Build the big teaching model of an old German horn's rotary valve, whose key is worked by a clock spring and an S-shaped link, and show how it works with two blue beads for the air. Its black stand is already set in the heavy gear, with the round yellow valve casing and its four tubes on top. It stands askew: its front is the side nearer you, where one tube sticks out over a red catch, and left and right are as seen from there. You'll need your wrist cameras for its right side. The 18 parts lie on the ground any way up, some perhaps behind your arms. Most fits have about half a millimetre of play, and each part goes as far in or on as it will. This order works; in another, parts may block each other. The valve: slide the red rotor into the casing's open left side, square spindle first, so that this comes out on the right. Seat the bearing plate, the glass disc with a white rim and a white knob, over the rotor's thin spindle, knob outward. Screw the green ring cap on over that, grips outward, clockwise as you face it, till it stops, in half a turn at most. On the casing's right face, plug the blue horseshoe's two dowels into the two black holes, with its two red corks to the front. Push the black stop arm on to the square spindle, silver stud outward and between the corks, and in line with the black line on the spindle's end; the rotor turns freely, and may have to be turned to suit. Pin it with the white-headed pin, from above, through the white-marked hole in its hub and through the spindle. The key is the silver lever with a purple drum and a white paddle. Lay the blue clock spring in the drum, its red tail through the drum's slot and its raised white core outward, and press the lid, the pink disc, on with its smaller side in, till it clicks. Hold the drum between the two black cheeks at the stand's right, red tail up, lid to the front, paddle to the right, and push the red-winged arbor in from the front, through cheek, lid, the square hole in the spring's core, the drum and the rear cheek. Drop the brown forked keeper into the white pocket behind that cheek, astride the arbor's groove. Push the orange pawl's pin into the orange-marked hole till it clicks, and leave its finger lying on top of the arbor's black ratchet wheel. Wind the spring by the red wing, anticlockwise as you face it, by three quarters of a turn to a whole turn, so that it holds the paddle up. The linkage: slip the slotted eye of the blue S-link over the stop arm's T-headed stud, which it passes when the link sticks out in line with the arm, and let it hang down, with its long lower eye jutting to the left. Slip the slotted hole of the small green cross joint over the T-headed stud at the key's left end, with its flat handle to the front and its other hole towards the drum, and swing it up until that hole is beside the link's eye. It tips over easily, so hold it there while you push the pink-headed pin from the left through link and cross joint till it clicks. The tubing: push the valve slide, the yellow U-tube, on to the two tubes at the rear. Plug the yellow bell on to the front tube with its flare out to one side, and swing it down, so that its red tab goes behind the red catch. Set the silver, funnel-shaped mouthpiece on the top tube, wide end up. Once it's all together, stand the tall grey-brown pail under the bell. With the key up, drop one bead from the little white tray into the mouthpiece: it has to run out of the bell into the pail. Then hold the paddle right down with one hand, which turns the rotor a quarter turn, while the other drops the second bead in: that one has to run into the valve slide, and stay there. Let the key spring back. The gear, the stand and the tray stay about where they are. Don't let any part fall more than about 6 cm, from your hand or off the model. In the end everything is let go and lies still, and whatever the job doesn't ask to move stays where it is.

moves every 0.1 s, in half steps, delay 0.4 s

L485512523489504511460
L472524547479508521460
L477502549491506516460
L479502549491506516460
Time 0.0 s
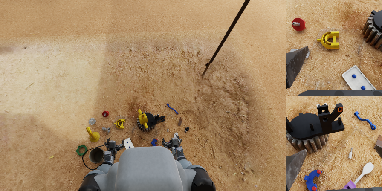C563 R553803321480557580597502523102e589727179 L452802317506558581600496496101e431729171

L471524549479508523471e450550582
L478508547489506517483e454538568
L482508547489508515495
L476528545479510521500
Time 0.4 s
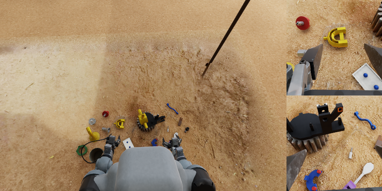C563 R553803321480557580597502523102e589727179 L448806323502567574599506492056e427736179

L476510547487508519500e311452666
L470520540483510525500e336426698
L467528550477512527500
L474512545487510519500
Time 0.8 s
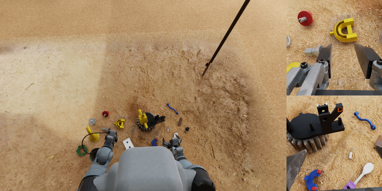C563 R553803321480557580597502523102e589727179 L443810331496576565598516486033e413740196

L471510549489510521500
L472528545479510523500e471426673
L465508550489508521500e483438633
L461510552487508523500
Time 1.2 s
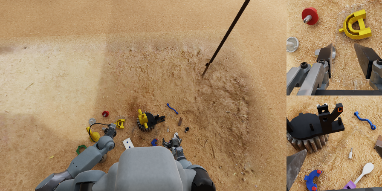C563 R553803321480557580597502523102e589727179 L439814339489583555594526479033e384730230

L463524550479510525500
L467510550489508519500
L459508552489506521500
L462526546479508525500e559418641
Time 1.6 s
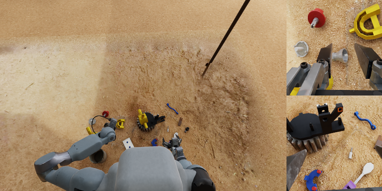C563 R553803321480557580597502523102e589727179 L434817347481585548589536471033e379719256

L467508552487508521500e552430611
L455500554491506522500
L462518536485506519500
L468514544487506519500
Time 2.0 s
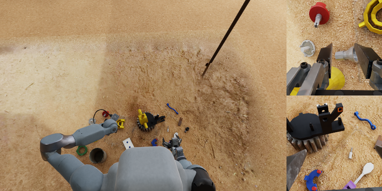C563 R553803321480557580597502523102e589727179 L430824354471589536581542460033e385707282

L470502531493502514500e555458557
L475502523493502510500e546470540
L479506521491504510500
L479506523493504510500
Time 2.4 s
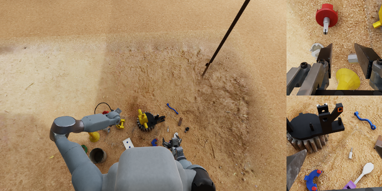C563 R553803321480557580597502523102e589727179 L425826362463588529574547452033e396697301

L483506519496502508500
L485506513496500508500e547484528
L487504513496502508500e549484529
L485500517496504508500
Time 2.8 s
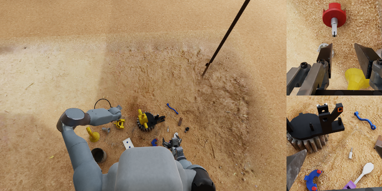C563 R553803321480557580597502523102e589727179 L421828367457587525569550447033e406691310

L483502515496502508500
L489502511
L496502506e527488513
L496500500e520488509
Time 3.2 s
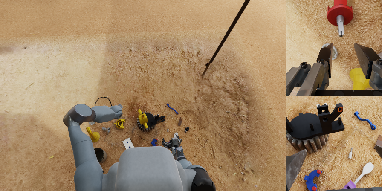C563 R553803321480557580597502523102e589727179 L420829370453585522566551444033e415688316

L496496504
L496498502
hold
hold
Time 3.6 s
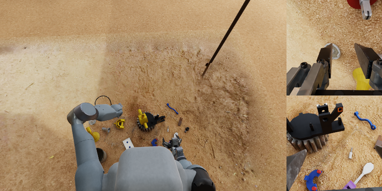C563 R553803321480557580597502523102e589727179 L418830371451584521564551443033e420688318

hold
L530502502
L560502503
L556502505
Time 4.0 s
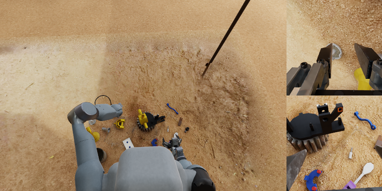C563 R553803321480557580597502523102e589727179 L418830372450584521563552443033e422687319

L550502503502500500500e553494517
L546500502e561492519
L550496509
L522496509
L518498505502500502500
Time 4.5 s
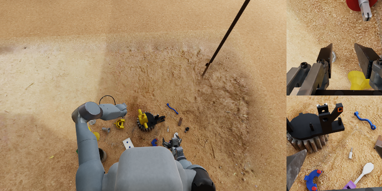C563 R553803321480557580597502523102e589727179 L426830372451585521564551442033e425688320

L522500501e532500506
L528502499e534500508
L520500505
L512498507
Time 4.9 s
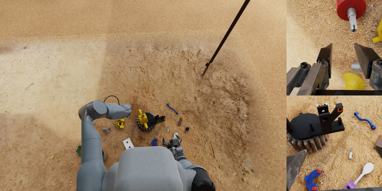C563 R553803321480557580597502523102e589727179 L434830373450584522563553443033e435687323

L514498503
L514500499
L516500501
L512502501
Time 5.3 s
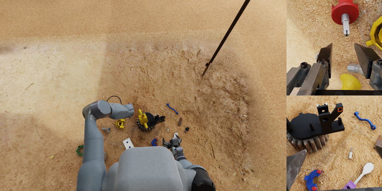C563 R553803321480557580597502523102e589727179 L439830373450584522563553443033e439687324

L508500500
hold
hold
hold
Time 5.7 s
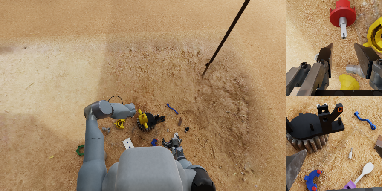C563 R553803321480557580597502523102e589727179 L442830373450584522563553443033e441688324

L488526505500498500492
L475554513500496500492
L467560512500494500494
L467554512
L469550516
L475538511
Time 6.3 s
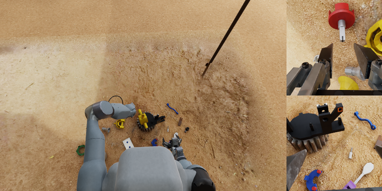C563 R553803321480557580597502523102e589727179 L441833374450584522564553444029e441691324

L484524505
L494508506
L500502504
L500500502500500500475
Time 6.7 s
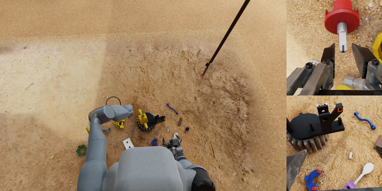C563 R553803321480557580597502523102e589727179 L436844376450584520565552445025e443700322

L500502500500500500475
L500502500500500500485
L500500500500500500490
L500500500498500500490
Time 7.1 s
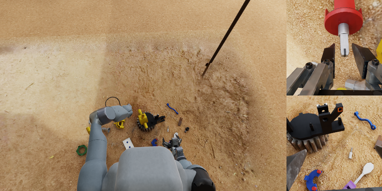C563 R553803321480557580597502523102e589727179 L434846377449584521565553446025e443703321

L500500500498500500490
L500490500
L500480498
L498448502
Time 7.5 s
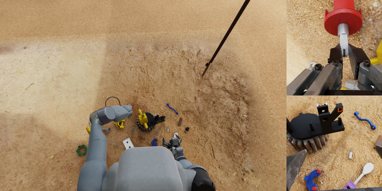C563 R553803321480557580597502523102e589727179 L434846377449584521565553445011e443703321

L498422504
L502442506
L504478502
L502500496
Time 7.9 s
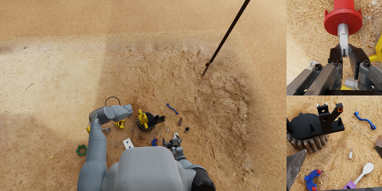C563 R553803321480557580597502523102e589727179 L434843376449584520565552445011e443700322

hold
hold
hold
L505498474513500489490
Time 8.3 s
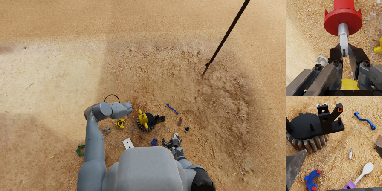C563 R553803321480557580597502523102e589727179 L434835377450584520565552445011e439692323

L511498446525500477490
L514500417524500471490
L525504413522502469490
L524504417524500471490e408506463
L520510415526500471490e414524458
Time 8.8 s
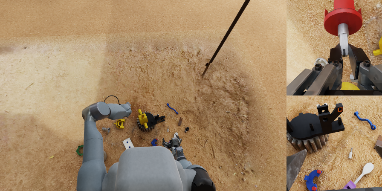C563 R553803321480557580597502523102e589727179 L435834376454585527568553450011e435691322

L525518411524500471490
L523520409521500473490
L513516441513500483490
L509518440513500483490e468540468
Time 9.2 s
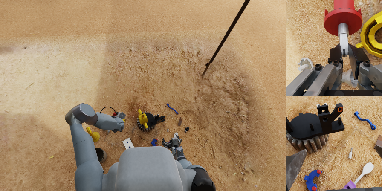C563 R553803321480557580597502523102e589727179 L438834362472585544578547460011e417688317

L517512445523500477490e464554460
L507520438511498485490
L511522436511498483490
L519514447523498475490
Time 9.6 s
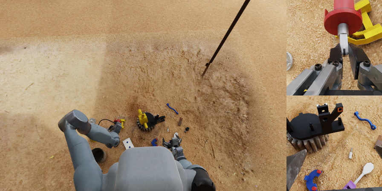C563 R553803321480557580597502523102e589727179 L441836349484582555585540465011e408694311

L503522442513498485490
L503526440513500485490e471564438
L512516453523500479490e464574420
L497524448513496487490
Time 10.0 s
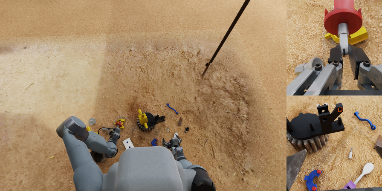C563 R553803321480557580597502523102e589727179 L445837340497573569591530471011e402704303

L502522460513496487490
L509512476519498483490e485552435
L506522462513500485490e480552423
L491518472509496490490
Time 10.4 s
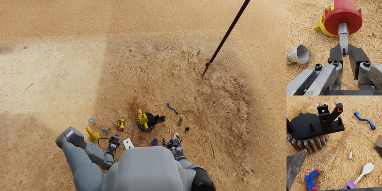C563 R553803321480557580597502523102e589727179 L447841329506564577594522474011e398717292

L497516488511498491490
L502516494511500491490e480534419
L492518492508498492490
L488514493508496492490
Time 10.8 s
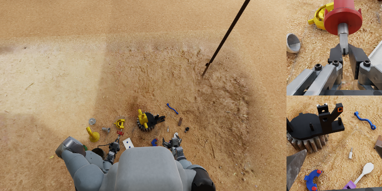C563 R553803321480557580597502523102e589727179 L448844322512555583596514477011e395727280

L496512496509498490490e487530401
L490516491508496492490e494530392
L486514493506496496490
L488508497
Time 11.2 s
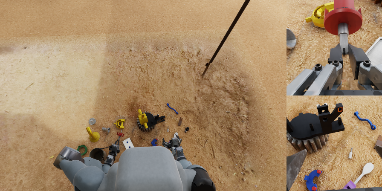C563 R553803321480557580597502523102e589727179 L449846321516548586597509477011e393733267

Le501504484
L504496502e499502488
hold
hold
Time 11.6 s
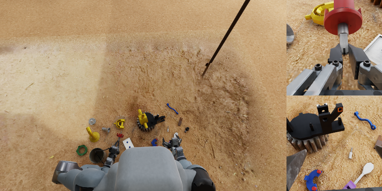C563 R553803321480557580597502523102e589727179 L448849319517544588597506478011e392738251

hold
hold
hold
hold
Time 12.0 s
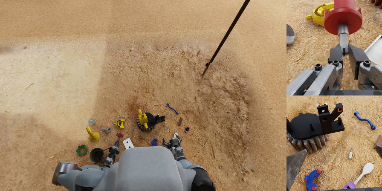C563 R553803321480557580597502523102e589727179 L448849319517543589597506478011e392738250

hold
hold
hold
L500506500
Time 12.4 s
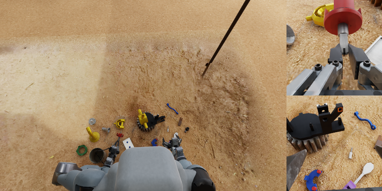C563 R553803321480557580597502523102e589727179 L448848320517543589597506478011e392738249

L500512500
L500516500
L498514500e508512468
L498514502e508512462
L492516500
L496516502
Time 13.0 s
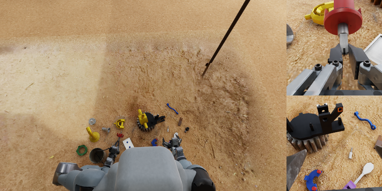C563 R553803321480557580597502523102e589727179 L448850319517543589597506478011e393739249

L498512502
L498510502e507510472
L498508500e508508466
L494510498
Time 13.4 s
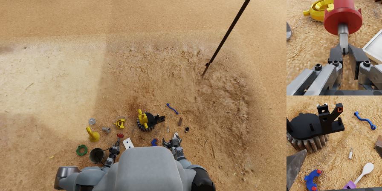C563 R553803321480557580597502523102e589727179 L448852319517543589597506478011e394741244

L496510500
L500504502
Le503502486
Le503502486
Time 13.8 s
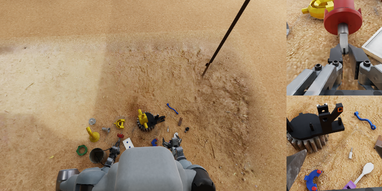C563 R553803321480557580597502523102e589727179 L448854319518543589597506478011e396742241

hold
hold
hold
hold
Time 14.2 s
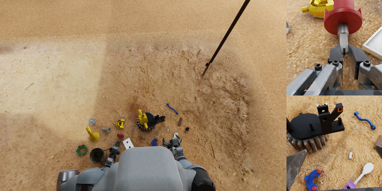C563 R553803321480557580597502523102e589727179 L448855319517543589597506478011e396743239

L498502500500500498515
L498502500500500498515
L498500500500500500512
hold
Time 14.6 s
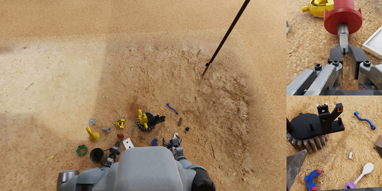C563 R553803321480557580597502523102e589727179 L448855319517543589597506478011e397743239

hold
hold
hold
L498488498
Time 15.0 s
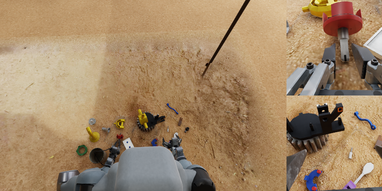C563 R553803321480557580597502523102e589727179 L448855320518543589597505478024e397743239

L498476496
L500458494
L502444492e466466466
L503430490e462458458
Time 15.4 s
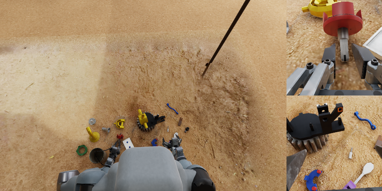C563 R553803321480557580597502523102e589727179 L448855319518543589597505478024e396743238

L501424486
L504450494
L510482499
L506498500
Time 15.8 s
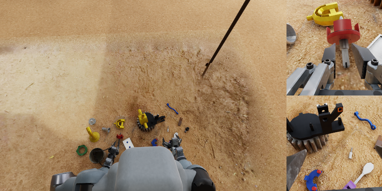C563 R553803321480557580597502523102e589727179 L447846318518543589597506478024e391737235

hold
hold
L504500500484504501500
L506498500470510502500
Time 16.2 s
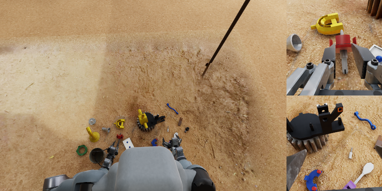C563 R553803321480557580597502523102e589727179 L447838317518543589597505478024e386732232

L509484511468512500500
L515484511466512500500
L518486509466512500500
L515484511468512500500
L513484515468512500500
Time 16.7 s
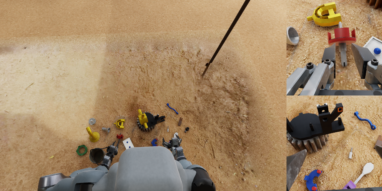C563 R553803321480557580597502523102e589727179 L447840316520556580596504474024e381726234

L509484518468512500500
L507482528468512500500e493484520
L502484536468512500500e499496524
L500484544468510500500
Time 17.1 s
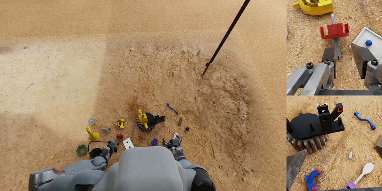C563 R553803321480557580597502523102e589727179 L449840316525576560594497466024e376717239

L498486546468510502500
L496486548468510502500
L493488550468510502500
L491490554468510504500
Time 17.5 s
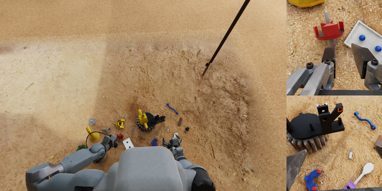C563 R553803321480557580597502523102e589727179 L451839317529587539591488460024e374714243

L491490554468508504500e527428672
L479490553468512506500
L471494549466514508500e578396694
L463494554469514510500e601408673
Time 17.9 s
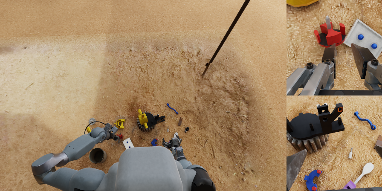C563 R553803321480557580597502523102e589727179 L451838324530595509587477457024e379715258

L457496550475512511500
L460500540481506511500
L475502523490502507500e561476553
L483500517492504506500
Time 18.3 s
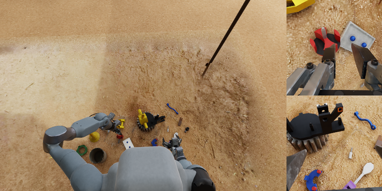C563 R553803321480557580597502523102e589727179 L454836330531593482583464457024e389702291

L485498517488504503500
L489498521488504501500
L485498523488504503500
L483498523488504505500e580512534
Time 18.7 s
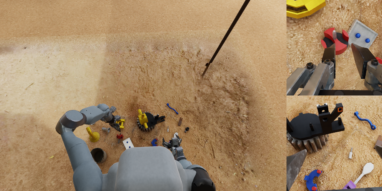C563 R553803321480557580597502523102e589727179 L451836336526591469583462458024e406694309

L487502515494504504500
L485504511
L490502501
hold
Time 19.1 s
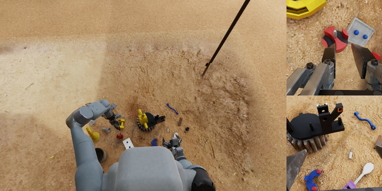C563 R553803321480557580597502523102e589727179 L450835338525588460581458459024e416695315

hold
L505528490
L511554481500498502500
L515564473
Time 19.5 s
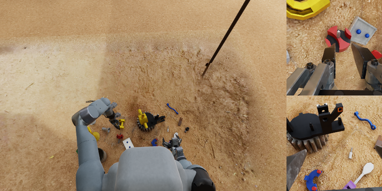C563 R553803321480557580597502523102e589727179 L449835340523587457581459459024e423696318

L517558475
L515556481
L513540485e524526497
L509524490e522512503
L496510498
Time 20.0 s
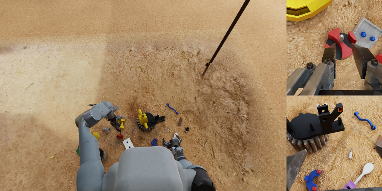C563 R553803321480557580597502523102e589727179 L451844336523587457582459460024e425703317

L496504500
L500500500502500500476
L502500502502500500476
L502498500500500498485
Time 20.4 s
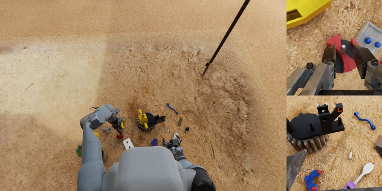C563 R553803321480557580597502523102e589727179 L453852333523588457582459460024e429709316

L502498502500500498494
L500500502500500500494
L500500500500500500494
L500490500
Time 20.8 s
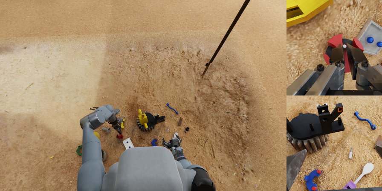C563 R553803321480557580597502523102e589727179 L453852333522588458582460459008e429709316

L500478500
L500446502
L502422502
L504444502e491438516
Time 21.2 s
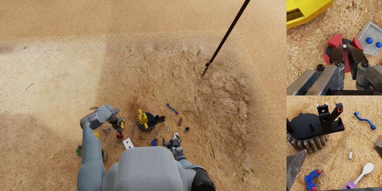C563 R553803321480557580597502523102e589727179 L453852333523588458582459459008e428708316

L506478498e508474508
L498500492
hold
hold
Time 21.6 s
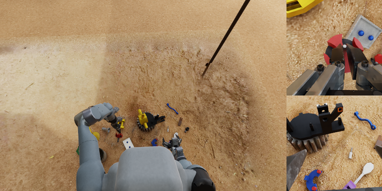C563 R553803321480557580597502523102e589727179 L452844333522588458582460459008e425699318

hold
hold
hold
L496476502507490490494
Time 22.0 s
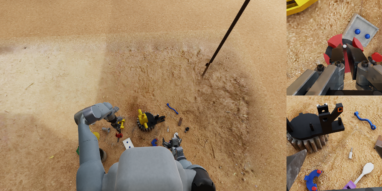C563 R553803321480557580597502523102e589727179 L453841333523588458582459459008e424695318

L492454506515480479494
L482442503517476477494
L490442497517476475494e418442464
L502440498515476473494e422450458
L494440496515478475494
L506438498517476475494
L516434501517476475494
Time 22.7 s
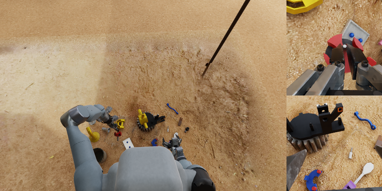C563 R553803321480557580597502523102e589727179 L450834335537588469581454465008e413688315

L526432499517478473494
L530430502517476473494
L540428500515476473494e434492420
L546426500517478475494e440498417
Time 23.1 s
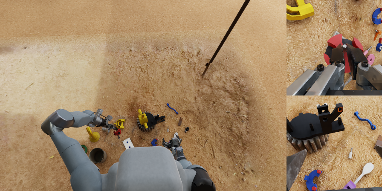C563 R553803321480557580597502523102e589727179 L449822336556582489577443472008e397679305

L550426503517478473494
L550428501517478473494
L542434502517476473494
L538442500515476473494
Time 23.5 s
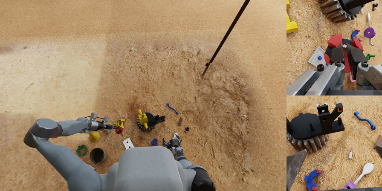C563 R553803321480557580597502523102e589727179 L454807337571569512570432477008e383676289

L534448500515478473494
L530452502517478475494e484532461
L524458501517478475494e490538469
L522462503515476473494
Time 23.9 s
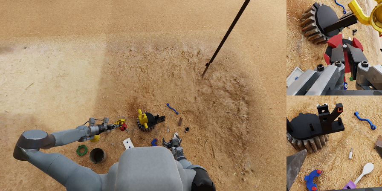C563 R553803321480557580597502523102e589727179 L462793339579552533560423478008e375677277

L522470503515476475494
L524478499515478475494
L528486497515480475494
L528494499517478475494
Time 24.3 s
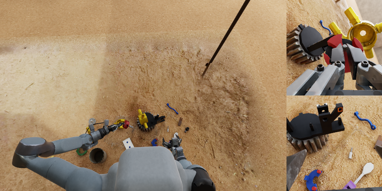C563 R553803321480557580597502523102e589727179 L466782340579532552549416476008e373684271

L528502497517478475494e524596493
L530508494515478475494e529606481
L528514497515476475494
L534516496517478475494
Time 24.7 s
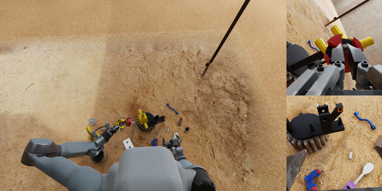C563 R553803321480557580597502523102e589727179 L470777342573509568537411473008e375695272

L516514497509486486494
L504514502505484488494
L510506507511484489494e533572436
L520508499509486486494
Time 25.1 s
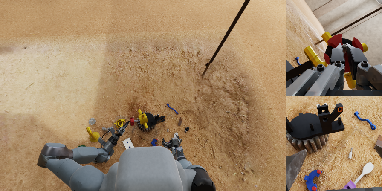C563 R553803321480557580597502523102e589727179 L475777341563490577527410467008e381713271

L504510500504490492494
L504504504504494496494
L508502504
L512502503502496496494
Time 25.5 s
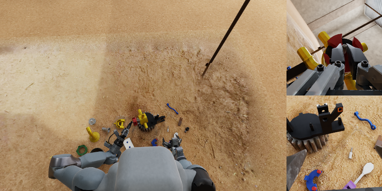C563 R553803321480557580597502523102e589727179 L481779341552477583520410462008e388731258

L512502505502496496494e522528467
L514502503502496496494e522528465
L502502504
hold
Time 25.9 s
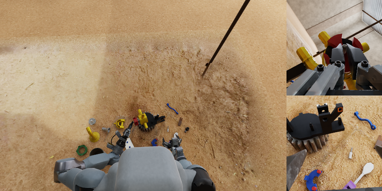C563 R553803321480557580597502523102e589727179 L482780341548474584519410461008e392737253

hold
hold
hold
L500504500
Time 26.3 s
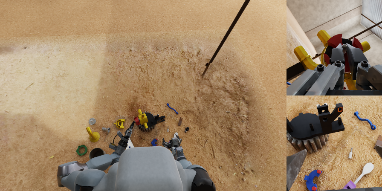C563 R553803321480557580597502523102e589727179 L484780341545471585518410460008e396742249

L500506500500500498494
L500504500
Le505506484
Le503504486
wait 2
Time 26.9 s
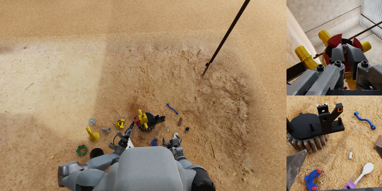C563 R553803321480557580597502523102e589727179 L484781342545471585517410460008e396742248

hold
hold
L506500502
L512502505
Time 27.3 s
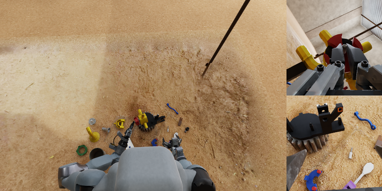C563 R553803321480557580597502523102e589727179 L484781342545471585517410461008e397743247

L510502503
L508500504e511512473
L510500505e514516467
L506502506
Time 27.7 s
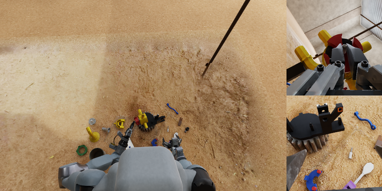C563 R553803321480557580597502523102e589727179 L484781342545471585517410460008e397743247

L508502506
L512502507
L512500507e517514473
L512500507e520516465
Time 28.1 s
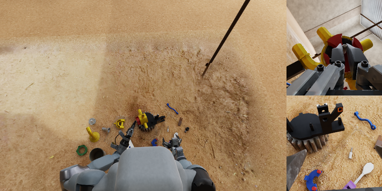C563 R553803321480557580597502523102e589727179 L487781343545471584517410460008e399745244

L506502506
L508502504
L510502505
L512502507e521514475
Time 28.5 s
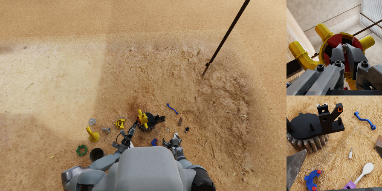C563 R553803321480557580597502523102e589727179 L490781344545471584517410460008e402747242

L512500507e524516467
L506502506
L508502506
L510502505
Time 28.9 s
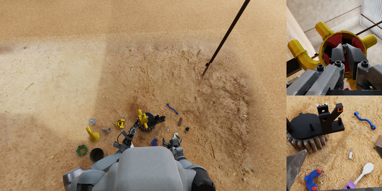C563 R553803321480557580597502523102e589727179 L491781344545471585517410460008e404749240

L512502507e523512477
L512502507e528514471
L506502504
L506502504
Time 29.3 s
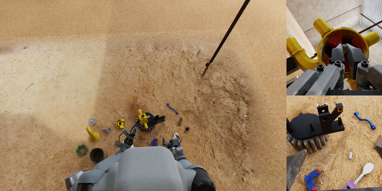C563 R553803321480557580597502523102e589727179 L494781346545471585517410460008e408751236

L506502504
Le509504488
Le509504488
hold
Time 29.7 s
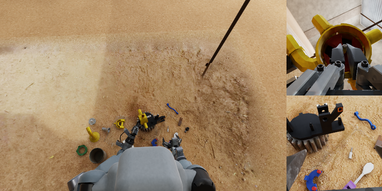C563 R553803321480557580597502523102e589727179 L496781347545471585517410460008e412753233

hold
hold
hold
L498502500
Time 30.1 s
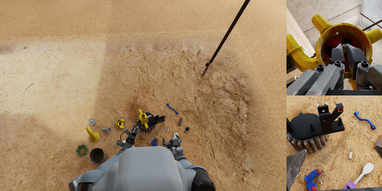C563 R553803321480557580597502523102e589727179 L497781347545470584517410460008e413754231

L496502500
L496502500
L496502500e511504479
Le511504479
L496502500
L498502500500500500514
L498502500500500500511
L498500500500500500509
hold
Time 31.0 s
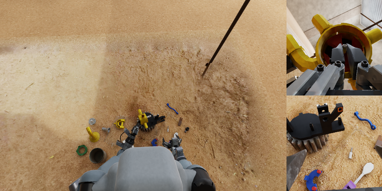C563 R553803321480557580597502523102e589727179 L497781347545471584517410460008e414755229

hold
hold
hold
L495504486
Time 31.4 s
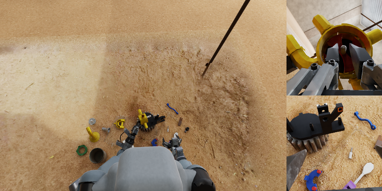C563 R553803321480557580597502523102e589727179 L496781347545471585517410460017e414754229

L487510475
L483514471
L485512477e508498466
L487510481e512500465
L489510485
L491508488
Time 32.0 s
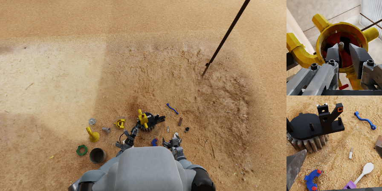C563 R553803321480557580597502523102e589727179 L495782344545470584516410460017e414754227

L493506488
L491506488
L491508488e509500476
L494506492e513502477
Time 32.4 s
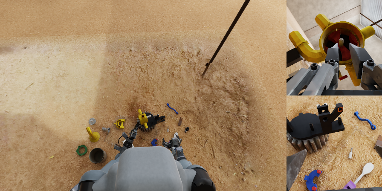C563 R553803321480557580597502523102e589727179 L493783340545471584517410460017e415754222

L494504498
hold
hold
hold
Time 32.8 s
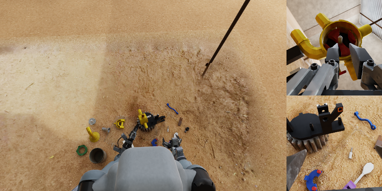C563 R553803321480557580597502523102e589727179 L492784338545470584517410459017e415753220

hold
L474510507491502512500
L445520513483504521500
L445512511487504519500
L451508512487506517520
L445516511483506521520
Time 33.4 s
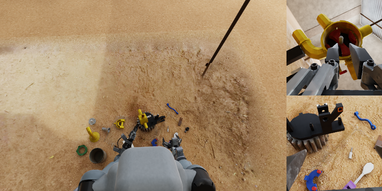C563 R553803321480557580597502523102e589727179 L491785338545473585518410461017e414752218

L447512511487504519514e450458495
L451510512487506519500e456458496
L441518513483506523500
L443510513487504519500
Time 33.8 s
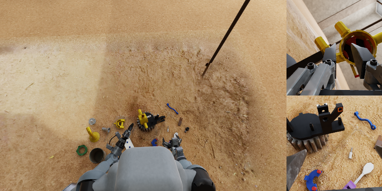C563 R553803321480557580597502523102e589727179 L482789340550487585528409470023e403746218

L451508512487504517500
L445520511483506523500
L445514513487504519500
L449510515487504517500
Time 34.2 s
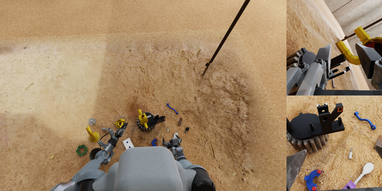C563 R553803321480557580597502523102e589727179 L468794343554508584543412480037e391734219

L443520515483506521500
L445514519487504521500
L445514519487504519500e481472511
L443522515485506521500e483474513
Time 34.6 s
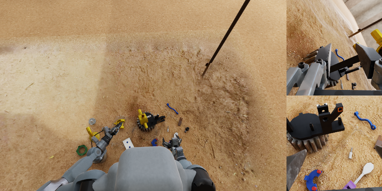C563 R553803321480557580597502523102e589727179 L458798345555524580555417488037e383725222

L441518519487502521500
L441522519487502519500
L441524517485506521500
L437524519487504521500
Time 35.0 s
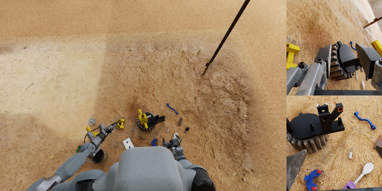C563 R553803321480557580597502523102e589727179 L447803347553542574566425495037e377718225

L437522521487504521500
L437530517483504521500
L437526521487504519500
L439526521487504521500
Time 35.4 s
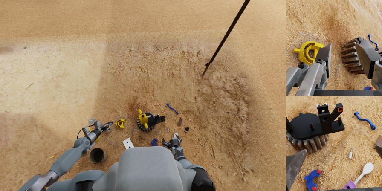C563 R553803321480557580597502523102e589727179 L435808350548557567576435500037e375714229

L433532519485504523500
L441524521487504519500
L437526521485502519500
L435530521485502521500
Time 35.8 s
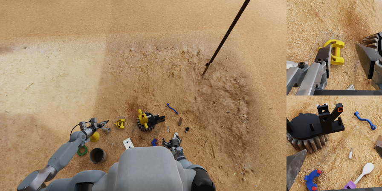C563 R553803321480557580597502523102e589727179 L425813353543568559584445503037e374712233

L439526521487504519500
L439528521485504519500
L435530521485504521500
L439526523487502521500e505498554
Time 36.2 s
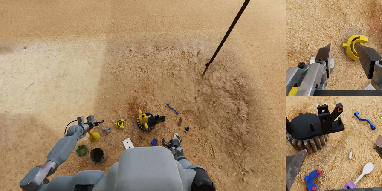C563 R553803321480557580597502523102e589727179 L413820355533581549591459506037e374714238

L437528519485502521500e505492560
L437530517485504521500
L439528519487504519500
L461516512491502512500e501476552
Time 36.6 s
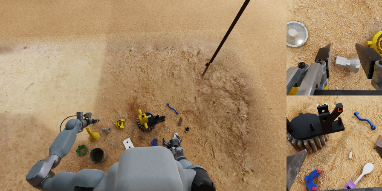C563 R553803321480557580597502523102e589727179 L400827359520591537597476506037e377718247

L467512510493502510500
L466514508491502512500
L470514508491502510500e506482542
L472508509495502510500
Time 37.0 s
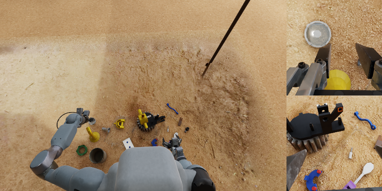C563 R553803321480557580597502523102e589727179 L389833361509596528599489505037e378716259

L476508507496502508500
L482508505496502506500
L486504507498500506500
L484506505498500506500
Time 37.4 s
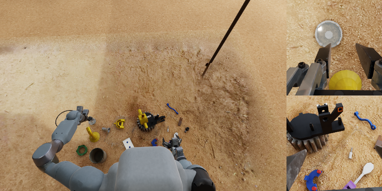C563 R553803321480557580597502523102e589727179 L384835363503597522600496504037e379713267

L486506505496502504500e507488526
L488504505e505484526
L490500505
L494500502
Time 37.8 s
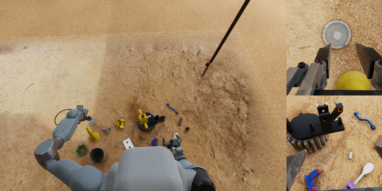C563 R553803321480557580597502523102e589727179 L380837363499598520600500504037e380712271

hold
L500498504
L502498504
L502498504
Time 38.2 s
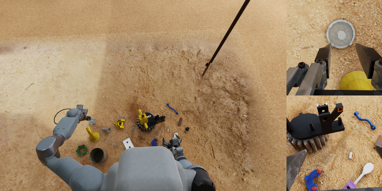C563 R553803321480557580597502523102e589727179 L378838363498598518600501503037e381710274

hold
hold
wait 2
L502530504504494502494
L502560506508490502494
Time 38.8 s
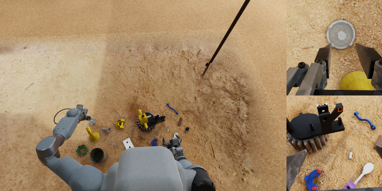C563 R553803321480557580597502523102e589727179 L378838364498598518600501503037e381710274

L502570496506492500495
L492562496502494502500
L490556505
L494542506
L488528497
L484512495e505496510
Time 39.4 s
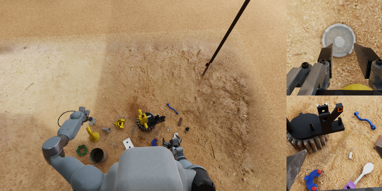C563 R553803321480557580597502523102e589727179 L379848366496597523600502508031e385716276

L494506496e500492508
L496500498500500500470
L498498500502500500470
L498500498500500500480
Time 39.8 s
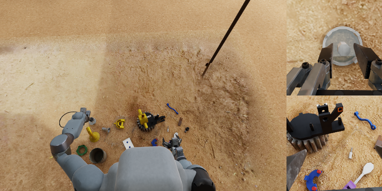C563 R553803321480557580597502523102e589727179 L379855367496597523600502509031e390721280

L498502496500500500485
L498502496500500500485
L498500498500500500485
L498490498
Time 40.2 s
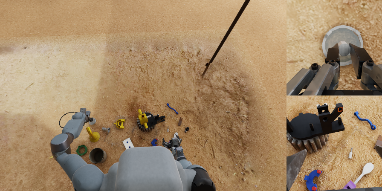C563 R553803321480557580597502523102e589727179 L379855367496597524600502509017e390720281

L500478500
L500448502
L506422506
L507444510
L513478511
L510498503
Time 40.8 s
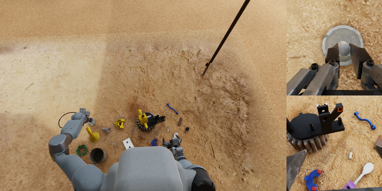C563 R553803321480557580597502523102e589727179 L378852365495597523600503509017e388718279

hold
hold
hold
L528486495507502490490
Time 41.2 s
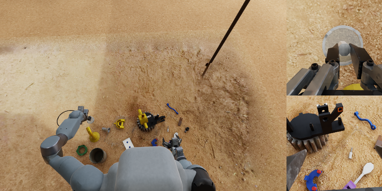C563 R553803321480557580597502523102e589727179 L378844366496597524600502509017e383713276

L555470489513504481490
L565466483513506479490
L569468484513508479490
L575466486515508477490
L567466483515506477490
L567466481515506479490
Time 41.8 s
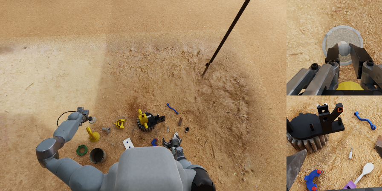C563 R553803321480557580597502523102e589727179 L383841366502596528600496508017e380711272

L567466483515506479490
L569466482513506477490
L565466483513506479490
L565464483515506479490
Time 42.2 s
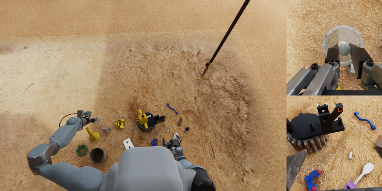C563 R553803321480557580597502523102e589727179 L397833363520590538598478501017e375706263

L565464483515506479490
L565466481513506479490
L565466481513506477490
L563466483515506479490
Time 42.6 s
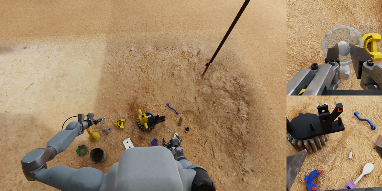C563 R553803321480557580597502523102e589727179 L411825360535581546593463494017e372703257

L561468483515506479490
L563466481513506479490
L561466483513506479490
L563464483515506479490
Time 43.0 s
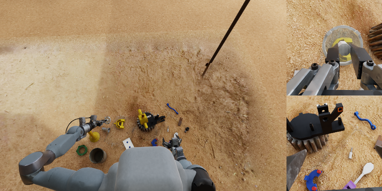C563 R553803321480557580597502523102e589727179 L424818357549569553586450486017e371702254

L563466483515506479490
L567468481513506479490e507524488
L565466483513506479490e509528488
L565464483515506477490
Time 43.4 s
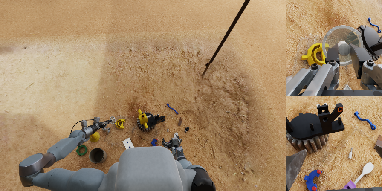C563 R553803321480557580597502523102e589727179 L436810353561555557576440476017e371703252

L563466485515504477490
L561468483513504479490
L559466483513506479490
L561466485515506479490
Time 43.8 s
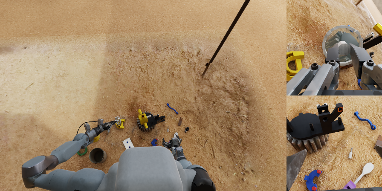C563 R553803321480557580597502523102e589727179 L449803350571539559565432467017e373707250

L561468485515504479490
L561468485515504479490
L559466485513506479490
L555468487513506481490
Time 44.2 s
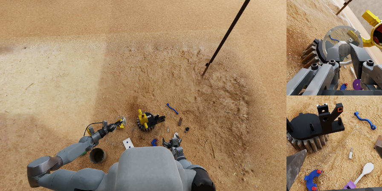C563 R553803321480557580597502523102e589727179 L460796347577523559554427458017e375712251

L547474490513504483490e524542493
L541480490511502487490e522538491
L530484494507502488490
L522486495506502492490
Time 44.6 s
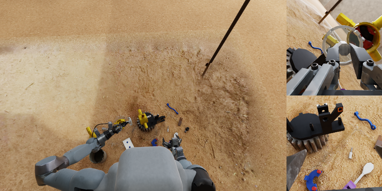C563 R553803321480557580597502523102e589727179 L474788343582502557539424447017e379721252

L518492501504500494490
L516496501
L516496501502500496490
L514494501
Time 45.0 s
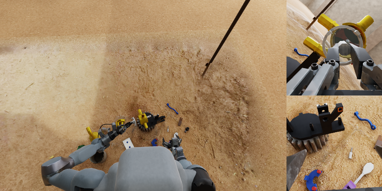C563 R553803321480557580597502523102e589727179 L482783341583491555530425441017e383727252

L516496501502502498490
L514496501502500498490
L514496503
L506498500
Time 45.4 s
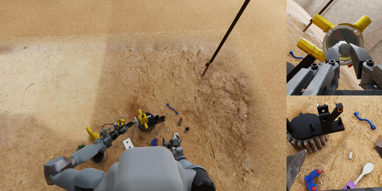C563 R553803321480557580597502523102e589727179 L485782341583488554528425440017e385729252

Le504508494
Le504508494
hold
hold
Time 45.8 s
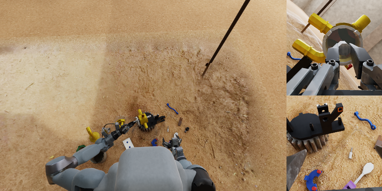C563 R553803321480557580597502523102e589727179 L487781342583486554527425440017e386730253

hold
hold
hold
hold
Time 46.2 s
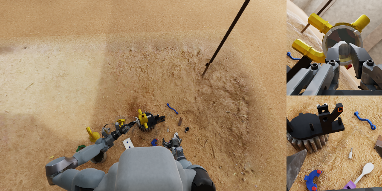C563 R553803321480557580597502523102e589727179 L488781342583486554527425439017e386731252

hold
hold
L502498502502502498490
L504498502
L500500504
L498500504
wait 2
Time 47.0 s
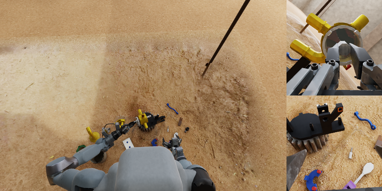C563 R553803321480557580597502523102e589727179 L488781341583485553526425439017e387731252

hold
L504500504
L510498505
L510500503
L510500503
L512500505
L512500505
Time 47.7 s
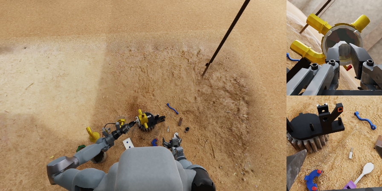C563 R553803321480557580597502523102e589727179 L489781342583485553526426438017e387732252

L512500505
L514500507
L510500505
L510500505
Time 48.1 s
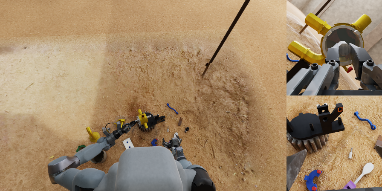C563 R553803321480557580597502523102e589727179 L491781343583485553526426438017e388733253

L510500505
L512500505
L510500505
L506500502
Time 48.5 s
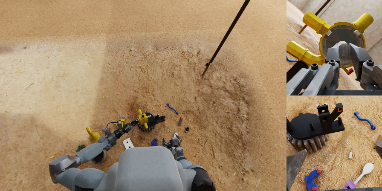C563 R553803321480557580597502523102e589727179 L493781344583485553526426438017e389734254

L504500502
hold
hold
hold
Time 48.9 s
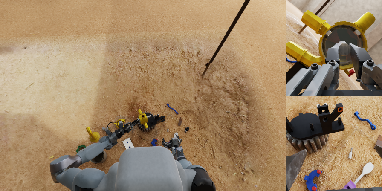C563 R553803321480557580597502523102e589727179 L494781344583485553526426438017e389734254

hold
hold
hold
L502500500
L500500500
L498500500
hold
hold
hold
L500500500498500500514
L500500500498500500511
L500500500500500500509
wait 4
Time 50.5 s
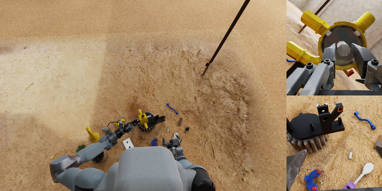C563 R553803321480557580597502523102e589727179 L494781344583485553525425439025e389734254

L490502493
L483504489
L484506491
L486506491
L486504491
L485506489
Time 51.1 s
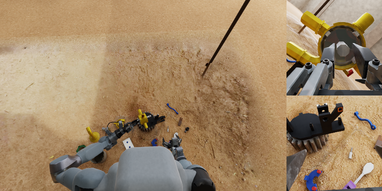C563 R553803321480557580597502523102e589727179 L494781344583485553525426438026e389734254

L486506491
L486506491
L486504491
L488504491
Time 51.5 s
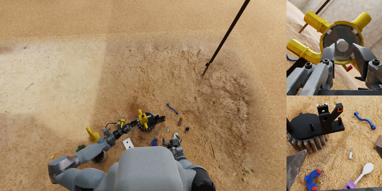C563 R553803321480557580597502523102e589727179 L491781342584485553525426438026e388733253

L494502496
hold
hold
hold
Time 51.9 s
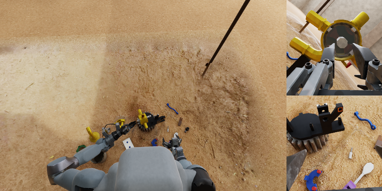C563 R553803321480557580597502523102e589727179 L488782341584485553526426438026e387732252

L470512492497502512500
L442520489495504522500
L432522490495506526500
L440516489495508524540
L439518485493508524540
L437520487495506524540
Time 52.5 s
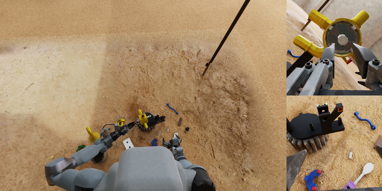C563 R553803321480557580597502523102e589727179 L484784339585490552529426439026e385729251

L439520487495506524540
L439522485493506526535
L439520487495506526522e481460481
L439520483495508524509e483464481
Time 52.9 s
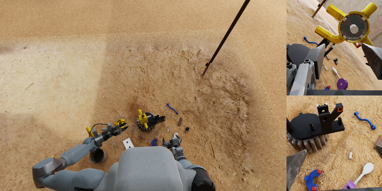C563 R553803321480557580597502523102e589727179 L470788337587507548539430441061e377717249

L437522483495506524500
L439524483495506524500
L441524481495506524500
L439526479493506526500
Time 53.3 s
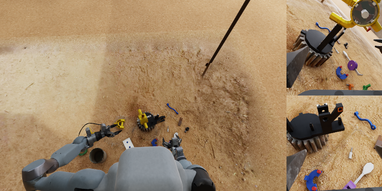C563 R553803321480557580597502523102e589727179 L458793334586525544548435441101e372708246

L439526479493506526500
L441524481495506524500
L441528479495506526500
L443526479495506524500
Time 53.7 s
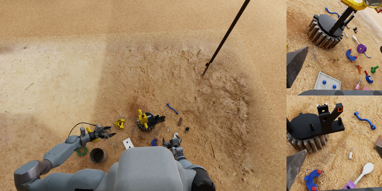C563 R553803321480557580597502523102e589727179 L446798329582542538557442442101e370701244

L443524479495506524500
L439528479493506526500
L441526481495506524500
L443526483495506524500
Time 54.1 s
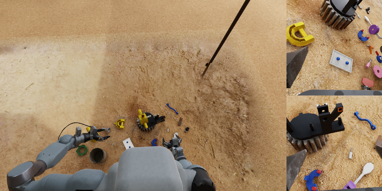C563 R553803321480557580597502523102e589727179 L435804325576556533563449441101e368695242

L437530479493506528500
L443524483495506524500
L447524483495506524500
L441530481495506526500
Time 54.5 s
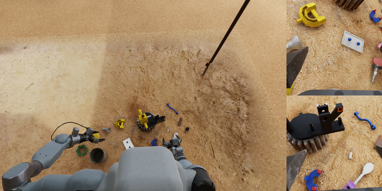C563 R553803321480557580597502523102e589727179 L423809321567569527568458440101e367691241

L445526483495506524500
L445528481495506524500
L441530479495506526500
L443530477493504524500
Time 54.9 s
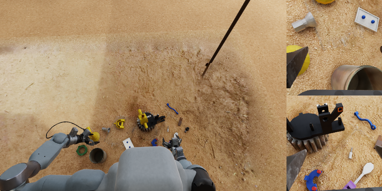C563 R553803321480557580597502523102e589727179 L410816316552583520573470438101e367688240

L445530479495504524500
L441534479495506524500
L445534475493506524500
L443536475493506524500
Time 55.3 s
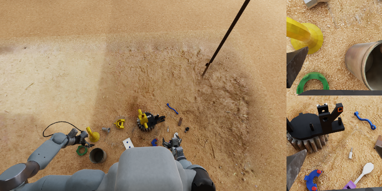C563 R553803321480557580597502523102e589727179 L399822312539591516574479436101e367687240

L445536477495506524500e502520496
L447536477495506524500e502520496
L469524482497502514500
L475518487497502510500
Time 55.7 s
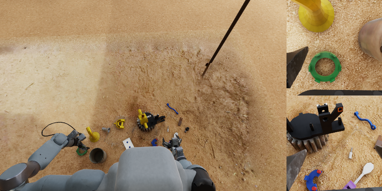C563 R553803321480557580597502523102e589727179 L387829308523597510574489434101e367688240

L471520486495502512500
L473520487495502512500
L481516489497502510500
L480512491500502508500
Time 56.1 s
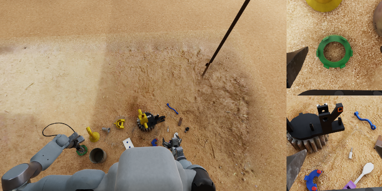C563 R553803321480557580597502523102e589727179 L377835303508599506573498431101e367691240

L486510491498502506500
L486510491498502506500
L488510493498502506500
L486510493500502506500
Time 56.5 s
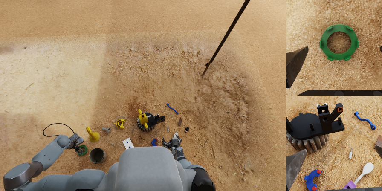C563 R553803321480557580597502523102e589727179 L372838301501600504572502430101e368693241

L488508495500500506500
L492506496
L498504498
hold
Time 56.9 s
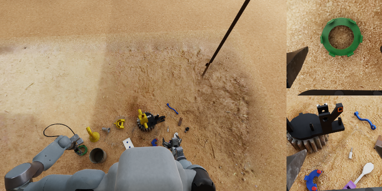C563 R553803321480557580597502523102e589727179 L370840300497600503571504429101e368693241

hold
hold
L498532496498500498500
L498560494496498498500
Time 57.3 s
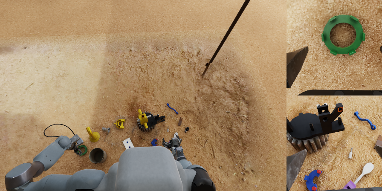C563 R553803321480557580597502523102e589727179 L369841300495600503571505429101e368695241

L501566490
L496558494
L492556498500498500500
L494540498
L494524498
L496510502
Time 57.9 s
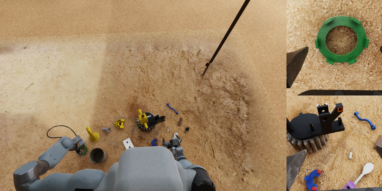C563 R553803321480557580597502523102e589727179 L369851299497600502571503430101e370702244

L500504502
L500500502500500500460
L500500502500500500460
L500500502500500500460
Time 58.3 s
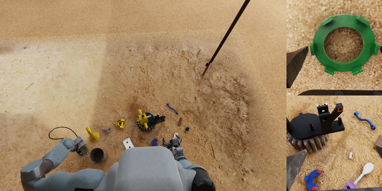C563 R553803321480557580597502523102e589727179 L368858298497600501572503430101e372708246

L500500502500500500460
L500500500500500500460
L500500500500500500460
L500488500
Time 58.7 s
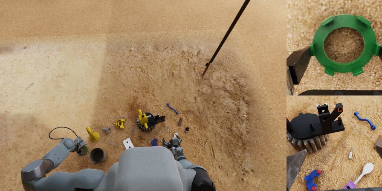C563 R553803321480557580597502523102e589727179 L368859298496600501572503430089e372708246

L500478500
L500448500
L504424502
L504446506
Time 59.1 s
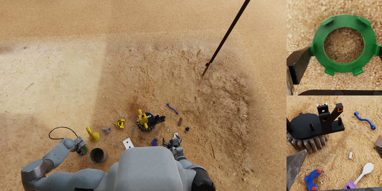C563 R553803321480557580597502523102e589727179 L368859298496600501572503430090e372708246

L510482507
L510500501
hold
hold
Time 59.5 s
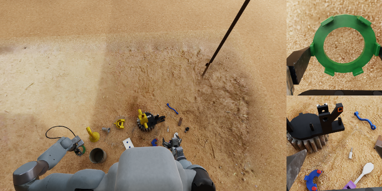C563 R553803321480557580597502523102e589727179 L367850298496600501572504431090e370701243

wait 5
L529472516512508491490
L560444531523516483490
L572430536527520481490
L582432538529520479490
L580432536529520479490
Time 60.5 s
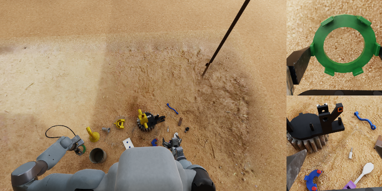C563 R553803321480557580597502523102e589727179 L368848299496600501572504430090e369699243

L576432534527518481490
L576432534527518481490
L578432536529520481490
L578436534529520481490
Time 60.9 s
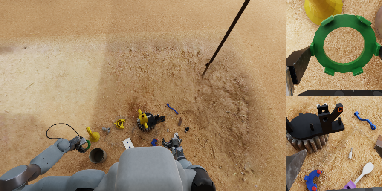C563 R553803321480557580597502523102e589727179 L384833307513597522562509422090e367687238

L580440532527520481490
L583444530527520481490
L584444532527518481490
L575454526525516483490
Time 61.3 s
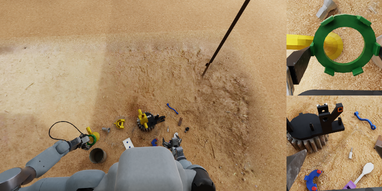C563 R553803321480557580597502523102e589727179 L400819315529588538553518417090e366679235

L567462523521514485490
L559470519517512487490
L561470521519512487490
L565470523521512485490
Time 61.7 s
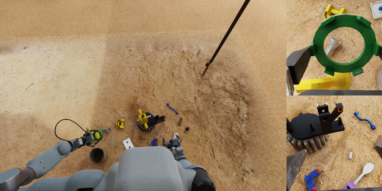C563 R553803321480557580597502523102e589727179 L416807321546574549545529415090e366678235

L563470523519512487490
L561474521519512487490
L563472525521512487490
L565476523521512487490
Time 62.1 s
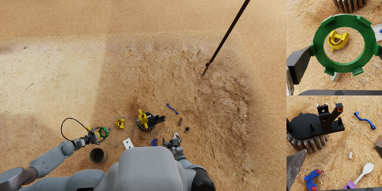C563 R553803321480557580597502523102e589727179 L429800325558562553540536416090e366681236

L563476523521512487490
L565478521519512487490e510558501
L565480521519512487490e514562499
L565482519519512487490
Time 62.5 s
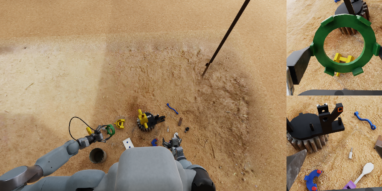C563 R553803321480557580597502523102e589727179 L442795328568549555536544417090e367688238

L565484521519512487490
L567482521521512487490
L537488518512506491490
L537488516511506491490
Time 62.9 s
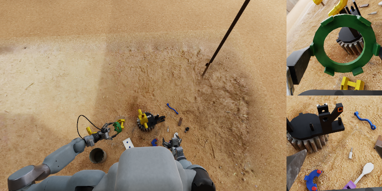C563 R553803321480557580597502523102e589727179 L457791331577534554532551421090e369699239

L551484519516508491490
L571480522521512487490
L539488516512506491490
L533490518510504493490
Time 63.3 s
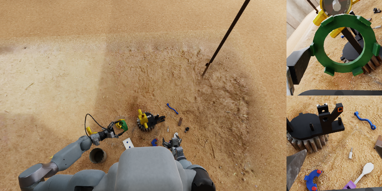C563 R553803321480557580597502523102e589727179 L467788334583523551531557424090e372709241

L539488516512508493490
L549484515512508491490
L538490510510510493490
L528498503508508494490e506452618
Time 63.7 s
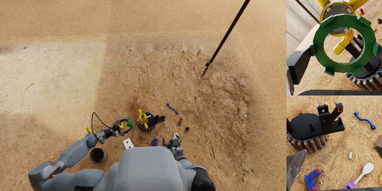C563 R553803321480557580597502523102e589727179 L479786337587511547531563428090e377718246

L522502503506508496490e511462597
L516508501502508500490
L514502503
L512498505502502500490e506510502
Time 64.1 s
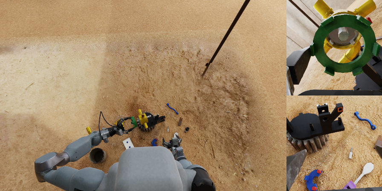C563 R553803321480557580597502523102e589727179 L486783339589503546532566432090e378718256

L514498507e506514496
L514498507502500498490
L514498507504502498490
L506498504
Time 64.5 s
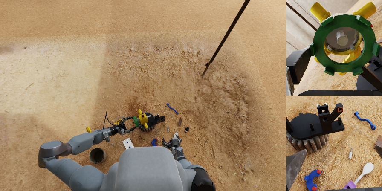C563 R553803321480557580597502523102e589727179 L490783340591501542531567433090e381712271

hold
hold
hold
hold
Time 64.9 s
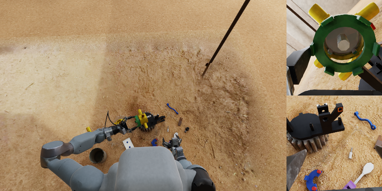C563 R553803321480557580597502523102e589727179 L493782341591499541530569434090e382714271

L502500500
L504500500498500498490
L508500502
L510500503
L510500503
L508500504
L510500505
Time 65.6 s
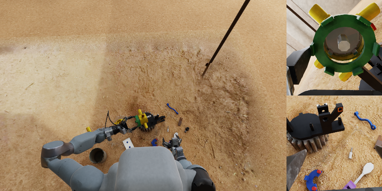C563 R553803321480557580597502523102e589727179 L493782341591499541531569434090e382715271

L510500505e505494516
L506500502e503492516
hold
hold
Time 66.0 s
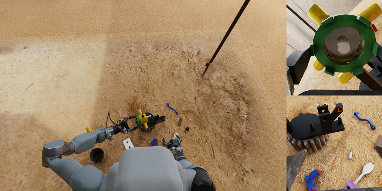C563 R553803321480557580597502523102e589727179 L495782341591498541531568433090e383715272

hold
hold
L502500502516500507490
L502500502531500514490
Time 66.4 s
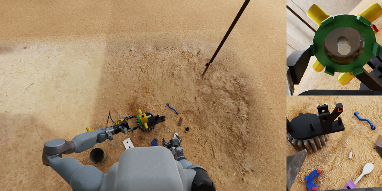C563 R553803321480557580597502523102e589727179 L496782342591498541531568434090e383715274

L500500500535500514490
L498500500535500514490
L498500500535500516490
L498500500535498516490
L500500500535498514490
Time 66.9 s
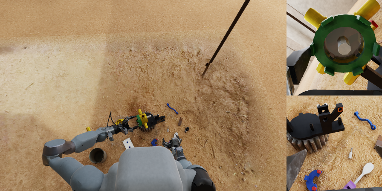C563 R553803321480557580597502523102e589727179 L496782342591498540526579444090e383715274

L502500502535500514490
L504500502535500514490
L506500504537500516490
L506500504537500516490
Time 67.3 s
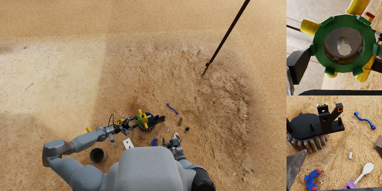C563 R553803321480557580597502523102e589727179 L496783342592498540516593468090e383715273

L504498502535500514490
L502500502535500514490
L500500500535500516490
L498498500535500516490
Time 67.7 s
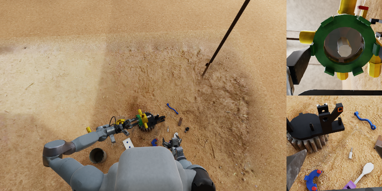C563 R553803321480557580597502523102e589727179 L497783342592497539507599491090e383716273

L498498500537500516490
L498500500527500511490
L502500502518500507490
L506500502516500507490
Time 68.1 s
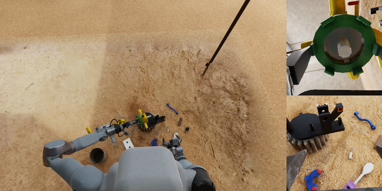C563 R553803321480557580597502523102e589727179 L498784342592497538495598521090e383716273

L504500502518500507490
L502498502518500507490
L500500502516500507490
L498500500525500511490e499504490
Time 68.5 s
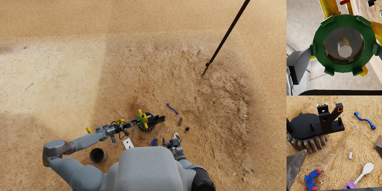C563 R553803321480557580597502523102e589727179 L498784342593497538487591538090e383716273

L498498500533500514490e497504488
L498498500535498514490
L498498500537498514490
L502498500535500514490
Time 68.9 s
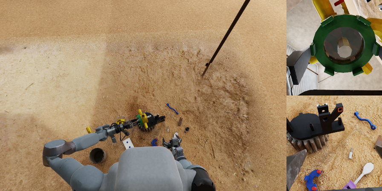C563 R553803321480557580597502523102e589727179 L498784342593497537483584551090e383716273

L502500500535500516490
L504500502535500516490
L508498502535500514490e501514484
L506498502535500514490e499520476
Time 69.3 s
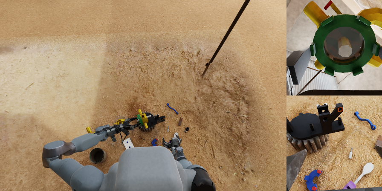C563 R553803321480557580597502523102e589727179 L497784343593497537474566571090e383716272

L500500500535498514490
L498500500535498516490
L498500498535500516490
L498500498527500511490e500522470
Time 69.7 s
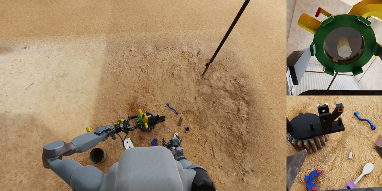C563 R553803321480557580597502523102e589727179 L498784343593498536468541586090e383717271

L498500500520500507490e502528462
L498500500516498505490
L500498500516500505490
L500498500516500507490
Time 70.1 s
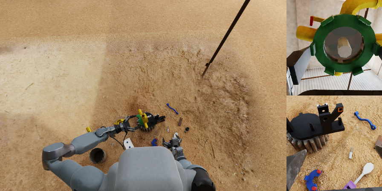C563 R553803321480557580597502523102e589727179 L498784344594499535465514593090e383718268

L500500500500500500490
L500500500500500500490
hold
hold
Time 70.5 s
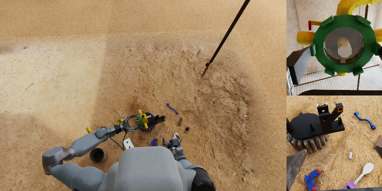C563 R553803321480557580597502523102e589727179 L497785343594499535465501594090e383722264

hold
hold
L500500498498500498490
L500498498494500498490
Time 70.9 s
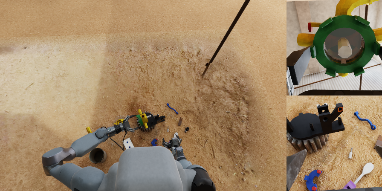C563 R553803321480557580597502523102e589727179 L497785344594499535465500594090e383722263

L500498498492500498490
L500498498494500496490e503518476
L498498500494500496490e506524470
L498498502492500496490
hold
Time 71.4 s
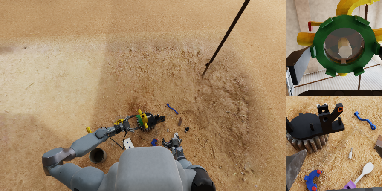C563 R553803321480557580597502523102e589727179 L497785344593499536464502593090e383723262

hold
L500498500500500500514
L500498500500500500512
L500498500500500500510
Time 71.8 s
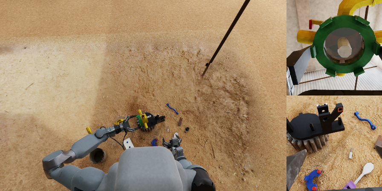C563 R553803321480557580597502523102e589727179 L497785343594499535465507593090e384725259

hold
hold
hold
hold
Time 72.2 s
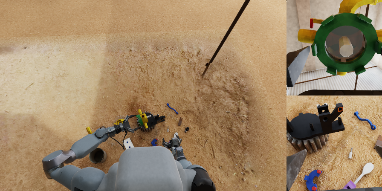C563 R553803321480557580597502523102e589727179 L497784343594499535465507594097e384725259

L486500495
L472500491
L467502486e494506464
L473502489e498514460
L476502493
L482502495
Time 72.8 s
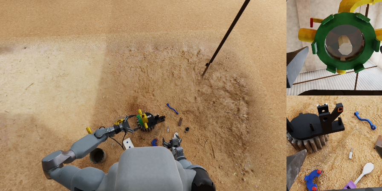C563 R553803321480557580597502523102e589727179 L495784343594499535465507594100e383725258

L484502493
L486500493e503512474
L484500495e506516468
L484500497
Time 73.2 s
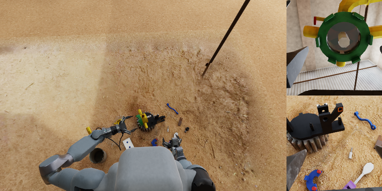C563 R553803321480557580597502523102e589727179 L490784341594499535465507594100e382725253

L490502497
L496502498
Le505508490
Le505510490
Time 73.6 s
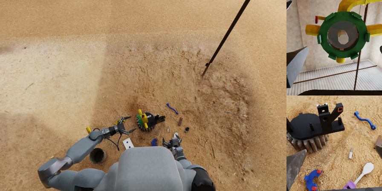C563 R553803321480557580597502523102e589727179 L488784339594499535465507594100e382726249

hold
hold
hold
hold
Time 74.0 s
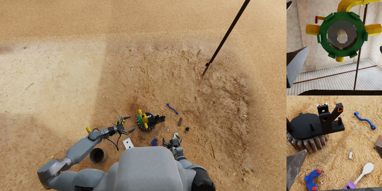C563 R553803321480557580597502523102e589727179 L486784339594499535465507593100e382726247

hold
hold
hold
hold
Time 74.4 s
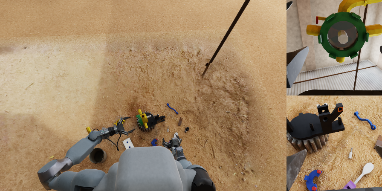C563 R553803321480557580597502523102e589727179 L487784339594499535465507593100e382727247

R490516497496486496460
R480530495492470492460
R480536497491464488460
R480536499493464488463
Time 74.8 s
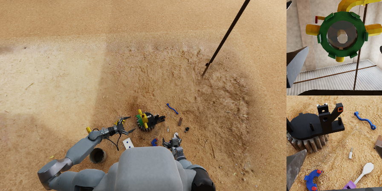C563 R553803321480557580597502523102e589727179 L487784339594499535465507593100e382727247

R476536499493464490475
R478540497491464488487
R478538497491464488500
R478536499493464490500
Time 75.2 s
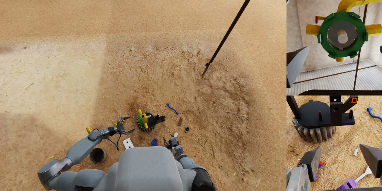C563 R549809320469562572591498542055e599728185 L487784339594499535465507593100e382727247

R478536499493464490500
R480538497491464488500
R478538499491462488500
R478536499493462490500
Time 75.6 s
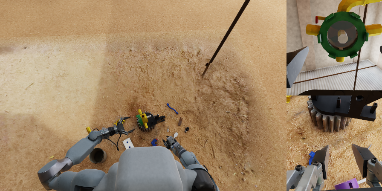C563 R544816319457569558577495564037e611730198 L487784339594499535465507593100e382727247

R480536499493464490500
R480538497491464488500
R478538499491464488500
R478536501493464490500
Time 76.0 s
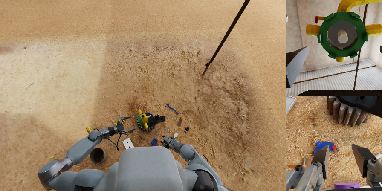C563 R540823317450576542559494580037e618732210 L487784339594499535465507593100e382727247

R482534501493468490500
R486530501495474490500
R488524501494478494500
R490514499496486498500
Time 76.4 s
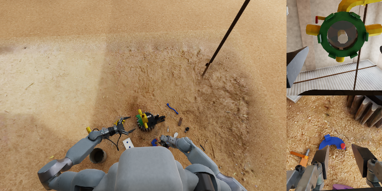C563 R534832315448583521533496594037e621736228 L487784339594499535465507593100e382727247

R494510504498490496500
R492512498498488496500
R490512499498488496500
R494514500496488496500
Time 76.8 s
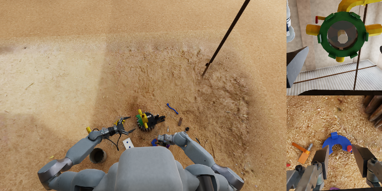C563 R532837314450586508515499599037e620739239 L487784339594499535465507593100e382727247

R490512499496488496500
R494510502498490498500
R494506502498494500500
hold
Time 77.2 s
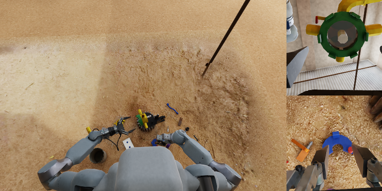C563 R530840314452588503507501600037e619740243 L487784339594499535465507593100e382727247

hold
hold
hold
R488528499500500498494
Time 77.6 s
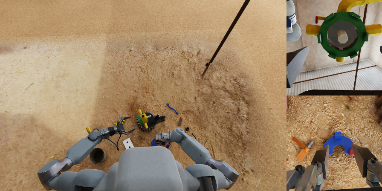C563 R529841314453588499502502600037e618742247 L487784339594499535465507593100e382727247

R476554499500500498494
R470560494498500498495
R476558499
R476556503
R484542501
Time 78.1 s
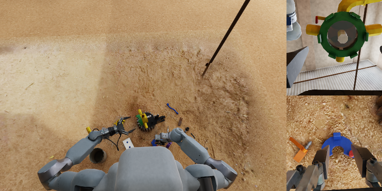C563 R528845314454589499501502600034e616743248 L487784339594499535465507593100e382727247

R494526500
R500510504
hold
R500500502500500500470
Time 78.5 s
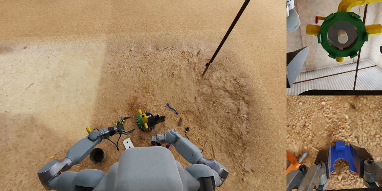C563 R522856314454589498501503600031e608749249 L487784339594499535465507593100e382727247

R500500502500500500470
R500500500500500500481
R498500500500500500486
R498500500500500500486
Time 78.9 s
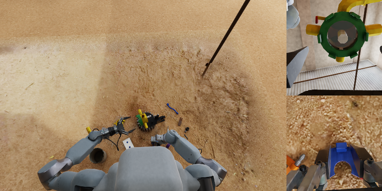C563 R522858314454589498501503600025e607750250 L487784339594499535465507593100e382727247

R500500500500500500486
R502488500
R500478500
R500448500
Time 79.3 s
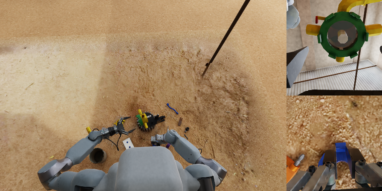C563 R522858314455589498501503600015e607750250 L487784339594499535465507593100e382727247

R500426498
R498446502
R494478500
R498498494
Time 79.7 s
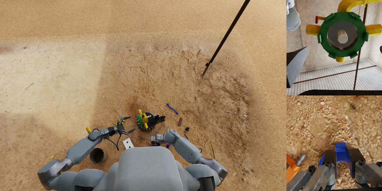C563 R522856314455589498501503600015e608749250 L487784339594499535465507593100e382727247

R500500494
R500502496
hold
hold
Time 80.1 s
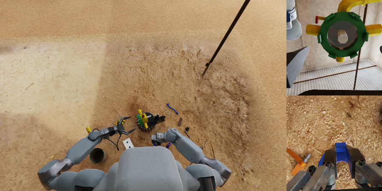C563 R521846315455589499501502600015e611747250 L487784339594499535465507593100e382727247

R521476521489508509490
R540450544481518519490
R552444573483524519490
R541446568483524519490
R525450555479522521490
R521454553479522521490
R517458551481524521490
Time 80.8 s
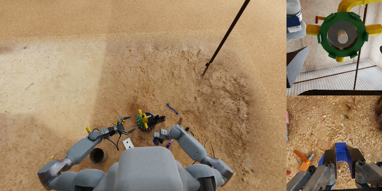C563 R525840318446584493508513599015e613745251 L487784339594499535465507593100e382727247

R512458547481524521490
R508460544479524521490
R506458544479524521490
R506458542479522521490
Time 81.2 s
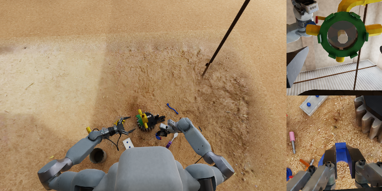C563 R529831327434575490518529594015e614744254 L487784339594499535465507593100e382727247

R504460542479522521490
R502460544479524521490e503494522
R502460540479524521490e507490520
R506466536479520519490
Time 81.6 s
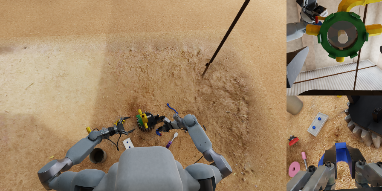C563 R530821335420560492528549583015e612746257 L487784339594499535465507593100e382727247

R502466536479522521490
R500460540479522521490
R500460538479522521490e505492510
R498460536479522523490e512490509
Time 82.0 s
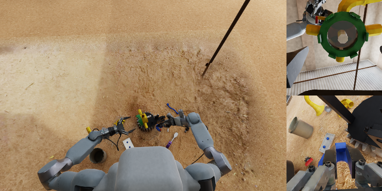C563 R530812343411545497531566569015e611745260 L487784339594499535465507593100e382727247

R500468532479520519490
R496468532477522519490
R494464532479522521490e537466514
R495474522479518517490
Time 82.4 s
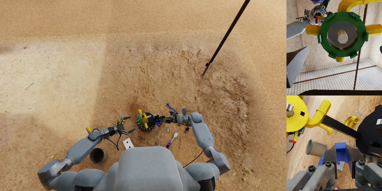C563 R530803350405530506528581552015e611745261 L487784339594499535465507593100e382727247

R489472521479518519490
R483468519477520521490
R483468519477520519490e520482497
R472470509479518519490e513492487
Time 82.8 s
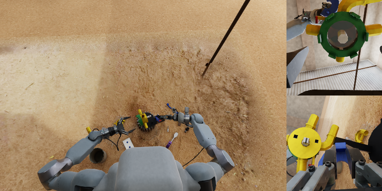C563 R530795357403516518521592534015e615741263 L487784339594499535465507593100e382727247

R462476502479518519490
R454480494483514517490
R456480492487512515490
R472484495494508508490e514486503
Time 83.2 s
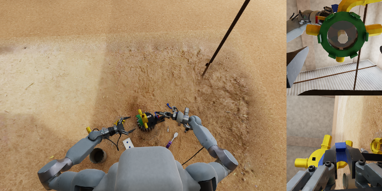C563 R527788363405505532510598516015e618739262 L487784339594499535465507593100e382727247

R476492493496504504490e521476515
R474498491
R470496490498500502490
R482496495
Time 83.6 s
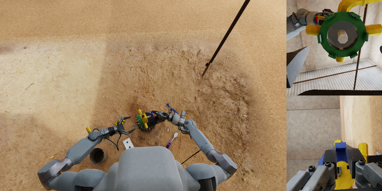C563 R520784363409498542500600504015e618740257 L487784339594499535465507593100e382727247

R486500493e511484519
R488502495e515480523
R484500493
R482496493
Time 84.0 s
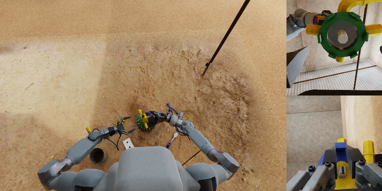C563 R516783362410498543498600502015e620738259 L487784339594499535465507593100e382727247

R484498495
R488498495e505490516
R494502498e507488516
hold
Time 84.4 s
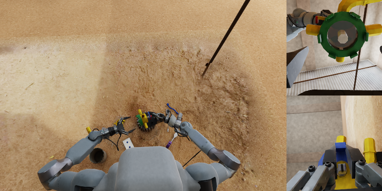C563 R514783360410498544498600501015e621736261 L487784339594499535465507593100e382727247

hold
hold
hold
hold
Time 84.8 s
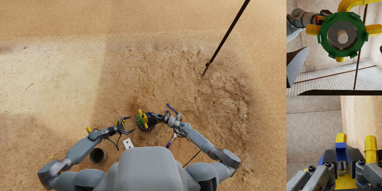C563 R512783360410498543498600501015e622735262 L487784339594499535465507593100e382727247

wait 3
R498502498502496502490
R498502496502490502490
R498504498500494500490
hold
Re502494508
Re502494508
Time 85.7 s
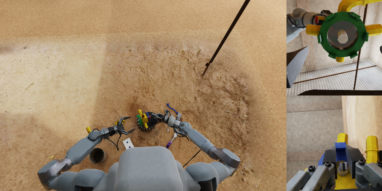C563 R512783359409497541497600502015e622735263 L487784339594499535465507593100e382727247

hold
hold
hold
R496500498
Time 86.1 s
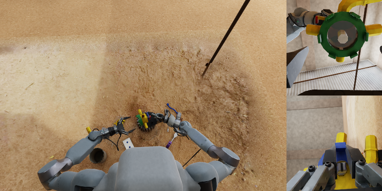C563 R512784360409497540497600502016e621735265 L487784339594499535465507593100e382727247

R494502498
R490502497
R490502495e503492514
R488500493e505488518
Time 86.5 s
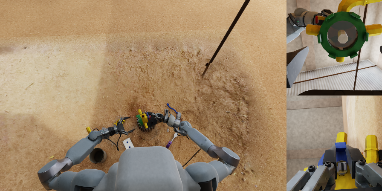C563 R512783360408497540497600502016e621734265 L487784339594499535465507593100e382727247

R490500493
R488500493
R488502493
R492502496
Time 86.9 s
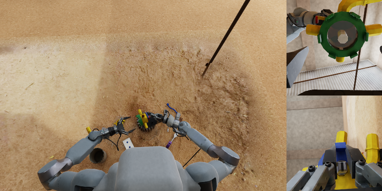C563 R510783359409497540497600502016e622734266 L487784339594499535465507593100e382727247

R494500498e499496510
R496500498
R496502496
R496500496
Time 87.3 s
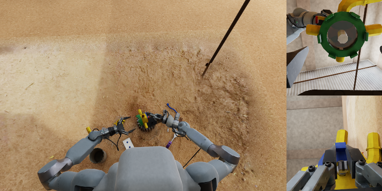C563 R509783359409497540498600503016e622733267 L487784339594499535465507593100e382727247

R496500496
R496500496
hold
R500500500
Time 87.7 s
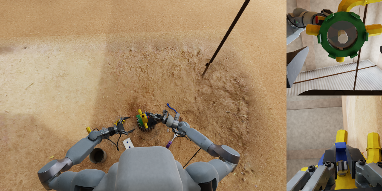C563 R509783359409497540498600502016e622732268 L487784339594499535465507593100e382727247

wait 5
R500500498
R500500498500500500514
R500500498500500500507
R500500500500500500505
R504502504
R504502502
hold
R500500502
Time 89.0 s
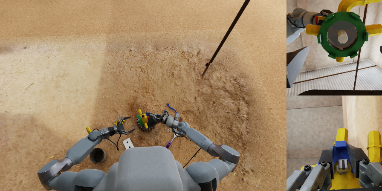C563 R508783358408497540497600502023e622732268 L487784339594499535465507593100e382727247

R498500500
R496500500
R494500498e503492512
R496500498e503492512
R498500496
R498500498
R500500500
R502500500
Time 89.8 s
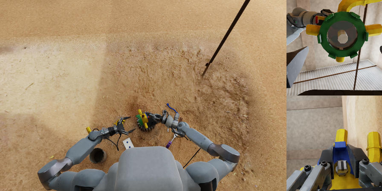C563 R508784358409497541497600502022e622732269 L487784339594499535465507593100e382727247

hold
R502500500
R504500500e503490512
R504500502e505488514
R504500502
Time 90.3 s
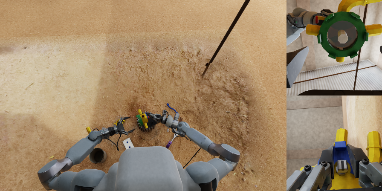C563 R508783358408497540497600502022e623731269 L487784339594499535465507593100e382727247

R506500504
R506500504
R506500504500500500508
R508500502500500500508
R514500503500500500506
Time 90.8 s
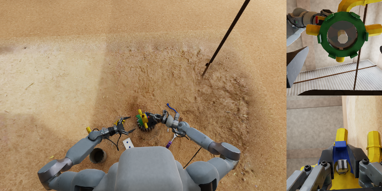C563 R508783358408497540497600502022e623730271 L487784339594499535465507593100e382727247

R516500499
R522502495
R526502491e514480501
R529504487e516480501
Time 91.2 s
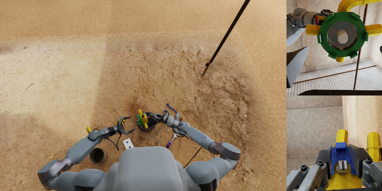C563 R509783358408496540497600502029e623729271 L487784339594499535465507593100e382727247

R525502489
R520500493
R516500495
R514502493
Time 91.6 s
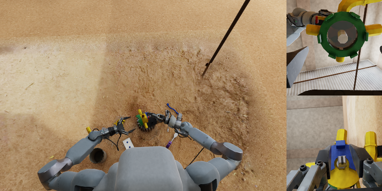C563 R514783357408496540497600502030e625727271 L487784339594499535465507593100e382727247

R514504491
R514504491
R512502493
R506502494
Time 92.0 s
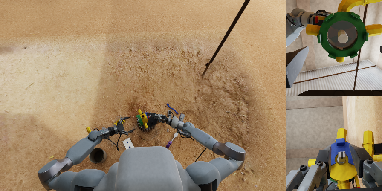C563 R517783356408496540497600503030e627725270 L487784339594499535465507593100e382727247

R502502496
Re502494506
hold
hold
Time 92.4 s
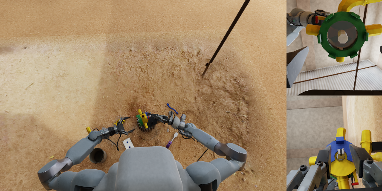C563 R520783355408497540497600502030e628724269 L487784339594499535465507593100e382727247

hold
hold
hold
hold
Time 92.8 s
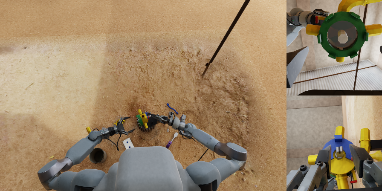C563 R520784354408497539497600502030e629723270 L487784339594499535465507593100e382727247

R524518497497506486500
R550536493491512474500
R541528490493508480500
R535528486493508480515
R545538488491512472515
R539530488493508480511
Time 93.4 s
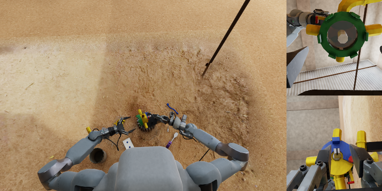C563 R524786355410503543504600501030e631720268 L487784339594499535465507593100e382727247

R533526486491508482500
R547540486489512471500
R539530486493508478500
R535528486493508480500
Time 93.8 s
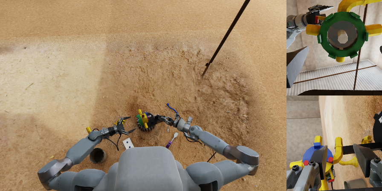C563 R533792354415520549520598495042e636713264 L487784339594499535465507593100e382727247

R549540486489512473500
R539530486491508480500
R535528486493508480500
R549540486491512472500
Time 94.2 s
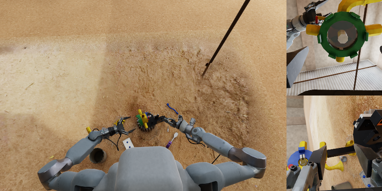C563 R542798353424537553536592488045e640706261 L487784339594499535465507593100e382727247

R537530488493508480500
R533528486491508482500
R551540487489512471500
R539528490493508480500e503500488
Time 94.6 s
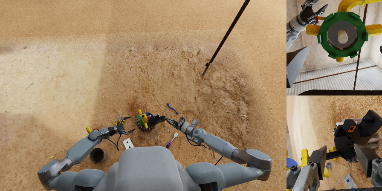C563 R550804351434550556548586481045e641702259 L487784339594499535465507593100e382727247

R532524492493508480500e501506490
R551538489491512472500
R533528490493508482500
R535528490493508482500
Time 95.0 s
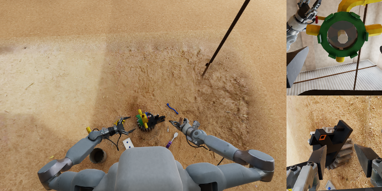C563 R561812349450566557562573471045e642700257 L487784339594499535465507593100e382727247

R551540489491512472500
R535528490493508480500
R530526492493508480500
R550536493491512472500
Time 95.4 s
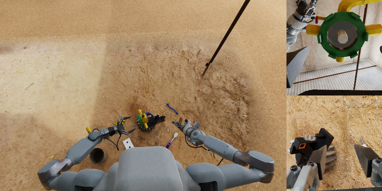C563 R570818348465575556571560463045e642700257 L487784339594499535465507593100e382727247

R532528492493508482500
R536528492493510480500
R556538493492512470500
R534530494493508480500
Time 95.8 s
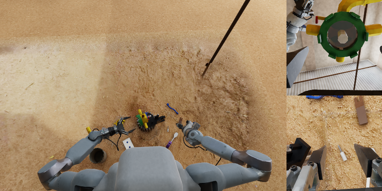C563 R580825346484583554577544454045e641703258 L487784339594499535465507593100e382727247

R534528494495508482500
R544528494493510478500
R539530490493510480500e482538507
R524516499497506488500e488526499
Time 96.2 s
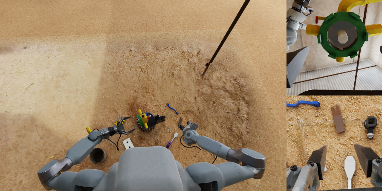C563 R588831344502587550580528447045e639709261 L487784339594499535465507593100e382727247

R520516495497506490500
R522516495497504488500
R518518495497504490500
R518514495496504492500
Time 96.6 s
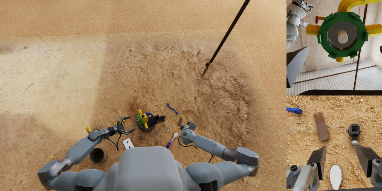C563 R595835343516587546579516441045e636713263 L487784339594499535465507593100e382727247

R516510499496504492500
R514510499498504492500
R512510499498502494500
R514510495496502494500
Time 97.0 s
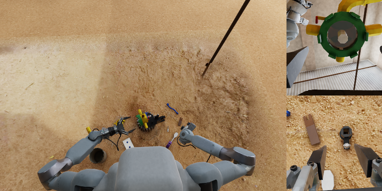C563 R599838342524587543578509439045e634717264 L487784339594499535465507593100e382727247

R512508499498502494500
R504504500
hold
hold
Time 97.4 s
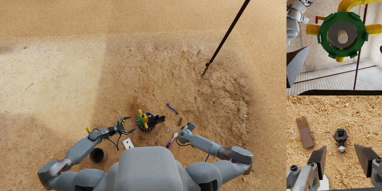C563 R602840341529586542577505437045e633719265 L487784339594499535465507593100e382727247

hold
R510528509500500500495
R519554519500498500495
R523564519
R527560517
R525558517
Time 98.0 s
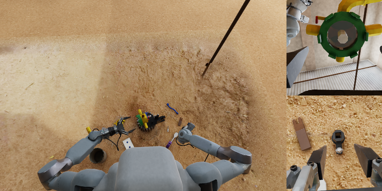C563 R604842342531586541577503436044e631721266 L487784339594499535465507593100e382727247

R519542511
R514526505
R504512502
R502504500e496508492
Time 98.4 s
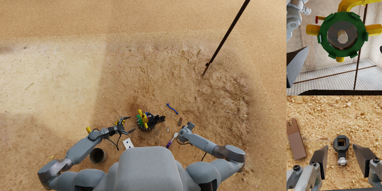C563 R607853346530586542578503437040e627726268 L487784339594499535465507593100e382727247

R498502500500500500460e498506492
R498502496500500500460
R498502496500500500472
R500502496500500500477
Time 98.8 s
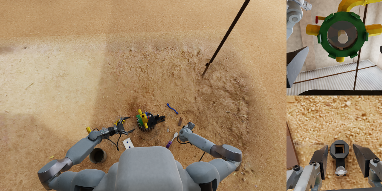C563 R609857348531586541577502437040e625729268 L487784339594499535465507593100e382727247

R500502496500500502477
R500502496500500502477
R500492498
R500480498
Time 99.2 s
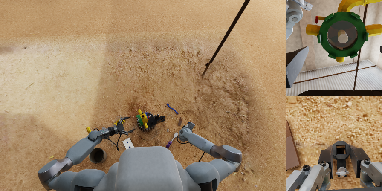C563 R609857348531585542577503437025e625729268 L487784339594499535465507593100e382727247

R500448502
R498422506
R495442512
R491476514
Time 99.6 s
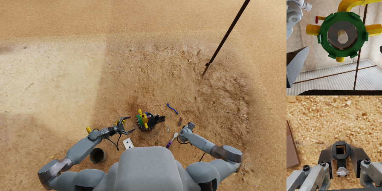C563 R609857347531586541577503437025e625729267 L487784339594499535465507593100e382727247

R496496506
R500498504
R500498504
R500498504
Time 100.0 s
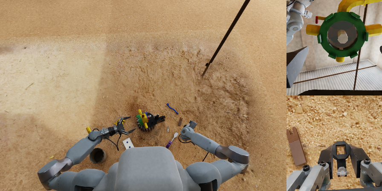C563 R610847347531586541577503437025e630723266 L487784339594499535465507593100e382727247

R500498504
R500498504
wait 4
R474480505501492512490
R450462507505486526490
R441452509506484532490
R440454503506482532490
R438454503506482532490
R440456503504482532490
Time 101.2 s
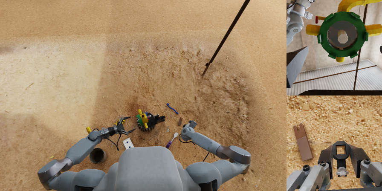C563 R605844348523587543579509440025e632720265 L487784339594499535465507593100e382727247

R440456503504482532490
R444454505506482532490
R444456503506482532490
R446458503504484532490e507488484
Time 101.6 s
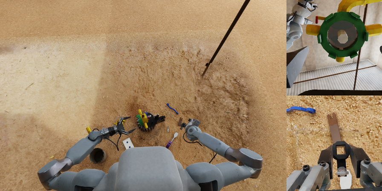C563 R592835350496587548581531451025e638711260 L487784339594499535465507593100e382727247

R446458505504484530490e503496486
R448458507506484530490
R448458505506484532490
R450460503504484530490
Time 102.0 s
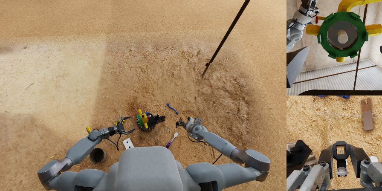C563 R580826352472582550578550462025e641705258 L487784339594499535465507593100e382727247

R450460507504484530490
R445456511506484532490
R447456511506484532490
R447458511506484530490
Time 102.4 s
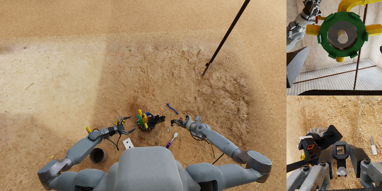C563 R567816353447570548567569474025e641705257 L487784339594499535465507593100e382727247

R445458513506484530490
R445456511506484532490
R445458511506484532490
R447460511504484530490
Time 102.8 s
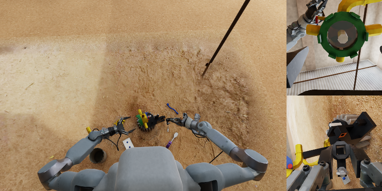C563 R553806354424550541549586486025e639709259 L487784339594499535465507593100e382727247

R445460511504484530490e467528552
R445458511506484532490e465526560
R446464507507482528490
R446468507505484528490
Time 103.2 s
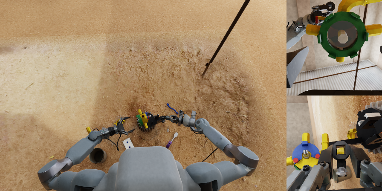C563 R541796355410528532528596495025e634717265 L487784339594499535465507593100e382727247

R464480506503490518490e471504551
R480500499500496504490e488490535
R490504497500498500490
R486500493
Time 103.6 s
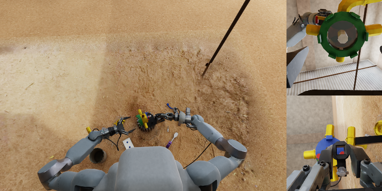C563 R530787357403508523508600501025e628722273 L487784339594499535465507593100e382727247

R484498495500498502490
R484498495500498504490e495488524
R490500495e495486522
R498506494
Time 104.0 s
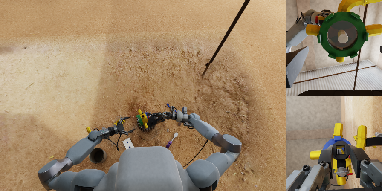C563 R524784357402499518499600502025e624722281 L487784339594499535465507593100e382727247

R500504498
hold
hold
hold
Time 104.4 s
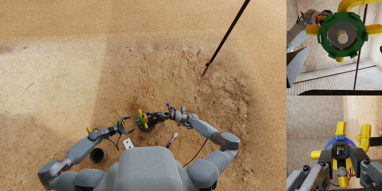C563 R522783357402497517497600502025e623721284 L487784339594499535465507593100e382727247

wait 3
R496502498500498498490
R490502495498498498490
R486500493
R484498491e499484518
R488498493e499480522
R488500491
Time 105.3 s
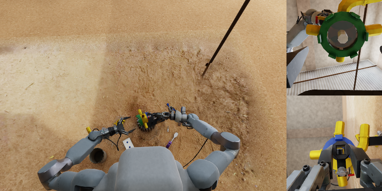C563 R522784357401498517498600502025e623721284 L487784339594499535465507593100e382727247

R488500493
R488500493
R486500493e497488514
R484500493e497484518
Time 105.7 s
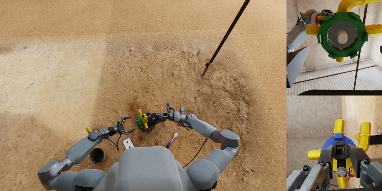C563 R519783356401498517498600501025e623719286 L487784339594499535465507593100e382727247

R486500493
R500500500
R500500500
hold
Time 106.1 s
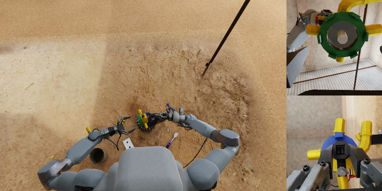C563 R518783355402498517498600501025e623718287 L487784339594499535465507593100e382727247

hold
hold
R498498498
R500498498
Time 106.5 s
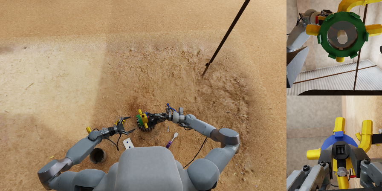C563 R517783355401498517498600501025e622717289 L487784339594499535465507593100e382727247

R498498496
R496498496
R490498495e497486516
R490500495e495484520
R488500493
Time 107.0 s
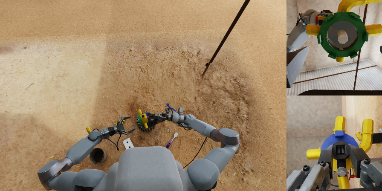C563 R516783354401498516498600501025e622716289 L487784339594499535465507593100e382727247

R486498493
R486498491
R484498491
R484498491
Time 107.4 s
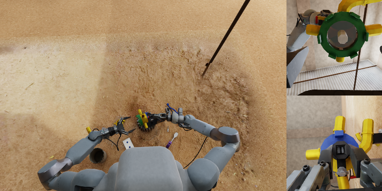C563 R515783354401498517498600502025e622715291 L487784339594499535465507593100e382727247

R484498491e493492516
R492500496e495490514
R496500496
R496498496
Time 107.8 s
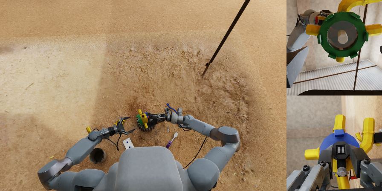C563 R514783354401498517499600502025e622714291 L487784339594499535465507593100e382727247

R496498496
R496498496
R496498496
R496498496
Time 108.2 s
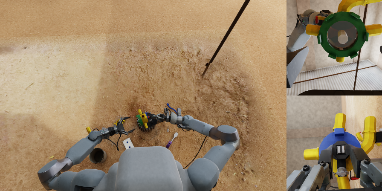C563 R513783353401498517498600502025e621713293 L487784339594499535465507593100e382727247

R496498498
R498498498
hold
R500500500
R502500500
hold
Re497492510
R502500500500500500514e497492510
R500500500500500500512
R500500502500500500510
hold
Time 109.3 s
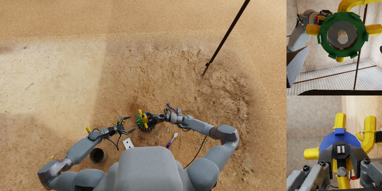C563 R513783353401498517498600501025e621713293 L487784339594499535465507593100e382727247

R504502502
hold
hold
R516498501
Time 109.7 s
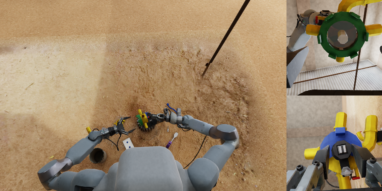C563 R512783353401498516498600501035e621713294 L487784339594499535465507593100e382727247

R530498498
R536502496
R532502496
R524502495
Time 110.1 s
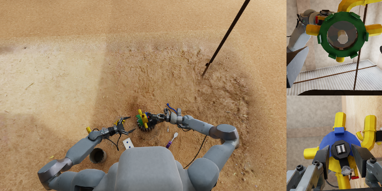C563 R513783353401498516498600501035e621712294 L487784339594499535465507593100e382727247

R520502497
R516502497
R516502497e502486508
R518502497e499486510
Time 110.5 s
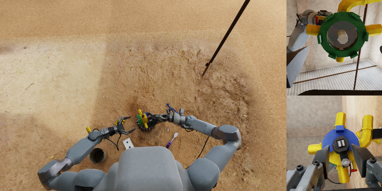C563 R518783352401497516498600501035e623711293 L487784339594499535465507593100e382727247

R516502497
R510502499
R506500500
hold
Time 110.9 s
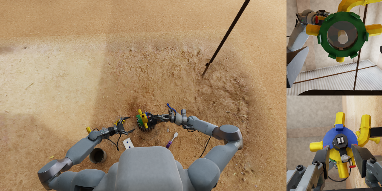C563 R522783351401497517497600501035e624710293 L487784339594499535465507593100e382727247

hold
hold
hold
R512522493501504484500
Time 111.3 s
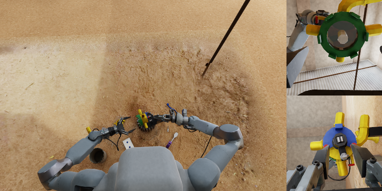C563 R524783351401498516498600501035e624708293 L487784339594499535465507593100e382727247

R523542487504508468500
R527544483506508464500
R521540483506508466500
R521540483504508466500
R521542481504508466500
R519540483504508466500
R519542481504508464500
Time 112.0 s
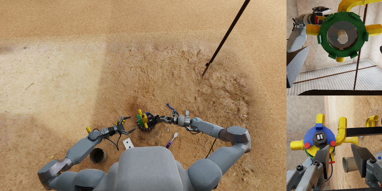C563 R529792349404519522520598504035e630702288 L487784339594499535465507593100e382727247

R521542481504508464500
R519540479504506466500
R521542479506506466500e511498479
R521542481506508466500e507504482
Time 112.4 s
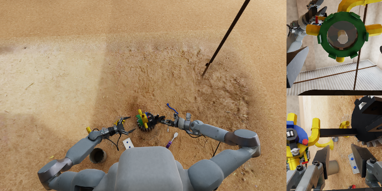C563 R534801347413540528542590504035e634697283 L487784339594499535465507593100e382727247

R519544479504510466500
R517544479504508466500
R519546477502506466500
R519548475502506464500
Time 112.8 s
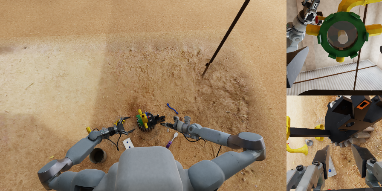C563 R541812344431563536568573505035e637694279 L487784339594499535465507593100e382727247

R519548477504508464500
R515548473504508466500
R519550473502508466500e475544523
R519550475502508464500e469550524
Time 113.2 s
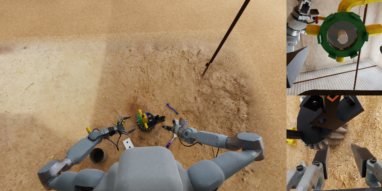C563 R548822342452577542585552501035e636696280 L487784339594499535465507593100e382727247

R507530484501504480500
R503526486501502484500
R520530491503506478500
R513532483501504478500
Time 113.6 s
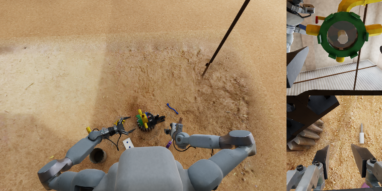C563 R554831338477585547596527497035e632702285 L487784339594499535465507593100e382727247

R509522486501502488500
R506516492501502490500
R510518493501504488500
R505518490501502490500
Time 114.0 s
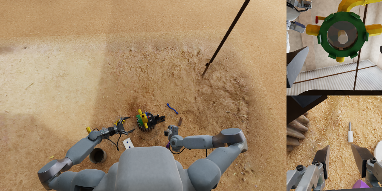C563 R556837336492586550599513494035e626709290 L487784339594499535465507593100e382727247

R507518490501502490500
R509516490501502490500
R506516492501502490500
R508516492501504490500
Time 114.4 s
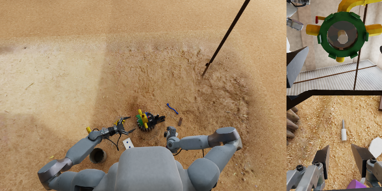C563 R558840335500586550600505492035e622713292 L487784339594499535465507593100e382727247

R504510494
R500504494
R502502496
R500502496
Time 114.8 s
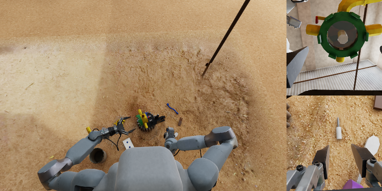C563 R560842334507586551600498490035e619716294 L487784339594499535465507593100e382727247

R500502496
R500502496
hold
hold
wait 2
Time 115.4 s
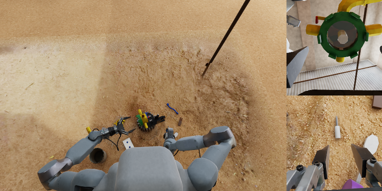C563 R560843334508586551599496490035e618717295 L487784339594499535465507593100e382727247

R503528512502498500492
R505554526504498500492
R511562529504498498494
R510556531
R510554533
R509536526e489526489
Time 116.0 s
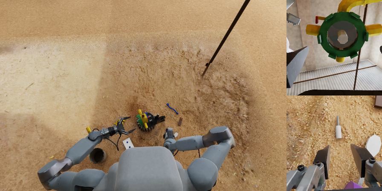C563 R559845334508585552599497490033e617718295 L487784339594499535465507593100e382727247

R507522516e497518488
R504510506
R502502504
R498500502502500502473
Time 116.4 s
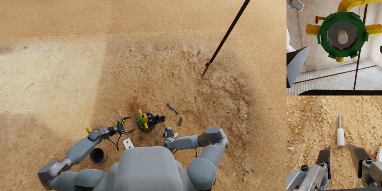C563 R561857340507584553600496492028e612724295 L487784339594499535465507593100e382727247

R498500502502500502473
R500500500500500500483
R500500502500500500490
R500500502500500500490
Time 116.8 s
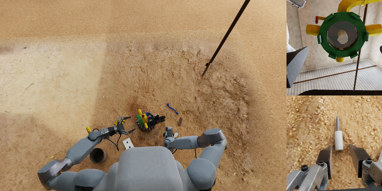C563 R562859342508584553600496491023e611726294 L487784339594499535465507593100e382727247

R500500502500500500490
R500488502
R500478500
R500448502
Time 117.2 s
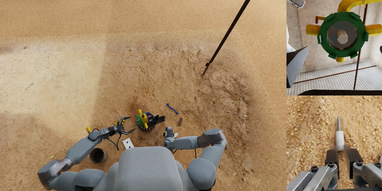C563 R561859342508584554600497491011e611726294 L487784339594499535465507593100e382727247

R496424502
R494444504
R490478501
R496498498
hold
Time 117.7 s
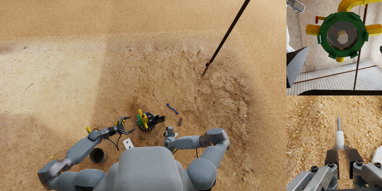C563 R562853342508584553599496491011e614723294 L487784339594499535465507593100e382727247

hold
R496486502508488492490 L482510493497502514500
R492472504517476485490 L465520486496506530500
R486468497519472483490 L455520484496508536500
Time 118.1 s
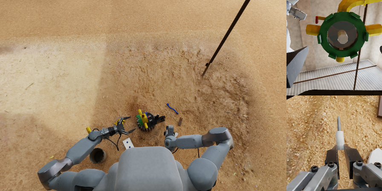C563 R561848342508584554600497491011e616720294 L487784339594499535465507593100e382726247

R486468497519472483490 L461514484496508536500e471450486
R488470497519472481490 L461516482496510536500e475454487
R488470497519472481490 L459514484498508536500
R488470497519470481490e500504498 L459516482498508536500
R490470497517470481490e504502494 L461514482496510534500
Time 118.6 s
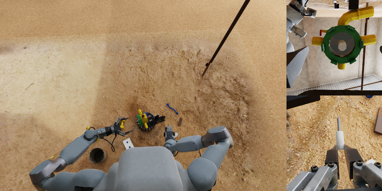C563 R560842343507576564599486506011e615720295 L479789336593519531468503595100e377718246

R494472494517474483490 L461516484496510536500
R492472494519474483490 L459516484496508536500
R492472496519472481490 L461514482496508536500
R490472497519470481490 L461516480496510536500
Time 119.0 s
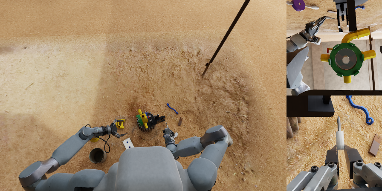C563 R557835344501565576592470524011e614720297 L470794332586544524474498596100e372709244

R494470502519472479490e517500483 L463516482496510536500
R494470502519472479490e523500475 L461516482496510536500
R498472498519474481490 L461516482496510534500
R496472498519474481490 L459516482496508534500
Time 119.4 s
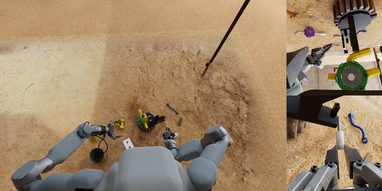C563 R555828343493554584582455536011e614720296 L460798329572567518480496598100e370702244

R496470500519474481490e523490481 L459518482496508536500
R496468504519472481490e529488475 L461516482496510536500e495448554
R500472500519474481490 L459516484496510536500
R496472500519474481490 L451520483496510538500
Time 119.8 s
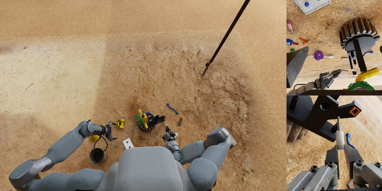C563 R552822343481543588565438544011e617719294 L451803325553584511488495599100e369699246

R494470504519474481490 L451520481496510540500
R496468506521472481490e527480479 L451520481496510540500
R494468506521472479490e532480472 L453518482496510538500
R502472504521476479490 L453520482494510538500
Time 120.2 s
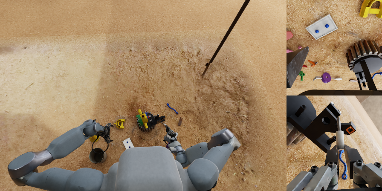C563 R551816343470534589549426545011e621717291 L444806322534594506494496600100e369692253

R492470504521474481490 L455520482494510538500
R494470506521474481490 L455520484496510538500
R494472506521476481490e519476489 L471512488499506522500
R494472506521476479490e521476487 L472498501499504512500
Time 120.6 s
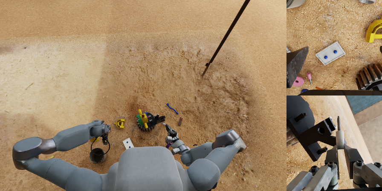C563 R549809343456526586528413541011e625713289 L434810318508600502501498600100e372683269

R496470508523476481490 L490500499e521472523
R492468508523474481490 L498500504e525468529
R492472506523476479490 L494498506
R494472506523476479490 L494498502
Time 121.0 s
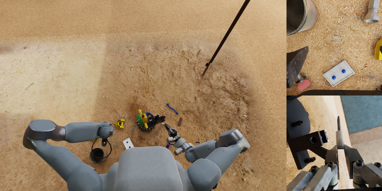C563 R545802342441520578507405529011e627708289 L427813315485599499507502600100e383673290

R490472505523476481490e510472499 Le521474521
R492472508525476481490e510472497 Le530466532
R491470510525478481490 L496498504
R491470512525478481490
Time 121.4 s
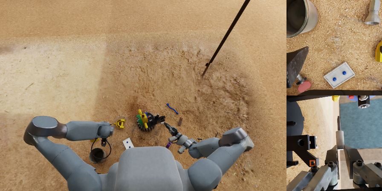C563 R543797342431517571491401515011e629703289 L426813315484599499507502600100e385670293

R490470507525476481490 Le525474521
R488472507525476481490 Le531470528
R489472509527478481490 L496498504
R488472507527478481490
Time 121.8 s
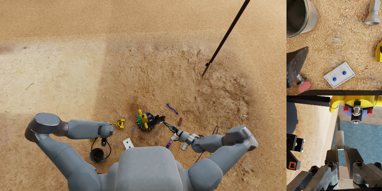C563 R540791342421515560477403495011e631697289 L426813315484599499507503600100e388667295

R486474507527478481490 Le529476524
R484472509527478483490e504474500 Le535472528
R482472507527478483490e506476496 L496498504
R485470511529480485490
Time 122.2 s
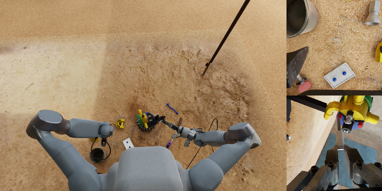C563 R538785342413516547467411470011e631690292 L426813315484599498507503600100e391664298

R481468511529480485490 Le531478522
R482474507529478483490 Le541472528
R480472507529478485490 L496498504
R480474509531480486490e506484492
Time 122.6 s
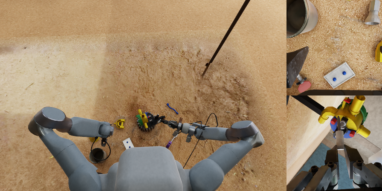C563 R534781342409520535463423447011e631685293 L426813315484599499507503600100e395662301

R480474507531480486490e511488487
R479470511531480488490 Le541476526
R477470511531480488490 Le547474528
R475472511531480488490 L496498504
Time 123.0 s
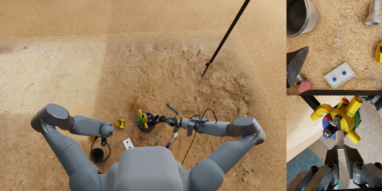C563 R531776343406523526465438430011e630679295 L426813315484599498507503600100e398659304

R478474505531480486490e507490490
R478474507531478486490e511494485
R477466513531480490490 Le539482522
R475468511533480488490 Le545480524
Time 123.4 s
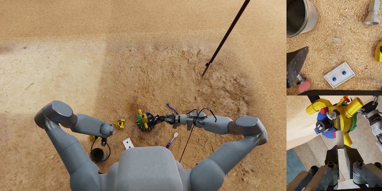C563 R527772343406529516473462412011e631676294 L426813315484599499507502600100e403656307

R476470509533480488490 L496498504
R474470507531480488490e502490496
R476476507529480487490e504498494
R475474511528482491490 Le533486516
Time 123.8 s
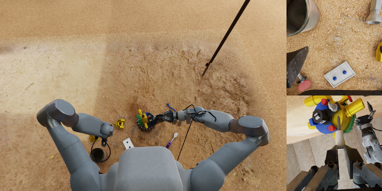C563 R524768344407535509484481403011e631673293 L426813314485599498506503600100e406656308

R480484507524484491490 Le537486518
R480488507522484491490
R484500507516488493490
R488508509512494497490e498516506
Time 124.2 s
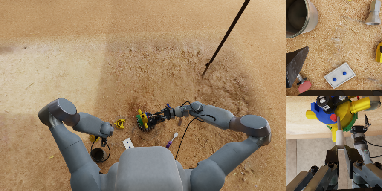C563 R519763345410544503500507400011e631670293 L426813314484599498506503600100e408654309

R496510508506498498490e504522498
R498510506 Le527490511
R498512504 Le527490511
R498516504
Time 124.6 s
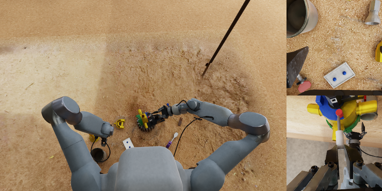C563 R516763346413549501510520403011e629668295 L426813315484599498507503600100e412653311

R498516506
R498516506e500522500
R498510504e504522496
R500504502
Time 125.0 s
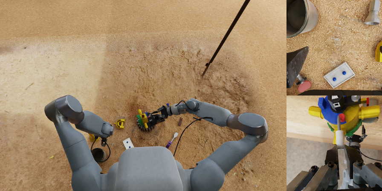C563 R516765347413549501511521403011e629671295 L426813315484599499507503600100e415652312

Le514496505
Le512496505
hold
hold
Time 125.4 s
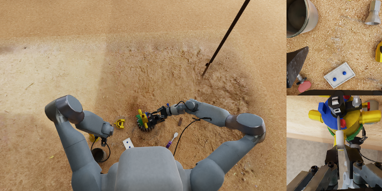C563 R515767347413549501511522403011e629674296 L426813315484599498506503600100e415652313

hold
R502502500500502502490
R504504500498504506490
R506504502498506506490
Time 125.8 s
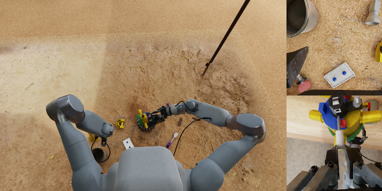C563 R515767347413549501511522403011e629674296 L426813315484599498506503600100e416651313

R506504504498508506490
R502500502500506506490e511518487
Re507516490
hold
hold
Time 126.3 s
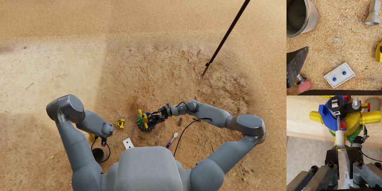C563 R516768348411546503507521402011e630676295 L426813315484599498506503600100e417651313

hold
hold
R500504500
R500508502
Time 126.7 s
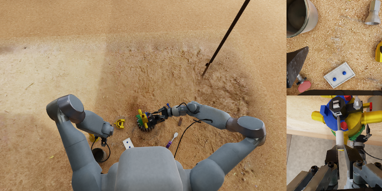C563 R516768348411545505505521402011e631678293 L426813315484599498506503600100e417651313

R500510502
R500512504
R500512504
R500514502e502522496
R498514502e502526494
R498514502
R498514502
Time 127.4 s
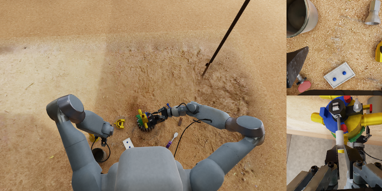C563 R516770348411544505505521402011e630679294 L426813315484599498506503600100e417651313

R498516502
R498516502
R498514502e500520496
R498510500e502522494
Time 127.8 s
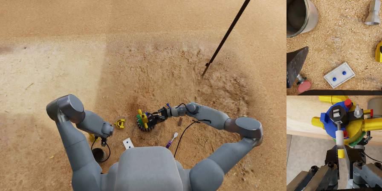C563 R516772349411544505505521402011e631682294 L426813315484599498506503600100e417651313

R500506500
R500506500
R500508500
R500506500
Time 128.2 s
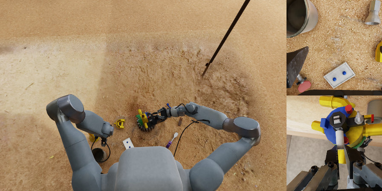C563 R516775349411545505505521402011e630684295 L426813315484599498506503600100e417651313

R500504500
hold
hold
hold
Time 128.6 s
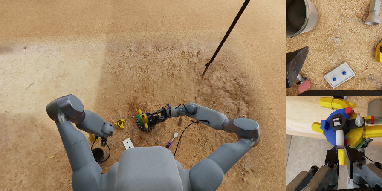C563 R516776349411544505505521402011e630685294 L426813315484599498506503600100e417651313

R500500498
R500498498
hold
hold
R500498500500500498514
R500498500500500498513
R500498500500498500511
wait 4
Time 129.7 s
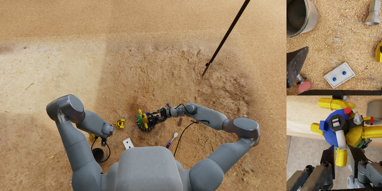C563 R516776349411545504506521402021e630685294 L426813315484599498506503600100e417651313

R512492501
R526488499
R532484502e520504471
R526488501e518508471
R520488501
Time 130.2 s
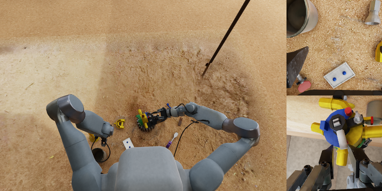C563 R516776349411545504506521402023e630685294 L426813315484599498506503600100e417651313

R516492499
R516494499
R514492501
R514490501
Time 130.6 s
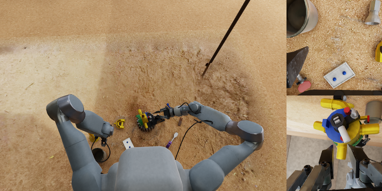C563 R521773349411545504506521402023e633685290 L426813315484599498506503600100e417651313

R514490503
R510492503e507510484
R504496502e505512488
hold
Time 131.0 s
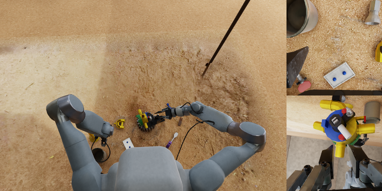C563 R524772349411545504506520402023e634685288 L426813315484599498506503600100e417651313

hold
hold
hold
hold
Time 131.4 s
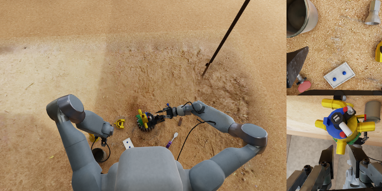C563 R526770349411545504506521402023e635686285 L426813315484599498506503600100e417651313

R511520481496508500500
R522540461492514500500
R529554445490514499500
R525552445490514499511
R525550447490514499511
R525550447490514499508
R527550447490514499500e514514459
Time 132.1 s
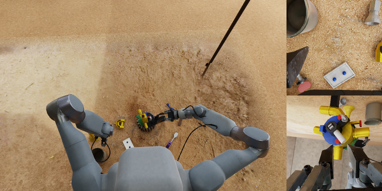C563 R529776345411545509500518402023e637686281 L426813315484599498506503600100e417651313

R527552447490514499500e512514459
R525550449490516501500
R525548451492516502500
R527552447490514499500
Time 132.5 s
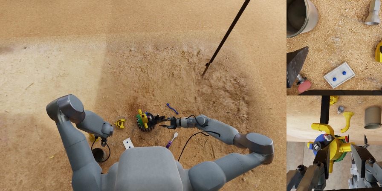C563 R535786336413547515490513401033e640687274 L426813315484599498506503600100e417651313

R527552445490514499500
R527550447490516499500
R529552447490516499500
R527552447490514499500
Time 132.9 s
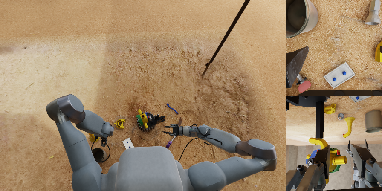C563 R539794328414547521480508402034e642689269 L426813315484599498506503600100e417651313

R529554447490514497500e501518480
R529554447490516497500e501520478
R529552449490516499500
R529552449490516499500
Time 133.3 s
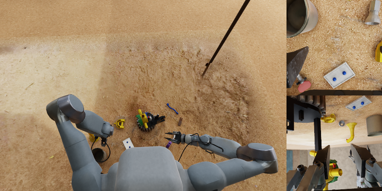C563 R546805317418549528468501405034e643691265 L426813315484599498506503600100e417651313

R529552449492516500500
R529552445490514499500
R529554445490514499500
R531554450490516499500e497532472
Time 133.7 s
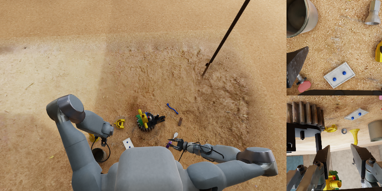C563 R551814308421551533459496409034e643693262 L426813315484599498506503600100e417651313

R527550451490514499500e498534454
R518532469494510500500
R513526477496508500500
R513524481496508500500
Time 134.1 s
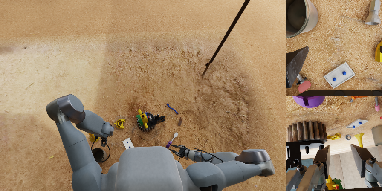C563 R557825298425554539449491415034e642698261 L426813315484599498506503600100e417651313

R513524477496508500500
R511518483498506500500
R509516484498504500500
R507512488498504500500
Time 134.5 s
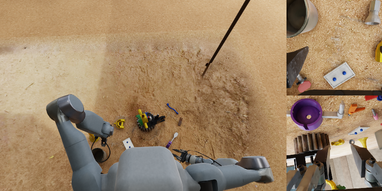C563 R561832292428556542443487419034e642703254 L426813315484599498506503600100e417651313

R505510490
R505510490498504500500
R505512490
R504510492498504500500
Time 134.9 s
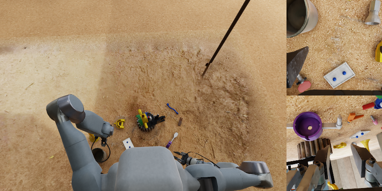C563 R563835288430557543440486421034e641706249 L426813315484599498506503600100e417651313

R502506496
hold
hold
hold
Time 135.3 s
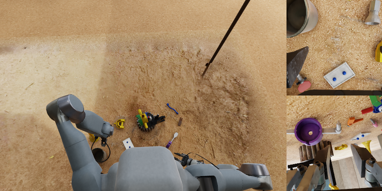C563 R564837286431557544438485423034e641707247 L426813315484599498506503600100e417651313

R480520509502502506495
R461542520505506512495
R457552522505508514500e448594421
R469548524504506508500
R472544531502506502500
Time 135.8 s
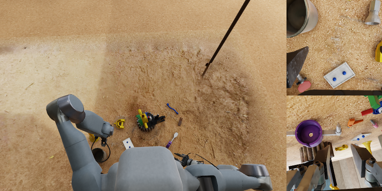C563 R565838286432558545438485423034e641707246 L426813315484599498506503600100e417651313

R481524523
R485510515e481522477
R493508512e483516473
R495504510
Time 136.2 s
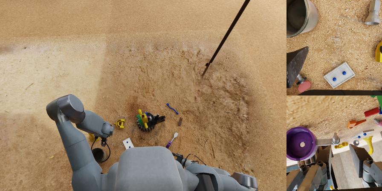C563 R555846289428550548437481425029e633723235 L426813315484599498506503600100e417651313

hold
R502502500500500500471
R500500498500500500471
R500500500500500500482
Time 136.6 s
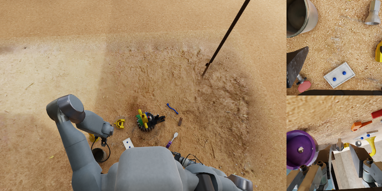C563 R551850293428550549436482425029e628729232 L426813315484599498506503600100e417651313

R500500500500500500488
R500500500500500500488
R500500500500500500488
R500488500
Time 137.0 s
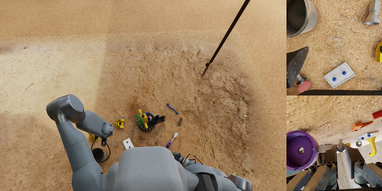C563 R551850293429550549436482425014e628729231 L426813315484599498506503600100e417651313

R500478500
R500448502
R498424502e533444482
R494444502e519462481
R492476500
R496496498
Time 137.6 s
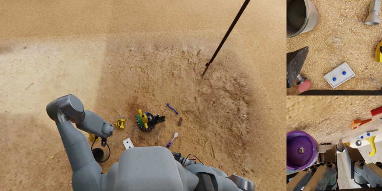C563 R552848292429550549436482425014e629727231 L426813315484599498506503600100e417651313

hold
hold
hold
R502504500491500488490
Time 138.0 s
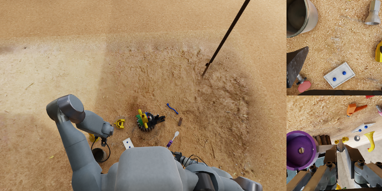C563 R551839293429550549436482425014e634720229 L426813315484599498506503600100e417651313

R502510500479502475490
R496500502475500473490
R490496501477500475490
R492498506477502475490
R492498506477502475490
R492498508477500473490
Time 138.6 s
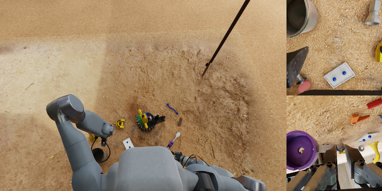C563 R553842292436564544433482428014e636716231 L426813315484599498506503600100e417651313

R493498510477500473490
R491498512477502473490
R491500512477502473490
R491500512479502475490
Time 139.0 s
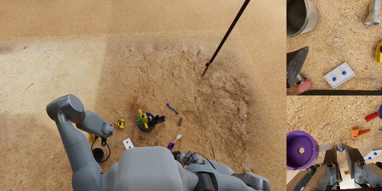C563 R554844290452583530428484432014e638712234 L426813315484599498506503600100e417651313

R493500514479502473490
R493502512477502473490
R491502514477502475490e492488686
R511506513478496467490e479472711
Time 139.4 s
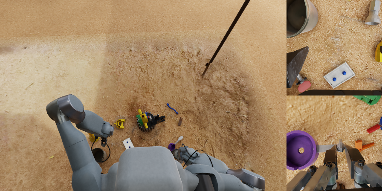C563 R555845289472595514424487436014e636718239 L426813315484599498506503600100e417651313

R520510509474496463490e454474702
R517510513474496463490e430478689
R519508523480494465490
R519510519480496467490
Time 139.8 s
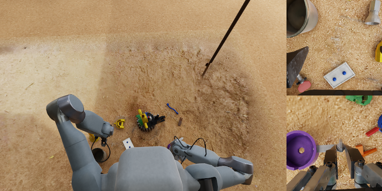C563 R553846289489599498420490440014e631723257 L426813315484599498506503600100e417651313

R513510513478498469490e393476631
R515510517478500467490e375466628
R521510523480500465490
R521508523491498478490
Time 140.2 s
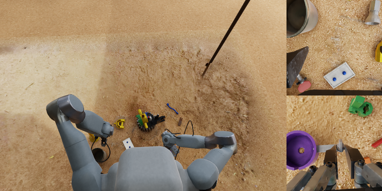C563 R554847288512597478419497441014e617720291 L426813315484599498506503600100e417651313

R519504521500496492490e464482528
R514502507e489486511
R504500504
R502500504
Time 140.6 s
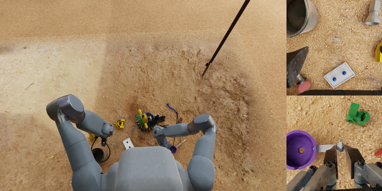C563 R554848288530587462419503442014e596716313 L426813315484599498506503600100e417651313

R502500504
R502500504
hold
hold
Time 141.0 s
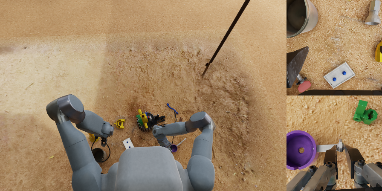C563 R556849289533587462420504441014e592714316 L426813315484599498506503600100e417651313

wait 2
R500506500
R500512500
R500516498e469492518
R500516494e461486524
R506514502
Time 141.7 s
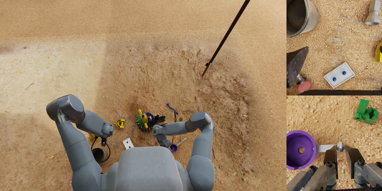C563 R556849290533587462420505441014e591714316 L426813315484599498506503600100e417651313

R508514506
R502512500e469494512
R500510496e465488516
R506506502
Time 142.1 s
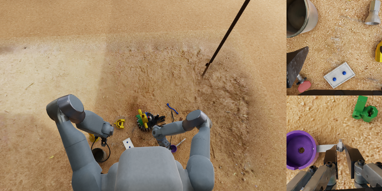C563 R555852289532587462420504441014e587713319 L426813315484599498506503600100e417651313

R508508504
R502508500
R500506498e478496507
R500500500
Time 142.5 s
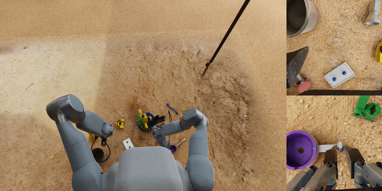C563 R555854289532587462420504441014e582712321 L426813315484599498506503600100e417651313

R500500500
hold
hold
hold
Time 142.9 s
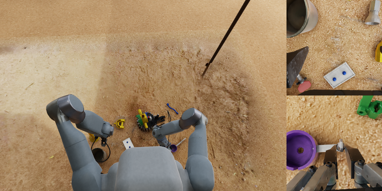C563 R556854290533587462420505441014e580711321 L426813315484599498506503600100e417651313

R500500498500500500516
R500500498500500500516
R500500498500500500514
R500500498500500500505
hold
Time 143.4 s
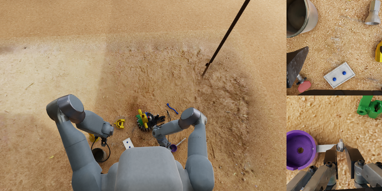C563 R556854290533587463420505441014e579711322 L426813315484599498506503600100e417651313

hold
hold
hold
R496488504
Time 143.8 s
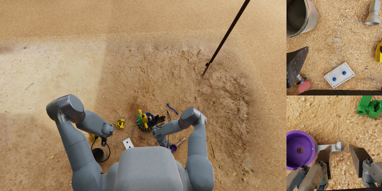C563 R556854290533587463420505441029e579710322 L426813315484599498506503600100e417651313

R493476510
R487458521
R483448527e487448521
R474436533e485438525
R476428537
R487454525
R491484512
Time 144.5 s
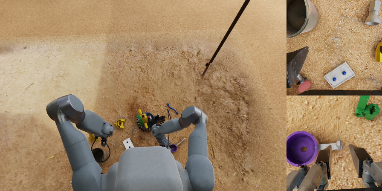C563 R555849292533586462419505441029e579706324 L426813315484599498506503600100e417651313

hold
hold
hold
R491500488502514500500
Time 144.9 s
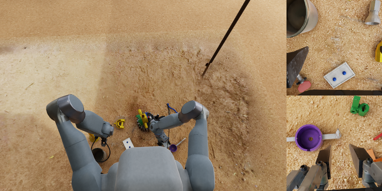C563 R551839297533587463419505441029e578697327 L426813315484599498506503600100e417651313

R481502475506528502500
R478502469508534502500
R478500465506534502500
R476500463506534502500
R478500465508534502500
R476500463506534502505
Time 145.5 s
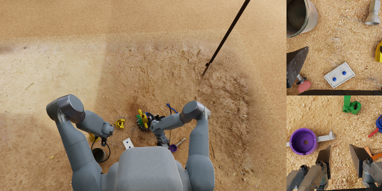C563 R549839295529588462414506449029e580697326 L426813315484599498506503600100e417651313

R476500463506534502505
R476502465506534504500
R476500463506534504500
R476500463506536502500
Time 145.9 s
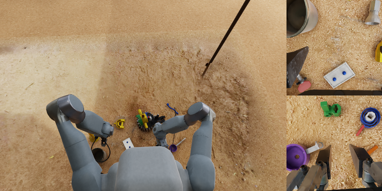C563 R543839288516591461403507476029e587698324 L426813315484599498506503600100e417651313

R472500461506536502500
R476500465506532504500e540526470
R480498469504526504500e536524472
R483500475504522502500
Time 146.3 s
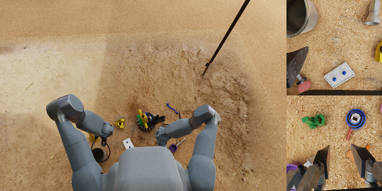C563 R540840283507593464400506498033e594699321 L426813315484599498506503600100e417651313

R487500483502512502500
R491500486502508502500
R489500489502512502500
R489500485502514502500
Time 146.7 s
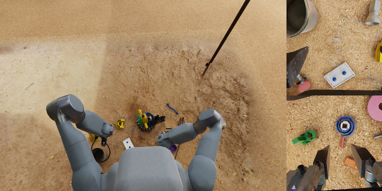C563 R535840277498595468402505521033e601703316 L426813315484599498506503600100e417651313

R489500485502514502500
R489500485502514500500
R493500490502510500500
R494500494
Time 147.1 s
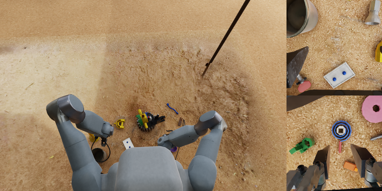C563 R533840274494595470405503530033e603706314 L426813315484599498506503600100e417651313

hold
hold
hold
R494528496500500500495
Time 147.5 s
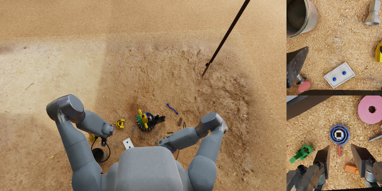C563 R531840272491596472407503538033e605708312 L426813315484599498506503600100e417651313

R491558488500500500495
R493564484498500498500
R497558486
R495556490
R498542492
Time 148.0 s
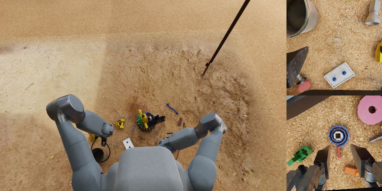C563 R531842272491596472408502538032e604709312 L426813315484599498506503600100e417651313

R500526494
R500510500
hold
R498502500500500500471
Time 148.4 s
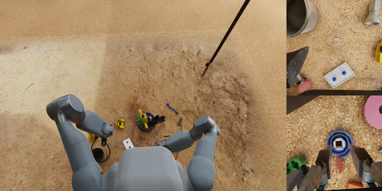C563 R529854269492595471408503538029e599717310 L426813315484599498506503600100e417651313

R498502500500500500471
R500500500500500500482
R500500502500500500482
R500500502500500500482
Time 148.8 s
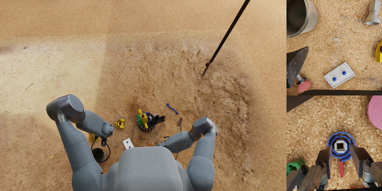C563 R529857268492595471408504538024e597720310 L426813315484599498506503600100e417651313

R500490500
R500478500
R500448502
R502424504
R498446502e528474497
R498478500e514494493
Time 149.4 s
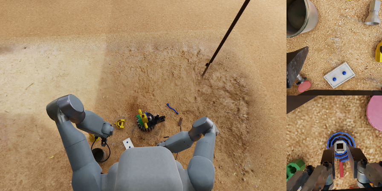C563 R529856268492595471408503538019e598719310 L426813315484599498506503600100e417651313

R500496496
R500498496
hold
hold
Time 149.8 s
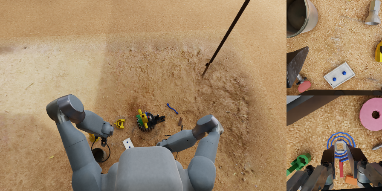C563 R529846268492596472408503538019e602713311 L426813315484599498506503600100e417651313

R521492519500484500490
R542484540500470500490
R538488546502478498490
R540488548502478498490
R546484546502468500490
R538488546504478498490
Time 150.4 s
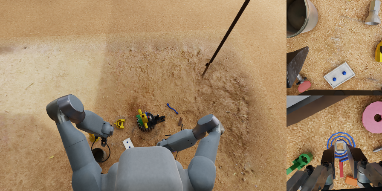C563 R531844269493595470405503531019e602712311 L426813315484599498506503600100e417651313

R540488544502478498490
R548484547500468498490
R540488546502478498490
R538490546502478498490e508474502
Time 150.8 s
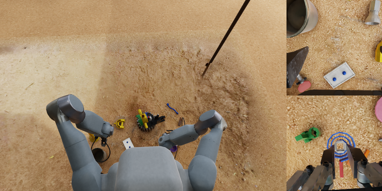C563 R539842277499595470401503512019e603703315 L426813315484599498506503600100e417651313

R548488547500468500490e508470502
R536492542502478500490
R538496542502478498490
R548496541500468500490
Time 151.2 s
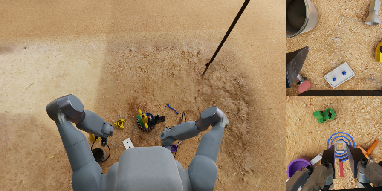C563 R547839285505595470400503494019e603697317 L426813315484599498506503600100e417651313

R557506551502462498490
R556514545502464498490
R535512526502478498490
R529518518502484498490
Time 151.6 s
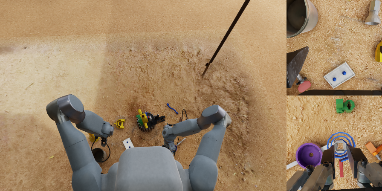C563 R555838291511595471403503474019e603693317 L426813315484599498506503600100e417651313

R525524511500482500490
R528526507498484500490
R524522505500486500490
R516514505500492500490
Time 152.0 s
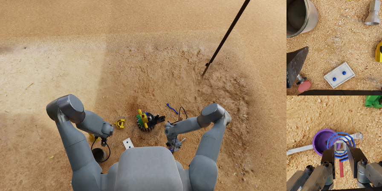C563 R564840299517596476411504454019e602691319 L426813315484599498506503600100e417651313

R510514501500496498490e477500513
R506514502500496498490e473500515
R508514502
R510514507500496500490
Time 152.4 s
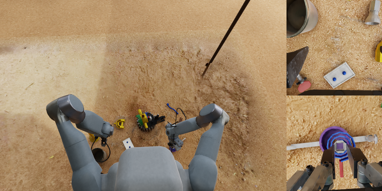C563 R568844301519596478417504445019e600692319 L426813315484599498506503600100e417651313

R508514502
R506514500500496500490
R504510500e484500507
R502504500e484498507
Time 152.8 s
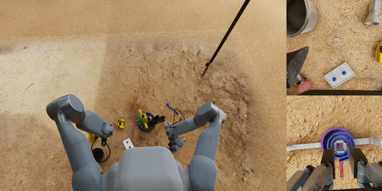C563 R569846301520595478418504443019e597693321 L426813315484599498506503600100e417651313

R504500502
R502498506
R500498504
R500498504
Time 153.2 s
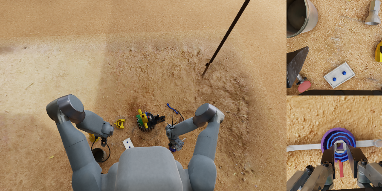C563 R570849300520595478419504441019e595694321 L426813315484599498506503600100e417651313

R500500504
hold
hold
hold
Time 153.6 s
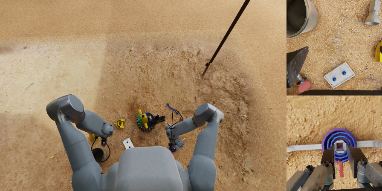C563 R571849301521595478419504441019e595694322 L426813315484599498506503600100e417651313

hold
R500504500
R500508500
R500512498
R500516496
R500518496
R500516498
R498516498
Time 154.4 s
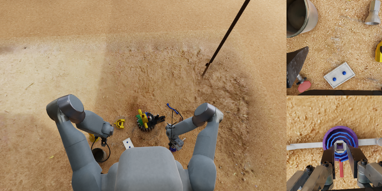C563 R571850302521596479419504441019e594694322 L426813315484599498506503600100e417651313

R498516498e484510503
R498512498e486506505
R502508496
R502506496
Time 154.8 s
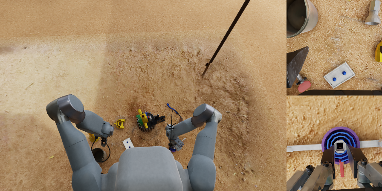C563 R571852301521595478419504441019e593697322 L426813315484599498506503600100e417651313

R500504496
R500502496
R500502496
R500502496
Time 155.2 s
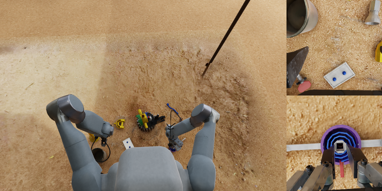C563 R571854302520596479419504441019e591698322 L426813315484599498506503600100e417651313

hold
hold
hold
hold
R500502500
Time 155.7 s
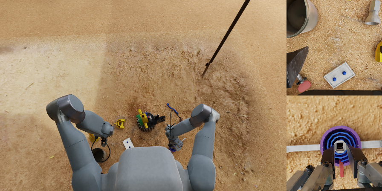C563 R571855301521595479419504441019e591698322 L426813315484599498506503600100e417651313

hold
hold
R500500500502502500514
R500500500502502500510
R502500498500500500507
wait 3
R498490502
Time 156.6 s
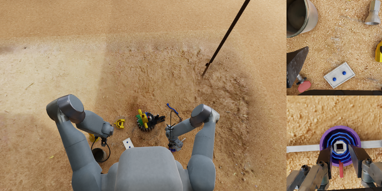C563 R571855301520596479419504441027e591698322 L426813315484599498506503600100e417651313

R496478504
R493462512
R491450516
R489440517
R487434517
R489458513
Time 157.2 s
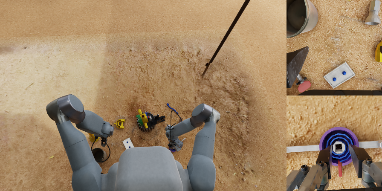C563 R570853301520596479419504441028e592696322 L426813315484599498506503600100e417651313

R494484508e492482506
Re490494505
hold
hold
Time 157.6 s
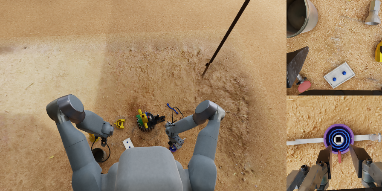C563 R569842304520596479419504441028e594688323 L426813315484599498506503600100e417651313

hold
hold
hold
hold
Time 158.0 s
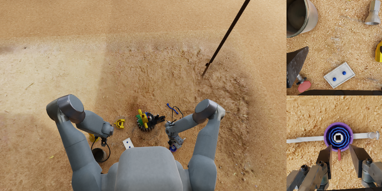C563 R568841304520596479419504441028e593686324 L426813315484599498506503600100e417651313

hold
R475500485500510500500
R448502469500520500500
R432502458500522502500
R456502470500514502500
R457502472498514502540
R446502467500520500540
R432502460500522502540
R454502468498512502529
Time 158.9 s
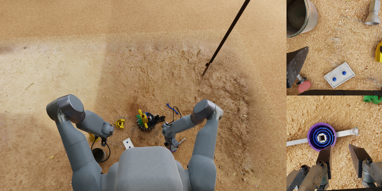C563 R559841299517596477412504452028e591689324 L426813315484599498506503600100e417651313

R457502472500514500518
R446502467500520500508
R430502456498522502500e496540492
R456502470500514502500e503530490
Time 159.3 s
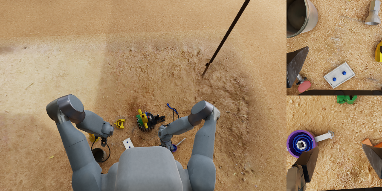C563 R549841293513596475407504464073e590693324 L426813315484599498506503600100e417651313

R456500470500516502500
R448500465498520500500
R432500456498522502500
R456502470500514502500
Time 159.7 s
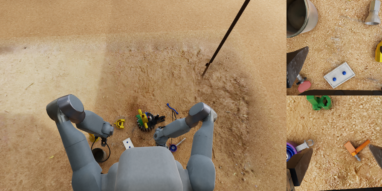C563 R540841288511596474403504476086e588697324 L426813315484599498506503600100e417651313

R458502470498514502500
R446502465500520500500
R436500461500522502500e491548484
R456500468498514502500e501540484
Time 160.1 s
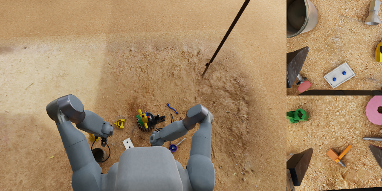C563 R528841282506596473401503490086e586704323 L426813315484599498506503600100e417651313

R465500474498512500500
R467500478500514500500
R467500478498512502500
R473500481498508500500
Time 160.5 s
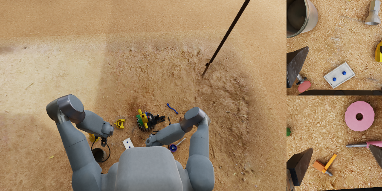C563 R518841276501596473400502503086e584710321 L426813315484599498506503600100e417651313

R477502487500506500500
R483502487500506500500e505522486
R487502489500506500500e511522485
R487500489498506500500
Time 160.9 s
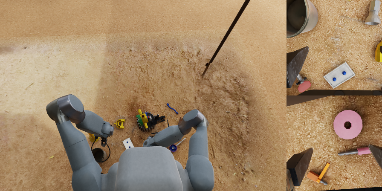C563 R513841272499596472401502511086e583714319 L426813315484599498506503600100e417651313

R486500491498506500500
R488502491
R492502492500502500500
R496500496
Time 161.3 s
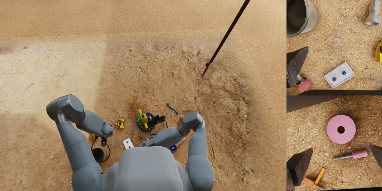C563 R508842270498596473401502516086e582718317 L426813315484599498506503600100e417651313

Re508508492
Re508508492
R500502496
hold
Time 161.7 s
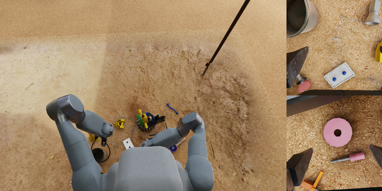C563 R506842269497596473402502518086e582720317 L426813315484599498506503600100e417651313

hold
hold
hold
hold
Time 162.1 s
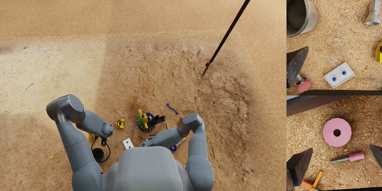C563 R506842269497596473402502518086e582720316 L426813315484599498506503600100e417651313

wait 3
R498528492500498500495
R499556482498496500495
R499566476498494500500
R501564480
R499562484e492548468
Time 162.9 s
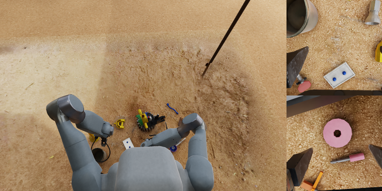C563 R506843269497596473402502518086e582722315 L426813315484599498506503600100e417651313

R501544486e500540468
R501526488
R498510498
R498504502
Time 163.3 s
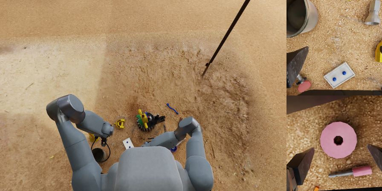C563 R505853266498596472401502515082e578727313 L426813315484599498506503600100e417651313

R496500500500500500460
R496500500500500500460
R496500500500500500460
R500500500500500500460
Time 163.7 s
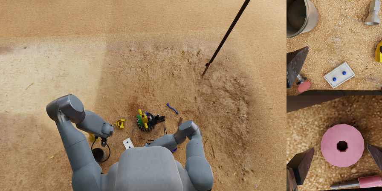C563 R506859264498596472401503515082e578733309 L426813315484599498506503600100e417651313

R500500500500500500460
R500500500500500500460
R500488500
R500478500
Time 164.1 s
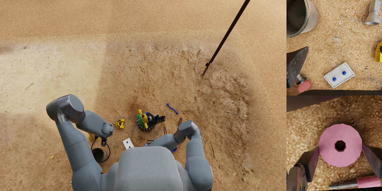C563 R506859264498596472401503515066e578733309 L426813315484599498506503600100e417651313

R500448502
R500424504e534476508
R496446504e528486501
R494478500
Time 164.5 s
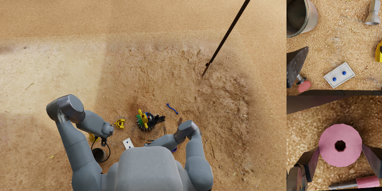C563 R505858263498596472401503515066e578732309 L426813315484599498506503600100e417651313

hold
hold
hold
hold
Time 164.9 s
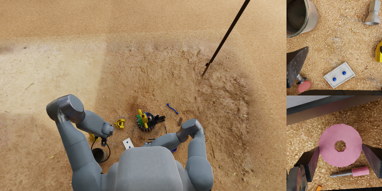C563 R505848263498596471401503515066e583729310 L426813315484599498506503600100e417651313

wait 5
R519488519504498500490
R540476540508498498490
R552472549510498497490
R552476543508496498490
R558480537506498498490
R560482537506498498490
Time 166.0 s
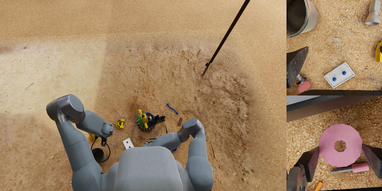C563 R508847266498596473401502515066e585727311 L426813315484599498506503600100e417651313

R560484533
R560488533504500500490e557468485
R564490535e557470481
R563490529504500498490
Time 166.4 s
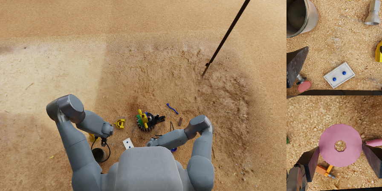C563 R519842275500598479401503514066e594719312 L426813315484599498506503600100e417651313

R562492535
R565492529502500500490
R566496533504502500490
R566500531
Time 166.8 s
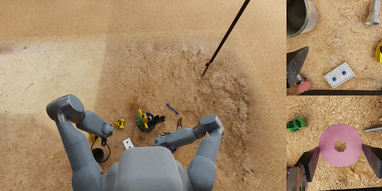C563 R532840283501598482401503513066e605712309 L426813315484599498506503600100e417651313

R563500529504500498490
R566508533e540482468
R565514529e538486466
R561518529502504500490
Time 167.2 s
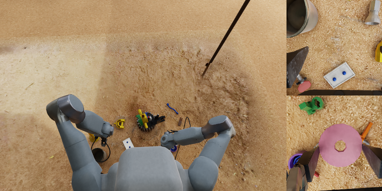C563 R543839289501599485401503514066e613705306 L426813315484599498506503600100e417651313

R551526525
R545532518
R541530514
R534526508500502500490
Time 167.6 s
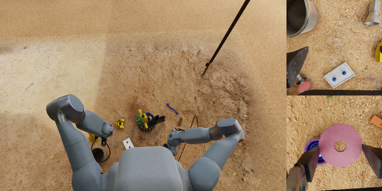C563 R557840296501599487401503513066e621700300 L426813315484599498506503600100e417651313

R528522505
R518514499
R512514497
R506516496
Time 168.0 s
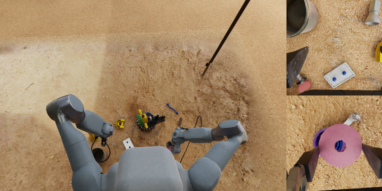C563 R565845301501599488401503515066e624700298 L426813315484599498506503600100e417651313

R508518496
R506516496
R508516496
R506518496
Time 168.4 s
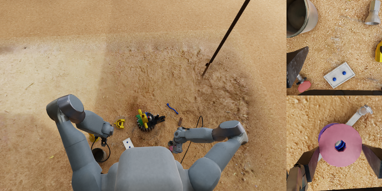C563 R568847302501599489401502515066e624700297 L426813315484599498506503600100e417651313

R506514496
R502508494
R500504494
R500502494
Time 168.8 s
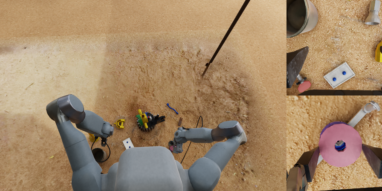C563 R569850303501599489401502515066e623702298 L426813315484599498506503600100e417651313

R500502494
R500502494
R500502494
hold
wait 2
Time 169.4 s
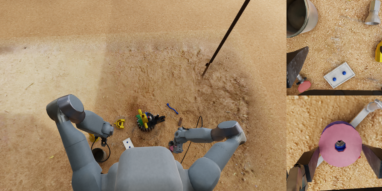C563 R570851303501599488401503515066e623702298 L426813315484599498506503600100e417651313

hold
R500504500
R498506500
R498506502
R498506502
R500506502
R500506502
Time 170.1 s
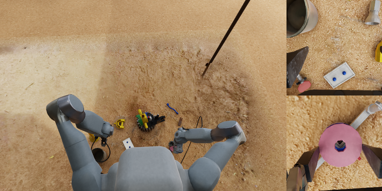C563 R570852302501599488401503515066e623703298 L426813315484599498506503600100e417651313

R500506500
R500504500
R498502498
R498502498
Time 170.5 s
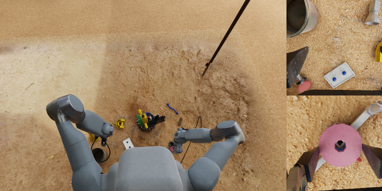C563 R570853302501599488401503515066e622704298 L426813315484599498506503600100e417651313

R498504498
R498504498
R498506498
R500500500
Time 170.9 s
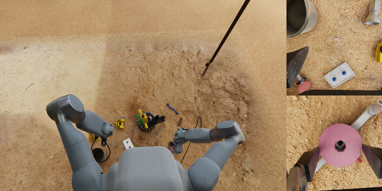C563 R570854302501599488401503515066e622704298 L426813315484599498506503600100e417651313

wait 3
R500500500500500500514
R500500500500500500511
R500500500500500500509
hold
hold
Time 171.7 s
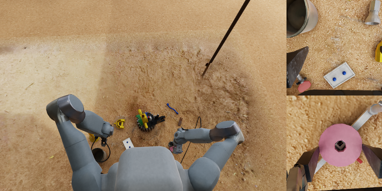C563 R570854302501599488401503515066e622704298 L426813315484599498506503600100e417651313

hold
hold
R500494500
R500488500
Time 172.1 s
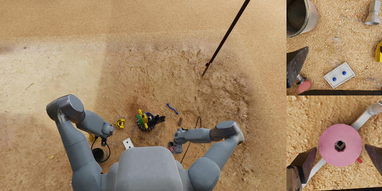C563 R570854302501599488401503515075e622704298 L426813315484599498506503600100e417651313

R500484500504500498500
R500482502508500498500
R500482498512500499500
R502480498514500497500
R498488494508500496461
R496494496502500500461
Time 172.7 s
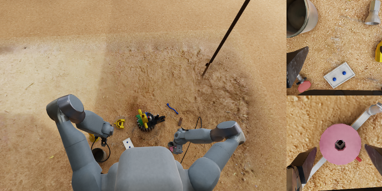C563 R570853301501599489401503515075e622703298 L426813315484599498506503600100e417651313

R500498502500500500472
R500498502500500500490
hold
hold
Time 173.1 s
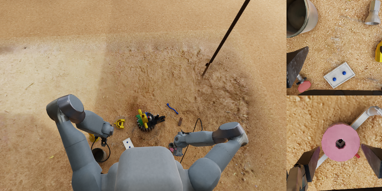C563 R570850301503600497401504515066e625702296 L426813315484599498506503600100e417651313

hold
hold
hold
hold
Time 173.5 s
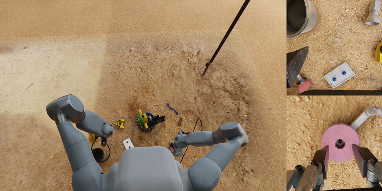C563 R570850301503600497401504515037e625702296 L426813315484599498506503600100e417651313

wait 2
R500506500
R500510498
R500512498
R500514496
R500512498
R500508498
R498506498
R498506498
R498508498
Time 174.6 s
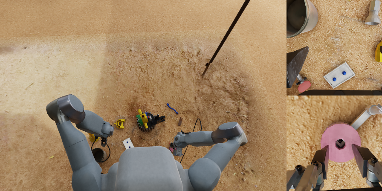C563 R570851301503600497401504515037e624703296 L426813315484599498506503600100e417651313

R500508498
R498508498
R498508498
R500508498
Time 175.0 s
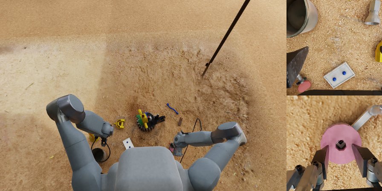C563 R570852301503600497401504515037e623704297 L426813315484599498506503600100e417651313

R500506500
R498508500
R498508500
R500500500
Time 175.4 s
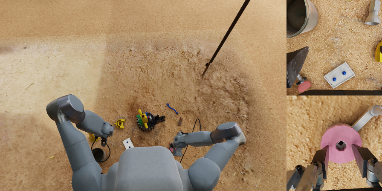C563 R570853301503600497401504515037e623704297 L426813315484599498506503600100e417651313

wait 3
R500466500
R500430500
R496412502
R492410502
R494446500
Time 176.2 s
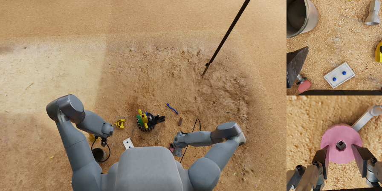C563 R570853301503600497401504515036e623704297 L426813315484599498506503600100e417651313

R494482502
hold
hold
hold
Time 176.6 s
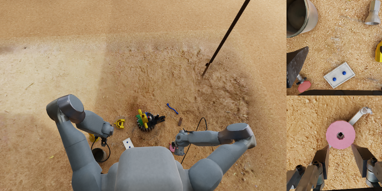C563 R571838301504600497401504515036e629695292 L426813315484599498506503600100e417651313

R504502500500484500494 L502498500498486494470
R508504504500466500494 L504496500495470486470
R510504509500460500500 L502494506495464484477
R511504511500462498500 L501494510497464486493
R512504509500462498500 L504494506495464486500
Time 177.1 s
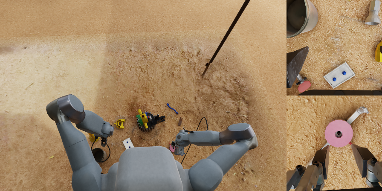C563 R570836301503600497401503515036e630694292 L426813315484599498506503600100e417651313

R510504509500460500500 L506494506495462484500
R512504509500460500500e500494500 L503494510495462484500
R512504509500462500500e500496500 L504494508495464484500
R510504509500462500500 L502494508495464484500
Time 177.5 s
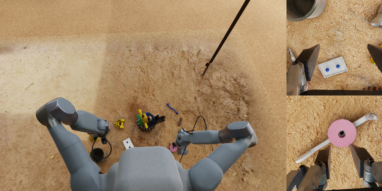C563 R572837302504600498401504489031e629692294 L427812313495600492484507598071e408651308

R512504507500460500500 L502494506495464484500
R510504509502462500500 L502494508497464486500
R512504507500462500500 L504494506495464486500
R512504505500460500500 L504494504495464484500
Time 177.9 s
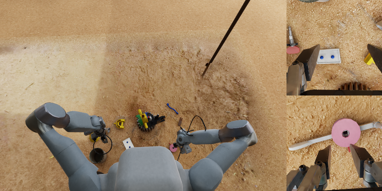C563 R574837303505600499410504457031e628690295 L428811313512598487457517589071e398652301

R514504509500460498500 L502494506497464484500
R512504507500462498500 L500496504497464484500
R510504509500462500500 L502496504495464482500
R512504507500460500500 L500496504495464482500
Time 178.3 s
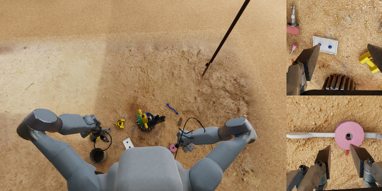C563 R576838305504600501426504433031e627688298 L429810313526596488438526574071e390654294

R514504507500460498500 L498498504497464484500
R514504507500462498500e470480533 L500498502497464484500
R512504509500462500500e468480534 L502498498495464482500
R516504509500460500500 L500498500497464482500
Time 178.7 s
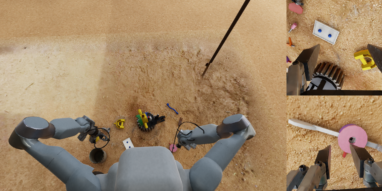C563 R578839306504600502445504417031e624686301 L430809313538592492426536557071e384657287

R516504507500460498500 L498498500497464484500
R514504507500460498500 L500498498497464482500
R512504507500460500500 L500500498497464482500
R514504509500460500500 L498502498497464482500
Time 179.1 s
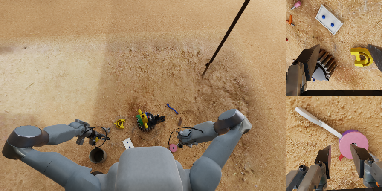C563 R580840308503600504475505403031e618682308 L431809313552586503419548533071e377662276

R516504507500460498500 L500500500499464482500
R514504507500460498500 L498500500499464482500e481530441
R514504507500462498500 L500500498497466482500
R514504507500462498500 L502498498497464482500
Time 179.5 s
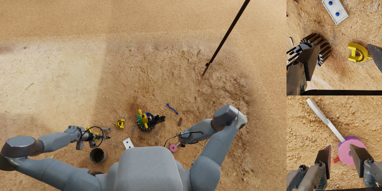C563 R582841310501600505504505400031e613680313 L432808313560578515420559510071e372666266

R514504507500460498500 L500498498499464482500
R514504507500460500500 L500500494497464482500
R514504507500460500500 L502500496497466482500
R512502507500478498500 L502500496497466482500
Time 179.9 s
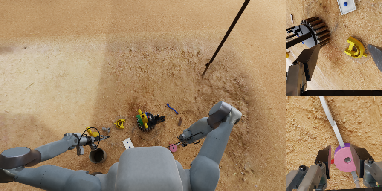C563 R584841311501600506529505404031e607678317 L432808314564572529427568492071e368671257

R504500504500494498500e467496516 L502500494497466482500
Re469496514 L502502494495466482500
L502502494495466482500
L502502494495466482500e500516496
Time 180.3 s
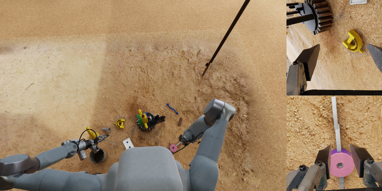C563 R586842313499600506555505417031e601678321 L432807315563564545441576474071e367675250

L504502492495466482500
L504500494495464482500
L506502492495466482500
Re486498507 L506500494495468482500
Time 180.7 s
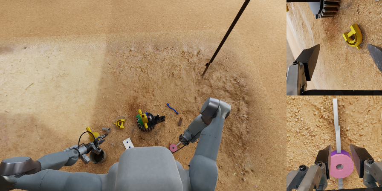C563 R586842313499600506558505418031e596677323 L432807315557557559460582459071e367677249

Re486498507 L504502494495468482500
L506500494493466482500
L508502492493466482500
L508500494497482488500
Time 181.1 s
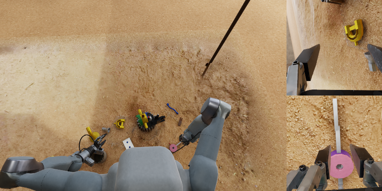C563 R586842313499600506558505418031e596677323 L432807316547552571484584449071e367680251

L508502494
hold
hold
hold
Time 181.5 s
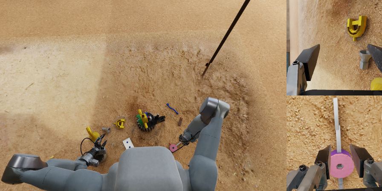C563 R586842313499600506558505418031e595677324 L431807316534550580508583445071e368684254

L500500500496484492500
L500500500495470486500
L508500496493468482500
L508502496491468480500
L506500498491468480500
L508500498491470480500
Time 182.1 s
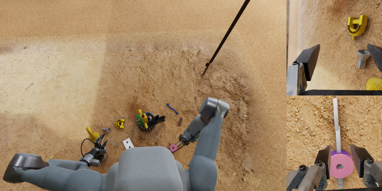C563 R586842313499600506558505418031e594677324 L431807316529550582518581444071e368686255

L506500498489470477500
L506500498489470477500
L506500500489470477500
L506502500489470477500
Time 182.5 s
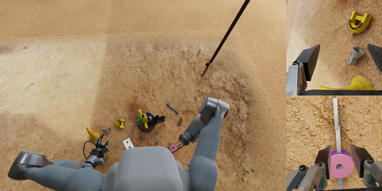C563 R586842313499600506558505418031e594677324 L431807317516552584542574447071e369689258

L504500500489470477500e499506486
L506500500489472477500e497504484
L502502500487472475500
L502502500485472475500
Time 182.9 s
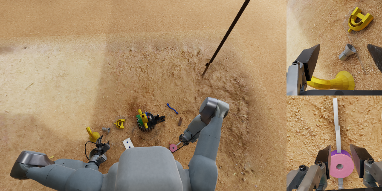C563 R586842313499600506558505418031e594677324 L430808317507556582561563452071e370691258

L500502502485474475500
L504500506487474475500
L504502504487476477500
L510502501487482479500
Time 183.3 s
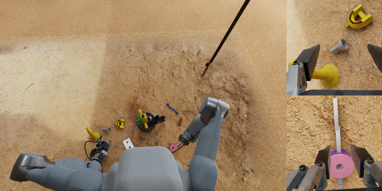C563 R586842313499600506558505418031e594677324 L430809317498564576581545464071e369692256

L510504499485486481500
L512506497485488483500
L516506495485494487500
L519508489483498489500
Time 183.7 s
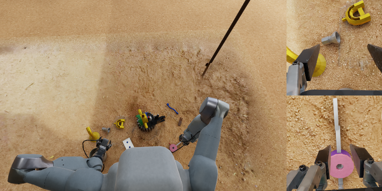C563 R586842313499600506558505418031e594677324 L429810316496572569592529475071e369690254

L521510487482502491500
L523512487482504491500
L527514483482508493500
L527514483482512495500
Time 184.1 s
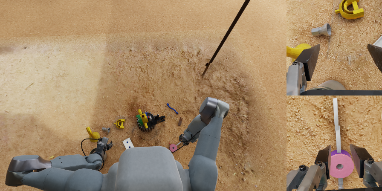C563 R586842313499600506558505418031e594677324 L432813314500581558597514480071e368688253

L531518480482516497500
L531518480482518499500
L535520476482522499500e505514516
L537520476482524499500e507516520
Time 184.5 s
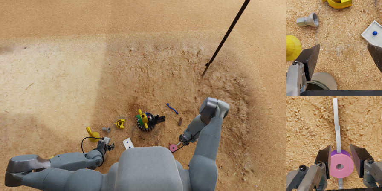C563 R586842313499600506558505418031e594677324 L437816310507588546596505474071e368687253

L540524470480526501500
L542526468480530503500
L544524470482534503500
L544524468482534503500
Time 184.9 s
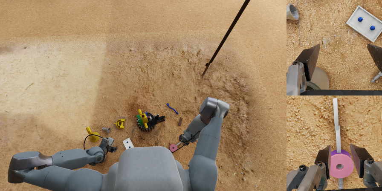C563 R586842313499600506558505418031e594677324 L443820305513593534593501462071e369688256

L542526466482534503500
L542526468482534503500
L540526468480534505500
L542526468482536505500
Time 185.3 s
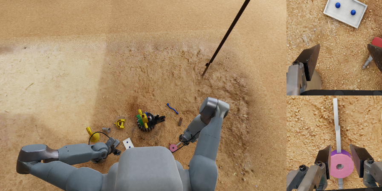C563 R586842313499600506558505418031e594677324 L454826297518597515581494441071e372692266

L537524472484532503500e563508595
L529522473486526503500e565498589
L517518485490522505500
L507510490494512504500
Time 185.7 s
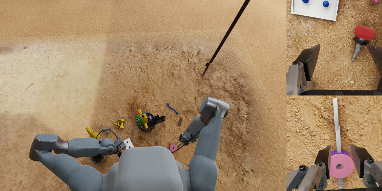C563 R586842313499600506558505418031e594677324 L463831289517599496564486424071e380697280

L508508492494510502500e540488544
L509508488492512502500e549484555
L508508494494512502500
L504508494496508502500
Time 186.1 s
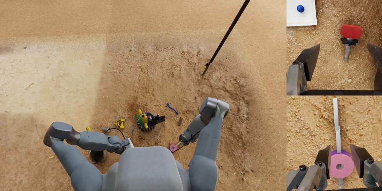C563 R586842313499600506558505418031e594677324 L469835284514598485551480416071e390698295

L506506492496508502500e546486540
L509506488496508502500e556482547
L504506496496510502500
L500506496496506502500
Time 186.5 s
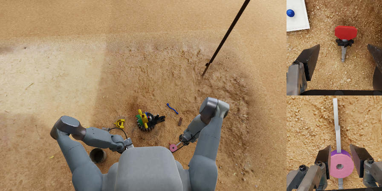C563 R586842313499600506558505418031e594677324 L472837282512597480545477414071e398697303

L498504502e527490519
Le521488515
L496500502
L496500502
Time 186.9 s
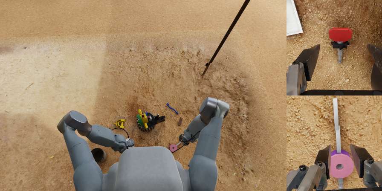C563 R586842313499600506558505418031e594677324 L474838279510596476539474412071e407695310

hold
hold
R502530500500500500494
R502560502498500500494
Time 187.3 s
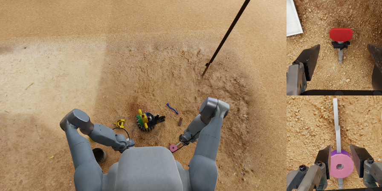C563 R586842313499600506558505418031e594678324 L474838279509596475539473412071e410694312

R500566498
R500560498
R500560498
R498544496
R498528498
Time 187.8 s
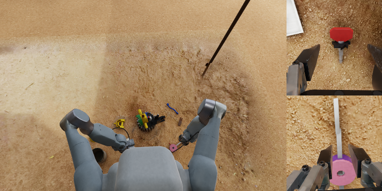C563 R586849314499600505558505418026e593683324 L474838279509596475539474412071e410694312

R498512498
R498504496
R498502496500502502475
R498502498500502502475
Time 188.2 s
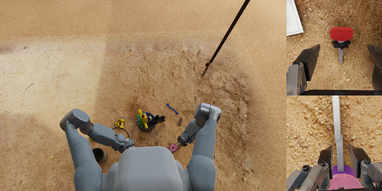C563 R586859314500600505558504418025e592693323 L474838279509596475539474412071e410694312

R500502496500500500485e492502504
R500502496500500500491e490502503
R500500496500500500491
R500500496500500500491
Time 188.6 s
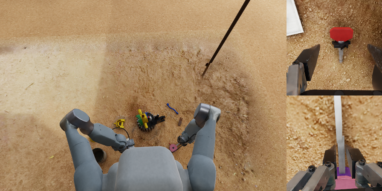C563 R586859314499600505557505418013e592694323 L474838279509596475539474412071e410694312

R500490498
R500480498
R500448500
R502424502
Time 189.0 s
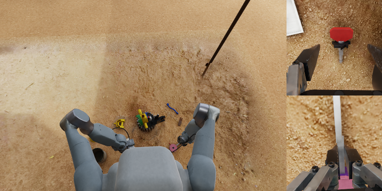C563 R586859314499600506557505418010e591694324 L474838279509596475539474412071e410694312

R500446502
R498480500
R500498496
hold
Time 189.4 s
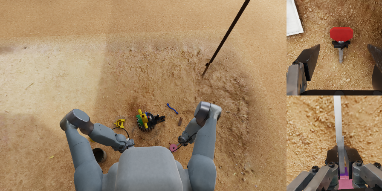C563 R586853313499600505557505418010e591689324 L474838279509596475539473412071e410694312

hold
L504528492496500500492
L507558484490500497492
L505568480490500497494
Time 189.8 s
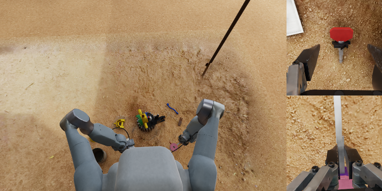C563 R586849314499600506557505418010e592683324 L474838279509596475539473412071e410695312

L501566484e538546506
L503562482496500500500e538546504
L501544484
L496528492
L500512494
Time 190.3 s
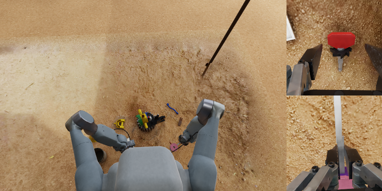C563 R586849314499600506557505418010e592683324 L476848277511595470539468413063e414701312

L500506496
L500502498500500500460
L500502498500500500460
L500500498500500500460
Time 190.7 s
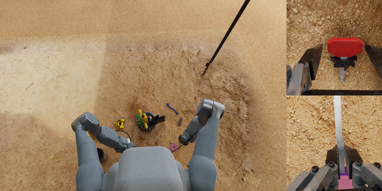C563 R586848314499600506557505418010e592683324 L476855275511594469539467414063e419707313

L500500498500500500460
L500500498500500500460
L500500498500500500460
L500490498
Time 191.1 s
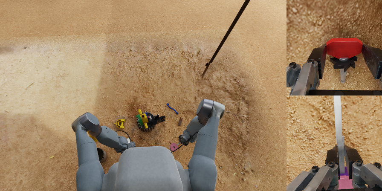C563 R586848314499600506557505418010e592683324 L476856275511594469539467414050e419708312

L500478498
L500448500
L500424504e485434515
L504446502e495452514
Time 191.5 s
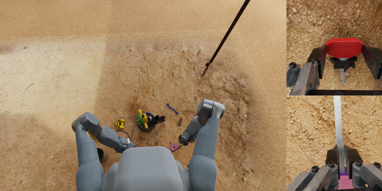C563 R586848314499600506557505418010e592683324 L476856275511594469539467414050e419708312

L502478502
hold
hold
hold
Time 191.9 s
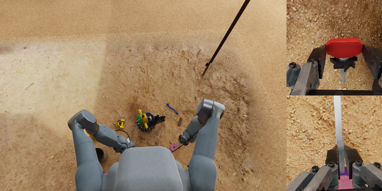C563 R586848314499600506557505418010e592683324 L476846274511594469539467414050e416701314

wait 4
R501474514506500504491 L504500504510504497490
R502448530510502507491 L507500510520508493490
R506434540514504507491 L510496507520510493490
R501454528510502505491 L508496502512506497490
R501456524510500505491 L508498504514506497490
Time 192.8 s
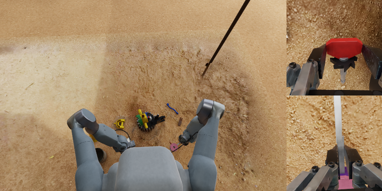C563 R586848314498600506557506418010e593682324 L476845275511595470538468413050e416698314

R500446530512500507491 L509500512520510495490
R504434538514502509491 L512498505520510493490
R503456526510502507491 L508498498512506495490
R503456526510502505491 L506498498512506495490
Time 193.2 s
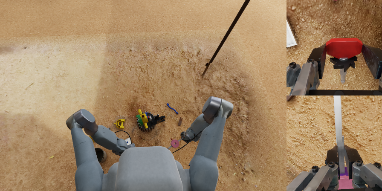C563 R587837320495599513556514418010e597672322 L478844277513597482532479408050e415698314

R500444530512502507491 L509500511520508495490
R502432540516502507491 L512498507520510495490
R501456526510502505491 L508498498512506495490
R499458526510502507491 L512498505514506495490
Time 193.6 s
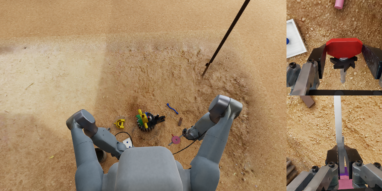C563 R588828326491597521555522419010e601664319 L480844279516598493526488404050e415699314

R498446534514502509491 L515496513520508495490
R500434546516502507491 L523494511520510493490
R499460528510502505491 L516498501510506495490
R492462530512502507491 L518496507514506497490
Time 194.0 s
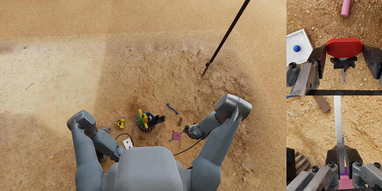C563 R588817332487595529553531421010e604654315 L482843282520598506520502402050e415701313

R490452536514502509491 L527492519522510495490
R490442548518502509491e501464480 L531490516520512493490
R485444551520502509491e501470484 L533490520522510493490e504524492
R479450549518502509491 L539488526524510493490e507528490
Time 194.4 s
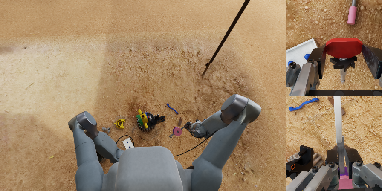C563 R588808338484592536551539423010e607647311 L485843284524596516516512402050e416703313

R478454547518502509491 L539488522522510493490
R471460551519502511491 L543486528522510493490
R461464556521502513491 L546486532524510493490
R459468556521502511491 L546486532522510493490
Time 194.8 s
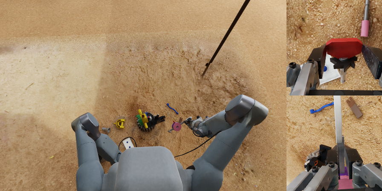C563 R586798346479586546547550427010e608641307 L491840289530591530509528404050e419707312

R455476554521502511491e501522512 L550484533522510493490
R449486551523502513491e499536520 L556480539526510493490e512528491
R451492548521502513491 L554482537524510493490e509528488
R456500538521504513491 L550482537522508493490
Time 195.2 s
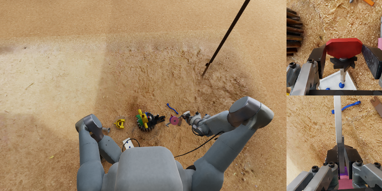C563 R579789357474576559541564435010e611641304 L501836296538582543504545411050e423712312

R460502534523504513491 L556480541524510493490
R463508524521502513491e492562530 L556480537524510493490
R465514520523502513491e484572535 L554480537526510493490e518526491
R463524514525502513491 L556480537528512493490e517528489
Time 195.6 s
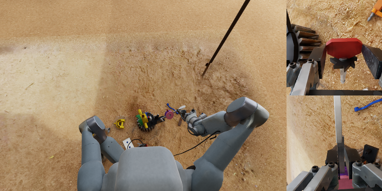C563 R570786367469563571534577446010e612648307 L512832303545572553500559420050e427717311

R472526507519502511491 L544486532522508493490
R476532501521504513491 L546484532526510493490
R474536501529504518491e481624517 L554482535532512492490
R482536491517502511491e479588515 L535490524522508495490e507526484
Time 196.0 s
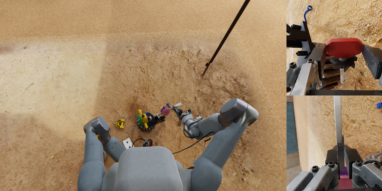C563 R563786373465547581525588460010e612661311 L523828310553559561497573432050e432720311

R481540487519502511491 L527494519522508495490e497528480
R478536493531504516491 L535490524530512492490
R479558483529504516491 L537492520532514492490
R485550485523504513491e488622463 L523498513528512493490e502538470
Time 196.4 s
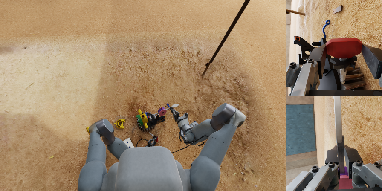C563 R558792373464529588516596475010e611682314 L534823316561543566497585447050e438725310

R486536491519504511491e496594460 L514502507522508495490e486538465
R496526496514504507491 L506506508520504495490
R496524498508502504492 L508502504518506495490
R496516500506500504491 L506502500516506497490
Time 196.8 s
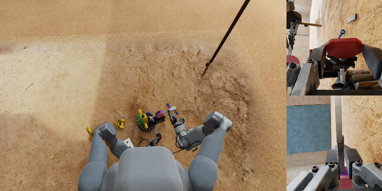C563 R554799371463509593506600493010e607703312 L541821319569526567498594465050e440730306

R496514500506500502491 L504502500514506497490e482526469
R498512500 L504502498512504497490e474528465
R498506500 L500506506518504495490
L510500501526510493490
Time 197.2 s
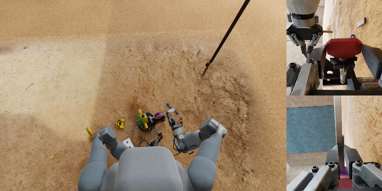C563 R553805370464500593501600501010e606716306 L543821319573514566501598479050e439736301

R498496500e507508490 L508504502522508495490e502532464
R496496500e507508490 L502506500510504499490e489522471
L494506506
L498500504
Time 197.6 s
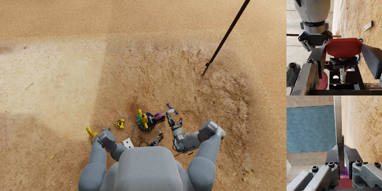C563 R553807370465498593501600502010e605720304 L545820319577503563504600491050e438741296

hold
hold
R500502498502500502491
R502506496502498504491
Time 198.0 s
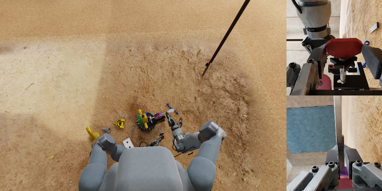C563 R553806370465497594501600503010e606720304 L546821319579498561505600498050e438744292

R502506494
R502504496502498504491
hold
hold
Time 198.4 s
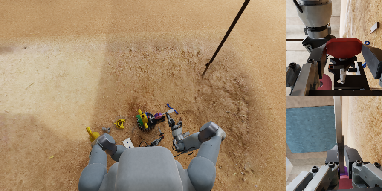C563 R552807369464497593500600503010e606721303 L546821319579497561505600498050e438744292

hold
hold
hold
hold
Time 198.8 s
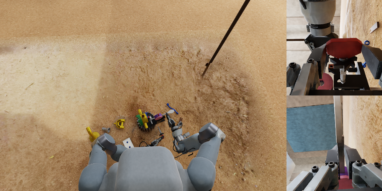C563 R553808368463496593497600504010e606722302 L546821319579497561505600498050e438744292

hold
R502506500
R502512500
R500512500
R496510500
R498512500
R498514500
R500516500
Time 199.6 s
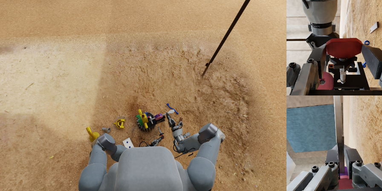C563 R553809369463495593497600504010e605723301 L546821319579497561505600498050e438744292

R498516500
R498514500
R498514500
R500516500
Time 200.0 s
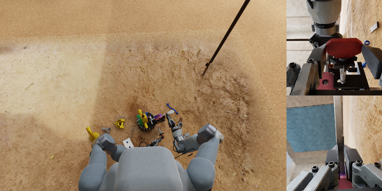C563 R553811369463495593497600504010e604725301 L546821319579497561505600498050e438744292

R500516500
R500516500
R498516500
R498516500
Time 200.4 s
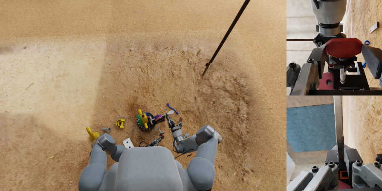C563 R553813369463495593497600504010e603727300 L546821319579497561505600498050e438744292

R498516500
R500518500
R500516500
R500514500
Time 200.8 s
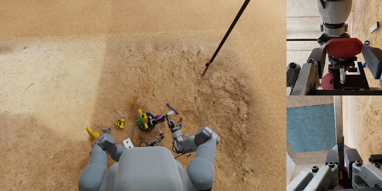C563 R553816369463495593497600505010e601730299 L546821319579497561505600498050e438744292

R498514500
R498512500
R498510500
R500506500
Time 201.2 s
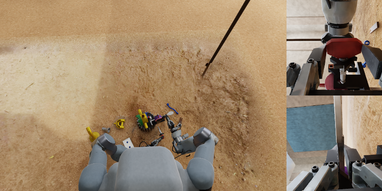C563 R553819369463495593497600505010e599732298 L546821319579497561505600498050e438744292

R498504500
hold
hold
hold
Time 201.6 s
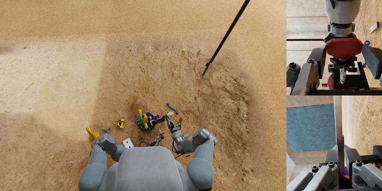C563 R553821369463495593497600505010e598734297 L546821319579497561505600498050e438744292

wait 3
L509500516
L517498529502498500490
L518494533e500508492
L517496529e495508488
L507500524502498500490
L507498516
L505498512
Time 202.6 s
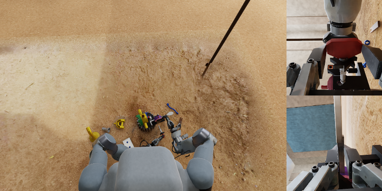C563 R553821369463495593497600504010e598734297 L548821322579497561505600498050e439744292

L501498514e489506489
L499496518e485506487
L493500522
L499498514
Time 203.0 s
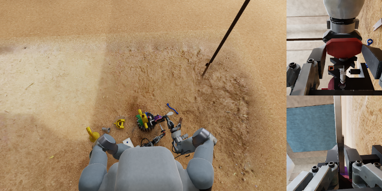C563 R553821369463495593497600504010e598734297 L549821326579497562504600499050e439745291

L502500506
hold
hold
hold
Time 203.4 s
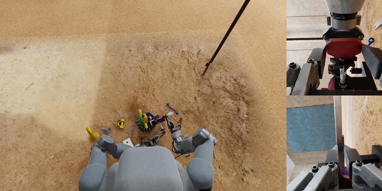C563 R553821369463495593497600504010e598734297 L549820328579497561505600500050e437746289

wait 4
L498498504
L493500510502500500490
L493500514
L491500516
L493498514e484502491
L493500514e483504489
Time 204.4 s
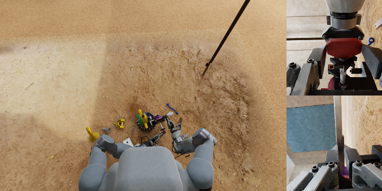C563 R553821369463495593497600504010e598734297 L549820329579496561505600500050e437746290

L489502515
L491502512
L491502512
L491500516
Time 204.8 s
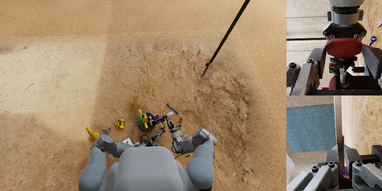C563 R553821369463495593497600504010e598734297 L549820332579496561505600501050e436746289

L493500514
L493500514e486502491
L491500516e487504489
L487502517
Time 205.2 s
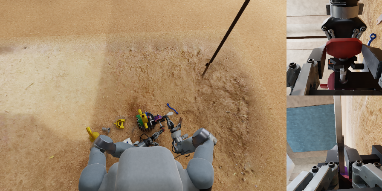C563 R553821369463495593497600504010e598734297 L547820334579496561505600500050e435746289

L491502514
L493502512
L493500514
L491500516
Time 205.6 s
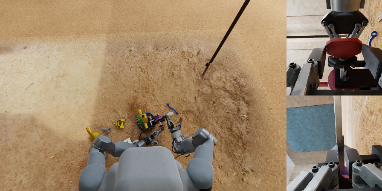C563 R553821369463495593497600504010e598734297 L546820337579496561505600501050e434746288

L491500516
L491500516e488502491
L491500516e488502491
L491498518
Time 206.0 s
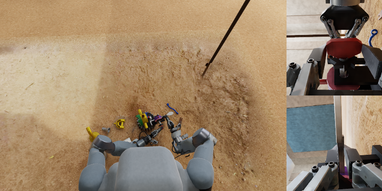C563 R553821369463495593497600504010e598734297 L546820338579496561505600500050e434746288

L493500514
L493498516
L491498518
L493498516
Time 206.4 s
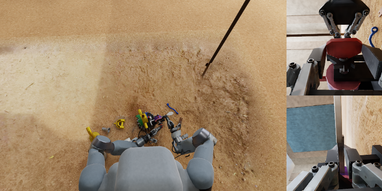C563 R553821369463495593497600504010e598734297 L544820341579496561504600500050e432746288

L491498518
L489498521e490502493
L489498525e490502493
L487498525
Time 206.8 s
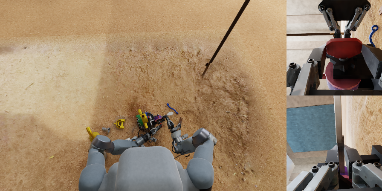C563 R553821369463495593497600504010e598734297 L544820343579496561505600500050e432746288

L493498512
L496496506
L496498504
L498498504
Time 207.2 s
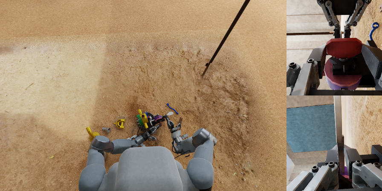C563 R553821369463495593497600504010e598734297 L542821346579497561504600500050e432746287

L498496504
L496498504
L496498504
L498498504
L498498502
R500500500498500500491
L500498500
R500502502498498500491 L500498498
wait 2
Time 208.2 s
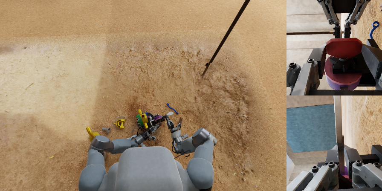C563 R553821369463495593497600504010e598734297 L542821346579497561504600500050e432746287

R500500500498500500514 L500498500500500500514
R500500500498500500514 L500498500500500500513
R500500502500500500512 L500498500500500500511
L504504496
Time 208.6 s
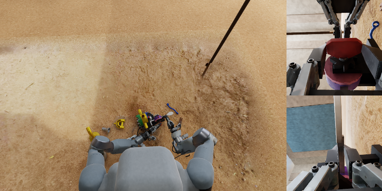C563 R553821369463496593497600503010e598734298 L542821346579497561504600500050e432746287

L504506494
L502504494
L502504496
R505502484 L491502488
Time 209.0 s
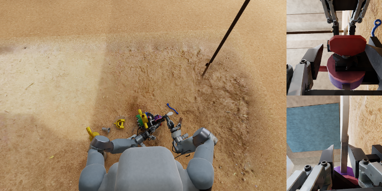C563 R553821369463496593497600503022e598733298 L542820347579496562505600501061e431746287

R512502471 L477502481
R516502465 L471502476
R516500471 L477500479
R511498479 L483500483e479504483
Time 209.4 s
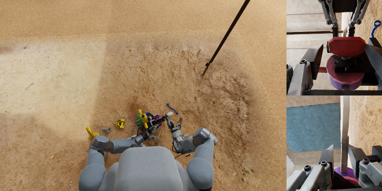C563 R553821369463496593497600503023e599733298 L542820347579496562504600501061e431746287

R509500484 L487500485e483504483
R509500486 L486500491
R509500486 L488498491
R509500484 L489498489
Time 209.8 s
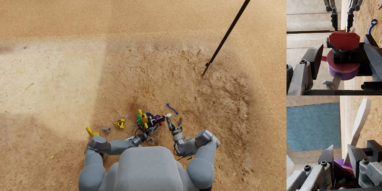C563 R555821363462496593497600503023e602734295 L537820343579496561504600501061e427745286

R509500484 L487500489
R507498490 L492500492
R504498496 L496500496
hold
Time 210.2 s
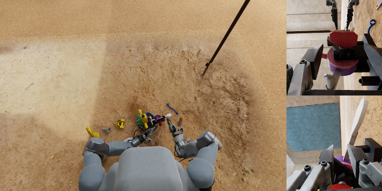C563 R556821360462496593497600503023e604734292 L534820341579497562504600500061e424745284

hold
hold
hold
hold
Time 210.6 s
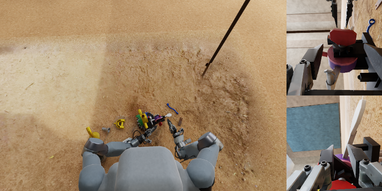C563 R557821359463496593497600503023e606733291 L533820340579496562504600500061e423745284

hold
R510508499493498486500
R520516497483494473500
R526514499482494469500
R522510499484494469500e505436554
R518512495481494471500e491436562
R516514495482492469500
R520514497482494469500
R524514497482494469500e479438553
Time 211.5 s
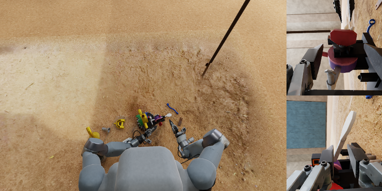C563 R561824358461510592513599494023e611726294 L533820340579496561504600500061e423745283

R522512497482494469521e463438562
R518512497482492467521
R522512495482492467515
R524512497482494469500e441448555
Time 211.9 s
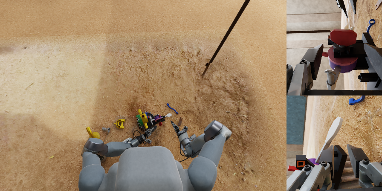C563 R566829356463533587537591481023e610713305 L533820340579496561504600500061e423745283

R522512497482494469500e423452558
R520512497482490467500
R528512497482492467500
R528512499484494467500
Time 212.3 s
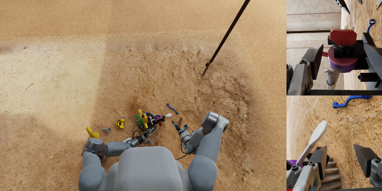C563 R571832355470553580558576472043e603703315 L533820340579496561504600500061e423745283

R524510499484494469500e426468530
R524512497482494469500e427470526
R526512497482494467500
R526510499484494467500
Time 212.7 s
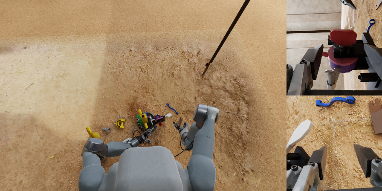C563 R576836354480569570575557466043e589695324 L533820340579496561504600500061e423745283

R522510501485494471500
R520508501487494475500e472486507
R518506503489496479500e490488503
R510500509497500490500
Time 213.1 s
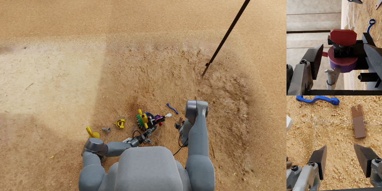C563 R581839352493579561585536463043e576690329 L533820340579496561504600500061e423745283

R504500508496498492500
R510504503493496486500
R512504505491496484500
R512504507493496484500e488498501
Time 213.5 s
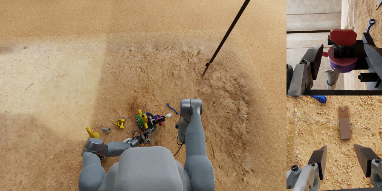C563 R585841351506585552592515463043e568688330 L533820340579496561504600500061e423745283

R510500507497498490500e506498500
R502498508
R500498506
R502498506
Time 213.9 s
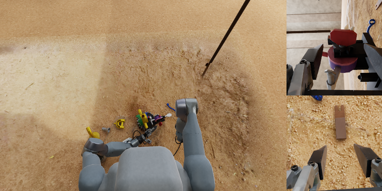C563 R587843351513587547594504465043e563688331 L533820340579496561504600500061e423745283

R502498506
R502498504
R502498504
hold
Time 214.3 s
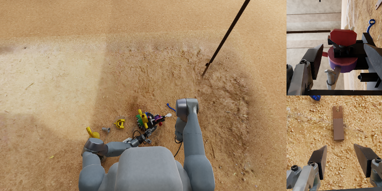C563 R587843351516587546594502465043e563687331 L533820340579496561504600500061e423745283

hold
hold
hold
R506528508500502502495
R511556519498502506495
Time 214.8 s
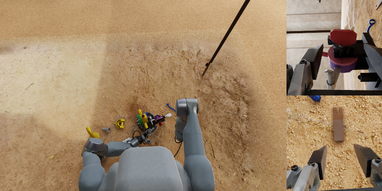C563 R587843352516587546594502465043e564688330 L533820340579496561504600500061e423745283

R513562517498502506500
R511556521
R507554522
R503540514
R504524508e514522493
R500512502e514510497
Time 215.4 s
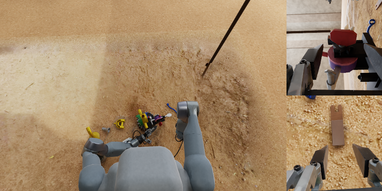C563 R590852355514588545593504464039e566695329 L533820340579496561504600500061e423745283

R500506498
R496504496500500502461
R498504494500500500461
R498504494500500500473
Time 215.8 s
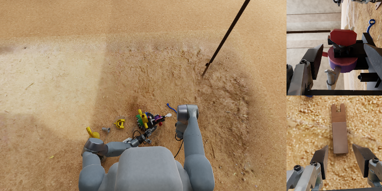C563 R591858358514588546593504464039e567701328 L533820340579496561504600500061e423745283

R498504494498500500478
R498502496498500500478
R498502496500500500478
R500490496
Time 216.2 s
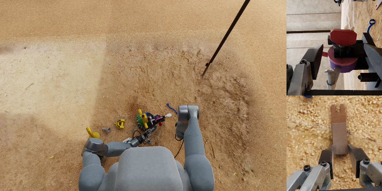C563 R591858358514588546593505464023e568701327 L533820340579496561504600500061e423745283

R500480496
R500448504
R501420512
R503440512
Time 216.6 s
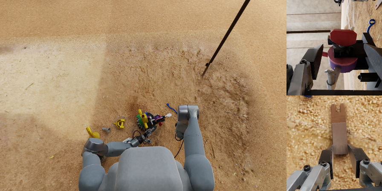C563 R591858358514588546593504464023e568700328 L533820340579496561504600500061e423745283

R504476508
R504494504
R504496506
R504496506
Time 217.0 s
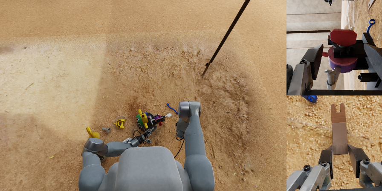C563 R590849357514588545593504464023e568693329 L533820340579496561504600500061e423745283

R504496506
R504496506
R502496506
R500498504
hold
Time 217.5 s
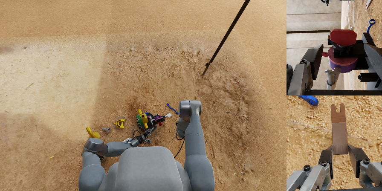C563 R590848357514588545593504464023e568691330 L533820340579496561504600500061e423745283

hold
hold
R488486505500508508490 L472496493494494496500
R476470509499514516490 L443492487490490491500
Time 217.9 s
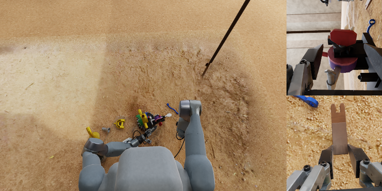C563 R590848357514588546593504464023e569690330 L533820340579496561504600500061e422745283

R469460512501518518490 L427492482486488491500
R478474507499512512490 L457494488490492493500
R476478505499512512490 L461490486490492493500
R472470507499516516490 L447488485488490491500
R465462510501518518490 L427490482487488489500
R476474509501512512490 L457492488490492491500
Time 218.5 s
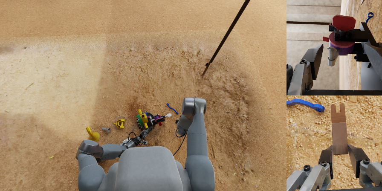C563 R587842359510589545589512456023e572684330 L522819338575497567508600495061e415743280

R476478505499512512490 L459492486490492493500e467494470
R472472505499514516490 L445488485488490491500e460488464
R467462510501516520490 L427494482486486491500
R478474507499512512490 L457494488492492492500
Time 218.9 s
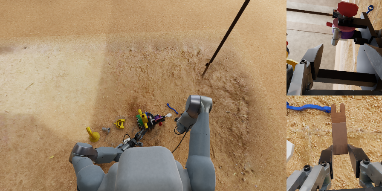C563 R582837361506590544582521447023e577677329 L511818335570499572514598488061e407741275

R478476505499512512490 L461490488492492492500
R468470504499516516490 L443490487488488491500
R466462508499518518490 L427492482484486491500
R474474507499510512490 L459494486490492493500
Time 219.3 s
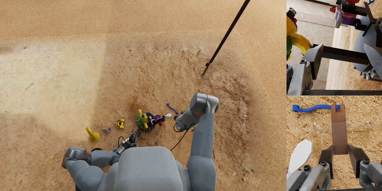C563 R578831362501590544574529439023e582672328 L500816332564500576520596482061e399738269

R478476507501512512490 L459492488492492492500
R474470505499516516490 L445492487489488489500
R465462510499516520490e521472487 L425496484485486489500
R476474509501510512490 L457494488490492491500e476482469
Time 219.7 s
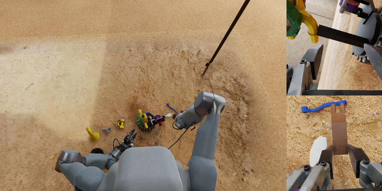C563 R573826363497590543565535433023e585667327 L489815330559503581526594477061e394735265

R476476507501512512490 L456494490490492493500e476482467
R470470504499516516490 L443494487487488489500
R465462510499516518490 L427494484485486489500
R476474507499510512490 L456494490490490493500
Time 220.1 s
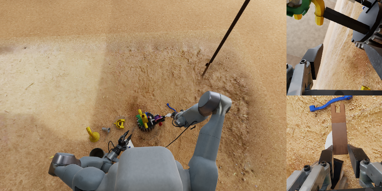C563 R568820365491589544554542427023e590662324 L477813327553506585535590472061e388730260

R476476505499512512490 L456494492490490493500
R472470505499516516490 L444494489487488489500
R466462508501516520490 L427496484485484489500
R476474507499510514490 L456496490490490491500e483480473
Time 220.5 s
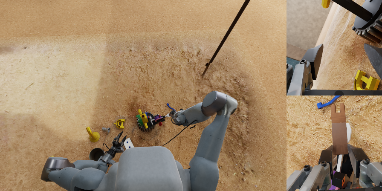C563 R564815367488588545543546422023e593659322 L467812325547510588542585468061e383726255

R476476505499512512490 L458496490490490491500e483478471
R472472507499516516490 L440496489487486489500
R466466508501516518490 L427496484485486489500
R476476507501510512490 L456496490490492493500
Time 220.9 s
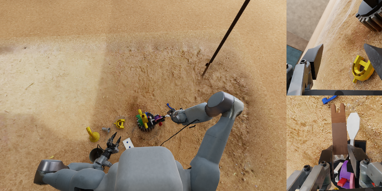C563 R559809368483587547529550418023e599657319 L454811322539516591550579464061e378719251

R476476505499510512490 L456496490490490493500
R474472505499516516490 L443496487485486489500
R468466508501516520490 L427498484483484489500
R476478503501510514490 L456496490490492491500
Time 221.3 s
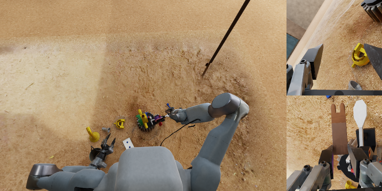C563 R554804370480585549515552416023e603656316 L442810320533521592558572463061e374713246

R472474505501516516490 L490498495
R462464508499524524490
R456458508499526528490
R458460506501526528490
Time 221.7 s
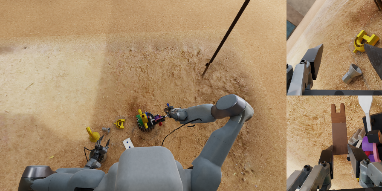C563 R550799371476583551503553415023e606655314 L431810318526528592565565462061e371707244

R458464504500526530490
R460470500500526530490
R464476498501526528490
R466480494499524528490
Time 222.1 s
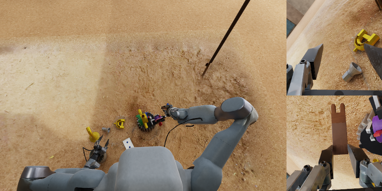C563 R544792373472578556479552417023e612657310 L430809318526528592567564462061e371705243

R470486492498524530490
R474490493498526530490
R481502487499526528490
R483508485499526528490
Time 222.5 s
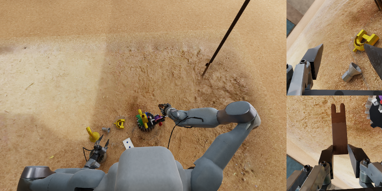C563 R537786374469572562453546424023e617662307 L430809318526529592567564461061e371705243

R491522478499528528490e514562491
R495530474499526528490e513568489
R500538470497526528490
R501536474499526528490
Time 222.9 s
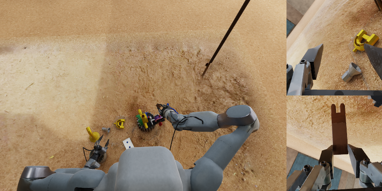C563 R533784374467565569432534435023e620669306 L430810318526529592567564461061e371705243

R501526484499516516490
R503526484497512512490
R501518490499514516490
R501524486499514514490
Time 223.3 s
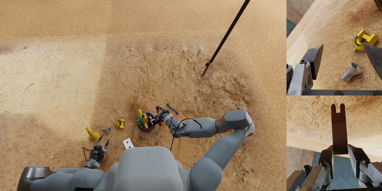C563 R532789370469558575415519451023e622681304 L430810318526529592567564461061e371706243

R499516490500508508490
R496512494500504506490e505526488
R498512498e507526486
R500518494498504504490
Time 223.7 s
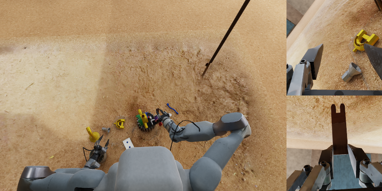C563 R533792368471555578409510459023e622687304 L430810318526529592567564461061e371706243

R498516496498504504490
R498516496500504506490
R498510498e505520488
R500506496e507514488
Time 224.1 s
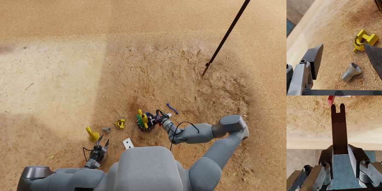C563 R533795366472554579407506463023e622692302 L430810318526529592567564461061e371706243

hold
hold
hold
hold
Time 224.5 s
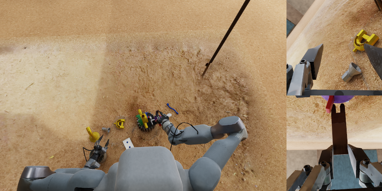C563 R533798366472554580406504465023e622695302 L430810318526529592567564461061e371706243

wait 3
R500500498502502500490
R500502496506504502490
R498504492506504502490
R500506492506504502490e503532482
R502504496e507526482
R506506498
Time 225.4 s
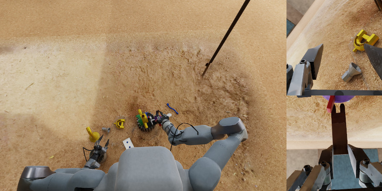C563 R533798366473552581406503466023e622697301 L430810318526529592567564461061e371706243

R504500502
hold
hold
hold
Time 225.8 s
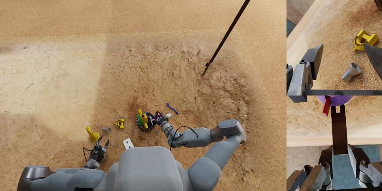C563 R532798364473549583406503467023e623701299 L430810318526529592567564461061e371706243

hold
hold
hold
R500500498500502498490
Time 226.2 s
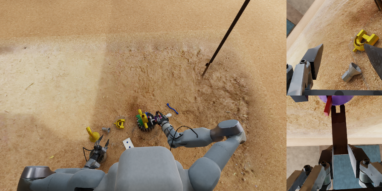C563 R533798365473549583405503468023e623701299 L430810318526529592567564461061e371706243

hold
R494500496e504508492
Re505508490
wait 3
R502506500
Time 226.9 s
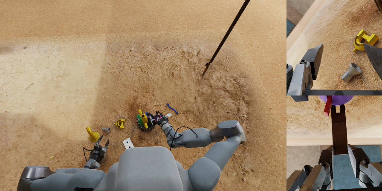C563 R533798364474549583405504468023e623702298 L430810318526529592567564461061e371706243

R502510500
R502510500
R500512500e505520484
R500516500e505524480
R504516500
R502514500
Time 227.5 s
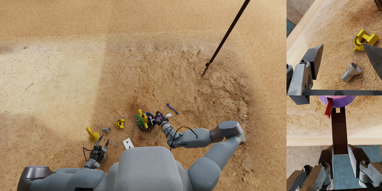C563 R533799364475549583405504469023e623703298 L430810318526529592567564461061e371706243

R502516500
R502514500
R502514500e503520484
R502516500e505524480
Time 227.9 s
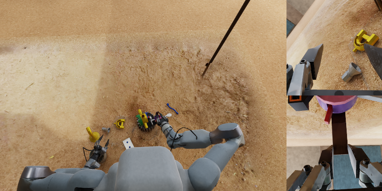C563 R533802364474549583405504469023e623706296 L430810318526529592567564461061e371706243

R502516500
R502512500
R502510500
R502508500
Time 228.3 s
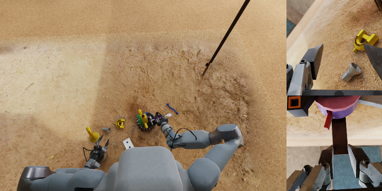C563 R533804364474549583405504468023e623708295 L430810318526529592567564461061e371706243

R502508500e503514486
R502508500e505516484
R502508500
R502506500
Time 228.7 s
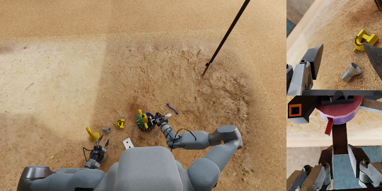C563 R533806364474549583405504469023e623710294 L430810318526529592567564461061e371706243

hold
hold
hold
hold
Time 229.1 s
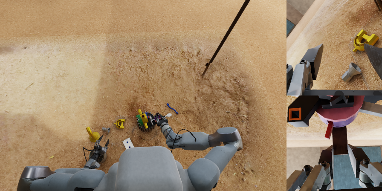C563 R533807364474549583405504469023e623712292 L430810318526529592567564461061e371706243

hold
R502502500
R502500500
R502498500
R500496498
hold
Re505504490
R500498500500500502514e505504490
R502498500502500502511
R500498500502500500509
hold
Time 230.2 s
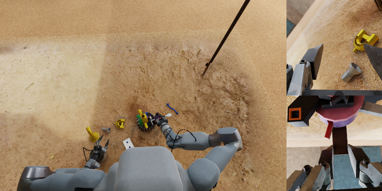C563 R533807364475549583405504469023e623712291 L430810318526529592567564461061e371706243

hold
hold
hold
R503492488
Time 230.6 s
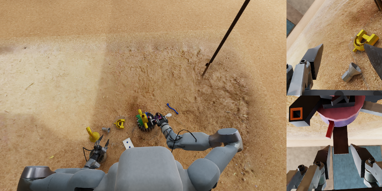C563 R533807364475549583405504469033e624712290 L430810318526529592567564461061e371706243

R509486476
R512486471
R509490472
R505490476
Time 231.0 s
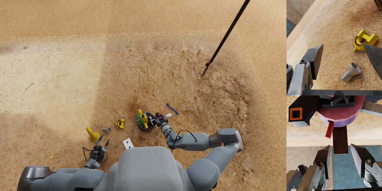C563 R533807364474549584405504469033e624713290 L430810318526529592567564461061e371706243

R505492480e513500479
R505494484e513500479
R507494486
R505492486
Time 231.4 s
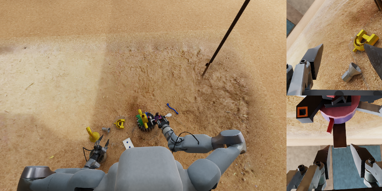C563 R535804359474548584405504469033e627711287 L430810318526529592567564461061e371706243

R505492486
R503496490
R500500494
hold
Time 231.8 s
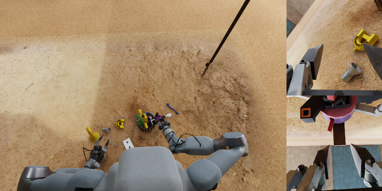C563 R536802356474548584405504469033e629711285 L430810318526529592567564461061e371706243

hold
hold
R501518472492496494500
R501534448487490489500
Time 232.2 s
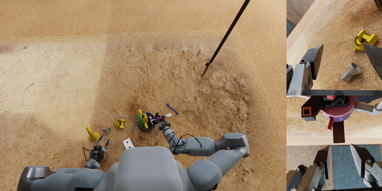C563 R536801355474548584405504469033e630710284 L430810318526529592567564461061e371706243

R499538436485488487500
R499538436485490487500
R497538436483490487500
R499540436483490487500
R499538438485488487500e505504486
R499538436485488489500e505506486
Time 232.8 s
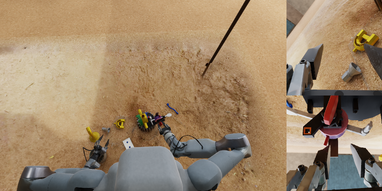C563 R536808345473557577408508462033e630709283 L430810318526529592567564461061e371706243

R499538436483490489500
R497538436483490487500
R495538436485488487500
R497538436485488487500
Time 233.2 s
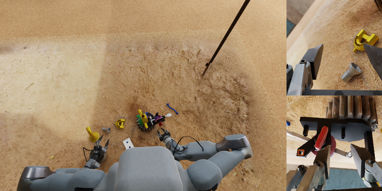C563 R536815334474567569412512455033e631709282 L430810318526529592567564461061e371706243

R499540436483490487500
R497538436483490489500
R497538436485490489500e490522495
R497540434485488487500e490524495
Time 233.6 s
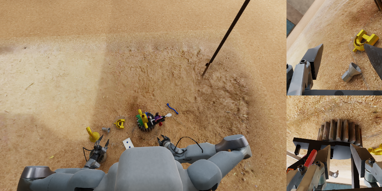C563 R537823321475577559417514447033e630711282 L430810318526529592567564461061e371706243

R497540436485490487500
R499534446487492489500
R500522464490494491500
R502520470492494494500
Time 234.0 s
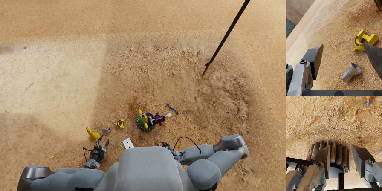C563 R537830308479585548422515439033e628713282 L430810318526529592567564461061e371706243

R499520472492494494500
R502520468492494494500
R499516476494496496500
R501514480494498496500
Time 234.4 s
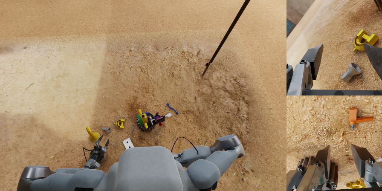C563 R537837296483591537428514432033e625718283 L430810318526529592567564461061e371706243

R501510486496498496500
R501508488496498498500
R501510486496498498500
R501510486496498496500
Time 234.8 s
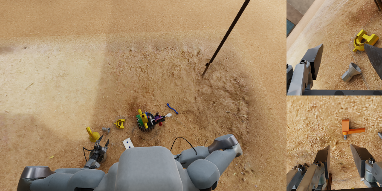C563 R536840291485593533431514429033e624720284 L430810318526529592567564461061e371706243

R501510486
R500506494
R502504498
hold
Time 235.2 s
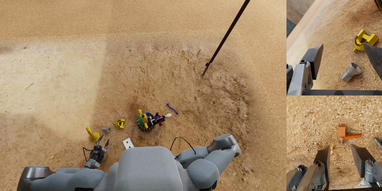C563 R537842288486594530432513428033e623721284 L430810318526529592567564461061e371706243

hold
hold
hold
R494528506498498496500
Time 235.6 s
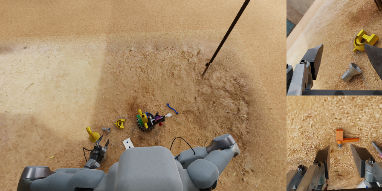C563 R537843287488595529432513427033e621723285 L430810318526529592567564461061e371706243

R487556511497500490500
R487562515497500490500
R491556518
R497556518
R499542512
R501526510
R500510504
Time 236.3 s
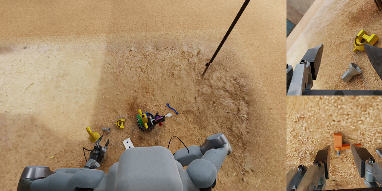C563 R534853288492596527434515427033e615728287 L430810318526529592567564461061e371706243

hold
R498500502500502498467
R498500502500502498467
R498500500500500500478
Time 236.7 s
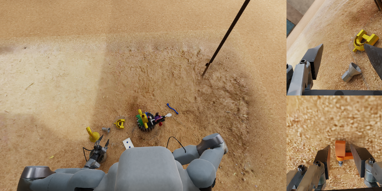C563 R534860290493596527434516427033e611731288 L430810318526529592567564461061e371706243

R502500500500500500485
R502500500500500500485
R500500500500500500485
R500488500
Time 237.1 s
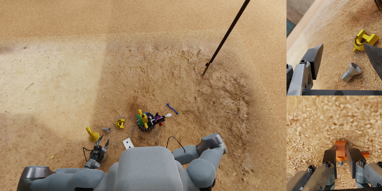C563 R534860291493596527434516427016e611732288 L430810318526529592567564461061e371706243

R500478500
R500448502
R498424504
R494444506e524482493
R490478503e510496493
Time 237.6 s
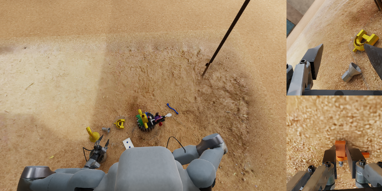C563 R534859290493596527434516427016e611732288 L430810318526529592567564461061e371706243

hold
hold
hold
hold
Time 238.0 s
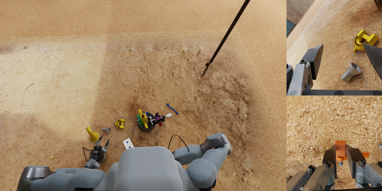C563 R534849290494596527434516427016e615727288 L430810318526529592567564461061e371706243

R516474537498510504490
R532452570494518508490
R541436602495522510490
R537434602495522512490
R537434598495522512490
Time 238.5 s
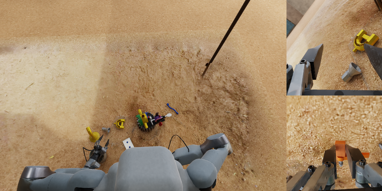C563 R534849290493596527434516427016e616728287 L430810318526529592567564461061e371706243

R539434598495522512490
R539434600495522512490
R541434602495524510490
R543436602495524510490
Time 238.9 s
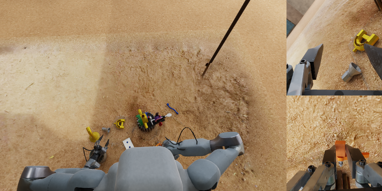C563 R542837306490597521422506438016e626713286 L430810318526529592567564461061e371706243

R541436602495522510490
R532452582498516506490
R517468559500510504490
R508482534498506504490
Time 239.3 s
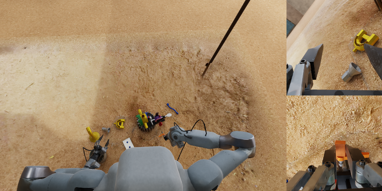C563 R549827321486597518414497450016e633703283 L430810318526529592567564461061e371706243

R506486530
R507490524500504500490
R499494520e495484520
R495496520e493482524
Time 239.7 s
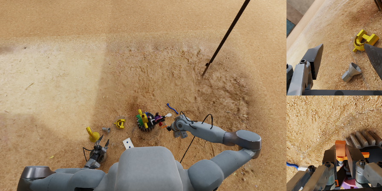C563 R554817336483597516409490460016e635697282 L430810318526529592567564461061e371706243

R497496520
R497498516
R495500516
R495498512
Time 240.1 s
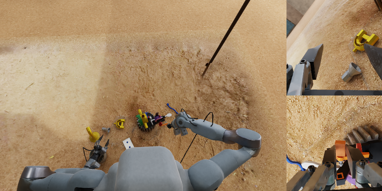C563 R555816340483597515408490462016e634696284 L430810318526529592567564461061e371706243

R498498508e497486512
R498498504e497486510
hold
hold
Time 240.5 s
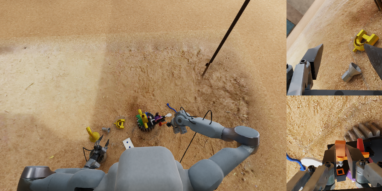C563 R554816343483597516408490462016e633695287 L430810318526529592567564461061e371706243

hold
hold
R498500504500502506490
R498500508499502510490
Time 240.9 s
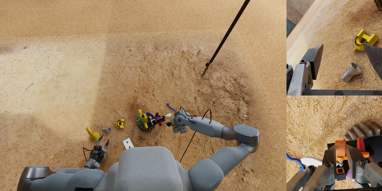C563 R554815343483597516408490462016e632694288 L430810318526529592567564461061e371706243

R503502510499502510490
R503502510499504510490
R504502506500504506490e500490502
R506502502e500490506
R504502500
hold
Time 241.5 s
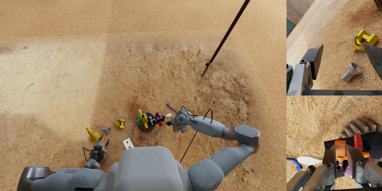C563 R553815345476596516409483463016e633693287 L430810318526529592567564461061e371706243

hold
hold
R498500504500498502490
R498498508
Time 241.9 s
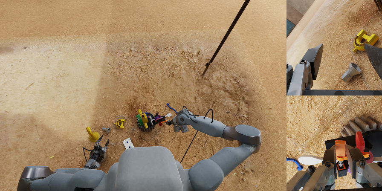C563 R553815345475596516408482464016e633692287 L430810318526529592567564461061e371706243

R499500512
R495500512
R493500514e489490519
R495498516e489486521
R495498518
R495498516
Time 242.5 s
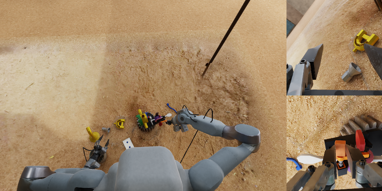C563 R553816347474595515409481464016e633692288 L430810318526529592567564461061e371706243

R495498514
R495498516
R495498516
R493496518e489486519
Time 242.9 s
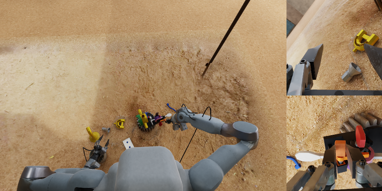C563 R552816349474595515409481464016e631691291 L430810318526529592567564461061e371706243

R491494522e487484521
R500500500500500500490
hold
hold
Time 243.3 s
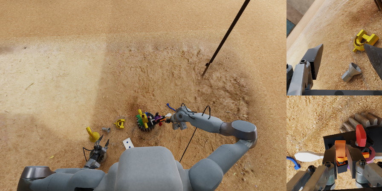C563 R551816350474596514409481464016e630691293 L430810318526529592567564461061e371706243

hold
hold
R502496504
R504492504502500502490
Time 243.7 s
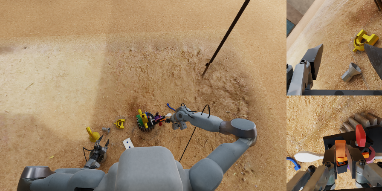C563 R551816350474596513409481464016e629689295 L430810318526529592567564461061e371706243

R504492504
R502496504
hold
R500500502e493488510
R498500502e493486512
hold
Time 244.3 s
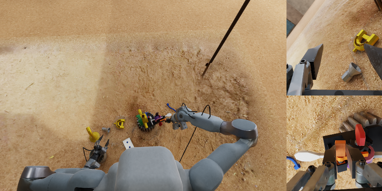C563 R552816350473595514409480464016e630689294 L430810318526529592567564461061e371706243

R498498502
R498496500
R498496500
R498496500
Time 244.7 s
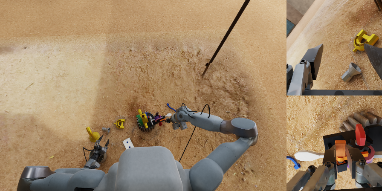C563 R551816350474595514409480464016e629687295 L430810318526529592567564461061e371706243

R500496502e496488508
Re496486508
R502500502
hold
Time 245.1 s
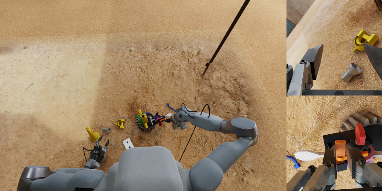C563 R551815350474595514409480464016e629687295 L430810318526529592567564461061e371706243

hold
R500502500
hold
hold
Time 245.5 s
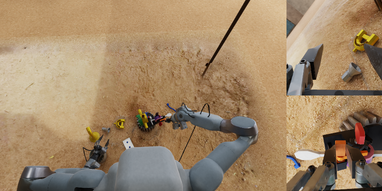C563 R551815350474595514409480464016e628685296 L430810318526529592567564461061e371706243

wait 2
R498502504
R496502508
R495500510
R496500508
R495500512
R493498516
R493496514
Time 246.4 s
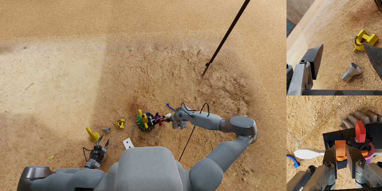C563 R551815351474595514409480464016e628685297 L430810318526529592567564461061e371706243

R500500500500500500490
hold
R500498500
hold
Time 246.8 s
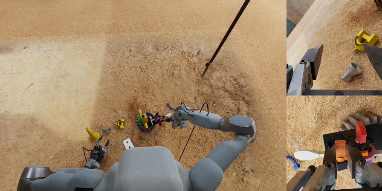C563 R551816351474596513409480464015e627686298 L430810318526529592567564461061e371706243

R500498500502500498490
R500498500504500494490
R500498500504500492490
R500498500502500492490
R500496500502500492490
R500496500504500492490
R500496500504500494490
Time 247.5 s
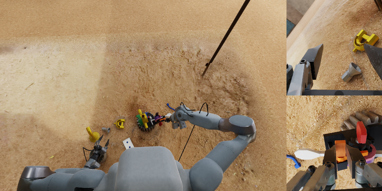C563 R551816351476596514408483464015e627686298 L430810318526529592567564461061e371706243

R500498498504500494490e491488512
R500498498504500492490e489488513
R502498498504498492490
R500498498504498492490
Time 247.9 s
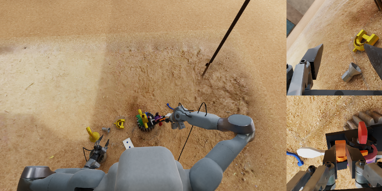C563 R551816351481597516408488464015e626686299 L430810318526529592567564461061e371706243

R500498498504500492490
R500498498502500492490
R500498498502500492490
hold
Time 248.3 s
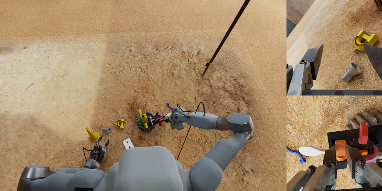C563 R551816351486597520407494463015e624684301 L430810318526529592567564461061e371706243

hold
R500498498500500500514
R500498498500500500512
R500500498500498500510
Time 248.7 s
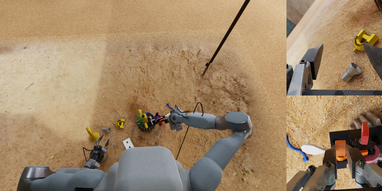C563 R551815351490597522407499463016e623684303 L430810318526529592567564461061e371706243

R502502496
R502502496
R502502496
hold
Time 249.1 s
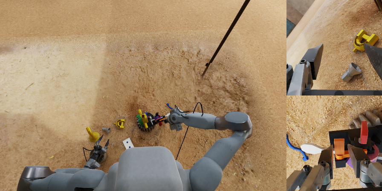C563 R551815351490597522407499463025e623684303 L430810318526529592567564461061e371706243

R502490494
R502480494
R504464492
R505452490
R502466496
R498486502
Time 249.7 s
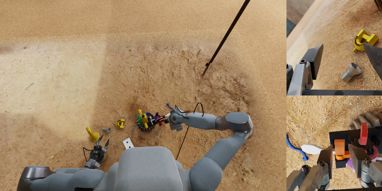C563 R551814350490597522407499463026e624684302 L430810318526529592567564461061e371706243

hold
hold
hold
R500490492493512510500
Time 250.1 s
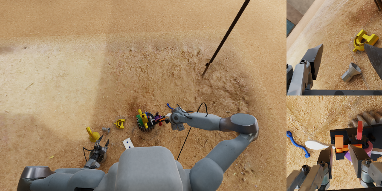C563 R552808349490597522407499463026e627680299 L430810318526529592567564461061e371706243

R501482482485522519500
R503478482481526521500
R501476484483526521500
R501476486483524523500
R503478482483524523500
R505478486483526523500
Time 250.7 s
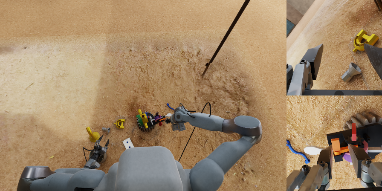C563 R552805345484597515404488473026e630680295 L430810318526529592567564461061e371706243

R505478484481526523500
R505482486481526521500
R503484488481526521500
R501486488479524521500
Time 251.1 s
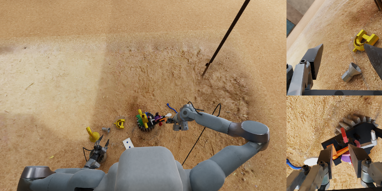C563 R552801341470595506405470493026e634679288 L430810318526529592567564461061e371706243

R505490488477524519500
R505494490477524517500
R503496488477524517500
R503498488475524517500
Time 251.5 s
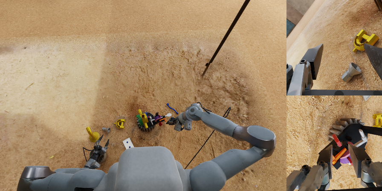C563 R551796337455589499412456515026e638679282 L430810318526529592567564461061e371706243

R503500488475524517500
R505504490475522517500
R503506488473522517500e495502510
R502506492473524515500
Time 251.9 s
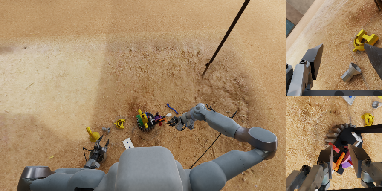C563 R550793335442582494423449538026e639679280 L430810318526529592567564461061e371706243

R502506492473522515500
R502506494473520515500
R503512490471520515500
R500512492471520515500
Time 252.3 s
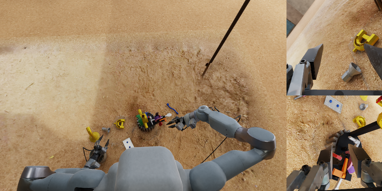C563 R549792333432573490436448557026e639680280 L430810318526529592567564461061e371706243

R502514492469520512500
R498510496471522515500
R498510498471522517500
R498512494471520517500
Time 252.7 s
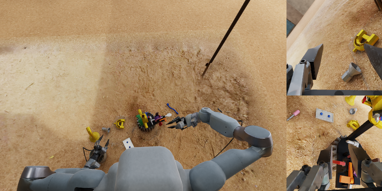C563 R548791333421560488455455577026e637683282 L430810318526529592567564461061e371706243

R498514496471520515500
R496512496471520515500
R498514496471520515500
R500518492469518514500
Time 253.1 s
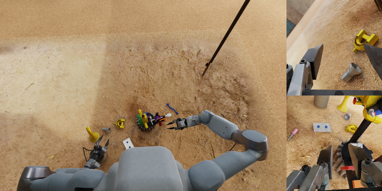C563 R547792332413548489472469591026e637691279 L430810318526529592567564461061e371706243

R498520492469518516500e492542492
R498520494471518517500e493548484
R500518496471520517500
R498516498471520517500
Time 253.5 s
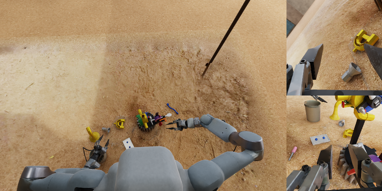C563 R546792332407535494489487598026e636697279 L430810318526529592567564461061e371706243

R498518496471520519500
R498520494471518519536e489548477
R498522494471518517536e489550471
R498518500473520519526
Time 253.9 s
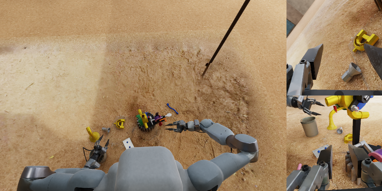C563 R545794333402522501503507600026e635705278 L430810318526529592567564461061e371706243

R498518498473520521508
R498520496471518521500
R498522496471518519500
R498522498473518519500e486544467
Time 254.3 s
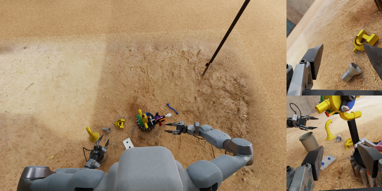C563 R545796333401511510513525596054e633712275 L430810318526529592567564461061e371706243

R498520496473518521500e486546463
R500520500473522523500
R498520500473520521500
R496522498473518521500
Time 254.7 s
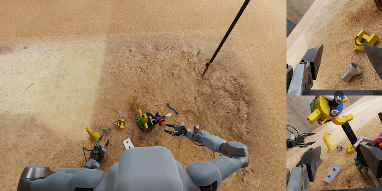C563 R544799334403498524521548585062e630720272 L430810318526529592567564461061e371706243

R498520498475518523500
R498522498475518523500
R498524498473520523500e482534463
R498524498473520523500e482532459
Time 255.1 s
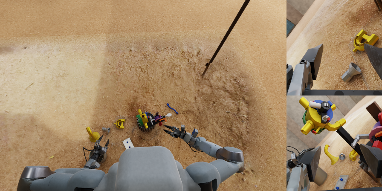C563 R544802335409490539523567571062e627727266 L430810318526529592567564461061e371706243

R500524500475520523500
R500522502475520523500
R500522502475520523500
R496524498475520523500
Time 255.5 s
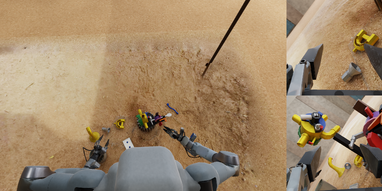C563 R544805336417483554519582554062e623734261 L430810318526529592567564461061e371706243

R494522498475518523500
R496522498473518523500e484520457
R498520500473520523500e484520453
R498518500475522525500
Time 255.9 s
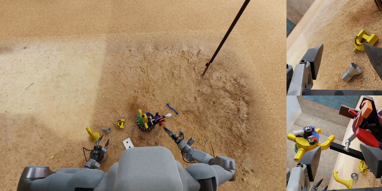C563 R545809338428481567512591539062e620738256 L430810318526529592567564461061e371706243

R496520502477520525500
R494520502477518523500
R496520502475518523500
R494518502477518523500
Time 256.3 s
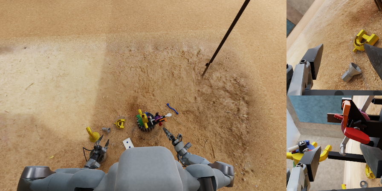C563 R545814339443485581500598518062e617742248 L430810318526529592567564461061e371706243

R492516502479516521500
R492510500485510513500
R494504502492504508500
R494506508494504506500
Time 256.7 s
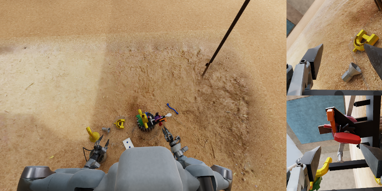C563 R545818340457491590485599503062e615744244 L430810318526529592567564461061e371706243

R493506512494504506500e489508485
R492504508496504506500e489508485
hold
R500504498
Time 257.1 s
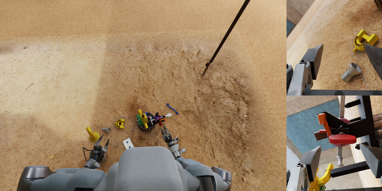C563 R544820341464496593476597495062e613745241 L430810318526529592567564461061e371706243

R500504498
R500504498
hold
hold
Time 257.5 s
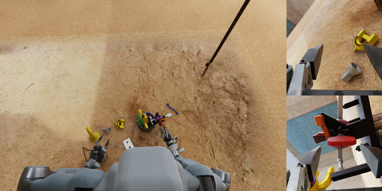C563 R543820343466497594473596493062e612747240 L430810318526529592567564461061e371706243

hold
hold
R495502512
R493502520500500502500
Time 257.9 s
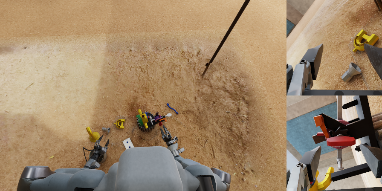C563 R543821342466497594473596493062e612747240 L430810318526529592567564461061e371706243

R493500524
R495498522
R495498520
R495498520
R495498518e490506497
R495498518e490506495
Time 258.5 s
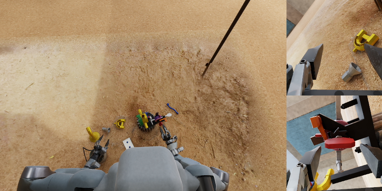C563 R542821345466497594472596493062e610748241 L430810318526529592567564461061e371706243

R497498514
R498500506
hold
R500500502500500502460
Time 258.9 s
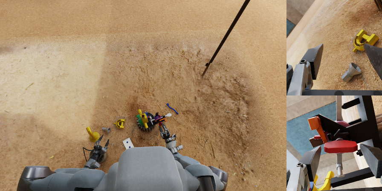C563 R541821348465497594473596493062e609749242 L430810318526529592567564461061e371706243

R500500502500500502460
R500500502500500500460
R500498502500500500460
R500498502500500500460
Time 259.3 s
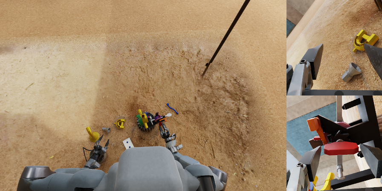C563 R541821349466497594472596493057e608749242 L430810318526529592567564461061e371706243

R500500502500500500460
hold
hold
hold
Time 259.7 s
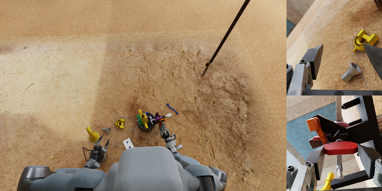C563 R541821349466497594472596493050e608749242 L430810318526529592567564461061e371706243

hold
R500498502507500484490
R500498502514500469490
R500500502514500465490
R500500502514500465490
R500500502514500465490
R500500502516500463490
R500498502516500463490
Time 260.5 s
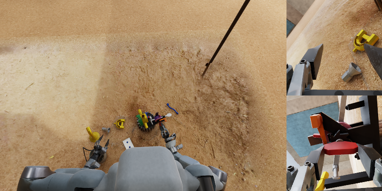C563 R541821349465497594483598497050e608749242 L430810318526529592567564461061e371706243

R502498502514500465490e498500494
R502500502514500465490e499502490
R502500502514502465490
R502498502516502465490
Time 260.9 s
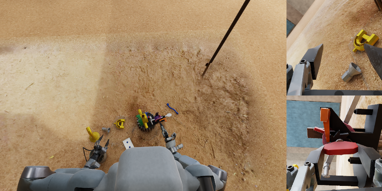C563 R541821349464496593510599508050e609749243 L430810318526529592567564461061e371706243

R500498502516500465490
R500498502514500463490e497502486
R502498502514500463490e493504478
R504498502514502467490
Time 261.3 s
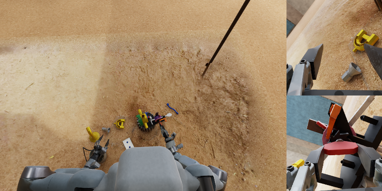C563 R541820349463495593536592519050e609749243 L430810318526529592567564461061e371706243

R502498500516502467490
R502498502516502467490e459520436
R504498502514502467490
R504498502514502467490
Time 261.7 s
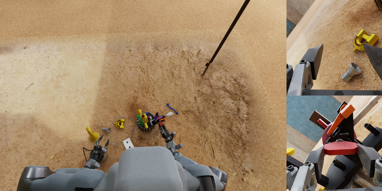C563 R540820349461496592559576528050e609749242 L430810318526529592567564461061e371706243

R502498502516502465490e456514452
R502498502516502465490e452514451
R502498502514502467490
R502496502514502467490
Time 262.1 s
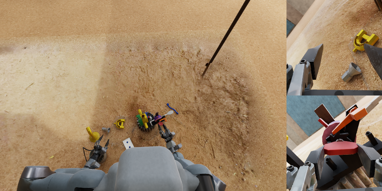C563 R540820349459496591578551537050e602752231 L430810318526529592567564461061e371706243

R502496502516502465490e460510468
R502496500516502465490e456510470
R502496502514502467490
R502496502514502467490
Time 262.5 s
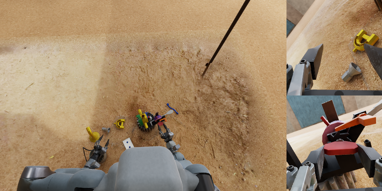C563 R540820349458497591588524541050e595754224 L430810318526529592567564461061e371706243

R500496500516500465490
R500496500516500465490
R500496500516502465490
R500496500516502467490
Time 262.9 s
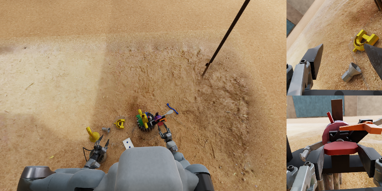C563 R540820349458498591591499542050e589756219 L430810318526529592567564461061e371706243

R500496500514500467490e514496505
R500496502514500465490e528494509
R498496500516500463490
R498496500516500465490
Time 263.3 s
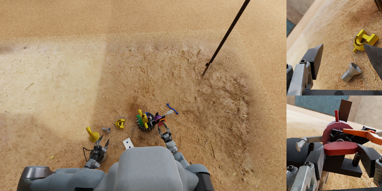C563 R539820349457499590586470540050e586756218 L430810318526529592567564461061e371706243

R500496500516500467490e521496511
R500496500516500465490e525494513
R498498500516498463490
R498498500514500465490
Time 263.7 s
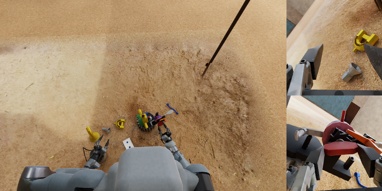C563 R539820349458501591573441535050e588755219 L430810318526529592567564461061e371706243

R498496500514500465490
R498496500516500465490
R498498500516500465490
R498498500516500465490
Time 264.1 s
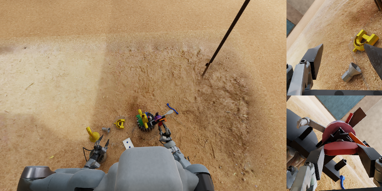C563 R539820348458502591554421527050e591755220 L430810318526529592567564461061e371706243

R498498500516500465490
R498498500514500465490
R498498500514500465490
R498498500516498465490
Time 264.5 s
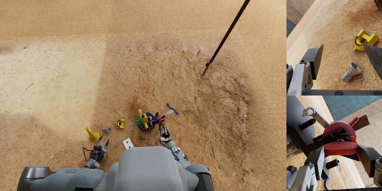C563 R539820348459503591531407518050e592754220 L430810318526529592567564461061e371706243

R498498500516498463490
R498498500516500463490
R498498500514500465490
R498498500514500465490
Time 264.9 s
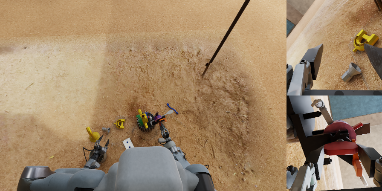C563 R539821348460504591505400507050e593754221 L430810318526529592567564461061e371706243

R498498500516500465490
R498498500509500480490
R498498500502500494490
R498498500495498510490
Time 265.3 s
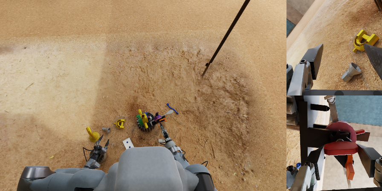C563 R539821348461505592478403496050e594754222 L430810318526529592567564461061e371706243

R498498500491498522490
R498498500491500526490
R498498500491500526490
R500498500489500527490
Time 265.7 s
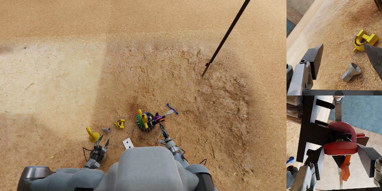C563 R539821348461505592468406492050e594754222 L430810318526529592567564461061e371706243

R500498500489500527490
R500498500495502516490
hold
Re506498502
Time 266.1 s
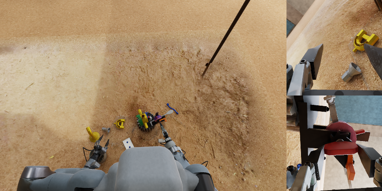C563 R538821348460505591485401499050e594754222 L430810318526529592567564461061e371706243

Re508498504
hold
hold
R498498500500500500514
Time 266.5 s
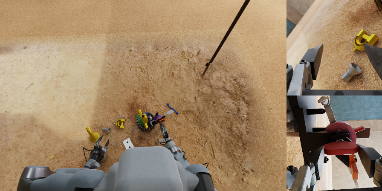C563 R538821348460504592495400503050e593754222 L430810318526529592567564461061e371706243

R500498500500500500514
R498498500500500500512
R500504498
R498504498
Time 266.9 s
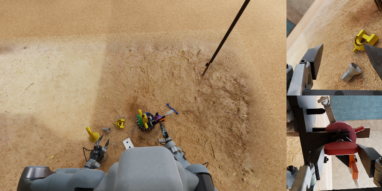C563 R538821348460504592495400503050e594754222 L430810318526529592567564461061e371706243

R500504498
hold
R505502488
R507502480
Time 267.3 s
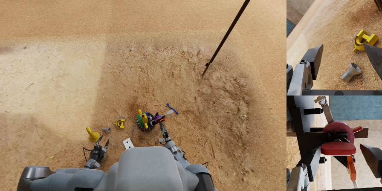C563 R538820349460504592495400502062e594754222 L430810318526529592567564461061e371706243

R507502482
R507500484
R507498484
R509500482
R509500484
R509500484
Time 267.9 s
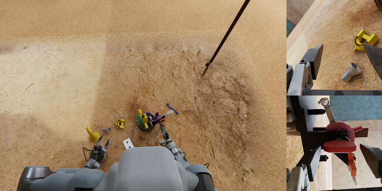C563 R539820346460504592495400502062e595753221 L430810318526529592567564461061e371706243

R509500484
R507500486
R504498492
hold
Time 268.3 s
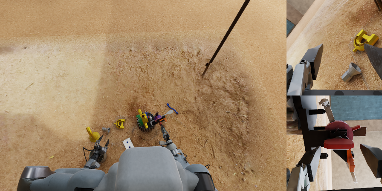C563 R540820343460504592495400502062e596752219 L430810318526529592567564461061e371706243

hold
hold
hold
hold
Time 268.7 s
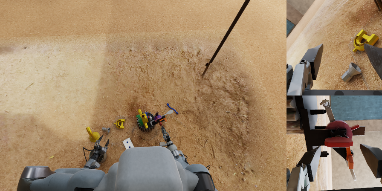C563 R541820341460504592495400502062e597751218 L430810318526529592567564461061e371706243

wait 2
R497502510500484502500
R495504518500468506500
R500502530500466504500
R497502528500472504500
R493504516500484502500
R493506512500492500500
R489504509500494502500
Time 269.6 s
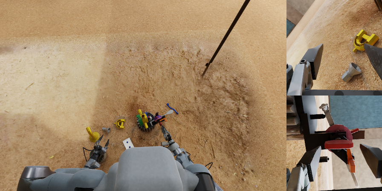C563 R541820342448503585498400502062e601751223 L430810318526529592567564461061e371706243

R491500512
R489500513
R485502511
R487502511
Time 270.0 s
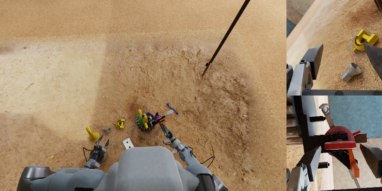C563 R540821345439502579499400502062e603751231 L430810318526529592567564461061e371706243

R492500506
R496502502
R496502500500498500460
R496502500500498500460
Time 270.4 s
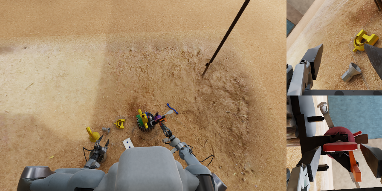C563 R539820348438501579500400502062e602752233 L430810318526529592567564461061e371706243

R496500502500498500460
R496500502500498500460
R496500502500498500460
R496500500500500500460
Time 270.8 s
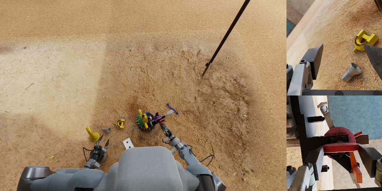C563 R538821348438502579500400502052e602752233 L430810318526529592567564461061e371706243

hold
hold
hold
hold
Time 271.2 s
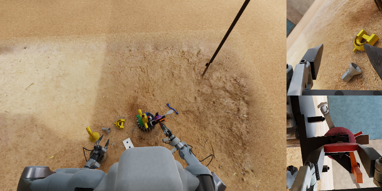C563 R538821348438502578500400502050e602752233 L430810318526529592567564461061e371706243

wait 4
R496500500507500484490
R498500500512500469490
R496500500514498465490
R496500500514498465490
R496500500514500465490
R496500500514500465490
R496500500514500465490
R498500500514500465490
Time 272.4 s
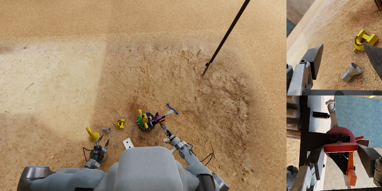C563 R538821348438508578479403493050e605750232 L430810318526529592567564461061e371706243

R496502500514500465490
R496502500514500465490
R498502500514500465490
R498502500514500465490
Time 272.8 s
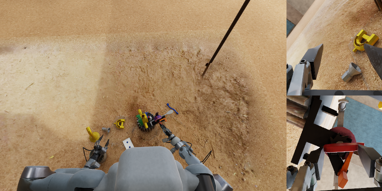C563 R538821348442515580454413483050e609747230 L430810318526529592567564461061e371706243

R498502500514500465490
R498502500512500465490
R498502502512500465490
R498502502514500467490
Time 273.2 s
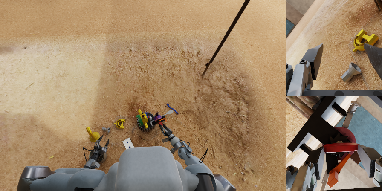C563 R539822348446520582435428475050e611745229 L430810318526529592567564461061e371706243

R498502500514500467490e489506481
R498502500514502465490e483508477
R498502502514502465490
R498502502514500465490
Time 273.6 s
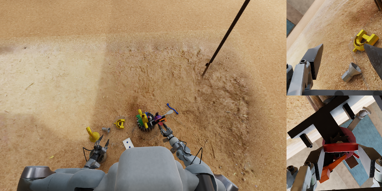C563 R539822348452525584419451468050e614743229 L430810318526529592567564461061e371706243

R500502502514500465490
R498502500512502467490
R498502500512502467490
R500502502514500465490
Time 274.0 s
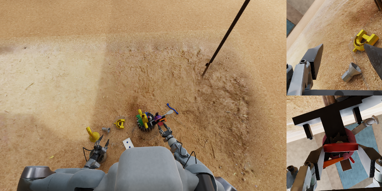C563 R539822349460527587409481464050e612744226 L430810318526529592567564461061e371706243

R500504502514500465490
R502504502514500465490e545480594
R500502502514498463490e557468637
R500502502514496461490
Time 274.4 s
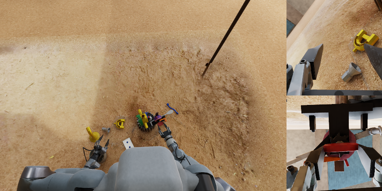C563 R540822349467527590407509464050e612744228 L430810318526529592567564461061e371706243

R500502502516498461490
R500502502516498461490e499486606
R500502502514498461490
R502502504514498463490
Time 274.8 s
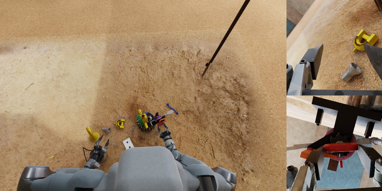C563 R540822349474525593411532466050e617742241 L430810318526529592567564461061e371706243

R502502502516498463490e479500561
R502502504516498461490
R504502504516500461490
R504502502516500463490
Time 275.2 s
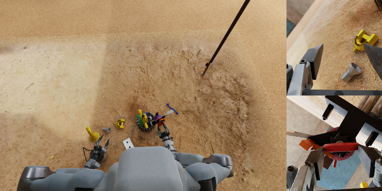C563 R540822349481521596426561472050e617740261 L430810318526529592567564461061e371706243

R504500504514500463490
R504500504514500463490e472506535
R504500504509500478490e481502527
R502502504504498492490
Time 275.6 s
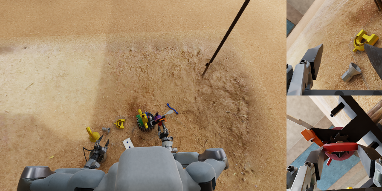C563 R541821349485515598445581480050e613741270 L430810318526529592567564461061e371706243

R504502502498500508490
R504502504491500520490
R504502504489500525490e511480521
R504500502489500525490e509480524
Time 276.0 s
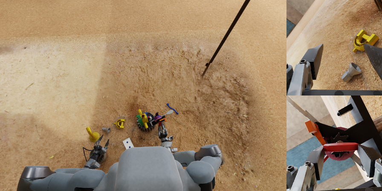C563 R541821349488510599461591486050e609742274 L430810318526529592567564461061e371706243

R502500504489500523490
R502502504489500525490
R502502502493500514490
R504500502
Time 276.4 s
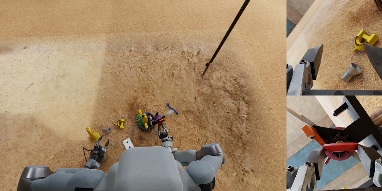C563 R541822349486513598448583481050e610740276 L430810318526529592567564461061e371706243

R504502502
R504502504
R502502502
R502502502
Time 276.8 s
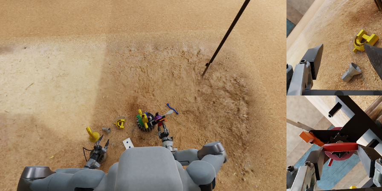C563 R541822349484517597438575477050e612738277 L430810318526529592567564461061e371706243

R502502502
R502502502
R502502502500500500514
R502502502500500500514
R502500502500500500512
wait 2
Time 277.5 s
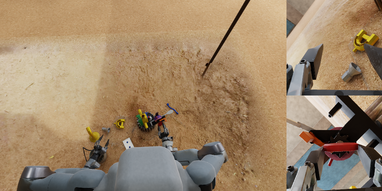C563 R541822349483517597438575476050e612738277 L430810318526529592567564461061e371706243

hold
hold
R503498490
R505496480
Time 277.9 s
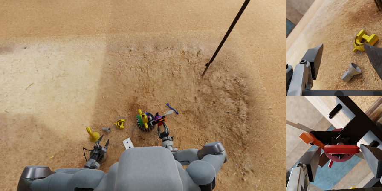C563 R541822349484517597438575476062e612738277 L430810318526529592567564461061e371706243

R503498482
R501502478
R503500478e500496508
R505502476e500496508
R501500482
R499496486
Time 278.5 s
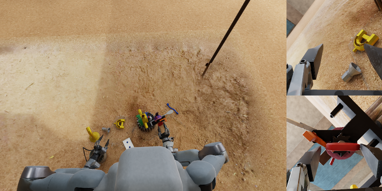C563 R542821348484517597438575477062e613737277 L430810318526529592567564461061e371706243

R501498484
R503500484
R503502486
R500502492
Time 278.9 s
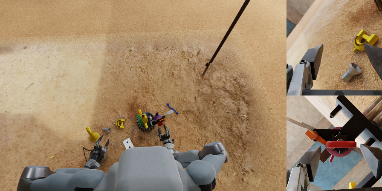C563 R542821344484517597438575476062e613737277 L430810318526529592567564461061e371706243

R500502494
R500502494
R500502494
R500502494
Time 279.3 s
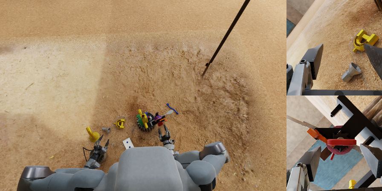C563 R543820343484517597438575477062e614736277 L430810318526529592567564461061e371706243

R500502496
hold
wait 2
R518524509488500497466
R537546518476498493466
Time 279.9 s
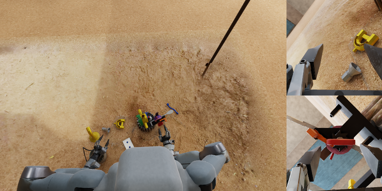C563 R543820342484517597438575476062e614736277 L430810318526529592567564461061e371706243

R541538524480498493475
R539534526480498495492
R539546524476498495500
R539536526480500493500
R537536526480498495500e511468527
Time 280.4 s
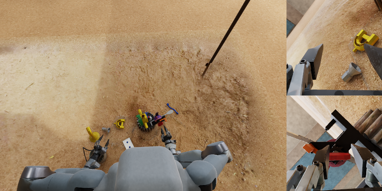C563 R548827343484528595440574468032e617733277 L430810318526529592567564461061e371706243

R543542528474498495500e513464527
R539530530480498495500
R540524536480500497500
R544532538474500501500
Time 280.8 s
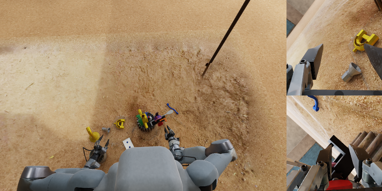C563 R555836346484543589444570456028e621728280 L430810318526529592567564461061e371706243

R536514540486500499500
R536504548486502501500
R538514546474502507500
R554498571474506509500
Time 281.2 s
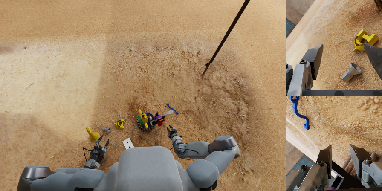C563 R563845350484560579446561442028e623721283 L430810318526529592567564461061e371706243

R554488579475508511500
R531486554488504507500
R529480554488504509500
R529484552477506515500
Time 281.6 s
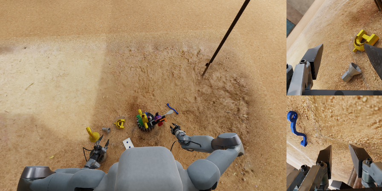C563 R570849356482572567444549433028e625716285 L430810318526529592567564461061e371706243

R533474564488508509500
R533474564489508509500
R526482547483506513500
R531476560487506511500
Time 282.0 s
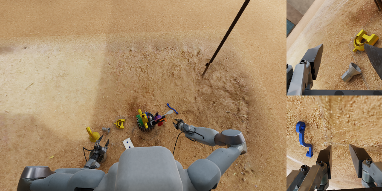C563 R576848364478580555438532428028e627710288 L430810318526529592567564461061e371706243

R520480543494504506500
R514488531494504506500
R509488526492504508500
R514486533494504506500
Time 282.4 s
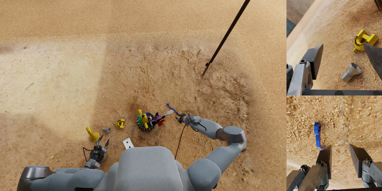C563 R582845374474584547433519428028e626708290 L430810318526529592567564461061e371706243

R512486531496502504500
R509490524498502504500
R507490522498502504500
R505490520496502504500
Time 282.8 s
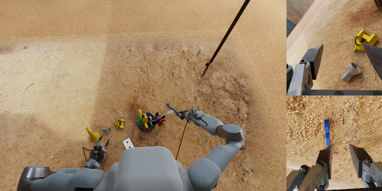C563 R585843378471586542430511429028e625707293 L430810318526529592567564461061e371706243

R505488522496502504500
R505488522498502504500
R503492514
R500494508
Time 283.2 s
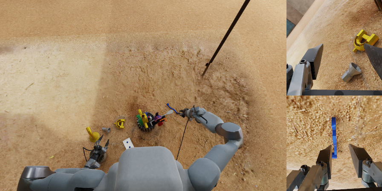C563 R587842381469587539429507430028e623708294 L430810318526529592567564461061e371706243

R496496506
R496496506
R496494506
R496496506
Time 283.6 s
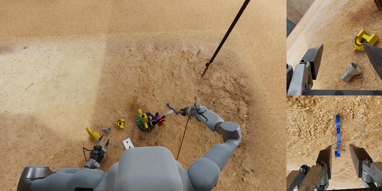C563 R588841383469587538429505430028e622708296 L430810318526529592567564461061e371706243

R498498504
hold
hold
hold
R489526511500500500494
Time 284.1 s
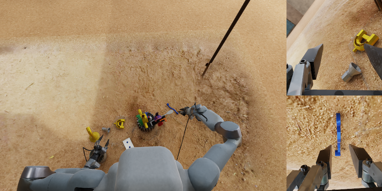C563 R588841384468587538428505430028e622708296 L430810318526529592567564461061e371706243

R479552521500500500494
R477564519
R487560515
R493558520
R493542514
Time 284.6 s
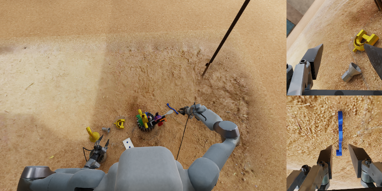C563 R586843386468586539428505430025e619710298 L430810318526529592567564461061e371706243

R500528506
R508512502
R504506500
R500502498500500502478
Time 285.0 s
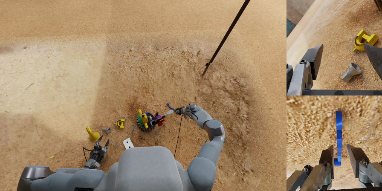C563 R581853390467586538429504430022e608720302 L430810318526529592567564461061e371706243

R500502496500500502478
R502504496500500500487
R500504496500500500493
R500504496500500500493
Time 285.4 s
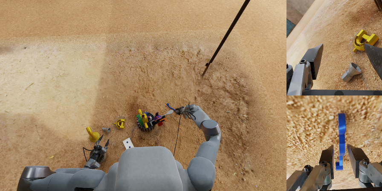C563 R581856391468586539428505430018e604723303 L430810318526529592567564461061e371706243

R500504496500500500493
R500492496
R502482496
R500450498
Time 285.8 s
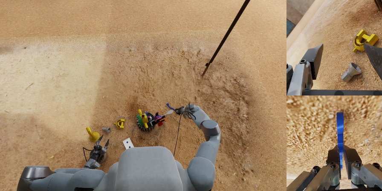C563 R581856392467586539428504430008e604723303 L430810318526529592567564461061e371706243

R498420506
R494440508
R486474505
R490498499
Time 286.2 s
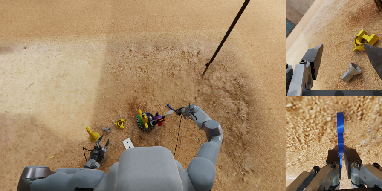C563 R582854390468587538428504431008e607721302 L430810318526529592567564461061e371706243

hold
hold
hold
hold
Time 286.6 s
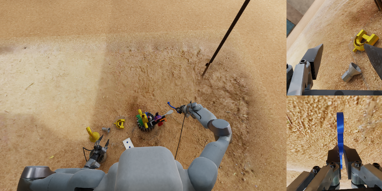C563 R581845391467586539428504430008e614714301 L430810318526529592567564461061e371706243

R496490492497510510493
R495480482493522522493
R497478474493528528493
R493482472493528528493
R490482469493528528493
R489480471493528528493
R493480472493528528493
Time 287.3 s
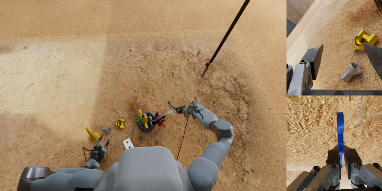C563 R581843390464585540423498436008e616713299 L430810318526529592567564461061e371706243

R491480472492528530493
R491480472493528528493
R493480472493528528493
R491478474495528528493
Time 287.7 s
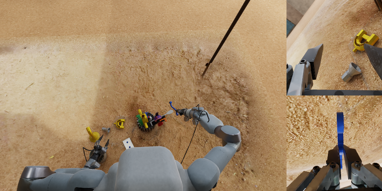C563 R579839384457579544414478454008e623713291 L430810318526529592567564461061e371706243

R491480472495526528493
R492482470493526528493
R493480472493528528493
R493478472493528528493
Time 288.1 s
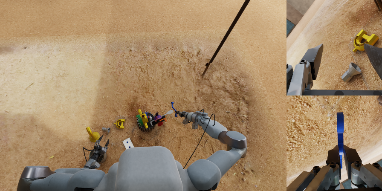C563 R578834379451571551413456476008e628713283 L430810318526529592567564461061e371706243

R491480472493526528493
R491480472493526528493
R491478472493528528493
R492478470495528528493
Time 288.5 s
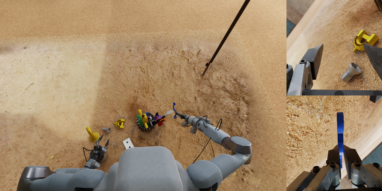C563 R576829374448563558421439496008e632712276 L430810318526529592567564461061e371706243

R490478469495526528493
R490480469493526528493
R491478474493528528493
R489478473493528528493
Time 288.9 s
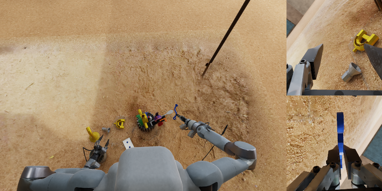C563 R575825370449556566435425514008e635711269 L430810318526529592567564461061e371706243

R487478471493526528493
R489478471493526528493
R489478471493526528494
R487478473493526526493
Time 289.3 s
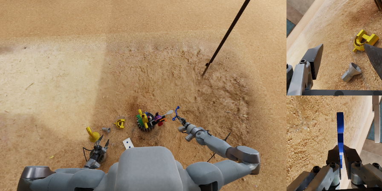C563 R574821365453550572453416527008e637711264 L430810318526529592567564461061e371706243

R487478473493526526493e504502470
R485478475491526526494e503502472
R487480473491528526494
R485476477491528526494
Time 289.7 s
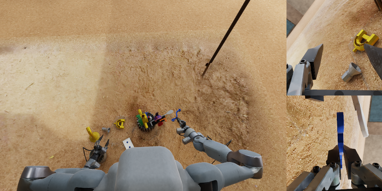C563 R573816360459545579480411541008e638710259 L430810318526529592567564461061e371706243

R483478475491526526494
R483476477491526526494
R483478477489526523494
R481476479489524523494
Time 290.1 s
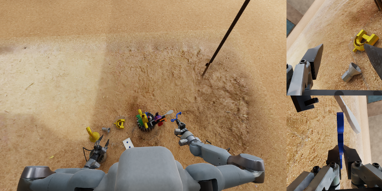C563 R571812356468544584505412548008e639710255 L430810318526529592567564461061e371706243

R479476479489524523494
R479478479489526523494
R477478481489526523494
R473478483487524523494
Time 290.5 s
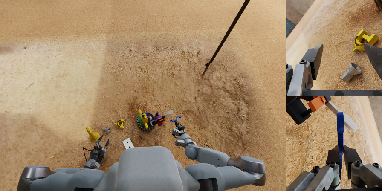C563 R569809352476546586526418551008e639711253 L430810318526529592567564461061e371706243

R473478483485522521494
R471476484485522521494
R469476486485522521494
R465478488483522519494
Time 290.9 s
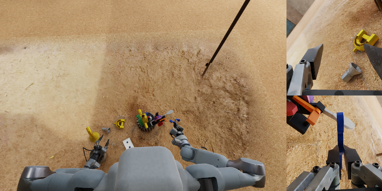C563 R566805347485551585551431551008e639712250 L430810318526529592567564461061e371706243

R462478490481520519494
R456478494479518519494
R458478498477518517494
R448476503475514517494
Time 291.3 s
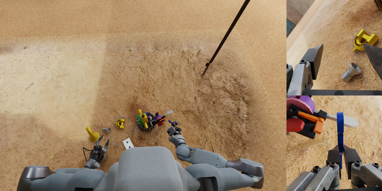C563 R561802344491560580568445548008e638714250 L430810318526529592567564461061e371706243

R444476507473512517494
R441478513471510515494e483496601
R439478517471508513494
R439478521471506513494
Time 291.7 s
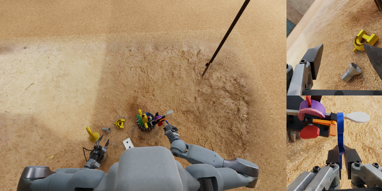C563 R555801341494571570579461547008e635720250 L430810318526529592567564461061e371706243

R441482517471506513494e474470609
R469484520484504505494e484468575
R475488519488502503494
R472496505482504505494
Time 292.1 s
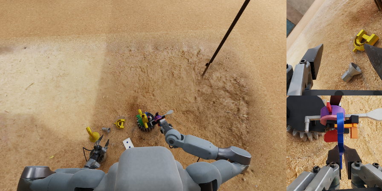C563 R541799340489587548587485547008e630722268 L430810318526529592567564461061e371706243

R470492508484504505494
R479492513490504503494e488474541
R484496505494502502494e492472536
R488498501496500502494
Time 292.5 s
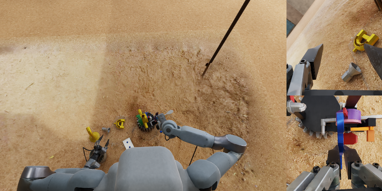C563 R533798341485593534589498546008e626718282 L430810318526529592567564461061e371706243

R486498499
R486498499496502502494e493476528
R484498497e492468534
R490496503498500500494
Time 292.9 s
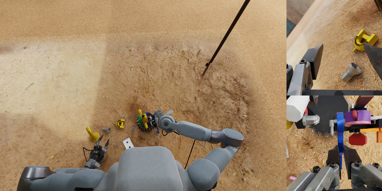C563 R528797342483595527590503544008e623714290 L430810318526529592567564461061e371706243

R492500500
Re498490508
Re500490506
hold
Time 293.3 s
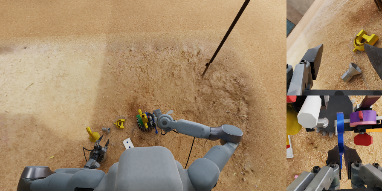C563 R526797341482595525590505543008e622711294 L430810318526529592567564461061e371706243

hold
hold
R498494498
R496490498498502498494
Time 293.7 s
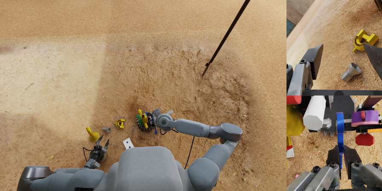C563 R525797341482595524590506543008e621710296 L430810318526529592567564461061e371706243

R496486498498502496494e488470529
R494486502500502496494e488462535
R500490504
hold
hold
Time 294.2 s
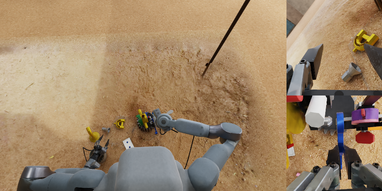C563 R524796340483596523591506542008e621709297 L430810318526529592567564461061e371706243

hold
hold
hold
R500500498
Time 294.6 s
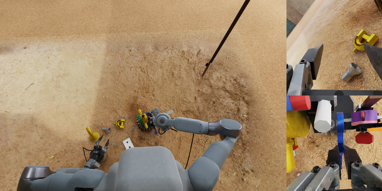C563 R524794341485596523591504541008e619705301 L430810318526529592567564461061e371706243

hold
Re500482508
Re500482508
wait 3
R496502498
R494502496
R492500498
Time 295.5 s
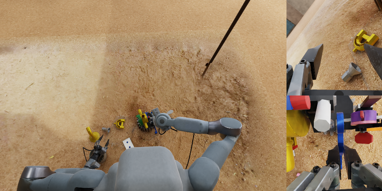C563 R524794340485596524591504541008e619703302 L430810318526529592567564461061e371706243

R492500498e491474520
R492500496e491470522
R494498500
R492500498
R492500498
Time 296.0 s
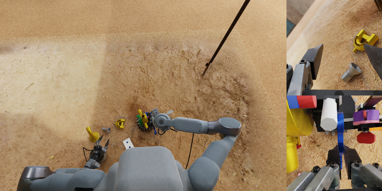C563 R523794340485596523591504542008e618703302 L430810318526529592567564461061e371706243

R494500498e491482514
R492500496e491478516
R496498500
hold
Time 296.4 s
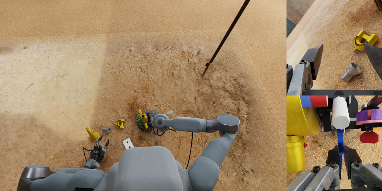C563 R521794339485596523591504542008e616700306 L430810318526529592567564461061e371706243

hold
hold
R500500500502500502494
R500502502506500504494
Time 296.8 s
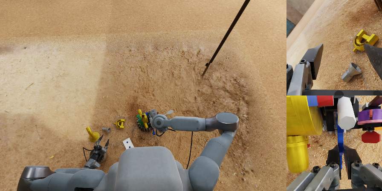C563 R520795338485596524591504541008e615698307 L430810318526529592567564461061e371706243

R500504502514500507494
R500508504522500509494
R498510502529500514494
R498510504531500514494
R498510502531500514494
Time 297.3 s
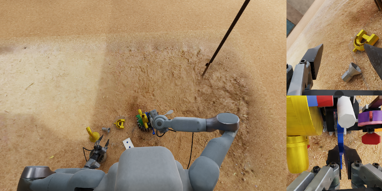C563 R520795339483595527591504542008e616698306 L430810318526529592567564461061e371706243

R498510504531500514494
R498510504531500514494
R498510504531500514494
R500506502518500509494
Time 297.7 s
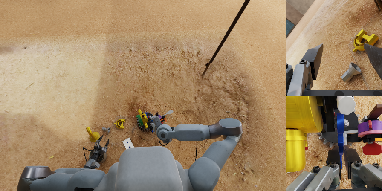C563 R519796340476587543590503543008e620702301 L430810318526529592567564461061e371706243

R502504498
hold
hold
hold
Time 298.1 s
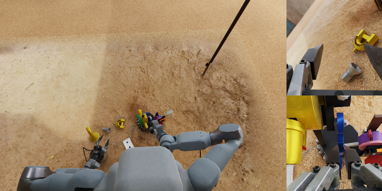C563 R519797342469572562590502543008e623707295 L430810318526529592567564461061e371706243

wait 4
R500500500502500500514
R500500500502500500512
R500502500500500500509
hold
hold
hold
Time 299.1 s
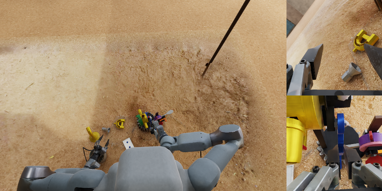C563 R518797342467569564590503544009e624707294 L430810318526529592567564461061e371706243

hold
R504492492
R507484484
R511470473
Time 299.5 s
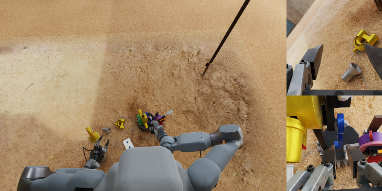C563 R518797342467569564590503543018e624707294 L430810318526529592567564461061e371706243

R514458465
R507470476
R500488492
hold
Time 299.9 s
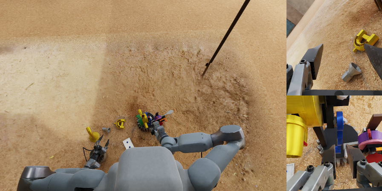C563 R520795340467570564590502543018e625707293 L430810318526529592567564461061e371706243

hold
hold
hold
hold
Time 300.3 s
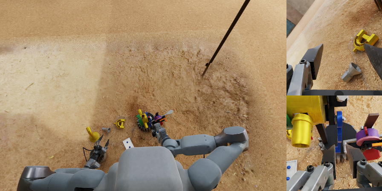C563 R521791336467570564590503543018e627704291 L430810318526529592567564461061e371706243

hold
hold
hold
hold
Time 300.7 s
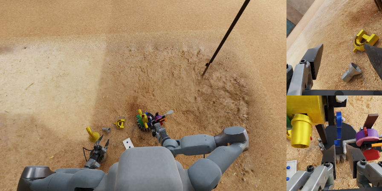C563 R521791336467570564590503543018e628704291 L430810318526529592567564461061e371706243

hold
hold
hold
hold
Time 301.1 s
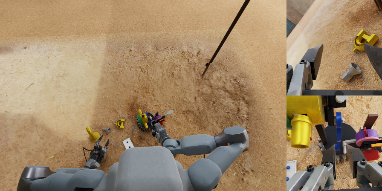C563 R521791336467569564590502543018e628704291 L430810318526529592567564461061e371706243

hold
hold
hold
hold
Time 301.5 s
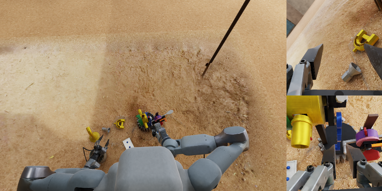C563 R521791336467569564590503543018e628704291 L430810318526529592567564461061e371706243

hold
hold
hold
hold
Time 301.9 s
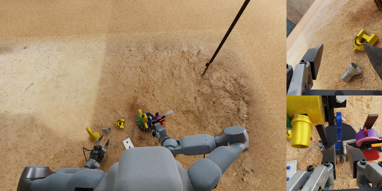C563 R521791336467569564590503543018e628704291 L430810318526529592567564461061e371706243

hold
hold
hold
hold
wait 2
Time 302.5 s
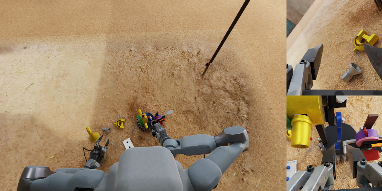C563 R521791336467569564590503543018e628704291 L430810318526529592567564461061e371706243

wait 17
R513516479498488498500 L523516485492508502474
R528532457498474496500 L546530470482518503474
R534534460498478496500 L541524474484518501482
R536534460496478496511 L539522478486518501495
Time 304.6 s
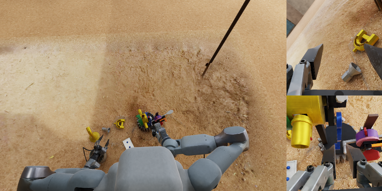C563 R521791336467569564590503543018e628704290 L430810318526529592567564461061e371705243

R534536454498472496511 L548530470482520501500
R536532464498480494508 L539522476486516501500
R536534462496480494500 L539522476486516501500
R534534458498472496500 L548530468482520503500
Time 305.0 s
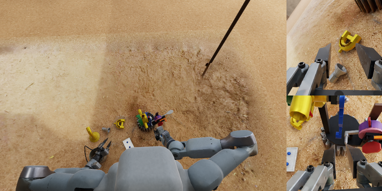C563 R524795330460570559584502555018e633700284 L436814313534537586562560450037e371704244

R538534464498480496500e518484459 L539522476486516501500
R536534464498480496500e516488463 L541522478486516501500
R534536454498474496500 L550530471480522501500
R536534464498480494500 L543522476484518499500
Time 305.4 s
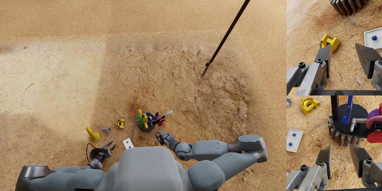C563 R529800322451572550572501570029e638694277 L445820308544547576554554435036e370703244

R534536462498478494500 L541522480486516501500
R534536456498472496500 L550532469482520503500e506516504
R536532464498480496500 L543522478486516501500e506516502
R536532466498480496500 L541520480486516499500
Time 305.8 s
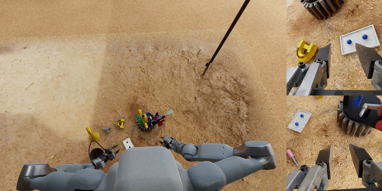C563 R536808312444574538556500583029e642690269 L456827300555557561542545421036e371704246

R534534458498472496500 L550530469482520501500
R536532466498478496500 L541524480486516501500
R534532468498478496500 L539524480486516501500
R534536458498472496500 L544534470482520503500
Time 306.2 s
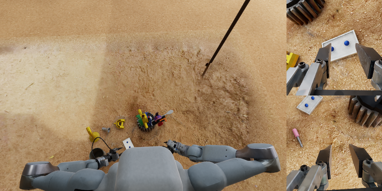C563 R541814303440575527541499591029e643688266 L464832295561564547530535411036e372707248

R532532466498480496500 L539526478486516501500
R532532464498480496500e500508494 L539524480486516501500
R532536454498472496500e500510496 L544534470482522503500
R532532464498478496500 L541524480486518501500
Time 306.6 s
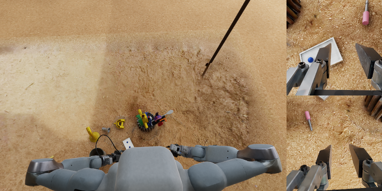C563 R547820294438577515523500597029e643687265 L473838288565570530518524405036e374711252

R532532466500478496500 L514512497494506502500e510516505
R528530461500476496500 L496506500e500504492
R530532458496478496500 L496502500
R515518477498488498500
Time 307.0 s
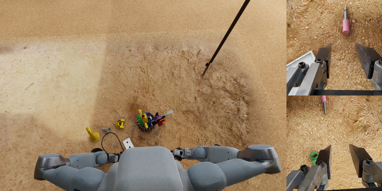C563 R553826286438579503505501600029e643688265 L483843282568573512504512401036e378717257

R513516483498490498500
R513516479498488500500
R515516479498488498500
R515514481498492498500
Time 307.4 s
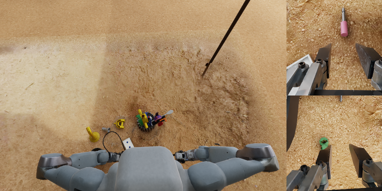C563 R558831279440580494491501600029e642690267 L484844282567573510503511401036e379719258

R509510484500494500500
R509510486500494500500
R507510486498494498500
R507510488498492498500
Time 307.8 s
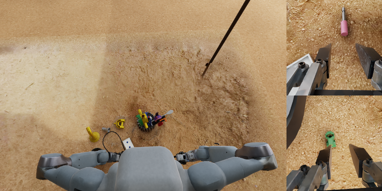C563 R561834276442581489483502599029e642691268 L484844282567573510503511401036e379718258

R507510488500494500500
R504506494
R502504494
hold
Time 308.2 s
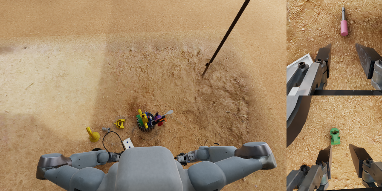C563 R562836273443581485478502598029e641692269 L484844282567573510503511401036e379718258

hold
hold
hold
hold
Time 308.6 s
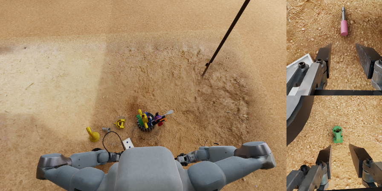C563 R563837272443581485476502597029e641692269 L484844282567573510503511401036e379718258

hold
R486526497500498498495
R472552495500496498495
R466560492
R472560491
R470558492
R482534495
R492518498
R496514502
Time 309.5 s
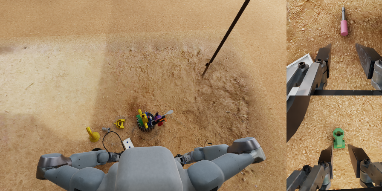C563 R558846270444581484475502597024e636700276 L484844282567573510503511401036e379718258

R494508502
R498502504
R502500504500500498476
R500500504500500500476
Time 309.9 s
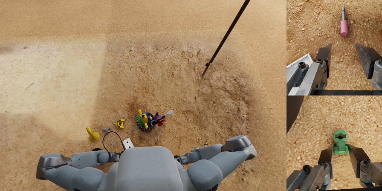C563 R555852269444581483474502597024e633707280 L484844282567573510503511401036e379718258

R498500504500500500486e505502490
R500500504500500500493e505502490
R502500500500500500493
R502500496500498500493
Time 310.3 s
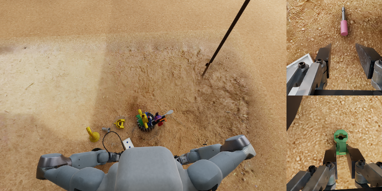C563 R554853269445582483474503597012e632708280 L484844282567573510503511401036e379718258

R502490500
R500478500
R498448504
R496424502
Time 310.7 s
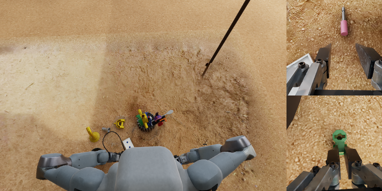C563 R554853269444581483474502597009e633708279 L484844282567573510503511401036e379718258

R494446504
R492478504
R498498500
hold
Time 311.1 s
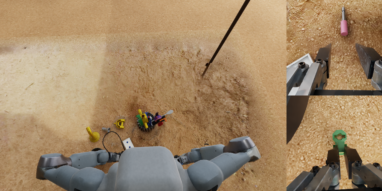C563 R554847269445582483474503596009e635704277 L484844282567573510503511401036e379718258

hold
L522522497506500500493
L544542494512502499493
L559550485512502499494
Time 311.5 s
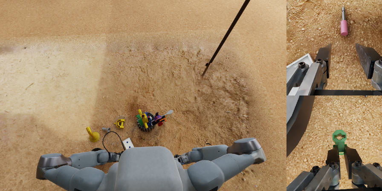C563 R554842269444581483474502596009e637699275 L484844282567573510503511401036e380719258

L531534488508500500500
L530534494
L538544502504500500500
L536530502
L516518499
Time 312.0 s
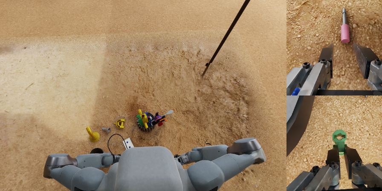C563 R554842270445581483474502596009e637699275 L491851282567572515502518402030e384726259

L510514505
L512508503
L502506500
L500500500
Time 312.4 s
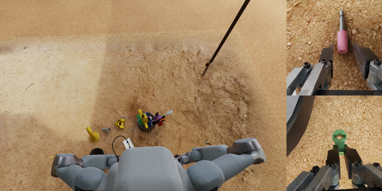C563 R554842269445581483474502596009e637699275 L497857281568572516502520402029e390733260

L500500500
hold
hold
hold
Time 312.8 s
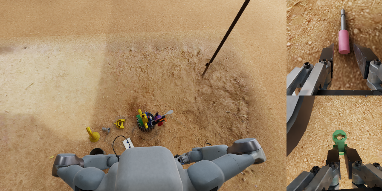C563 R554842269445581483474502596009e637699275 L498858282568572517502521402029e391734260

hold
hold
L500498500
L500498500500500500472
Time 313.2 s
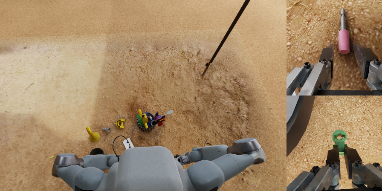C563 R554842269445581483474502596009e637699275 L498858282567572517502521402029e391733260

L500500500500500500472
L500498500500500500482
L500498500500500500486
L500498502500500500486
L500500502500500500486
L500488502
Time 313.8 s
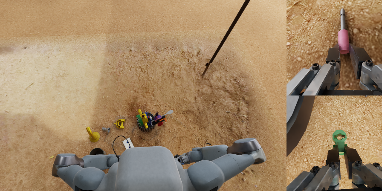C563 R554842269445581483474502596009e637699275 L498858281567572517502520402015e390733260

L500478500
L502448500
L504424500
L508442502
L512474501
L504496500
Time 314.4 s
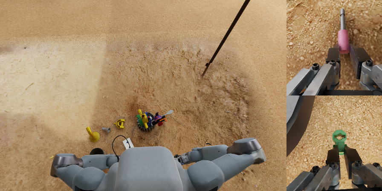C563 R554842269445581483474502596009e637699275 L497857281567572517502520402015e389732260

hold
hold
R493496520512498501493 L501486528510494501490
R486492537526496503493 L499472556518488503490
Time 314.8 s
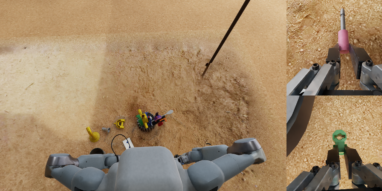C563 R554842269445581483474502596009e638699275 L498847281567572516502520402015e385727259

R482488535526496503493 L501470556518488501490
R484488531524494503493 L503468554518488501490
R482488539526494505493 L499468558520486503490
R486490535524496503493 L503470552516488501490
R486490533524494503493 L503470552516488501490
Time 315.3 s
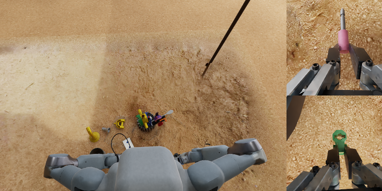C563 R552841274444583491472491595009e638699274 L497844289565571526507528404015e384726259

R482488537528494503493 L499468562520486503490
R484490535524496503493 L503468554518488503490e503510484
R482490531524494505493 L505468552518488501490e505514484
R482490539528492503493 L503466560520486501490
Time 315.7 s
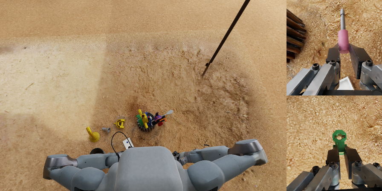C563 R550839282443582504468473591009e638699273 L497838300561568540515540410015e384726257

R486492533524494503493e498512492 L501472554518488503490
R484492535524494503493e498514492 L503470554518488503490
R486492541528496503493 L503468558520486501490
R486492537524496503493 L503470554518488501490
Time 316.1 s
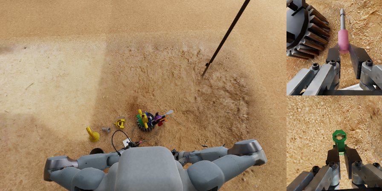C563 R547837289440578516465456582009e638700273 L496832312555563555522552418015e384727256

R486492533524494503493 L499472554516488503490
R486490539528494503493 L497470562520486503490
R486492535524494503493 L501470556518486501490e520526491
R484492539528492503493 L501488526508494500490e513516489
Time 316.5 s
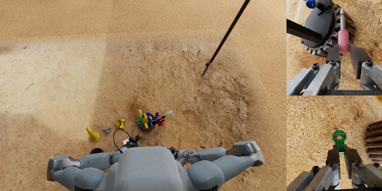C563 R544835297438573528462441571009e637703273 L496826324548556568528563428015e387730256

R481488551536492504493 L498498506
R481488555538492504493
R481490555538492504493
R481490555540490504493
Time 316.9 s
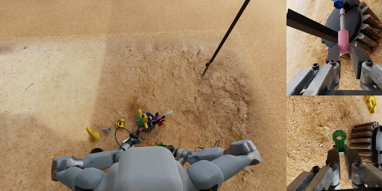C563 R541833304435565538461428557009e635706274 L496820335541548577533571438015e389734256

R481490555540490504493e476542503
R483490555538492504493e476544501
R485490555536494504493
R490494534522496503493
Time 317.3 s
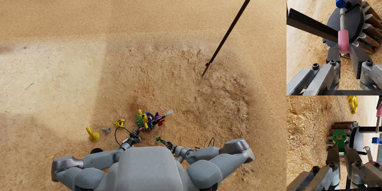C563 R537830315430551550461414532009e631713277 L496820335541548578533572439015e390734255

R492496530518496501493
R490494530520494501493
R488492531520494503493
R495496524516496503493
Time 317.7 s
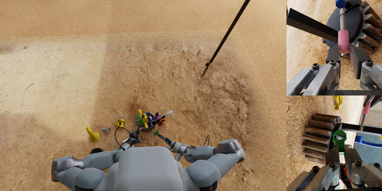C563 R533828326425535557462408507009e626721278 L496820335541548578533572439015e390734255

R495500518510498501493
R493500516
R491496516504500500493
R491496516506500502493e494510496
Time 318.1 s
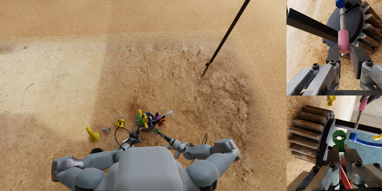C563 R532826331423526558464407494009e623725279 L496820335541548578533572439015e390734255

R493496518506498502493e494512494
R495498516504498500493
R497498510
R496498504
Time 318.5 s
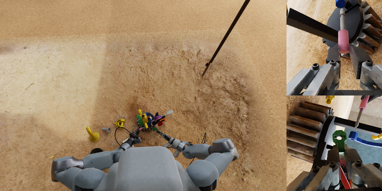C563 R531827333423524559464407491009e622726280 L496820335541548578533572439015e390734255

R496498504
R496498504
R498498504
R500498504
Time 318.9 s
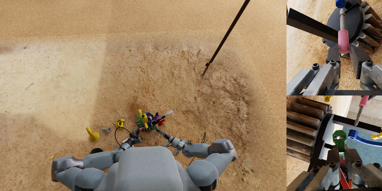C563 R530826336422522559464408488009e621728279 L496820335541548578533572439015e390734255

hold
hold
hold
hold
R496498504496500506493
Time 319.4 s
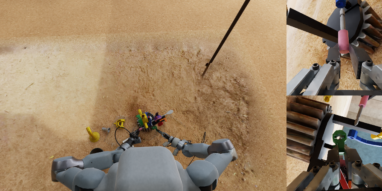C563 R530826336422522559464408487009e621728279 L496820335541548578533572439015e390734255

R494498506491502510493
R496498504494502506493
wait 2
R502502498
R502502498
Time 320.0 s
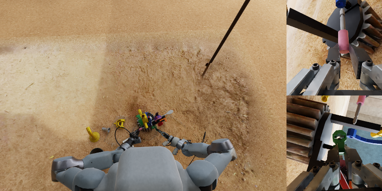C563 R529826337422521558467406490009e620728280 L496820335541548578533572439015e390734255

R502502498
hold
hold
hold
R502502498
R502502496
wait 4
R500498504
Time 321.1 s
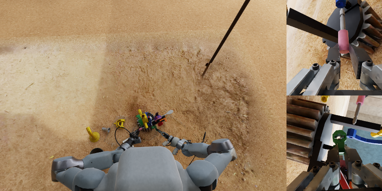C563 R529826337422521558468406491009e620728280 L496820335541548578533572439015e390734255

R498498508
R495500512
R495500516
R493498516
R493496518
R493496518
R493496520
R500500500
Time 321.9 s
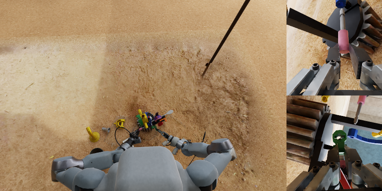C563 R529826338421522558468406492009e620728280 L496820335541548578533572439015e390734255

hold
hold
R498498504
R498498504
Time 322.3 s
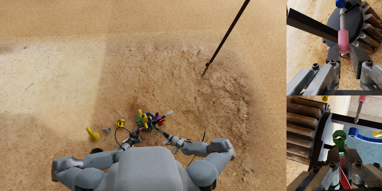C563 R528826339421522558468406492009e619728280 L496820335541548578533572439015e390734255

R498496502
R498492502
R498494502
hold
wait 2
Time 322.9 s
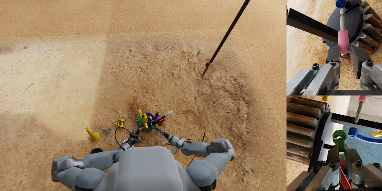C563 R528826339422521558468406491009e619728280 L496820335541548578533572439015e390734255

R500498506
R497498510
R495500512
R495500512
R495500514
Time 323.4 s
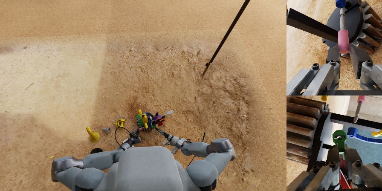C563 R528826339422521558468406491009e620728280 L496820335541548578533572439015e390734255

R495500512
R495500514
R495500512
R495500512
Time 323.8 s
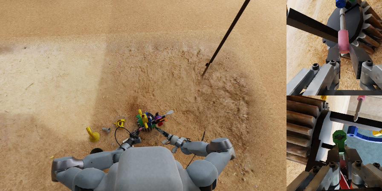C563 R527826341422521558468406491009e619728281 L496820335541548578533572439015e390734255

R495500512
R498500508
R500500504
hold
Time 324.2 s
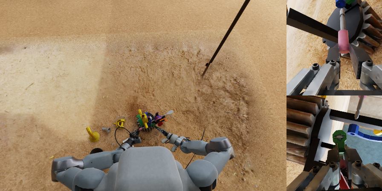C563 R527826343422521558468406491009e618729282 L496820335541548578533572439015e390734255

hold
R500498502502500496493
R500498500504500492493
R500498498507498484493
R500496496509498478493
R498494496512500471493
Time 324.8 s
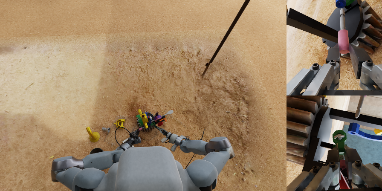C563 R526826344422522558467406491009e618728282 L496820335541548578533572439015e390734255

R498494496514500467493
R496492494514500467493
R496494494514500467493e518478495
R496494494514500465493e519484489
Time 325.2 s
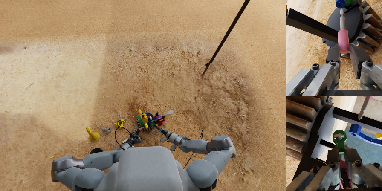C563 R526825344424528559456412485009e620725284 L496820335541548578533572439015e390734255

R496494496514502467493
R496494494512502467493
R496494494514502467493
R496494494514500467493e502502492
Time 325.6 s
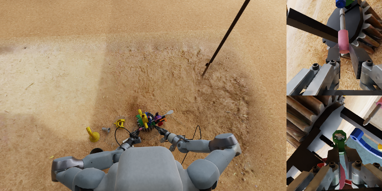C563 R525824344433539563435428475009e623719285 L496820335541548578533572439015e390734255

R496496494514502467493
R496496494514502467493
R496496494514502467493e492516496
R494496494514500467493e495524484
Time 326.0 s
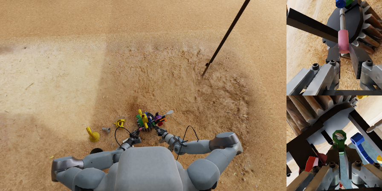C563 R525824344444548568419450469009e624717287 L496820335541548578533572439015e390734255

R496496496514502469493
R496498496514502467493
R494498494514502467493e478532497
R496498496507502480493e491522489
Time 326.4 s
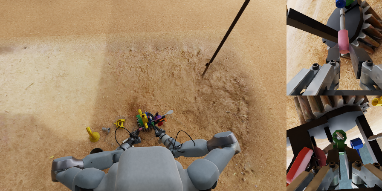C563 R524823343457553573410476465009e622719288 L496820335541548578533572439015e390734255

hold
hold
hold
hold
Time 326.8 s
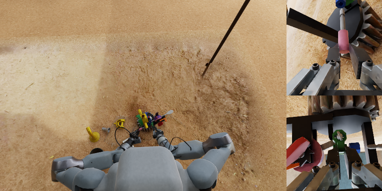C563 R523823343470554579407500464009e618724287 L496820335541548578533572439015e390734255

L502502504502502500490
L504502508502504498490
L504502508502504496490
L505500510504506496490
L504502508504506498490
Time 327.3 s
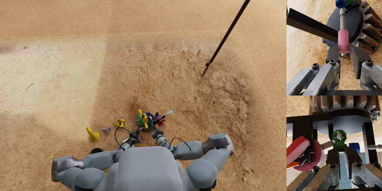C563 R523823343471554579406501465009e618725287 L496820335541548578533572439015e390734255

L503502510504504498490
L504502506
L504500504
L502498502
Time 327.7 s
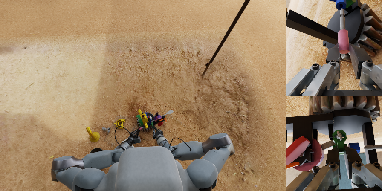C563 R523823343471554579406501465009e618725287 L497821336544546577533572439015e390734256

L504498502
hold
L502498500
hold
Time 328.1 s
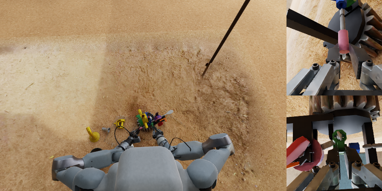C563 R523823343471554579406501465009e618725287 L497821337546544577532573439015e390734256

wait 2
L504498502498502498490
L508498502496502498490
L506500504
L508500504
L508500504
L508502504
L508502506
L510502507
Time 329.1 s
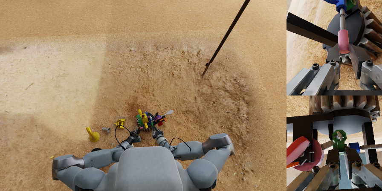C563 R523823343471554579406501465009e618725287 L499821338547544576532572438015e390734257

L512500507
L514500505
L510498505
L508500504
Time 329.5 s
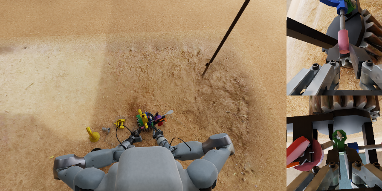C563 R523823343471554579406501465009e618725287 L501821338548544576532572438015e391735258

L508500506
L512500507
L510500507
L508500506
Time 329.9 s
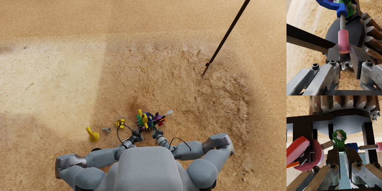C563 R523823343471554579406501465009e618725287 L503821339548545576532572438015e393736258

L510500505
L512500505
L512500505
L512500505
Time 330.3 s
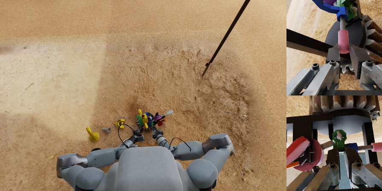C563 R523823343471554579406501465009e618725287 L505821340547545576532572438015e394737259

L512500505
L512500505
L512500505
L514500505
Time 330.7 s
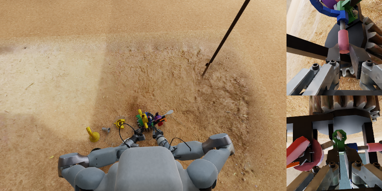C563 R524823343471554579406501465009e618725287 L506821341547545576532572438015e395738260

L514500505
L512500505
L512500505
L508500504
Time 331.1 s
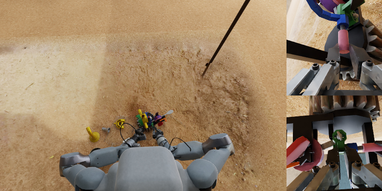C563 R524823343471554579406501465009e618725287 L509821342547545576532572438015e397739261

L506500502
hold
hold
L500500500
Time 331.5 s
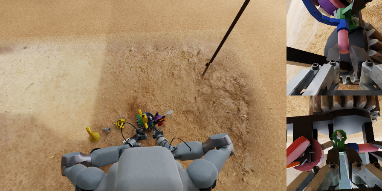C563 R524823343471554579406501465009e618725287 L511821343547545576532572438015e398740262

L498500500
L496500498502500502490
R500498500 L496500498504502502490
Re507504486 L496500498
Re507504486 L496500498
R500500500500500502514 L498500498500500500514
R500500500500500502514 L498500500500500500513
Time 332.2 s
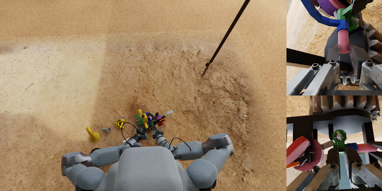C563 R524823343471554579406501465009e618725286 L511821343547544576531572439015e398740262

R500500500500500500511 L498500500500500500511
hold
hold
hold
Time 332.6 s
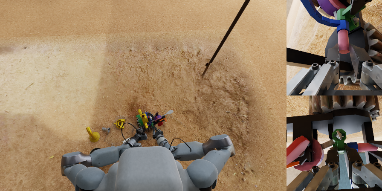C563 R523823343471554579406501465010e618726285 L511821343547544576531573439016e398740262

hold
R505494490 L495494490
R509488480 L489490481
R507492484 L491494486
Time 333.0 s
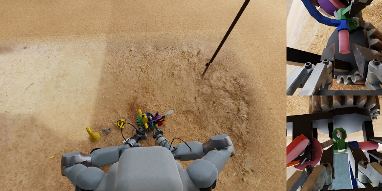C563 R523823343471554579406501465021e619726285 L510821343547544576531573439027e398740261

R503496482 L493496486
R505492484 L491494486
R505492482e513500479 L491494484
R505494484e513502477 L493494486
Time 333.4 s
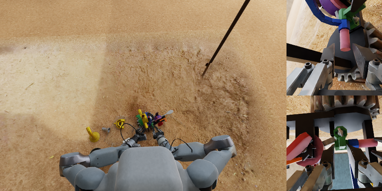C563 R525821342471554579406501465021e620725284 L509819341547543577531573439027e396739261

R505494486 L493494488
R503492486 L493496488
R503492486 L493496486
R503496490 L497498490
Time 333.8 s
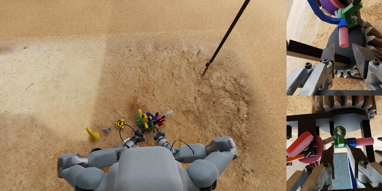C563 R526820339471554579406501465021e622725282 L507818339548544576531573439027e394738259

R500500494 L498500496
hold
hold
L472510507490488497500
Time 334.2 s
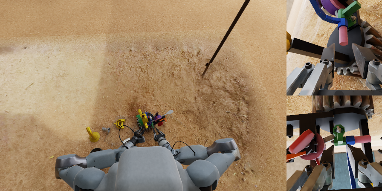C563 R526818337471554579406501465021e623724280 L506817337548543576531573439027e393736258

L445518513478476497500
L433518519476472497509
L439512521476472495509
L443518519476472497507
L447518521476472497500
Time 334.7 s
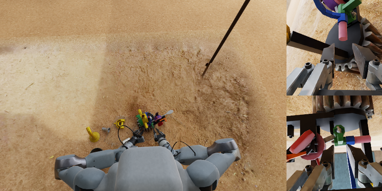C563 R527818336471554579406501465021e623724279 L502818337544547577535569437027e392736257

L449518519476472497500
L449516521476472497500
L451518521476472495500
L451518523476472495500
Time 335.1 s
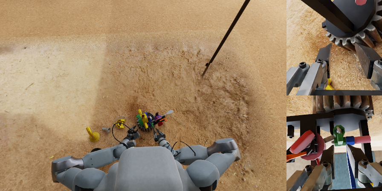C563 R527818336471554579406501465021e623724279 L489822341529560574550556435035e390735254

L449520523476472497500
L451518525476472497500
L455518524476472497500
L455516526478472497500e504490544
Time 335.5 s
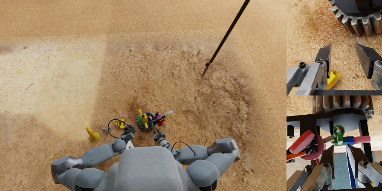C563 R526818336471554579406501465021e623724279 L480826345518571568563545437036e390735253

L457514526478472497500e494468574
L456512532478474499500
L460512530478474499500
L465512526478474499500
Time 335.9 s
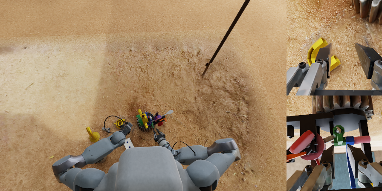C563 R526818336471554579406501465021e623724279 L469831348507584554578529445036e392737256

L469510524478474499500
L471510525478474501500
L475508525478474501500
L479508525478474499500
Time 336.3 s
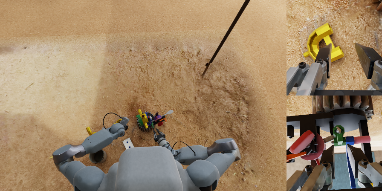C563 R526818336471554579406501465021e623724279 L462835352500592539589518458036e392731270

L483504519488484501500
L483504517490486501500
L492508506484482497500e520472545
L487504517486482499500e522470547
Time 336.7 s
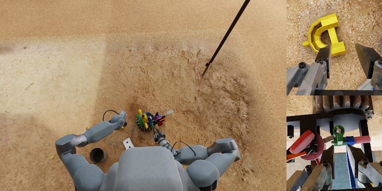C563 R526818336471554579406501465021e623724279 L458837355496597524595511471036e395725281

L481502523488482501500
L485506515484482499500
L487506513484482499500e529464552
L485502515494490502500
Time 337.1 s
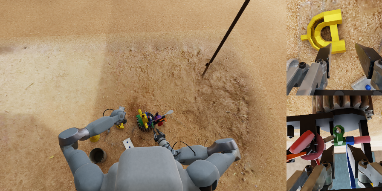C563 R526818336471554579406501465021e623724279 L456839356496599512598506483036e398721290

L487500511
hold
hold
hold
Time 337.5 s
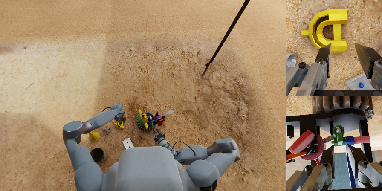C563 R526818336471554579406501465021e623724279 L454840359496600500600504496036e403715299

hold
L498530500498500498494
L496560500498502496494
L490570491
L488564491e533510518
L494560498e539506522
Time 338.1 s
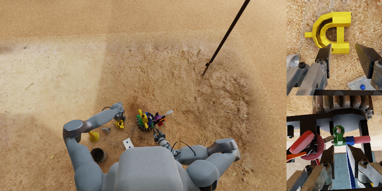C563 R526818336471554579406501465021e623724279 L453841360496600500600504497035e405715300

L492542504
L490526503
L496512500
L500504498e506492508
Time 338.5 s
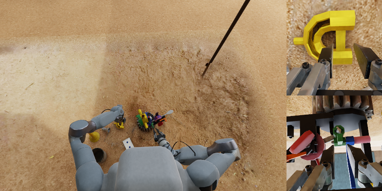C563 R526818336471554579406501465021e623724279 L453853359499600499600501496031e410719301

L502500500500500500470e504490508
L500498502500500500470
L502498502500500498480
L502500502500500500486
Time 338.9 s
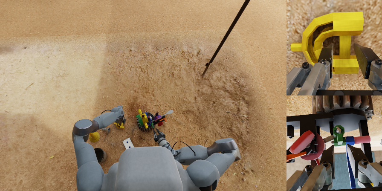C563 R526818336471554579406501465021e623724279 L452858359498600499600502496031e413720303

L500500500500500500486
L500500500500500500486
L502488500
L500478500
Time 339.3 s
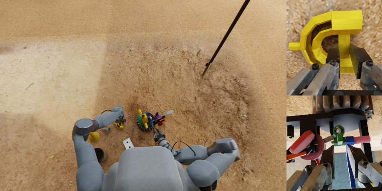C563 R526818336471554579406501465021e623724279 L452858359498600499600502496016e414719304

L500448502
L502424502e465438512
L508446504e479452513
L504478506
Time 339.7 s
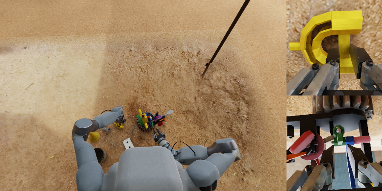C563 R526818336471554579406501465021e623724279 L452857359498600499600502496016e413719304

L500502496
L498502498
hold
hold
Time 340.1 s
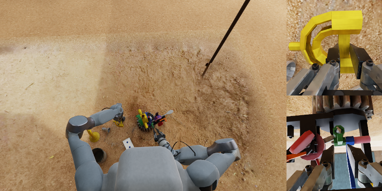C563 R526818336471554579406501465021e623724279 L453846360498600499600502496016e408710305

L512484505512506491490
L526468509523514481490
L534458508525518475490
L542456508525518475490e453464476
L540456508525516475490e457468476
L538456508527518475490
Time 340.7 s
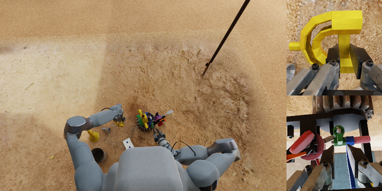C563 R526818336471554579406501465021e623724279 L453845360502600505600499493016e405709303

L536458508527516475490
L536458506525516477490
L536460506525518477490
L536460506525518475490
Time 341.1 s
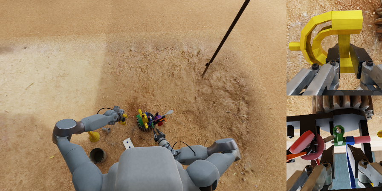C563 R526818336471554579406501465021e623724279 L460837363518596521597486481016e396703298

L532462506525516475490
L530462508525516477490
L530462508525516477490
L527462511527514477490e491524478
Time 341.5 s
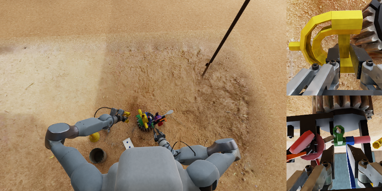C563 R526818336471554579406501465021e623724279 L467828366537585536590475465016e389701292

L527462511527514477490e497528480
L527462511525516475490
L527462513525516477490
L525462517527514477490
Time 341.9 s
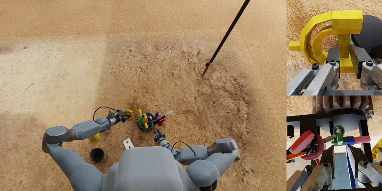C563 R526818336471554579406501465021e623724279 L475818367558567546578469447016e386703288

L529462514527516477490
L527464513527516477490
L525462515527514477490
L525464517527514477490e534558496
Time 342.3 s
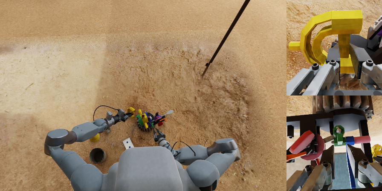C563 R526818336471554579406501465021e623724279 L480810368572549549567467434016e387708286

L525466515525514479490e538562492
L521464517525512479490
L518472505519508485490
L514482495512504491490
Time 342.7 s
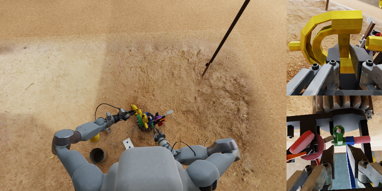C563 R526818336471554579406501465021e623724279 L488800370586523546551472418016e393716287

L509492490506502494490e503520482
L504496498e501516484
L500496504
L500496502
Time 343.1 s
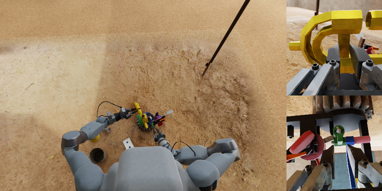C563 R526818336471554579406501465021e623724279 L493794371591506541541479411016e399725287

hold
hold
L500498498500498500490
L500500494500496498490
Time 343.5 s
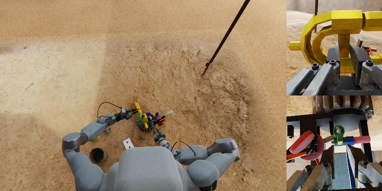C563 R526818336471554579406501465021e623724279 L494793370592503540540480410016e400728285

L503498488
L505498486e491516472
L504496492e494518470
L502496492
L505496488
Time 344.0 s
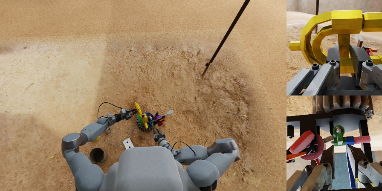C563 R526818336471554579406501465021e623724279 L494793369591503541541480411016e399728284

L505498490
L505498490e495514476
L505498488e496516470
L502498492
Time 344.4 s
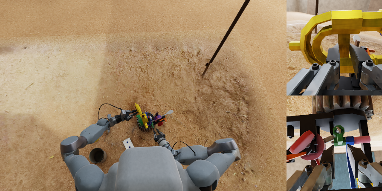C563 R526818336471554579406501465021e623724279 L494793367591502542541480411016e398730280

L505498490
L505498488
L505498490e497512476
L505498490e499516472
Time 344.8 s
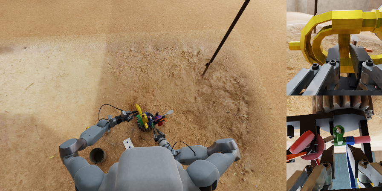C563 R526818336471554579406501465021e623724279 L495792365591502541541480411016e397732276

L505498490
L505498488
L505498488
L505498488e497510478
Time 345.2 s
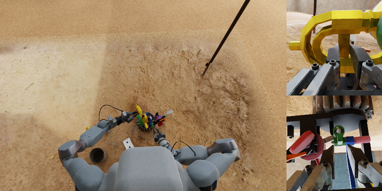C563 R526818336471554579406501465021e623724279 L496792363591503541541481411016e397733274

L505498488e499514474
L505498490
L500500500
L500500500500500500490
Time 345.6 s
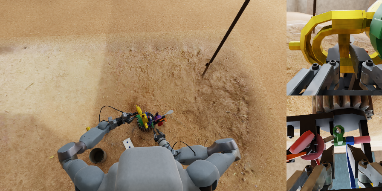C563 R526818336471554579406501465021e623724279 L497792361591502542541480411016e396734271

hold
hold
hold
hold
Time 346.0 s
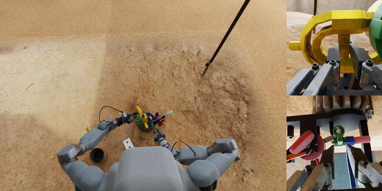C563 R526818336471554579406501465021e623724279 L497791361591502542542480411016e397736269

hold
L502502498
hold
hold
L500502498502502500514
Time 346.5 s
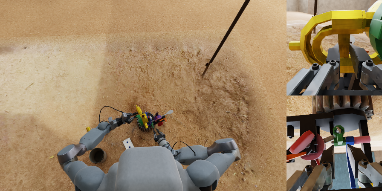C563 R526818336471554579406501465021e623724279 L497791361590503543542480412016e396736268

L500502498500502500512
L500500498500500500509
L500500502
hold
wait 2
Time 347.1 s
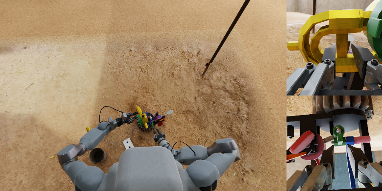C563 R526818336471554579406501465021e623724279 L497792361591502542541480411024e397736269

L486500495
L473500489
L465502488e492506470
L472498491e496510470
L478498493
L482498493
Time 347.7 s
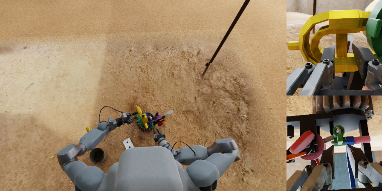C563 R526818336471554579406501465021e623724279 L496792360591502542542480411026e396736268

L484498493
L486498495
L486498495e503510480
L486498495e503512478
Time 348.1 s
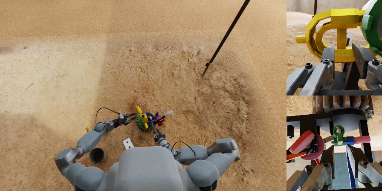C563 R526818336471554579406501465021e623724279 L491792358591502542542480411026e395736264

L490498499
hold
hold
hold
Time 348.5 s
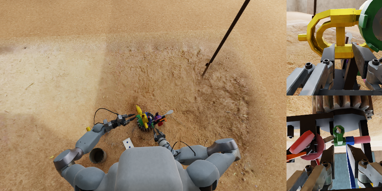C563 R526818336471554579406501465021e623724279 L488792357591503542541481411026e394736261

hold
R515490511494492496479 L472506491490496499500
R531482522489486489479 L443510483482490501500
R544468538491486488488 L425516480480486503500
R521474525496492494500 L459506488488492499500
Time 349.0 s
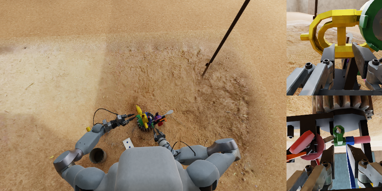C563 R526818336471554579406501465021e623724279 L487792357591502542542480411026e394737260

R521476523494492494500 L463506486488494499524e488492469
R527480521489486489500 L447508485482490499524e480484461
R540468540491486488500 L427514482478486501517
R523474529496492494500 L456508490488492501505
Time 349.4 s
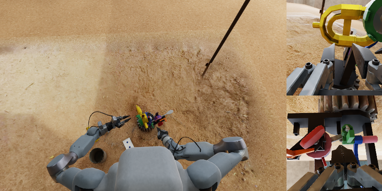C563 R532816339468561572410504457000e630714279 L476794354588508548548471417026e388733254

R521476527496492494500 L461506488488492501500
R525482523488486491500 L447508485482488499500
R536472538491486489500 L427514480480486501500
R522476533496492494500 L459508488488492501500
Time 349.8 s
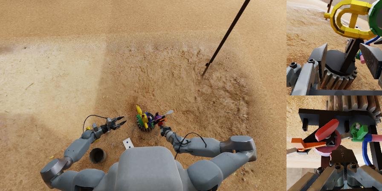C563 R537812343467569565414507449000e634705278 L466796351584514552553462424049e384729248

R523482529494492492500 L459508488488492501500
R525486527491488489500 L445508487482490499500
R534476542491488488500 L425516480478488501500
R523482529496492492500 L456508490488492501500e491484482
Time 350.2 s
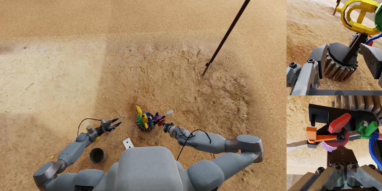C563 R541810346466575557419507441000e637698277 L456798349581520556558454433049e380724244

R518484531496492494500 L461510488488492501500e491484480
R523490525489488489500 L447510485482488499500
R530482542491486488500 L425514482478486501500
R516482535496492494500e498496508 L454508490488492501500
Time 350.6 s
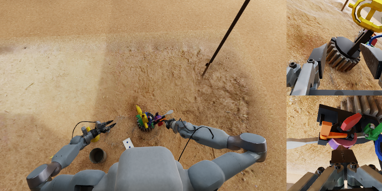C563 R546807351467581548425509434000e638693278 L444800346576527559563447443049e376717240

R516486531494492492500 L459508488488492501500
R519492525489488489500 L443512485482490501500
R524484539491486489500 L425516480480488503500
R516486533496492494500 L454508490488492501500
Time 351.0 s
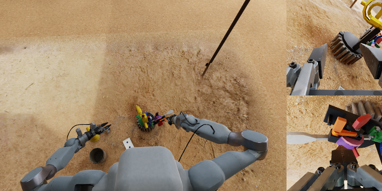C563 R550805355469586540432509427000e637691280 L433802343572534560566441455049e374712237

R517490529494492492500 L455510488486492501500
R519494523489486489500e480472543 L441512487482488501500
R524486539491486488500e473462553 L423516482480486503500
R522490531497492490500 L455510488488492501500
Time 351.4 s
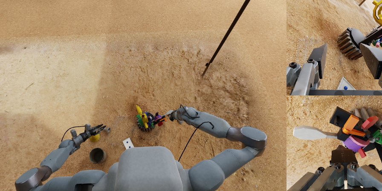C563 R554803359471590531439508421000e635689285 L423804341568542561569437466049e371707236

R521492527494492492500 L455510488488492501500
R523494523489488489500 L441512485482488501500
R526486539489486487500e459460556 L421516482478486503500
R519488529494492492500e470462540 L450510489488492501500e498494492
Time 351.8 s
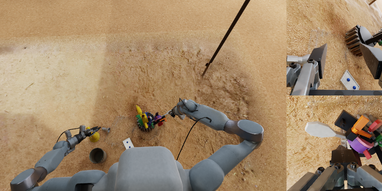C563 R556801364475594523447506416000e631685292 L412807338563549560572434479049e370702235

R515494517 L453510488488492501500e498496492
R508500502 L441512485482488501500
L429514484480486503500
R500498504e491478512 L450508491488490501500
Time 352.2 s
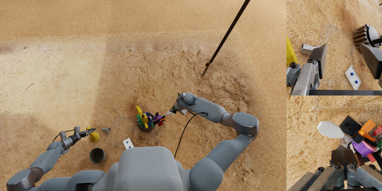C563 R560800368479597514455503411000e627680299 L401809335559556558573432492049e369698235

Re487474513 L462506492490494501500
R506498502 L462506492490494501500
L460504496492492502500
L466504496494494502500
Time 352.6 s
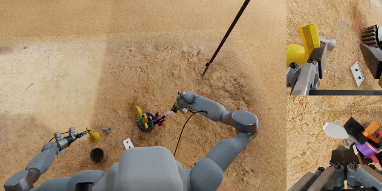C563 R561800369481597513455504411000e625678301 L391811332555562555573432504049e369697234

Re487474513 L474504497494496502500
Re485470515 L478502499494496502500
R504500502 L480502499
L480502499496496500500
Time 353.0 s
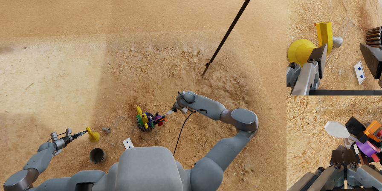C563 R561799369481597514455504411000e624675302 L385813330553566553573432512049e368696234

L482502497
Re487478511 L484502499496496500500
Re487478511 L490502499
R504498502 L494500502
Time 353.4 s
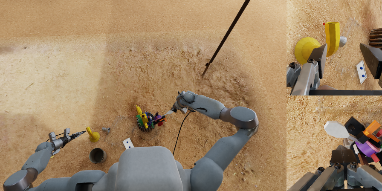C563 R561799369481597514455504411000e623672304 L380814329551569552573433516049e368696234

hold
hold
hold
hold
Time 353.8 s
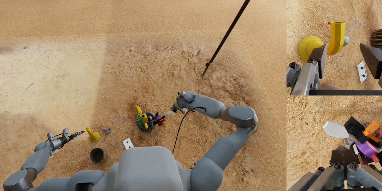C563 R561800369481597514455504411000e621670305 L378814329550570551572434519049e368696235

hold
hold
hold
L513524513500500502494
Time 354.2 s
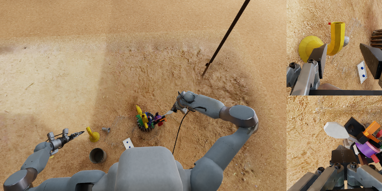C563 R561800369481597514455504411000e621670305 L378814329550570551572434519049e368696235

L527548525500500502494
L539552530500502498495
L532546534
L526542535
L519526521
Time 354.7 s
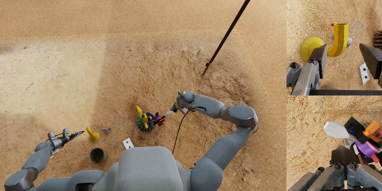C563 R561800369481597514455504411000e621670305 L379817330549571551573435520047e369699235

L509514511
L504510508
L508508506
L504504500
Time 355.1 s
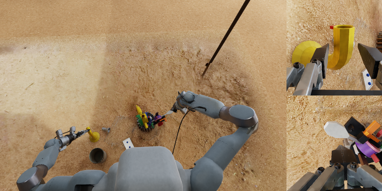C563 R561800369481597514455504411000e621670305 L386826336550570551573434519044e373710238

L500502498498500500460
L502500498498500500460
L502500500500500500468
L500500498500500500473
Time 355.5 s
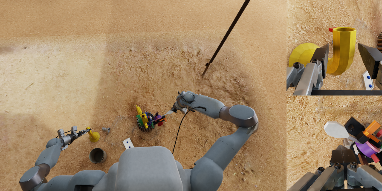C563 R561800369481597514455504411000e621670305 L387828338550570551573434519044e374712239

L502500498500500500473
L502500498500500500473
L500490500
L500478500
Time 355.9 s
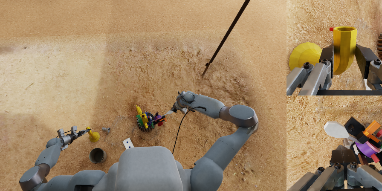C563 R561800369481597514455504411000e621670305 L387828338550570551573434520029e373712239

L500448502
L504424502
L506446502
L510482501
L510502497
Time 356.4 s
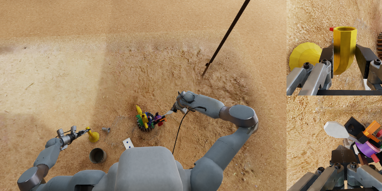C563 R561800369481597514455504411000e621670305 L386825337550571551573435520029e372709238

hold
hold
hold
hold
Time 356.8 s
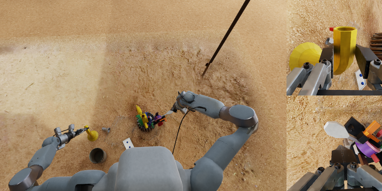C563 R561800369481597514455504411000e621670305 L386817338550570551573434520029e370702236

hold
L525486487500502496490
L547472476502502492490
L564466469502504492490
L547480476502504494490
L547480476502504492490
L551472473502504492490
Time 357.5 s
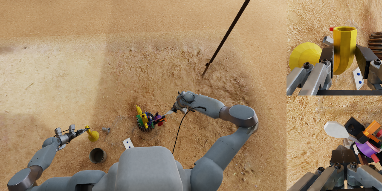C563 R561800369481597514455504411000e621670305 L389815336551569551572433519029e369700236

L564466467503506490490
L547478476502504492490
L547480476500504492490
L553472475502502492490
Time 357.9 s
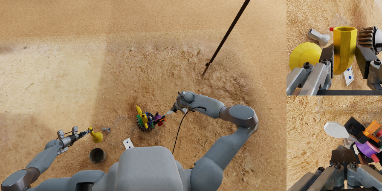C563 R561800369481597514455504411000e621670305 L399810332555566551569429517029e368693234

L566464471505504490490
L547480474500504492490
L547480478500504492490
L553472479503504490490
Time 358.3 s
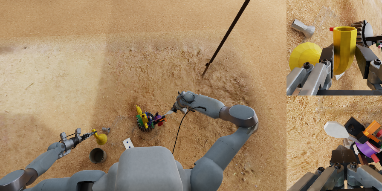C563 R561800369481597514455504411000e621670305 L408805327560562551565425514029e367686234

L567466473505504488490
L545480482502502492490
L549480483502504492490
L557474485505504490490
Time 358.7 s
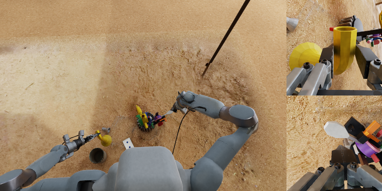C563 R561800369481597514455504411000e621670305 L418799322564557551561422512029e366682234

L571468480503506486490
L547478486503504490490
L546480492503504490490
L558478493505504488490
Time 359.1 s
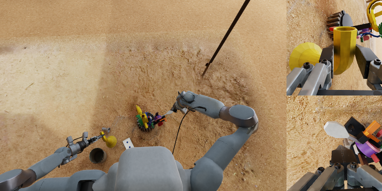C563 R561800369481597514455504411000e621670305 L429795319569552551556418508029e366679235

L577472492505506484490
L550480495505504488490
L550484497505504488490
L560484497505504488490
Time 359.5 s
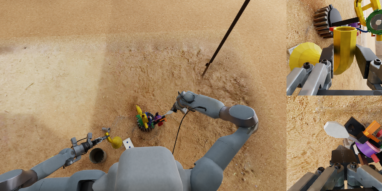C563 R561800369481597514455504411000e621670305 L439790316574546549550414506029e366680235

L576480496505504486490
L550484499505502490490
L550488499505502490490
L562490497505504490490
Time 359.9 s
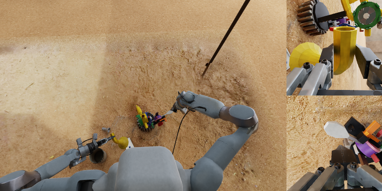C563 R561800369481597514455504411000e621670305 L451787315579538548543410502029e367685233

L576488496505506486490e515562479
L550490499505504490490e511544481
L546494500502500492490
L560496499502502492490
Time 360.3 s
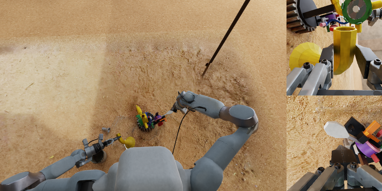C563 R561800369481597514455504411000e621670305 L462785314582531547536407499029e368692232

L578490496505504486490
L550492499505504490490
L548498500502502492490
L558500503505504490490
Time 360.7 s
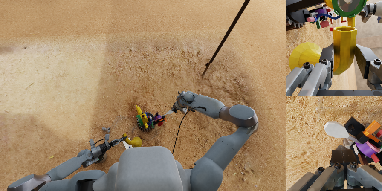C563 R561800369481597514455504411000e621670305 L474784313585525546530405497029e370701229

L576498500505506486490
L544500504503502490490e526548491
L544502508505502490490e532554492
L558506511507504486490
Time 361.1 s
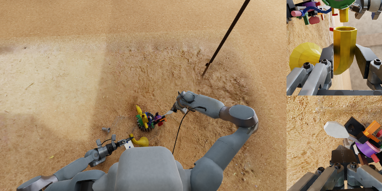C563 R561800369481597514455504411000e621670305 L486783312588518544523403494029e374711228

L569504514505506482490
L557508521505506482490
L545512526505504484490
L535514524505504486490
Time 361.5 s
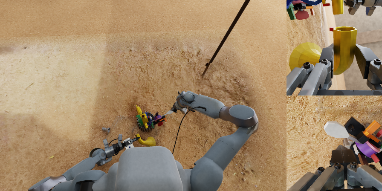C563 R561800369481597514455504411000e621670305 L498783313590509542514402490029e381724227

L529512520505504490490
L523510517504502492490
L515506511502502494490
L509506511
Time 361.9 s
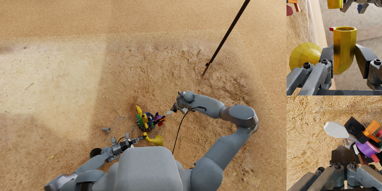C563 R561800369481597514455504411000e621670305 L510784316592496538501401487029e391737230

L505502514502502496490
L505498516
L505502516502500496490
L505502516e518514507
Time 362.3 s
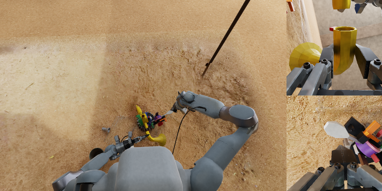C563 R561800369481597514455504411000e621670305 L514786318593491536496401485029e396743233

L505502512500502498490
L499498510
L500498506
hold
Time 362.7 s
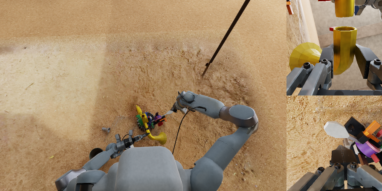C563 R561800369481597514455504411000e621670305 L515786321593488536493401484029e399745235

hold
L498496504
L498496508502500498490
L497494510
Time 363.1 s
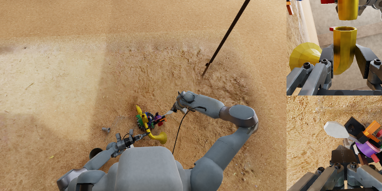C563 R561800369481597514455504411000e621670305 L515786322593488535493401484029e400746236

L497496510
L498496506
L498498504
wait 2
L498498506
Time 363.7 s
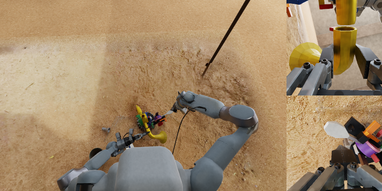C563 R561800369481597514455504411000e621670305 L515785323593487535492402484029e400746237

L495496512500498500490
L493496516
L493498514
L495500510
L495498512
L493498514
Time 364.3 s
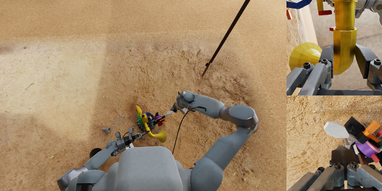C563 R561800369481597514455504411000e621670305 L514785325593486535492402484029e400746237

L495498512
L495498512
L495498512
L495498510
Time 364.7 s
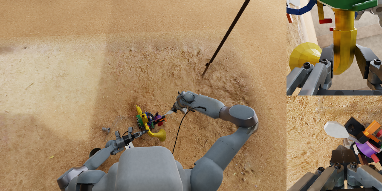C563 R561800369481597514455504411000e621670305 L513784327593487536492402484029e400746238

L495498512
L493496516
L495498514
L495496516
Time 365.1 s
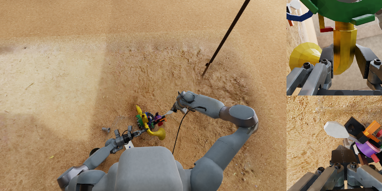C563 R561800369481597514455504411000e621670305 L513784329593487535492402484029e400746239

L493496520
L491496522
L500500500500500500490
L500500500
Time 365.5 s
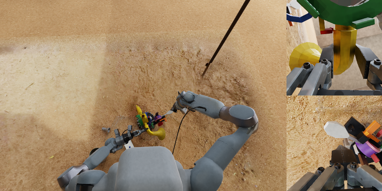C563 R561800369481597514455504411000e621670305 L512784330593487535492402484029e400746240

hold
hold
L498498506
L495498510502496500490
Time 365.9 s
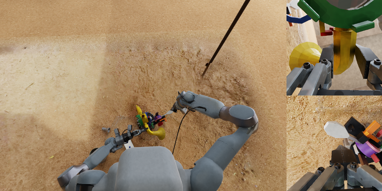C563 R561800369481597514455504411000e621670305 L512784330593487534492402485029e400746240

L495498512
L493496516
L493496518
L491496522
L491496522
L491496520
L493496518
L493496518
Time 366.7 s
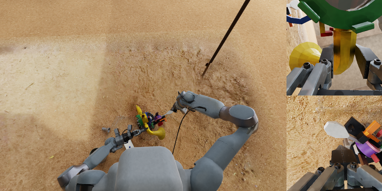C563 R561800369481597514455504411000e621670305 L512784330593487534491402485029e400746241

L493496518
L493496518
L493496518
L493496518
L491496520
L491496522
L491496522
L491496522
L491496520
L491496520
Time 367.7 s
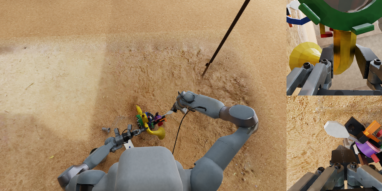C563 R561800369481597514455504411000e621670305 L512784331593486534491402485029e400746241

L491496520
L491496520
L491496520
L491496520
L491496518
L493498516
L493498514
L495498512
L495498510500494502490
L496498508500496506490
L496500508495494516490
L495500510491492526490
L498500508488492531490
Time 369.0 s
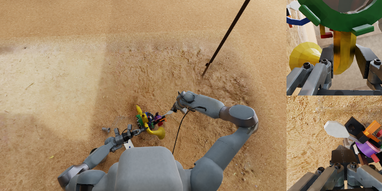C563 R561800369481597514455504411000e621670305 L512784331593487534491402485029e400746241

L498502504488494533490
L498502504488494535490
L496502504488492535490
L496502504488492535490
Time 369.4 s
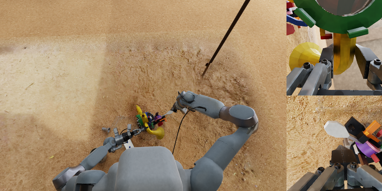C563 R561800369481597514455504411000e621670305 L512784332593501538505401490029e395742238

L496502504488492535490
L496502504486494535490
L496502504486494535490e508508508
L496502504488494535490e515518515
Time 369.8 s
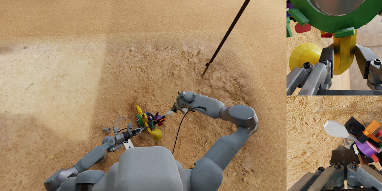C563 R561800369481597514455504411000e621670305 L512785332588527540529404501029e389736236

L498502504488492535490
L496502506488492535490
L498502506486494533490
L498500506493496520490
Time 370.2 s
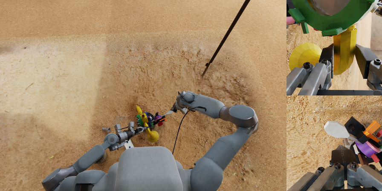C563 R561800369481597514455504411000e621670305 L511786332576552539552415512029e388735238

L500498506500498506490
L498500504
L498500506
L498500506
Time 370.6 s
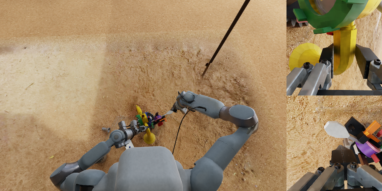C563 R561800369481597514455504411000e621670305 L511786331560571536569431522029e393740244

L498500506
L498500506
L498500506
L500500504
L500502502
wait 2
L500500502502500500514
L500500502502500500512
L500502502500500500510
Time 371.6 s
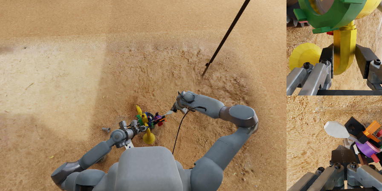C563 R561800369481597514455504411000e621670305 L511786331559572536570432523029e394741245

hold
hold
hold
hold
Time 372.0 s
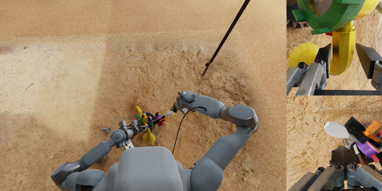C563 R561800369481597514455504411000e621670305 L511786332559572537570432522037e394741245

L490490493
L483478489
L469462478
L461450472
L473466483
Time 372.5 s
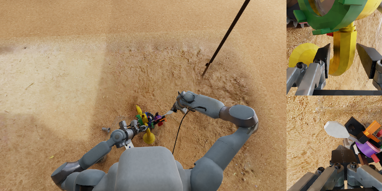C563 R561800369481597514455504411000e621670305 L510786332559572537570432522039e393740245

L492486494
L500500496
hold
hold
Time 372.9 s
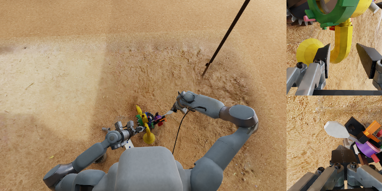C563 R561800369481597514455504411000e621670305 L504779328559572537570432522039e388735243

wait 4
L512512507
L519522513
L519526513
L515522511
L514516509
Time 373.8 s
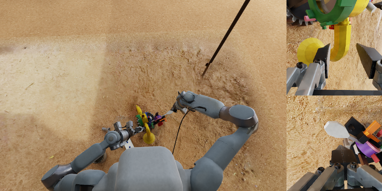C563 R561800369481597514455504411000e621670305 L504779328559572537570432522039e387734242

L512514509
L510512509
L510512507
L510512507
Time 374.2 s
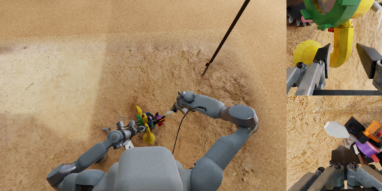C563 R561800369481597514455504411000e621670305 L508783330559572537570432523039e391738244

L510512507
L506508504
L504504502500500500461
L502502502500500500461
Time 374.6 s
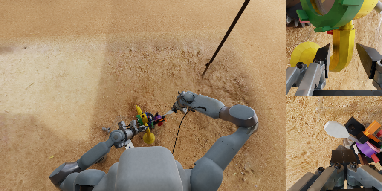C563 R561800369481597514455504411000e621670305 L509785331559572537570432523039e393739245

L500500502500500500472
L500500502500500500473
L502500502500500500473
L502500502
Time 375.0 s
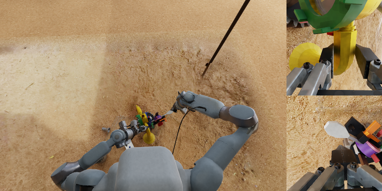C563 R561800369481597514455504411000e621670305 L510786332559572537569432523029e394741245

L500500502
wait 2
L498500504
L498500506
L498500508
L495500512
L495500510
L495500510
L495500510
L495500510
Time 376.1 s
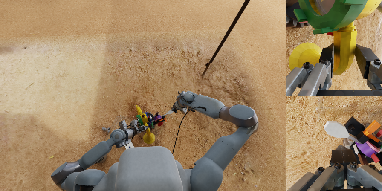C563 R561800369481597514455504411000e621670305 L511786332559572536569432523029e394741246

L495500510
L494500508
L494500508
L496500508
L493500510
L491500514
L489498515
L489498515
L489498515
L489498515
L491498516
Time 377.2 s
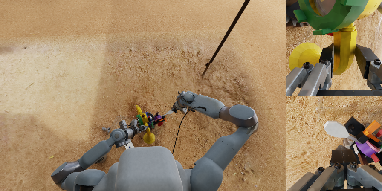C563 R561800369481597514455504411000e621670305 L511786332560572535569432523029e394741246

L491498516
L491498516
L491498516
L491498516
L491498516
L491498512
L494498508
L496498504
L498498502
L498498502502498502514
L498498502502498502511
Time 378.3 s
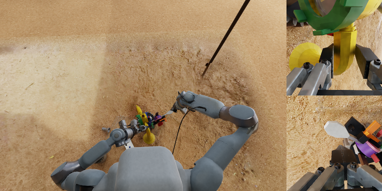C563 R561800369481597514455504411000e621670305 L511786332560572535569432523029e394740246

L498498502502500500509
hold
hold
hold
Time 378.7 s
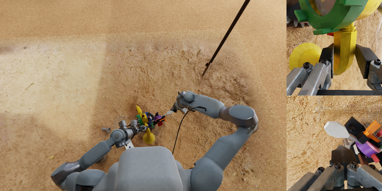C563 R561800369481597514455504411000e621670305 L510786332559572536570432523033e394740245

hold
L488490495
L481480489
L469462480
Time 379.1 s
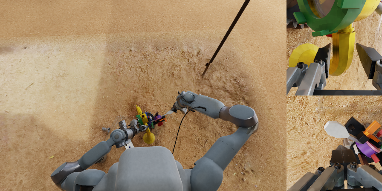C563 R561800369481597514455504411000e621670305 L510786332559572537569432522038e393740245

L463450472
L475464485
L494484496
hold
hold
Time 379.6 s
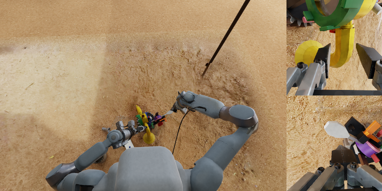C563 R561800369481597514455504411000e621670305 L505781329559572536570432523038e389736243

hold
L476516495496490506500
L448532491493482510500
L441538487493480512500
L440538489491480512511
L440536489491480512511
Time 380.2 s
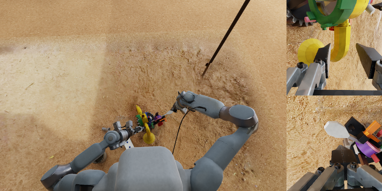C563 R561800369481597514455504411000e621670305 L502779328558573537570432524038e386732241

L440536493493480512508
L442538497493480512500
L440540503491478512500e507508482
L442540507491480512500e511512487
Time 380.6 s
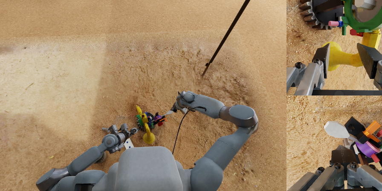C563 R561800369481597514455504411000e621670305 L490786326546579541571440537044e384729237

L443540511491480512500
L439540513491478514500
L443538513493478512500
L445536515493480512500
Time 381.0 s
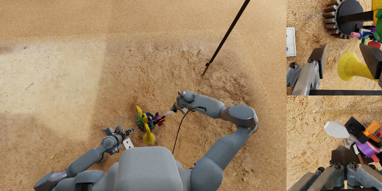C563 R561800369481597514455504411000e621670305 L478794326533585542569448551049e383728233

L441540515493478512500
L443538517493478512500
L443540515493480512500
L441540519493480512500
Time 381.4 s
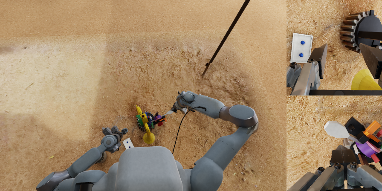C563 R561800369481597514455504411000e621670305 L467800327521589541565456562049e385731233

L443540517491480512500e522524509
L443540519493480512500e523526511
L443542521493478512500
L441542517493478512500
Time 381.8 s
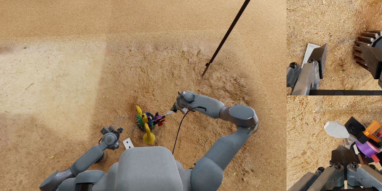C563 R561800369481597514455504411000e621670305 L456808329507592538558465573049e387733234

L445542521493480512500
L443546519491480512500
L443546521493480512500
L443546521493480512500
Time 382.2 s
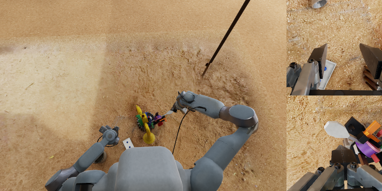C563 R561800369481597514455504411000e621670305 L443817333493594533548475584049e392739236

L445548521491480512500
L447546521493482512500e516512539
L465530514496488508500e505502528
L471524513496492506500
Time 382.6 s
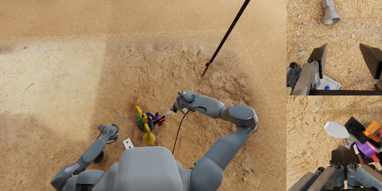C563 R561800369481597514455504411000e621670305 L432826336481595526537482591049e396742240

L475524513498492504500
L473524511498490506500
L478518509498492506500
L483514511498494504500
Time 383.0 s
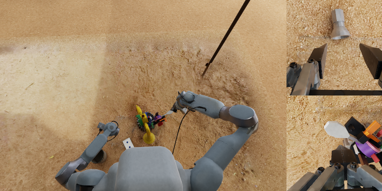C563 R561800369481597514455504411000e621670305 L423833339473594519528489595049e399745246

L486512509
L488510507498496502500e497494518
L488510505e495492520
L486508509500496504500
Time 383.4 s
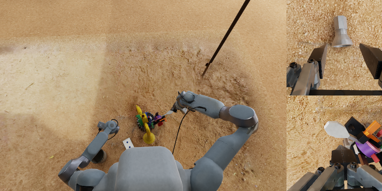C563 R561800369481597514455504411000e621670305 L418837340469594516523491597049e401746249

L486508507500496504500
L496506506
L498502504
hold
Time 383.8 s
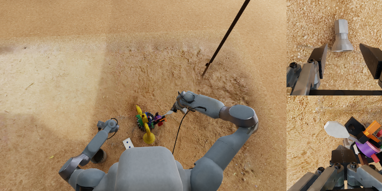C563 R561800369481597514455504411000e621670305 L416840341467593514521493598049e401746252

hold
hold
hold
hold
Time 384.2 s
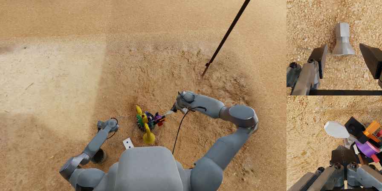C563 R561800369481597514455504411000e621670305 L415841341466593513519493598049e402746253

hold
L490528505494498500494
L480556509488496499494
L474562509486494499495
L472556505492496500500
L474556505496498500500
L480542497
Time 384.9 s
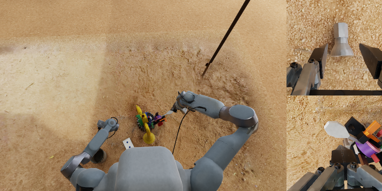C563 R561800369481597514455504411000e621670305 L414844343466593511519495598046e403747254

L488524497
L496510500
L500504498
L502502498498500500460
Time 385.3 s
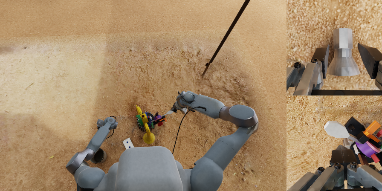C563 R561800369481597514455504411000e621670305 L410855345466594506517500599043e408749259

L502500500498500500460
L502500500500500500469
L500500498500500500473
L500500498500500500473
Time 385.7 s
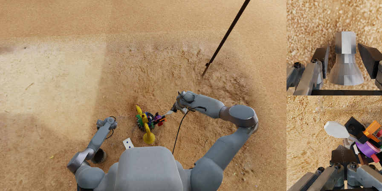C563 R561800369481597514455504411000e621670305 L409857345466594505517500599038e409749260

L498500498500500500473
L498490498
L500478498
L502448502
L502426504
L504448508
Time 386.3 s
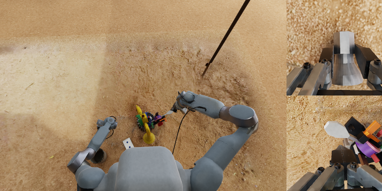C563 R561800369481597514455504411000e621670305 L409857344466594505517501599029e409749260

L506480506
hold
hold
hold
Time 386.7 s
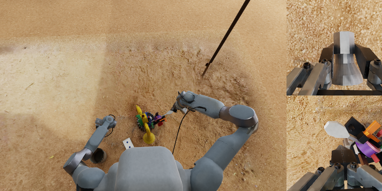C563 R561800369481597514455504411000e621670305 L408847344466594505517501599029e405747259

hold
L471474525498494494490
L441450551497490488490
L416428576501488488490
L422428572501486488490
L453430556503486486490
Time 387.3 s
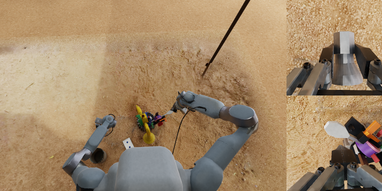C563 R561800369481597514455504411000e621670305 L409846345466594505517500599029e404746259

L475426549507486484490
L502424538509488480490
L520420533513488479490e468470498
L537418528515488479490e465470488
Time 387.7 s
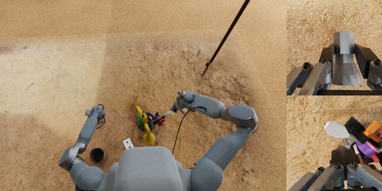C563 R561800369481597514455504411000e621670305 L397835354475597501510502599029e401741265

L541416524515488481490
L557416519517490477490
L561416513517488477490
L568416508517488477490e469480470
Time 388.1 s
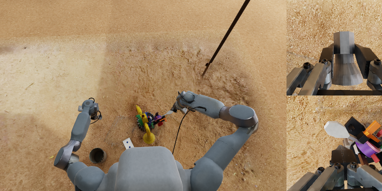C563 R561800369481597514455504411000e621670305 L398819362491599505498495600029e396736266

L576416508519488475490e470478468
L572416506521488477490
L582416502521488475490
L582414502521488475490
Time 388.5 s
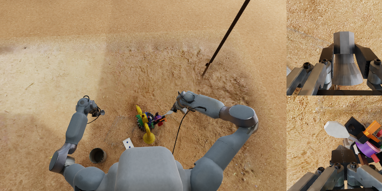C563 R561800369481597514455504411000e621670305 L409803365507599516487485598029e391734262

L582412504521488475490
L584414502519488475490
L586416500519488475490e547552478
L584420500519488475490e561564483
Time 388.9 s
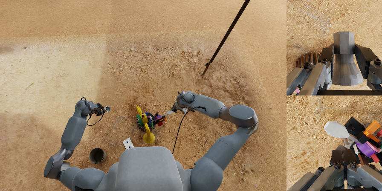C563 R561800369481597514455504411000e621670305 L423789365520594528475477594029e388732256

L586422496517488473490
L580426496515490473490
L584430494515492473490e572552494
L583440490511494475490e582554496
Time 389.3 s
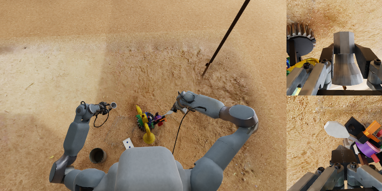C563 R561800369481597514455504411000e621670305 L442771366534583544460470587029e394740251

L585444486509496474490
L575456486507498476490
L571466484505502478490
L551478489503502484490e560526497
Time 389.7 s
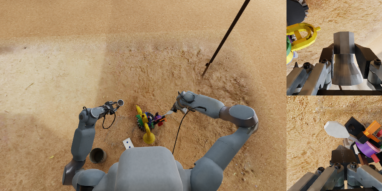C563 R561800369481597514455504411000e621670305 L459757364545571555449470580029e407750248

L551488485499504484490e562524497
L561496477495508482490
L549500479497508486490
L547510474495512486490
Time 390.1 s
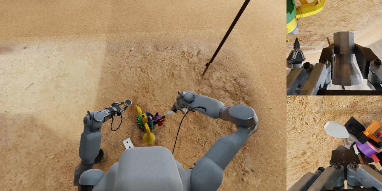C563 R561800369481597514455504411000e621670305 L474750361555560557444476579029e419757247

L554522469491516484490
L550526471489516485490
L545526474489514487490
L541522476491514488490
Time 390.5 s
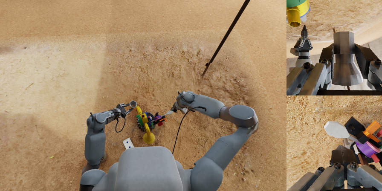C563 R561800369481597514455504411000e621670305 L485749357565555553446484583029e428760245

L535522478493512490490
L527518483494508492490
L525514487494508494490
L514508493496504496490
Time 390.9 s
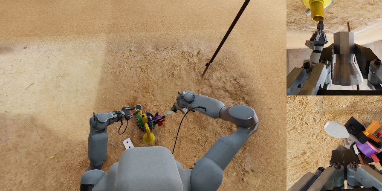C563 R561800369481597514455504411000e621670305 L495753351575551541455495589029e432761243

L508508496
L508510496500502498490
L508512496498504498490
L508514498
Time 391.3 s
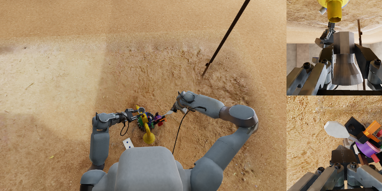C563 R561800369481597514455504411000e621670305 L500757348580549535460501592029e434762242

L508514496498502498490
L508512496498502498490
L506508498
L504502500
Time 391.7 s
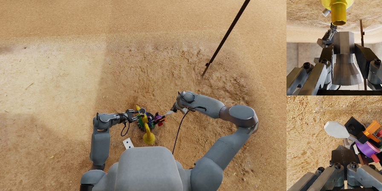C563 R561800369481597514455504411000e621670305 L501758347581548533461502592029e435762241

hold
hold
hold
L500504502
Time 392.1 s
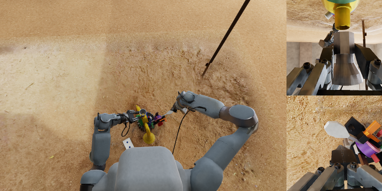C563 R561800369481597514455504411000e621670305 L503760346582548531462504593029e436762241

L498508500498500502490
L498512498
L498514500
L498512500
L500512500
L500514500
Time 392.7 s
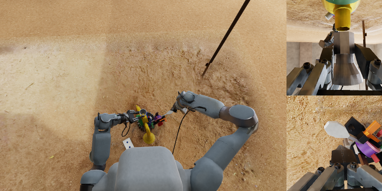C563 R561800369481597514455504411000e621670305 L503761346582548531462504593029e436763241

L500512500
L500514500
L500514500
L500514500
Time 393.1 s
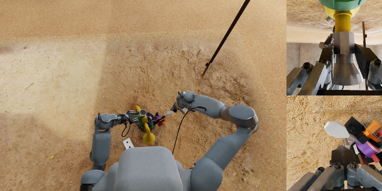C563 R561800369481597514455504411000e621670305 L503763346582549531463504593029e436763240

L500512500
L500514500
L500512500
L498510500
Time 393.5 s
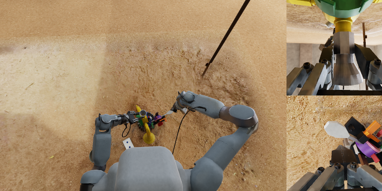C563 R561800369481597514455504411000e621670305 L503766346582549531462504593029e436763239

L498508500
L500508500
L500508500
L500508500
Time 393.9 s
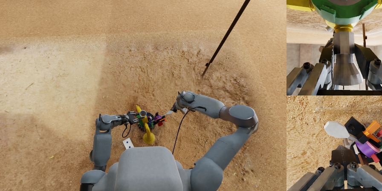C563 R561800369481597514455504411000e621670305 L503768346582549531463504593029e437763238

L500508500
L498506500
L498506500
L500500500
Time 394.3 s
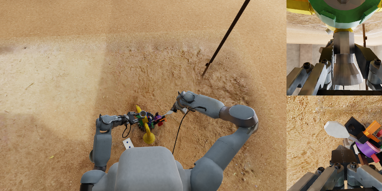C563 R561800369481597514455504411000e621670305 L503769346582549531463504593029e437763237

hold
hold
hold
hold
L498502500
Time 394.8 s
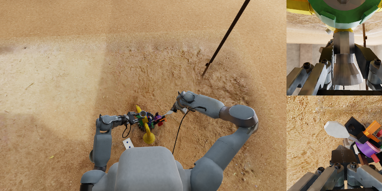C563 R561800369481597514455504411000e621670305 L503769346582548531463504593029e437763237

hold
hold
L498502500500500502514
L498502500500500502511
L500500500500500500509
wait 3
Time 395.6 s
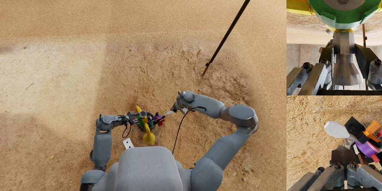C563 R561800369481597514455504411000e621670305 L503769346581549531462504593033e437763237

hold
L488492495
L476484491
L455474484
L443466477
L461478486
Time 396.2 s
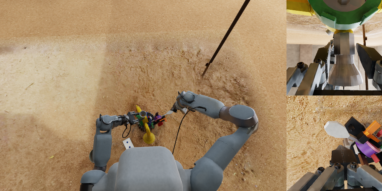C563 R561800369481597514455504411000e621670305 L502769346582549531463504593038e436763237

L486492495
hold
hold
hold
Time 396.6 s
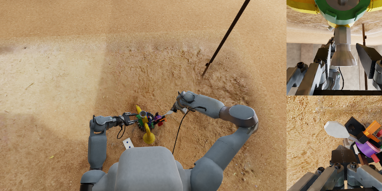C563 R561800369481597514455504411000e621670305 L495765343582549530463504593038e432762236

hold
L474512493501506510486
L447524485505510518486
L431528484507512522490
L456520492503506514500
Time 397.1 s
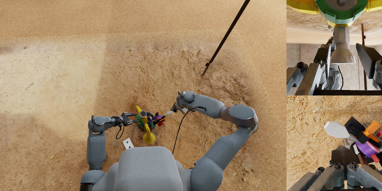C563 R561800369481597514455504411000e621670305 L494764342582549531462504593038e431761235

L458522492501506514500
L447530483503512518500
L431536480503512522500
L458522490501506514500
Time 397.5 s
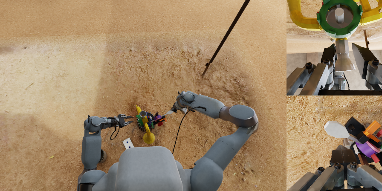C563 R561800369481597514455504411000e621670305 L484767339578557527469497595025e423759235

L463524486501508514500
L453536480503514518500
L439544475501514520500
L463530482499508512500
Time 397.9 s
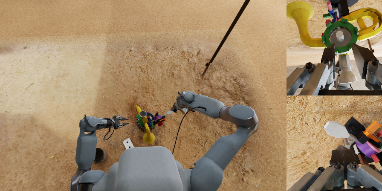C563 R561800369481597514455504411000e621670305 L474772336572565523476492597025e415755234

L465530482499510512500
L455538476501514516500e459468488
L443546471499516518500
L465532480499510512500
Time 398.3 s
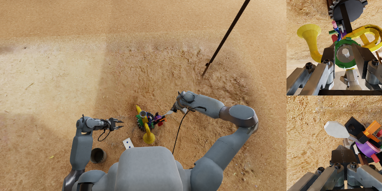C563 R561800369481597514455504411000e621670305 L466778333566572519484489598025e407751232

L465530478499510512500
L453534472499514516500e459462486
L442538465497516518500e451452485
L461526478497510512500
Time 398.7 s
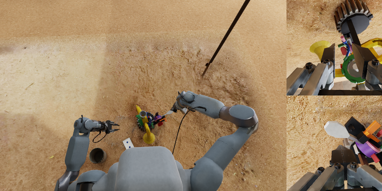C563 R561800369481597514455504411000e621670305 L456785328560579513495487599025e399745229

L463526476497510510500
L452528467499514512500
L440534461497516516500e459450484
L459522476497510512500e462454494
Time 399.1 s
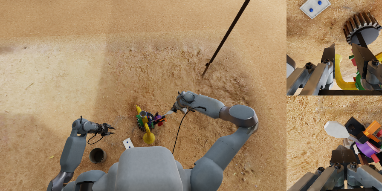C563 R561800369481597514455504411000e621670305 L447791323552585507505488599025e392738227

L461526476497510512500
L454532468495514512500
L442538463495516514500
L459526478497510510500e472460501
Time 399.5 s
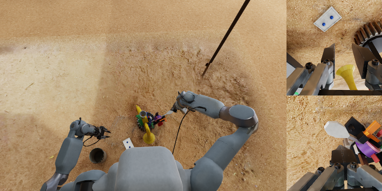C563 R561800369481597514455504411000e621670305 L438796317545589502516490598025e387732225

L463528478495510510500e472458505
L451536471495516512500
L448540469495516512500
L461528478495510510500
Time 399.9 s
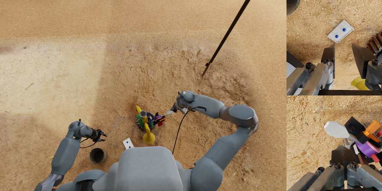C563 R561800369481597514455504411000e621670305 L429801312538593496525494597025e383726224

L469524482496508508500e484472509
L471522484498510508500e481468511
L469520484498508506500
L479516489498506504500
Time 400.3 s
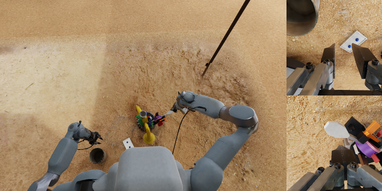C563 R561800369481597514455504411000e621670305 L421807307530595490535499594025e379720224

L480516491498504504500
L484512493498504504500e491484510
L484510495498504504500e489480511
L486508495500504504500
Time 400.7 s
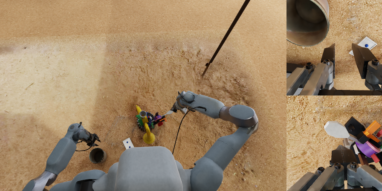C563 R561800369481597514455504411000e621670305 L416811304525596487540502592025e376716225

L488508495500504502500
L488508493500504502500
L490506497
L494504500
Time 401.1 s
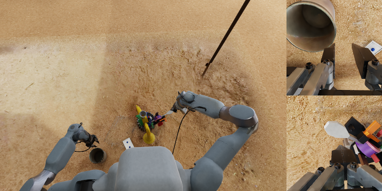C563 R561800369481597514455504411000e621670305 L413814302522596485543505590025e375714226

hold
hold
hold
hold
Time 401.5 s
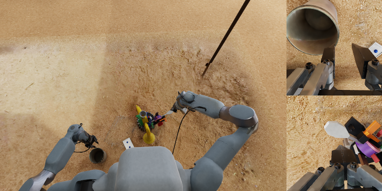C563 R561800369481597514455504411000e621670305 L411815301521597484544505590025e375713226

L502530496498498500492
L505558490496494500492
L511568485496494498495
L509564488
L511562491498496498500
L510544493
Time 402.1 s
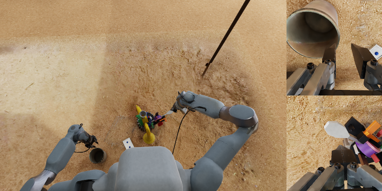C563 R561800369481597514455504411000e621670305 L410817301520597484544505590023e375714227

L506524496
L502508502
hold
L500500500500500500482
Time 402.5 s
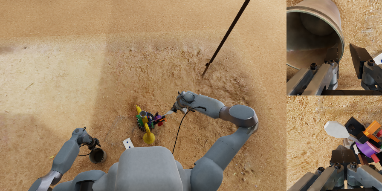C563 R561800369481597514455504411000e621670305 L413831298522596483541507591018e380722226

L500500500502500500482
L500500500500500500490
hold
hold
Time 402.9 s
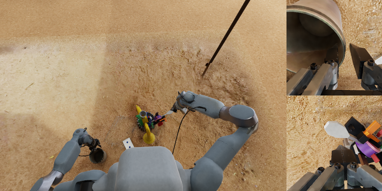C563 R561800369481597514455504411000e621670305 L413833298522596483541507591015e381724226

hold
L502490500
L502478500
L498448502
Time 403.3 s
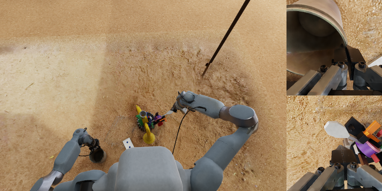C563 R561800369481597514455504411000e621670305 L413833298522596483541507591003e381724226

L498424502
L498448504
L500482500
L500500494
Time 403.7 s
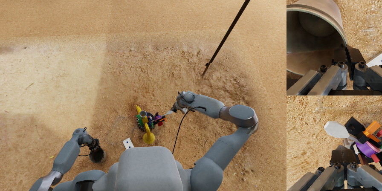C563 R561800369481597514455504411000e621670305 L413830298523596482540507591003e380722226

hold
hold
hold
L516502499502516500499
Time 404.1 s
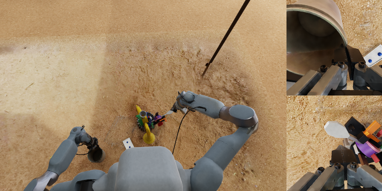C563 R561800369481597514455504411000e621670305 L413822298522596483541507591003e377717226

L534504496502532500499
L548502494502540500499
L546502496504540500499e498504530
L544502498504540498499e494496534
L540502496502540500499
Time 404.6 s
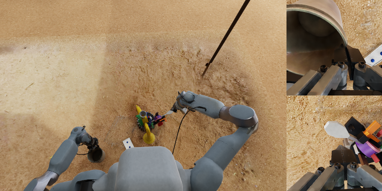C563 R561800369481597514455504411000e621670305 L415822298520596482547507588003e377717226

L540502496502538502499
L542500496502538500499e500504536
L540500496502540500499e496496542
L532500500502540502499
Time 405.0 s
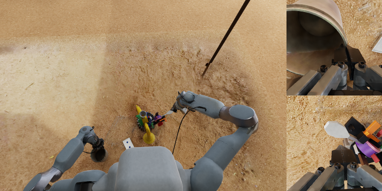C563 R561800369481597514455504411000e621670305 L422823297516596479567505574003e377719231

L534502498500540502499
L534500498502540500499e504506538
L530500500502540500499e500496542
L524498499502540502499
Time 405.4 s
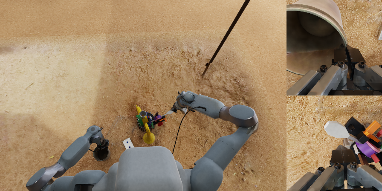C563 R561800369481597514455504411000e621670305 L430823296508597477585505553003e378721237

L524500501502540502499
L526498499500538502499e492466574
L518496503500540502499
L508496504500540504499
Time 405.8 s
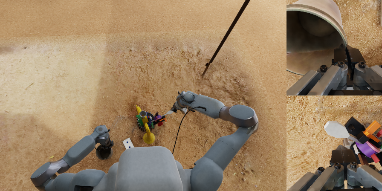C563 R561800369481597514455504411000e621670305 L437823296501597476596506527003e379722244

L502496502500540504499
L502496504500542504499
L500494504500542504499
L496494506500542504499
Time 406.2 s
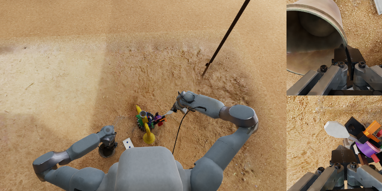C563 R561800369481597514455504411000e621670305 L442823295494597477600506500003e378717257

L492494506500540504499
L490492505500540506499
L490492505498540504499e553426589
L490492505498540504499e560426583
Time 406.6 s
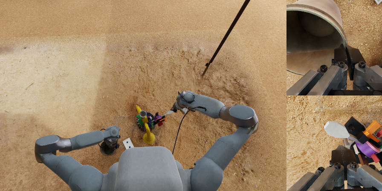C563 R561800369481597514455504411000e621670305 L445823295486597480595508469003e381702279

L481492511500540506499
L486494507498540504499
L488494505498540502499e559446553
L486492507498540502499e562446549
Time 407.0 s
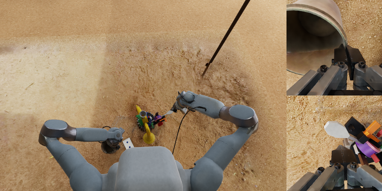C563 R561800369481597514455504411000e621670305 L445822296479597484582508444003e390689296

L484490507498538504499
L484492507498538504499
L488494505496538502499e554462531
L488492507496538502499e560458531
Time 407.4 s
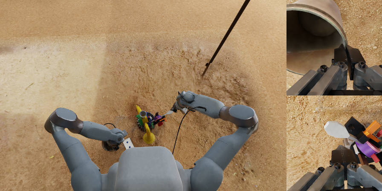C563 R561800369481597514455504411000e621670305 L444821297475596489566508425003e399679307

L485492511498540502499
L486494509498538502499
L488494505498538500499e567466525
L489494509498538500499e583460528
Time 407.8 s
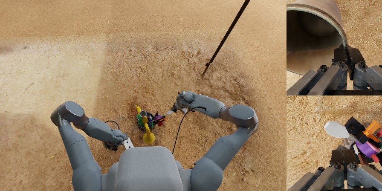C563 R561800369481597514455504411000e621670305 L442820298472596495539507408003e411671314

L487492511498540502499
L487494511498538502499
L494496508498538502499e559482513
L495496510498538502499e558484511
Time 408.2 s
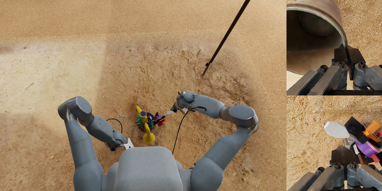C563 R561800369481597514455504411000e621670305 L441819299472596502513505401003e421665319

L497496512498538500499
L499498512498538500499
L501498512498538500499
L505498510498538500499e514498503
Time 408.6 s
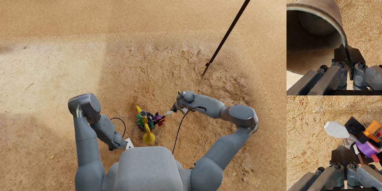C563 R561800369481597514455504411000e621670305 L440818301473596508484504401003e433661322

L507500512500538500499e502502500
L511502513500536500499
L515504511500538500499
L517504511500538500499e506504502
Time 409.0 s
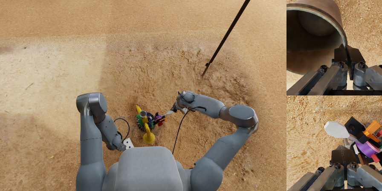C563 R561800369481597514455504411000e621670305 L441818303477596514457503410003e442659323

L522504509500538498499e492508502
L527506511500536498499
L531508512500536500499
L533508514500538500499e512510503
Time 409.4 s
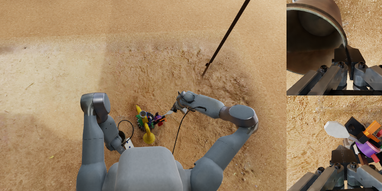C563 R561800369481597514455504411000e621670305 L444819305483597520434504425003e446660324

L535510516502538500499e498512502
L539510518502536498499
L547512516502538498499
L545512520504538500499e502514502
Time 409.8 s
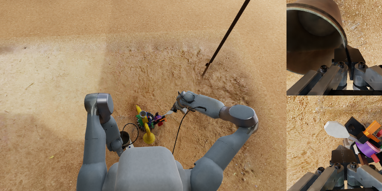C563 R561800369481597514455504411000e621670305 L451820307490597523416504446003e450661324

L547512518504536500499e490518501
L553512519502536498499
L555514519502538498499
L555514519504538498499e494520502
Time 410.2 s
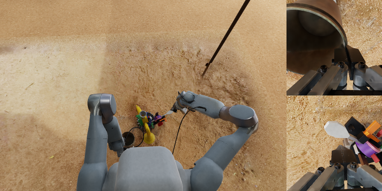C563 R561800369481597514455504411000e621670305 L459822309498597526404505471003e453663325

L551514517504534500499e488520501
L543512514502526500499
L539508514502522498499
L521504511502514500499e480510501
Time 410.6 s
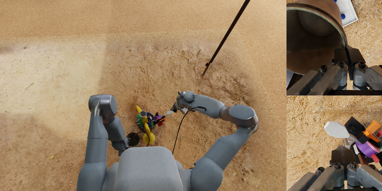C563 R561800369481597514455504411000e621670305 L467824312505596527400506495003e453666325

L516504507502510500499e472514501
L520506507502510500499
L522506507500510500499
L518504509500510500499e472512499
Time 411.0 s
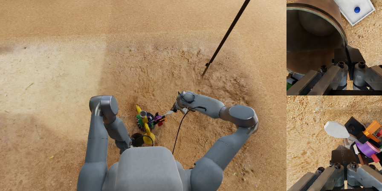C563 R561800369481597514455504411000e621670305 L477826315511596527402506518003e452669325

L516502509502510498499e458516498
L514504507502508498499
L516504505502510500499
L512502507502506500499e468516496
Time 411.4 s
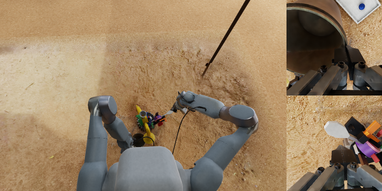C563 R561800369481597514455504411000e621670305 L480827316513596526403506525003e450671325

L504502504e460516496
hold
L504500502
hold
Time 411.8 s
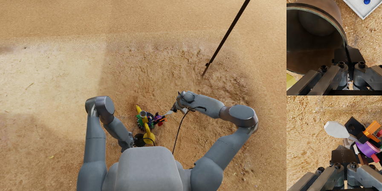C563 R561800369481597514455504411000e621670305 L482828317515595526405506532003e446673325

hold
hold
hold
hold
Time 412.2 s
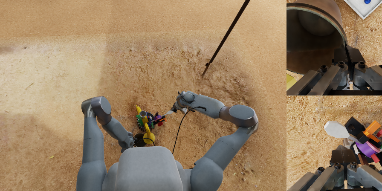C563 R561800369481597514455504411000e621670305 L483828317515595526405506531003e442675325

hold
L520502505
L534504508
L532504506e474526497
L524504505e456532494
L522506503
L528502503
L520502503e470526492
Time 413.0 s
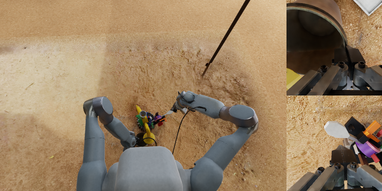C563 R561800369481597514455504411000e621670305 L486829318515595526405506532003e444675325

L514502503e458532490
L512506501
L516508501
L512510503e478528491
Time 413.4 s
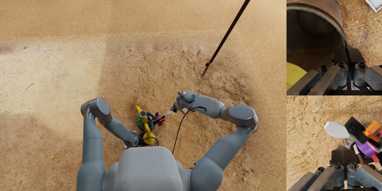C563 R561800369481597514455504411000e621670305 L491829319515595527405506532003e439681324

L510508501e469532488
L504504498
L504500498
hold
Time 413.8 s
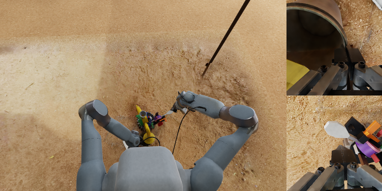C563 R561800369481597514455504411000e621670305 L493830319515595527405506532002e434685323

hold
hold
L500502500
L500504500
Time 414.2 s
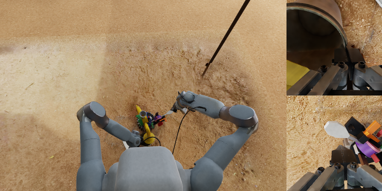C563 R561800369481597514455504411000e621670305 L494831319515595527405506532002e431689322

L500506500e478518491
L500508500e475522489
L500508500
L502506500
L500506502
L500506500e482518491
L500500500
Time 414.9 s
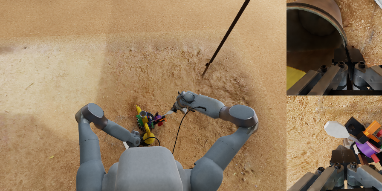C563 R561800369481597514455504411000e621670305 L494832319515595526405506532002e428692320

L500500500
hold
hold
hold
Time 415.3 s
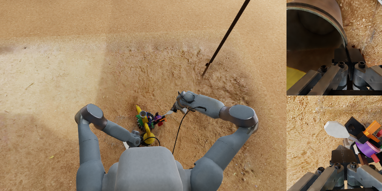C563 R561800369481597514455504411000e621670305 L494833320515595527406506532003e427694320

L500500500502502500514
L500500500502502500511
L500500498500500500508
L500500498
hold
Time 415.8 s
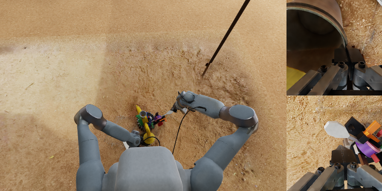C563 R561800369481597514455504411000e621670305 L494833320515595527405506532003e426694319

hold
hold
L500490500
L500482500
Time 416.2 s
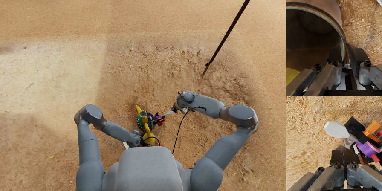C563 R561800369481597514455504411000e621670305 L494833320515595527405506532012e426694319

L500466502
L500456504
L502470502e478490495
L500488502e484504493
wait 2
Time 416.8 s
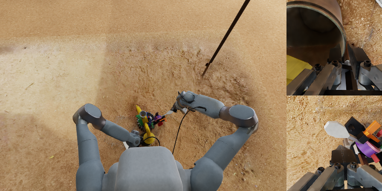C563 R561800369481597514455504411000e621670305 L494830319515595527405506532012e425692319

hold
hold
L476492497492488504517
L454482492484476505517
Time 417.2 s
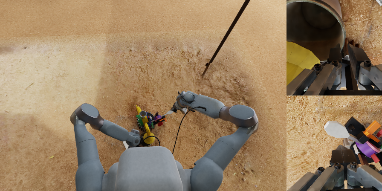C563 R561800369481597514455504411000e621670305 L494826320515595527405506532012e422691319

L442496497484472505513
L440518497484474503500
L460522498490484501500
L462530498492484502500
L458540492488482501500
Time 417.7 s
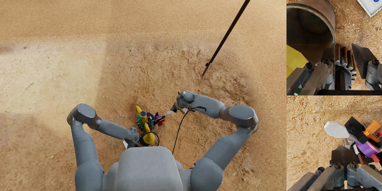C563 R561800369481597514455504411000e621670305 L488824318510597521402506521027e418689317

L448546493488482503500
L468528500494490504500
L474522499494492502500e487518487
L476522497494490502500e485518487
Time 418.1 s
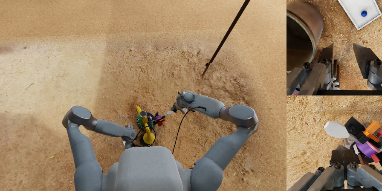C563 R561800369481597514455504411000e621670305 L480829316507599513400506508029e413691314

L474524499494490502500
L482520499494492500500
L484516501496492500500
L486512501498494502500
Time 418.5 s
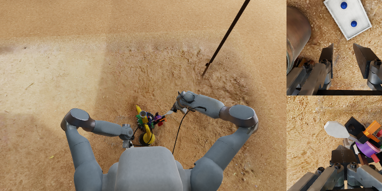C563 R561800369481597514455504411000e621670305 L474834315505600508400505501029e410694312

L488510499
L488512499498496500500
L488512499496494500500
L488510499
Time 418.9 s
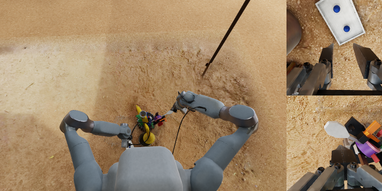C563 R561800369481597514455504411000e621670305 L469839315503600505400504494029e408696310

L494506504
hold
hold
hold
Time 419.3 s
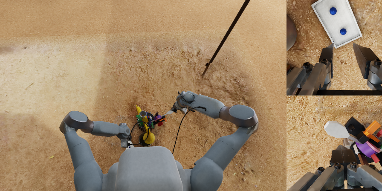C563 R561800369481597514455504411000e621670305 L467840314503600503400503491029e407697310

hold
L498530496
L496560492
L493566488
L492560494
L496558500
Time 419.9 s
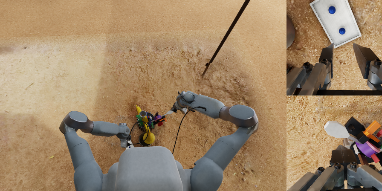C563 R561800369481597514455504411000e621670305 L467842314503600503401504491029e408698309

L498544502
L496528502
L498512502
hold
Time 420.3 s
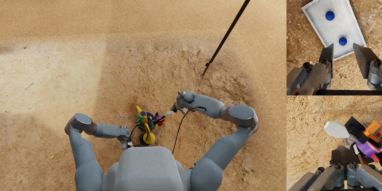C563 R561800369481597514455504411000e621670305 L467854313504600502401504491029e411706309

L502500500500500500471
L502500502500500500471
L502500502500500500481
L500500500500500500488
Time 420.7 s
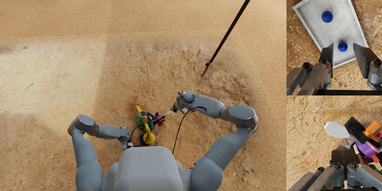C563 R561800369481597514455504411000e621670305 L466859313503600503401503490029e413709309

L500500500500500500488
L500500500500500500488
L500488500
L500478500
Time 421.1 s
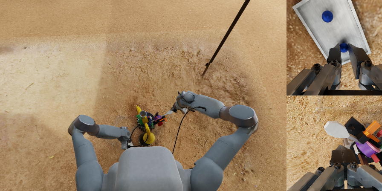C563 R561800369481597514455504411000e621670305 L466859313503600503401503490013e413710309

L500448502
L500424502
L504446504e470472492
L506478502e484496491
L502498496
hold
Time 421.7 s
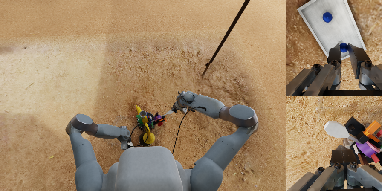C563 R561800369481597514455504411000e621670305 L466852312503600502400503490013e411706309

hold
hold
L506456508502504500490
L515410519502508498490
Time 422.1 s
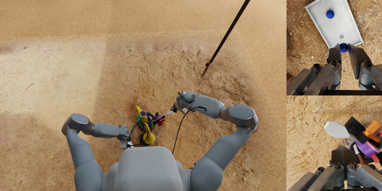C563 R561800369481597514455504411000e621670305 L466847313503600503401503490013e408702308

L525384529504510496490
L527384529506510496490
L525386523506510496490e467440486
L525386523504510496490e467444482
L527386525504510494490
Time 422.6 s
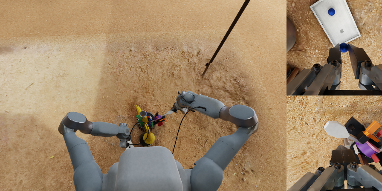C563 R561800369481597514455504411000e621670305 L467837315503600503400503494013e405696308

L527384527506510494490
L523384527506510496490
L525384527506510496490
L525386529506510496490e481454481
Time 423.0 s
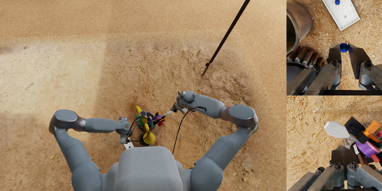C563 R561800369481597514455504411000e621670305 L471814319505600505400505501013e399684306

L525388529506510496490e481460479
L527390529508510496490
L526390531508510496490
L528394532508512496490
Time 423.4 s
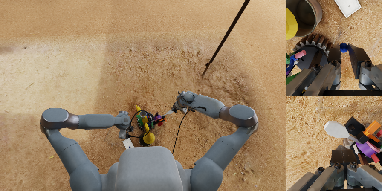C563 R561800369481597514455504411000e621670305 L475795323508599507401507507013e396672304

L530398534508512496490
L534406534508512498490e510468501
L536410538510514499490e514472505
L546432538512516499490
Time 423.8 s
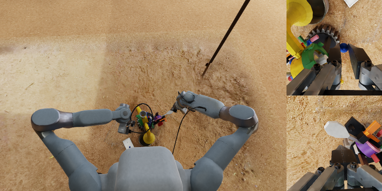C563 R561800369481597514455504411000e621670305 L480773327510599510401509514013e394664301

L552450543514518501490
L539472528508512500490
L539492528508510500490
L541508526510512501490
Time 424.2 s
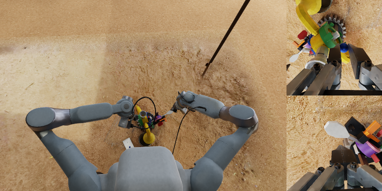C563 R561800369481597514455504411000e621670305 L486755333513598513403509524013e396657301

L543514520508512500490
L529510516504508500490
L519514511502506500490
L512518509
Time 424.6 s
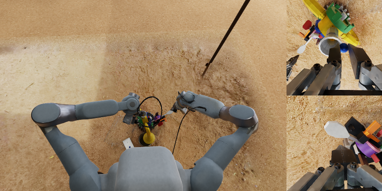C563 R561800369481597514455504411000e621670305 L494749340514597520406506534013e402653305

L510520503502502500490
L506512502e512490505
L504512500e510488503
L500512502
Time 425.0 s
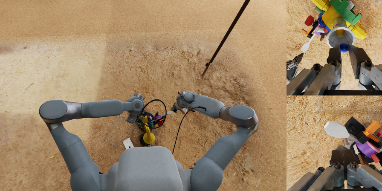C563 R561800369481597514455504411000e621670305 L500752344515596523409504541013e407655309

L500516502
L500516500
L500512500
L500506500
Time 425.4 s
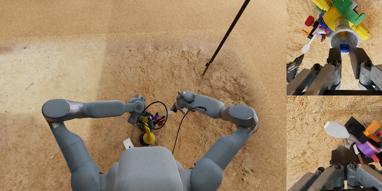C563 R561800369481597514455504411000e621670305 L501754344515596524409504542013e409655310

Le504492500
Le504490500
hold
hold
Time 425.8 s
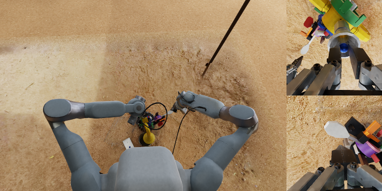C563 R561800369481597514455504411000e621670305 L501757344515596524409504542013e409656311

hold
L502500500500500500514
L502500500500500500511
L500500500500500500509
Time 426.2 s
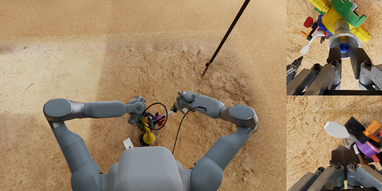C563 R561800369481597514455504411000e621670305 L501757344515596524409504542013e410655311

hold
hold
hold
hold
L500486500
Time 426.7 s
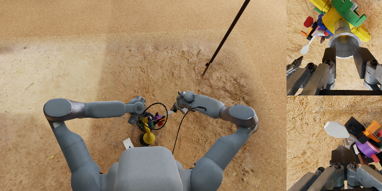C563 R561800369481597514455504411000e621670305 L502757344515596524409504542023e410655311

L500472500
L496446498
L494430492
L498452496
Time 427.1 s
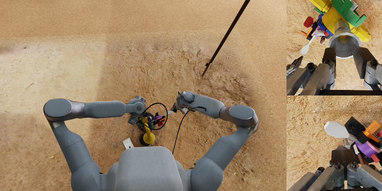C563 R561800369481597514455504411000e621670305 L502757344515596524409504542023e410654310

L500482500
hold
hold
hold
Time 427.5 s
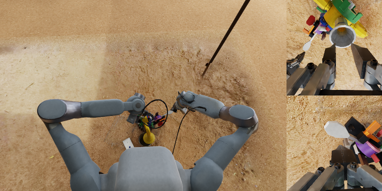C563 R561800369481597514455504411000e621670305 L501747343515596523409504542023e408650308

L487518477498510502506
L478536455496518504506
L475548441494518506505
L477550441494518506500
L475552445494520506500
L475552447494518506500
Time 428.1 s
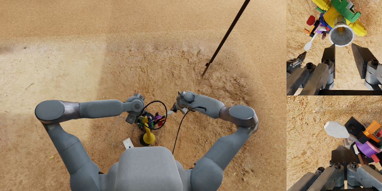C563 R561800369481597514455504411000e621670305 L500746342515596524410503544025e407649307

L476556455494516504500e492510498
L476562461494516504500e496510500
L470564466496516506500
L474566467494516506500
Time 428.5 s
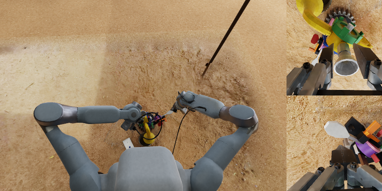C563 R561800369481597514455504411000e621670305 L495756332514597519417501556029e403654306

L476570465494514504500e504516508
L478568469494514504500e510506509
L476568469494516506500
L477568473496516506500
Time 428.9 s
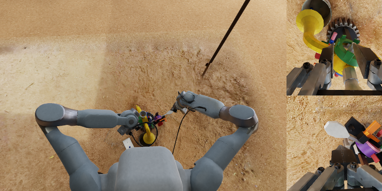C563 R561800369481597514455504411000e621670305 L489769325513598514425500566029e401657305

L477570471494514506500e521512517
L479570471494514506500e531502522
L475570479496514506500
L477570479496514504500
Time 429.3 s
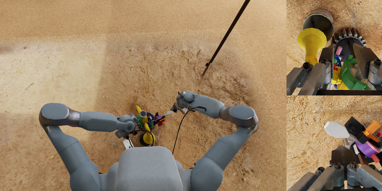C563 R561800369481597514455504411000e621670305 L485782320512599510433500574029e402661307

L479572477496514504500e539512526
L481574477496512506500e552506533
L477570483498512506500
L481572483496512504500
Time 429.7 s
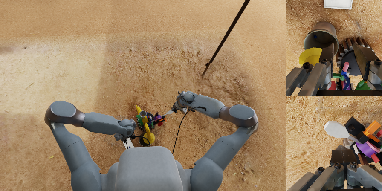C563 R561800369481597514455504411000e621670305 L481793316510599507441500580029e406664310

L483574479496510504500e543530524
L483572483496510504500e551528527
L479572485498512506500
L481574487498510504500
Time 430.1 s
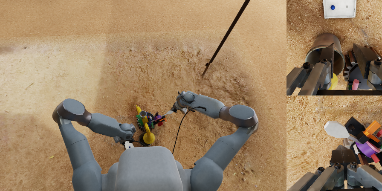C563 R561800369481597514455504411000e621670305 L477809311507600504450501586029e413668315

L487568481496508502500
L489544489
L492536492500504502500
L494536494500506502500
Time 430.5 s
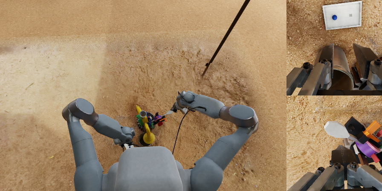C563 R561800369481597514455504411000e621670305 L474823308505600501457501590029e420675319

L495536490498506502500
L494528496
L496524496500504500500
L496520496
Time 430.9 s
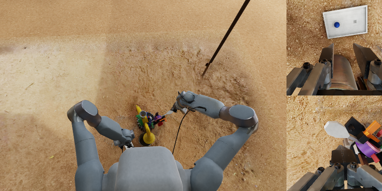C563 R561800369481597514455504411000e621670305 L472831307504600500460502592029e423681320

L498518494
L498516496498502502500
L498516496
L498514498e496516496
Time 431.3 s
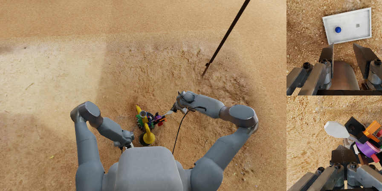C563 R561800369481597514455504411000e621670305 L471837305503600499463502593029e425686320

L498510496e492514496
L502504498
L502502500
hold
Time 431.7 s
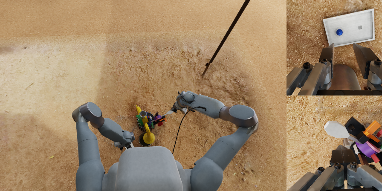C563 R561800369481597514455504411000e621670305 L471840305502600498464502593029e426688321

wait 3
L500530500
L500560500500502500500
L498566496
L496560496e501556486
L498558498e497556482
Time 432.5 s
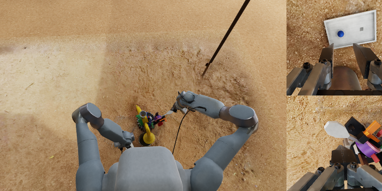C563 R561800369481597514455504411000e621670305 L470842304502600498464502593029e426691320

L500544496
L500526500
L504510502
L502504500
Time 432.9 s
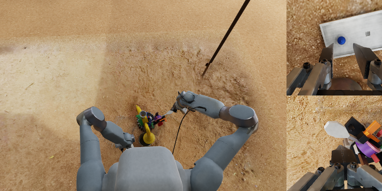C563 R561800369481597514455504411000e621670305 L470854304502600498465502594029e428700318

L504500498500500498471
L504500500500500498471
L502500498500500500481
L500500498500500500488
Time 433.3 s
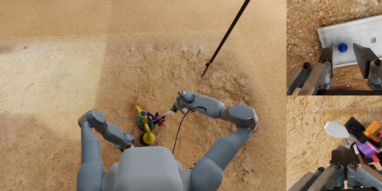C563 R561800369481597514455504411000e621670305 L470858304502600498465502594029e428705317

L500500498500500500488
L500500498500500500488
L502488498
L500478500
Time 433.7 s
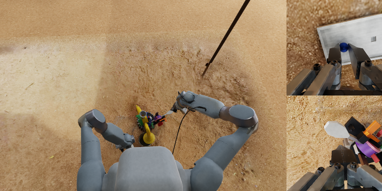C563 R561800369481597514455504411000e621670305 L470859304502600498465502594013e428704317

L500448502e472464503
L500424504e466444504
L504446502
L504480502
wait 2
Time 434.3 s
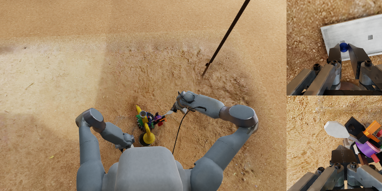C563 R561800369481597514455504411000e621670305 L470852304502600498465502594013e425701317

hold
R498522500 L502470502502494498490
R498544500 L506440500504488498490
R498560494 L512424501506486496490
R500540496 L512450499504494496490
R500516498e487498511 L510450497504492496490e496458504
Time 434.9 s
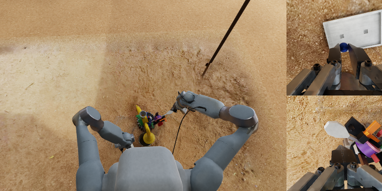C563 R561800369481597514455504411000e621670305 L470847304503600499464502593013e422696318

Re489488509 L510436501506488496490e494450504
R504498502 L512422501506488496490
R504500502 L508450498502492498490
L512450501504492496490
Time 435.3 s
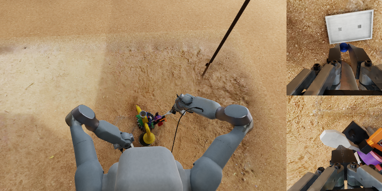C563 R560808368481597513455503411000e619674307 L471836304504600502458500591013e417690317

L510438505506490496490
L516424505506488496490
Re490488507 L512450505504492496490e494464498
Re489486509 L514452507504492496490
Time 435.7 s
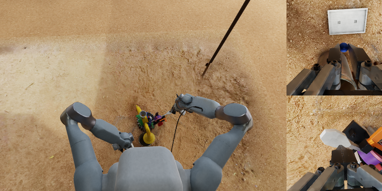C563 R560808369481597514455504411000e618673309 L472824303505600506450498586013e414681316

L509440511504490498490
L517424515504488496490
L511452513504494496490
L513454515504494496490
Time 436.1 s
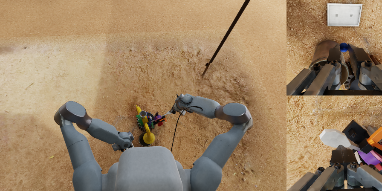C563 R560809369481597514455503411000e617672309 L474812304506599509443496582013e411674314

L511442517502490498490
L519426525506490496490
L513452519506494496490
Re492490508 L513454517504494496490
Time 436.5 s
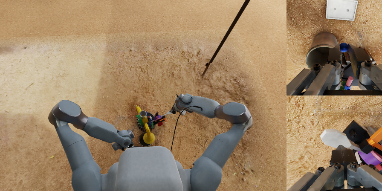C563 R560808369481597514455504411000e616671309 L476801306507599512437495578013e408666312

Re490488507 L513444523502490498490
L518428533504490496490
L513454525504494496490
L513454525504494498490
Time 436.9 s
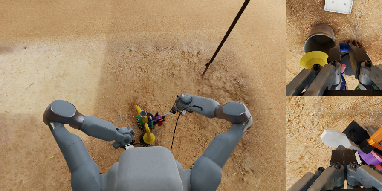C563 R560808369481597514455504411000e616671310 L478791309508599514432495574013e406660310

L513444525502492498490e507452486
L520430539506490496490e505444480
L513454527504494498490
L514456531504494498490
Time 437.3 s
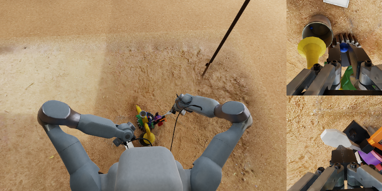C563 R560808369481597514455504411000e615670310 L481781313509598516428495570013e405653307

L516446533502490496490
L522434545504490496490
L522436547504488496490e513454483
L525438551506488496490
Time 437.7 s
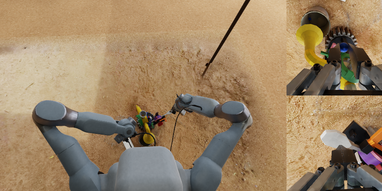C563 R560809369481597514455504411000e615670310 L483771317510598518424495565013e405645304

Re492492506 L526444547506488496490
Re492492506 L529456552504488494490
L537464558502486492490
L533470554502488494490
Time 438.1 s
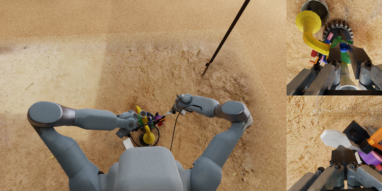C563 R560808369481597514455504411000e615669311 L487759324510598519419497558013e407638301

L533486552502488494490
L534500548500488494490
L530508542500490494490
L522506531500494496490
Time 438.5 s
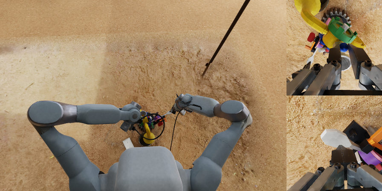C563 R560808369481597514455504411000e614669311 L493751333512597522414500550013e411634301

L515512519500496496490
L511516515
L510518509e515502511
L506512506e514496505
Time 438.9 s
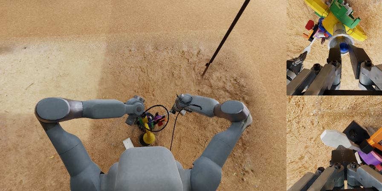C563 R560809369481597514455504411000e614669311 L499751341514596523410502544013e415635304

L502510504
L500510506500498500490
L502514502
L500516502
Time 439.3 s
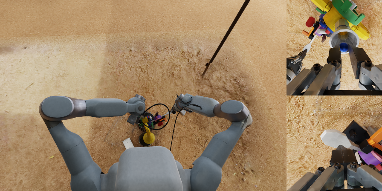C563 R560808369481597514455504411000e614669311 L501753343515596523410504543013e417636306

L500514500
L502508502
L502502502
hold
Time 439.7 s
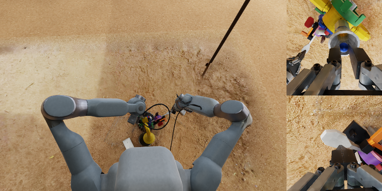C563 R560808369481597514455504411000e614668311 L501756344515596523410504543013e418636307

hold
hold
R504506502
R508514504
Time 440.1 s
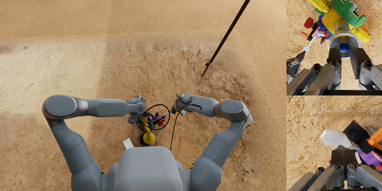C563 R560808369481597514455504411000e614669311 L501757344515596523410504543013e418637308

R510524503
R510532499
R510536497
R512538497
R510540497
R508540494
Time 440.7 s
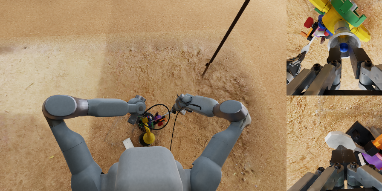C563 R561811370480597515455504411000e613670312 L501757344515596523410504543013e418637308

R506540494
R504536494
R502528494
R500522494
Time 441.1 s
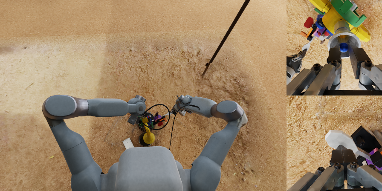C563 R563817371480597515455504411000e612674313 L501757344515596523410504543013e418637308

R500520494
R500522494
R500518494
R500516494
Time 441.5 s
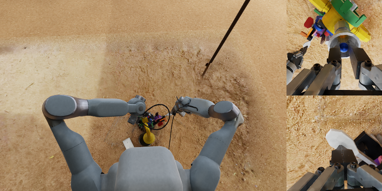C563 R563822371481597514455504411000e610678315 L501757344515596523410504543013e418637308

R500518494
R500518494
R500514492
R500508494
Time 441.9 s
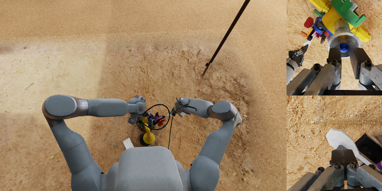C563 R563825371481597514455504411000e609680315 L501757344515596523410504543013e418637308

R500506494
R500504494
R500504494
R500504494
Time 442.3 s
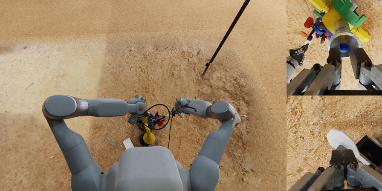C563 R563827371481597514455504411000e608681316 L501757344515596523410504543013e418637308

R500504494
R500504496
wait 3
R500502498
R498506498
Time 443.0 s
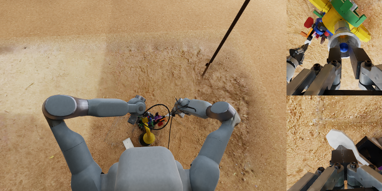C563 R563828370481597514455504411000e608682316 L501757344515596523410504543013e418637308

R498508498
R496508500
R496508502
R496508502
R498508500
R498508500
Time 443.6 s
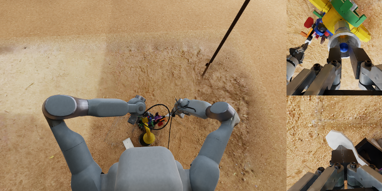C563 R563829370481597514455504411000e608682316 L501757344515596523410504543013e418637308

R498504502
hold
hold
hold
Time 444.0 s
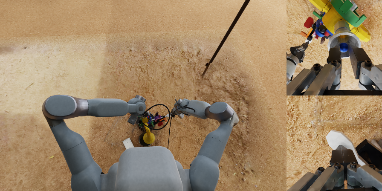C563 R563830370481597514455504411000e608683316 L501757344515596523410504543013e418637308

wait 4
L500500500500500500514
L500500500500500500512
L500500500500500500509
hold
hold
hold
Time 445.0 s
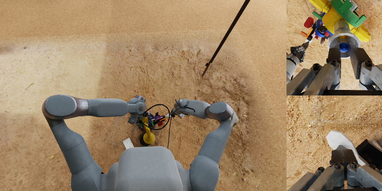C563 R563831370481597514455504411000e607684316 L501757344515596523410504543018e418637308

hold
L500486498
L500472498
L496446496
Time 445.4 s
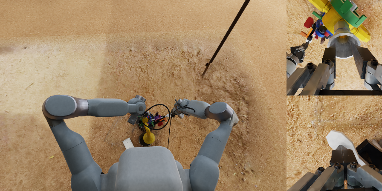C563 R563831370481597514455504411000e607684316 L501757344515596523410504543024e418637308

L494430492
L496450496
L498480500
L496500498
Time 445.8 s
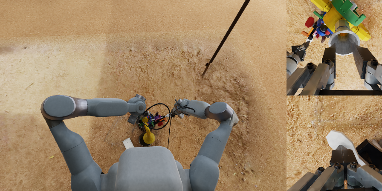C563 R563831370481597514455504411000e607684316 L502755344515596523410504542024e418636307

hold
hold
hold
hold
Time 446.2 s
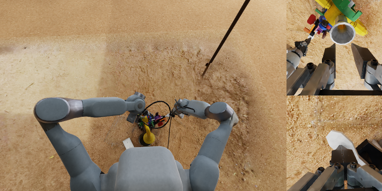C563 R563831370481597514455504411000e607684316 L501746343515596523410504543024e415632302

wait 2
L477504517507504490537
L456510536513506483537
L446518533509504482527
L453528526509508482509
L452536530511508483500
L457542522507504484500
L463548520505504484500
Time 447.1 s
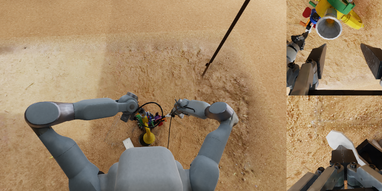C563 R563831370481597514455504411000e607684316 L495746349523593529411508546055e405637298

L465554526507506484500e463540476
L459558528507504486500e471536480
L459558526507504488500
L461562526507502486500
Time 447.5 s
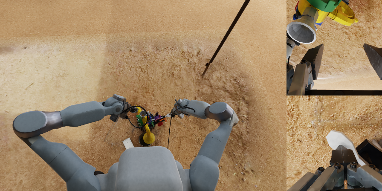C563 R563831370481597514455504411000e607684316 L486753355535587535416514552060e391648291

L461564528507502486500
L473542517502502494500
L473540517502502494500
L473546525507504488500e488542493
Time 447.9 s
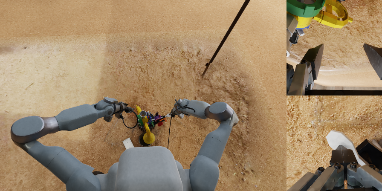C563 R563831370481597514455504411000e607684316 L480762360544581538420518557060e385655287

L455566528507502486500e486552493
L456566530509504486500
L458564530509504488500
L459562528507502490500
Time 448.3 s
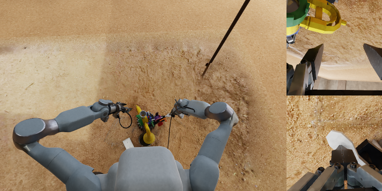C563 R563831370481597514455504411000e607684316 L475772365553575540423522560060e382662286

L471542519504502494500
L477534515502502494500
L483530515504502494500
L479532515504502496500
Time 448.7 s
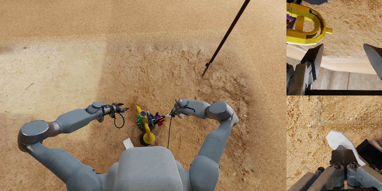C563 R563831370481597514455504411000e607684316 L467783371561567542428525564060e380671286

L485524511502502496500
L487520511502502496500
L491516510504502496500e500520500
L492514508
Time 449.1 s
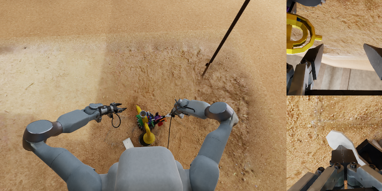C563 R563831370481597514455504411000e607684316 L464789374564564543429526566060e381675287

L492512506502500496500
L492510508
L492514506502502498500
L498506504
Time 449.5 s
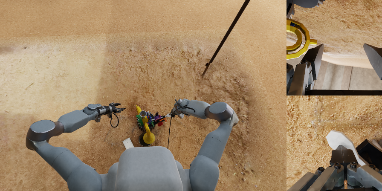C563 R563831370481597514455504411000e607684316 L461794375567561543431527568060e382679289

L500504502
hold
hold
hold
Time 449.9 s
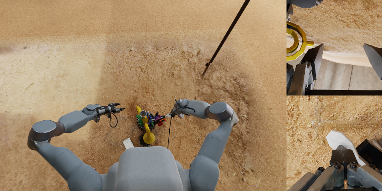C563 R563831370481597514455504411000e607684316 L460795376568559544432527568060e382681289

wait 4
R500490500
R502480502
R504472504
R504470506
R502468504
R502466504
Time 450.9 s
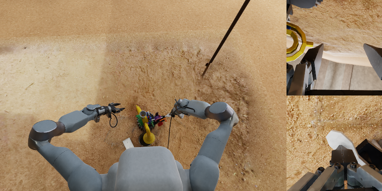C563 R563830370481597514455504411000e607684316 L460796377568559544432527569060e383682289

R500462502
R498462502
R496464502
R496466502
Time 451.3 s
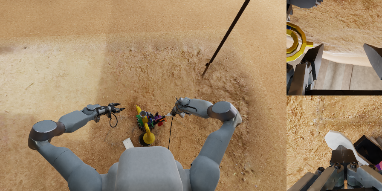C563 R563825370481597514455504411000e609680315 L460796377568559544432527569060e383682289

R494468500
R494468500
R492468500
R494468502
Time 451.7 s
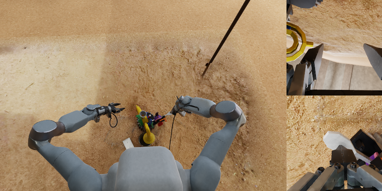C563 R563819370481597514455504411000e611675314 L460796377568559544432527569060e383682289

R496462502
R498456502
R496442504502502500540
R496432506502502500540
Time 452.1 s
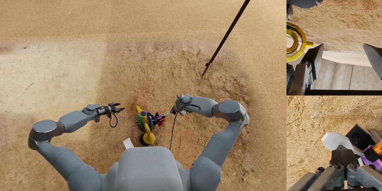C563 R562812369481597513455503411000e613671312 L460796377568559544432527569060e383682289

R496422508502500500540
R498416508502500500533
R498444508502500502520
R498476508502500502511
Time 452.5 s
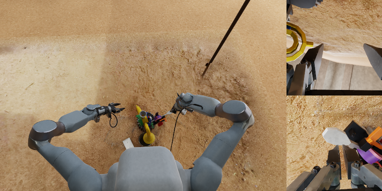C563 R561806368481597513455503411007e615667310 L460796377568559544432527569060e383682289

R500496502
R500496502
R500496502
R500496504
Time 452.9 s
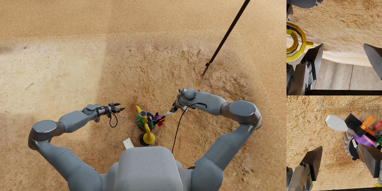C563 R561792369481597514454504411058e618659306 L460796377568559544432527569060e383682289

R502496504
R500498504
hold
hold
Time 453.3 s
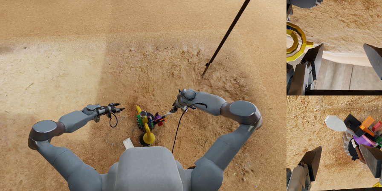C563 R561792369481597513454503411060e618659306 L460796377568559544432527569060e383682289

hold
hold
hold
hold
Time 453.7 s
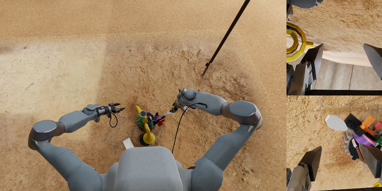C563 R561792369481597514454503411060e618659306 L460796377568559544432527569060e383682289

hold
hold
hold
hold
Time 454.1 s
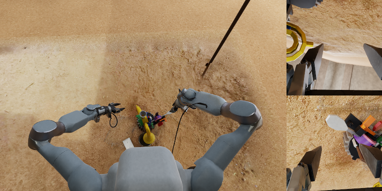C563 R561792369481597514454504411060e618659306 L460796377568559544432527569060e383682289

hold
hold
hold
hold
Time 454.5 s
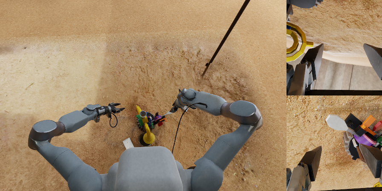C563 R561792369481597514454504411060e618659306 L460796377568559544432527569060e383682289

done
